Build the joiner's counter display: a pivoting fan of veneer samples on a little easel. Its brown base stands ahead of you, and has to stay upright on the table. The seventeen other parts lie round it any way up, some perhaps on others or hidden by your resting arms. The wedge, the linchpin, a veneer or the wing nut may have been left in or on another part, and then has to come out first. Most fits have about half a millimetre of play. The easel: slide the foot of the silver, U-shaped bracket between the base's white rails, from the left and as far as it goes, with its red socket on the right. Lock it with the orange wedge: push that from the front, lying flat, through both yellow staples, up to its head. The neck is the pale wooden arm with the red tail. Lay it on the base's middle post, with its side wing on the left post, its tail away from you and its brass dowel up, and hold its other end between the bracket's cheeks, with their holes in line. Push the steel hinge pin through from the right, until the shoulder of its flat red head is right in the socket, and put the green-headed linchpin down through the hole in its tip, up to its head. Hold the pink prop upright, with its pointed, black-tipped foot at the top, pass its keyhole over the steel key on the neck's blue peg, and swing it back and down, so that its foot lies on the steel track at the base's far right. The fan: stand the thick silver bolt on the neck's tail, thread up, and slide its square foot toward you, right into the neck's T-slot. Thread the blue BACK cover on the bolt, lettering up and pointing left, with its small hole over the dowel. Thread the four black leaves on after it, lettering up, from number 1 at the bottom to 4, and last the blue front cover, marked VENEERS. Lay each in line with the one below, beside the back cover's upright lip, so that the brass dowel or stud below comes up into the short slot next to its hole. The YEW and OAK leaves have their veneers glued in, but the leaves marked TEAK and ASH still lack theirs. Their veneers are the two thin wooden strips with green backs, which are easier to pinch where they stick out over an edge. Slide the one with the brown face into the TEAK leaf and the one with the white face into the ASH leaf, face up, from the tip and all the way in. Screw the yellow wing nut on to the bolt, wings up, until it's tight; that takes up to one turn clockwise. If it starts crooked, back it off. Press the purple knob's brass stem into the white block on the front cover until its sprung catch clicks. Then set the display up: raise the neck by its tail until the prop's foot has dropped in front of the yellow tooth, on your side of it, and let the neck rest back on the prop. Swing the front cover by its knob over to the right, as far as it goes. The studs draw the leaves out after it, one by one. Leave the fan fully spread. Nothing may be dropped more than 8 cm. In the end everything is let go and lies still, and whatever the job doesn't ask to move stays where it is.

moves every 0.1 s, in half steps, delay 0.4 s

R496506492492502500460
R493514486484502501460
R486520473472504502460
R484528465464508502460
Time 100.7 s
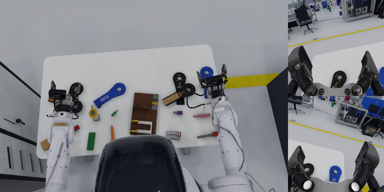C569 R566740374483488598597479515109e587749236 L404742363503487599598519499109e406750221

R478524461462506502462
R476528460462506504477
R476526460462506502492
R476526460462506502500
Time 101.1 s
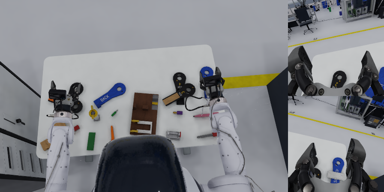C569 R564744370486504599597481515058e587749233 L404742363503487599598519499109e406750221

R476522462464506504500
R476522464464504504500
R476524464464504502500
R476524464462506502500
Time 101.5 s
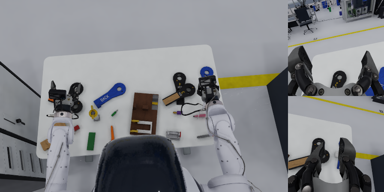C569 R560750362491533594598487514029e587749232 L404742363503487599598519499109e406750221

R476524464462506502500
R476520466464506502500
R476522466464506502500
R478524467464506502500e613420583
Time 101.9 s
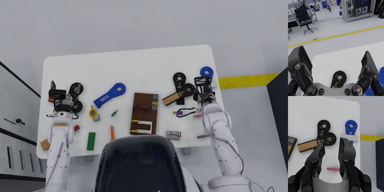C569 R556756353494558581599492513029e586749237 L404742363503487599598519499109e406750221

R478526465462506502500e668360606
R498532460458504491500e638348607
R498528464460504494500
R490524467462504498500
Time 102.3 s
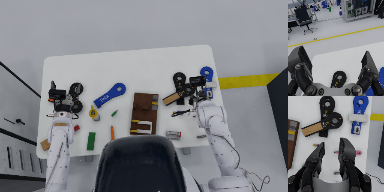C569 R550761345495578562600499509029e588747248 L404742363503487599598519499109e406750221

R486524467462506498500
R486524467462506498500
R486524467462506500500
R486526467462506500500
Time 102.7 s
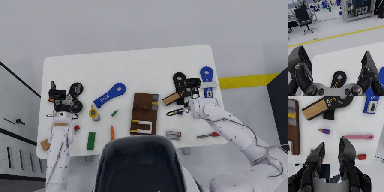C569 R546767337496593536600502505029e609723266 L404742363503487599598519499109e406750221

R482526465462506500500
R482526465462506500500
R482526465462508500500
R482528465460508500500
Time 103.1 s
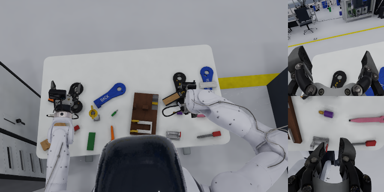C569 R542772329497600508600503500029e609711278 L404742363503487599598519499109e406750221

R482528463460506500500
R482528465462506500500
R484532465468506500500
R488534467474504500500
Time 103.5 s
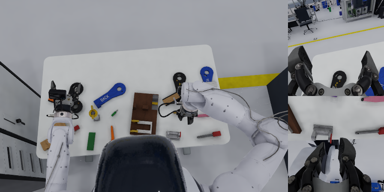C569 R538777321495598480600504494029e604706287 L404742363503487599598519499109e406750221

R490530471480502501500
R493526478490502499500
R497524484e494492508
R499520486e495486510
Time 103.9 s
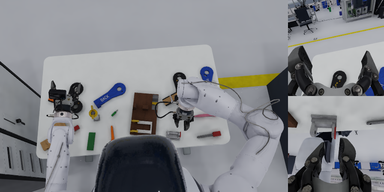C569 R535783314493590456599502489029e598705293 L404742363503487599598519499109e406750221

R502514492
R498512492
R496512492
R497514490e493488510
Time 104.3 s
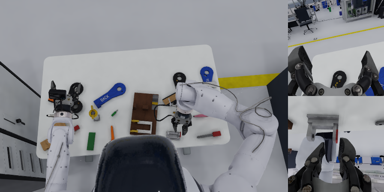C569 R533788310492586450599502487029e596706294 L404742363503487599598519499109e406750221

R496514492e491484511
R502508496
hold
hold
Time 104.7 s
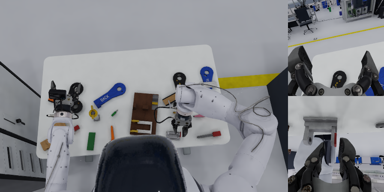C569 R533791309492587450599502487029e595706295 L404742363503487599598519499109e406750221

hold
hold
R502506498
R506514496500498500500
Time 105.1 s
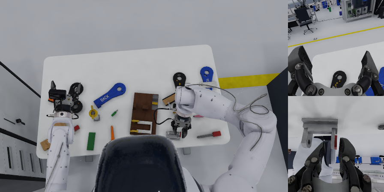C569 R533792308493587450599501488029e595704296 L404742363503487599598519499109e406750221

R506512494
R504506498e496492506
R502502500500500498472e496490508
R502500502500500498472
R500500500500500500484
R500500500500500500489
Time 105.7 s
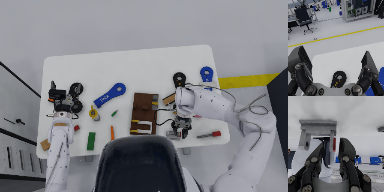C569 R534794307493586450599502488029e594704296 L404742363503487599598519499109e406750221

R502500500500500500489
R502500500500500500489
R500482500
R500462500
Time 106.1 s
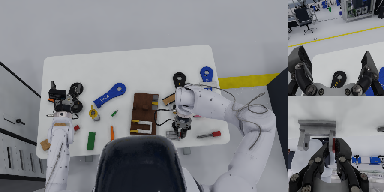C569 R534794307493586450599501489012e594703297 L404742363503487599598519499109e406750221

R490424503
R482398505e507432510
R455422513e481444523
R441460518
R431478512
R453484509
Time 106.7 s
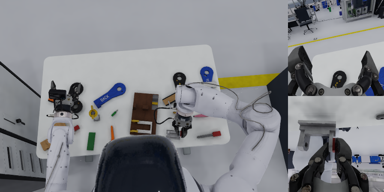C569 R533784307493586449599501488012e595698297 L404742363503487599598519499109e406750221

R455492513
R441498514
R427494514
R451496511
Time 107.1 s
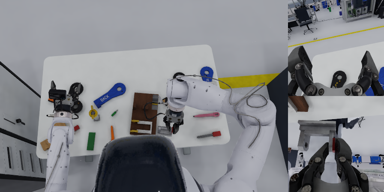C569 R522775309493586450599502489012e588691302 L404742363503487599598519499109e406750221

R453498511
R441500512500500500490
R425498513
R449498509
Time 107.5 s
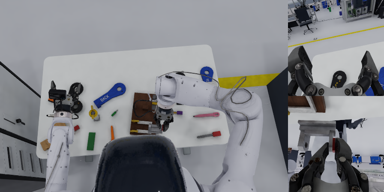C569 R510774312493586450599501489012e577689307 L404742363503487599598519499109e406750221

R449498507
R437500512e428488506
R423500511e412488503
R453500513
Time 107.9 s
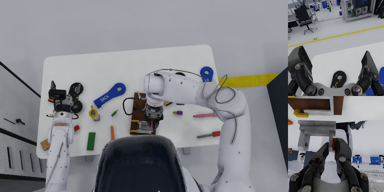C569 R499774314493587450599501489012e566689309 L404742363503487599598519499109e406750221

R453504511500498502490
R441508512
R429512512e409510482
R451508507e431500484
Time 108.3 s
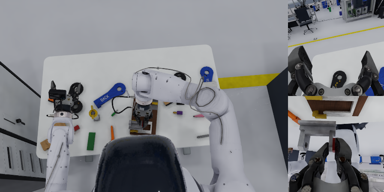C569 R487774316493586450599502489012e552688310 L404742363503487599598519499109e406750221

R473522508
R479532509
R480536501
R482528499
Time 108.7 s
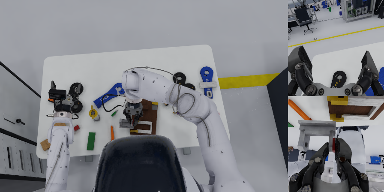C569 R475776318492586449599503490012e539691308 L404742363503487599598519499109e406750221

R488522501
R490518501
R494512500
R496510498
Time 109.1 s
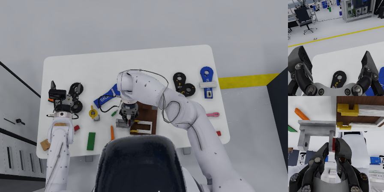C569 R471781320493586450599503490012e530695305 L404742363503487599598519499109e406750221

R498512498
R498514498
R498514498
R498510500
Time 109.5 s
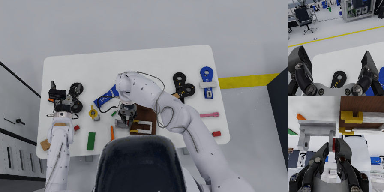C569 R469785320493586450599502490012e526699302 L404742363503487599598519499109e406750221

R500506498
R500502498e498492502
hold
R502498504
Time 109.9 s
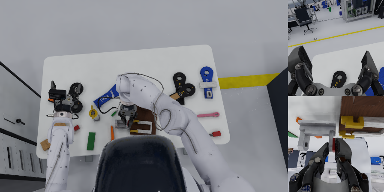C569 R469787320493586450599502490012e525702301 L404742363503487599598519499109e406750221

hold
hold
hold
hold
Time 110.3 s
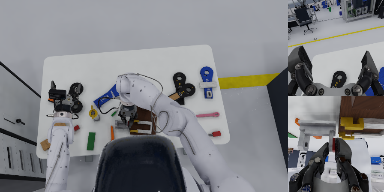C569 R469788320493586450599502490012e524702300 L404742363503487599598519499109e406750221

hold
hold
R506500498
R512500499
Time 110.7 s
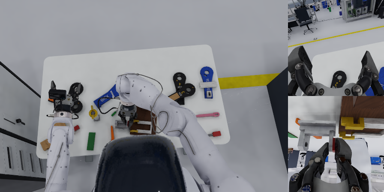C569 R469788320493586450599502490012e524702300 L404742363503487599598519499109e406750221

R516498499
R516498499502500500490
R514500497
R516500499
R512500499
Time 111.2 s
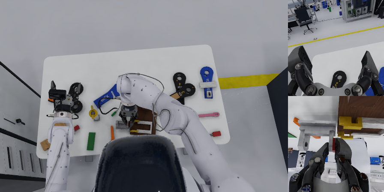C569 R471788320493586450599503490012e526700302 L404742363503487599598519499109e406750221

R512502501
R512502499
R512502499
R510500499
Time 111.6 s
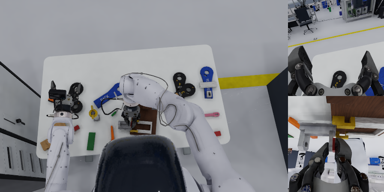C569 R473788319493587450600503491012e530698304 L404742363503487599598519499109e406750221

R510500501
R512500501e500492502
R512500501e500490502
R512502501500498496514
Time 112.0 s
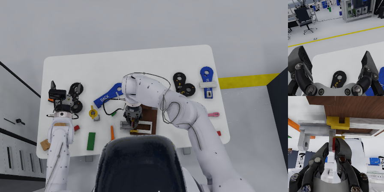C569 R476788319493587451600503491012e533697305 L404742363503487599598519499109e406750221

R506502500498500494500
R506502500
R510506499500500498491
R516504499500500498490
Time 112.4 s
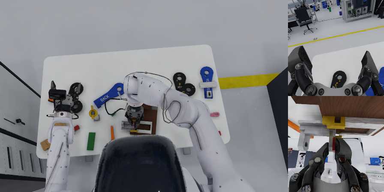C569 R478788319493586450599503490013e534695306 L404742363503487599598519499109e406750221

R518502499500500498493
R514502501
R514502499
R516502499
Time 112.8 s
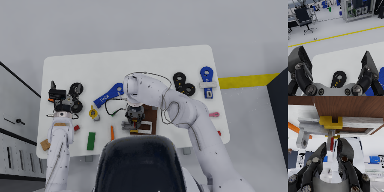C569 R479788319495586449600501490019e533695306 L404742363503487599598519499109e406750221

R516502501
R516502501
R520504501
R500500500
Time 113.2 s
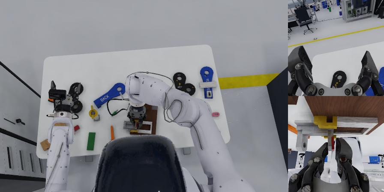C569 R481788319495586449600501491015e535694307 L404742363503487599598519499109e406750221

R500500500500500500500
hold
R506502500
R504502500
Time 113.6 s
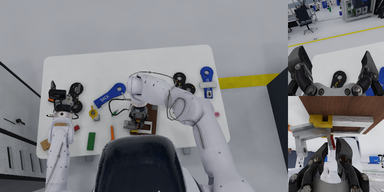C569 R483788318494586449600501490016e537693307 L404742363503487599598519499109e406750221

R504502500
R504506502
R502510504502500496500
R508510502
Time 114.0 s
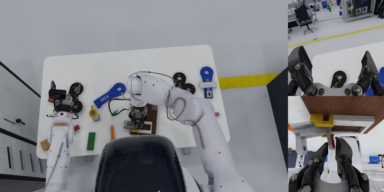C569 R482788318494586449600501491015e537693307 L404742363503487599598519499109e406750221

R514506499
R518504499
R500500500500500500500
R500500500
hold
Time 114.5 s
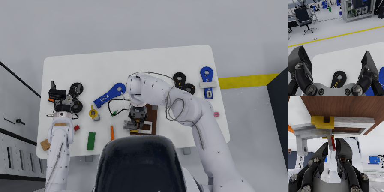C569 R482788319495586450600501491015e537693307 L404742363503487599598519499109e406750221

hold
hold
hold
R500500502
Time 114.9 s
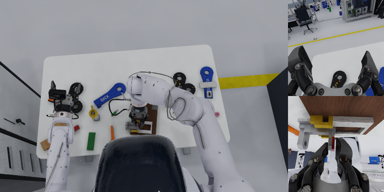C569 R483788318495586450600501491015e537693307 L404742363503487599598519499109e406750221

R500500504
R506500502
R512500497
R512500497
R510498499
R512498499
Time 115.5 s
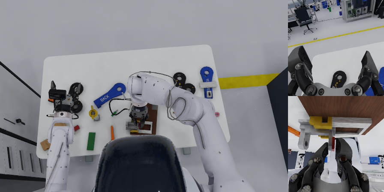C569 R483788319495587450600501491015e538692308 L404742363503487599598519499109e406750221

R512500499e502484502
R512500499e500484502
R516500499
R512500499
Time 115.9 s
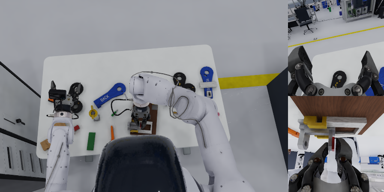C569 R486788319495587450600500491015e540691308 L404742363503487599598519499109e406750221

R512502499
R514502499
R514500499
R514500499
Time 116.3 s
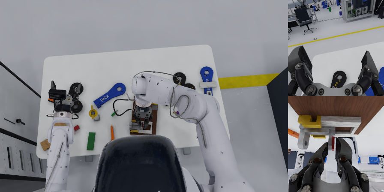C569 R488788318495586450600501491015e541689309 L404742363503487599598519499109e406750221

R514500499
R512500499
R512500499e500486500
R514502499e500484500
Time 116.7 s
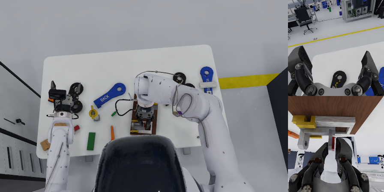C569 R490788318495586450600501491015e543688309 L404742363503487599598519499109e406750221

R516502499
R514500499
R514500499
R514500499
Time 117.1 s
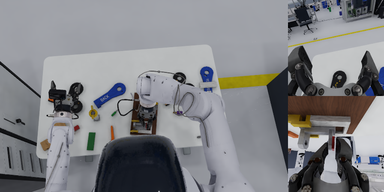C569 R493788318494586450600501490015e544686309 L404742363503487599598519499109e406750221

R514500499
R514500499
R514502499
R508502498
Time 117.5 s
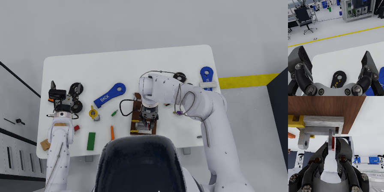C569 R495788318495586450600501491015e545685310 L404742363503487599598519499109e406750221

R506502500
R506502500
R506502500
R506502500
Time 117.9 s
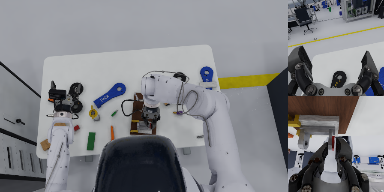C569 R497788318494586450600501491015e547684310 L404742363503487599598519499109e406750221

R506502500
R500500500
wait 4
R500500500500500500507 L506500492500506506460
R500500500500500500507 L513500483497512510460
R502486508500500502505 L522500471497522518460
R501470516 L528500462497528522463
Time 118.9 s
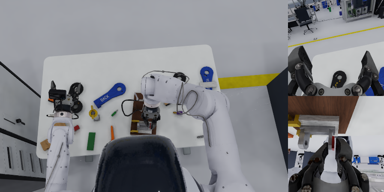C569 R497788318494586450600501491015e547684310 L404742363503487599598519499109e405750221

R527462520 L526502462495528522474
R551464517 L524502465495524520488
R557470511 L518500473497520516500
R558476506 L520500475497518516500
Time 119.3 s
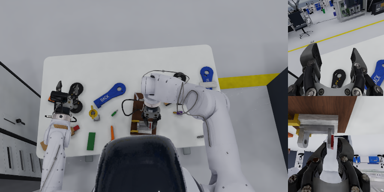C569 R498786318495586450600501491021e548683310 L408742359516489598595527487059e401747218

R564482500 L520500473497520516500
R570484500 L522500471497522516500
R570484500 L520502473497520518500
R570484500 L520502471497520518500
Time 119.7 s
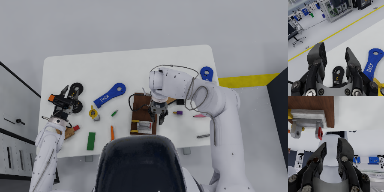C569 R507780321494586450600501491021e554677310 L413742353533495594588539471040e393741214

R570484498e563486488 L520500471497520516500
R570484498e563488486 L520500473497520516500
R564482498 L522500473497520516500
R566482500 L522500471497520516500
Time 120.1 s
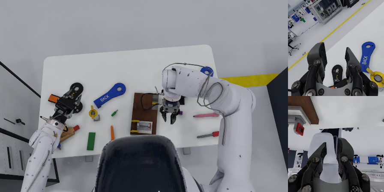C569 R521777321494586450600501491021e564672309 L418742348547502588577548458040e386735212

R562486500 L526500466497526520500
R556488499 L528502460495530524500
R528492498 L528500460494530526500
R508496500 L531500458497530524500
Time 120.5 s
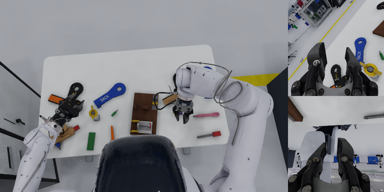C569 R534775321494586450600501491021e574669307 L422742343557509581566554447040e382730212

R496498500 L533502458497532524500
R496498500 L531506458495532524500
R496498500 L530510460494532526500
R496498500 L532512460496532526500
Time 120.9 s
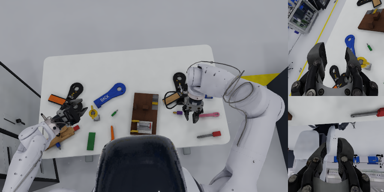C569 R545773321494586450600501490021e580666304 L429742334571523566542561433040e375721213

L530516462497532524500
L530520462495530524500e475440541
L526526464495530524500e481450543
L526528464495532524500
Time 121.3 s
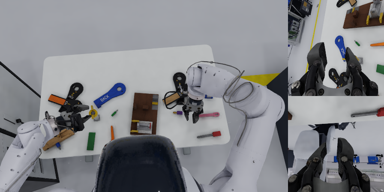C569 R545772321494586450600501491021e580666304 L435744326579539548514564424040e369711218

L524534469495532524500
L526530476497532522500
L521534479497530522500e507522545
L519536481497530522500e507512549
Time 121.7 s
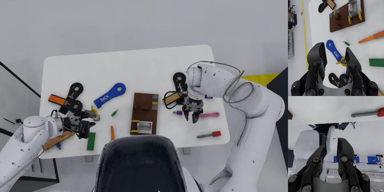C569 R545772321494586450600501491021e580666304 L441749318579555528485561422040e366703225

L515542481495530524500
L515542483495530522500
L515542485497530522500
L511544485497532524500
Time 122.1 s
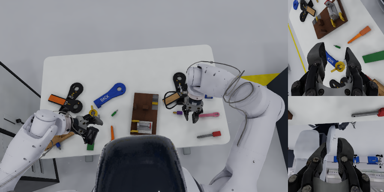C569 R545772321494586450600502491021e580666304 L446756313574567511461555426040e367708231

L511544483494532526500
Re490492501 L509546485494530526500
Re490492501 L507546486494532526500
R504500500 L507548484494532526500
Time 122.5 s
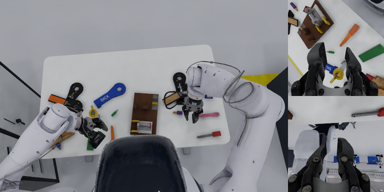C569 R545772321494586450600502491021e580666304 L449767308560580491435542437040e369709244

L507548484496530526500
L505546484494530526500
L505546486494532526500
L505546486494532526500
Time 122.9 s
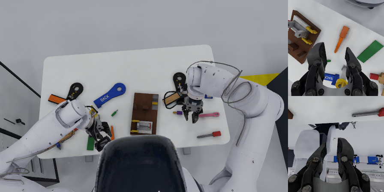C569 R545772321494586450600502491021e579665304 L452776304541588476416527453040e373704259

L503550484497524520500
L501546486497518516500
L501540486497514512500e534498532
L501524490498508506500e521490521
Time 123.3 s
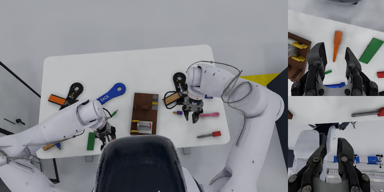C569 R545772321494586450600502491021e579665304 L454786300519592466404510473040e381701274

L496518496
L498520496
L503522490
L501518490
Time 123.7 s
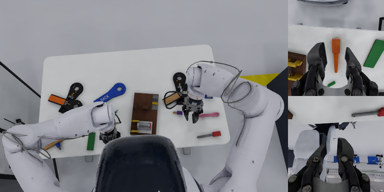C569 R545772321494586450600502491021e579665304 L455795297506593463401500485040e389701282

L500516494e509490511
Re490494501 L500514494e511484513
Re490494501 L496512498
L498514498
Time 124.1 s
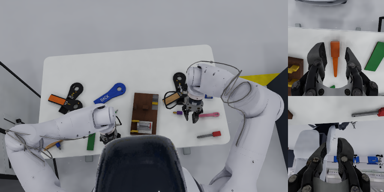C569 R545772321494586450600502491021e579665304 L455798296505593463401499485040e390701282

L500510498
L500506496
hold
Le504492504
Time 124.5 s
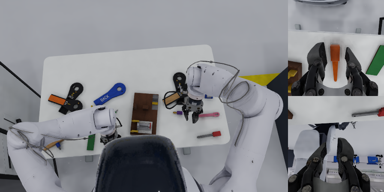C569 R545772321494586450600502491021e578665304 L455801295505593463401499485040e392700284

Le504492504
L498498504
hold
hold
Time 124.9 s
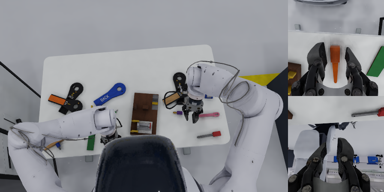C569 R545772321494586450600502491021e578664304 L455802294505593463401499485040e392700284

hold
hold
hold
hold
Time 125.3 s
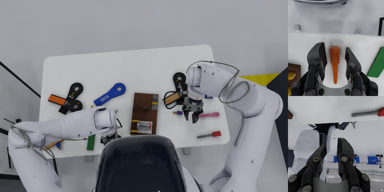C569 R545772321494586450600502491021e578664304 L455802294505593463401499486040e392700284

L500506498
L502514498
L502512496
L502506496
L500502498500500500460
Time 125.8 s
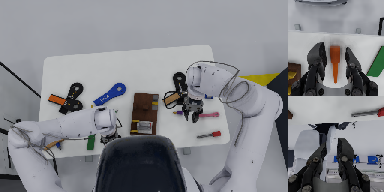C569 R545772321494586450600502491021e578664304 L455802295505593463401499486040e392700284

L500502496500500500460
L500500496500500500474e502494504
L500500496500500500479e502494504
L498500496500500500479
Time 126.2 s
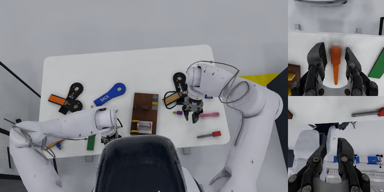C569 R545772321494586450600502491021e578664304 L455803295505593463401499486033e393700285

L500500498500500500479
L500482498
L502462500500502500490
L525432491500512500490
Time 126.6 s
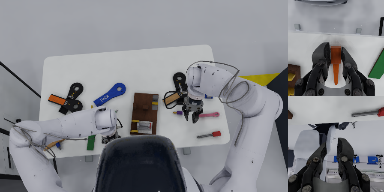C569 R545772321494586450600502491021e578664304 L455803295505593463401499485022e393700285

L545414481500520500490e526432528
L564440474502522498490e544448537
L558478475504518500490
L558496465500514502490
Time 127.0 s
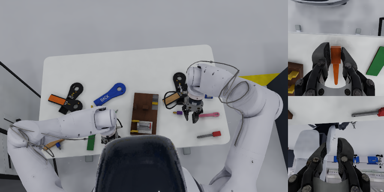C569 R545772321494586450600502491021e578664304 L456798293504593463401499487022e393697286

L546496475498510500490
L533510482500510500490
L529522486502508500490e549492521
L529522484500508500490e555486523
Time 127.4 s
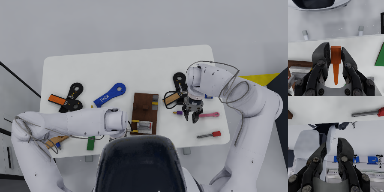C569 R545772321494586450600502491021e578664304 L468789288499593463400499500022e400690291

L518518493500508502490
L514514497502506502490
L514512493
L506508496e531476510
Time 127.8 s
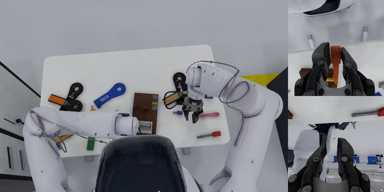C569 R545772321494586450600502491021e578664304 L476791283498593463400500507022e409690295

L502508500e535466510
L493512510
L496514506
L500514504
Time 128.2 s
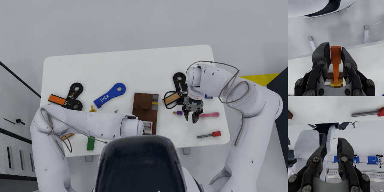C569 R545772321494586450600502491021e578664304 L479794281496593463401500511022e415690297

L500514502500502500490e532478506
L498508502e530476506
L492502508
L496500506
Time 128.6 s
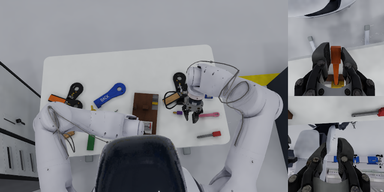C569 R545772321494586450600502491021e578664304 L479796282495593463401499511022e420687299

L498500504
L498500504
L498500504
hold
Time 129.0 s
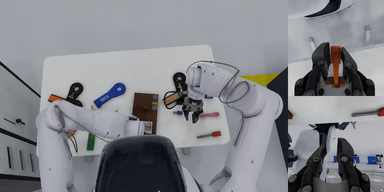C569 R545772321494586450600502491021e578664304 L479798281495593463401500512022e423685300

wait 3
L502500506498500500508
L501500510
L501502514498500502500
L501502510e530480504
L503502514e532476504
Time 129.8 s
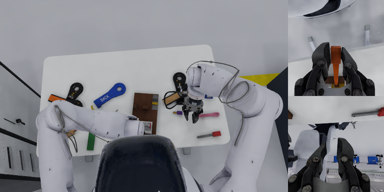C569 R545772321494586450600502491021e578664304 L479798281495593463401499512022e423684300

L497500518
L497500516
L501500512
L501500514e518488501
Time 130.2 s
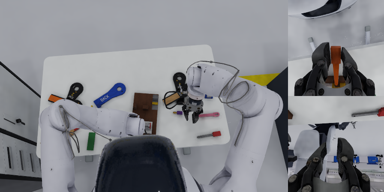C569 R545772321494586450600502491021e578664304 L480798283495592461401499512022e426683300

L501500512e520486501
L499500516
L499500514
L501500512
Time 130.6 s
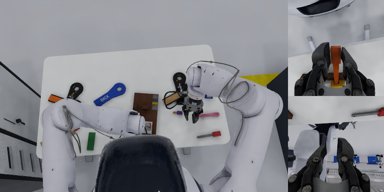C569 R545772321494586450600502491021e578664304 L480798286495592461401499512022e429681300

L501500512
L501500514
L501500514
L501500514
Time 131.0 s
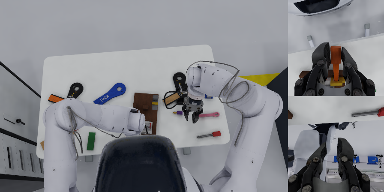C569 R545772321494586450600502491021e578664304 L480798289494592462401499512022e431679300

L503500514
L501500512
L501500514
L503500518
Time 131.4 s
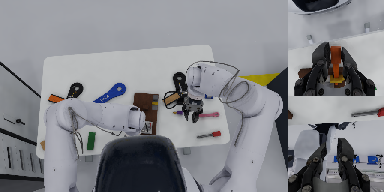C569 R545772321494586450600502491021e578664304 L480798291494592462401499512022e432679300

L503502520
L503502524
L503500516498500500500
L503500514
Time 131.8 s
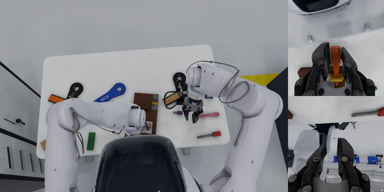C569 R545772321494586450600502491021e578664304 L480798292494591460401499512022e433679300

L503500520
L501500516
L501500516
L501500516
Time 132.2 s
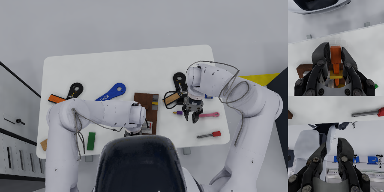C569 R545772321494586450600502491021e578664304 L481798296494592460401499512022e434680300

L501502516
L503502518
L501502516
L501502514502500500500
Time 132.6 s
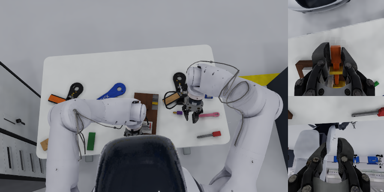C569 R545772321494586450600502491021e578664304 L481798298494591460401499512022e435680300

L501504512
L502502506
L500502504
hold
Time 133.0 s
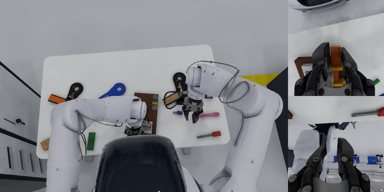C569 R545772321494586450600502491021e578664304 L481798302494592461401499512022e436680300

hold
hold
hold
R506504498504494502521 L500502500500500500514
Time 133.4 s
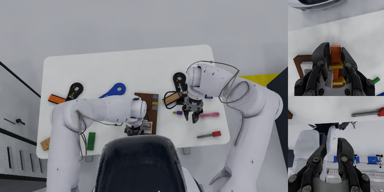C569 R545772321494586450600502491021e578664304 L482798303494592461401499511022e436681300

R512506499508486506521 L500502500500500500510
R524508495511478511512 L502484506500500500505
R530512494513472513500 L503466510
R529510492511474513500 L491444513502496500500
R524508493511478511500 L479434513504492500500
R522508495511480511500 L471430512502490500500
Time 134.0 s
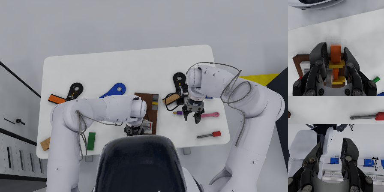C569 R546773320494588453600506499040e579664303 L481798303494592461401499511032e436680300

R514504495506488506500 L484456507
R514504495506490504500 L478460505502494500540
R516506497509482509500 L466450500502492500540
R522508493509480511500e535502482 L457436507504488500528
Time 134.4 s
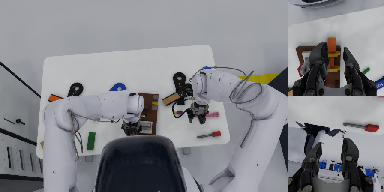C569 R551775319495591460598513516041e584662301 L479789306495592462400498509032e433674300

R514504495506488506500e527506488 L474460502502492500508
R510504497506488506500 L464472504502492500500
R514506499509482511500 L446470505502490500500
R520508495509482511500 L433464510504488502500
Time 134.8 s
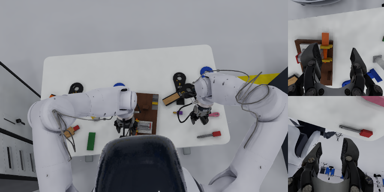C569 R555776318494594465594517530041e588660299 L473778307497593464400498502067e425665297

R514506495506490504500 L462476504502492502500
R512504495506488506500 L458486503500492500500
R518506497509482509500 L442488504502490500500
R524510493509480509500 L425488509504488500500
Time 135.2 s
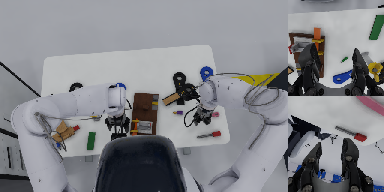C569 R559778317492595470588521542041e593661296 L464772309500594466400498496071e417659293

R514506495506488506500 L456492503502494500500
R512504495506490506500 L454494505500492500500
R516506497509482509500 L443496507500490500500
R522508493509480511500 L425498509502486502500
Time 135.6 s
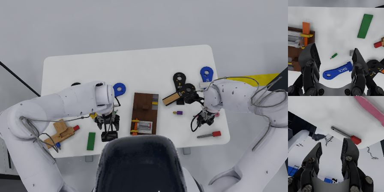C569 R562779316490596474582523553041e596660293 L453769311501595468401498489071e410655289

R514506495506490506500e525508483 L454498505502492500500
R514506497506490506500 L453496507502492500500
R514506497508482508500 L443496509504490500500
R520508495509480511500 L427498512504486500500
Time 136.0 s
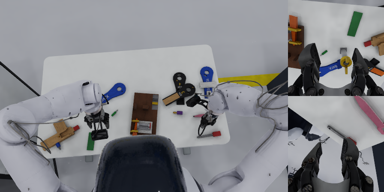C569 R565780316487597478573524564041e600660290 L442768313503595469401497483071e403654285

R512506497506488506500 L455498507502492500500
R514506495506490506500 L453498507502492500500
R516506495509482509500 L441498508502490500500e465510478
R522508493509480511500 L425500511502486502500e462512474
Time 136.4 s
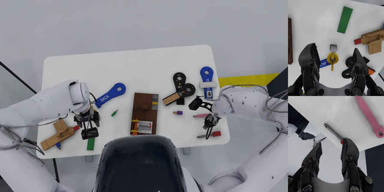C569 R569782315483597482564525573041e604662287 L431768315505596471403498477071e398653281

R512506497506488506500 L457500507502490500500
R514506497508490506500 L458506505502492500500
R516506497509484509500 L443508511504490500500
R520510493509482511500 L425512511504486500500
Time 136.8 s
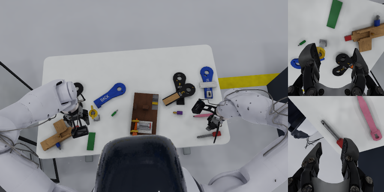C569 R572783314480597485553524581041e608663283 L419768317506596473405497470071e392654277

R514506499506488506500e521516477 L456508505500492500500
R516506497506490506500 L458518503500492500500
R516506499509484509500 L449528507502490498500
R520508495511480511500 L434536506502486500500
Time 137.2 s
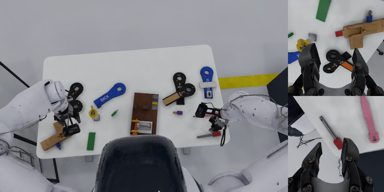C569 R576785313475596488542522588041e612665279 L408769319507597476407498464071e388656275

R514506499508488506500 L462524502502492500500
R514506497506490506500 L470534502502492500500
R516506497508484508500 L466548504502490500500
R522510495509482509500 L458560503502488500500
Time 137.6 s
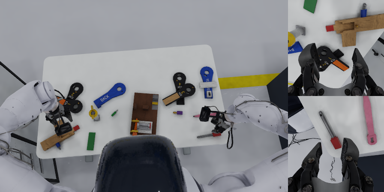C569 R579786313471595490530518594041e616668274 L398773321509597478409499458071e385660274

R514508497508490506500 L476538503500492500500
R514506497508488508500 L484542499500494500500
R518508497509480511500e507508490 L484556501502492498500
R522510497509482509500e502504494 L482560497500492498500
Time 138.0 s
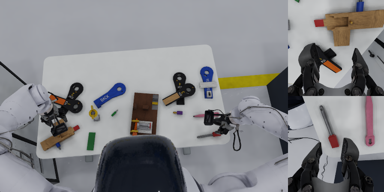C569 R582787312467594492518514597041e619671270 L389781323509598481412499452071e383666274

R526512494511478509500 L492552494
R531512492515472513500 L504550494
R529526490513474513500 L510536495
R523536491509480511500 L508522496e496518498
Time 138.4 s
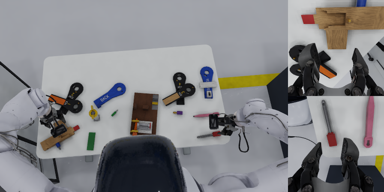C569 R586789312461592494505509599041e621673267 L385791323510598482415499448071e383673277

R515528491504488504500 L506508500e494510496
R502524494 L504504498
R490520499
R490520499
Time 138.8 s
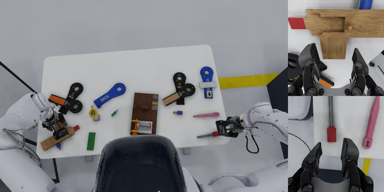C569 R591793311454588495487498599041e622676267 L384800322510598482415499447071e384679278

R494516498
R494514500
R494514500
R494514500
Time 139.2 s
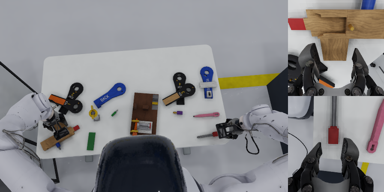C569 R591797310453588494483497599041e620678270 L385800322510598482415499447071e383680278

R494514500
R498508502
hold
hold
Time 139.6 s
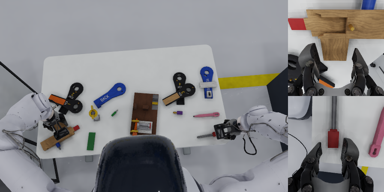C569 R589800309453588494483497598041e619679273 L385800322511598482415500447071e383680278

hold
hold
R494508502 L502508498500502502500
R490516501 L504514498
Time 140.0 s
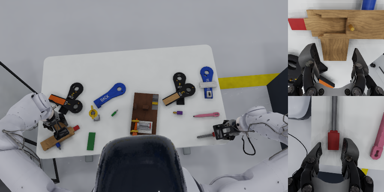C569 R589801309453588494483497599041e619680274 L385800322511598482415500447071e383680278

R492512500 L504512498
R498504498 L502504502
R500500500500500500460 L500500504502502500460
R502500500500500500460 L500500504502502500460
R500500500500500500472 L500500502500502500460
R500500500500500500476 L500500502500500500460
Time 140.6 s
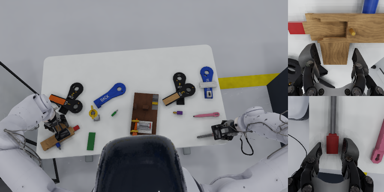C569 R587803310453588494483497598041e618680275 L385802321510598482415499447071e383681278

R500500498500500500476 L500500502500500500460
R500500500500500500476 L500500502500500500460
R492486500 L504480502
R486474501500502500490 L508462502502498500490
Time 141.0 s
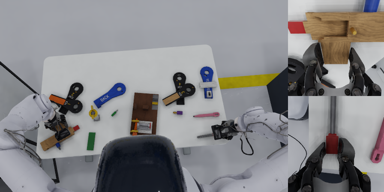C569 R588803310453588494483497598025e618680275 L385802322510598482415499447057e384681279

R462474506500506502490 L520444507502490500490
R442480506498508502490 L529436510502486502490
R430482506498508502490 L537432512502484500490
R452486505e502502496 L527452510502490500490
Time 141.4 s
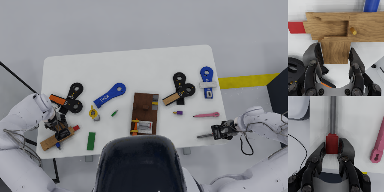C569 R587802310453588494483497599025e618680275 L386800322510598482415499447057e383680278

R452488505500504502490e502504496 L527454510502490500490
R444488505500508502490 L536444508500486500490
R430484504500508504490 L543432515502486500490
R452488503500506502490 L529452512504490500490
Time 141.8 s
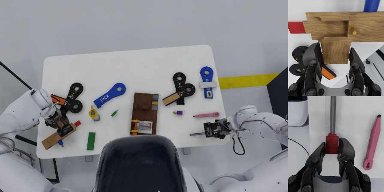C569 R576798311453588496488498599025e619678274 L391789323510598483420498440057e382672275

R452490503498506502490 L535460512504490500490e497484490
R442488504498508500490 L547456511500486500490
R430484506500506502490 L561446518502486498490
R452488501 L539462514502492500490
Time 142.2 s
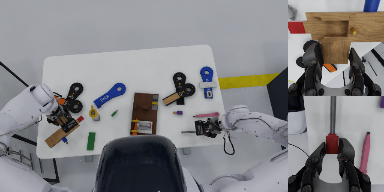C569 R566796312452587498494498600025e618678275 L397779325511598485426498433057e381666272

R454490501498504502490 L545472513502492500490e523474513
R444490505498508500490 L559474516502486502490e531470520
R430484504500508502490e487508519 L567470516502486502490
R452490499e493510510 L545480511500490502490
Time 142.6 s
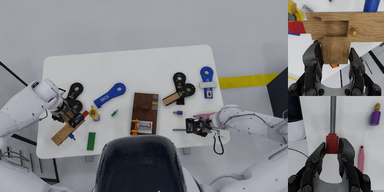C569 R555793313451587500499499600025e616678278 L406771327512598487433498426057e382663271

R454492501498504502490 L549488511500492500490e533480522
R448492505498506500490 L561494514500488500490e546476531
R436488504500504502490 L567492518502486502490
R458492499 L545494513502490502490
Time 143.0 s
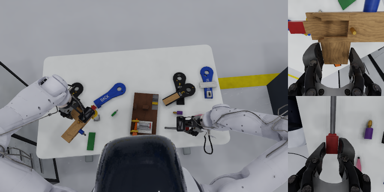C569 R544791313451587503504499600025e613678282 L416766330512599489440498420057e386659274

R476496497 L552498509500492502490
R482500501 L561500512500486502490e568474532
R478500501 L575498517500486500490e582470535
R486500501 L539496514502492504490
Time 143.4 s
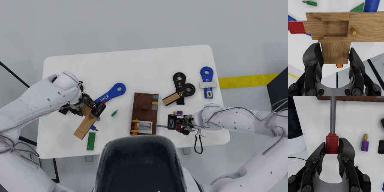C569 R534790314450587504508500600025e610679286 L428764334512599491448499415057e394655279

R496500500e502508498 L541500515502490502490
L557500517502486502490
L571502518500486502490e575490525
L549500513500490500490e559490516
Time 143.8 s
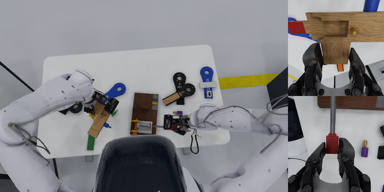C569 R530789314450587504508500600025e608679288 L440764336512599492456498410057e406652285

L543506515502490502490
L553508519502486502490
L571510518502486502490
L549508513502490502490
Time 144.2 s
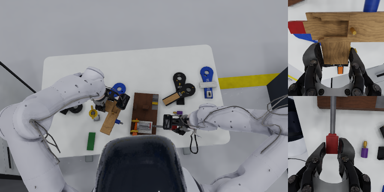C569 R530789314450587504508500600025e608680288 L452765339512599493464498407057e416651289

L547514513502490500490
L555524517502486500490
L567530516500486502490
L547520511500492500490
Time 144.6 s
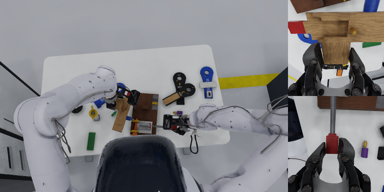C569 R530789314450587504508500600025e608680288 L462766342511599495473498404057e427652292

L539520510502492500490
L535524512502490500490
L538526508500492500490
L528520508500492500490e507532510
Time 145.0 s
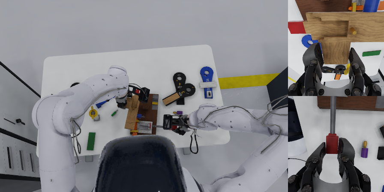C569 R530789314450587504508500600025e608680288 L473771345510599496482498402057e436656294

L524516507500494500490e499528510
L524512503500494498490
L518508503
L512508501
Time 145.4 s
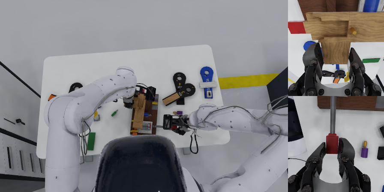C569 R530789314450587504508500600025e608680288 L479776347510600498488499401057e441661296

L506512502
L506514502e492520506
L504514502e490522507
L508510500
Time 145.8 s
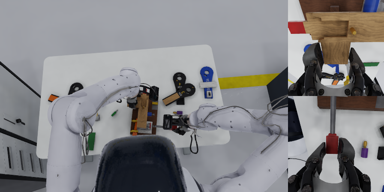C569 R530789314450587504508500600025e608680288 L483778348510600499491499400057e442665297

L506504500
hold
hold
hold
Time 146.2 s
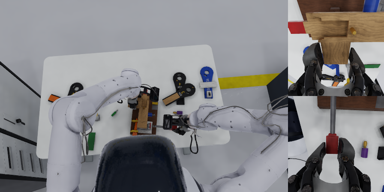C569 R530789314450587504508500600025e608680288 L483781348509600499491499400057e441668298

L506502502
L508508502500498498490
L506508500
L502506500
L502504500
L502506500
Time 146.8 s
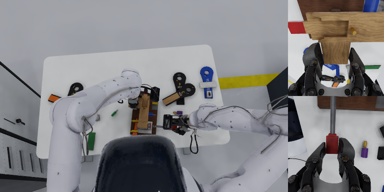C569 R530789314450587504508500600025e608680288 L484782348510599499492500400057e441669298

L504504500e490510503
L506502500e490510503
L506504500500500492490
L502506500499500488490
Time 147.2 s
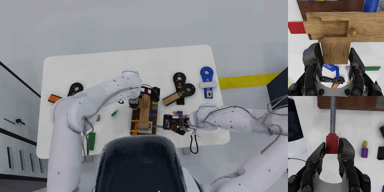C569 R530789314450587504508500600025e608680288 L484783348511599499492499400057e441670299

L498508498499500488490
L500508496499500488490
L500508496498500492490
L500510496498500494490
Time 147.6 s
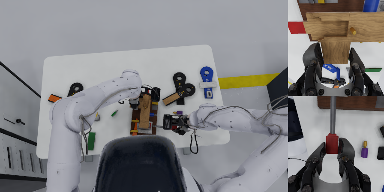C569 R530789314450587504508500600025e608680288 L485783349513599499492500400057e439672299

L500510498
L498508498
L498510500
L498514500
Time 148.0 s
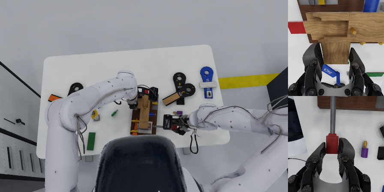C569 R530789314450587504508500600025e608680288 L485785349519598499492500400057e436673300

L500512500
L500512500
L500514502
L500512500
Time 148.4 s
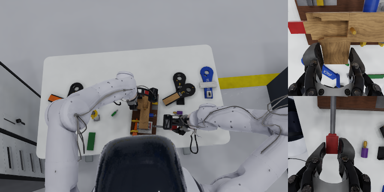C569 R530789314450587504508500600025e608680288 L485786348521598498491500400057e435674300

L500506500
hold
hold
hold
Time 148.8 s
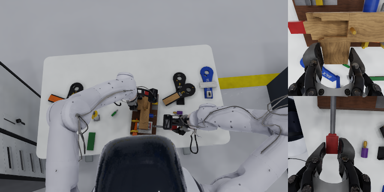C569 R530789314450587504508500600025e608680288 L485789348521598498492500400057e436676300

hold
R496500502504500500490
R490498501510498501490
R486498501508498500490
R486500499
R490500501
R488500501
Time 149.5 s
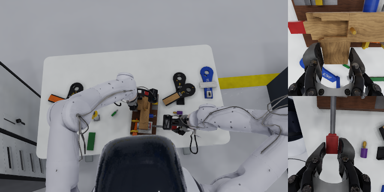C569 R529789315450587506508498600025e608680288 L485790349521598498492500400057e436677300

R486500503
R490500501
R490500503
R486500503
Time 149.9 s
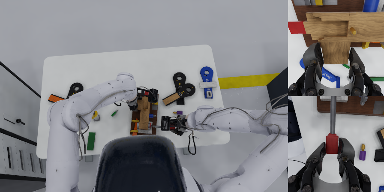C569 R527789315450586507507496600025e607680289 L485790349521598498492500400057e436677300

R488500503
R490500501
R488500501
R488500501
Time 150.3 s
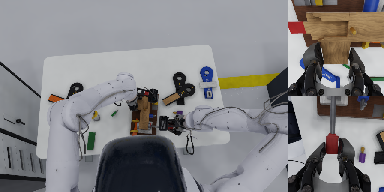C569 R525789315450586507507496600025e606680290 L485790349521598498492500400057e436677300

R492500502
R492498502
R492496502
R500500500
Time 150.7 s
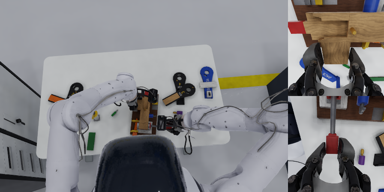C569 R523790315451587507507496600025e605681292 L484790348521598498492500400057e436677300

R500500500
hold
hold
hold
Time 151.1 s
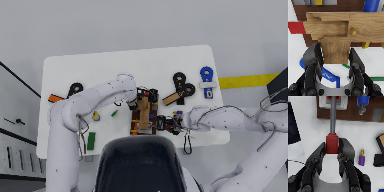C569 R523790315451587507507496600025e604681292 L484790348521598498492500400057e436677300

L500500500500500498514
L500500500500500498510
L498500500500500500508
hold
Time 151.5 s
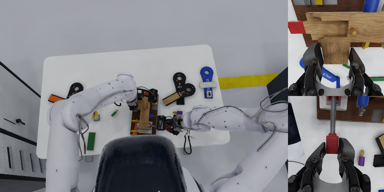C569 R523790315450586507507495600025e604681292 L484790348521598498492500400057e436677300

hold
hold
R498500500 L498494498
R496498500500500498490 L498488498
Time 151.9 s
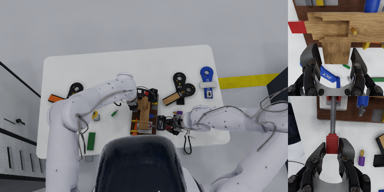C569 R523790315450586507507496600025e604681292 L485790349521598498492500400066e436677300

R496498502 L498486502
R490498501 L498486504
R484498501 L496484502
R484498501 L496484502
R486498503 L498484502
R484498503 L498484502
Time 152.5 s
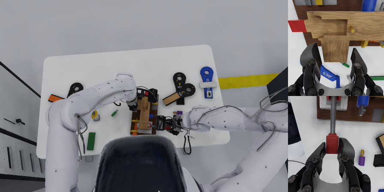C569 R522790315451587507507496600025e604681292 L484788348521598498491500400066e435675300

R484498503 L498486502
R484498503 L498486502
R484498503 L498484500
R486498501 L498486502
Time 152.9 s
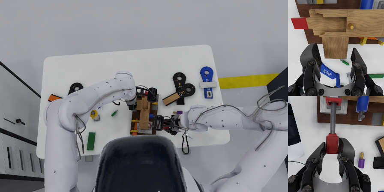C569 R520790315451587507507496600025e602681294 L484786348521598498491500400066e434673300

R486500501 L498492502
R482500503 L500496500
R484498503
R486498503
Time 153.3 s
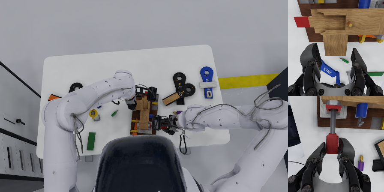C569 R518790315451587507507496600025e600681295 L483783348521598498491500400066e434672299

R484498503
R484498501
R484498501
R484498503
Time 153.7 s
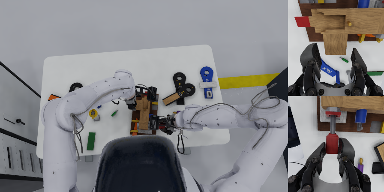C569 R515790316451587507507496600025e599682296 L483783348521598498491500400066e434671299

R486498503
R484498503
R482498503
R484498503
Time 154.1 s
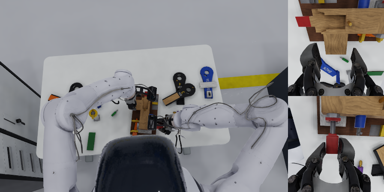C569 R513790316451587507507496600025e597682298 L483783348521598498491500400066e434671299

R484498501
R484498501
R484498501
R484498503
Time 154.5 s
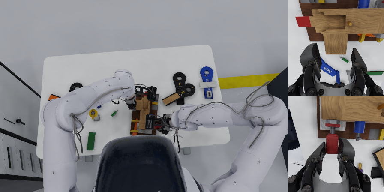C569 R510790316451587507507496600025e595683299 L483782348521598498491500400066e434671299

R482498503e494512504
R484498501e496512502
R490498501
R496498502
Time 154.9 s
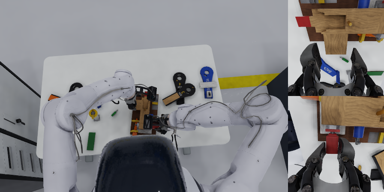C569 R508790316451587507507496600025e594683300 L483782348521598498491500400066e434671299

R496498502
R496498502
R496498502
R496498502
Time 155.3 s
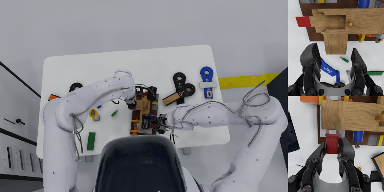C569 R506790316451587507507496600025e593684300 L483782348521598498491500400066e434671299

R496498502
R496498502
R496498502500500500514
R496498502500500500510
R496498502500500500507
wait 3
R510486499
R518470497
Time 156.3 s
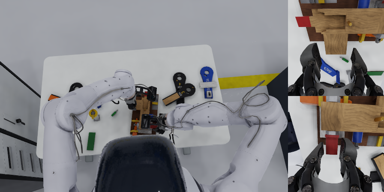C569 R506789317451587507507496600034e593684300 L483782348521598498491500400066e434671299

R544472503
R564482510500498498500
R569490514500498496500
R567496516500498496506
R571504516500498496506e540502464
R575508521500498494500e538506464
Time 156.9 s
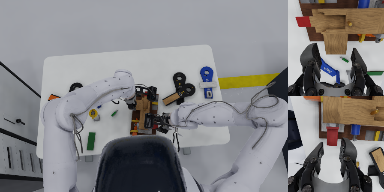C569 R512785317451587506506496600034e598681297 L483782348521598498491500400066e434671299

R545504513
R543504513500500498500
R559506514500496496500
R577508521500498494500
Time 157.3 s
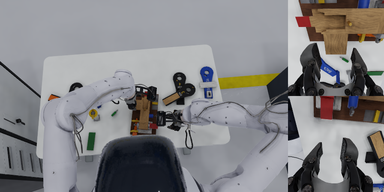C569 R526785319454589505503496600039e606679290 L483782348521598498491500400066e434671299

R545504513
R545504513500500498500
R559506514498496496500
R577510521500498494500
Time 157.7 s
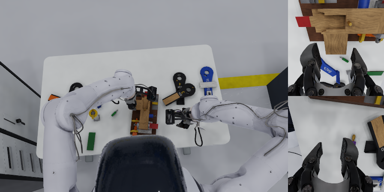C569 R536786322456590504501496600039e610680286 L483782348521598498491500400066e434671299

R545504515e515510481
R545504511500500498500e515512481
R557506513498498496500
R575510519
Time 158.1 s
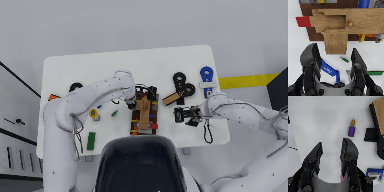C569 R547787325459591502499497600039e613679283 L483782348521598498491500400066e434671299

R545506511
R547506511500498496500
R559506512500496496500
R577508519500498494500
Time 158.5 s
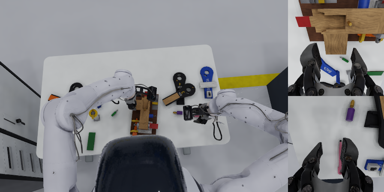C569 R557788327461592502498497600039e615681280 L483782348521598498491500400066e434671299

R547506511
R545506511498500496500
R560508510498496496500
R575510517500496494500
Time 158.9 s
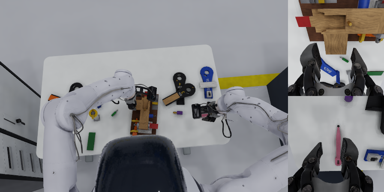C569 R569789330463593501495497600039e616681278 L483782348521598498491500400066e434671299

R546506509
R538518506
R536528508498498498500
R542532509e482504525
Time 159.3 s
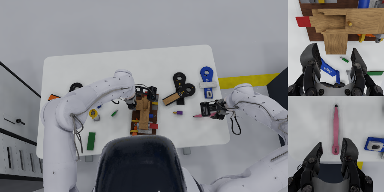C569 R581790333465594500493498600039e616681278 L483782348521598498491500400066e434671299

R516530503
R502528498
R492524496
R494520498
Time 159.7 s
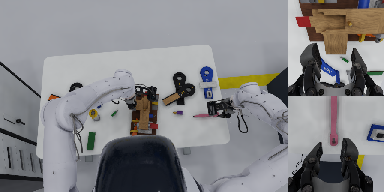C569 R589794335467594499493498600039e615683279 L483782348521598498491500400066e434671299

R494516500
R492514500
R496508500e489496513 L504496500498494496461
Re491492511 L508492498498490492461
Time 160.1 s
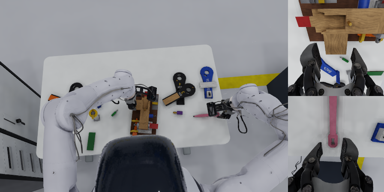C569 R589799335468595499492499600039e613684283 L483782348521598498491500400066e434671299

L508492498500490492474
L506494498500494496493
L504498500
hold
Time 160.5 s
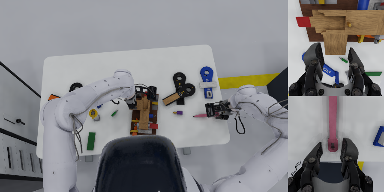C569 R588801335467594499492499600039e611685285 L484782348523597498494499400044e433671299

hold
L514488499501488488500
L526478496499474478500
L529472490498470474500
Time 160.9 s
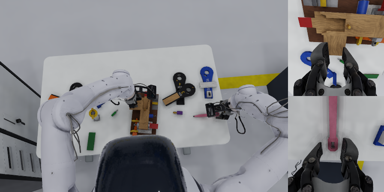C569 R589801335468595499492499600039e611684285 L484781348526597498498499400028e431670299

L531472488498470474500
L531472488498470474500
L531472488498472474500
L531474488497472476500
Re491492509 L531474490497470476500
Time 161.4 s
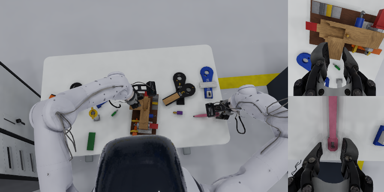C569 R589801335468595499492499600039e611684285 L489777347539592504516498401028e425668298

Re491490509 L533472488498470474500e453516489
L531472488498470474500e451520489
L533474484498472474500
L533476484498472474500
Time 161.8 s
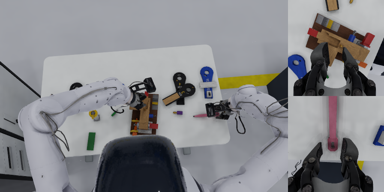C569 R588801335467594499492498600039e611684285 L494771346554583513536491407028e417667296

L531476484498470474500
L531478484496470474500
L533476484496472474500
L531476486498472474500
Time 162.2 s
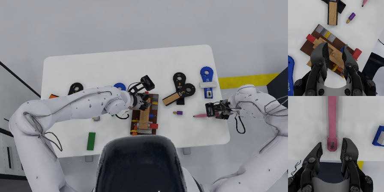C569 R588801336467595499492498600039e610683286 L500765345564572526554483417028e409670294

L531476484498472474500e476548495
L531476484496470474500e480556495
Re492492508 L533476484496470474500
Re491492509 L533476484498472474500
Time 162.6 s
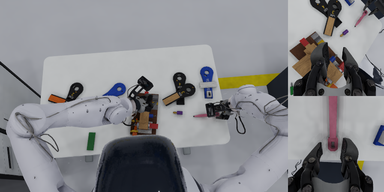C569 R589801335468595499492499600039e610683287 L505760343569560540566470431028e404675293

L531476484498472474500
L527480486495474476500
L521488487497484484500
L519490489497486488500
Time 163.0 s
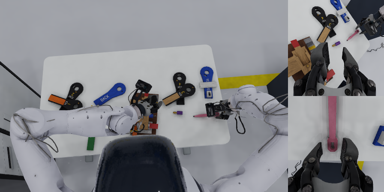C569 R588801335467595499492498600039e609683287 L510755341568548555573457447028e401685292

L517490491499486488500
L519490489499488488500
L513494491499488490500e508542494
L510494493498492492500e506534494
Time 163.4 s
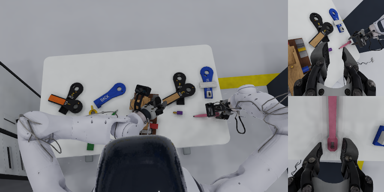C569 R589801335468595499492499600039e609682288 L514751339564539566574445460027e402694292

L512494493499492490500
L512492495499490490500
L512494493496490492500
L506496494498496496500
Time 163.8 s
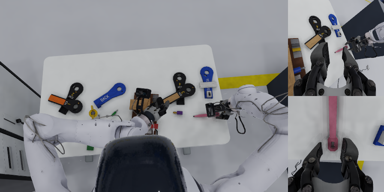C569 R589801335468595499492499600039e609682288 L517749338561535571573440467027e404701292

L504500496
hold
hold
hold
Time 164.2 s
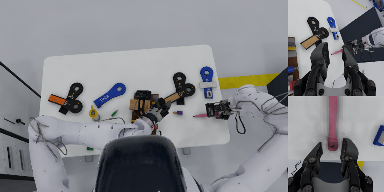C569 R589801335468595499492499600039e609682288 L518747337558532575571435472027e406705291

R496508500
R492516500
R494514498
R498506498
R500502500500498500461
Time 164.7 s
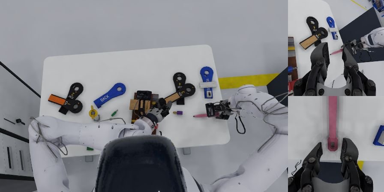C569 R588801336468595499492498600039e608682288 L519747337558531575571435472027e406706291

R500500500500498500461
R502500500500500500475
R502500500500500500480
R502500500500500500480
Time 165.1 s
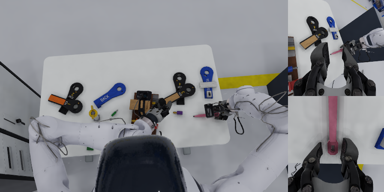C569 R587803335467595499492499600032e608683289 L519747337558532575571435472027e406706291

R500500500500500500480
R494484500500502504490
R488466501502502506490
R457446507503508520490
R429436510504512532490
R417432511506514536490
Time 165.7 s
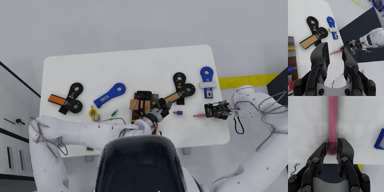C569 R587803335467594499492499600021e608683288 L519747337558532575571435472027e406706291

R417432511508514537490
R417432513508514539490
R417432511506516538490
R419434511506516536490
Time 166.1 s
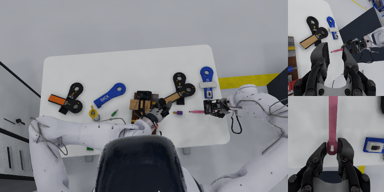C569 R578793336452588503499496600021e612680284 L519747337558532575571435472027e406706291

R419432511506514536490
R419432509506514538490
R419432509506514538490e513518481
R421436507506514536490e511522485
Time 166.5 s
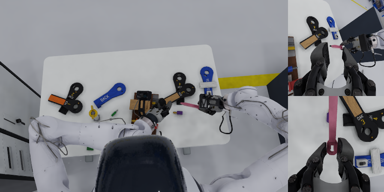C569 R561780338432572513512493599021e616679278 L519747337558532575571435472027e406706291

R421436507506514536490
R442454502502508528490
R464472500501504516490
R484488501502502506490
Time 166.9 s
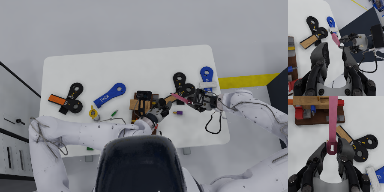C569 R544767341417551524524493597021e618681275 L519747337558532575571435472027e406706291

R492496498
hold
hold
hold
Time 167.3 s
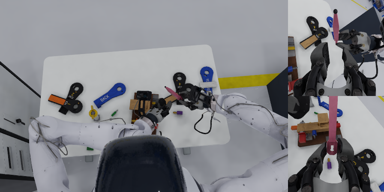C569 R534759342412536530531495595021e618683275 L519747337558532575571435472027e406706291

hold
L508504508
L515508517498498502500
L521512525
L522512529
L519510525498498500500
L515508521
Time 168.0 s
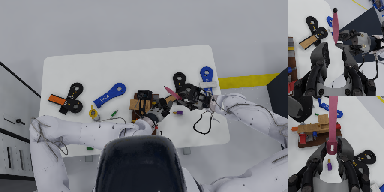C569 R533758342412535530531495595021e618683275 L520748338558532575571435472027e408706292

L513504517
L509504517
L507502514
L505502510
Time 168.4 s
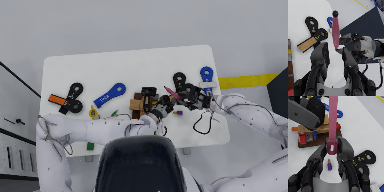C569 R533758342412535530531495595021e618683275 L524751342557534575572435474027e412707293

L508502508
L507502510
L505502510
L504500506500500500473
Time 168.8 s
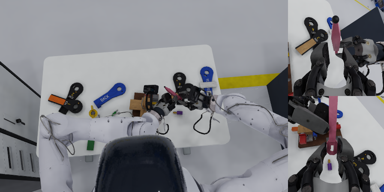C569 R533758342412535530531495595021e618683275 L526752345557534575572435474027e415707294

L502500502500500500473
L500498502500500500485
L500498502500500500488
L500498502500500500488
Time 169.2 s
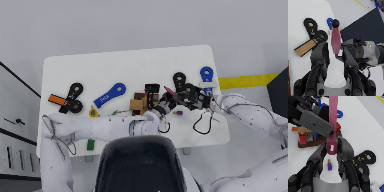C569 R533758342412535530531495595021e618683275 L527753347557534575572435474021e416707294

L498498502500500500488
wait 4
R500498500500500500514
R500500500500500500509
R500500500500500500507
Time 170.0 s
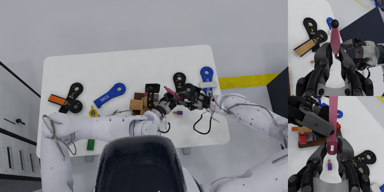C569 R533758342412535530531495595021e618683275 L527753347558534574572435474013e416707294

hold
hold
hold
R512496497
R525490491
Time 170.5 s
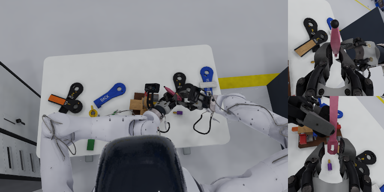C569 R533758342411535530531495595030e619683274 L527753347557534574572435474013e416707294

R541506492
R551524493
R540552502 L496508496502498506490
R523570509 L492516492503496512490
R508562506 L495518488501498510490
R508552504 L487534479501496520490
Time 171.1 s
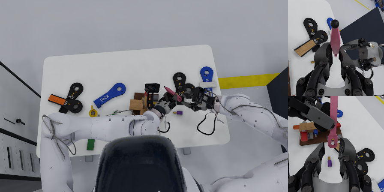C569 R538758340411535530530495595030e620683272 L527753347557534574572435474013e416707294

R508546506 L477548475504490530490
R506532502e494522508 L480554465504490532490
R502514498e500514498 L478556465502490534490
R500500500 L476554466502492534490e536510502
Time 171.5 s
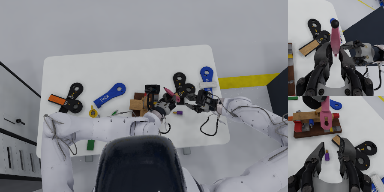C569 R543769342411535530531495595030e617687277 L525755346552536577577442475013e418708295

L476554468504492532490e553476517
L474552474506490534490
L475544480506492532490
L485530487505496522490e552472509
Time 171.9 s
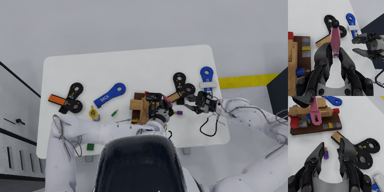C569 R544774342411535530530495595030e615690279 L520764341536544582591462481013e424711295

L487524491505496518490e542478507
L484520493505496518490
L485522489503496516490
L487520489501496512490e532490500
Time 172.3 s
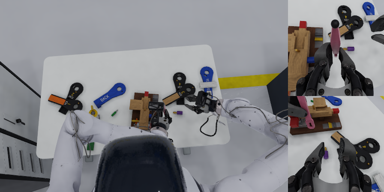C569 R544774342411535530531495595030e615690279 L515773335520549585598483486013e435707297

L491520489501498512490e536482500
L488508499504500508490
L486504501
L484504501e514470505
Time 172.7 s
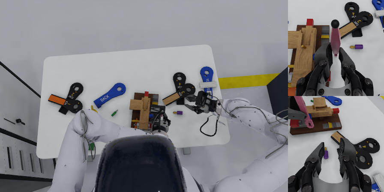C569 R544774342411535530531495595030e615690279 L512776333512548587599494490013e441705298

L484506499e520462505
L490500501
L494502500
hold
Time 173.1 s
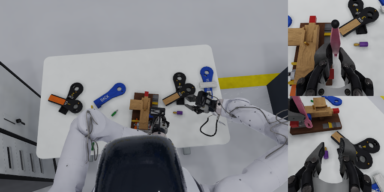C569 R544774342411535530531495595030e615690279 L510778332509548587600498490013e445702298

L498504498
hold
hold
hold
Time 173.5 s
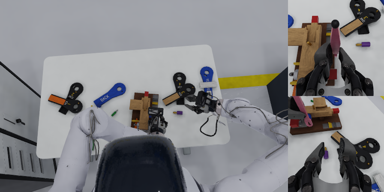C569 R544774342411535530531495595030e615690279 L509778333509548587599498490013e447698299

hold
L496500500
L494500500500502498490
L488500501e514468503
L482500503e520460501
L484494505
L484498505
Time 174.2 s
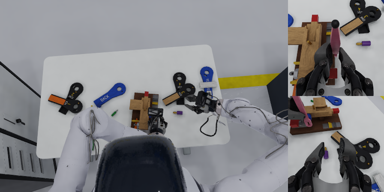C569 R544774342411535530531495595030e615690279 L508778332510548587599498489013e447697299

L484500503
L482500503e508478500
L488500501e512480499
L496498502
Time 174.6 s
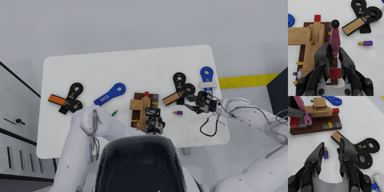C569 R544774342411535530531495595030e615690279 L506778332511548587599498489013e449692299

hold
hold
L500500504496498500509
L500498506492498500500
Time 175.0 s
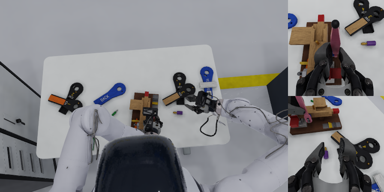C569 R544774342411535530531495595030e615690279 L503778333511548587599498489013e449689299

L501498512486498501500
L501500516482500501500
L501502522476498503500
L498504526472498504500e494452500
L498506526470498502500e498452498
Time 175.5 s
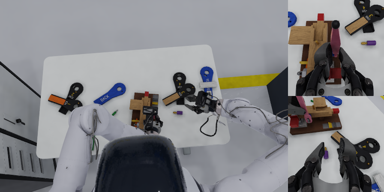C569 R544774342411535530531495595030e615690279 L503779333510552585599497490013e448687299

L498508526470498502500
L499512524470498504500
L499514522470498504500
L499516518470500504500
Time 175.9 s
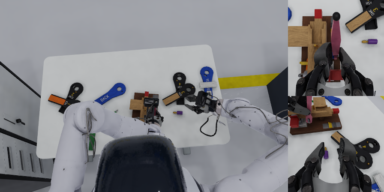C569 R544774342411535530531495595030e615690279 L504780337509567574599497490014e446680299

L499518516470500502500
L497520514470498502500
L497522512474498504500
L498514508484498503500
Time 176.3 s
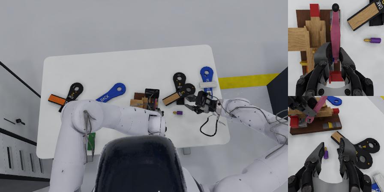C569 R544774342411535530531495595030e615690279 L504783341507582556600497491014e447675299

L498514506486498501500
L498516502482500501500
L498518502482500503500
L498514502488500503500
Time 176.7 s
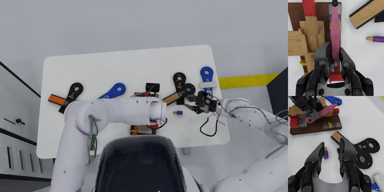C569 R544774342411535530531495595030e615690279 L504787343506592539600497492014e450674298

L498516500488498501500e498528504
L498518498484498501500e498534504
L500514496488498501500
L500506496
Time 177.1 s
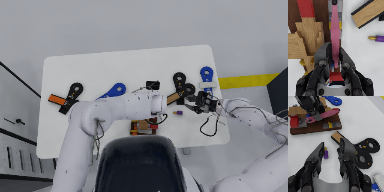C569 R544774342411535530531495595030e615690279 L504789344505596528600498492014e452677298

L500504496
L500504496
L500504496
L500504496
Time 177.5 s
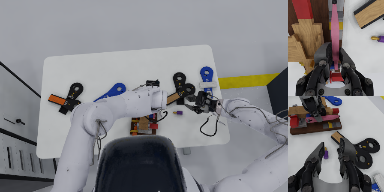C569 R544774342411535530531495595030e615690279 L504791344503598521600498492014e453680298

L500502496
hold
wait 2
L500502498498500500514
L500502498498500500505
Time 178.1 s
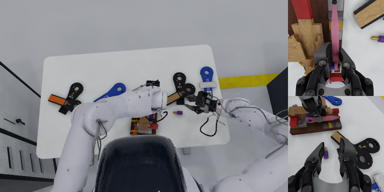C569 R544774342411535530531495595030e615690279 L504791344503598521600498492013e453681298

L500498504
L498498504
L498498504
L498498504
hold
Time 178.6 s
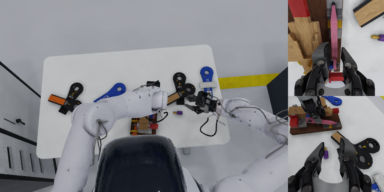C569 R544774342411535530531495595030e615690279 L504792343503598519600498492021e453681298

L498480500
L498460496
L500424496508510492500
L500396496515520487500
L474414496517522487528e410432497
L452448495517522487528e398456496
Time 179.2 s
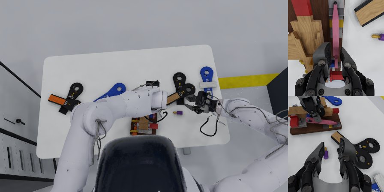C569 R544774342411535530531495595030e615690279 L504790343503598519600499492018e451678298

L445470487511520487517
L441480486513520489500
L430490492515520489500
L429496488513518489500
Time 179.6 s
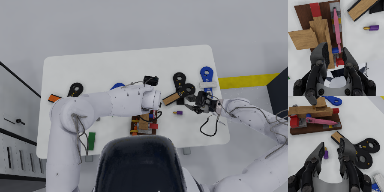C569 R544774342411535530531495595030e615690279 L500774343513595528598492480036e439666297

L426496490513518489500e411494475
L428498490513520489500e412500471
L428500490513518489500
L428500490513518489500
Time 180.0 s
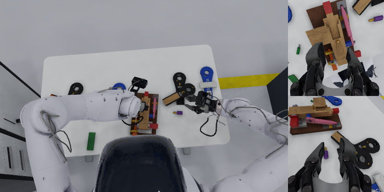C569 R544774342411535530531495595030e615690279 L487771341527590534592486464046e421660294

L426500492513518489500
L426500494513518491500
L426498492515518491500e431512454
L426498492515518489500e429518450
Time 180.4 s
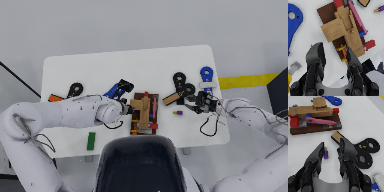C569 R544774342411535530531495595030e615690279 L473770340539584538585483450046e404659288

L428500492513516487500
L428500498513516489500
L424498499515516489500
L424498497515516489500
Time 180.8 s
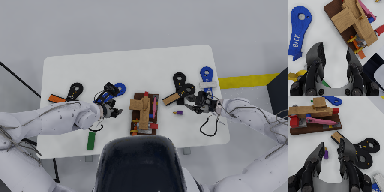C569 R544774342411535530531495595030e615690279 L459770338551576540575483436046e391660280

L422502497513516489500
L424504497513518489500e462536462
L424508497515516491500e466542464
L428516498515516489500
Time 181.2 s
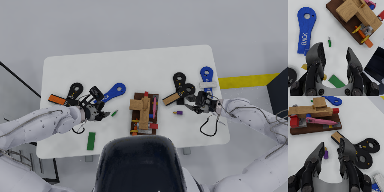C569 R544774342411535530531495595030e615690279 L446769336564567539563483424046e381664271

L432524498515518489500
L432532498513516489500
L452550499513516489500
L472568500513518491500
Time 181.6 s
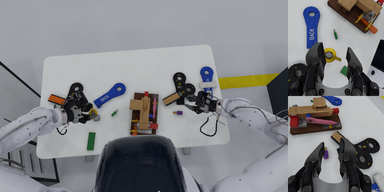C569 R544774342411535530531495595030e615690279 L431770335574557535551487415046e375671264

L484572497511518491500
L496570500511516491500e532590534
L508564502508514494500e532584526
L516552503508510494500
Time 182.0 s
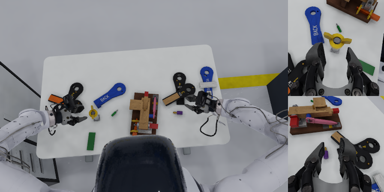C569 R544774342411535530531495595030e615690279 L421777335583546530538493408046e375682267

L512538505506506494500
L516528503
L520516505
L522508507
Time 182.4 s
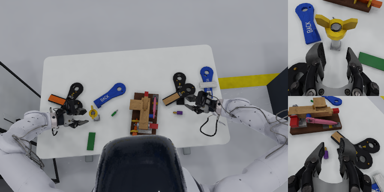C569 R544774342411535530531495595030e615690279 L421789334589539524527497404046e381698275

L520506507
L518506505
L516504505
L516504505
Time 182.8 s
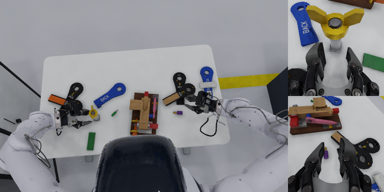C569 R544774342411535530531495595030e615690279 L424794335590538522525498403046e385704277

L516504505
L512502503
L506500500
hold
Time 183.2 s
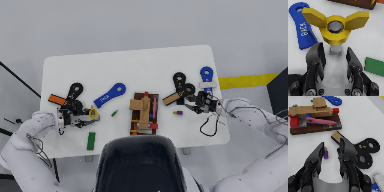C569 R544774342411535530531495595030e615690279 L427795336590538523525499403046e386705277

L504498502
hold
hold
hold
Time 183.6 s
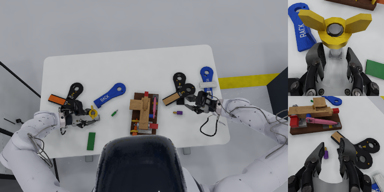C569 R544774342411535530531495595030e615690279 L428796336590538522525499403046e387706278

hold
L510504503
L518508505
L514506503
L504502500
L498502500500500502460
L498500500500500500460
L498498500500500500468
L498498500500500500475
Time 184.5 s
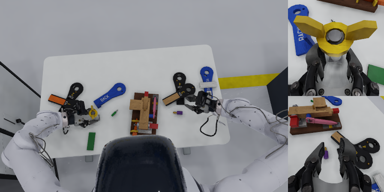C569 R544774342411535530531495595030e615690279 L431797337590537522525499403046e388706278

L500500500500500500475
L500500500500500500475
L504482502
L508464502500502500490
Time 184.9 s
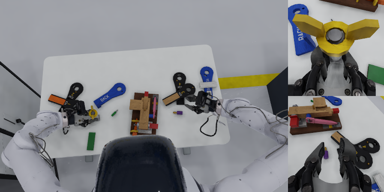C569 R544774342411535530531495595030e615690279 L431797337590538522525499403026e388706278

L533434514502506500490
L555416519500508500490
L573406526502510496490
L576412529502510496490
L577436527500508498490e504472506
L575454525500508498490e509488511
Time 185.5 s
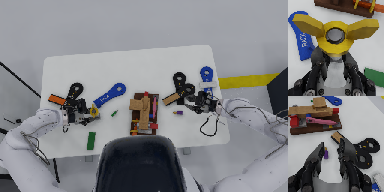C569 R544774342411535530531495595030e615690279 L435789338590539520522499403026e385699279

L569466522500506498490
L543480515
L545486515502506498490
L559494520500506500490
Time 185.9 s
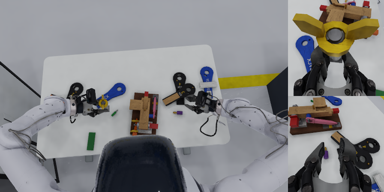C569 R544774342411535530531495595030e615690279 L449775343591538515516499401026e386690281

L575492525500506498490
L545496515
L543502513500504500490
L557506519500506500490
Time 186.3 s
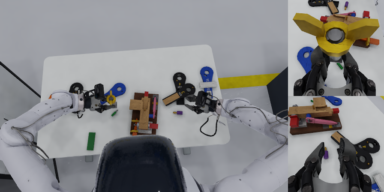C569 R544774342411535530531495595030e615690279 L459771347592538512513499401026e389689284

L575500523500508498490
L543502515
L541506515500502500490
L555514521498504500490
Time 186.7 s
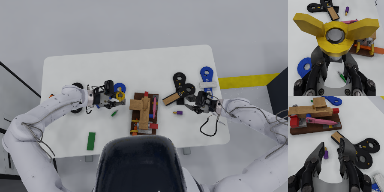C569 R544774342411535530531495595030e615690279 L468771350592538509511499401026e395690288

L573512520498508498490
L545508515
L533510514
L535514514500502500490
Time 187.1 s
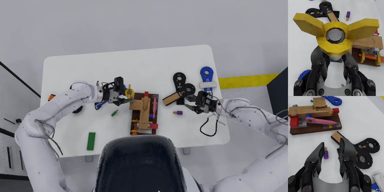C569 R544774342411535530531495595030e615690279 L481772354592538505506499400026e404694293

L539514510
L531512510
L523508509500502500490
L522506505
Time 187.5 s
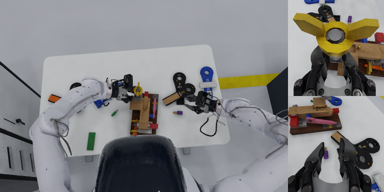C569 R544774342411535530531495595030e615690279 L490774357593538502503499400026e413699296

L514504505
L508508502
L508512502
L508516500
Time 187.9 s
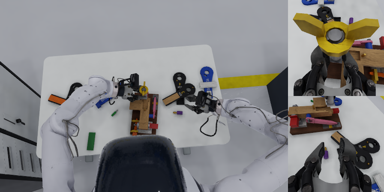C569 R544774342411535530531495595030e615690279 L496777359592538501501499400026e420703297

L506516498
L504510498
L502504498
hold
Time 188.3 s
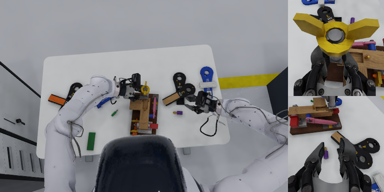C569 R544774342411535530531495595030e615690279 L497778360592538501501499400026e422705297

hold
hold
L502506498
L502512498498500502490
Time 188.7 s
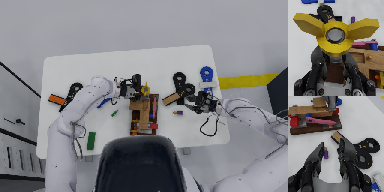C569 R544774342411535530531495595030e615690279 L498780360593538501501499400026e424707296

L500512498
L500506494
L499502490
L499502488
L498502494500500500517
L498502498500500502517
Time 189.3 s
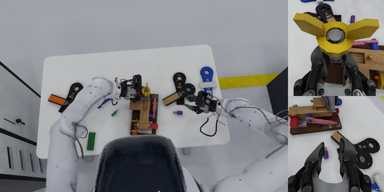C569 R544774342411535530531495595030e615690279 L498781359592538500501498400026e425708296

L498502498500500502514
hold
hold
hold
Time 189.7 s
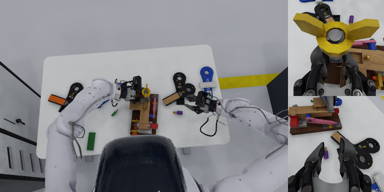C569 R544774342411535530531495595030e615690279 L498782358592538500501498400034e423707296

hold
L506498500498500498500
L512494499492500496500
L510496499492500496500
L510498499494500498500
L512498497492500498500
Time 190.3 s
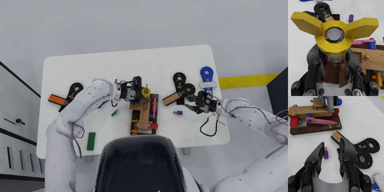C569 R544774342411535530531495595030e615690279 L498782358592539500501498400042e423707296

L512498497494500498500
L510500497494500498500
L512498495490500495500
L512498497492500496500
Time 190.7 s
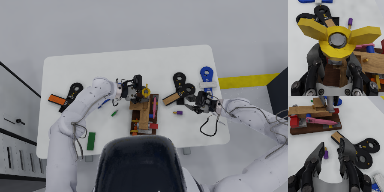C569 R544774342411535530531495595030e615690279 L500781358593537499501493400042e425708296

L506502492e506492504
L501502486e494480506
L497506484
L497502486
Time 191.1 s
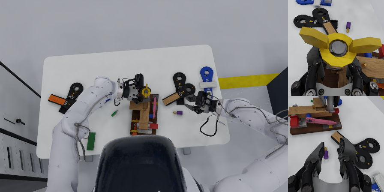C569 R544774342411535530531495595030e615690279 L502780357594535497501489401042e427710296

L499502484
L499502484
L499502484
L499502484
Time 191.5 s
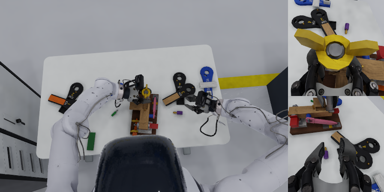C569 R544774342411535530531495595030e615690279 L502780356594533497501488401042e427708296

L499504486
L499504486
L497504484
L497502484
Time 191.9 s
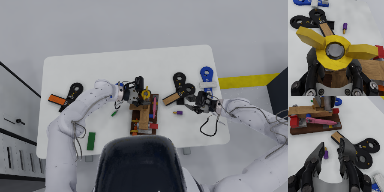C569 R544774342411535530531495595030e615690279 L502780353594533497502488401042e424705297

L499502484
L499502484
L499504486
L499504486
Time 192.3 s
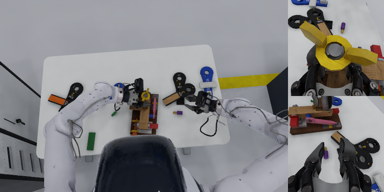C569 R544774342411535530531495595030e615690279 L502780351594533497501488401042e422704297

L497504484e498484504
L497502484e500484504
L497504482
L499502482
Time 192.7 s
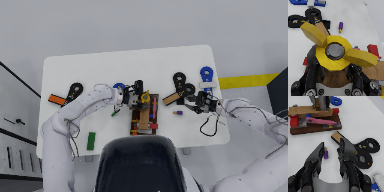C569 R544774342411535530531495595030e615690279 L502780349594533497501488401042e420702297

L499504486
L498504492
L498504496
L498502496
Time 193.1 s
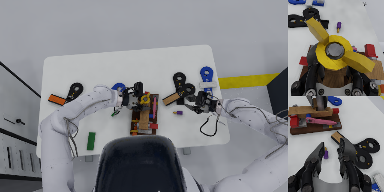C569 R544774342411535530531495595030e615690279 L502780347594533497501488401042e419700297

L498502496
L500502498
hold
hold
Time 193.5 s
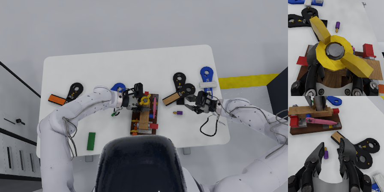C569 R544774342411535530531495595030e615690279 L502780345594533497501487401042e419699297

R496494502494506500532 L500502498500500502507
R492488502488514497532 L500502500500500502507
R484476501482522497521 L482496503
R480468501478528497505 L462492506
R478464501478528497500 L440492506506504502500
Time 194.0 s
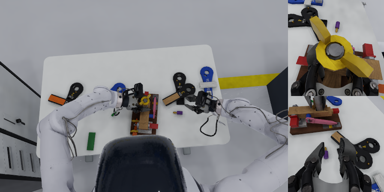C569 R544774342412536531531496595035e616689278 L501780345594534497501487401043e418699297

R478464501480526497500 L432492502510510503500
R482474501488516499500 L450494505508508502500
R482474499486518499500 L468496506516512507479
R482474501478528495500 L478496499523522509479
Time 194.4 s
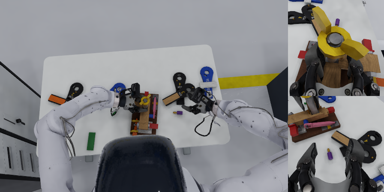C569 R541770342420544540547508588061e619686273 L496780345594535496500488401049e416698297

R472466500478528497500 L476496501527526510487
R468466500478528497500 L478498501527528510500
R468472498476528497500 L476498501527528510500
R462472498478526497500 L478498501527526510500
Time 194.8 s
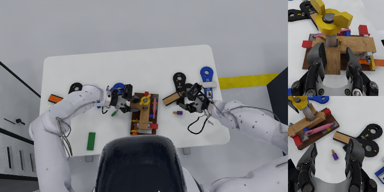C569 R538766343427551546560516579061e621684269 L488779344592537491493495400041e413696296

R462476500478526497500e486498529 L476498501527526510500
R460480498476526497500e480500537 L478496499527528510500
R458486497476528497500 L478498497527528510500
R456488497476526497500 L478498497527526510500
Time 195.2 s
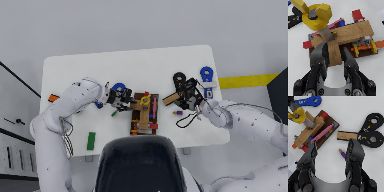C569 R532760343442563551578526556061e621681270 L483779343586548480470514406028e416693297

R456490497478526497500 L478498495525526510500
R458492499478528495500 L478496497525528510500
R456496499476528495500 L480496497527528510500e492474498
R456496501476528497500 L480496497527528510500e490472497
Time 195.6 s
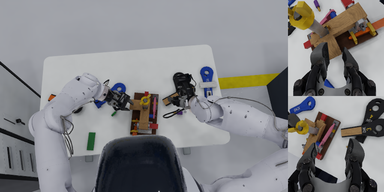C569 R525757343456574550589532532061e616681278 L478779342577558475451529418028e417689298

R456498501476528497500 L482494497526526508500
R458498499476528497500 L480496499526526508500
R456498499478528497500e421438551 L478498497527528510500
R466496506479528491500 L478498497527528510500
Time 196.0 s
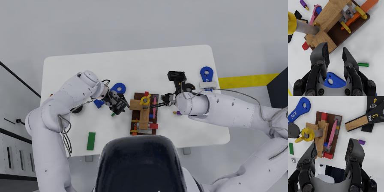C569 R518756343468583545595531509061e609680288 L473780340567568472435537434028e416684298

R467496508479528491500 L480498495525528510500
R464498506478528493500 L480500495525528510500
R466498504478528493500 L480502495525528510500
R466498504478528493500 L480502495525526510500
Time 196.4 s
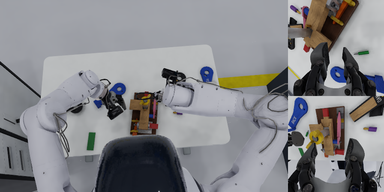C569 R508756343480592533594527479061e594675299 L468780339556579474420544460028e416676297

R466498506478530493500 L480504495525526510500
R466498506478530493500e400452504 L480504495527528510500
R466504506480528493500e396458498 L482508495527528510500e496476492
R465510510482526493500 L482508493525528510500e496480492
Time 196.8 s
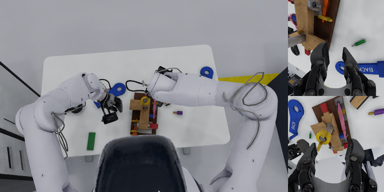C569 R501755343490598518588517456061e577666305 L463781337545587480411543485028e416670296

R481522509490514495500 L486508493524528507500
R496530508 L486510495526528508500
R502522500e470490494 L486514495525528510500
R500510498e467476488 L487516491523528509500
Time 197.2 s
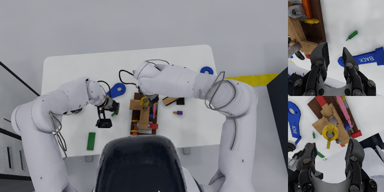C569 R493756344496600503577505436061e559659306 L459783336534593490407536512028e417664295

R506498506 L486516493525528510500
R504500504 L486516493525526510500
L486516493523526509500
Re475482488 L486516493523528509500
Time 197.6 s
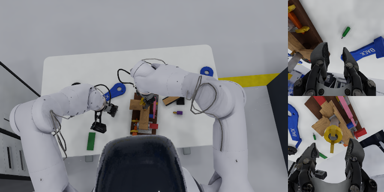C569 R491760344497600500574502433061e551658305 L455786335527596501410525537028e418661294

Re469478486 L490528497523524509500
R504498502 L494536498518520507500
L498532494508512502500e500524508
L500526498e494524508
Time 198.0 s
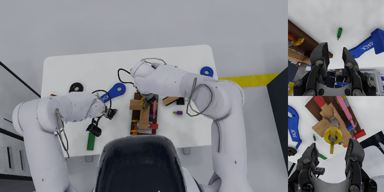C569 R491760345497600500574502433061e548656304 L451790335522596515419510557028e421660294

Re469482484 L506520506
Re465480482 L512520507
R506498504 L510516505
L510514505
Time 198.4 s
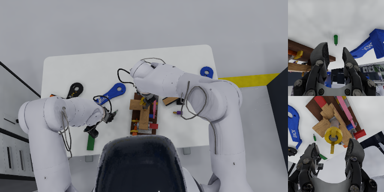C569 R491760345498600501574502433061e545654303 L449796334520595523426499567028e423663296

L508512504
Re477488489 L510512505
Re475488486 L510514503
L508508502
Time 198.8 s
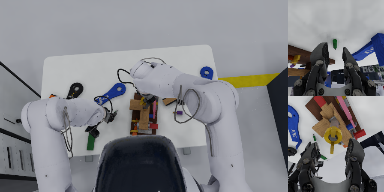C569 R492760345498600500574502433061e542652301 L450800335520595523426499567028e423667297

L506502500
L506500502
L506500500
L506500500
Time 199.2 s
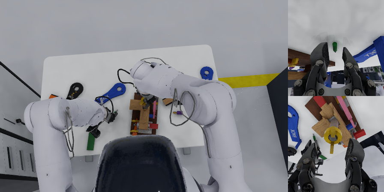C569 R492760345498600500575502433061e540651300 L451803336520595523426499567028e423669298

L506500500
L504500500
hold
hold
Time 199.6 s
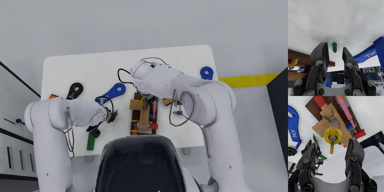C569 R492760345498600500574502433061e539651300 L451803336520595523426499567028e423669298

hold
R500512500
R500522500
R502522498
R502518498
R502516500
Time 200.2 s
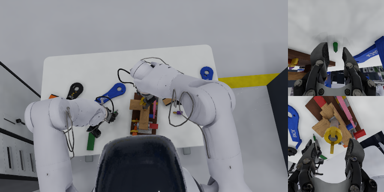C569 R491760345498600500574502433061e539651300 L451803336520595523426500567028e424669298

R502518500
R502514500
R502514500e488506499
R502516500e488508499
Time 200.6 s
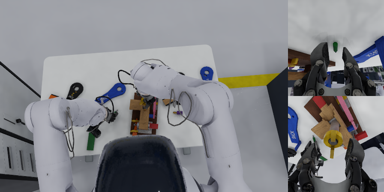C569 R491764345497600500574502433061e538653301 L451803336520595523426500567028e424669298

R502512498
R500506498500500498460
R500502500500500498460
R502500500500500498460
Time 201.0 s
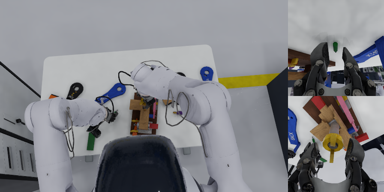C569 R491767345497600500574502433061e537654301 L451803336520595523426500567028e424669298

R502500500500500500460
R502502500500500500460
R502500500500500500460
hold
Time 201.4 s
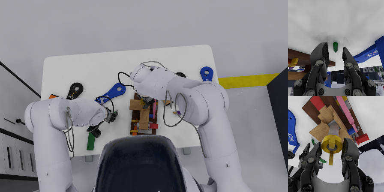C569 R491768345498600501574502433042e536655301 L451803336520595523426500567028e424669298

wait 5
R500500500500454500490
R500500500500408498490
R498502498500386498490
R500502498500376498490
R504498498500370496490e506508504
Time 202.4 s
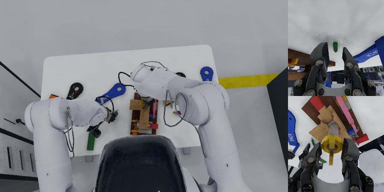C569 R492768345498600501578502437042e536655301 L451803336520595523426500567028e424669298

R506494498500376496490e514508507
R502494496498382498490
R500498500500392498490
R500504502502394498490e508512506
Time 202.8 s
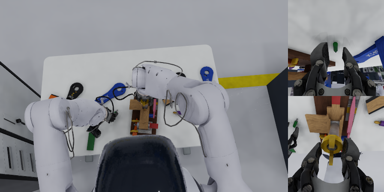C569 R492767343498600500600502506042e536655301 L451803336520595523426500567028e424669298

R502506502500394498490e515516511
R498506498498396500490
R498504500500396500490
R498500498500394500490e517508509
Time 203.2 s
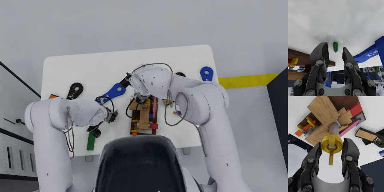C569 R494767342500600499559501580042e537656302 L451803336520595523426500567028e424669298

R500496498500394500490e533514514
R498496496498392500490
R498498496500388500490
R496502496500380500490
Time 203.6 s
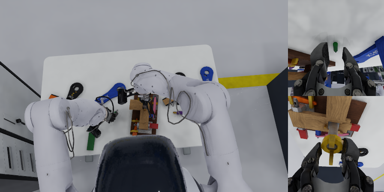C569 R496767343501600500484501599042e539658303 L451803336520595523426500567028e424669298

R498506496498368500490e512508505
R502506496498354498490
R506502494500336494490
R511496491500324492490e473470484
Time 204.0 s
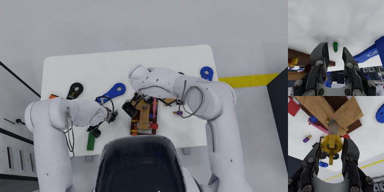C569 R496766345501600501426500567042e544660305 L451803336520595523426500567028e424669298

R507496488498286492490e471468482
R519496483501264484490e469468482
R527494480503268480490e477474485
R537496478503286476490e487482489
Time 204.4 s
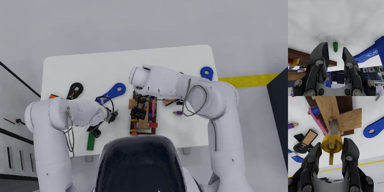C569 R495766347497600503405497530042e546660306 L451803336520595523426500567028e424669298

R537502482503310478490
R531508488503338484490
R523512491501360488490
R517510491498428492490e502506504
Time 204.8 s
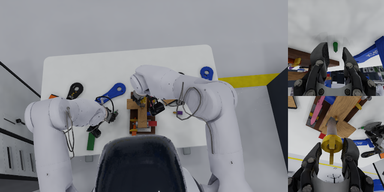C569 R490765349492600504425497434042e543657304 L451803336520595523426500567028e424669298

R514508493498484494490
R510508493
R510508493
R500500500500500500490
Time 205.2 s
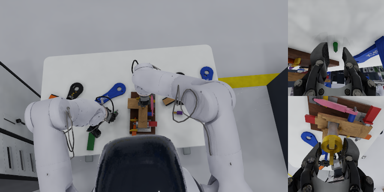C569 R490765347497600503519503402042e541655303 L451803336520595523426500567028e424669298

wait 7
R508502500
R512502503
R516500505
R522500505e487486491
R524502507e483484489
R527502510
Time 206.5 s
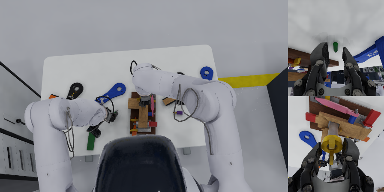C569 R491765347497600503522504403042e542655303 L451803336520595523426500567028e424669298

R525500510
R522500507
R522500507e490490493
R523500509e487488491
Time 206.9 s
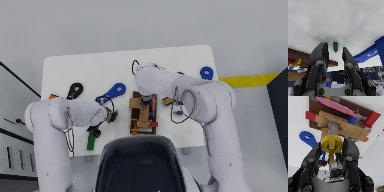C569 R493765348496600503522503403042e541654302 L451803336520595523426500567028e424669298

R525498512
R525500510
R523500509
R523500511
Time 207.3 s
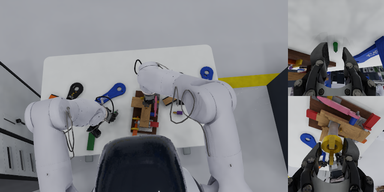C569 R495766349496600502522503403042e541653301 L451803336520595523426500567028e424669298

R525500512e492492494
R527500514e490492493
R531500514
R531500514
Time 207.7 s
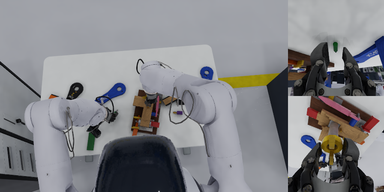C569 R498765349496600502523503403042e540652301 L451803336520595523426500567028e424669298

R529498514
R527498514
R527498516e492494496
R529498516e488494493
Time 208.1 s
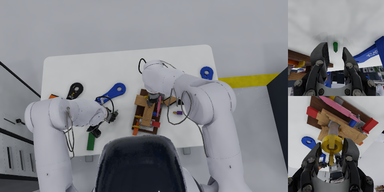C569 R500766350496600502523503403042e540651300 L451803336520595523426500567028e424669298

R531500516
R531498516
R523496513
R517494511
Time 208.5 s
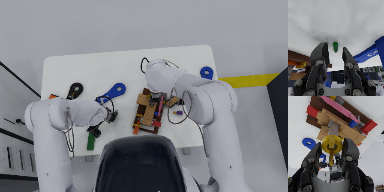C569 R503766351495600501523502403042e540651300 L451803336520595523426500567028e424669298

R513492511
R513488509e489490491
R513486509e489488489
R513484511
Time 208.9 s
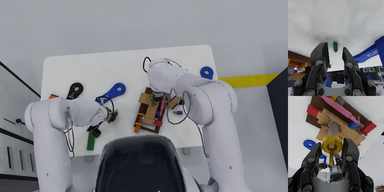C569 R505765351496600502523502403042e540650300 L451803336520595523426500567028e424669298

R509490511
R502496504
R496496502
R494496502
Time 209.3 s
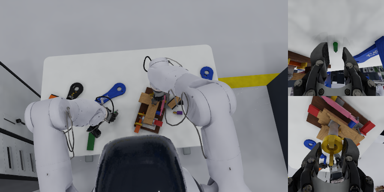C569 R506764352497600502523503403042e538649299 L451803336520595523426500567028e424669298

R494496502
R494498502
R496498502
R496498502
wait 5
R508490492500502500490
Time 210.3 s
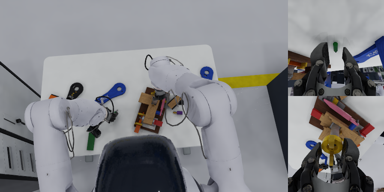C569 R507763353498600503522503403042e539648298 L451803336520595523426500567028e424669298

R519480487500504500490
R542486476500512500490
R558496465500518500490
R569500458498520498490
R542498474498514498490
R542500476500514498490
R554500467500516500490
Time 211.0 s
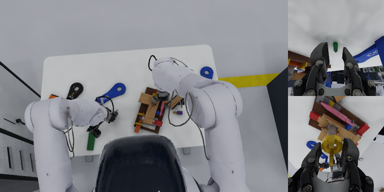C569 R510760350497600503519504402042e540644296 L451803336520595523426500567028e424669298

R569500458498520500490e513472479
R543500477500514500490e497482484
R546504475500512496490
R554508467500516498490
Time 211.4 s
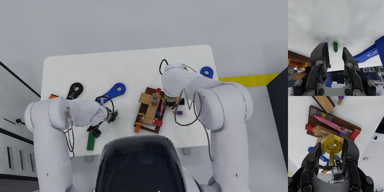C569 R522760343498600503506503400042e545639293 L451803336520595523426500567028e424669298

R567510458498520498490
R542506474498514500490
R536520476498514500490
R542536474500518500490e499512510
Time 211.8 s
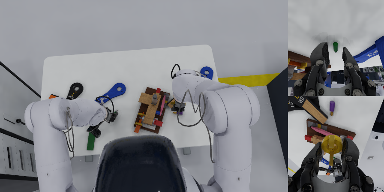C569 R532761337499600503495503400042e547635290 L451803336520595523426500567028e424669298

R554546461496520498490e499518516
R536528474498512498490
R527538480498512498490
R527554484498518500490
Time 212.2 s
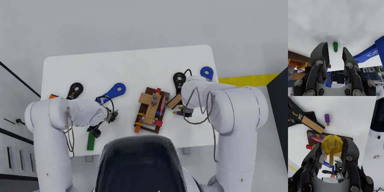C569 R541764332499600503484503401042e550634290 L451803336520595523426500567028e424669298

R534568474496520500490
R523542483498512500490
R519544483498512498490
R523558487500518498490e500546530
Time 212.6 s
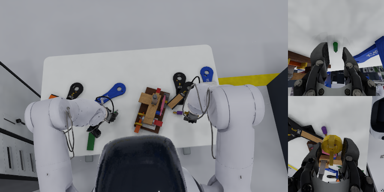C569 R548772328500600502474502404042e550638293 L451803336520595523426500567028e424669298

R525570477496520500490
R519544485498512498490
R515538489498510498490
R514540493500510500490
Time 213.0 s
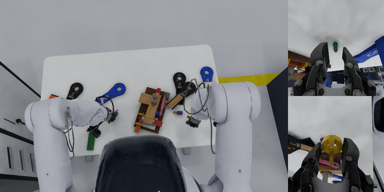C569 R552782325500600502463502407042e552645298 L451803336520595523426500567028e424669298

R515542489498510500490
R515534489498510500490
R512526493500508500490
R510522493500506498490
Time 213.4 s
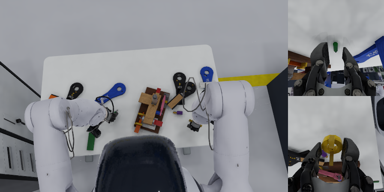C569 R555791323501600501455502411042e553653303 L451803336520595523426500567028e424669298

R508516494
R504514496
R504514498
R504516498
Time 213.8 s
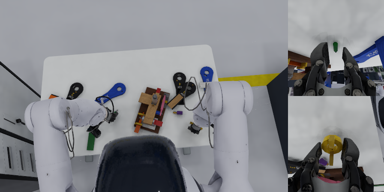C569 R557797322501600501449501414042e555658306 L451803336520595523426500567028e424669298

R502516498
R502512498
R502506498
hold
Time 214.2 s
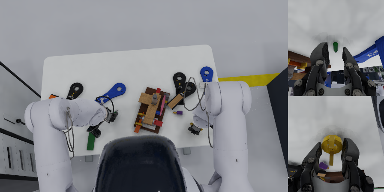C569 R558800321502600501449501414042e555661307 L451803336520595523426500567028e424669298

hold
hold
R502504500
R500506500
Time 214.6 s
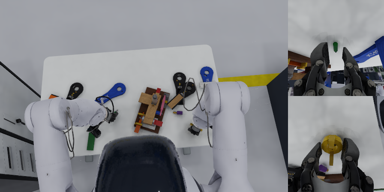C569 R558802321502600501449501414042e555663307 L451803336520595523426500567028e424669298

R500508500
R500508500
R500500500
hold
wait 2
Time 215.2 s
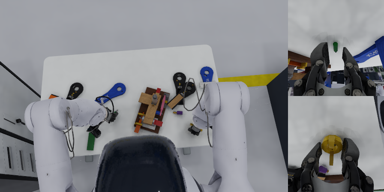C569 R558803321502600501449501414042e555663307 L451803336520595523426500567028e424670298

L504504502
L506510504
L504508502
L502506500
L500504500
L500506498
L500506498
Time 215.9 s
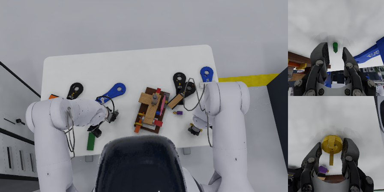C569 R558803321502600501449501414042e555663307 L452804337520595523426500567028e424670298

L500506498
L500506500
L500506500
L500506500
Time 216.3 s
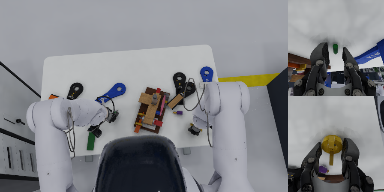C569 R558803321502600501449501414042e555663307 L452804337520595523426500567028e424671298

L500500500
L500500500
hold
hold
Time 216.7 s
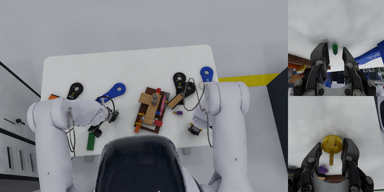C569 R558803321502600501449501414042e555663307 L452805337521595523426500567028e424672298

L500500498500500500472
L500500498500500500472
L500500500500500500485
L500500500500500500492
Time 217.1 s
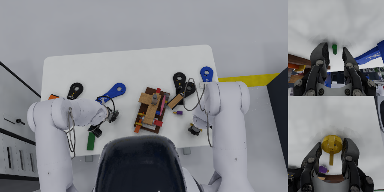C569 R558803321502600501449501414042e555663307 L452805338520595523426500567028e424672298

L500500500500500500492
L500500500500500500492
hold
hold
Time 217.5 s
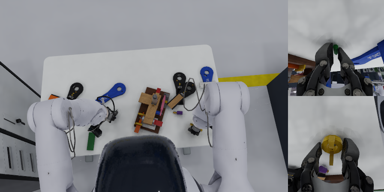C569 R558803321502600501449501414042e555663307 L452805338521595523426500567009e424672298

R500498500500500500514 L502488498498498498492
R500498500500500500514 L506476498496494496492
R500480500500500500512 L512472499491484489492
R500460498 L516478499485476483492
R489448517506500500500 L516486499485476481492
R478446537512500501500 L514488503487478483492
R471448544514500501500 L512490501489482487492
R467458550518498503500 L512492501489484487492
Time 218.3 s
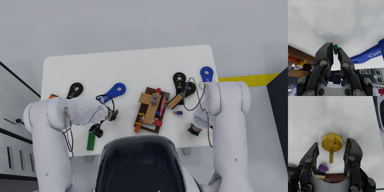C569 R558800321502600501449502414054e555661307 L454801336524595519421507561009e422669298

R463470556520498503500 L512492501489482487492
R459474556520500503500 L510492501489482487492
R467482542516500501500 L508494500492488492492
R469480542516500501500 L508496502492488492492
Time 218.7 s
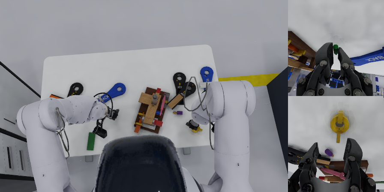C569 R555791327501600507448507415054e554653303 L456799336530594515415520548009e418670297

R465478552518500503500e498494496 L510494501491484487492
R458474562522498503500e498494498 L510492501489482487492
R469482542516498503500 L506494498492488492492
R468482540516500503500 L508494500492488492492
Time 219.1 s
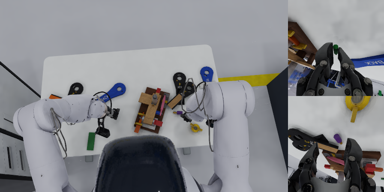C569 R548785338500597522448519416054e551650302 L459797336537592511412531536009e414671296

R465478550520500501500 L510494499489484487492
R456474557522498503500 L512492501489484487492
R470482540514498503500 L506494502492488492492
R472484536512500503500 L510492501491484487492e474514492
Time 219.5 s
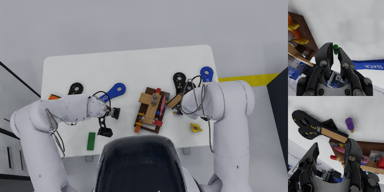C569 R542781348498594535449529419054e550649301 L461796335542590508411539524009e412672295

R469482542516500501500 L514490497485476483492e467520490
R476488527510500501500 L516490497481470481492
R490500505 L518488499481472479492
L516490499481472479492
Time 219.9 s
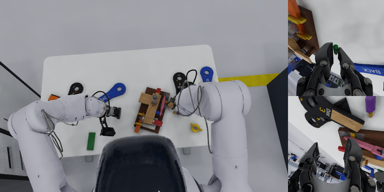C569 R535776358497588547448539424054e548649301 L463794335549587506413548511009e408674294

L516490499481472481492
L516490497481472481492
L516488497481472481492
L516490495479472481492
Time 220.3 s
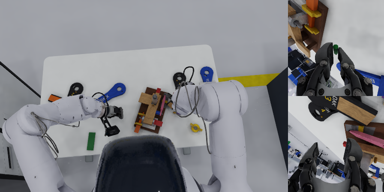C569 R532774362497585552448543426054e547650301 L466792335559580506421560487009e403677292

L518490495479472479492
L516490493481472479492
L516490493481472481492
L516490495479472481492
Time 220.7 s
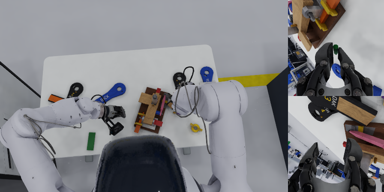C569 R532774362497586552448543426054e547650301 L470789335569572508435566463009e398681290

L518488495479472481492
L516490493481472481492
L518490493481474481492e473528478
L516490495481472479492e475530478
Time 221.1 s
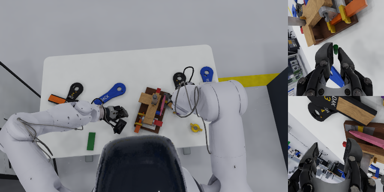C569 R532774362497586552448543426054e547650301 L473786335577563514455568442009e394685287

L518488497481472479492
L518488493479472481492
L516488495479472481492
L516488495481472479492
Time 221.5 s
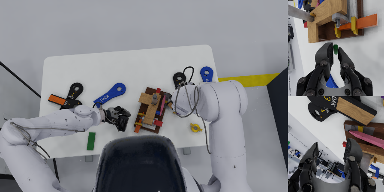C569 R532774362497586552448543426054e547650301 L476784334581554521477563426009e389689284

L516490495481472479492
L516490493481474481492
L516490495481472481492
L516488495481472481492
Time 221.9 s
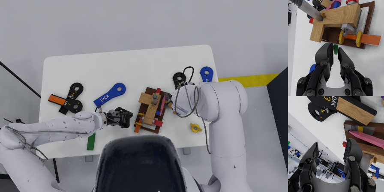C569 R532774362497586552448543426054e547650301 L479781334583546531502553415009e386693281

L516490493479474481492
L516490493479472481492e489532479
L516490495481472481492e491534477
L518488493481472479492
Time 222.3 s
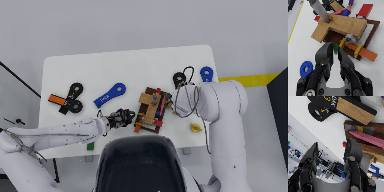C569 R532774362497586552448543426054e547650301 L481779334582539542527539412009e384697278

L516488495481472479492
L516490493481476481492
L514492493485480485492
L514492495487482487492
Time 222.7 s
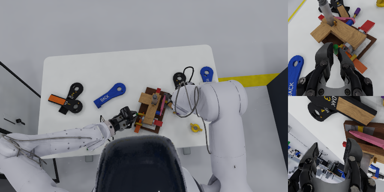C569 R532774362497586552448543426054e547650301 L484777333577534553549521415009e383703274

L512502495492490492492
L510508497496496496492
L504516498
L502510500
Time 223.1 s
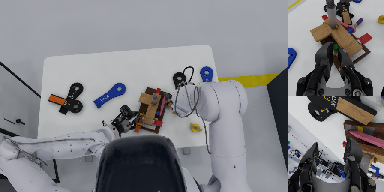C569 R532774362497586552448543426054e547650301 L486776333572532562564504424009e383707273

L500504502
hold
hold
hold
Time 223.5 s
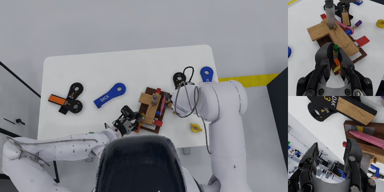C569 R532774362497586552448543426054e547650301 L488777332571532563567500425009e384710273

L498504502498498500492
L498508502
L500510500
L500512500
L500510500
L500510500
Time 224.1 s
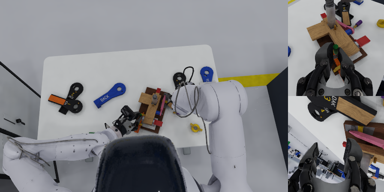C569 R532774362497586552448543426054e547650301 L488778332570532563567499426009e384710273

L500512498
L500516498
L500500500500500500492
L500500500
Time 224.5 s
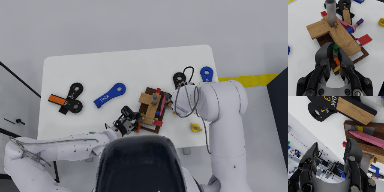C569 R532774362497586552448543426054e547650301 L488780332570532564567499426009e385711273

hold
hold
hold
L500504500
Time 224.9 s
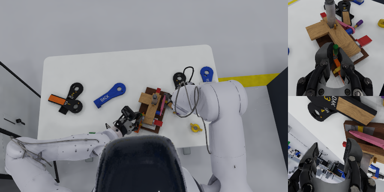C569 R532774362497586552448543426054e547650301 L489780332571531564567500426009e385712273

L500506502
L500510500
L498512500
L500500500
L500500500500500500492
hold
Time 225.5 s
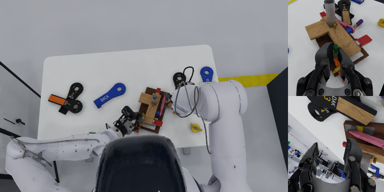C569 R532774362497586552448543426054e547650301 L489780332570531564567499426009e386712273

hold
hold
hold
L498500498506500492492
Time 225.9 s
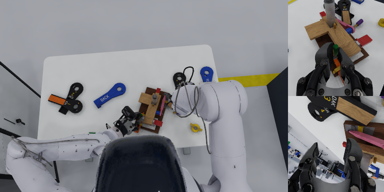C569 R532774362497586552448543426054e547650301 L489780332570531564567499426009e386712273

L494500496511498483492
L494508496505498488492
L496516498
L498512500
L500508500
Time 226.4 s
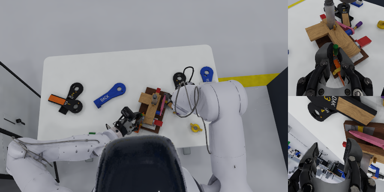C569 R532774362497586552448543426054e547650301 L489780332572525565567499426009e386713273

L500508500
L500508500
L500506500
hold
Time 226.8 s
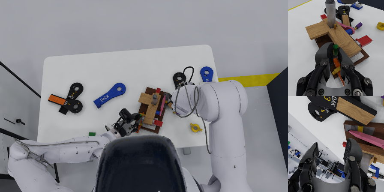C569 R532774362497586552448543426054e547650301 L488781332572523565568498426009e386716271

hold
hold
L500500500500500500514
L500500500500500500510
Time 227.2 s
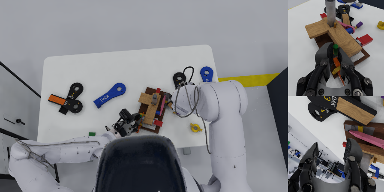C569 R532774362497586552448543426054e547650301 L488783332572523565568498426009e387716272

L500500500500500500507
hold
hold
hold
L487496487
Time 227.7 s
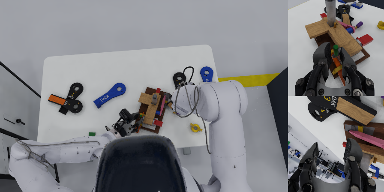C569 R532774362497586552448543426054e547650301 L488783332572523566568498426018e386716271

L474490474
L475478482497508510500
L484466501497518518500
L495456520499526520500
L501466524499528524500
L504470530498528526540
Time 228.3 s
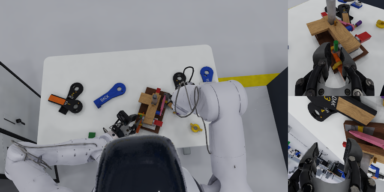C569 R532774362497586552448543426054e547650301 L485782329572524565567498426018e384714270

L506474532496528526540
L504480538498528526540
L504484540498528526525e522468531
L503488542498526526514e528474534
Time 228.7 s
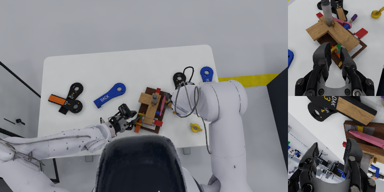C569 R532774362497586552448543426054e547650301 L485776332578538550552504415025e381703272

L505488546498526526505
L503494544496528526500
L503496546498528526500
L501500546498526526500
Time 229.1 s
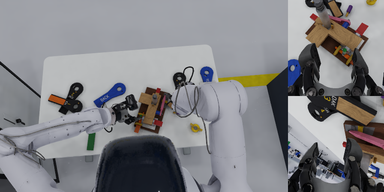C569 R532774362497586552448543426054e547650301 L487773337578554531531509405073e385695279

L503502544496526526500
L501508544496526528500
L499512542498526528500
L498516540498526526500
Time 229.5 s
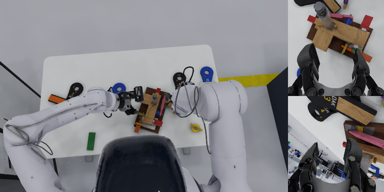C569 R532774362497586552448543426054e547650301 L489773344572569512509509401076e395690288

L498520540496526526500
L500526532497520522500
L503526524499514516500
L499524516499510512500
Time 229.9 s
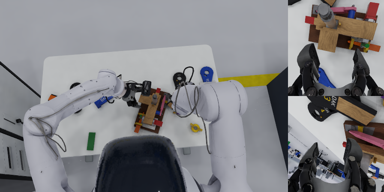C569 R532774362497586552448543426054e547650301 L491775351559581496486505401076e411688296

L493520516501510514500
L485516515501506512500e566482500
L481516511503502510500
L488516505
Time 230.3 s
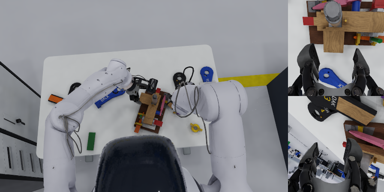C569 R532774362497586552448543426054e547650301 L494779355548587486472500404076e428690300

L500514502
L502514500
L498508500
hold
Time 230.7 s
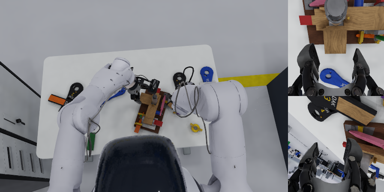C569 R532774362497586552448543426054e547650301 L494782357543589485469499405076e440687300

hold
hold
hold
L502510500
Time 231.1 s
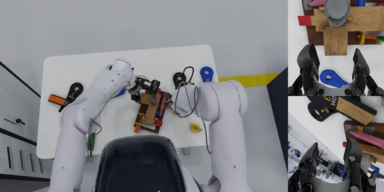C569 R532774362497586552448543426054e547650301 L494784357543589485469499405076e441689300

L506520498
L508526496
L508524496
L508518496
L506516496
L502510498500500500460
L500504500500500500460
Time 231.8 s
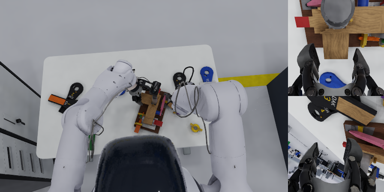C569 R532774362497586552448543426054e547650301 L495787357542589485469499405076e443691300

L500502500500500498460
L500502500500500500460
L500502500500500500460
L500502500500500500460
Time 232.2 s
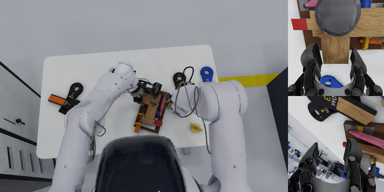C569 R532774362497586552448543426054e547650301 L496789356542589485469499405061e444694300

hold
hold
L494500496500496500490
L489500491500494500490
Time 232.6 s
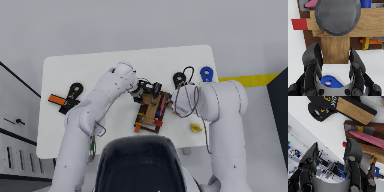C569 R532774362497586552448543426054e547650301 L496789356542589485469499405058e443693300

L479502485500492500490
L471502478498490500490
L464504472496488502490
L462504470496488504490e472460500
L462504470498490504490e474462498
L460506472498490504490
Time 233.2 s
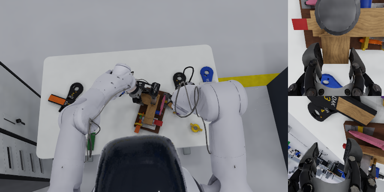C569 R532774362497586552448543426054e547650301 L494789356545589489474501403058e439689300

L460508472496490504490
L464508474496492504490
L469508478498494504490
L477508483498498506490
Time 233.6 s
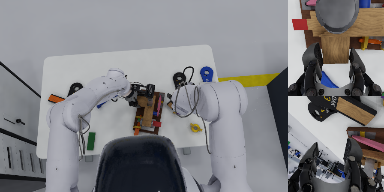C569 R532774362497586552448543426054e547650301 L489788352546588494484501401058e433681300

L477508483498498506490
L477508483498496504490
L477508483
L487508491496502504490
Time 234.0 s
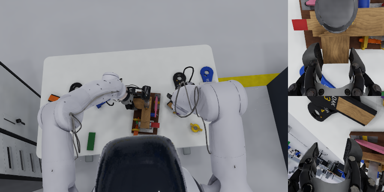C569 R532774362497586552448543426054e547650301 L485788350547588496490501400058e428678300

L494508498496506504490
L496508500498506504490
L494508498
L494506496
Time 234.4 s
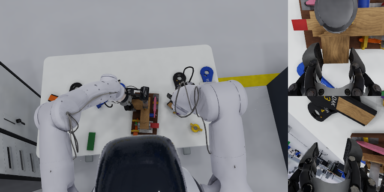C569 R532774362497586552448543426054e547650301 L483788348547588497493501400058e427676300

L494506496
L492506496
L492506496
L494506496
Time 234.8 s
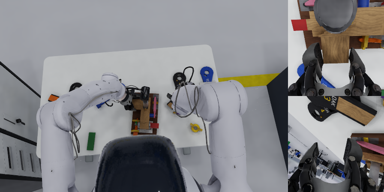C569 R532774362497586552448543426054e547650301 L484789349546589495490500400058e428677300

L494506498
L494504498
L494504498
L494504498
L494504496500502502514
L494504498500502502513
L496504498500500502510
L506496500
L506496500
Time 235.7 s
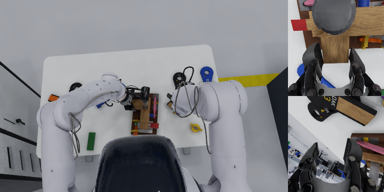C569 R532774362497586552448543426054e547650301 L483789349546589495490500401058e428678300

L504496502
L504496502
L496480504
L486466503
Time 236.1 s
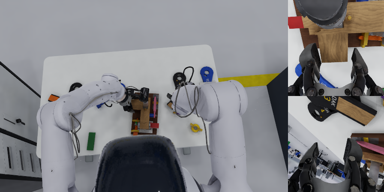C569 R532774362497586552448543426054e547650301 L482790348544590494490499401069e428677300

L459464512500490500500
L441472516500480500500
L447484515500482500500
L445494515500478500491
L437500520500470500491
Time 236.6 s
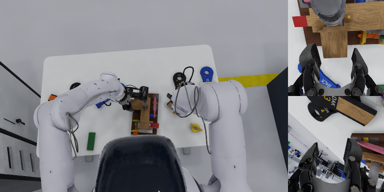C569 R532774362497586552448543426054e547650301 L481787348544589495490500401069e427675299

L443502517500478502494
L447502515500478502500e461504490
L439502520500470500500e453506487
L451502515498476500500
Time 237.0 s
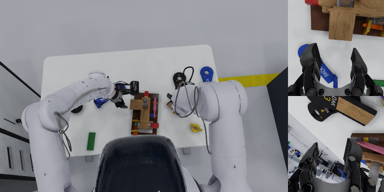C569 R532774362497586552448543426054e547650301 L470782352546589503506500400064e419671297

L453508511498478500500
L439514518500470500500
L443516513500476502500
L451526511498476502500
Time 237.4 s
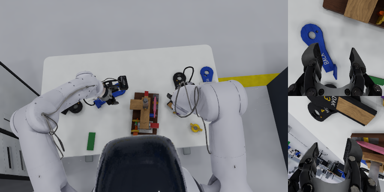C569 R532774362497586552448543426054e547650301 L458782357544589511524500403060e411671295

L447536517498470500500
L451534509500476500500e476528493
L468538506500484502500e484534497
L485542509498488500500
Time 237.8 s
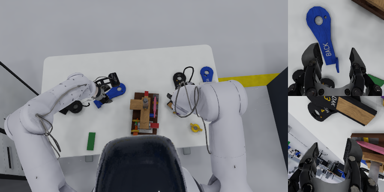C569 R532774362497586552448543426054e547650301 L448784360541589518541500409060e407672294

L487542509498488500500
L490532507500492500500
L500526506
L504522504
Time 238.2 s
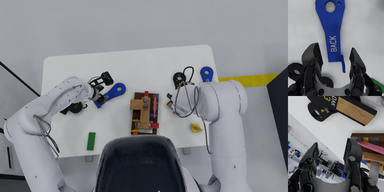C569 R532774362497586552448543426054e547650301 L440791363538589525554500416060e404677293

L506520502
L506518502
L506516502
L504514500
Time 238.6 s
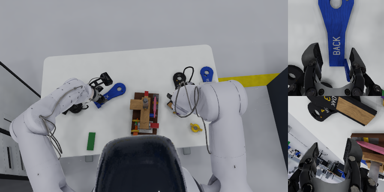C569 R532774362497586552448543426054e547650301 L438796365537589526558500418060e405683294

L504514500
L506514500
L504510500
L502504498
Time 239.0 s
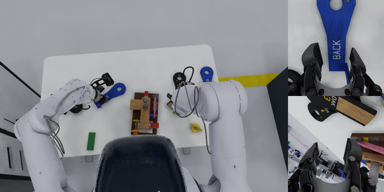C569 R532774362497586552448543426054e547650301 L439800366537589526558500418060e407686295

hold
hold
L504506500
L508512502
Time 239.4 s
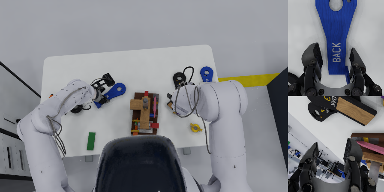C569 R532774362497586552448543426054e547650301 L440802366537589526558500418060e408688295

L506510500
L502508498
L500506498
L500506498
L500506498
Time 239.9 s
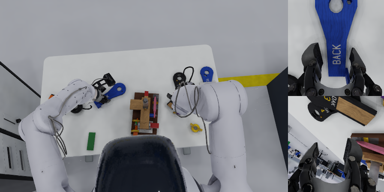C569 R532774362497586552448543426054e547650301 L441803366537589526558500418060e409689295

L500506500
L500506498
L500506498
L500508498
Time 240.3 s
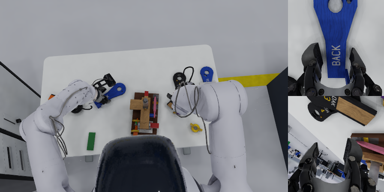C569 R532774362497586552448543426054e547650301 L441803366537589526558500418060e409690296

L500506498
L500500500
hold
hold
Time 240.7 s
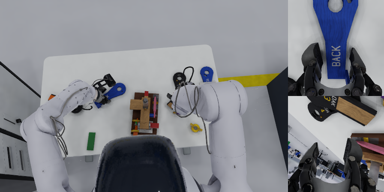C569 R532774362497586552448543426054e547650301 L441804367537589526558500419060e410690296

hold
L500500500500500500460
L500500500500500500460
L500500500500500500460
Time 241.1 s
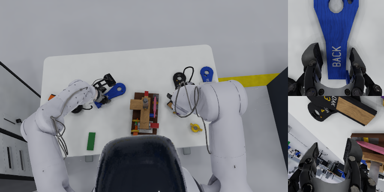C569 R532774362497586552448543426054e547650301 L441804367537589526558500418060e410690296

L498502498500500500460
L498502498500500500460
L498502498500500500460
hold
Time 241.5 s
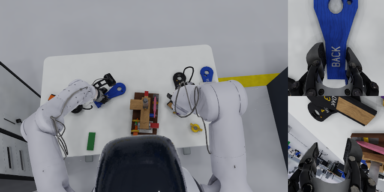C569 R532774362497586552448543426054e547650301 L441804367537589526558500418043e410690296

hold
L500482498
L502464498500504500490
L512428501502520500490
L518404499502534500490
L522390501502536498490
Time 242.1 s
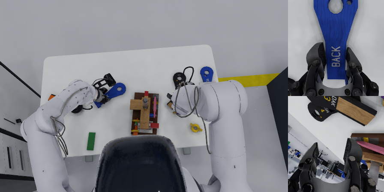C569 R532774362497586552448543426054e547650301 L441804366537589526558500418043e409689296

L522390499502536498490e483442487
L526394496502536500490e485450485
L534394496502536498490
L551402491504538496490
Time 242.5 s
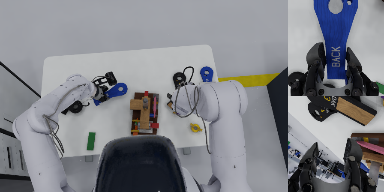C569 R532774362497586552448543426054e547650301 L444790364541589519543499410043e408680295

L561412486504538498490
L574444476502534498490
L573472478502530498490
L566492474500526500490
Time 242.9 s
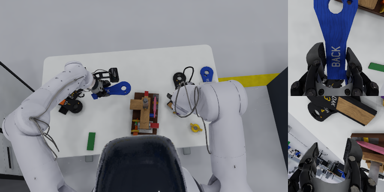C569 R532774362497586552448543426054e547650301 L450771362544589507518499402043e406670293

L559494480500522498490
L549498481498518498490
L539498484500514500490
L533496490500512500490
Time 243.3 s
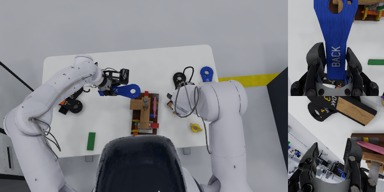C569 R532774362497586552448543426054e547650301 L463762357545589498495501400043e410665293

L529496492500510498490
L522496495500508498490
L516498497e520490503
L512502499e522490503
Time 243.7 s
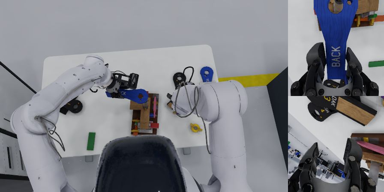C569 R532774362497586552448543426054e547650301 L472762353544589492483500401043e414666295

L504508502
L504510502
L508510500
L506506500
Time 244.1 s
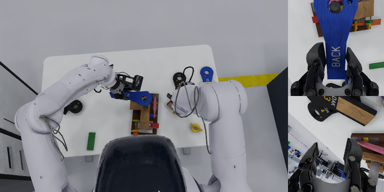C569 R532774362497586552448543426054e547650301 L476762352545589490478500402043e417666296

hold
L502496502
L502496502
hold
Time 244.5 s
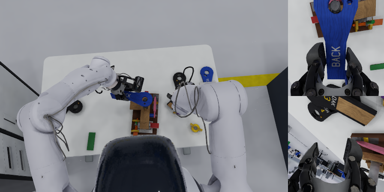C569 R532774362497586552448543426054e547650301 L477765351545589490478500402043e419666296

hold
L502498504502502502490
L502498506504502506490
L502504504502502506490
L502510502
L500514498500500502490
L500516496e520496503
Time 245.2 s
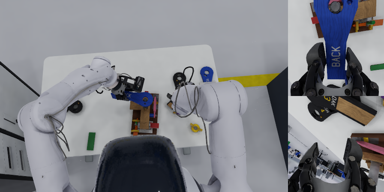C569 R532774362497586552448543426054e547650301 L477765352544589490478500403043e419666296

L500516496500500504490e522494503
L496516500
L498514502
L500514500500500498490
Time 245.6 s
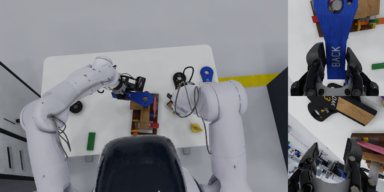C569 R532774362497586552448543426054e547650301 L478766352542590491477501403043e421666297

L498516498
L498514500498500498490
L498510500e510502503
L498506498e510498501
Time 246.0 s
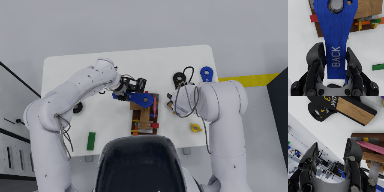C569 R532774362497586552448543426054e547650301 L477769352541591491477501403043e424666297

hold
hold
hold
hold
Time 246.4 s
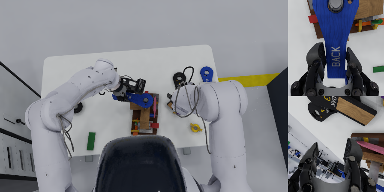C569 R532774362497586552448543426054e547650301 L477771352542590490477500403043e424668298

L500496500500500502490
L500490500500500504490
L500488500500502506490
L500488500500502508490
L500492500
L500496502
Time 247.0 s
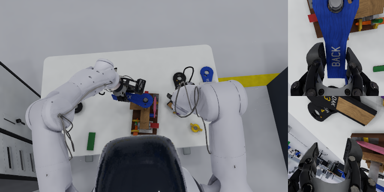C569 R532774362497586552448543426054e547650301 L477770352541591491478500403043e425667297

hold
hold
hold
hold
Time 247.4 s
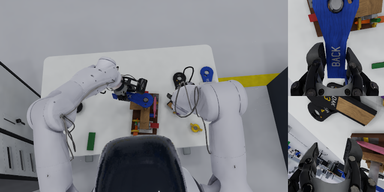C569 R532774362497586552448543426054e547650301 L477769352537592490477499403043e427665297

L500500498502500502490
L500502498502498506490
L502506498
L500510500500500500490
L498512502500500496490
L498514502
L500510500e508502500
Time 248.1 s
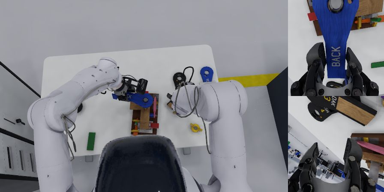C569 R532774362497586552448543426054e547650301 L477769352535593491477499403043e428665297

Le508498500
hold
hold
hold
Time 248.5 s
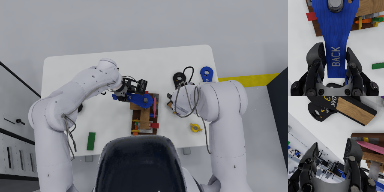C569 R532774362497586552448543426054e547650301 L477771352537593491477499403043e428666298

L500504502
L500510502
L498516500
L500518500
L500518500
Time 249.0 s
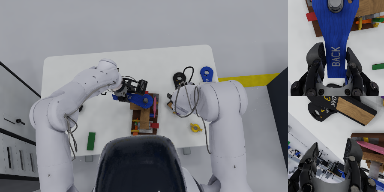C569 R532774362497586552448543426054e547650301 L477772352537593491477499403043e428666298

L500518500500500502490
L500512500e516502501
L500510500e516500501
L498512502
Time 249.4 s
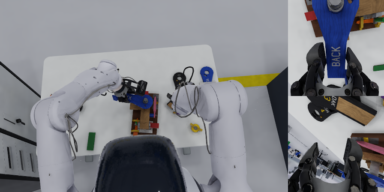C569 R532774362497586552448543426054e547650301 L477774352537593491477499403043e429667298

L500514502502500502490
L500518500
L500518500
L498518500
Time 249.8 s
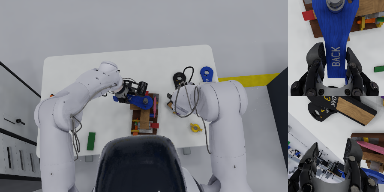C569 R532774362497586552448543426054e547650301 L477776352536593491477499403043e431669299

L500512500
L500506500
hold
hold
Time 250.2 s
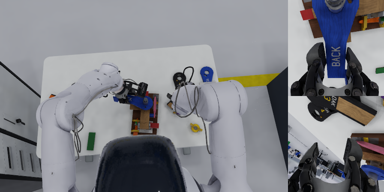C569 R532774362497586552448543426054e547650301 L477779352535593492477500403043e432670299

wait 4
L500504498502502502490
L500506498
L498510496
L498512498
L498514496
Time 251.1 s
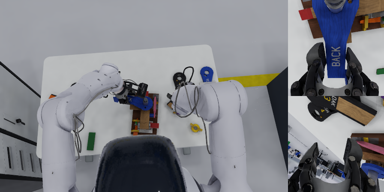C569 R532774362497586552448543426054e547650301 L477780352535593492477500403043e432671299

L500514496498500498490
L500514498
L498514498496500498490
L496510498494500494490
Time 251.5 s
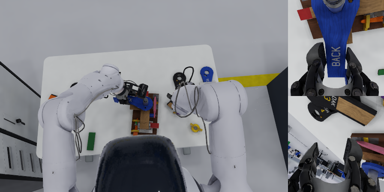C569 R532774362497586552448543426054e547650301 L477782352534594492477501403043e432672299

L494510498497502490490
L494510496496500492490e500510502
L500500500500500500490
L500500500500500500490
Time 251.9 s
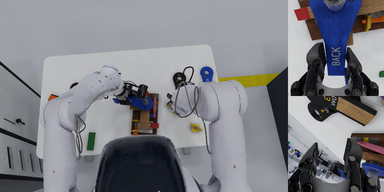C569 R532774362497586552448543426054e547650301 L477784352535593491476500403043e432674300

L500498498
hold
hold
hold
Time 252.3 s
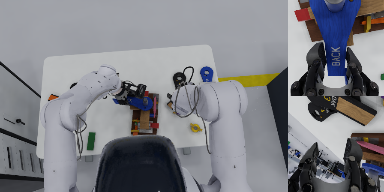C569 R532774362497586552448543426054e547650301 L477785352540591490476500403043e432676300

L498494498498500506490
L498490498497500514490
L500488500497500518490
L500486502497500516490
L500490498500500508490
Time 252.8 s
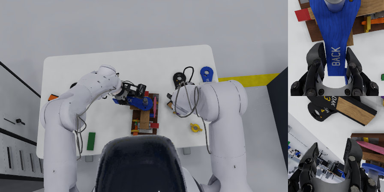C569 R532774362497586552448543426054e547650301 L477785352540591489476499403043e432675300

L498494496
L498496498506500502490
L500494502510500505490
L500494500506500502490
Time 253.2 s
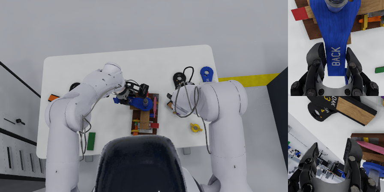C569 R532774362497586552448543426054e547650301 L477783352531594487476495403043e436674300

L500496500
Le508494498
Le510494499
hold
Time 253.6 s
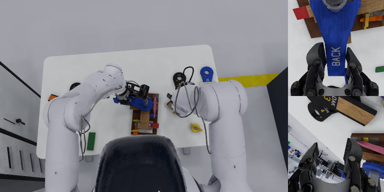C569 R532774362497586552448543426054e547650301 L477782352529595492477498403043e437671299

hold
hold
L500498502502500502490
hold
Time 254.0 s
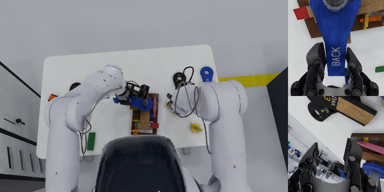C569 R532774362497586552448543426054e547650301 L477782351529595492477499403043e438670299

L500504500
L500508500500500502490
L500512500
L500514500
L500516500
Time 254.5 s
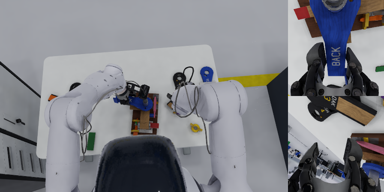C569 R532774362497586552448543426054e547650301 L477782352528596492477499403043e438669299

L500516500
L500514500500500498490
L500510500498500496490
L500506500
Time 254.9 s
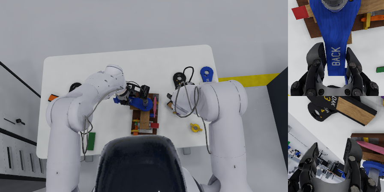C569 R532774362497586552448543426054e547650301 L477784352528596492477499403043e438671299

hold
hold
hold
L500502500500500500514
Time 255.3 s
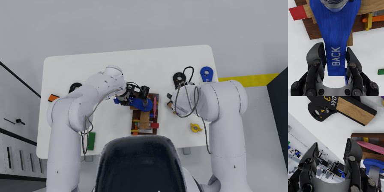C569 R532774362497586552448543426054e547650301 L477786352529595492476499403043e438673299

L500502500500500500510
L500500500500500500507
hold
hold
hold
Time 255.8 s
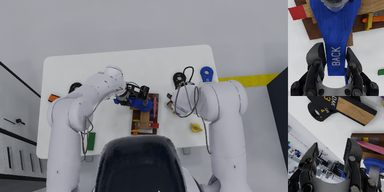C569 R532774362497586552448543426054e547650301 L477786352529595492477499403048e438673300

L494482500
L490466501
L488426505502502502500
L488396505504502504500
L467414508504502504508
L443448507504502504508
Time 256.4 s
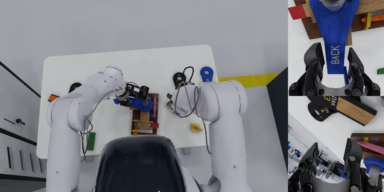C569 R532774362497586552448543426054e547650301 L476784352529595491477498403052e438671299

L430470502502502506505
L430478504502502506500
L428488506502500506500
L426494504502500506500
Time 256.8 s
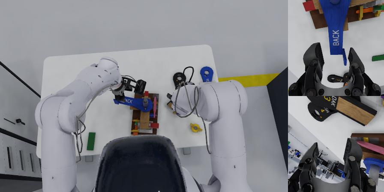C569 R532774362497586552448543426054e547650301 L471769353527596493475499403057e435660296

L454496501
L454496503500500502500
L440498504502502504500
L422498505502500506500
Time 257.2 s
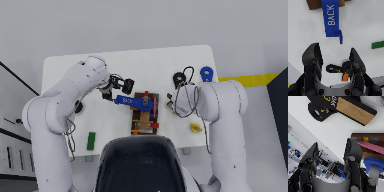C569 R532774362497586552448543426054e547650301 L458766353523597493474500403059e429656294

L454498503
L454498505502500502500e498494498
L440496506502502504500e494494496
L417496507504502508500
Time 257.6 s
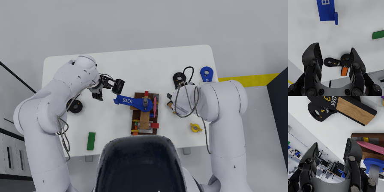C569 R532774362497586552448543426054e547650301 L445765354519598494473499404059e423656293

L452496505
L454498505502500502500
L440496506502502504500e492502500
L421498507504500506500e490504499
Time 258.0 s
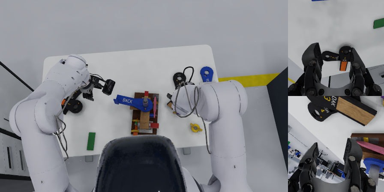C569 R532774362497586552448543426054e547650301 L435766354517598494472499404059e421656293

L450500503
L452500503502500504500
L440500506502502504500
L422500505502500506500
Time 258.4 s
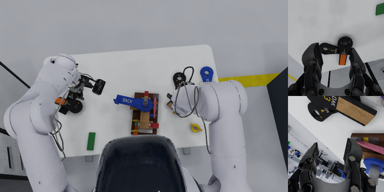C569 R532774362497586552448543426054e547650301 L422765355514599496471500404059e417656292

L452500503
L452504503502502504500
L440506506e496516506
L422508503502500506500e490522505
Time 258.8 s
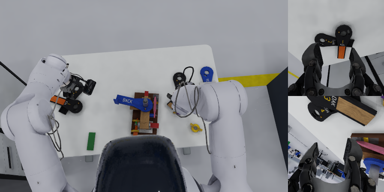C569 R532774362497586552448543426054e547650301 L410765356511599497470500405059e414657292

L446504503502500506500
L456516503502500504500
L446528505502502504500
L432538500500502506500
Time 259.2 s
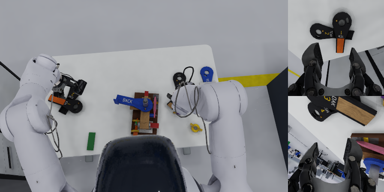C569 R532774362497586552448543426054e547650301 L399766357508600498469500405059e412660292

L458524499
L482538501502500504500
L490558503504502504500
L490576497500502504500
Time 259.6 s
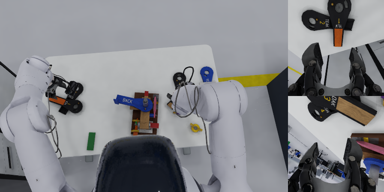C569 R532774362497586552448543426054e547650301 L388769358505600499468500405059e409665293

L494548498
L498544500
L500548506504502502500
L500554498
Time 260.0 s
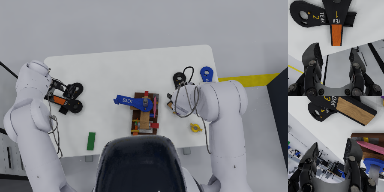C569 R532774362497586552448543426054e547650301 L383779358501600500467500406059e408672294

L502542498
L502524502
L502520502
L502520504
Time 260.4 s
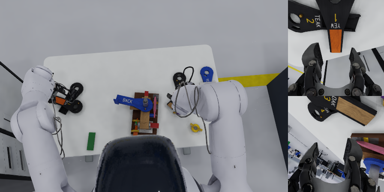C569 R532774362497586552448543426054e547650301 L382789358499600500467500406059e408681295

L504522502
L504518500
L504516502
L504512502
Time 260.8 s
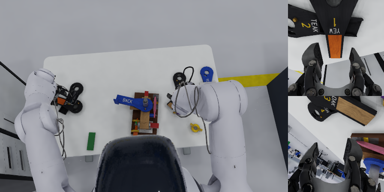C569 R532774362497586552448543426054e547650301 L382794358499600500467500406059e408686295

L504514502
L504514502
L504510500
L504504500
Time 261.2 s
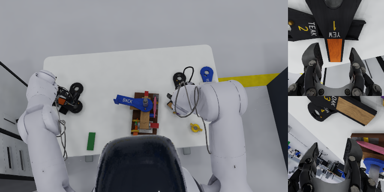C569 R532774362497586552448543426054e547650301 L382797358499600500467500406059e408690295

L504500502
hold
hold
hold
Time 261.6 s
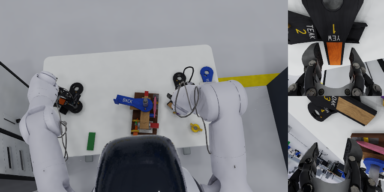C569 R532774362497586552448543426054e547650301 L382800358499600500466500406059e408692295

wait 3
L500510502
L502518502
L500514498
L500506498
L500500502500500500460
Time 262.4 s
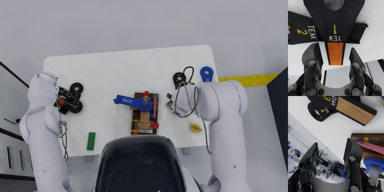C569 R532774362497586552448543426054e547650301 L382800358499600500466500406059e408692295

L500500500498500500460
L498500500498500500460
L498502498500500502460
L496500498500500502460
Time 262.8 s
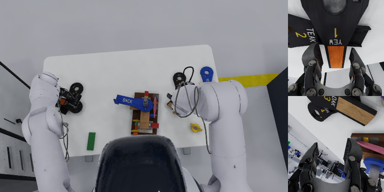C569 R532774362497586552448543426054e547650301 L382802358500600501466500406053e409695295

L498500498500500500460
L502482496
L506464496
L530426502
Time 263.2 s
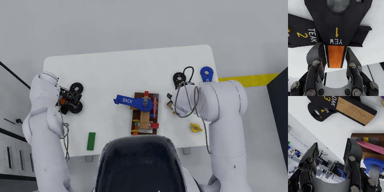C569 R532774362497586552448543426054e547650301 L383802359500600501466500406043e409695295

L552402503
L570390504500498500490
L570392502
L578402501e515406481
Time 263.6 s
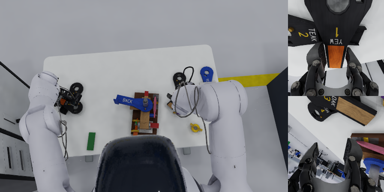C569 R532774362497586552448543426054e547650301 L384798357499600500467500406043e409688295

L584408499e519416477
L586432501502500496490
L574452500
L566464496
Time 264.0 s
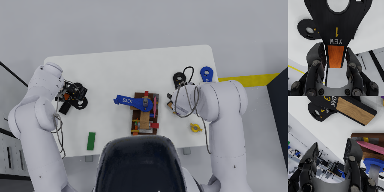C569 R532774362497586552448543426054e547650301 L396778357498600499468499405043e413667294

L548474499
L552482501500498500490
L562486498e548484501
L578484499e558482502
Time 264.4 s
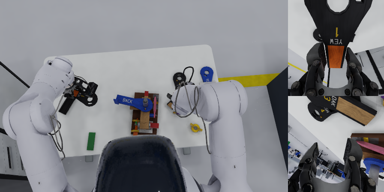C569 R532774362497586552448543426054e547650301 L412766356499600500468499405043e418655292

L546488501
L544494501
L560496500
L578496497
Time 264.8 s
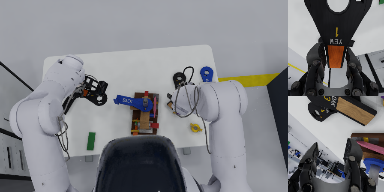C569 R532774362497586552448543426054e547650301 L422763355500600499469499405043e424652291

L552496499
L552496499500498500490
L562496498e544498497
L578494499
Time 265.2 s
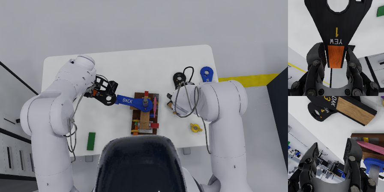C569 R532774362497586552448543426054e547650301 L435763355499600500469499405043e432650291

L552494501
L552494503
L562494502
L578496501e520508501
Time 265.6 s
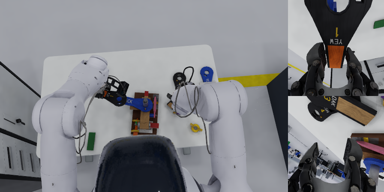C569 R532774362497586552448543426054e547650301 L448763354499600499471499404043e440650291

L554498501e502508504
L552500499500498496490
L548498499
L548498499
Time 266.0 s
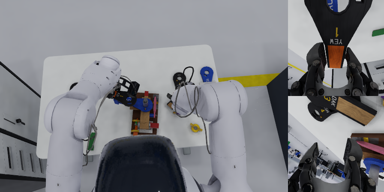C569 R532774362497586552448543426054e547650301 L459762354498600500471499404043e447651291

L536498500e492512508
L528500500e481512511
L530500498
L526498500
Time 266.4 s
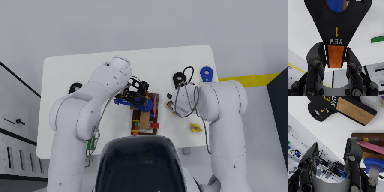C569 R532774362497586552448543426054e547650301 L469762353499600500472499404043e449652291

L516504503
L512510503e483516511
L510512501e477518513
L514512501
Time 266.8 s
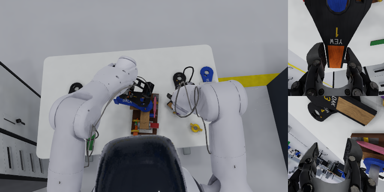C569 R532774362497586552448543426054e547650301 L474763353499600500472499404043e448654292

L510506501
L504500504
L502498504e492504504
L502498504e492504504
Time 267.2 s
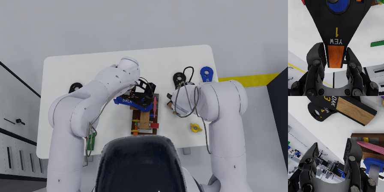C569 R532774362497586552448543426054e547650301 L476765353498600499471499404043e447656294

L504498502
hold
hold
hold
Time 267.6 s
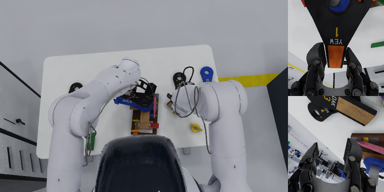C569 R532774362497586552448543426054e547650301 L476765353499600500471499404043e446657294

hold
L500500500500496502490
L498500500502494502490
L498500500504494502490
L496498500504492504490
L498504502502496504490e486508505
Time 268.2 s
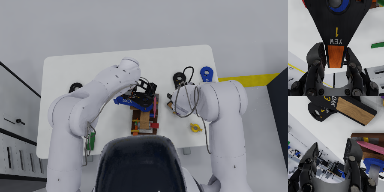C569 R532774362497586552448543426054e547650301 L477765353499600500472500404043e446657294

L498510502e479516511
L506516498500498500490
L504516498
L502516500502500502490
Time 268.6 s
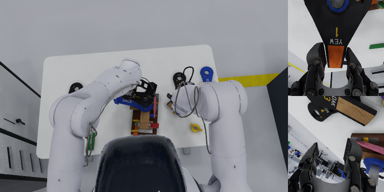C569 R532774362497586552448543426054e547650301 L476765353497600501476501403043e447657294

L500516502
L500514500e485518509
L498512502e479520509
L504512500498498496490
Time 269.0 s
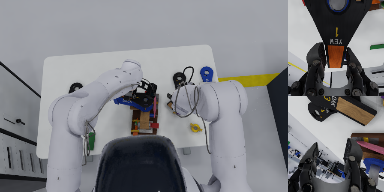C569 R532774362497586552448543426054e547650301 L477768353496600502476501403043e445660295

L502514500
L500508500
hold
hold
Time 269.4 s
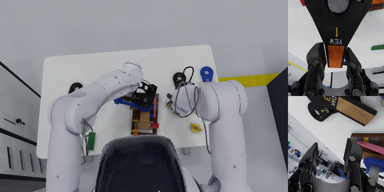C569 R532774362497586552448543426054e547650301 L476770353495600502476501403043e443663297

hold
L500520500
L500534500
L498532498
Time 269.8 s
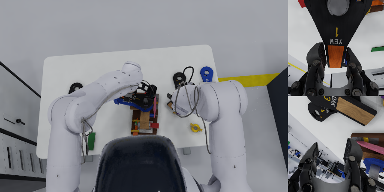C569 R532774362497586552448543426054e547650301 L476772353496600502476501403043e442664297

L500526498500498498490
L500524500e490522505
L498522498
L502518498
L500516500
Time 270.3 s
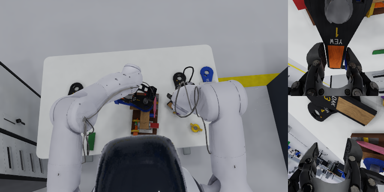C569 R532774362497586552448543426054e547650301 L476776353496600502476501403043e442667298

L500516498500498500490
L500516496500496498490
L498514496498494498490
L498508496
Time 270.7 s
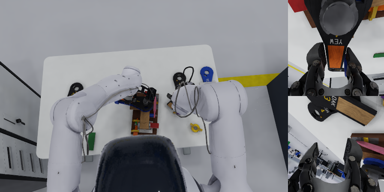C569 R532774362497586552448543426054e547650301 L476781353497600502477501403043e441671299

L500504498e490508501
Le492506502
hold
hold
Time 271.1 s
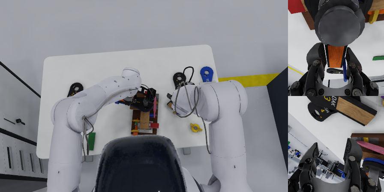C569 R532774362497586552448543426054e547650301 L476783352498600501479501402043e441672299

hold
L500500500500500500514
L500500500500500500510
L500500500500500500507
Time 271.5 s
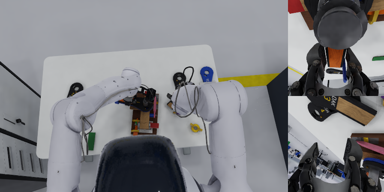C569 R532774362497586552448543426054e547650301 L476784352498600501480501402043e440673299

hold
hold
hold
L500480500
L502460500
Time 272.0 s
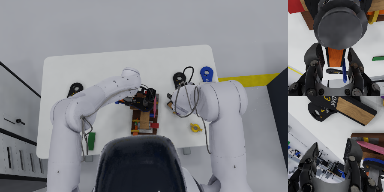C569 R532774362497586552448543426054e547650301 L476784352498600501480501402052e440673299

L468448502502488496500
L434448502504476492500
L418462505504470492508
L424474501504472492508
L434484500502476494506e433486486
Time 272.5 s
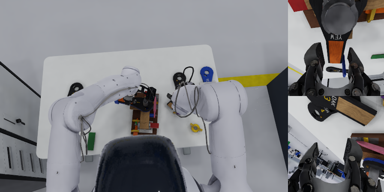C569 R532774362497586552448543426054e547650301 L476779352499600501482501402052e438670299

L434488500502476494500e433494484
L436490500504474492500
L440492498502476492500
L436494500502476492500
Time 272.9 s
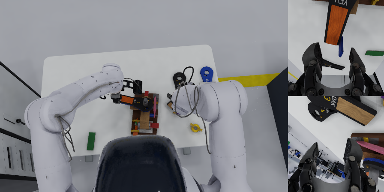C569 R532774362497586552448543426054e547650301 L461772354504600505502505400059e425662296

L430496502504472492500
L434496500502474494500
L436498500502476494500e443508475
L432498502504474492500e440512472
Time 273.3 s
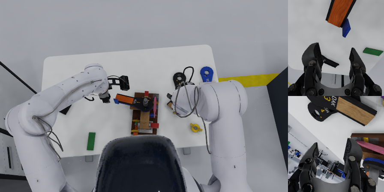C569 R532774362497586552448543426054e547650301 L448770354509599508520507402060e413661292

L436502500502476492500
L438506498502476492500
L432506502504472492500
L434508500502474492500
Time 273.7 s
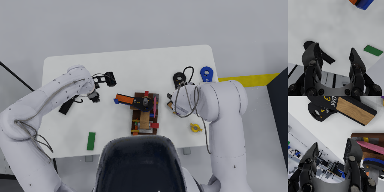C569 R532774362497586552448543426054e547650301 L433769355512598513538508408060e402661288

L438514502502476492500
L432520504504472492500
L436524498502474494500e461530478
L440532498502474492500e465536480
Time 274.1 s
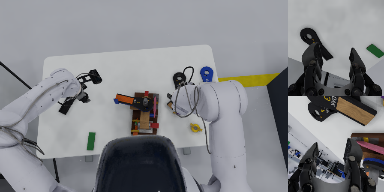C569 R532774362497586552448543426054e547650301 L420770355515597518555507417060e393663283

L446538503505474490500
L448538501502476492500
L450542499502474494500
L448550499502472492500
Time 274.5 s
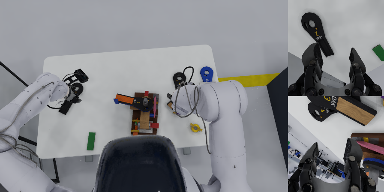C569 R532774362497586552448543426054e547650301 L407774356516596523570506429060e387667278

L454550497500476492500
L460550502502480494500
L470548506502482496500e496544500
L474546502500484496500
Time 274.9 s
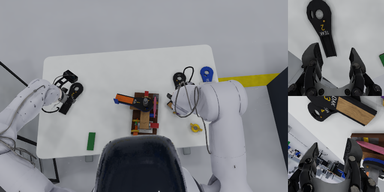C569 R532774362497586552448543426054e547650301 L396782357517594529582503443060e383674277

L482534503502490496500
L492528504
L502526504
L508522506
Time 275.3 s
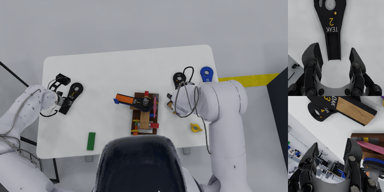C569 R532774362497586552448543426054e547650301 L389792357516593533590500455060e382681277

L506518504
L504514504
L504514504
L506514504
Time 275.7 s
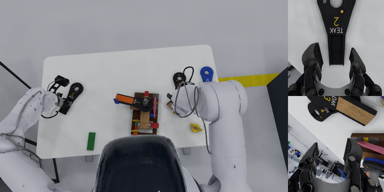C569 R532774362497586552448543426054e547650301 L387797358516593535591500458060e383686278

L506514504
L504510502
L502504500
hold
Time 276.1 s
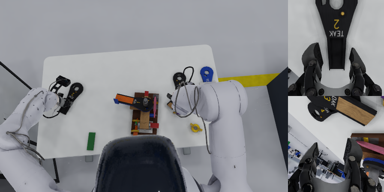C569 R532774362497586552448543426054e547650301 L387800359516593535591500458060e384688280

hold
hold
hold
L504504502
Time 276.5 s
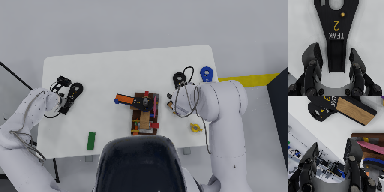C569 R532774362497586552448543426054e547650301 L387802360516593534591500458060e386690280

L506510504
L504510504498500500500
L502506500
L500504500
L500506500
L500506500
L500504500
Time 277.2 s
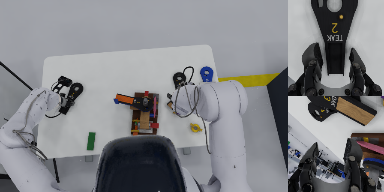C569 R532774362497586552448543426054e547650301 L388803360516593534591499458060e387691281

L500504500
L500504500
L502506500
L502504500
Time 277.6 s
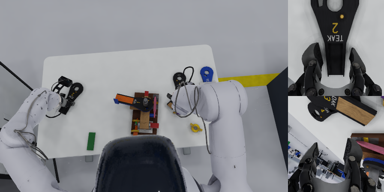C569 R532774362497586552448543426054e547650301 L388804360516593534591500458060e387692282

L502506498
L500500500
hold
hold
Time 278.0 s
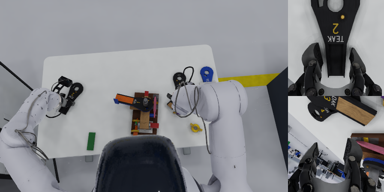C569 R532774362497586552448543426054e547650301 L388804360516593534591500458060e387692282

hold
L500500500500500500460
L500500500500500500460
L498498498500500500460
L496498498500500500460
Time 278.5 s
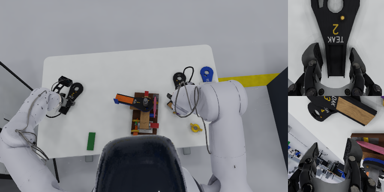C569 R532774362497586552448543426054e547650301 L388804361516593534591499458060e387692282

L498498500500500500460
L498498500500500502460
hold
hold
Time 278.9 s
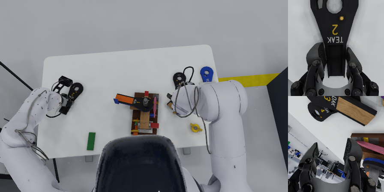C569 R532774362497586552448543426054e547650301 L389804361517593534591499458043e387692282

hold
hold
L502482500502502500490
L506464500500504500490
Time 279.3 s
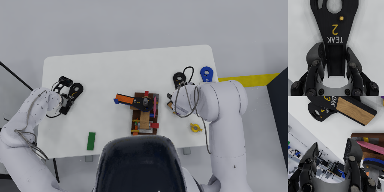C569 R532774362497586552448543426054e547650301 L389804360516593534591499458043e387692282

L524434501500520500490
L542416501502534500490
L550406501502538498490
L550408497500538498490
L552410499500538500490e487462481
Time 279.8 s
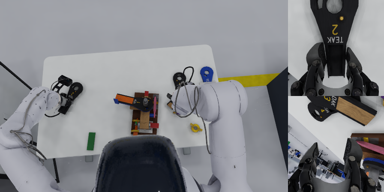C569 R532774362497586552448543426054e547650301 L390799360517593533589500455043e386688281

L556412497502538500490e489468483
L572418500502538496490
L578426499502538498490
L578446499502534500490
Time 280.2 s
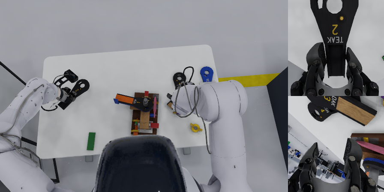C569 R532774362497586552448543426054e547650301 L399782359525593526574499432043e384677278

L574462498500532498490
L564474496500526498490
L564480498500524500490
L572486496500528500490
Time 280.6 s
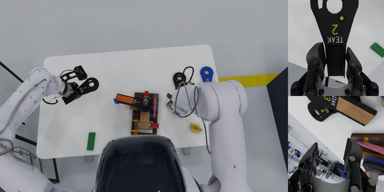C569 R532774362497586552448543426054e547650301 L413767358532593519553500415043e384671277

L572490496500528498490e517508519
L570496494500526498490e517514519
L575500493500526498490
L570500494500526498490
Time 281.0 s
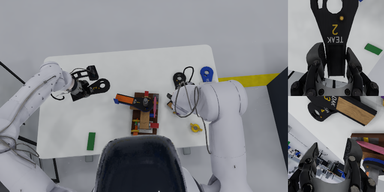C569 R532774362497586552448543426054e547650301 L427762358535593513536499407043e388668280

L568500494500526500490
L570502494500526500490
L570500494498526498490
L568500494498526498490
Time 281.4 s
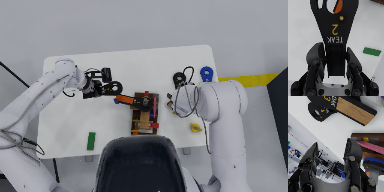C569 R532774362497586552448543426054e547650301 L442761356537593506517500401043e393670285

L572500496500526500490
L570500494500524500490
L560502496500522498490
L546502497500518498490
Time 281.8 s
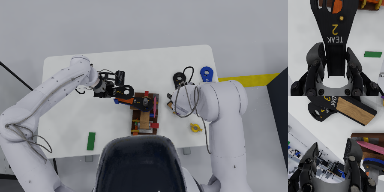C569 R532774362497586552448543426054e547650301 L455761355537593498498499400043e400671290

L540502496498514498490
L534502496498512498490e549474513
L518502501502510504490
L510500503502506504490
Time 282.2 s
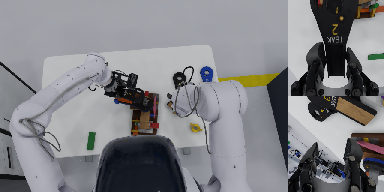C569 R532774362497586552448543426054e547650301 L468761354536593493481500402043e408672294

L512498499500504500490
L506504500e524488503
L504512500e524492503
L502514502
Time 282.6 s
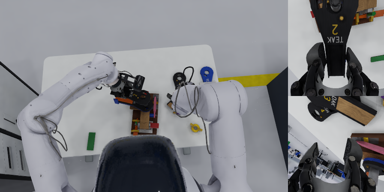C569 R532774362497586552448543426054e547650301 L475762353536593489473499404043e416670296

L504514502500502500490
L506508500
L504504496e508498500
L504500498
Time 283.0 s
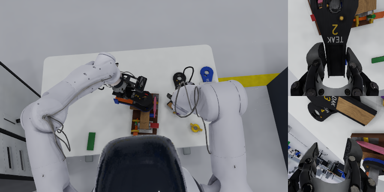C569 R532774362497586552448543426054e547650301 L476763353536593489472499404043e420668297

hold
hold
hold
hold
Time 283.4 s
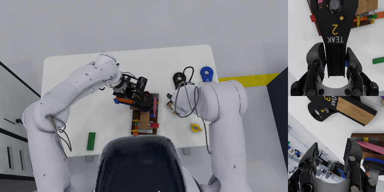C569 R532774362497586552448543426054e547650301 L477764353536593488471499404043e421668297

L504498500502500502490
L504498500504502504490
L502506498
L500514498
L498512498e520490501
L500514498500500502490e524488501
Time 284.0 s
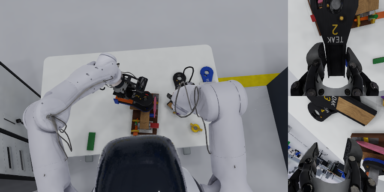C569 R532774362497586552448543426054e547650301 L477764353535593489471500404043e422668297

L494512502502500506490
L496508502
L498510502
L498514500502500502490
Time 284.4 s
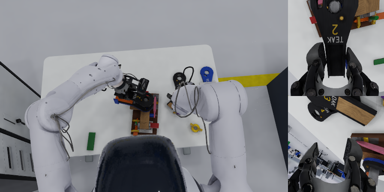C569 R532774362497586552448543426054e547650301 L478766353534593489470500405043e424667297

L500514498e518494501
L500512496e518496501
L494510500498500500490
L496512502
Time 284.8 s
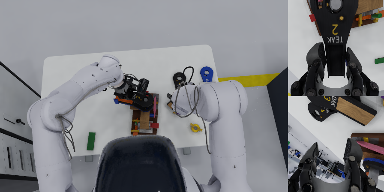C569 R532774362497586552448543426054e547650301 L478767353533594491470501405043e426667298

L496516500498500498490
L496512498
L496506498e506496500
L498502498e508494500
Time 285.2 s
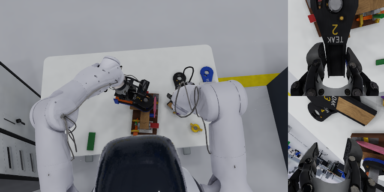C569 R532774362497586552448543426054e547650301 L478770353533594490470501405043e428667298

L496502500
hold
hold
L498496500502500504490
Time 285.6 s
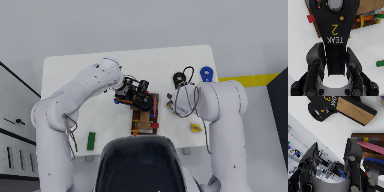C569 R532774362497586552448543426054e547650301 L478771353534594490470500405043e428668298

L498492500502500506490
L500488500502500508490
L502486500502500508490
L502490500e520484497
L500496500e514490497
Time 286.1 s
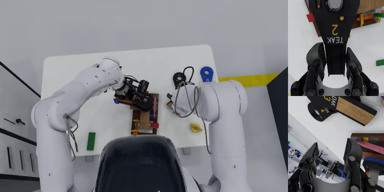C569 R532774362497586552448543426054e547650301 L478771353532594490470500405043e429667298

hold
hold
hold
hold
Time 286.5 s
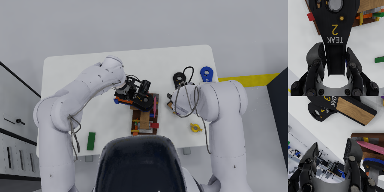C569 R532774362497586552448543426054e547650301 L478769353528596491470500405043e432664297

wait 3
L502500498502500504490
L502502496502500506490
L500506496
L498512500500500500490
L498514500
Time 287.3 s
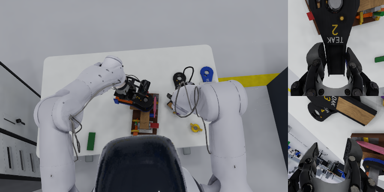C569 R532774362497586552448543426054e547650301 L478769353528596491470500405043e433664297

L498516500498498498490
L498512500
L496506500e508498498
L498504500e510494499
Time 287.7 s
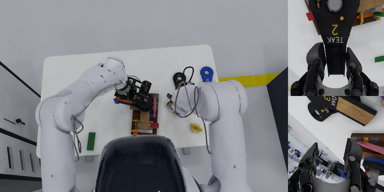C569 R532774362497586552448543426054e547650301 L478770353526596492469500405043e434664297

L496502500
hold
hold
L498496500502500502490
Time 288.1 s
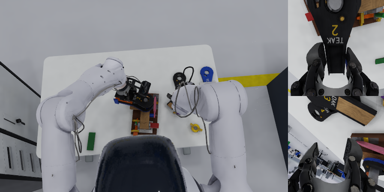C569 R532774362497586552448543426054e547650301 L478771353528596491470500405043e434665298

L500492500504500506490
L502488500506500508490
L504486500506502506490
L500490500
hold
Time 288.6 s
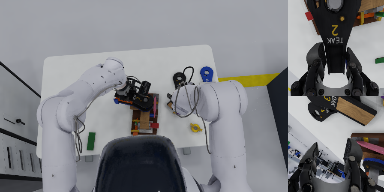C569 R532774362497586552448543426054e547650301 L478771353526596492470500404043e435664297

hold
hold
hold
hold
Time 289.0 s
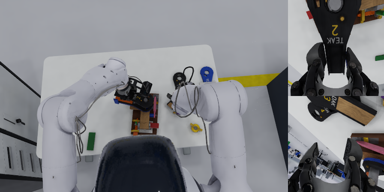C569 R532774362497586552448543426054e547650301 L478769353523597495470502405043e437661296

L500502500500498504490
L498502498502498506490
L496506500
L496510500500500500490
L498514500
L498514500498500498490
L498510500
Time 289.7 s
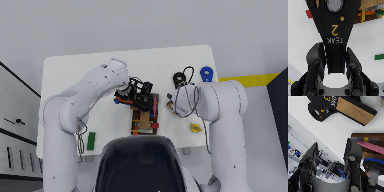C569 R532774362497586552448543426054e547650301 L478769353521598495470502405043e438661296

L498506500
hold
hold
hold
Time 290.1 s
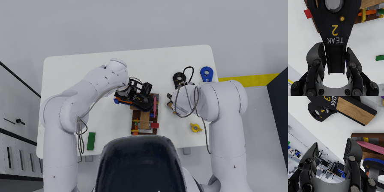C569 R532774362497586552448543426054e547650301 L477771353521598495470502405043e437662297

L500508500
L500512500498498500490
L500516500
L498516500496498502490
L500516500
L500516500
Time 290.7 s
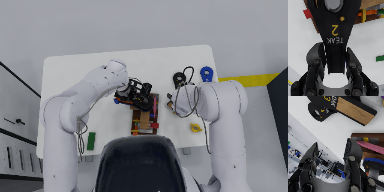C569 R532774362497586552448543426054e547650301 L477772353521598495470501405043e437663297

L500516498498500500490
L500516500
L500516500496498502490
L500514498
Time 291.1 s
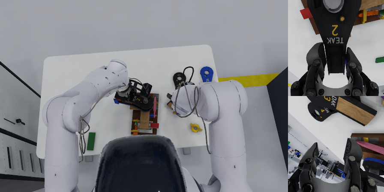C569 R532774362497586552448543426054e547650301 L477775353521597493471499404043e438666298

L500514498498496498490
L498514496498494496490
L498510498
L500504500
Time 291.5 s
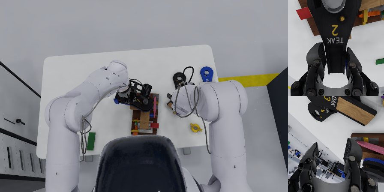C569 R532774362497586552448543426054e547650301 L477778353521597491471497404043e438669299

Le508496498
hold
hold
hold
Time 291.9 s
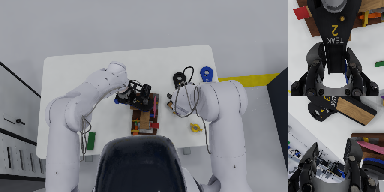C569 R532774362497586552448543426054e547650301 L477780352523597491474497404043e438670299

hold
hold
hold
hold
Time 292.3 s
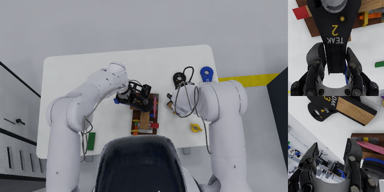C569 R532774362497586552448543426054e547650301 L477781352523597490474497403043e439670299

R498498498500506506465 L500500500500500500514
R494496498501512512465 L500500500502500500510
R490492495501520520477 L496482502502500500508
R486492493501526524494 L490466499
R486490495500528526500 L473454488498512500500
R484492493498526526500 L460452474496524498500
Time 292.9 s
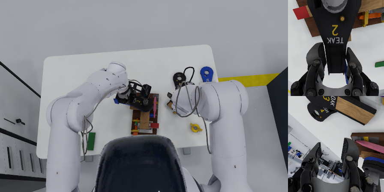C569 R532774362496585552445541427034e548650301 L477780352523597491474497403048e439670299

R490496495499518518500 L469468476498516498500
R488496495499518518500 L468478472498520498500
R486492493499524524500 L456482459496534496500
R490494493499516516500 L466486472496522498500e487476489
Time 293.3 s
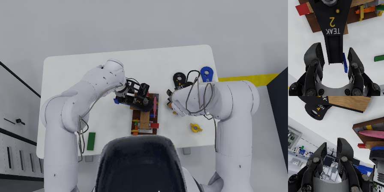C569 R530772361491584553427531439020e555650302 L473774351522597489468497405052e436665297

R492496494499516516500 L470490470498522498500e497474490
R488494495497524524500 L450492461498534498500
R492496496497518518500 L458496469498520498500
R490494495499516518500 L464498470498520498500
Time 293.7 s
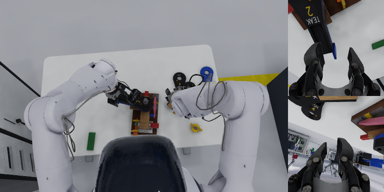C569 R528771360487583554415519450020e561651302 L465769345521596484452496412052e428659295

R486494493497522524500 L454498459496534498500e493480488
R490498493497516516500 L462500472496522498500e502482492
R490496495497516516500 L458504471498522500500
R488494493495524524500e544520499 L448506461498532498500
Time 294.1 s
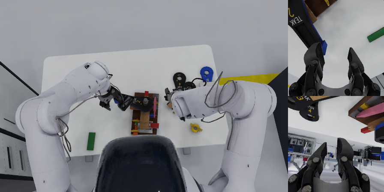C569 R527770359484582555408507462020e567652302 L458767339520596479437496422052e425655293

R490494495497516518500e536516498 L462506468496520500500
R490496495497516518500 L464512470496522500500
R488492493495522524500 L454520461498534496500
R490496493495516518500 L464518468496522498500
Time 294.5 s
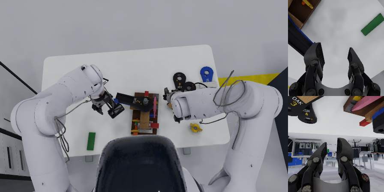C569 R525769358480580556403494475020e572654302 L450767332516595474422496437052e424652291

R490496495495516518500 L470526470496522500500
R486492495494522526500 L464540468496532498500
R490494495495516518500 L472532470496522498500e482518505
R490496493495514518500 L476538474496522498500e482524507
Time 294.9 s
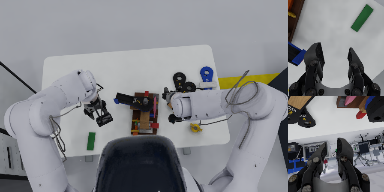C569 R524768357477579557403479489020e579658301 L441769326512595470412496453052e420651290

R488492495493520524500 L476552474496532496500
R492496496495516516500 L481542477496522498500
R490494495495516518500 L479544479496522498500
R486494493492520526500 L475556478496532496500
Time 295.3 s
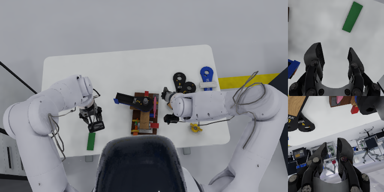C569 R522767356473577557406466501020e584660301 L435775321507594467405496469052e418654291

R492496496495514518500 L479544477496522500500
R492496496493514516500 L485542479498516500500
R490494495493516520500 L489548481498518498500
R490494495493516520500e524524493 L488552473496516498500
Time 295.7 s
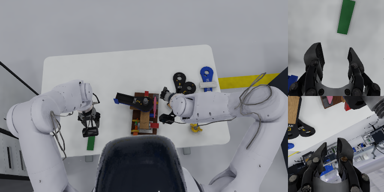C569 R520766355469576558413453515020e587663300 L430784317502594465401498489052e418659293

R492496494493514518500e522524493 L493542480498508500500
R492494496493514518500 L497534484
R492496498495512516500 L499528486
R494496498495510512500 L499524488
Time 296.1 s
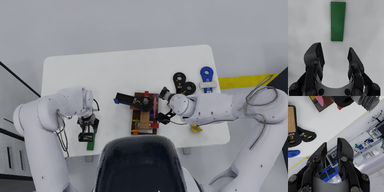C569 R518766354466574558422443526020e591666299 L427793313498593464400499502052e418665296

R496500496496506506500 L498516492
R492494498495512514500 L498512492
R488492495491518521500 L498514494
R492496496491514517500 L500512492
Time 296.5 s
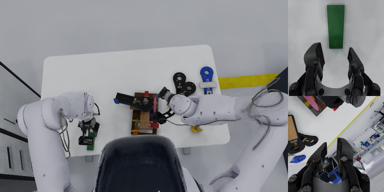C569 R517765353463572558431436535020e595670298 L426799311497593463400499504052e419670297

R492494496493514520500 L500508494
R490494495491518523500 L500504496e490506499
R492496496491514517500 L500502496e490504499
R496498498496506508500 L504502496
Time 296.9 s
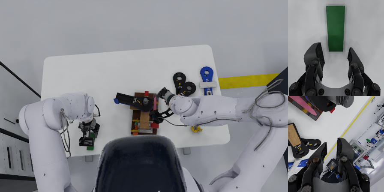C569 R515764352461571558441432543020e596671297 L426801310497593463400499504052e419671297

L502502496
L502502496
hold
R494496498493510514500
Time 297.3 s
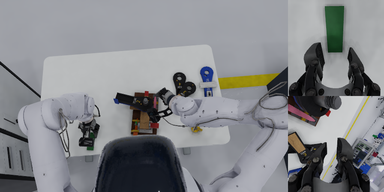C569 R513764351457569558455428553020e598674296 L426801310497593463400498504052e418672297

R488492495488518525500
R486492493486520529500
R485492491484522529500
R486492493482522529500
R486492493484520529500
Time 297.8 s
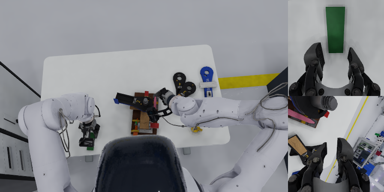C569 R513763351455568558463427557020e599675295 L426802310497593463400499505052e418672297

R486492493484520529500
R485492491482518529500
R486492493482518529500
R488492495482520529500e515530487
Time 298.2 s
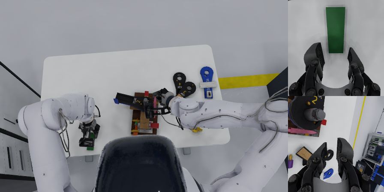C569 R509761349450564558489429569020e602679294 L426802310497593463400499505052e417672297

R486492493480518529500e513532487
R484492493480518531500
R486492493480518529500
R487492491480518529500
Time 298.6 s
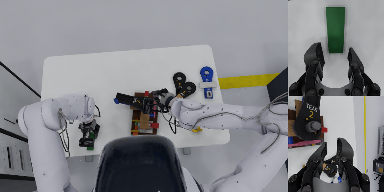C569 R506760347445561558514438578020e604684292 L426802310497593463400499505052e417672297

R486490493480516529500
R486492493478516529500
R488492495478516529500
R486492495478516529500
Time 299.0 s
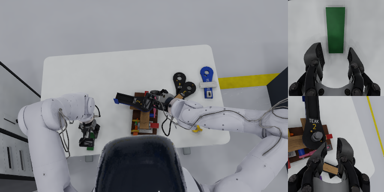C569 R502758346440556557536455582020e607689290 L426802310497593463400499505052e417672297

R488492495478516529500
R488492495478514529500
R488492495478514527500
R488492495478514527500
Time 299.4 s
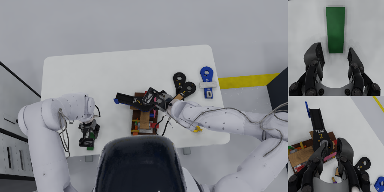C569 R499756344435552556553478582020e608693288 L426802310497593463400499505052e417672297

R486492495476514529500e503532486
R488494495476514527500e503532486
R494496498485508517500
R494496498487506515500
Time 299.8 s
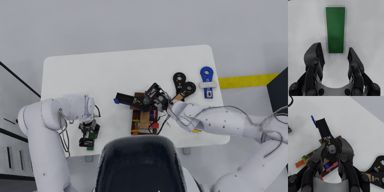C569 R496753343431547555563503577020e609697286 L426802310497593463400499505052e417672297

R490494497483510521500
R492496498485508517500
R492498496487504513500
R492494498489504513500
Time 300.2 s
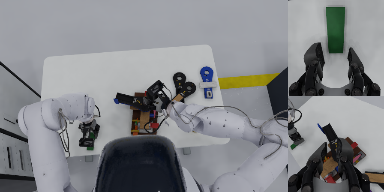C569 R493752342428543554567524571020e609702284 L426802310497593463400499505052e417672297

R496496498494504508500
R498500500
hold
hold
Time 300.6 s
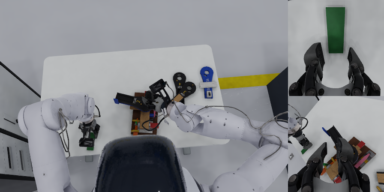C569 R492750341425540553567539564020e609704283 L426802310497593463400499505052e417672297

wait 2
L498506496
L498510494
L498510494
L498506498
L498504500
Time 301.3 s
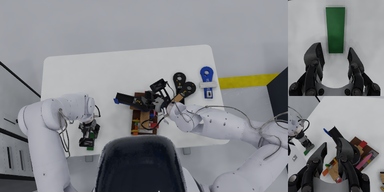C569 R491750341425539553566541562020e609704283 L426802309497593463400499505052e417672297

L498504502
L498504504
L500504504
L500504504
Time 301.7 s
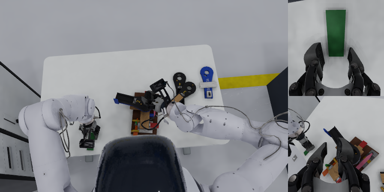C569 R491750341425539554566541562020e609704283 L426803308497593463400499505052e417673297

L500506502
L500500500
hold
L500498500
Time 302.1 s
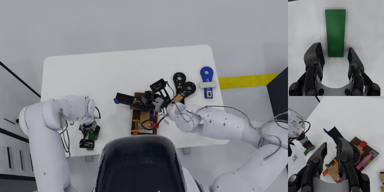C569 R491750341425539554566541562020e609704283 L426804308497593463400499505052e417674297

hold
L500498500500500500460
L500498502500500500460
L500498502500500500461
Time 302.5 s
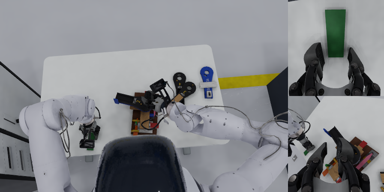C569 R491750341425539554566541562020e609704283 L426804308497593463400499505052e417674297

L500500502500500500469
L500500502500500500469
L500500502500500500469
hold
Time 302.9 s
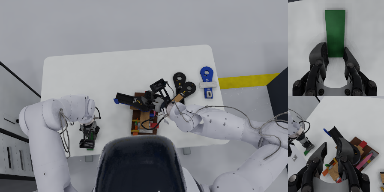C569 R491750341425539553566541562020e609704283 L426804308497593463400499505033e417674297

hold
L504484504500500498490
L509466509502498496490
L532448534511494483490
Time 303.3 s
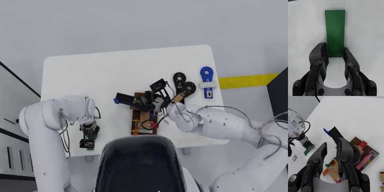C569 R491750341425539553566541562020e609704283 L426804308497593463400499505033e417673297

L553440555518490471490
L560436566522490467490
L562436566522490469490
L562436564522488469490
L562436564522490467490
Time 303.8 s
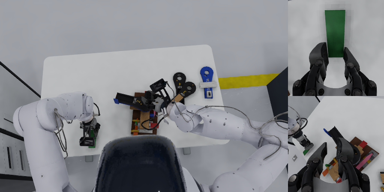C569 R491750341425539553566541562020e609704283 L430797312506594467400507502033e415668295

L560436564520490467490
L562434564520490467490e459498477
L562434568522488467490e461502480
L562434568522488467490
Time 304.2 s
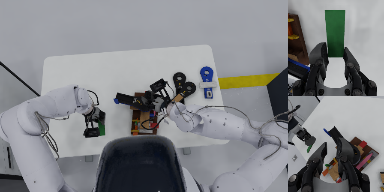C569 R491750341425539553566541562020e609704283 L442784325529594482404529497033e408662291

L560434566522490467490
L558434566522490469490
L558436562522490469490
L560436562520490467490
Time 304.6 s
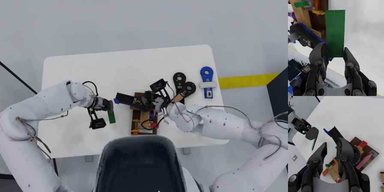C569 R491750341425539553566541562020e609704283 L453773336549587496413548496033e401661287

L557438560520488469490
L557440560520488469490e490530503
L542456541513494477490e492528504
L524472528509496487490
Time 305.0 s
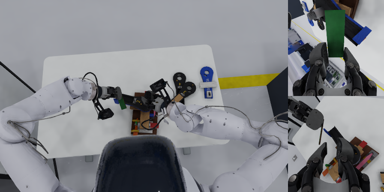C569 R491750341425539553566541562020e609704283 L467758350569571515428570499033e398663286

L509488515504498494490
L504494506
hold
hold
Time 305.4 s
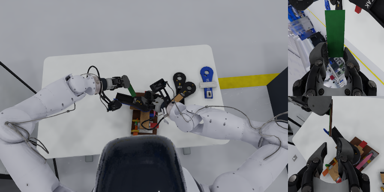C569 R491750341425539553566541562020e609704283 L476748360579555526442581504032e396667287

hold
hold
hold
hold
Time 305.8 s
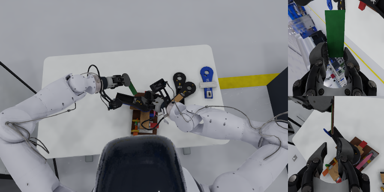C569 R491750341425539553566541562020e609704283 L477747361580554527443582505032e396668287

hold
R490504505498500502500
R479508513498498504500
R471512518
R473514520498500502500
R475512515
R479510513
R483510511
R487508511
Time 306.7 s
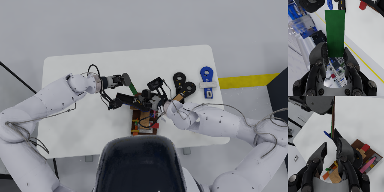C569 R487752344424539552565544562020e606706286 L477747361580554527443582505032e396668287

R489506509
R492504506
R492504506
R490506507
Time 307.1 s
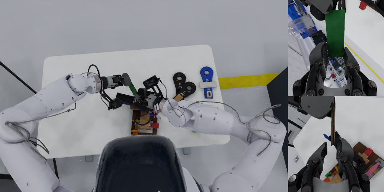C569 R483754346424539552565544562020e602708289 L477747361580554527443582505032e396668287

R490504505
R496502502500500502480
R500500502500500502481
R502502502500500500492
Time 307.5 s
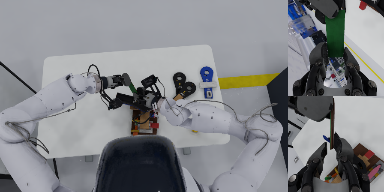C569 R481755348424539552565544562020e600709290 L477747361580554527443582505032e396668287

hold
hold
hold
hold
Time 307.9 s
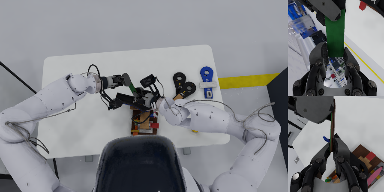C569 R480755348423538552564545562005e599710291 L477747361580554527443582505032e396668287

hold
hold
hold
L500500500500500500514
L500500500500500500509
L500500500500500500507
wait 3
L488492495
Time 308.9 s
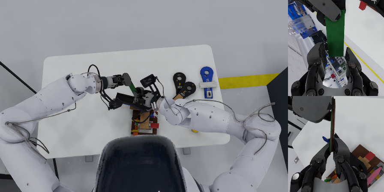C569 R480755348424538552565545562005e599710290 L477747361580554527443582505041e396668287

L477484491
L461474486
L453470481
R504498500506498494496 L467482478494494502507
R506498500513496491496 L483494477488490501507
R512498503523494485496 L494500464480486501505
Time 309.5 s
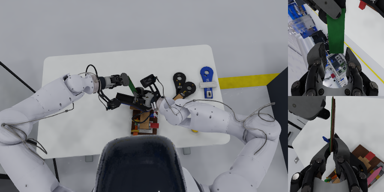C569 R480755348424538552565545562005e599710291 L474745360580553527443582505041e394667285

R518500503529490482496 L491500457474480500500
R520498505529490480496 L491498451472480500500
R520498505529490480496 L491498453472480502500e472490466
R518496503529490480496 L493498455472478502500e474494468
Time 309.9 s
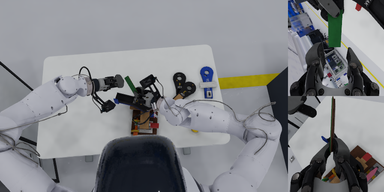C569 R481755349424538553565537566005e599708291 L469742356578556528443582496047e389663279

R518500503529490480496 L499494458474480500500
R516500501529490482496 L498496460474480500500
R518500501529490482496 L496498464474480500500
R516500501529492480496 L496502464472480500500
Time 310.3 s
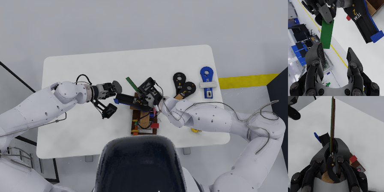C569 R484755349426537556564515576005e601705291 L467743348574562528444579474048e385660274

R516500501529492480496e508496494 L496502468472480500500
R514502497529490482496e508498494 L498502472474480502500
R516502499527490482496 L499502476474480502500
R514504497527490482496 L503500478474480500500
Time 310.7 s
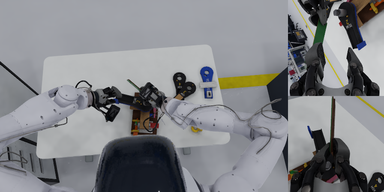C569 R488755350426535558558489581005e602702291 L466742341569567526450571450048e382658269

R512502499529492482496 L505500482474480502500
R512506495527492480496 L505502486474482502500
R510506495527490480496 L507502490474482500500e507502510
R510504495527490482496 L506504498474480502500e509504515
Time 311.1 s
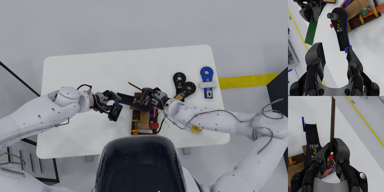C569 R492755350427532561548461578005e604700290 L466743335565573522461556427048e382656268

R510506495527492482496 L508506498474480502500
R508508492527492482496 L510506503474480500500
R507508490527490482496e502502498 L510506505474480500500
R505508490527490482496e502504498 L511508511474482502500
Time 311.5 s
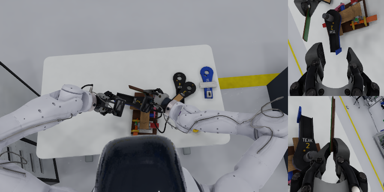C569 R494756350427529562536439571005e604698291 L467744333561577516472540413048e384655269

R509510491525492483496 L511508513474482502500
R507512488525492483496 L511510517476480503500
R507510488525492481496 L513510517474480502500
R503510488525492481496 L513512519474482502500
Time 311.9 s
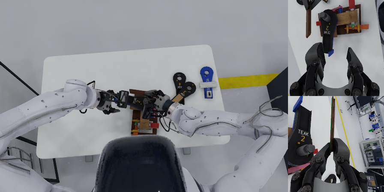C569 R496757349426525563522421558005e604696291 L469745334559580509486522403048e389654274

R503508488525492483496 L511512521476482503500
R500508492515494491496 L503510514486488501500
R502508494510496493496 L501508512490492501500
R500504496513496491496 L503508510486490501500
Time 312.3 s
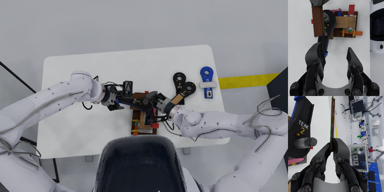C569 R498759348426522563509410542005e604696291 L472746337558581502500502400048e396653280

R500506494513496491496 L507508510486490503500
R500506494512496493496 L503508510488492503500
R502506494510496493496 L503506510488492501500e509516513
R502506494511496491496 L503508512488490501500e505520512
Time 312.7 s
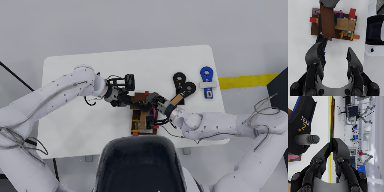C569 R499760346425521563500405531005e603696292 L474748340558582498509491401048e402654284

R500504496508498492496 L506504508492494500500
R498504498 L502502502
R498502498
hold
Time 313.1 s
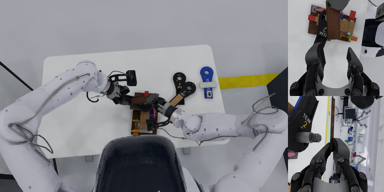C569 R499760346424519563494403523005e603695292 L475749343557582494516482403048e406655287

hold
L506512498498502498500
L512522499494502498500
L518532499494502498500
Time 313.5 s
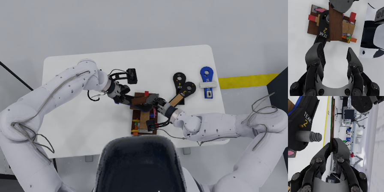C569 R499761345424519563492402520005e602695292 L476749344557582493518480404048e406657288

L520532499496500500500
L516528497496500500500
L514522499e497528510
L512518501e494526506
L512514499
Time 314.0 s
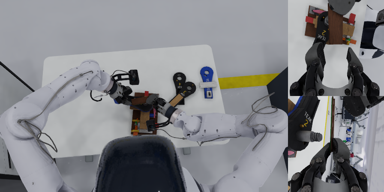C569 R499761345424519563492402520005e602695292 L478754343558581490516477404048e408660290

L508512500
L506508500
L506508500
L508510500
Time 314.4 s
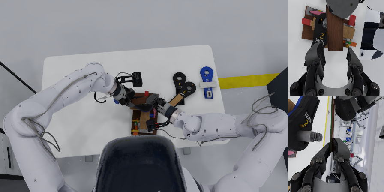C569 R499761345424519563492402520005e602695292 L481758343558581489516475405048e409665292

L508510500
L504506500500500500460e494514502
L500502502500500500460e492510500
L500500502500500498466
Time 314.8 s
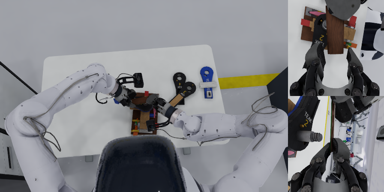C569 R499761345424519563492402520005e602695292 L483760342558581489516475405048e409666293

L500500502500500500466
L500498502500500500467
hold
hold
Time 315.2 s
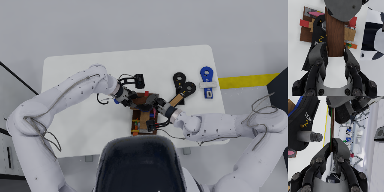C569 R499761345424519563491402520005e602695293 L483761342558581489516475405035e409668293

hold
hold
R500502500500500500514
R500502500500500500509
R500500500500500500506
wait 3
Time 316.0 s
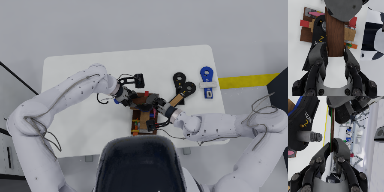C569 R499761345425519563491402520010e602695292 L483761342558581489516475405035e409668293

R513498489
R525494479
R549500481
R565506486
R563510492
R560516504 L488500505502504500490
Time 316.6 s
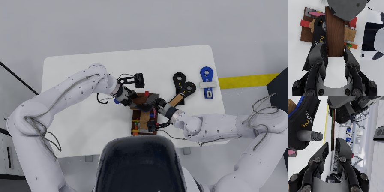C569 R501761344424519562491402520013e604695291 L483761343558581489516475405035e409668293

R561520514 L475500511504506500490
R567526518 L471500516506504500490
R563526516e522510467 L455504521506510502490e478520495
R563526516e520512467 L438504526508516502490e474528494
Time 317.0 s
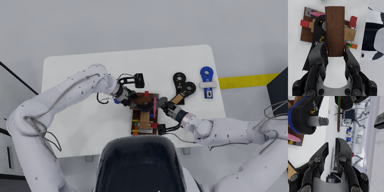C569 R512762341424519562492402520013e611693284 L483761342558581488515475404035e409668293

R565526518 L432502536510514503490
R543516513 L458500524506508502490
R541516513 L458502524506508502490
R551520511 L444504525508516502490
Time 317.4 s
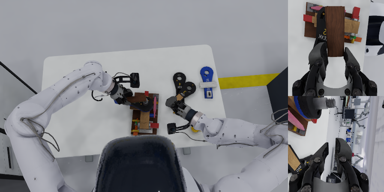C569 R523766343424519562491402520013e615693279 L475761345556582487508480402035e407670293

R567528516 L430506534510514503490
R543520511e509512483 L435506522506512508490e617434521
R530514508e507514482 L418514529507514510490e577478517
R528510508 L406522538511518513490e527518512
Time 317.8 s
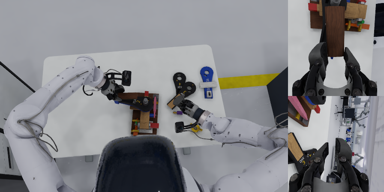C569 R533770346424519562492402520013e617695276 L466761350554583487499485401035e406671293

R535512510 L416532535511516511490
R524506507 L457524517506508502490
R510502503 L473526514506508500490
L475532515506510500490
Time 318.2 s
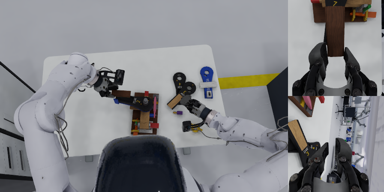C569 R541773348424519562491402520013e618696273 L456762355551585486489491401035e419665296

L473536510504508502490e517534511
L477530509504506502490e519526509
Re505508490 L478526507504506504490
Re505510488 L480522505502506502490
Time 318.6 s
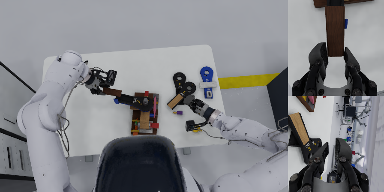C569 R544775348424520562491402520013e618697273 L447768359547587487480496402035e418671297

L488516503
L492516504
L496516502e516508503
L496518500502502502490e518508503
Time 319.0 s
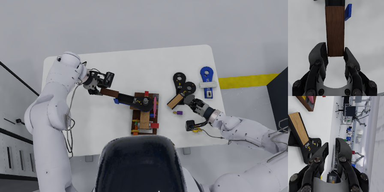C569 R545774349425519563491402520013e618697272 L443773361546588487476498403035e420677298

L490520497
L492516498
L498510498
L498504500
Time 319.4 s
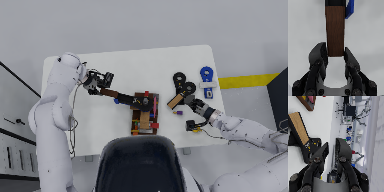C569 R545775349425519563492402520013e619698271 L443775362546588487474499403035e421680299

hold
hold
L498502498
hold
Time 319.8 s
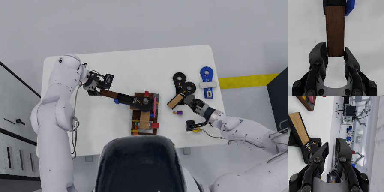C569 R545775348425519563491402520013e619698271 L442777361545588487474499403035e422681299

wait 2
L500502502506500500490
L500502504514500499490
L502498502516500497490
L502496502516500499490
L504500500508500498490
L502500500
L500500500
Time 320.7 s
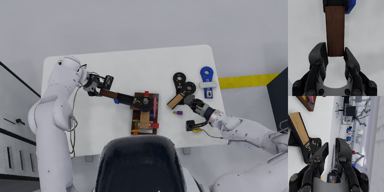C569 R545775348425519563491402520013e619698271 L441778362545589493473505404035e421678299

L498502496
L500504496494498502490
L500504500486498505490
L502506502482500505490
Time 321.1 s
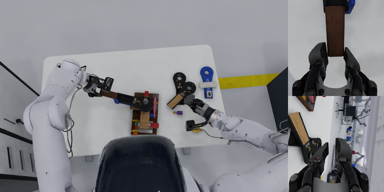C569 R545775348425519563491402520013e619698271 L442778362545589497473510404035e420675298

L500510504484498505490
L502508502492498504490
L508504500e520508503
L510500499e518500503
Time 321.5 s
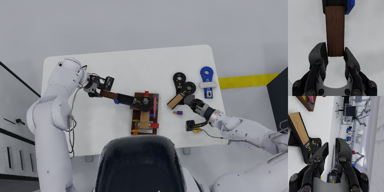C569 R545775348425519563491402520013e619698271 L442779361544589491474503404035e422678299

L504502496
L506500498500500498490
L512502497498500494490
L512502497
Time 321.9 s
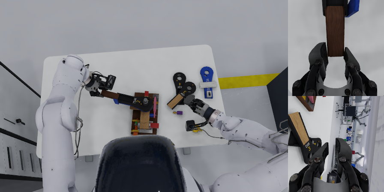C569 R545775348425519563491402520013e619698271 L443780361543589486474497403035e425683300

L510502497
L514500497498500496490e514504501
L512500499e516506501
L506504498
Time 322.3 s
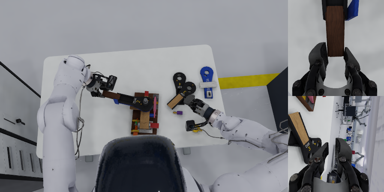C569 R545775348425519563491402520013e619698271 L445781360544589485474497403035e426683300

L508502498
L512500497
L514498497
L518498497
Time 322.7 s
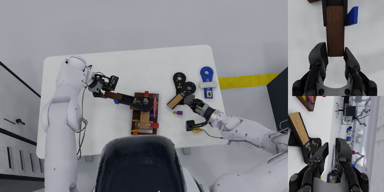C569 R545775348425519563491402520013e619698271 L447781360546587484474497404035e428684300

L520498497
L522496497
L524498495
L522498495
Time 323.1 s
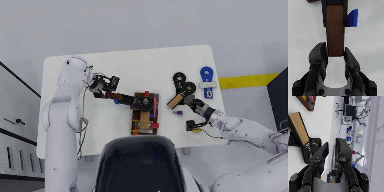C569 R545775348425519563491402520013e619698271 L448781359545588485474497404035e429683300

L514498497e520494501
L514496499e522492501
L508498498
L504496500
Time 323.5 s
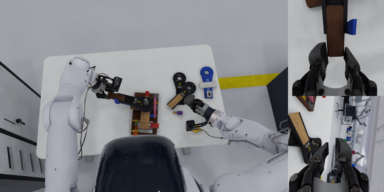C569 R545775348425519563491402520013e619698271 L452781359546588484474496404035e430682300

hold
hold
hold
hold
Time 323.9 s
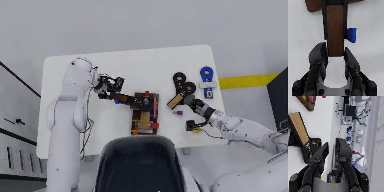C569 R545775348425519563491402520013e619698271 L454781358546587484474496404035e433681300

L500498502500500498514
L500500502500500498511
L500500500500500500508
L500502498
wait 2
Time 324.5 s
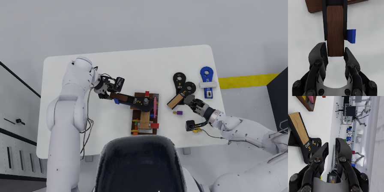C569 R545775348425519563491402520013e619698271 L454781358546587484474497404039e433681300

L494500502
L488500503
L486502503
L486502501
L484502501
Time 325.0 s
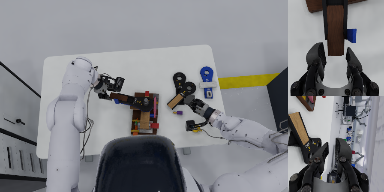C569 R545775348425519563491402520013e619698271 L454781358546587484474497404044e433681300

L484502503
L484502503
L484500503
L484500503
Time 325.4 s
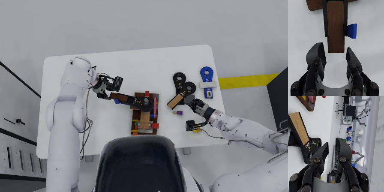C569 R545775348425519563491402520013e619698271 L452781359547587484473497404044e432682300

L484502503
L482502503e504508500
L484502501e506508500
L484506499
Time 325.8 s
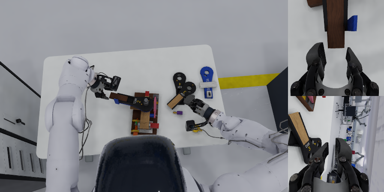C569 R545775348425519563491402520013e619698271 L450780359547587484473497404044e431683300

L486508497
L488506499
L486508497
L486510495
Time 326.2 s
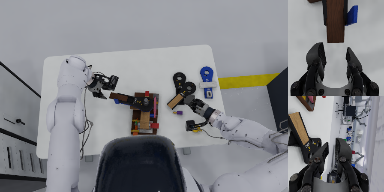C569 R545775348425519563491402520013e619698271 L447781360547587484474497404044e431685300

L488510493
L487510491
L487510491
L486508493
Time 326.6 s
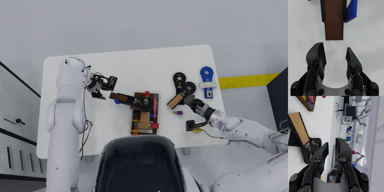C569 R545775348425519563491402520013e619698271 L446782360547587485473497404044e430686300

L492508492
L495510490
L496506492
L502502494e516492501
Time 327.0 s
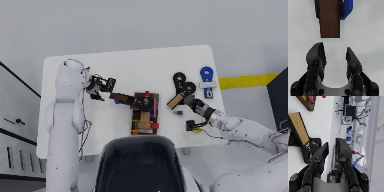C569 R545775348425519563491402520013e619698271 L444783358547587484473497404044e430686300

L506500492e520490501
L503502490
L502500494
L510500497
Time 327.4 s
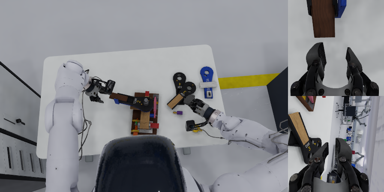C569 R545775348425519563491402520013e619698271 L444785356547587484474497404044e430685300

L510498499
L512498499
L512498499
L514498497
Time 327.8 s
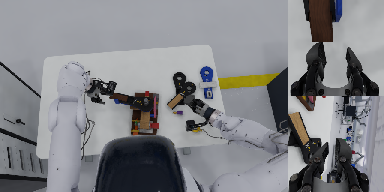C569 R545775348425519563491402520013e619698271 L445786355546587484474496404044e432683301

L514498497
L514498497
L516500497
L516500497
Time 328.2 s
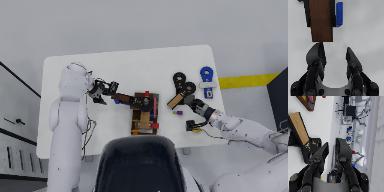C569 R545775348425519563491402520013e619698271 L447786354546587484474496404044e434683301

L514498497
L514498497
L514498497
L510498497
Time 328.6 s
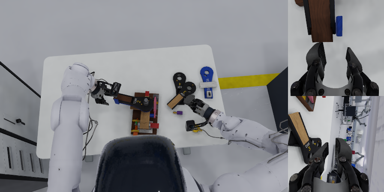C569 R545775348425519563491402520013e619698271 L450786353546587484474496404044e436681300

L506498498
L506498500
L506498500
L506498500
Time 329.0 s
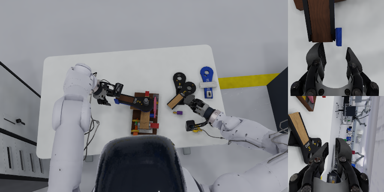C569 R545775348425519563491402520013e619698271 L452786353546587484474496404044e437680300

L504500500
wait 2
R500504504492498496540 L486494503
R498508506487496491540 L470488504
R497504512485496487534 L444482503
R497506512481496485514 L422478499
R497502514481496485505 L416476499
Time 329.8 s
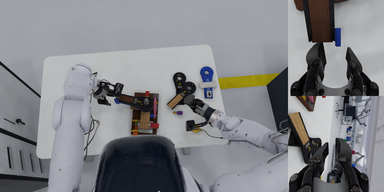C569 R545775348424521562490403521020e619697271 L453785353546587484474497404044e437679300

R497502514483496485500 L416478495
R495504514483496485500 L418476495
R493504514481496485500 L416476495
R493498510490498493500 L446486499e466490494
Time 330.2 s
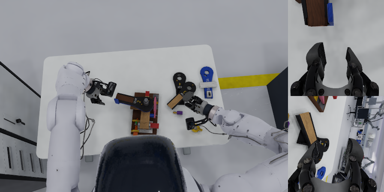C569 R545778349426537555480408534058e619695272 L444781352547587484473497404044e432678300

R495498512490498493500 L444484499e462490494
R497510510483496487500 L440478498
R495506516481494485500 L420474497
R495500512491496491500 L446484499
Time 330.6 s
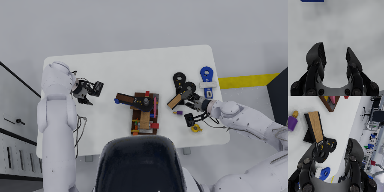C569 R544779351429552548469416545059e618692274 L430777351547587484473496404044e426676299

R495502514487496487500 L452488499
R497514512475496478500 L448484497
R491508521473494478500 L452490497e467496490
R491508521471492478500 L476500499e476496493
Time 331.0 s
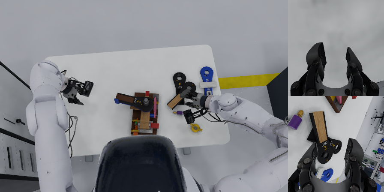C569 R544781352433563539461425554059e616690278 L420774350547587484473497404044e419675298

R493510522471492476500e451502553 L496498502
R493512520472494474500e443504555 L492498502
R491514519471494476500 L488500499
R491514519471492476500 L490500497
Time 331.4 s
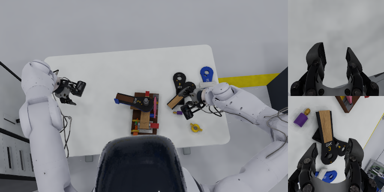C569 R544784354442578523449443565059e611689285 L413772349547587484473496404044e415675297

R495514522471492476500 L492500498
R497514520471494476500 L494500500
R495524518475494476500 L496500500
R493536514477494477500
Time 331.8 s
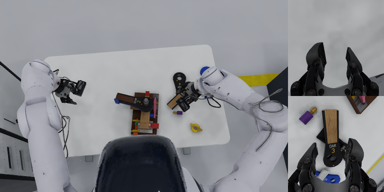C569 R543786356457590501438470572059e598689296 L413771350547587484473497404044e414675297

R492538504487496485500e409534521 Le488498495
R494534500496498494500 Le488498495
R502526496 L506498502
R498520496
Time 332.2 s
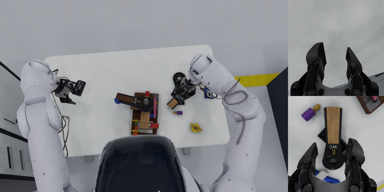C569 R542789359472594480431495572059e579692306 L412771350546587484474497404044e414675297

R494518496
R494516498
R494510500
R494508500
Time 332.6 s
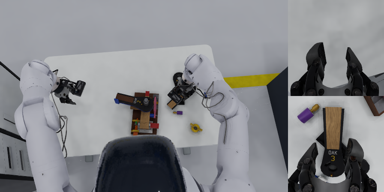C569 R541795359476594475430501572059e568697308 L412771350547587484474497404044e413675296

R494510500e490498501
R494510498e488496503
R502506500
hold
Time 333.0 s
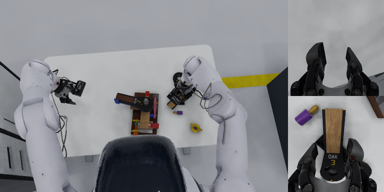C569 R541798358477594475430501572059e567699308 L412771350546587484473497404044e413675296

hold
hold
hold
R496508500
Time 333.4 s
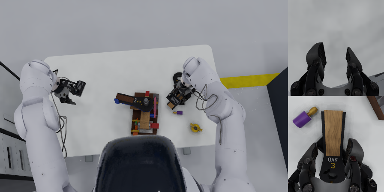C569 R540799358476594475430501572059e565699308 L412771350546587484474497404044e413674296

R494516498502500500500
R496514496
R498504496
R500500500500500500460
R500500500500500500460
R500502498500500500460
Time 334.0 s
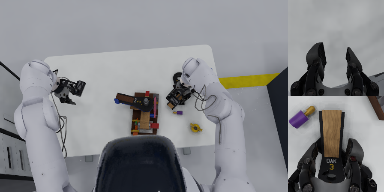C569 R539801358477594476430501572059e565700308 L412771350546587484474497404044e413674296

R502502498500500500460
R502502498500500500460
R502502498500500500460
R498484498500502500490
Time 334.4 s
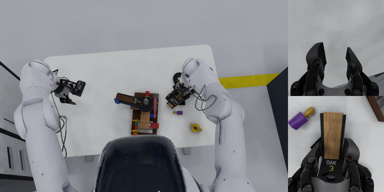C569 R539801358476594476430500572044e565700308 L412771350546587484474497404044e413674296

R496468498500504500490
R478432501500520500490
R462408502502532500490
R450394501502534504490e544414495
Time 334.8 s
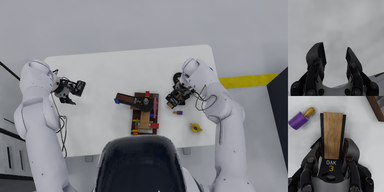C569 R539801358476594476430500572044e566699308 L412771350546587484474497404044e413674296

R448394501502534504490e520406495
R454402499502534500490
R450408497500534498490
R434420496500534500490
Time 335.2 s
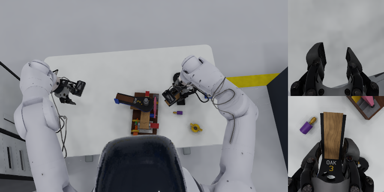C569 R534788356474594480443501582044e574688308 L412771350546587484474497404044e413674296

R420430495502534500490
R422458491502528498490e456448497
R428476492500524498490
R438488492500520498490
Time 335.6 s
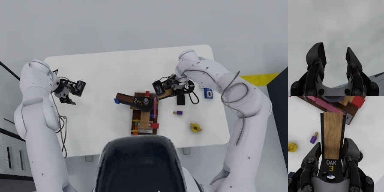C569 R523770355469594488468501595044e575672307 L412771350546587484474497404044e413674296

R434492494500522500490
R428494494500524500490
R430496492500520500490
R430496492500520500490
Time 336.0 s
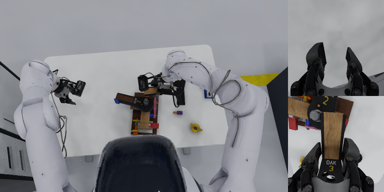C569 R507762354467594495489501599043e568663306 L412771350546587484474497404044e413674296

R428498492500524500490
R428498492500522500490e470516506
R438498492500518500490e476520505
R446498493500514502490
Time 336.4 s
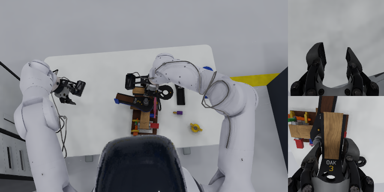C569 R494762352467594501506501600043e560662307 L412771350546587484474497404044e413674296

R456498493500512502490
R466498496500510500490
R474498498500508500490
R478498499
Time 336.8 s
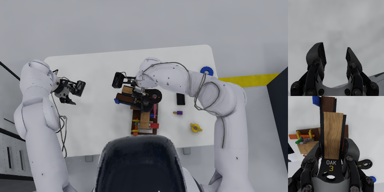C569 R481762351468595507522500598043e554665308 L412771350546587484474497404044e413674296

R484498499500504500490
R488504499
R490508497
R494512500
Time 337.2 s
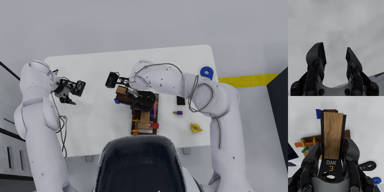C569 R475762350469595509528501596043e549666308 L412771350546587484474497404044e413674296

R494512502
R496506502
hold
hold
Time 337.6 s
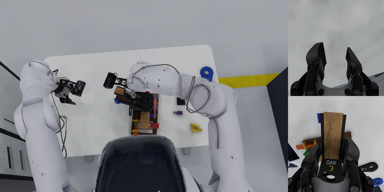C569 R473763350469595509530501596043e548667308 L412771350546587484474497404044e413674296

hold
R500498502500500504490
R502496500500498506490
R504498500498496506490
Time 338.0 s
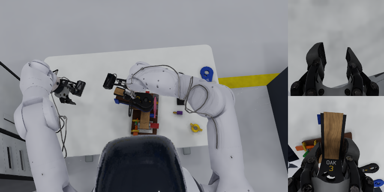C569 R472765350469595509530501596043e547668308 L412771350546587484474497404044e413674296

R500498498496494506490
R500504500
R500508502500500504490
R500512500
R504514500502500502490
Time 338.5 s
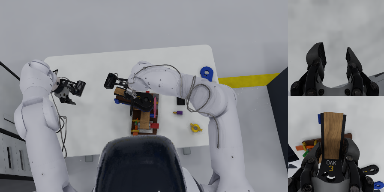C569 R473764350466594507528503596043e549668308 L412771350546587484474497404044e413674296

R502516500502500504490
R502516498
R502516498
R500514500498500498490
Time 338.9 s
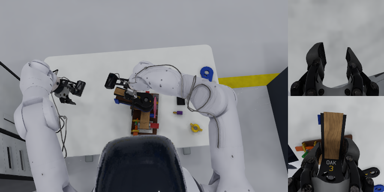C569 R472766350464593507527503596043e549670309 L412771350546587484474497404044e413674296

R500514500
R498514500498500498490
R500508498
R500502498
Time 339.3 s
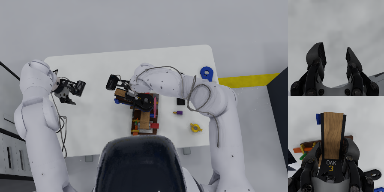C569 R473769350463593507527503596043e550671309 L412771350546587484474497404044e413674296

hold
hold
R500510498
R500518498502500500490
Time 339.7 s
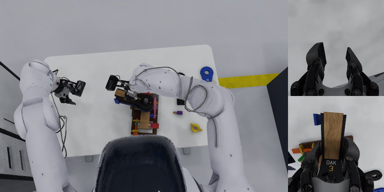C569 R473771350464593507527504596043e548673309 L412771350546587484474497404044e413674296

R500522498
R500518498
R500516498500498500490
R498516496500496498490
R498516494500494496490
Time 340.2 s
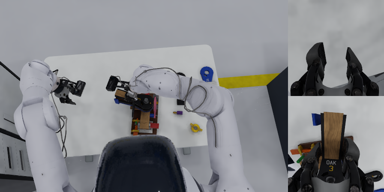C569 R473773350464593507527503596043e548674309 L412771350546587484474497404044e413674296

R498514496498494496490
R500508498
hold
hold
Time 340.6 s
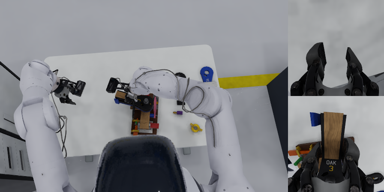C569 R472776350465593507525502597043e547675309 L412771350546587484474497404044e413674296

hold
R500500500500500500514
R500500500500500500510
R500500500500500500507
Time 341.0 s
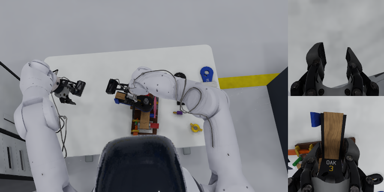C569 R472777349466594506524503597043e546676309 L412771350546587484474497404044e413674296

hold
hold
hold
R506482498
R514464497
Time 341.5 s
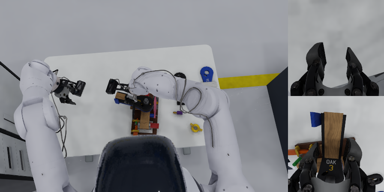C569 R472777349466594506524503597052e546676309 L412771350546587484474497404044e413674296

R530442504502488500500
R541434511504474498500
R551438519506468496508
R555446519506466494508
R561458522506464494505e540484496
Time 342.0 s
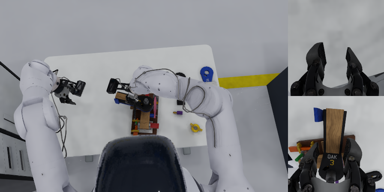C569 R475773349466594504521503598052e548673309 L412771350546587484474497404044e413674296

R563466524506464496500e542496499
R563476524504464498500
R565482524504464496500
R567488526506464496500
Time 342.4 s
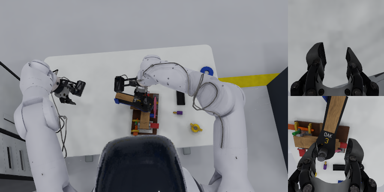C569 R486761351469595499496500600059e554666308 L412771350546587484474497404044e413674296

R569492524506464496500
R569496520504464496500
R575498525506464492500
R581504525507460490500
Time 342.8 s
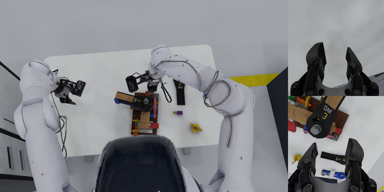C569 R500757356474596494468497595059e561665308 L412771350546587484474497404044e413674296

R579512525504462492500e500504502
R567522522504464494500
R567530520504464492500
R557540515504462494500
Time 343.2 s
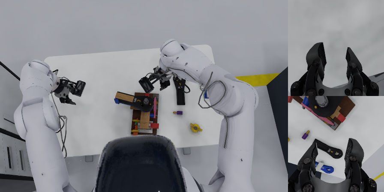C569 R514757361478597491443495582059e560662307 L412771350546587484474497404044e413674296

R555548513504462494500
R548558509502464494500
R540562508502464494500e481542509
R532568506502462494500
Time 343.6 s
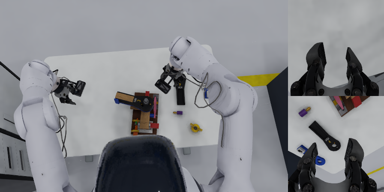C569 R527761366485598489422495562059e560665308 L412771350546587484474497404044e413674296

R532570506504462492500
R530572504504462494500
R528570504502462494500
R522566501502470494500
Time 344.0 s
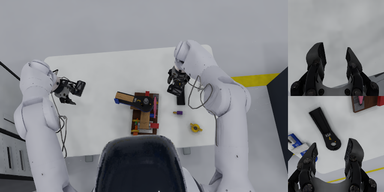C569 R536772369491599489408496538059e558672309 L412771350546587484474497404044e413674296

R514558499502480496500
R510548499500484498500
R508532500500490498500
R502526496
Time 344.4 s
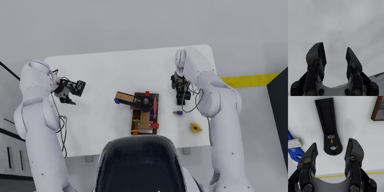C569 R541784372498600491401499514059e555681310 L412771350546587484474497404044e413674296

R498524498
R498524496
R500520496
R500516498
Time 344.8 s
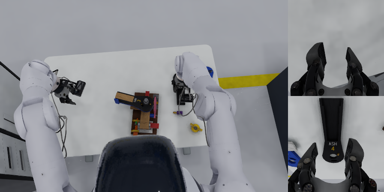C569 R544794372501600492400501502059e554690310 L412771350546587484474497404044e413674296

R500514498
R498514496
R498516496
R498510498
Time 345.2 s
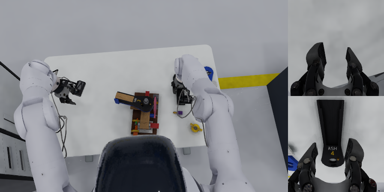C569 R544798372501600492400501502059e553694310 L412771350546587484474497404044e413674296

R500504498
hold
hold
hold
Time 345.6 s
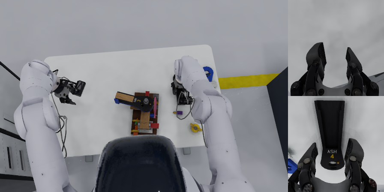C569 R544801371501600492400501502059e552696309 L412771350546587484474497404044e413674296

R502506496500498500500
R504510496500496500500
R504508496
R502506498
R502504500
R502506500
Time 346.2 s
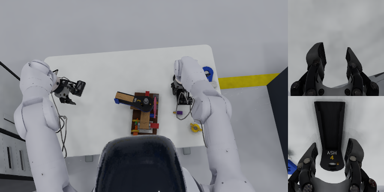C569 R544802371501600492400501501059e552697309 L412771350546587484474497404044e413674296

R500506500
R500506498
R498506498
R500500500
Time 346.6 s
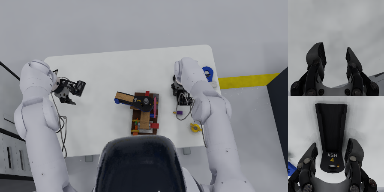C569 R544803371501600492400501500059e552698309 L412771350546587484474497404044e413674296

hold
hold
hold
R500500500500500500460
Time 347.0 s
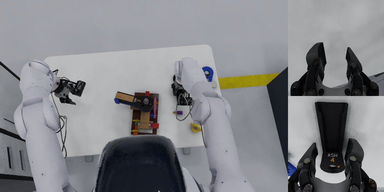C569 R544803371501600493400501500059e552699309 L412771350546587484474497404044e413674296

R500500500500500500460
R500500500500500500460
R500502498500500500460
R500502498500500500460
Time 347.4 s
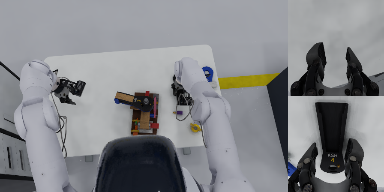C569 R544803371501600493400501500053e552699309 L412771350546587484474497404044e413674296

R500500498500500500460
R500500500
hold
hold
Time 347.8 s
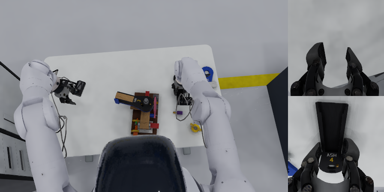C569 R544803371501600493400501500043e552699309 L412771350546587484474497404044e413674296

hold
hold
R498486498500504500490
R496468498
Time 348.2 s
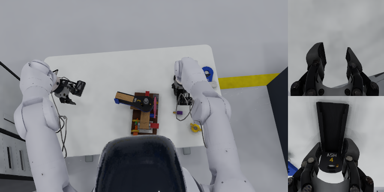C569 R544803371501600493400501500042e552698309 L412771350546587484474497404044e413674296

R486448499500520500490
R476434503502534500490
R470430500502536502490
R470430498502538502490
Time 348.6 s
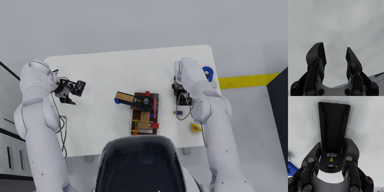C569 R544802370501600492400502501042e553696309 L412771350546587484474497404044e413674296

R470430498504538502490
R468430498504536502490
R468430498502536502490
R466432498502536504490
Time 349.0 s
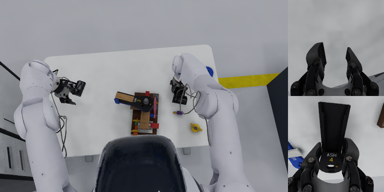C569 R540790369500600492403503525042e554684310 L412771350546587484474497404044e413674296

R462436498502536504490
R458438495502538502490
R450444493502538502490
R446450491502536502490
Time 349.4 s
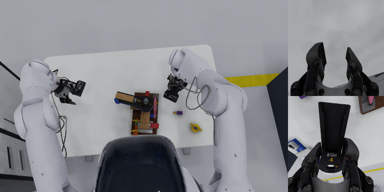C569 R535778366498600493414502551042e557673309 L412771350546587484474497404044e413674296

R443458489502536502490e463458488
R439464486502536502490e445454485
R443474489502536496490
R443482489502536498490
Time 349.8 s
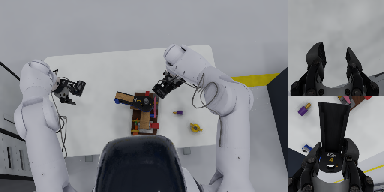C569 R527767364496600494432501573042e557665308 L412771350546587484474497404044e413674296

R437488486502534498490
R439492486502536498490
R437496486502536498490
R439496488502536498490
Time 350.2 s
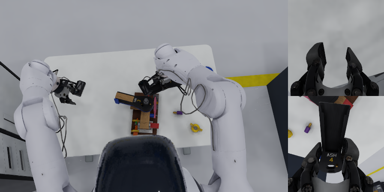C569 R514762360493600496455501589042e548659305 L412771350546587484474497404044e413674296

R437494488504536500490e484506497
R437494486504536500490e496512504
R429496478498538504490
R435498482498532502490
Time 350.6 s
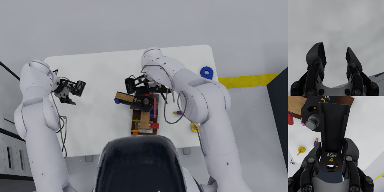C569 R501761355493600498481501598042e537657303 L412771350546587484474497404044e413674296

R455498489502520502490
R464498494502518500490e502514506
R468498492500518500490e506518508
R465498490500516504490
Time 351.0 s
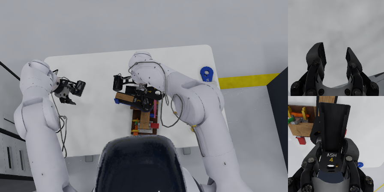C569 R488761352493600501508500600042e534659302 L412771350546587484474497404044e413674296

R472498494500512502490
R478496497500510500490
R484496499500508500490e508512506
R490502499e513516509
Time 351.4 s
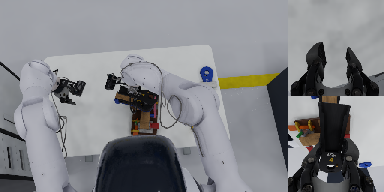C569 R481761350494600502522499598042e532662303 L412771350546587484474497404044e413674296

R490510499
R492512500
R494510502
R496504502
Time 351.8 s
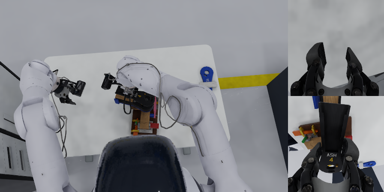C569 R477761349494600503528499596042e531664303 L412771350546587484474497404044e413674296

Re508504504
R498498504e508502504
R496498502
R498496502
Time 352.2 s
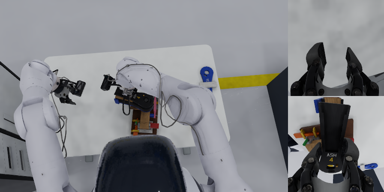C569 R476763349494600502528500596041e531667304 L412771350546587484474497404044e413674296

R500496502
hold
hold
hold
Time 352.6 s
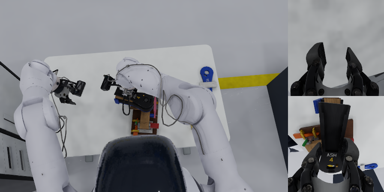C569 R476764349494600502528500596041e532668304 L412771350546587484474497404044e413674296

R498498502502498502490
R498498502504496504490
R500498502506496504490
R500498502506496504490
R502504500
R502512500e515514509
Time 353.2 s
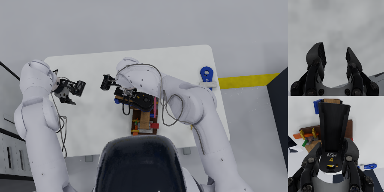C569 R476763349493600503527499596041e532667304 L412771350546587484474497404044e413674296

R502516500500500502490e517518511
R498516496
R500514498502500504490
R500516500
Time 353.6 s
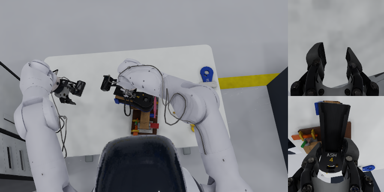C569 R476764349491599506525496597041e534666304 L412771350546587484474497404044e413674296

R502516500
R500514500498500498490
R498514500e500522504
R498516498498498498490e502524504
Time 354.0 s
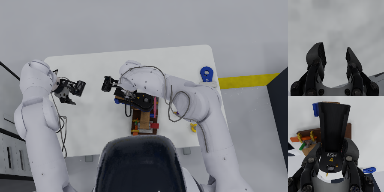C569 R475766349488599507526497597041e536668306 L412771350546587484474497404044e413674296

R500500500500500500490
R500500500
hold
R500504498
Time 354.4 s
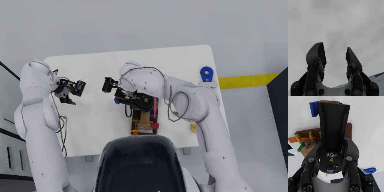C569 R476769350490599506526497597041e536670306 L412771350546587484474497404044e413674296

hold
hold
hold
hold
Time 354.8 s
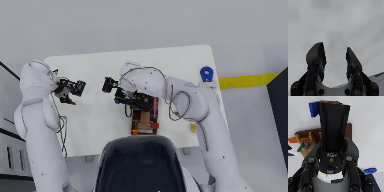C569 R476769350490599506526497597041e537671306 L412771350546587484474497404044e413674296

R500494500502498502490
R500486498502496504490
R500486500
R498492500
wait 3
R500498498502500504490
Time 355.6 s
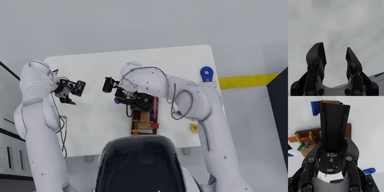C569 R476768349488599507525496597041e538669307 L412771350546587484474497404044e413674296

R502498498504500506490
R504504500
R500508500502500500490
R500514500500500498490
R498514500500500496490
R500510500
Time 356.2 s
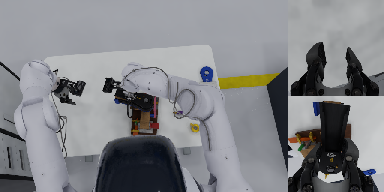C569 R476767349486599508524496597041e539669307 L412771350546587484474497404044e413674296

R500504500
hold
hold
hold
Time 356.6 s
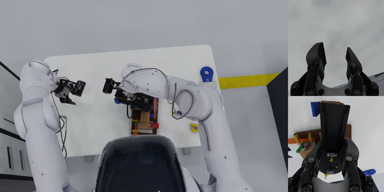C569 R476769349487599508524495597041e538670307 L412771350546587484474497404044e413674296

R500508500
R500514498498498500490
R498514498
R498512498500498498490
R498514496500496498490
R498516496498494498490
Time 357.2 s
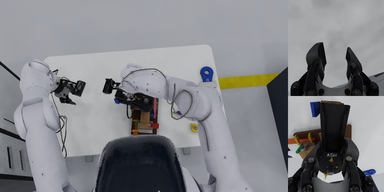C569 R476770349487599508524495597041e538670307 L412771350546587484474497404044e413674296

R500510498
R500504500e504510502
Re506508502
hold
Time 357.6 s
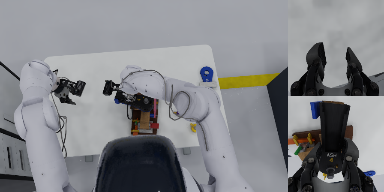C569 R476773349488599507522496598041e537672307 L412771350546587484474497404044e413674296

hold
hold
R500500500500502500514
R500500500500502500510
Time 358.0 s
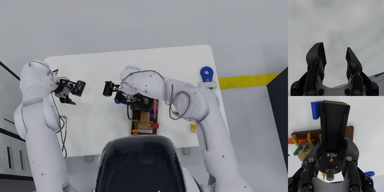C569 R476774348489599506520496598041e537674307 L412771350546587484474497404044e413674296

R500500498500500500508
hold
hold
hold
R502482500 L516496495502498500500
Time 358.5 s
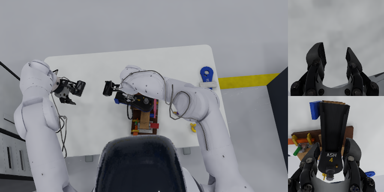C569 R476774349489599507521496598050e537674307 L412771350546587484474497404044e413674296

R504464498 L535494488506498502500
R524458505500500498500 L559486482508500502500
R545462513500498494500 L570482476508498502500
R557466515500498492500 L574480474508498502500
R539478510502498494500e530486502 L551486481
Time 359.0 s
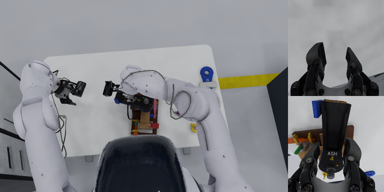C569 R476772348489599507521496598050e538673307 L413771349545588486475498403044e413671296

R545484513500498494500e532494504 L551488481504500500500e509460485
R555486513498496492500 L557488479508498504500e513454481
R569486522501498490500 L576482475508498502500
R545490515500498494500 L551486481
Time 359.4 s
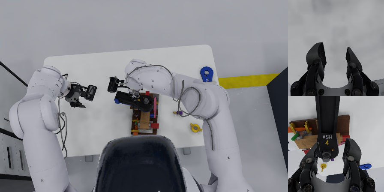C569 R484764350493599507520494598050e543667307 L426769345543590492476502403044e419658293

R547494513500498492500 L549488481506500502500
R559494516501496490500 L557486479508500504500
R573494522501498490500e538498502 L574484472508500502500
R549494515500498494500e530502502 L547488483e513474485
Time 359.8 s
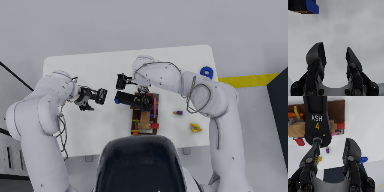C569 R495762354497600507518494598050e549665307 L437767341541591496478506403044e423649290

R543498511498498494500 L547490481504500502500e513476483
R555500513498496492500 L559486480508498504500
R573498522501498490500 L574484472508500502500
R551498517502500492500 L549488479
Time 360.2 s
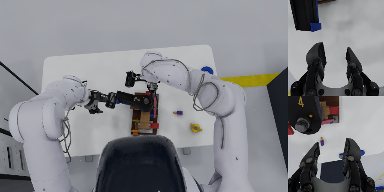C569 R506760357503600508515492598050e554664307 L448764337539592501479510403044e429643287

R547500515500498492500 L547490481506500502500
R557502515500496492500 L557488481510498505500
R573502522501498490500e534510500 L572486472508500504500
R549500513500498494500e526510502 L547490481504502504500e509486485
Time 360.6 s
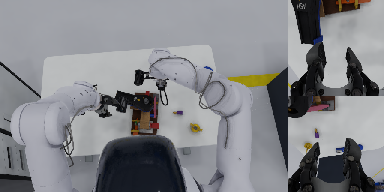C569 R517760360508599508513491599050e558663307 L459762333537593506480514403044e434638283

R543508513498498494500 L531492486504502502500e494492492
R555514515498496492500 L529492490
R573518520501498490500 L533494488504500500500
R547512511500500494500 L520496495
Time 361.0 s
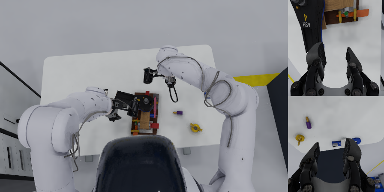C569 R528760364514599509510490599050e563664307 L469760329534593511480518404044e440634279

R541520511500500494500 L506498496
R551530515500496492500 Le486500501
R567538516499496488500 Le484502503
R541524511498500492500e512526503
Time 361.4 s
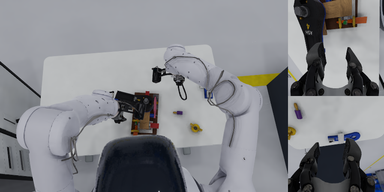C569 R539762367519598509508490599050e566666307 L475759327533593513481521404044e440633278

R536530508498500494500e510532505 L502502496
R539544510500496494500
R551556511499496490500
R534536506498498494500
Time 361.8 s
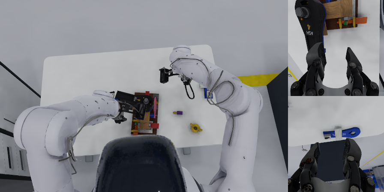C569 R549767370525596510505489599050e567670308 L475758327533593514480521404044e439633278

R528538506500498494500
R535548510500498492500
R546562509499498488500
R528540504498498492500
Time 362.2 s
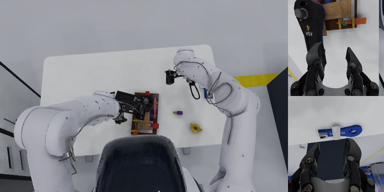C569 R557775373530595510503489599050e568677309 L475759327533593513480521404044e439633278

R522538503498498496500
R523542509500498496500
R528546504498498494500
R520538501
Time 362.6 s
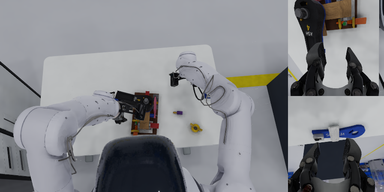C569 R564784375535593511501488599050e566684310 L475759327533593514480521404044e439633278

R512522503
R510518501
R506518502
R508520500
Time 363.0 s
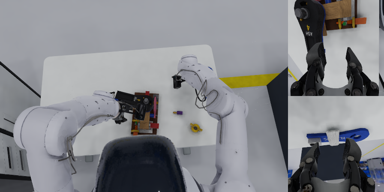C569 R569791376537592511499488599050e564691310 L475759327533593514480521404044e439633278

R506518500
R506516500
R502512500
R502512498
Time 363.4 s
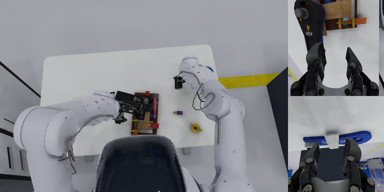C569 R571795377537592511499488599050e563695309 L475759327533593514480521404044e439633278

R504514500
R504510498
R500504498
hold
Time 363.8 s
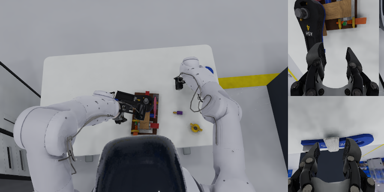C569 R572797377537592511499488599050e562698309 L475759327533593514480521404044e439633278

hold
hold
R500504500500498498500
R500508500500494498500
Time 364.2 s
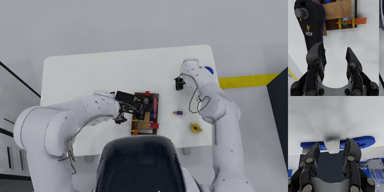C569 R572799377537592511499489599050e561700308 L475759327533593514480521404044e439633278

R500512498500494500500
R500512498500494500500
R502508498
R502504498
R502502498500500500460
R502500498500500500460
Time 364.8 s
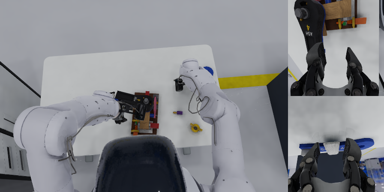C569 R572801378537592513495488599050e561701308 L475759327533593514480521404044e439633278

R502500498500500500463
R502500500500500500469
R502500500500500500470
R502500500500500500470
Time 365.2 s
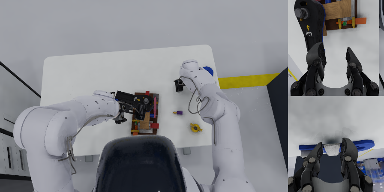C569 R572801377537592513494488599034e561701308 L475759327533593514480521404044e439633278

hold
hold
hold
hold
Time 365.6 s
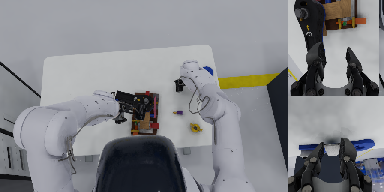C569 R572801377537592513494488599032e562700308 L475759327533593514480521404044e439633278

R498484498500498500490
R496468498500494500490
R488452497504480498490
R482446493506466494490
R479444485504460494490
R479442487504460496490
R479442487504460496490
R479444487504460496490
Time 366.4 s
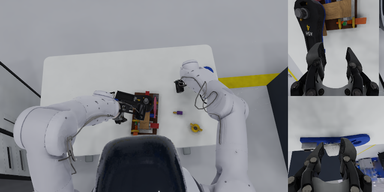C569 R571795376537591518484487598032e566691309 L475759327533593514480521404044e439633278

R477446487504462496490
R477446487506462494490
R475448484506460494490e531450478
R473450480504460496490e534454476
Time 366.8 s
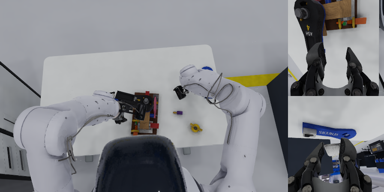C569 R567784374533589532455485588032e572675308 L475759327533593514480521404044e439633278

R467454478504462498490
R463454478506462496490
R464462474506462494490
R462466474506460496490
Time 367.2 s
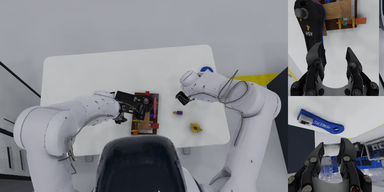C569 R563774371525586543431485571032e577663304 L475759327533593514480521404044e439633278

R460472470504460496490
R460474470504462494490
R456480469504460494490
R452484469504460496490e507484486
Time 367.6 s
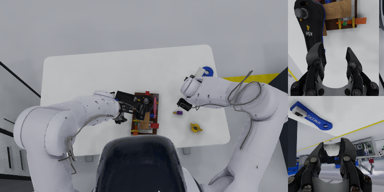C569 R555766367514584552414485548032e580655300 L475759327533593514480521404044e439633278

R454490465504460496490e507488490
R452494465506462496490
R452496465504462494490
R452498465504460494490
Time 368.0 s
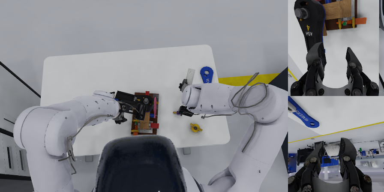C569 R547762361501582557403487520032e581649296 L475759327533593514480521404044e439633278

R454498467506460494490
R454500465504460494490
R452500465504460494490
R454502465504460494490
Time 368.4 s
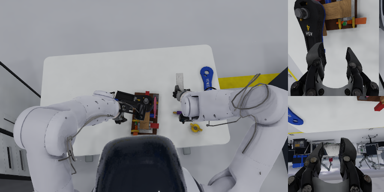C569 R537760355487580559401490491032e580647295 L475759327533593514480521404044e439633278

R454504465504460494490e484496503
R454504467504462494490e482498505
R452506465504462496490
R450508463504460496490
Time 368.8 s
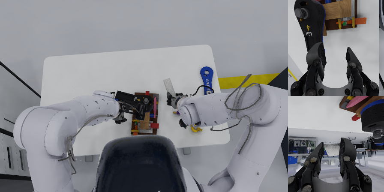C569 R527760348473579556407495463032e576644295 L475759327533593514480521404044e439633278

R454512465504460494490
R454514465504460494490
R456520467506460494490
R458522469506460496490
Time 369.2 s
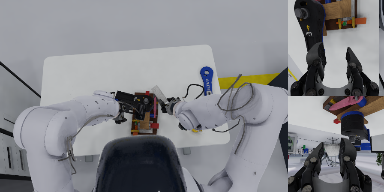C569 R516761342461578549422499438032e571643296 L475759327533593514480521404044e439633278

R460528470504460496490
R464530474504464494490
R477522483502478496490
R481516487502482498490
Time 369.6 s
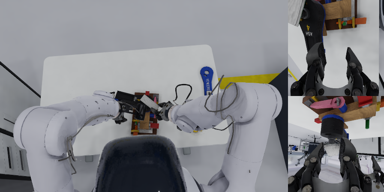C569 R507764335450578539444505418032e564644298 L475759327533593514480521404044e439633278

R479516487502480498490
R481516487502482498490
R485514491502486498490
R489512491500488498490
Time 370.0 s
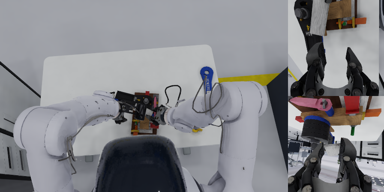C569 R500769330445578529463509408032e557647300 L475759327533593514480521404044e439633278

R488510493500488500490
R488508493502490500490
R488508493502490498490e464502498
R488508493502490498490e458500495
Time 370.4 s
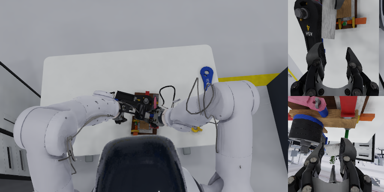C569 R497771328444579524474510404032e553649301 L475759327533593514480521404044e439633278

R494506498502494498490
hold
hold
hold
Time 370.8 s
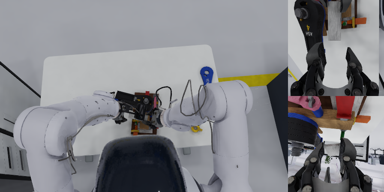C569 R494773326442579520481511402032e549650302 L475759327533593514480521404044e439633278

L504512502
L506524504
L510534505500498502500
L510536505
L510530503e493524522
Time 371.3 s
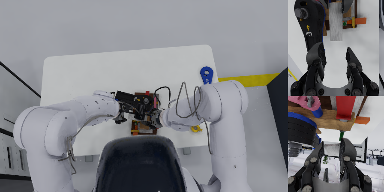C569 R494774326443579520483512402032e547650301 L475759327533593514480521404044e439633278

L508524504e487520519
L510518505
L508516504
L506514504
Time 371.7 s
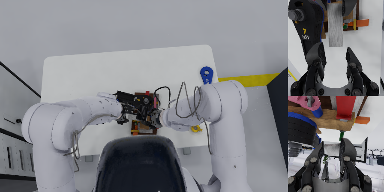C569 R494774326442579520483512402032e547650301 L477765328532594514481521404044e441637282

L504510502
L504510502
L504512504e489512509
L504512504e487512509
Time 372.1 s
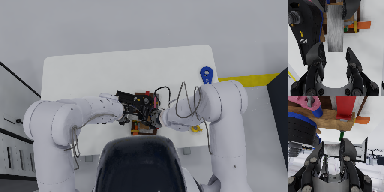C569 R494774326442579520483512402032e547650301 L478769328533594514481521404044e439641285

L506506502502500498460
L504502502502500498460
L502500500500500500467
L502500500500500500467
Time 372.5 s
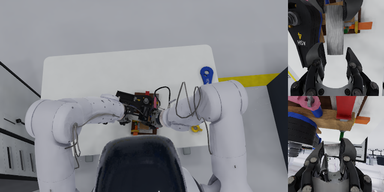C569 R494774326442579520483512402032e547650301 L478771329532594514481521404044e439642286

L500500500500500500467
hold
hold
hold
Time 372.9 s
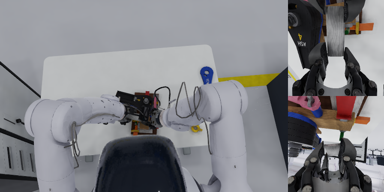C569 R494774326442579520483512402031e547650301 L479772329533593515481522404034e438643287

hold
R500500500500500500514
R500500500500500500509
R500500500500500500507
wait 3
R510486497
R520472493
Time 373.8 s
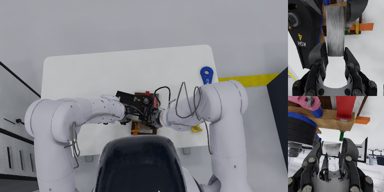C569 R494774326442579520483512402040e547650301 L479772329533593515481522404034e438643287

R546470499
R564476502
R566482504e499476484
R566494506e489488491 L494492506498500498490
R574506508 L485484513496500498490
R578512509 L477480523496500498490
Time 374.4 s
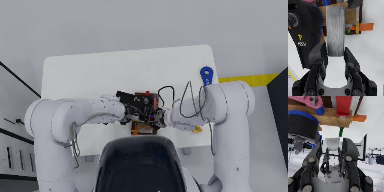C569 R500769325442579519484512402040e549646299 L479772329533593515481522404034e438643287

R574510508e494512508 L466474536494502498490
R572510510e481516509 L453470545492502496490
R574512510 L447466555494502496490e450506503
R552510507 L462478538e462508502
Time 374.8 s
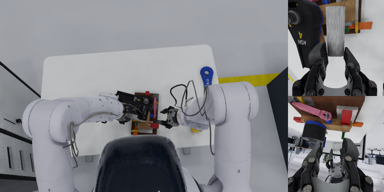C569 R513768326442579520484512402040e550644298 L477770330534593512481519404034e436643287

R550508507e483520509 L464490538494500496490
R558508506e479526513 L456496539490502493490
R574512506 L438496556492500496490
R552508505 L458498538494500498490
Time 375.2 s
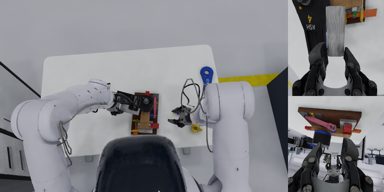C569 R526770328442579520483512402040e550647300 L469764338536593506479515403034e430643287

R536506504e481524509 L460504540494500498490
R532504504e469530510 L453510543490502495490
R538508502 L441512555490502495490
R528506504 L458510538494500498490
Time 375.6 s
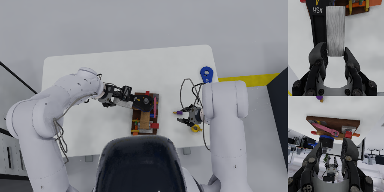C569 R537771329442579520483512402040e549650302 L461763345540592500478510403034e424649290

R512504501e470524504 L466516532496500498490
Re458526503 L468520526494502496490
R502504496 L466522528494500498490
L475518523
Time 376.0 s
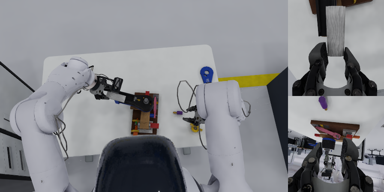C569 R543772330442579520483512402040e546655303 L452764353543590493476504403034e420658294

L479514519498500498490e517538513
Re484510501 L483512513496502498490e519534511
Re484512501 L479512511
L488512507
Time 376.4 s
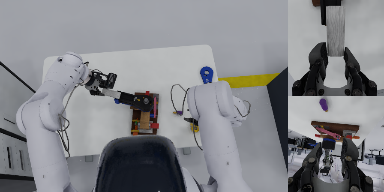C569 R544772330442579520483512402040e542658304 L446767359544589489475501403034e419668297

L494514504
L494516502
L494518502
L494512502e518514505
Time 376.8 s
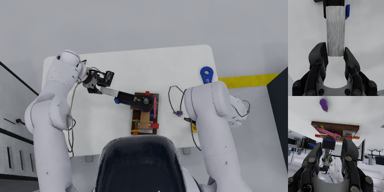C569 R544772330442579520483512402040e540658304 L444769361546588487474500403034e421674298

L496508500e518506503
L492504500
L494502500
hold
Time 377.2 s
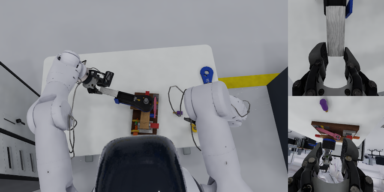C569 R544772330442579520483512402040e540659304 L443772362546588487474500403034e422677299

hold
hold
hold
L500502502506500498490
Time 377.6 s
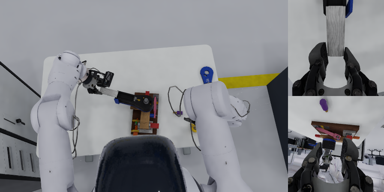C569 R544772330442579520483512402040e540659304 L443772362545588487474499403034e424677299

L500504506514502495490
L502500506518502493490
L502500506518500493490
L504500500510500495490
L504502498
L502502498
L500500496
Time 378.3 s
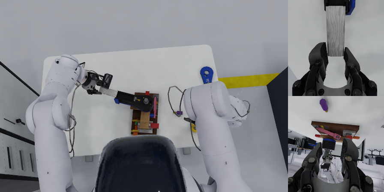C569 R544772330442579520483512402040e540659304 L442773363548588496473511404034e422674298

L500502496492498502490
L502504500484498503490
L502508502484500505490
L502512502484500507490
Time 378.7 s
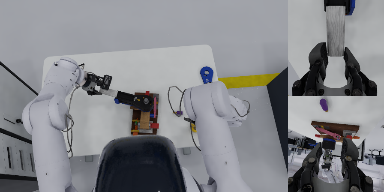C569 R544772330442579520483512402040e540659304 L442774363549587499473514405034e421673298

L506506500490500503490
L510504501
L510502497
L512502495e518498503
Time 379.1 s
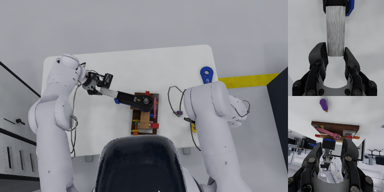C569 R544772330442579520483512402040e540659304 L442775362547588490474503404034e423677299

L516500495498500496490e520500503
L510502495
L506502498
L512502497498500496490
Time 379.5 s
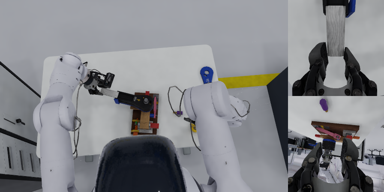C569 R544772330442579520483512402040e540659304 L444776362546588487474500404034e424680300

L516502497498500494490
L512502497
L512500497
L516500497
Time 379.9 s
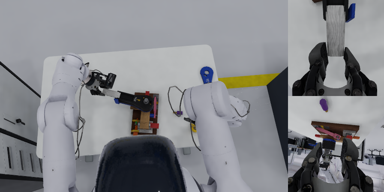C569 R544772330442579520483512402040e540659304 L446776361548587487474500404034e427680300

L516498497
L518496497e520494501
L518496497e522494501
L512498497
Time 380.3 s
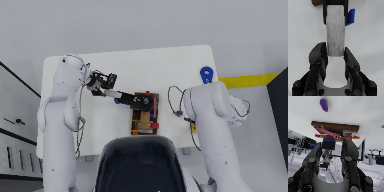C569 R544772330442579520483512402040e540659304 L448776361549586486474499403034e427681300

L512500497
L516498495
L514498495
L516498497
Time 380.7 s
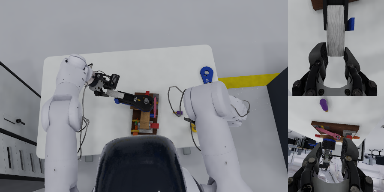C569 R544772330442579520483512402040e540659304 L451776360549586486474500404034e430679300

L518498497
L518496497
L510496499
L506498500e510502501
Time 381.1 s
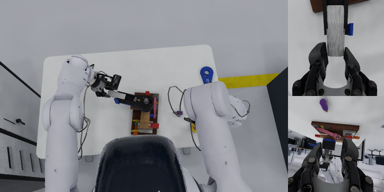C569 R544772330442579520483512402040e540659304 L452776359549586486474499403034e431678300

L504498500e510504501
hold
hold
hold
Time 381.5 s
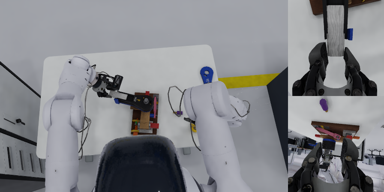C569 R544772330442579520483512402040e540659304 L454776359549586486474499403034e432677300

hold
L502500500500500498514
L502500502500500498511
L500500502500500500508
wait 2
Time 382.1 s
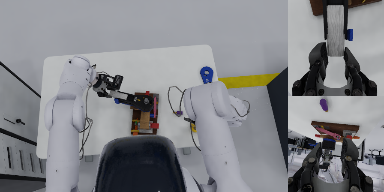C569 R544772330442579520483512402040e540659304 L455776359550586486474500404035e433677300

hold
L494500502
L488500503
L488500503
L486502503
L486500503
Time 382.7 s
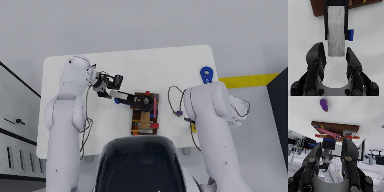C569 R544772330442579520483512402040e540659304 L455776359550586486474500404044e433677300

L486500503
L488500503
L486500503
L486500503
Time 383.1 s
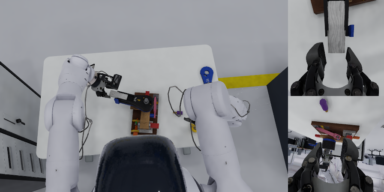C569 R544772330442579520483512402040e540659304 L453776360550586486473500404044e432678300

L486502503
L486502503e502514500
L486502503e504512500
L486504499
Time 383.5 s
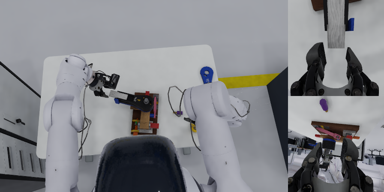C569 R544772330442579520483512402040e540659304 L450776360550586486473500404044e431680300

L488506497
L490506497
L488506495
L488508493
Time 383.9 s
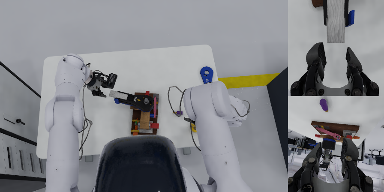C569 R544772330442579520483512402040e540659304 L448776361550586486474500404044e431681300

L490508493
L490506495
L490508493
L488508493
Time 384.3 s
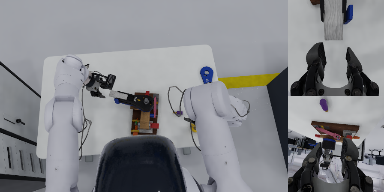C569 R544772330442579520483512402040e540659304 L446777360550586486474500404044e430682300

L492506492
L495506490
L499504490e510496501
L504502492e514494501
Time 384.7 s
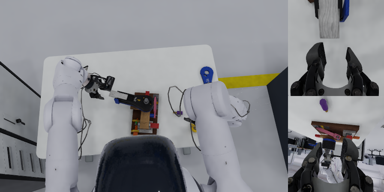C569 R544772330442579520483512402040e540659304 L445779359550586486473500404044e430682300

L505502490
L504500492
L508498494
L514496497
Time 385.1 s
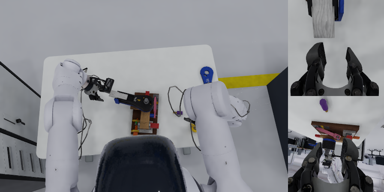C569 R544772330442579520483512402040e540659304 L444780357550585486474500403044e430681300

L514496499
L514498499
L514498497
L512498499
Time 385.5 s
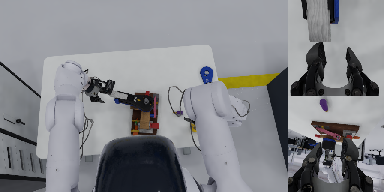C569 R544772330442579520483512402040e540659304 L445781355549586486474499403044e432679300

L512496501
L514498499
L514496499
L512496499
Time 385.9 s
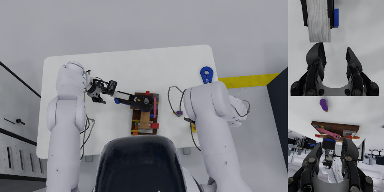C569 R544772330442579520483512402040e540659304 L448781354549586486474499403044e434678300

L514498499
L512498499
L512498499
L514496499
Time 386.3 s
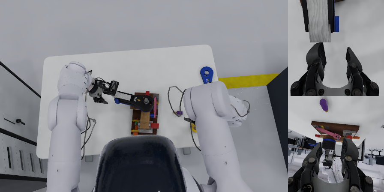C569 R544772330442579520483512402040e540659304 L449781354549586486474499403044e435677300

L512496499
L512498499
L514498499
L512498499
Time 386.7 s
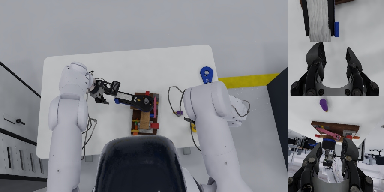C569 R544772330442579520483512402040e540659304 L451781353549586486474499403044e436677300

L508496500
L508496500
L508496500
L508498500
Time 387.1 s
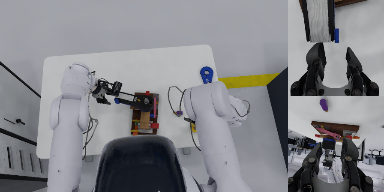C569 R544772330442579520483512402040e540659304 L453781353549586486474499403044e437676300

L508498500
L508498500
L506498500
L504500500
L504500500
R507504510496508500520 L488494503
R513506519494514498520 L472490504
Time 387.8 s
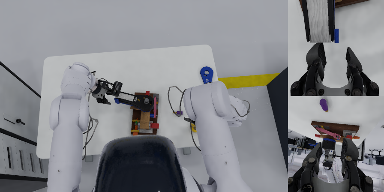C569 R544772330442579520483512402040e540659304 L453781353549586486474499403044e437675300

R520508527494520496512 L446488501
R522510529492522496500 L424488497
R520510529492522496500 L416484497
R520510531492522496500 L416484497
R520510529492522496500 L416484497
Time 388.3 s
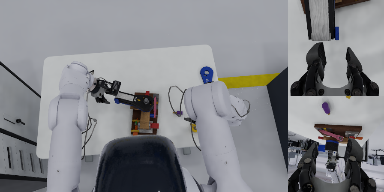C569 R546773332445581521476509403058e540659304 L451779353551585486473500404044e435675300

R520510529492522496500 L416486495e446498493
R520510529490522495500 L418484495e444498491
R520510531492522496500e520494501 L424482497
R520510531492522496500e524494501 L424482497
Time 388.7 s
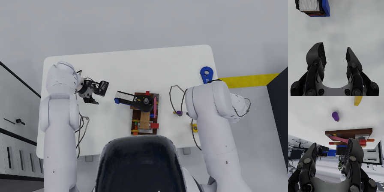C569 R551775338452584525460504408059e541659304 L437776352551585485473500404044e428674299

R522510537490528495500 L424488495
R525512546490532493500 L432492494
R527516546488534493500 L458498495e467508490
R527516544488534493500e516508505 L478502497e474502492
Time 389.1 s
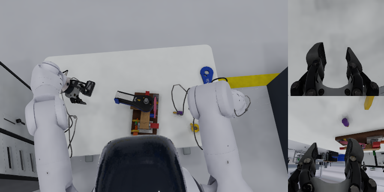C569 R556778344459588526446500416059e543659305 L423773351551585486473500404044e419674298

R529516544488532493500e522508505
R527514544488534495500 L494498502
R527514546488534493500 L490502499
R527516544486534495500 L490502499
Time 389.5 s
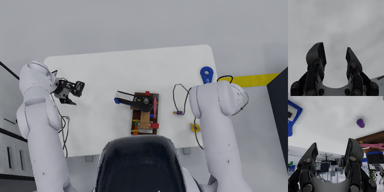C569 R562781352470592527427497432059e544661306 L413771350550585486473499404044e413675296

R529516546488532495500 L492502498
R531516546488532493500 L494502498
R527516544488534493500 Le486500495
R527516546488534493500 Le484500495
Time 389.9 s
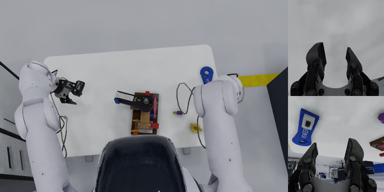C569 R569784361482595524412495453059e548664307 L413771350550585486473500404044e412675296

R527516544488534495500e542544509 L506496504
R527516546488534495500e544554507 L502498502
R522526539490528497500
R514532533494518498500
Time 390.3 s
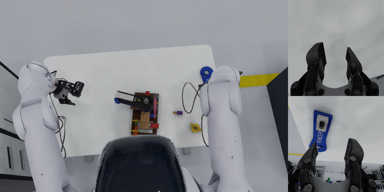C569 R576787369493598518403497477059e554670309 L412772349549586486474499404044e411675296

R515534519496512498500
R507520510498506500500
R504518504
R502520504
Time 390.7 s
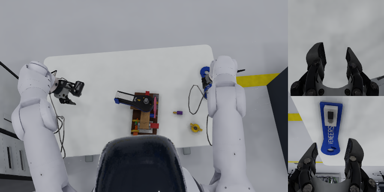C569 R581791377500599511400500499059e560680310 L412771350550586486474500404044e411675296

R502522500
R502518498
R502516500
R502512500 Le488502495
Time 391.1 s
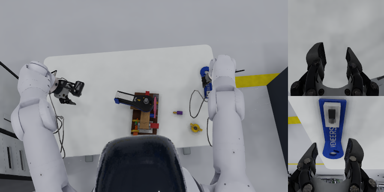C569 R583795380501599510400501502059e563689310 L412771350550586486474500404044e410675295

R502512500 Le488502495
R502512502 L506498502
R502510500
R502504498
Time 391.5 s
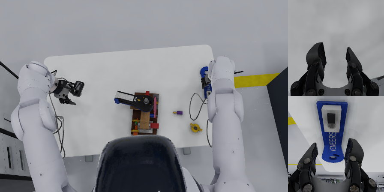C569 R583799380501600510400501502059e563693309 L412771350549586486474499404044e410675295

hold
hold
hold
hold
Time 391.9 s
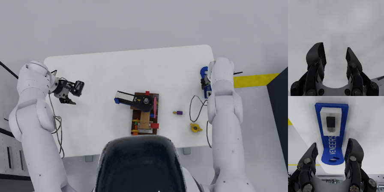C569 R583801380501600510400501502059e564696309 L412771350550586486474500404044e409675295

hold
hold
hold
R500504502
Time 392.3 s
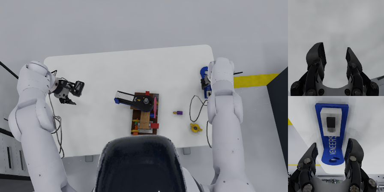C569 R583801380501600510400501502059e564696309 L412771350550586486474500404044e409675295

R500510502500502498500
R500510500
R498508498
R496506500
R498506500
R498506498
R498506498
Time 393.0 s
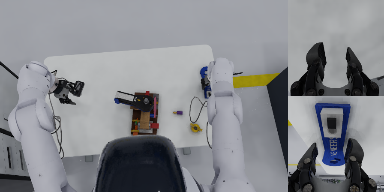C569 R583802380502599510400501504059e564698309 L412771350550586486474500404044e409675295

R500506500
R500508500
R500508496
R500500500
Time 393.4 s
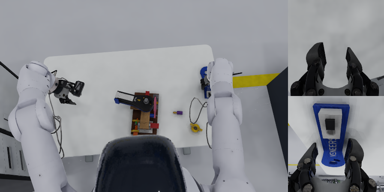C569 R583803380502599510400501503059e564699308 L412771350550586486474500404044e409675295

hold
hold
hold
R500500500502500500460
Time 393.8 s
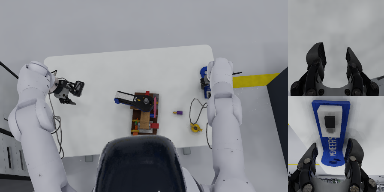C569 R583803381502599510400501503059e564700308 L412771350550586486474500404044e409675295

R500500500502500500460
R500500498500500500460
R500502498498500500460
R500502498500500500460
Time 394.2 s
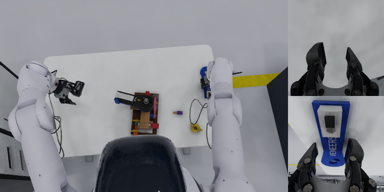C569 R583803381502599510400501504053e564700308 L412771350550586486474500404044e409675295

R500502498500500500460
hold
hold
hold
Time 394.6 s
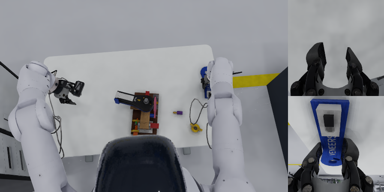C569 R583803381502599511400501504041e564700308 L412771350550586486474500404044e409675295

hold
R500490498
R500478498
R500448504
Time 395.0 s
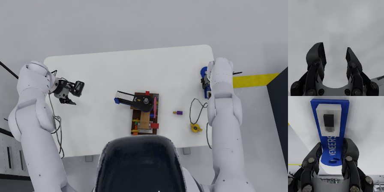C569 R583803381502599511400501504041e564699308 L412771350550586486474500404044e409675295

R499422512
R499424514
R499440510
R500468508
R499484510
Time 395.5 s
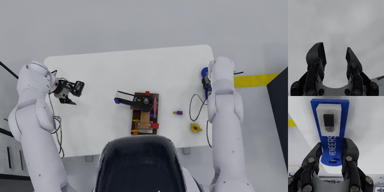C569 R583797379502600509400501504041e563693309 L412771350550586486474500404044e409675295

R500494506
R500494506
R500494506
R500494506
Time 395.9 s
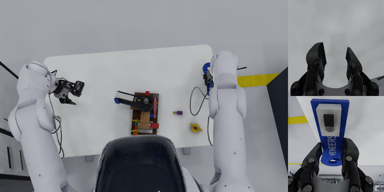C569 R583789380502600509400501504041e562683310 L412771350550586486474500404044e409675295

R500494506
R498496504
hold
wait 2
R500500498e494498500
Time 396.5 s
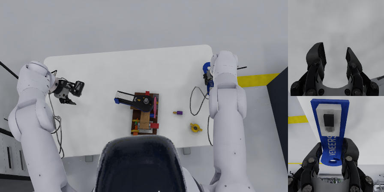C569 R583788381502599510400501504041e562683310 L412771350550586486474500404044e409675295

R500496494e482496501
R500486494498500500490e470496502
R504476498e464496502
R506472504e464496500
R506478504502500498490e474498500
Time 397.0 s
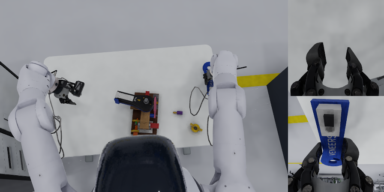C569 R583788381501599510400501504041e561683310 L412771350550586486474500404044e409675295

R504490502e488498499
hold
hold
hold
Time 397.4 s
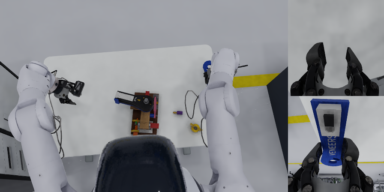C569 R582783381501600510400500504041e555682310 L412771350550586486474500404044e409675295

hold
R498500502500502500490e500500500
R496502500502510500490e504496500
R490506497502518502490e508488500
R486508495502526504490e514482499
R476508495504532506490e518476499
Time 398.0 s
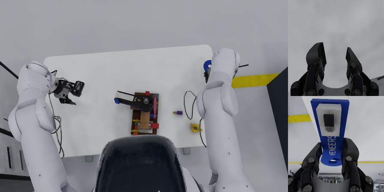C569 R583783381501599510400501504041e554681310 L412771350550586486474500404044e409675295

R465504490502534506490e518468497
R451498485500534506490e520464495
R439492486500532506490e520462493
R431482484500528506490e520462493
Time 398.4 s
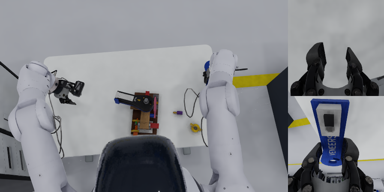C569 R582784380503599512401501516041e555679310 L412771350550586486474500404044e409675295

R425472483498524504490e521460491
R423462483498520502490e521464491
R423454487498514502490e521466489
R431452488498508500490e519470491
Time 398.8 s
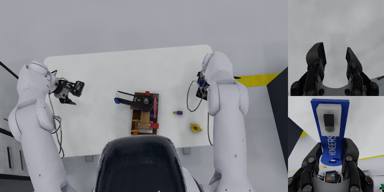C569 R573784376504599511409499542041e559672309 L412771350550586486474500404044e409675295

R442454491500506500490e515476491
R454462491e510480493
R474476496e508488494
R490490499e504496498
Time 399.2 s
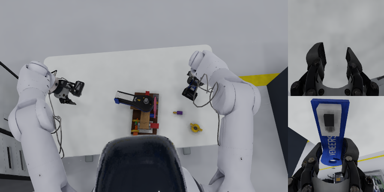C569 R559776372506599508416501554041e563665308 L412771350550586486474500404044e409675295

hold
hold
hold
hold
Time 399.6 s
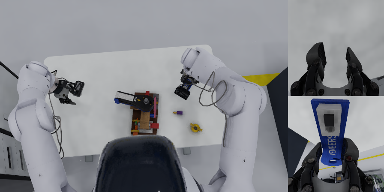C569 R552770371506599509417500555041e565661306 L412771350550586486474500404044e409675295

R488492497500508498490
R474484492500516498490
R447474487500524502490
R435470484500530502490
R450478491500520502490e454478495
R451482489500520500490e442476492
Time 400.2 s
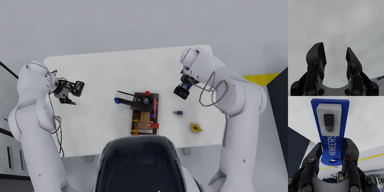C569 R552769371508599508419501558041e565661306 L412771350550586486474500404044e409675295

R451480487502530496490
R457484489502520500490
R453490487500518500490
R443490485500528500490e431490488
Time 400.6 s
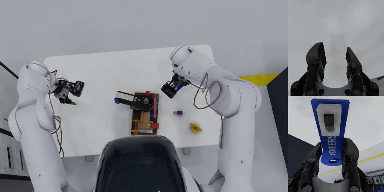C569 R540764367508600506432501573041e559658305 L412771350550586486474500404044e409675295

R449492489500520500490e435490486
R460492494502520496490
R449494487502530498490
R451496487500520500490
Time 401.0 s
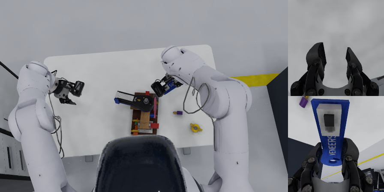C569 R530762364509600505447501585041e550655304 L412771350550586486474500404044e409675295

R454498491502520498490
R445500489502530498490
R451502489500520500490e486516503
R454502491500520500490e500518508
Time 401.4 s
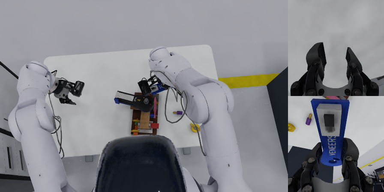C569 R519760360510599503463501593041e538655302 L412771350550586486474500404044e409675295

R439502484500532502490
R445502485500520502490
R447502485500518500490e494522506
R441500486502530500490e497530510
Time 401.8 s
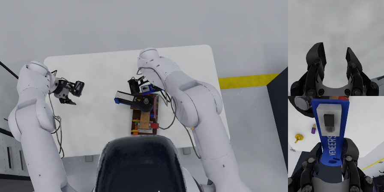C569 R510760358512599502479500598041e532657300 L412771350550586486474500404044e409675295

R441504482498522506490
R447504483498520502490
R445502485500528500490
R445502483500520502490e490530503
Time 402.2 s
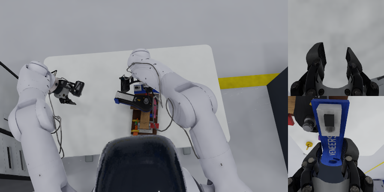C569 R501760356513599501495499600041e530660301 L412771350550586486474500404044e409675295

R459504489500516502490e498530506
R459504487500518504490
R463504490500516502490
R469504490498510500490
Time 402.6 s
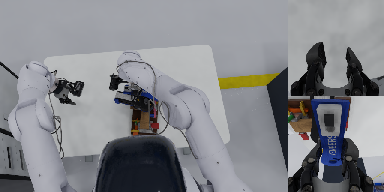C569 R488760352512599499516500599041e526666301 L412771350550586486474500404044e409675295

R476502493500510500490
R480502493500508502490e500516502
R486508495e504518504
R490514497
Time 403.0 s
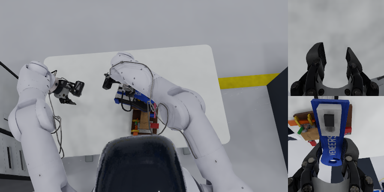C569 R481760350511599498526500597041e524671301 L412771350550586486474500404044e409675295

R494516498
R494514498
R496510498
R498504500
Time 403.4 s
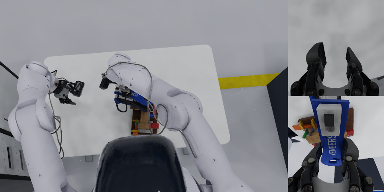C569 R478761349510599497530500595041e523674301 L412771350550586486474500404044e409675295

hold
hold
R500500502502502502490
R500500502504502506490
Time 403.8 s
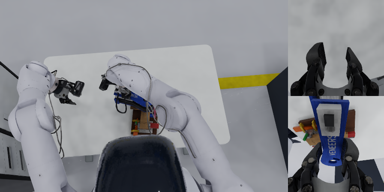C569 R477763349510599496531500595041e522676301 L412771350550586486474500404044e409675295

R502504502
R502508502
R500508500
R500512500502500502490e515504509
R500514500e517506509
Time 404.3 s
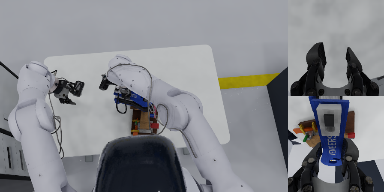C569 R477763349508600498531500595041e523675302 L412771350550586486474500404044e409675295

R496512494
R498510496500500504490
R498512500
R502508500
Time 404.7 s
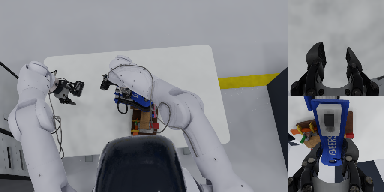C569 R477765349508600499531498595041e525675302 L412771350550586486474500404044e409675295

R500510500
R498512500
R498514502500502498490e500524502
R498514500e498528502
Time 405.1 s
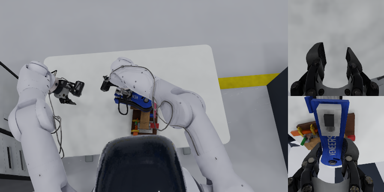C569 R477767349506600499531499595041e526676303 L412771350550586486474500404044e409675295

R498510498
hold
hold
hold
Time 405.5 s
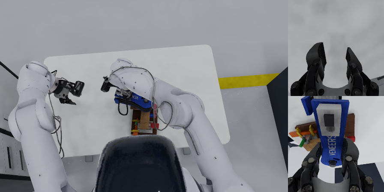C569 R477769349507600499531499595041e526679303 L412771350550586486474500404044e409675295

R498504498498496496490
R496508494496492494490
R496508494498494496490
R498504498
hold
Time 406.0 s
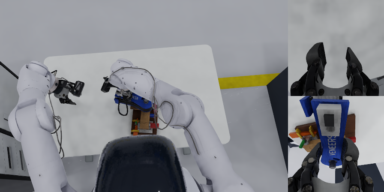C569 R477770349508600498531499595041e526680303 L412771350550586486474500404044e409675295

hold
R500502500500500500514
R500502500500500500510
R500500500500500500507
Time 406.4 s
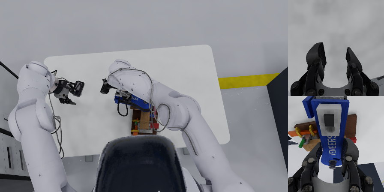C569 R477771348510599498528499596041e524682303 L412771350550586486474500404044e409675295

hold
hold
hold
R498482500
R496462500
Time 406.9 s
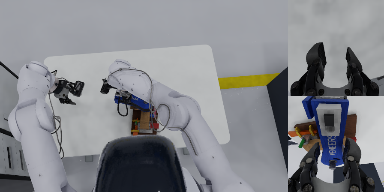C569 R477771348510599498528499596049e524682303 L412771350550586486474500404044e409675295

R523462491
R553472481500504502500
R565478480500506502500
R565484480502506502511
R566494476500506502511
R572496474500506500507
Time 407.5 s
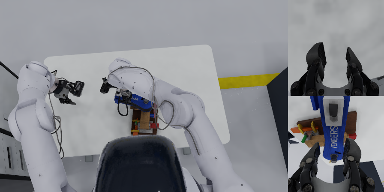C569 R477766347510599498528499596049e526677303 L412771350550586486474500404044e409675295

R549496485
R547496483500504500500e552482501
R557498479500506502500e564478500
R570500474500506504500
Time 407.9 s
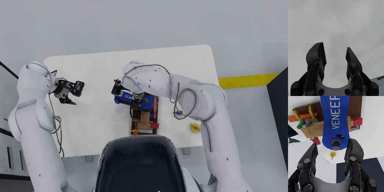C569 R492764342508600497533500594059e541664306 L412771350550586486474500404044e409675295

R547498485
R549498483500504500500
R557498479502506502500
R572500474500508502500
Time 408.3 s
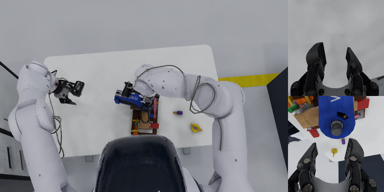C569 R503764338507600497536500593059e552660306 L412771350550586486474500404044e409675295

R547498483
R547502485502504500500
R557504479502504502500
R572506474500506502500
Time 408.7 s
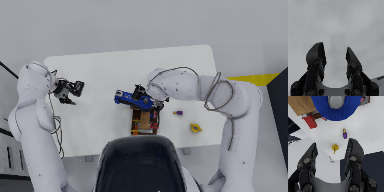C569 R514764333506600498539500592059e562655304 L412771350550586486474500404044e409675295

R547504485
R545512483500506500500
R553520479502506502500
R568526474500508502500
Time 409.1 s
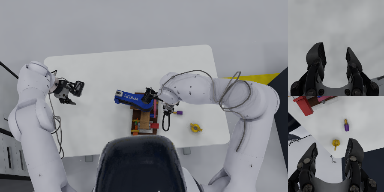C569 R523765330505600498541500591059e570653302 L412771350550586486474500404044e409675295

R543514483
R539524486500506500500
R545536485502506502500
R560548476500506502500
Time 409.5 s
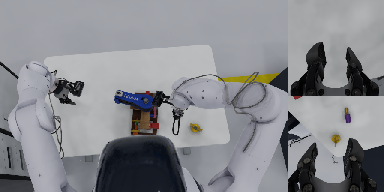C569 R535768325503600498545500590059e580652299 L412771350550586486474500404044e409675295

R537532482
R533536484498506500500
R535546486500506502500
R547558481500508502500
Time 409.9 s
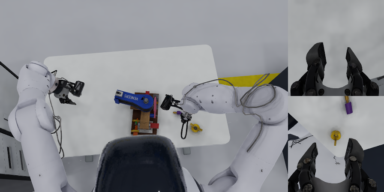C569 R544774323502600499548500588059e586654297 L412771350550586486474500404044e409675295

R533538486
R527540488
R520546493500504500500
R525548489
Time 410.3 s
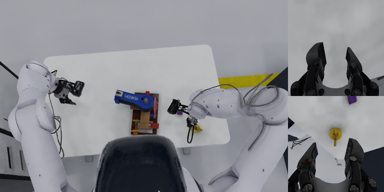C569 R551782319500600499550501586059e590658296 L412771350550586486474500404044e409675295

R521538491
R512522495
R506520498
R502520502
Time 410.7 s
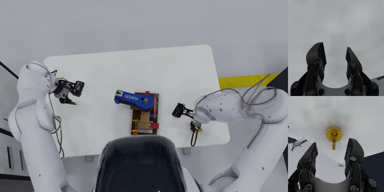C569 R557791317500600499553501585059e592663297 L412771350550586486474500404044e409675295

R500520500
R498518502
R500516502
R500512502
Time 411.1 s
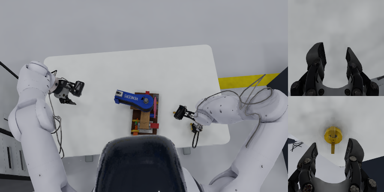C569 R559796316500600499553501585059e592667298 L412771350550586486474500404044e409675295

R500512502
R498514502
R498510502
hold
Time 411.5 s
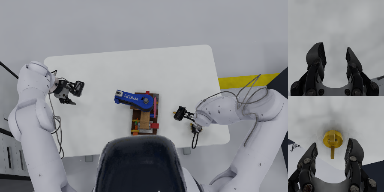C569 R559799316500600498553501585059e591669300 L412771350550586486474500404044e409675295

hold
hold
hold
R500504502
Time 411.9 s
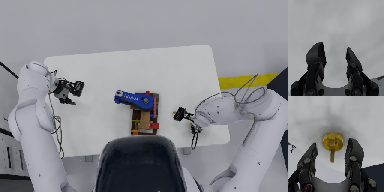C569 R559801316500600498553501585059e590671300 L412771350550586486474500404044e409675295

R500508500500502502500
R500508500
R500506500
R500504498
R500504498
R500504498
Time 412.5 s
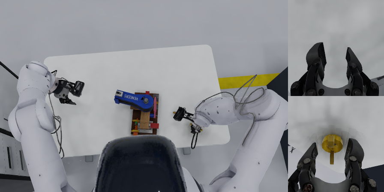C569 R559802317500600499554501584059e590672301 L412771350550586486474500404044e409675295

R500506500
R500500500
R500500500
hold
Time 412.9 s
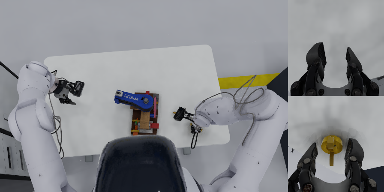C569 R559803317500600499554501584059e590673301 L412771350550586486474500404044e409675295

R500498498
hold
R502498498500500500460
R502498498500500500460
R500500498500500500460
R500500500500500500460
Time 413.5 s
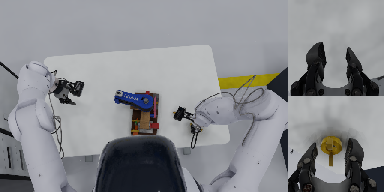C569 R558803317499600499554501584059e590673301 L412771350550586486474500404044e409675295

R500500500500500500460
R500500500500500500460
hold
hold
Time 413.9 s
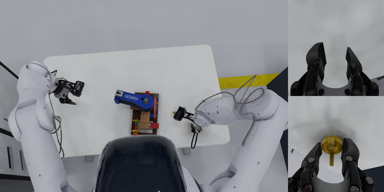C569 R559803317500600499554501584042e590672301 L412771350550586486474500404044e409675295

R498482500
R496464502
R479430511500506500490
R467406516500510500490
R455394523504510500490
R455394523504510500490
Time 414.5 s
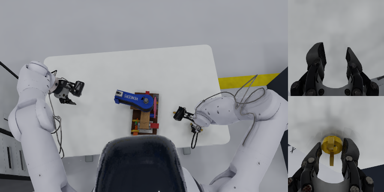C569 R559802317500600499554501584042e591672300 L412771350550586486474500404044e409675295

R449398523502510500490
R446400527502510500490
R432414532502508500490
R420424537502508500490
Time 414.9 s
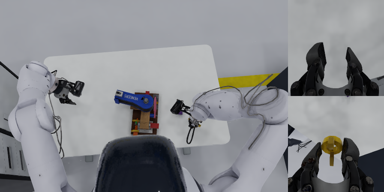C569 R552783319500600498560501580042e591660296 L412771350550586486474500404044e409675295

R420452535502506500490
R428474532504506500490
R432486526500506500490
R430492526500506500490
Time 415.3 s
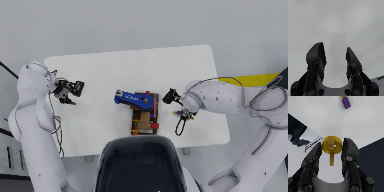C569 R540765324500600498566501575042e588652294 L412771350550586486474500404044e409675295

R430498530502506500490
R430502526500506500490
R457500515
R455500515500502500490
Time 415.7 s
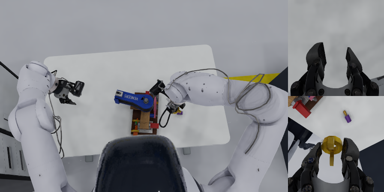C569 R525759330500600499569500572042e578651298 L412771350550586486474500404044e409675295

R443500523500506500490
R430500524500506500490
R457500515
R463502514500502500490
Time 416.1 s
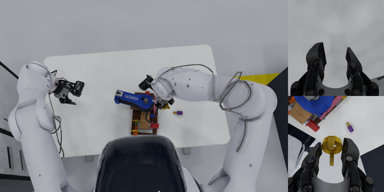C569 R515759334500600500572500570042e569653302 L412771350550586486474500404044e409675295

R463502514500504500490
R459500512
R467500510498504500490
R473500508
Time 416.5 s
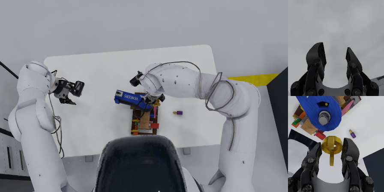C569 R504759339501600500574500567042e560657305 L412771350550586486474500404044e409675295

R480502507
R484502505
R490506501
R492510500
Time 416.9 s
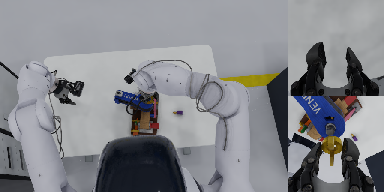C569 R497759341501600499576500565042e554659306 L412771350550586486474500404044e409675295

R492514500
R492514502
R496508502500454500490
R498502500500408500490
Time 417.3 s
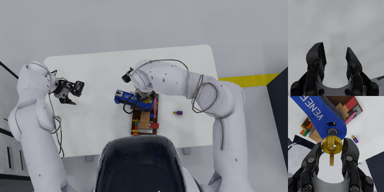C569 R495760343501600499576500565042e551661306 L412771350550586486474500404044e409675295

R502500500500394498490
R502500502500392498490
R502500502500392498490
R502498504500394498490
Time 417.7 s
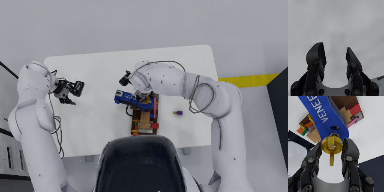C569 R494762342500600499558501581042e550662307 L412771350550586486474500404044e409675295

R500498502500394498490
R498500500500392500490
R498500498498394500490
R498500496496386500490
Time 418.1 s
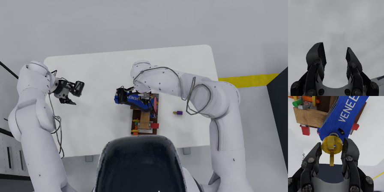C569 R496762343502600499490501600042e548661306 L412771350550586486474500404044e409675295

R510498497498368494490e465458482
R516498493497350490490e459454477
R525498487497332486490e457454475
R535498482497322480490e459458475
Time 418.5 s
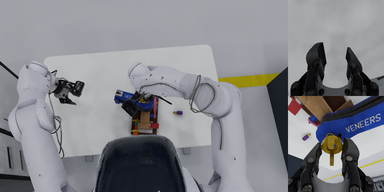C569 R495762345500600501424499565042e550662307 L412771350550586486474500404044e409675295

R545500479497320476490e467466478
R549500483497330476490e475474482
R541498492501350480490
R522498501503370490490
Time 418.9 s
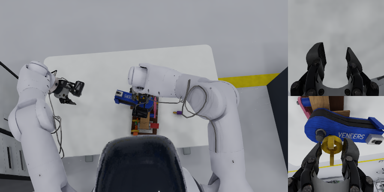C569 R491762349493600505400493503042e545658304 L412771350550586486474500404044e409675295

R508498502500436496490
R502500502500488498490
hold
hold
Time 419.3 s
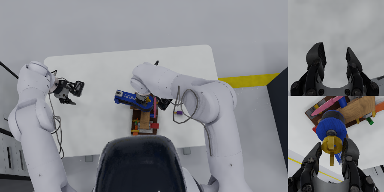C569 R494762347500600502453502412042e541653302 L412771350550586486474500404044e409675295

hold
hold
R502504500498500502490
R504510498498500506490
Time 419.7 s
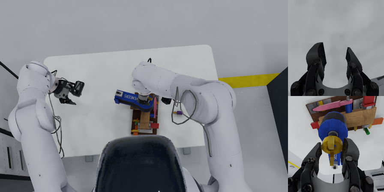C569 R494762347501600502468502405042e540653301 L412771350550586486474500404044e409675295

R504512500
R504512500
R500512500
R500512502
R500514500
R500514500
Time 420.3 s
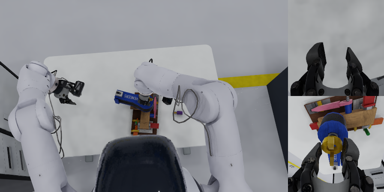C569 R494764347499600501468501405042e541653302 L412771350550586486474500404044e409675295

R500512500
R500512500
R498508502
R500500500
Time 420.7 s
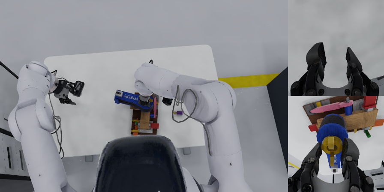C569 R495766347499600501468500405042e541655302 L412771350550586486474500404044e409675295

R500500500
R500498500
hold
R500500500500532500490
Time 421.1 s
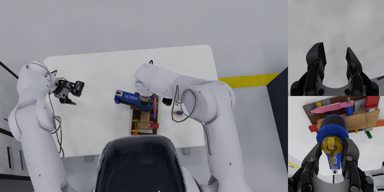C569 R495767347499600501468501405042e541656303 L412771350550586486474500404044e409675295

R500502500500562500490
R500504500500572500490
R500504500498572500490
R500504500498572500490
R500502500500572500490
R500500500500570502490
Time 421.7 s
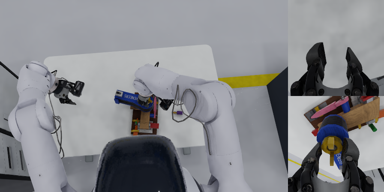C569 R495767348500600501441501419042e541656303 L412771350550586486474500404044e409675295

R500500500500570502490
R500500500500572500490
R500504500500572500490
R500506502500572500490
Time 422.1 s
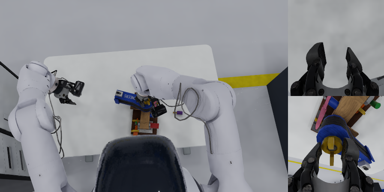C569 R497767347500600501408501461042e543658304 L412771350550586486474500404044e409675295

R500506502498572500490e500510504
R500506500498572500490e486496497
R504504502500572498490
R504500500500570498490
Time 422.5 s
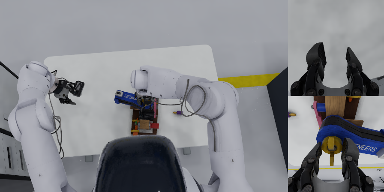C569 R497767346501600501401501514042e546661306 L412771350550586486474500404044e409675295

R504496500500572498490e465474484
R506496500500572498490e461474482
R508500504500570496490
R506504502500572496490
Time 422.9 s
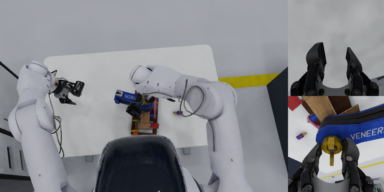C569 R497768345500600499422501563042e544661306 L412771350550586486474500404044e409675295

R504506502500572498490
R506506500498570498490
R506504500498570498490
R504502498498572498490e519510509
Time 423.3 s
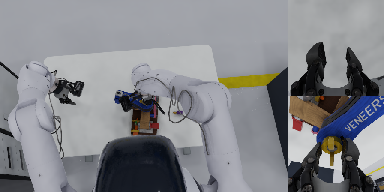C569 R497768343499600498466501594042e539658303 L412771350550586486474500404044e409675295

R504500496498572498490e523510509
R504500496498572500490
R502504496498570500490
R502506496498570500490
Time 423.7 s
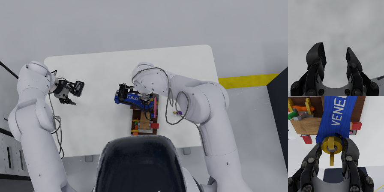C569 R496768343499600499519501598042e538658303 L412771350550586486474500404044e409675295

R502506496498572500490
R502506496498572500490
R502504496498570500490
R502502496498570500490
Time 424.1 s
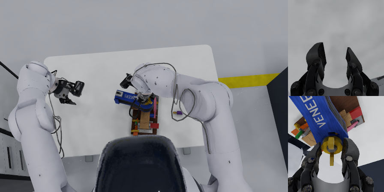C569 R495768343499600499567502574042e541659304 L412771350550586486474500404044e409675295

R500500496498572502490
R500500496498572502490e533518510
R498502496498570502490
R498506498498570502490
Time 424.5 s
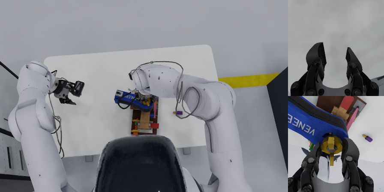C569 R494768344499600499596501529042e544661305 L412771350550586486474500404044e409675295

R498506498498572502490
R498504496498572502490e494492498
R500500500500500500490
R500500500500500500490
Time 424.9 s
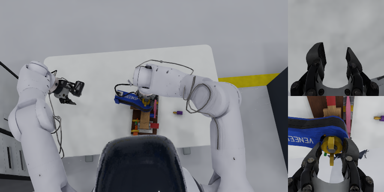C569 R493769345498600500597502475042e550664307 L412771350550586486474500404044e409675295

R500500498498512502490
R500502498498508502490
hold
hold
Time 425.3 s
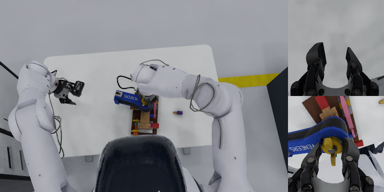C569 R493768346497600500586502449043e552665308 L412771350550586486474500404044e409675295

hold
R498502498500500500516 L506500494506504500500
R498502498500500500516 L515500489514506501500
R498482498500500500514 L531498478522510499500
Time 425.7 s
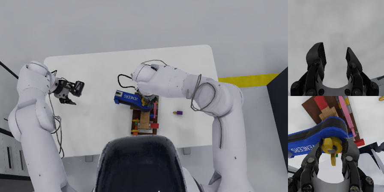C569 R493768346497600500584502446043e552665308 L412771350550586486474500404044e409674295

R500464500e477450483 L542498470530512500500
R520450497504506504500e498422472 L546498467530512498500
R546446495510510505500 L546496467528512498500
R542462495508508504500 L531496478518508499500
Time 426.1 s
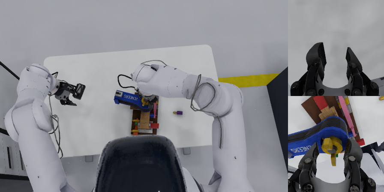C569 R493768345497600499584502445056e552664307 L414772348548587491470507405044e409669293

R545482489509512509478 L529498478516508499500
R559496482513520515478e554452471 L531500478524512501500e483472477
R559498484509518511486e544458473 L528500476518508501500e483478479
R561498484511516509500 L531496478520508499500
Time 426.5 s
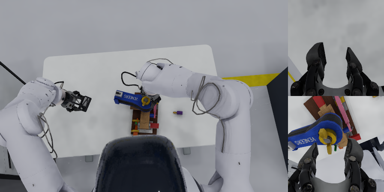C569 R497760344494600503581507442057e554653303 L421772343548588505462526411044e407656288

R561498482515520513500 L535498478526512500500
R555500479507518510500 L528502474518508499500
R551500481509518513500 L526502476518508501500
R561502484515520515500 L530500476524510501500
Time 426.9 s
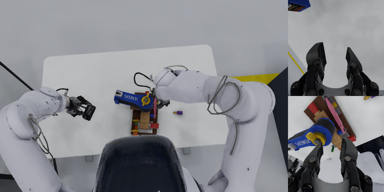C569 R507759342485598512573519434036e565646299 L427772339547587515456538419044e405651285

R555506479509516511500 L526502476518510501500
R549518483509518511500 L526502474518510501500
R551530485513522515500 L530502476526510502500
R545532481507516510500 L526504474516508501500
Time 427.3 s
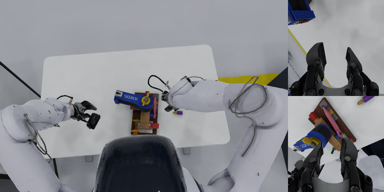C569 R516758340479595522563530428036e576643294 L432772335548584525451549428044e405649283

R537540482507516510500 L526506472516508501500
R537550488513520515500 L530504474524512501500
R533550480507516510500e538548502 L526508470516510501500
R527554482507516510500e532556508 L517508477510506501500e494512504
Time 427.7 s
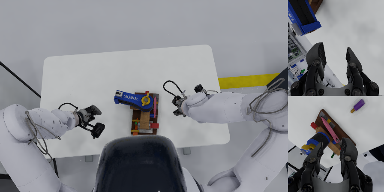C569 R528762336474590535547544423036e589647290 L439772330550579536446561442044e407648283

R523558491513522515500 L515504483512504501500e484512501
R525556483505518510500 L515502485508504498500
R523556485507516510500 L511502491
R522560495513520515500
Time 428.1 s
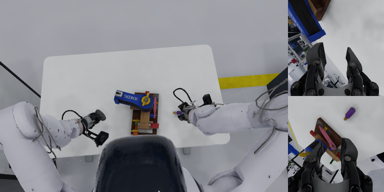C569 R535770335471584546534554423036e596655291 L443772326552574544441568455044e409650286

R521556485507516510500 Le477502491
R512550495506512506500 Le473504488
R504546508506510506500
R504546506504508506500
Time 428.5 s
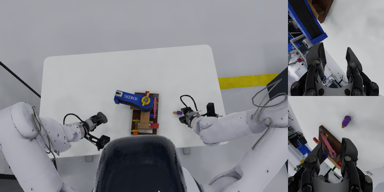C569 R539780334470576558517564425036e599667293 L445773324553571546441570460044e407651286

R502532506504504504500e506540496
R497522510e506530496
R495516514 Le481502491
R493512514 Le481502491
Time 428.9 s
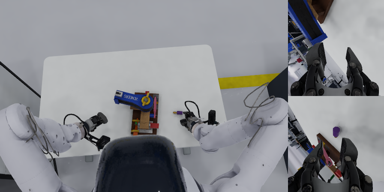C569 R542790334471571564506568427036e600679296 L446773323553571546441570460044e405652285

R491512509
R493510510
R494508508
R495508510
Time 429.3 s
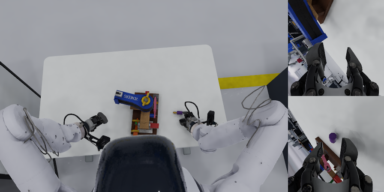C569 R542795336471570565505569428036e600685296 L446773323553571546441570460044e403652284

R493508510
R496504508
R496500502e506506494
Re508504494
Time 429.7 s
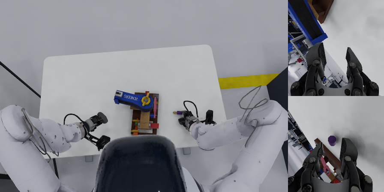C569 R541797338471570565505569428036e599687297 L446773323553571546441570460044e403652284

hold
hold
hold
R496506508
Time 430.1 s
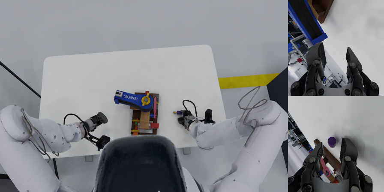C569 R541798338471570565505569428036e598688297 L446773323553571546441570460044e402652283

R493510514
R495510510
R502508498
R504508494496500500465
R504508494496500500465
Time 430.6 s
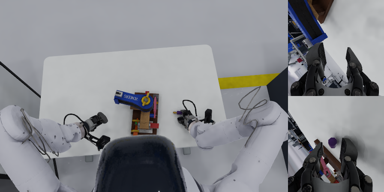C569 R540798340471570565505569428036e598689297 L446773323553571546441570460044e402652283

R504502498500502500479
R502500500500502500484
R500500500500500500485
R500500498500500500484
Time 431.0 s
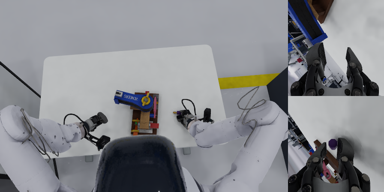C569 R539799340470570565505569427019e598689297 L446773323553571546441570460044e402652283

R498484500500498498490
R494466500502496496490
R482438507511488485490
R471424508516480475490
R461416510516474475490
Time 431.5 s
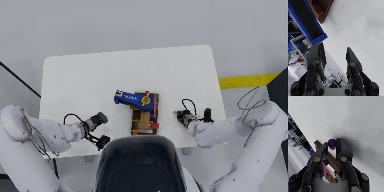C569 R540799340471570565504569428017e598689297 L446773323553571546441570460044e402652283

R463418510516474473490
R465418510518476473490
R463416510518476473490e472436500
R461418510518476473490e472438496
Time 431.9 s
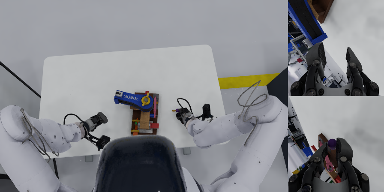C569 R536788340474570566521571433017e595679299 L446773323553571546441570460044e402652283

R455416511518476475490
R447422511518474475490
R443426513518474473490
R435438514518476473490
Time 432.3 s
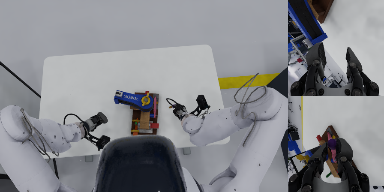C569 R529773341476568569546571447017e588666300 L446773323553571546441570460044e402652283

R427444516520476473490
R425458513518476475490
R423468515515476477490
R445482511511484485490
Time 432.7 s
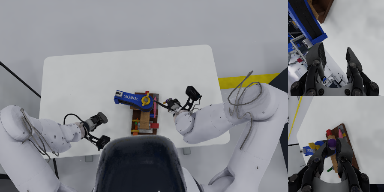C569 R519759342477565573568564464017e579654300 L446773323553571546441570460044e402652283

R445488511511486485490
R437494512513482479490
R441494508511484485490e454506505
R443496509511484485490e456508503
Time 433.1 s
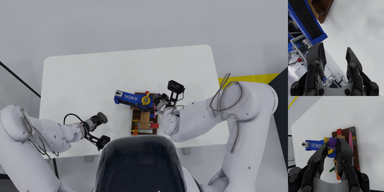C569 R506752344476561576583553483017e565649300 L446773323553571546441570460044e402652283

R433498512511482481490
R439496508511484485490
R441498508511484485490
R435500512513482479490
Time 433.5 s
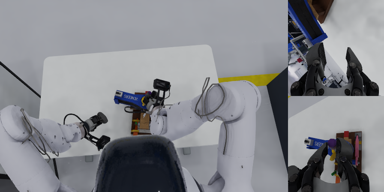C569 R496752346476558578590542496017e554649301 L446773323553571546441570460044e402652283

R441496508509484485490
R442496506509484485490
R437496512513482481490e464520500
R441496508511484485490e478524505
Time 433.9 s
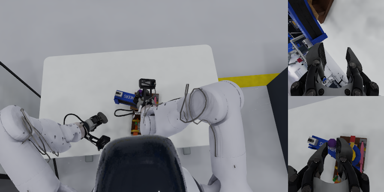C569 R484752348475555580595529510017e544650301 L446773323553571546441570460044e402652283

R454502505507488488490
R458502503507488488490
R460500504507490490490e490522505
R468500504507492490490e503524512
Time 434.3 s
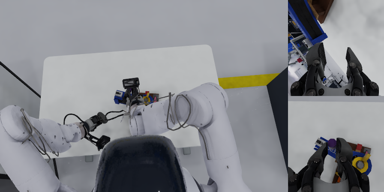C569 R473752350473553581596515523017e535652299 L446773323553571546441570460044e402652283

R474502502502494494490
R478500503502494496490
R484504501
R490510501e513528517
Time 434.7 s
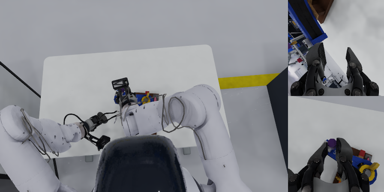C569 R466752351472551581595504531017e531656300 L446773323553571546441570460044e402652283

R492514500e519534521
R492514500
R492508500
R496500502
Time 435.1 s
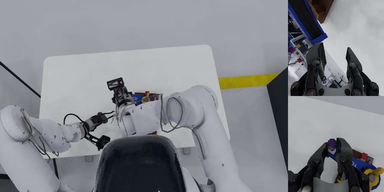C569 R462753352470551581594502533017e530658300 L446773323553571546441570460044e402652283

R496498500
hold
hold
R500502498502498500490
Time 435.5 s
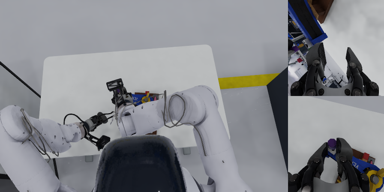C569 R462756352471551581594501533017e532663303 L446773323553571546441570460044e402652283

R500504498506498500490
R502510496
R500512496e511520511
R500512498e513520511
R498512500
R498512500
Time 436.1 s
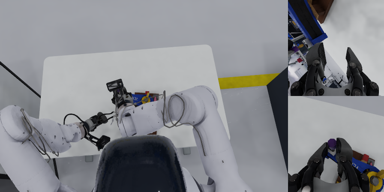C569 R462756352470548582594500534017e532664303 L446773323553571546441570460044e402652283

R498512500
R500514500
R500514500
R500512500e508518506
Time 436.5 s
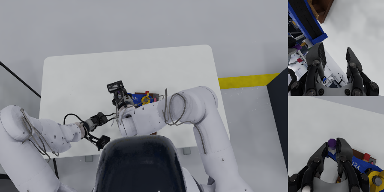C569 R462758352470549582594500534017e533667304 L446773323553571546441570460044e402652283

R498512498e510518507
R500510498
hold
hold
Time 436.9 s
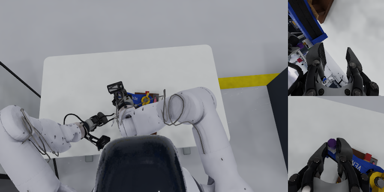C569 R461760352470548582594500534017e533669305 L446773323553571546441570460044e402652283

hold
R500502500498500502514 L486500499
R500502500498500502510 L474500498
R505494486500500500508 L448500497
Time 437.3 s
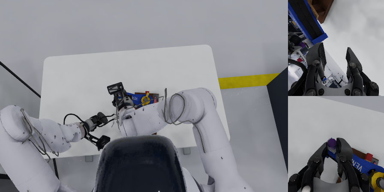C569 R461762352470548582594500534017e533671305 L446773323553571546441570460044e402652283

R510484475 L432500496
R507484478 L442500496
R517466487488502503500 L456500499e466502474
R531448492478504505500 L460498498e462502472
R545450515472506506517 L470498500
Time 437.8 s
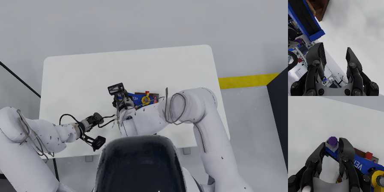C569 R462761350470549582594501534026e535670306 L439773323554571545441570460044e399652281

R556470529468506506517 L488500501
R566482538468508506510e569448488
R568488540468508506500
R568492542468508506500 Le489502491
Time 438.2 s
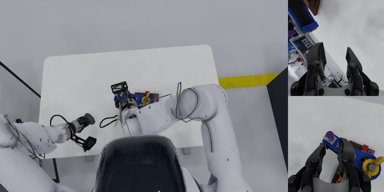C569 R467755347470558576594506532029e542662305 L430773322553571546441570460044e394652277

R569494544468508506500 Le487502489
R568504540468508506500
R566512540468508506500
R556532535466508506500
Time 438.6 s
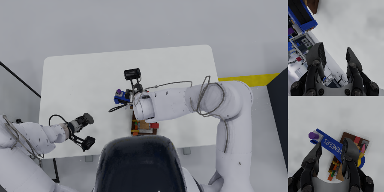C569 R479753352470575560595518525042e555653303 L429773322553572546440570460044e393652277

R550546531468508506500
R533562518466508504500
R521564513468508504500
R508544506480504503500
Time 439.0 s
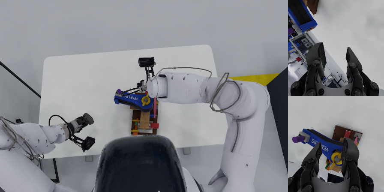C569 R490754358469585543595526516042e564652303 L429773322553571546441570460044e392652276

R506536504486502503500
R500534502484502503500
R502534500484504503500
R500528500488502503500
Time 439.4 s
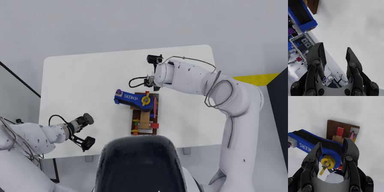C569 R498765363468592521595532503042e564662307 L429773322553571546441570460044e392652276

R500522502490502501500
R500518502492502502500
R500514500492502502500
R500514500492500502500
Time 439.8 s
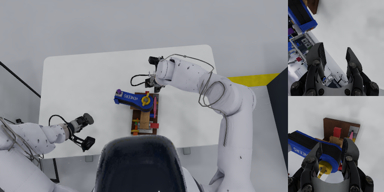C569 R498772363466593511594534498042e561669309 L429773322553571546441570460044e391652276

R500514502494500502500
R500516502494500502500
R500510500
hold
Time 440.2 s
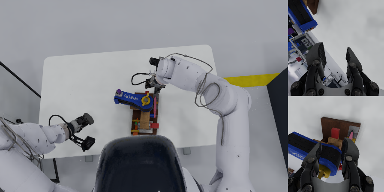C569 R498775363465594506594535494042e560673309 L429773322553571546441570460044e391652276

hold
hold
hold
R492518502
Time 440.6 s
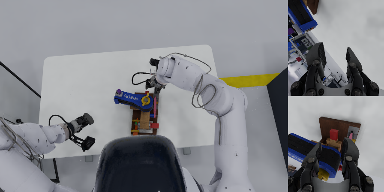C569 R499778363465594502593535493042e558677310 L429773322553571546441570460044e391652276

R488536501
R490532495
R492526498
R492524504
R492526502
R494522500
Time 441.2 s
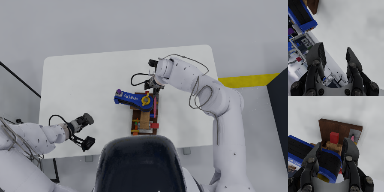C569 R497781363465593502593535493042e556680310 L429773322553571546441570460044e391652276

R494518500
R496510500
R498510502
R498512502
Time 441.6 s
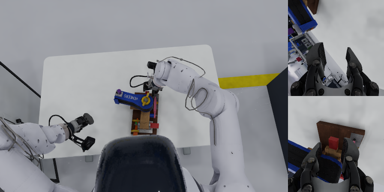C569 R495786364465593502593536493042e554684310 L429773322553571546441570460044e391652276

R496516500
R496512500
R498506500
hold
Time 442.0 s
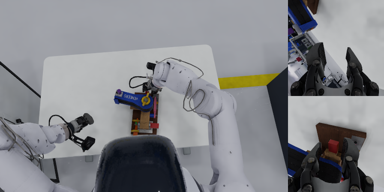C569 R495788364464593502593536493042e553686310 L429773322553571546441570460044e391652276

R500502500500500500460
R500500500500500500460
R500500500500500500472
R500500500500500502479
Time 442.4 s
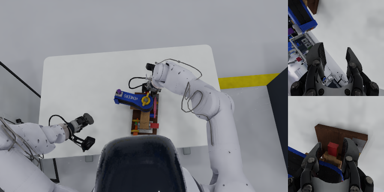C569 R494790364465593502593536493042e552688310 L429773322553571546441570460044e391652276

R500500500500500500479
R500500500500500500479
hold
hold
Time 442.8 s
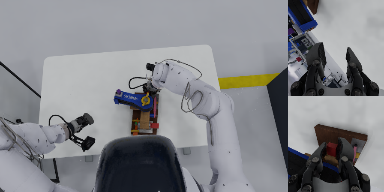C569 R494790364465593502593536493022e552688310 L429773322553571546441570460044e391652276

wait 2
R500494500504500500490
R500488500508500500490
R500472500516500499490
R500462500522500499490
R498448496528500498490
R498440494532500498490
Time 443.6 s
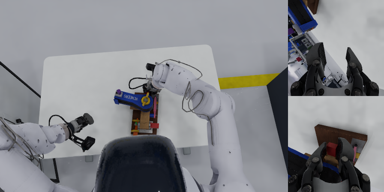C569 R494790364464593504593536493022e553686310 L429773322553571546441570460044e391652276

R499434488536498498490
R499434484536498498490
R497436478536500496490
R497438476538500496490
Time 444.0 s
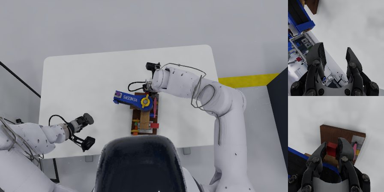C569 R494783363466592521594535499022e559676310 L429773322553571546441570460044e391652276

R496440470538498498490
R498442468536500498490
R496446464536500498490e516490495
R494450460536500498490e510500499
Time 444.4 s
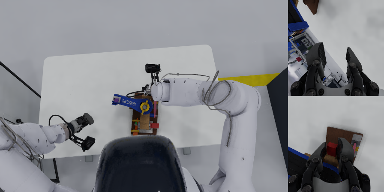C569 R494771360468583545595531509022e564665307 L429773322553571546441570460044e391652276

R495454458536500498490
R495458458534498498490
R494466460532498498490
R494470462530500498490
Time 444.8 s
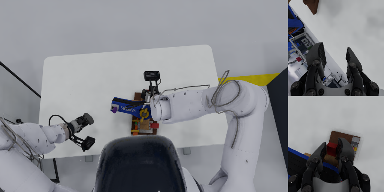C569 R493761353470568566595526516022e567661306 L429773322553571546441570460044e391652276

R496478470522500497490
R495484478516500499490
R499492488510500501490
R498496494
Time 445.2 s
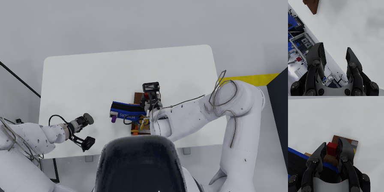C569 R493753345471551581596520522022e565663307 L429773322553571546441570460044e391652276

R500502504496500500490
R499506514492500500490
R501508518488500501490
R503510516488500501490
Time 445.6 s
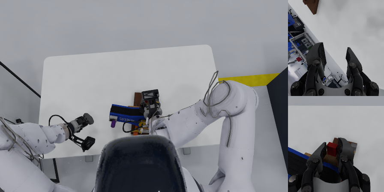C569 R492751341471542586596516524022e563665308 L429773322553571546441570460044e391652276

R501506512492500502490
R501506512494500502490
R501508512492500502490
R501506510492500502490
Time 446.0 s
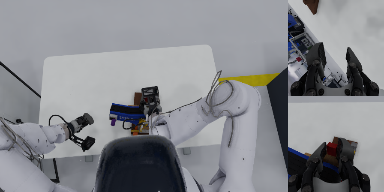C569 R492752343471548583596518523022e564664307 L429773322553571546441570460044e391652276

R502504508494502502490
R501506510494502502490
R502504506
hold
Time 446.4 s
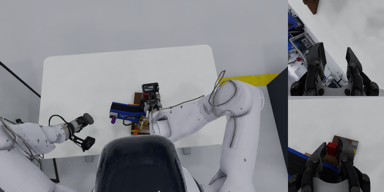C569 R492754345470552580595520522022e566663307 L429773322553571546441570460044e391652276

hold
hold
hold
R500498502500500500519
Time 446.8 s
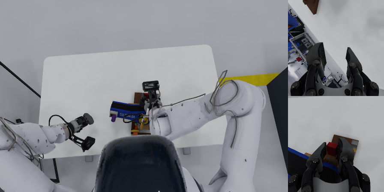C569 R493755346471555578595521521022e566662306 L429773322553571546441570460044e391652276

R500498502500500500519
R500500500500500500516
hold
hold
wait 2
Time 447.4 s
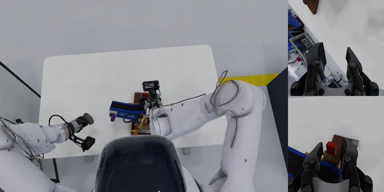C569 R493754347470555578595521521038e566662306 L429773322553571546441570460044e391652276

R505490486
R512480471
R504464460492502506500
R497452454481504511500
R482448465475506515500
R475454476471508518500
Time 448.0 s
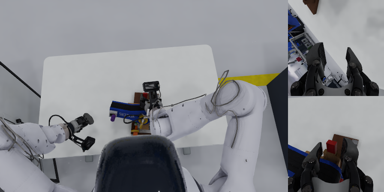C569 R493753345470555578595521521039e568661306 L429773322553571546441570460044e391652276

R469458480471508520500
R469462478471510520500
R464472474469510520500
R462478472469508520500
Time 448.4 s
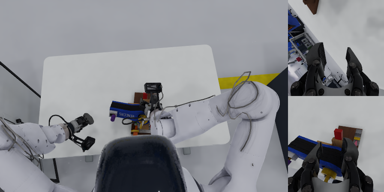C569 R492745336469564570594531513039e574655302 L429773322553571546441570460044e391652276

R460486472469508520500
R460492470469510520500
R460496470467508518500
R458498467467508518500
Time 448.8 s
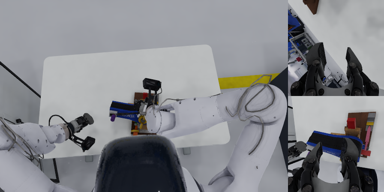C569 R485739331463574556589546498039e578654300 L429773322553571546441570460044e391652276

R460498470469510520500
R462500470471508518500
R477502481479504511500
R481500485483504509500
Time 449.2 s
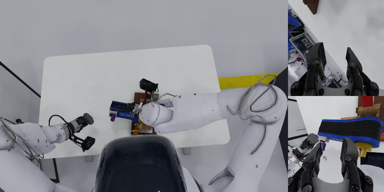C569 R478737325456580542583554483039e579655300 L429773322553571546441570460044e391652276

R479500483483504509500
R479500485485504509500
R483500487488504507500
R489500487490502505500
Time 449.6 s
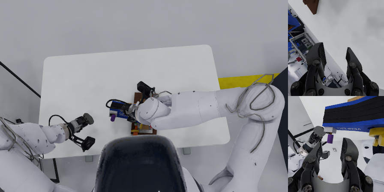C569 R471736320449581528574558467039e579659302 L429773322553571546441570460044e391652276

R489500489492502506500
R487500491490502505500
R487500489490502505500
R491500491492502504500
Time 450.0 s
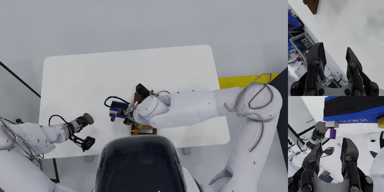C569 R468736318445580522570559459039e578661303 L429773322553571546441570460044e391652276

R494500494
hold
hold
hold
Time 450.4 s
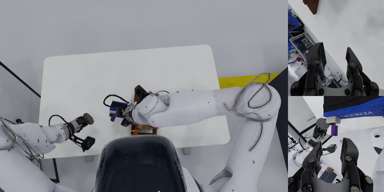C569 R466736316442580518567559455039e578663304 L429773322553571546441570460044e391652276

hold
R486520503
R474536504498500496500
R480530501
R484524503
R486526507500500498500
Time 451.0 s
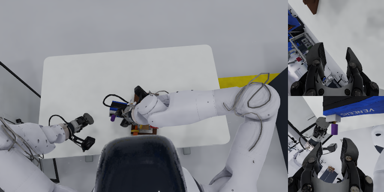C569 R465736316442580517566559454039e577663304 L429773322553571546441570460044e391652276

R486528505
R488522503500500498500
R490518501
R494512502
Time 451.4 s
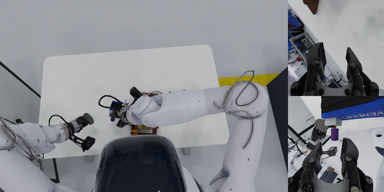C569 R460742317443581516568557453039e571666306 L429773322553571546441570460044e391652276

R496512504
R494512506
R492514504
R494514502
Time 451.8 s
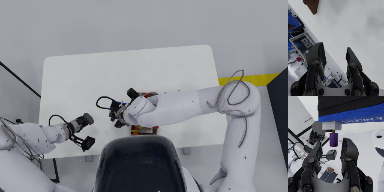C569 R458746317444581516568556453039e568668308 L429773322553571546441570460044e391652276

R498508500
R500504500
R500502502500498498461
R500500502500498498461
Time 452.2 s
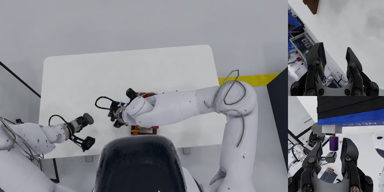C569 R457748318444581516568556453039e566669308 L429773322553571546441570460044e391652276

R500500502500500500474
R500500500500500500482
R502500500500500500482
R502500500500500500482
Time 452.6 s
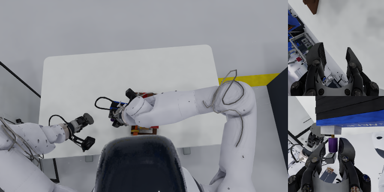C569 R456749318444582516569556453026e565670308 L429773322553571546441570460044e391652276

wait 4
R502494506502502500490
R503486510502502502490
R509472521502506508490
R514462527501510512490
R524450534503512516490
R534444536503514518490
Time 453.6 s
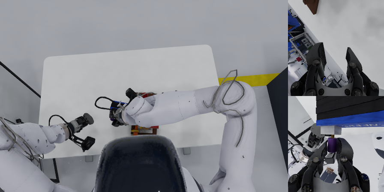C569 R456748318444581516568556453019e566669308 L429773322553571546441570460044e391652276

R544444535503514520490
R550448531501514520490
R557456525501514518490
R561460522503514518490
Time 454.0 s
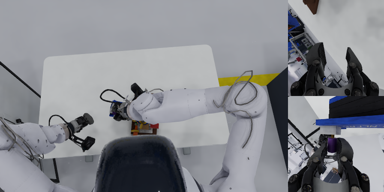C569 R460740324438576521559563450019e574668306 L429773322553571546441570460044e391652276

R539476512501508512490
R544482509501508512490
R556478507501512516490
R546486509499510512490
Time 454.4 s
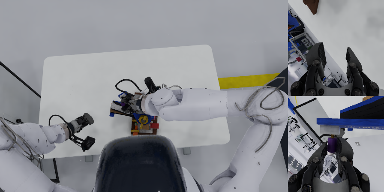C569 R471730330431566529545571445019e589668300 L429773322553571546441570460044e391652276

R546492503501508512490
R560490500503512516490
R548496501499510512490
R546500495499508512490
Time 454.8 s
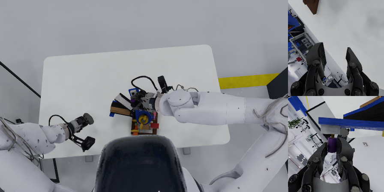C569 R481726332427559534534575443019e602670292 L429773322553571546441570460044e391652276

R561502492501512516490
R548506495499510510490
R545512489499510512490
R555514483503512516490
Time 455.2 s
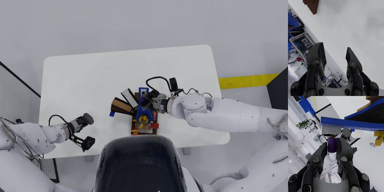C569 R491724332424552539524578442019e611674283 L429773322553571546441570460044e391652276

R547516489499510510490
R543522483497510510490
R550526475501510516490
R541526482499510512490
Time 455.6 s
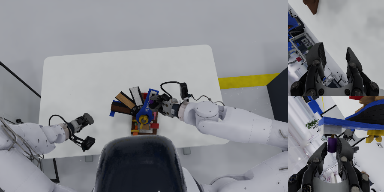C569 R501725330422544545512581443019e619678272 L429773322553571546441570460044e391652276

R537534478497510512490
R540536468501512516490
R534536476497510510490
R524536475495508510490
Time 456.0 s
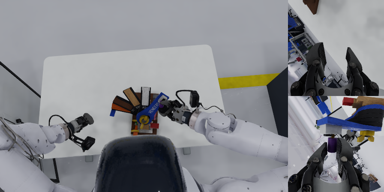C569 R510728327422536551501582443019e625683260 L429773322553571546441570460044e391652276

R524542469497508512490
R520540475496506506490
R516544475494506504490
R513536477498506508490
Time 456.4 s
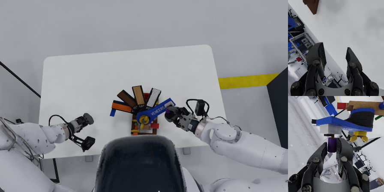C569 R518733322423527557488583445019e627686251 L429773322553571546441570460044e391652276

R509530481498504506490
R505528482496504504490
R503524482498504504490
R503526482498502504490
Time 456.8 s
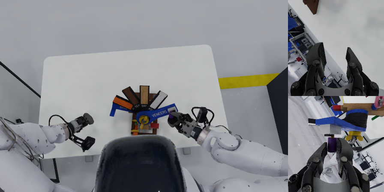C569 R521739318424522561480582446019e627686249 L429773322553571546441570460044e391652276

R503524484
R501522486498502502490
R499516488
R499516488498500502490
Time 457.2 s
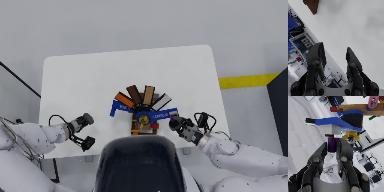C569 R523743315425519564475581447019e627687251 L429773322553571546441570460044e391652276

R499514490
R498510496496500502490
R498508500492500502490
R498508500494498500490
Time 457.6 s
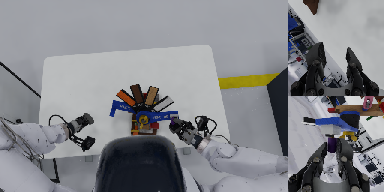C569 R523745314426517565472580447019e627688253 L429773322553571546441570460044e391652276

R498508498
R500508496
R500508496
R500508498
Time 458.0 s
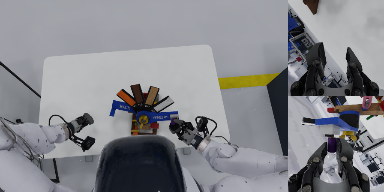C569 R523746314426517565470579446019e626688254 L429773322553571546441570460044e391652276

R500508498
R500508498
R500508498
R500508498496500498522
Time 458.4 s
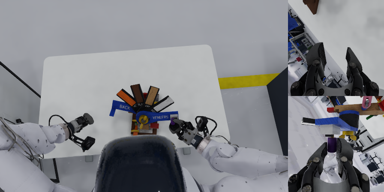C569 R523746314426517565471579446019e626688253 L429773322553571546441570460044e391652276

R500508498496500498522
R500506498498500500517
hold
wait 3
R513496489
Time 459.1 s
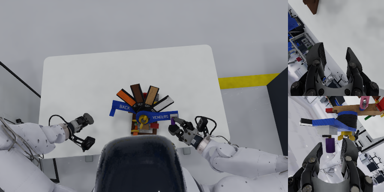C569 R523747313426518564472578445039e627688253 L429773322553571546441570460044e391652276

R525494479
R538484470
R540478468
R538476474
R531480482
R523484485
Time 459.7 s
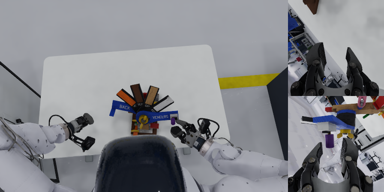C569 R526746310425519564472578444039e627687246 L429773322553571546441570460044e391652276

R525478481
R530470476
R523478487
R510492497
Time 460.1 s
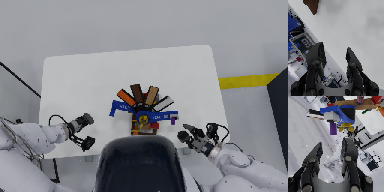C569 R533743305425519564472578444039e627684228 L429773322553571546441570460044e391652276

hold
hold
hold
hold
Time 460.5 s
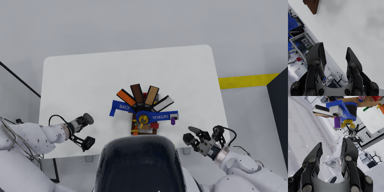C569 R537739301426518564471578444039e625681216 L429773322553571546441570460044e391652276

hold
hold
hold
hold
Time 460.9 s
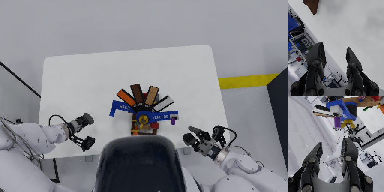C569 R537738301426518564471578445039e624680216 L429773322553571546441570460044e391652276

hold
hold
hold
hold
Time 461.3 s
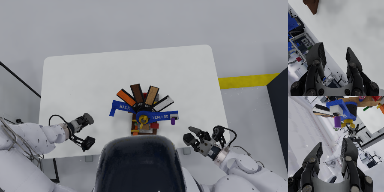C569 R537738301426518564471578445039e624680216 L429773322553571546441570460044e391652276

hold
hold
hold
hold
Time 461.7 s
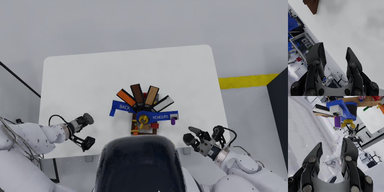C569 R537738301426518564471578445039e624680216 L429773322553571546441570460044e391652276

done
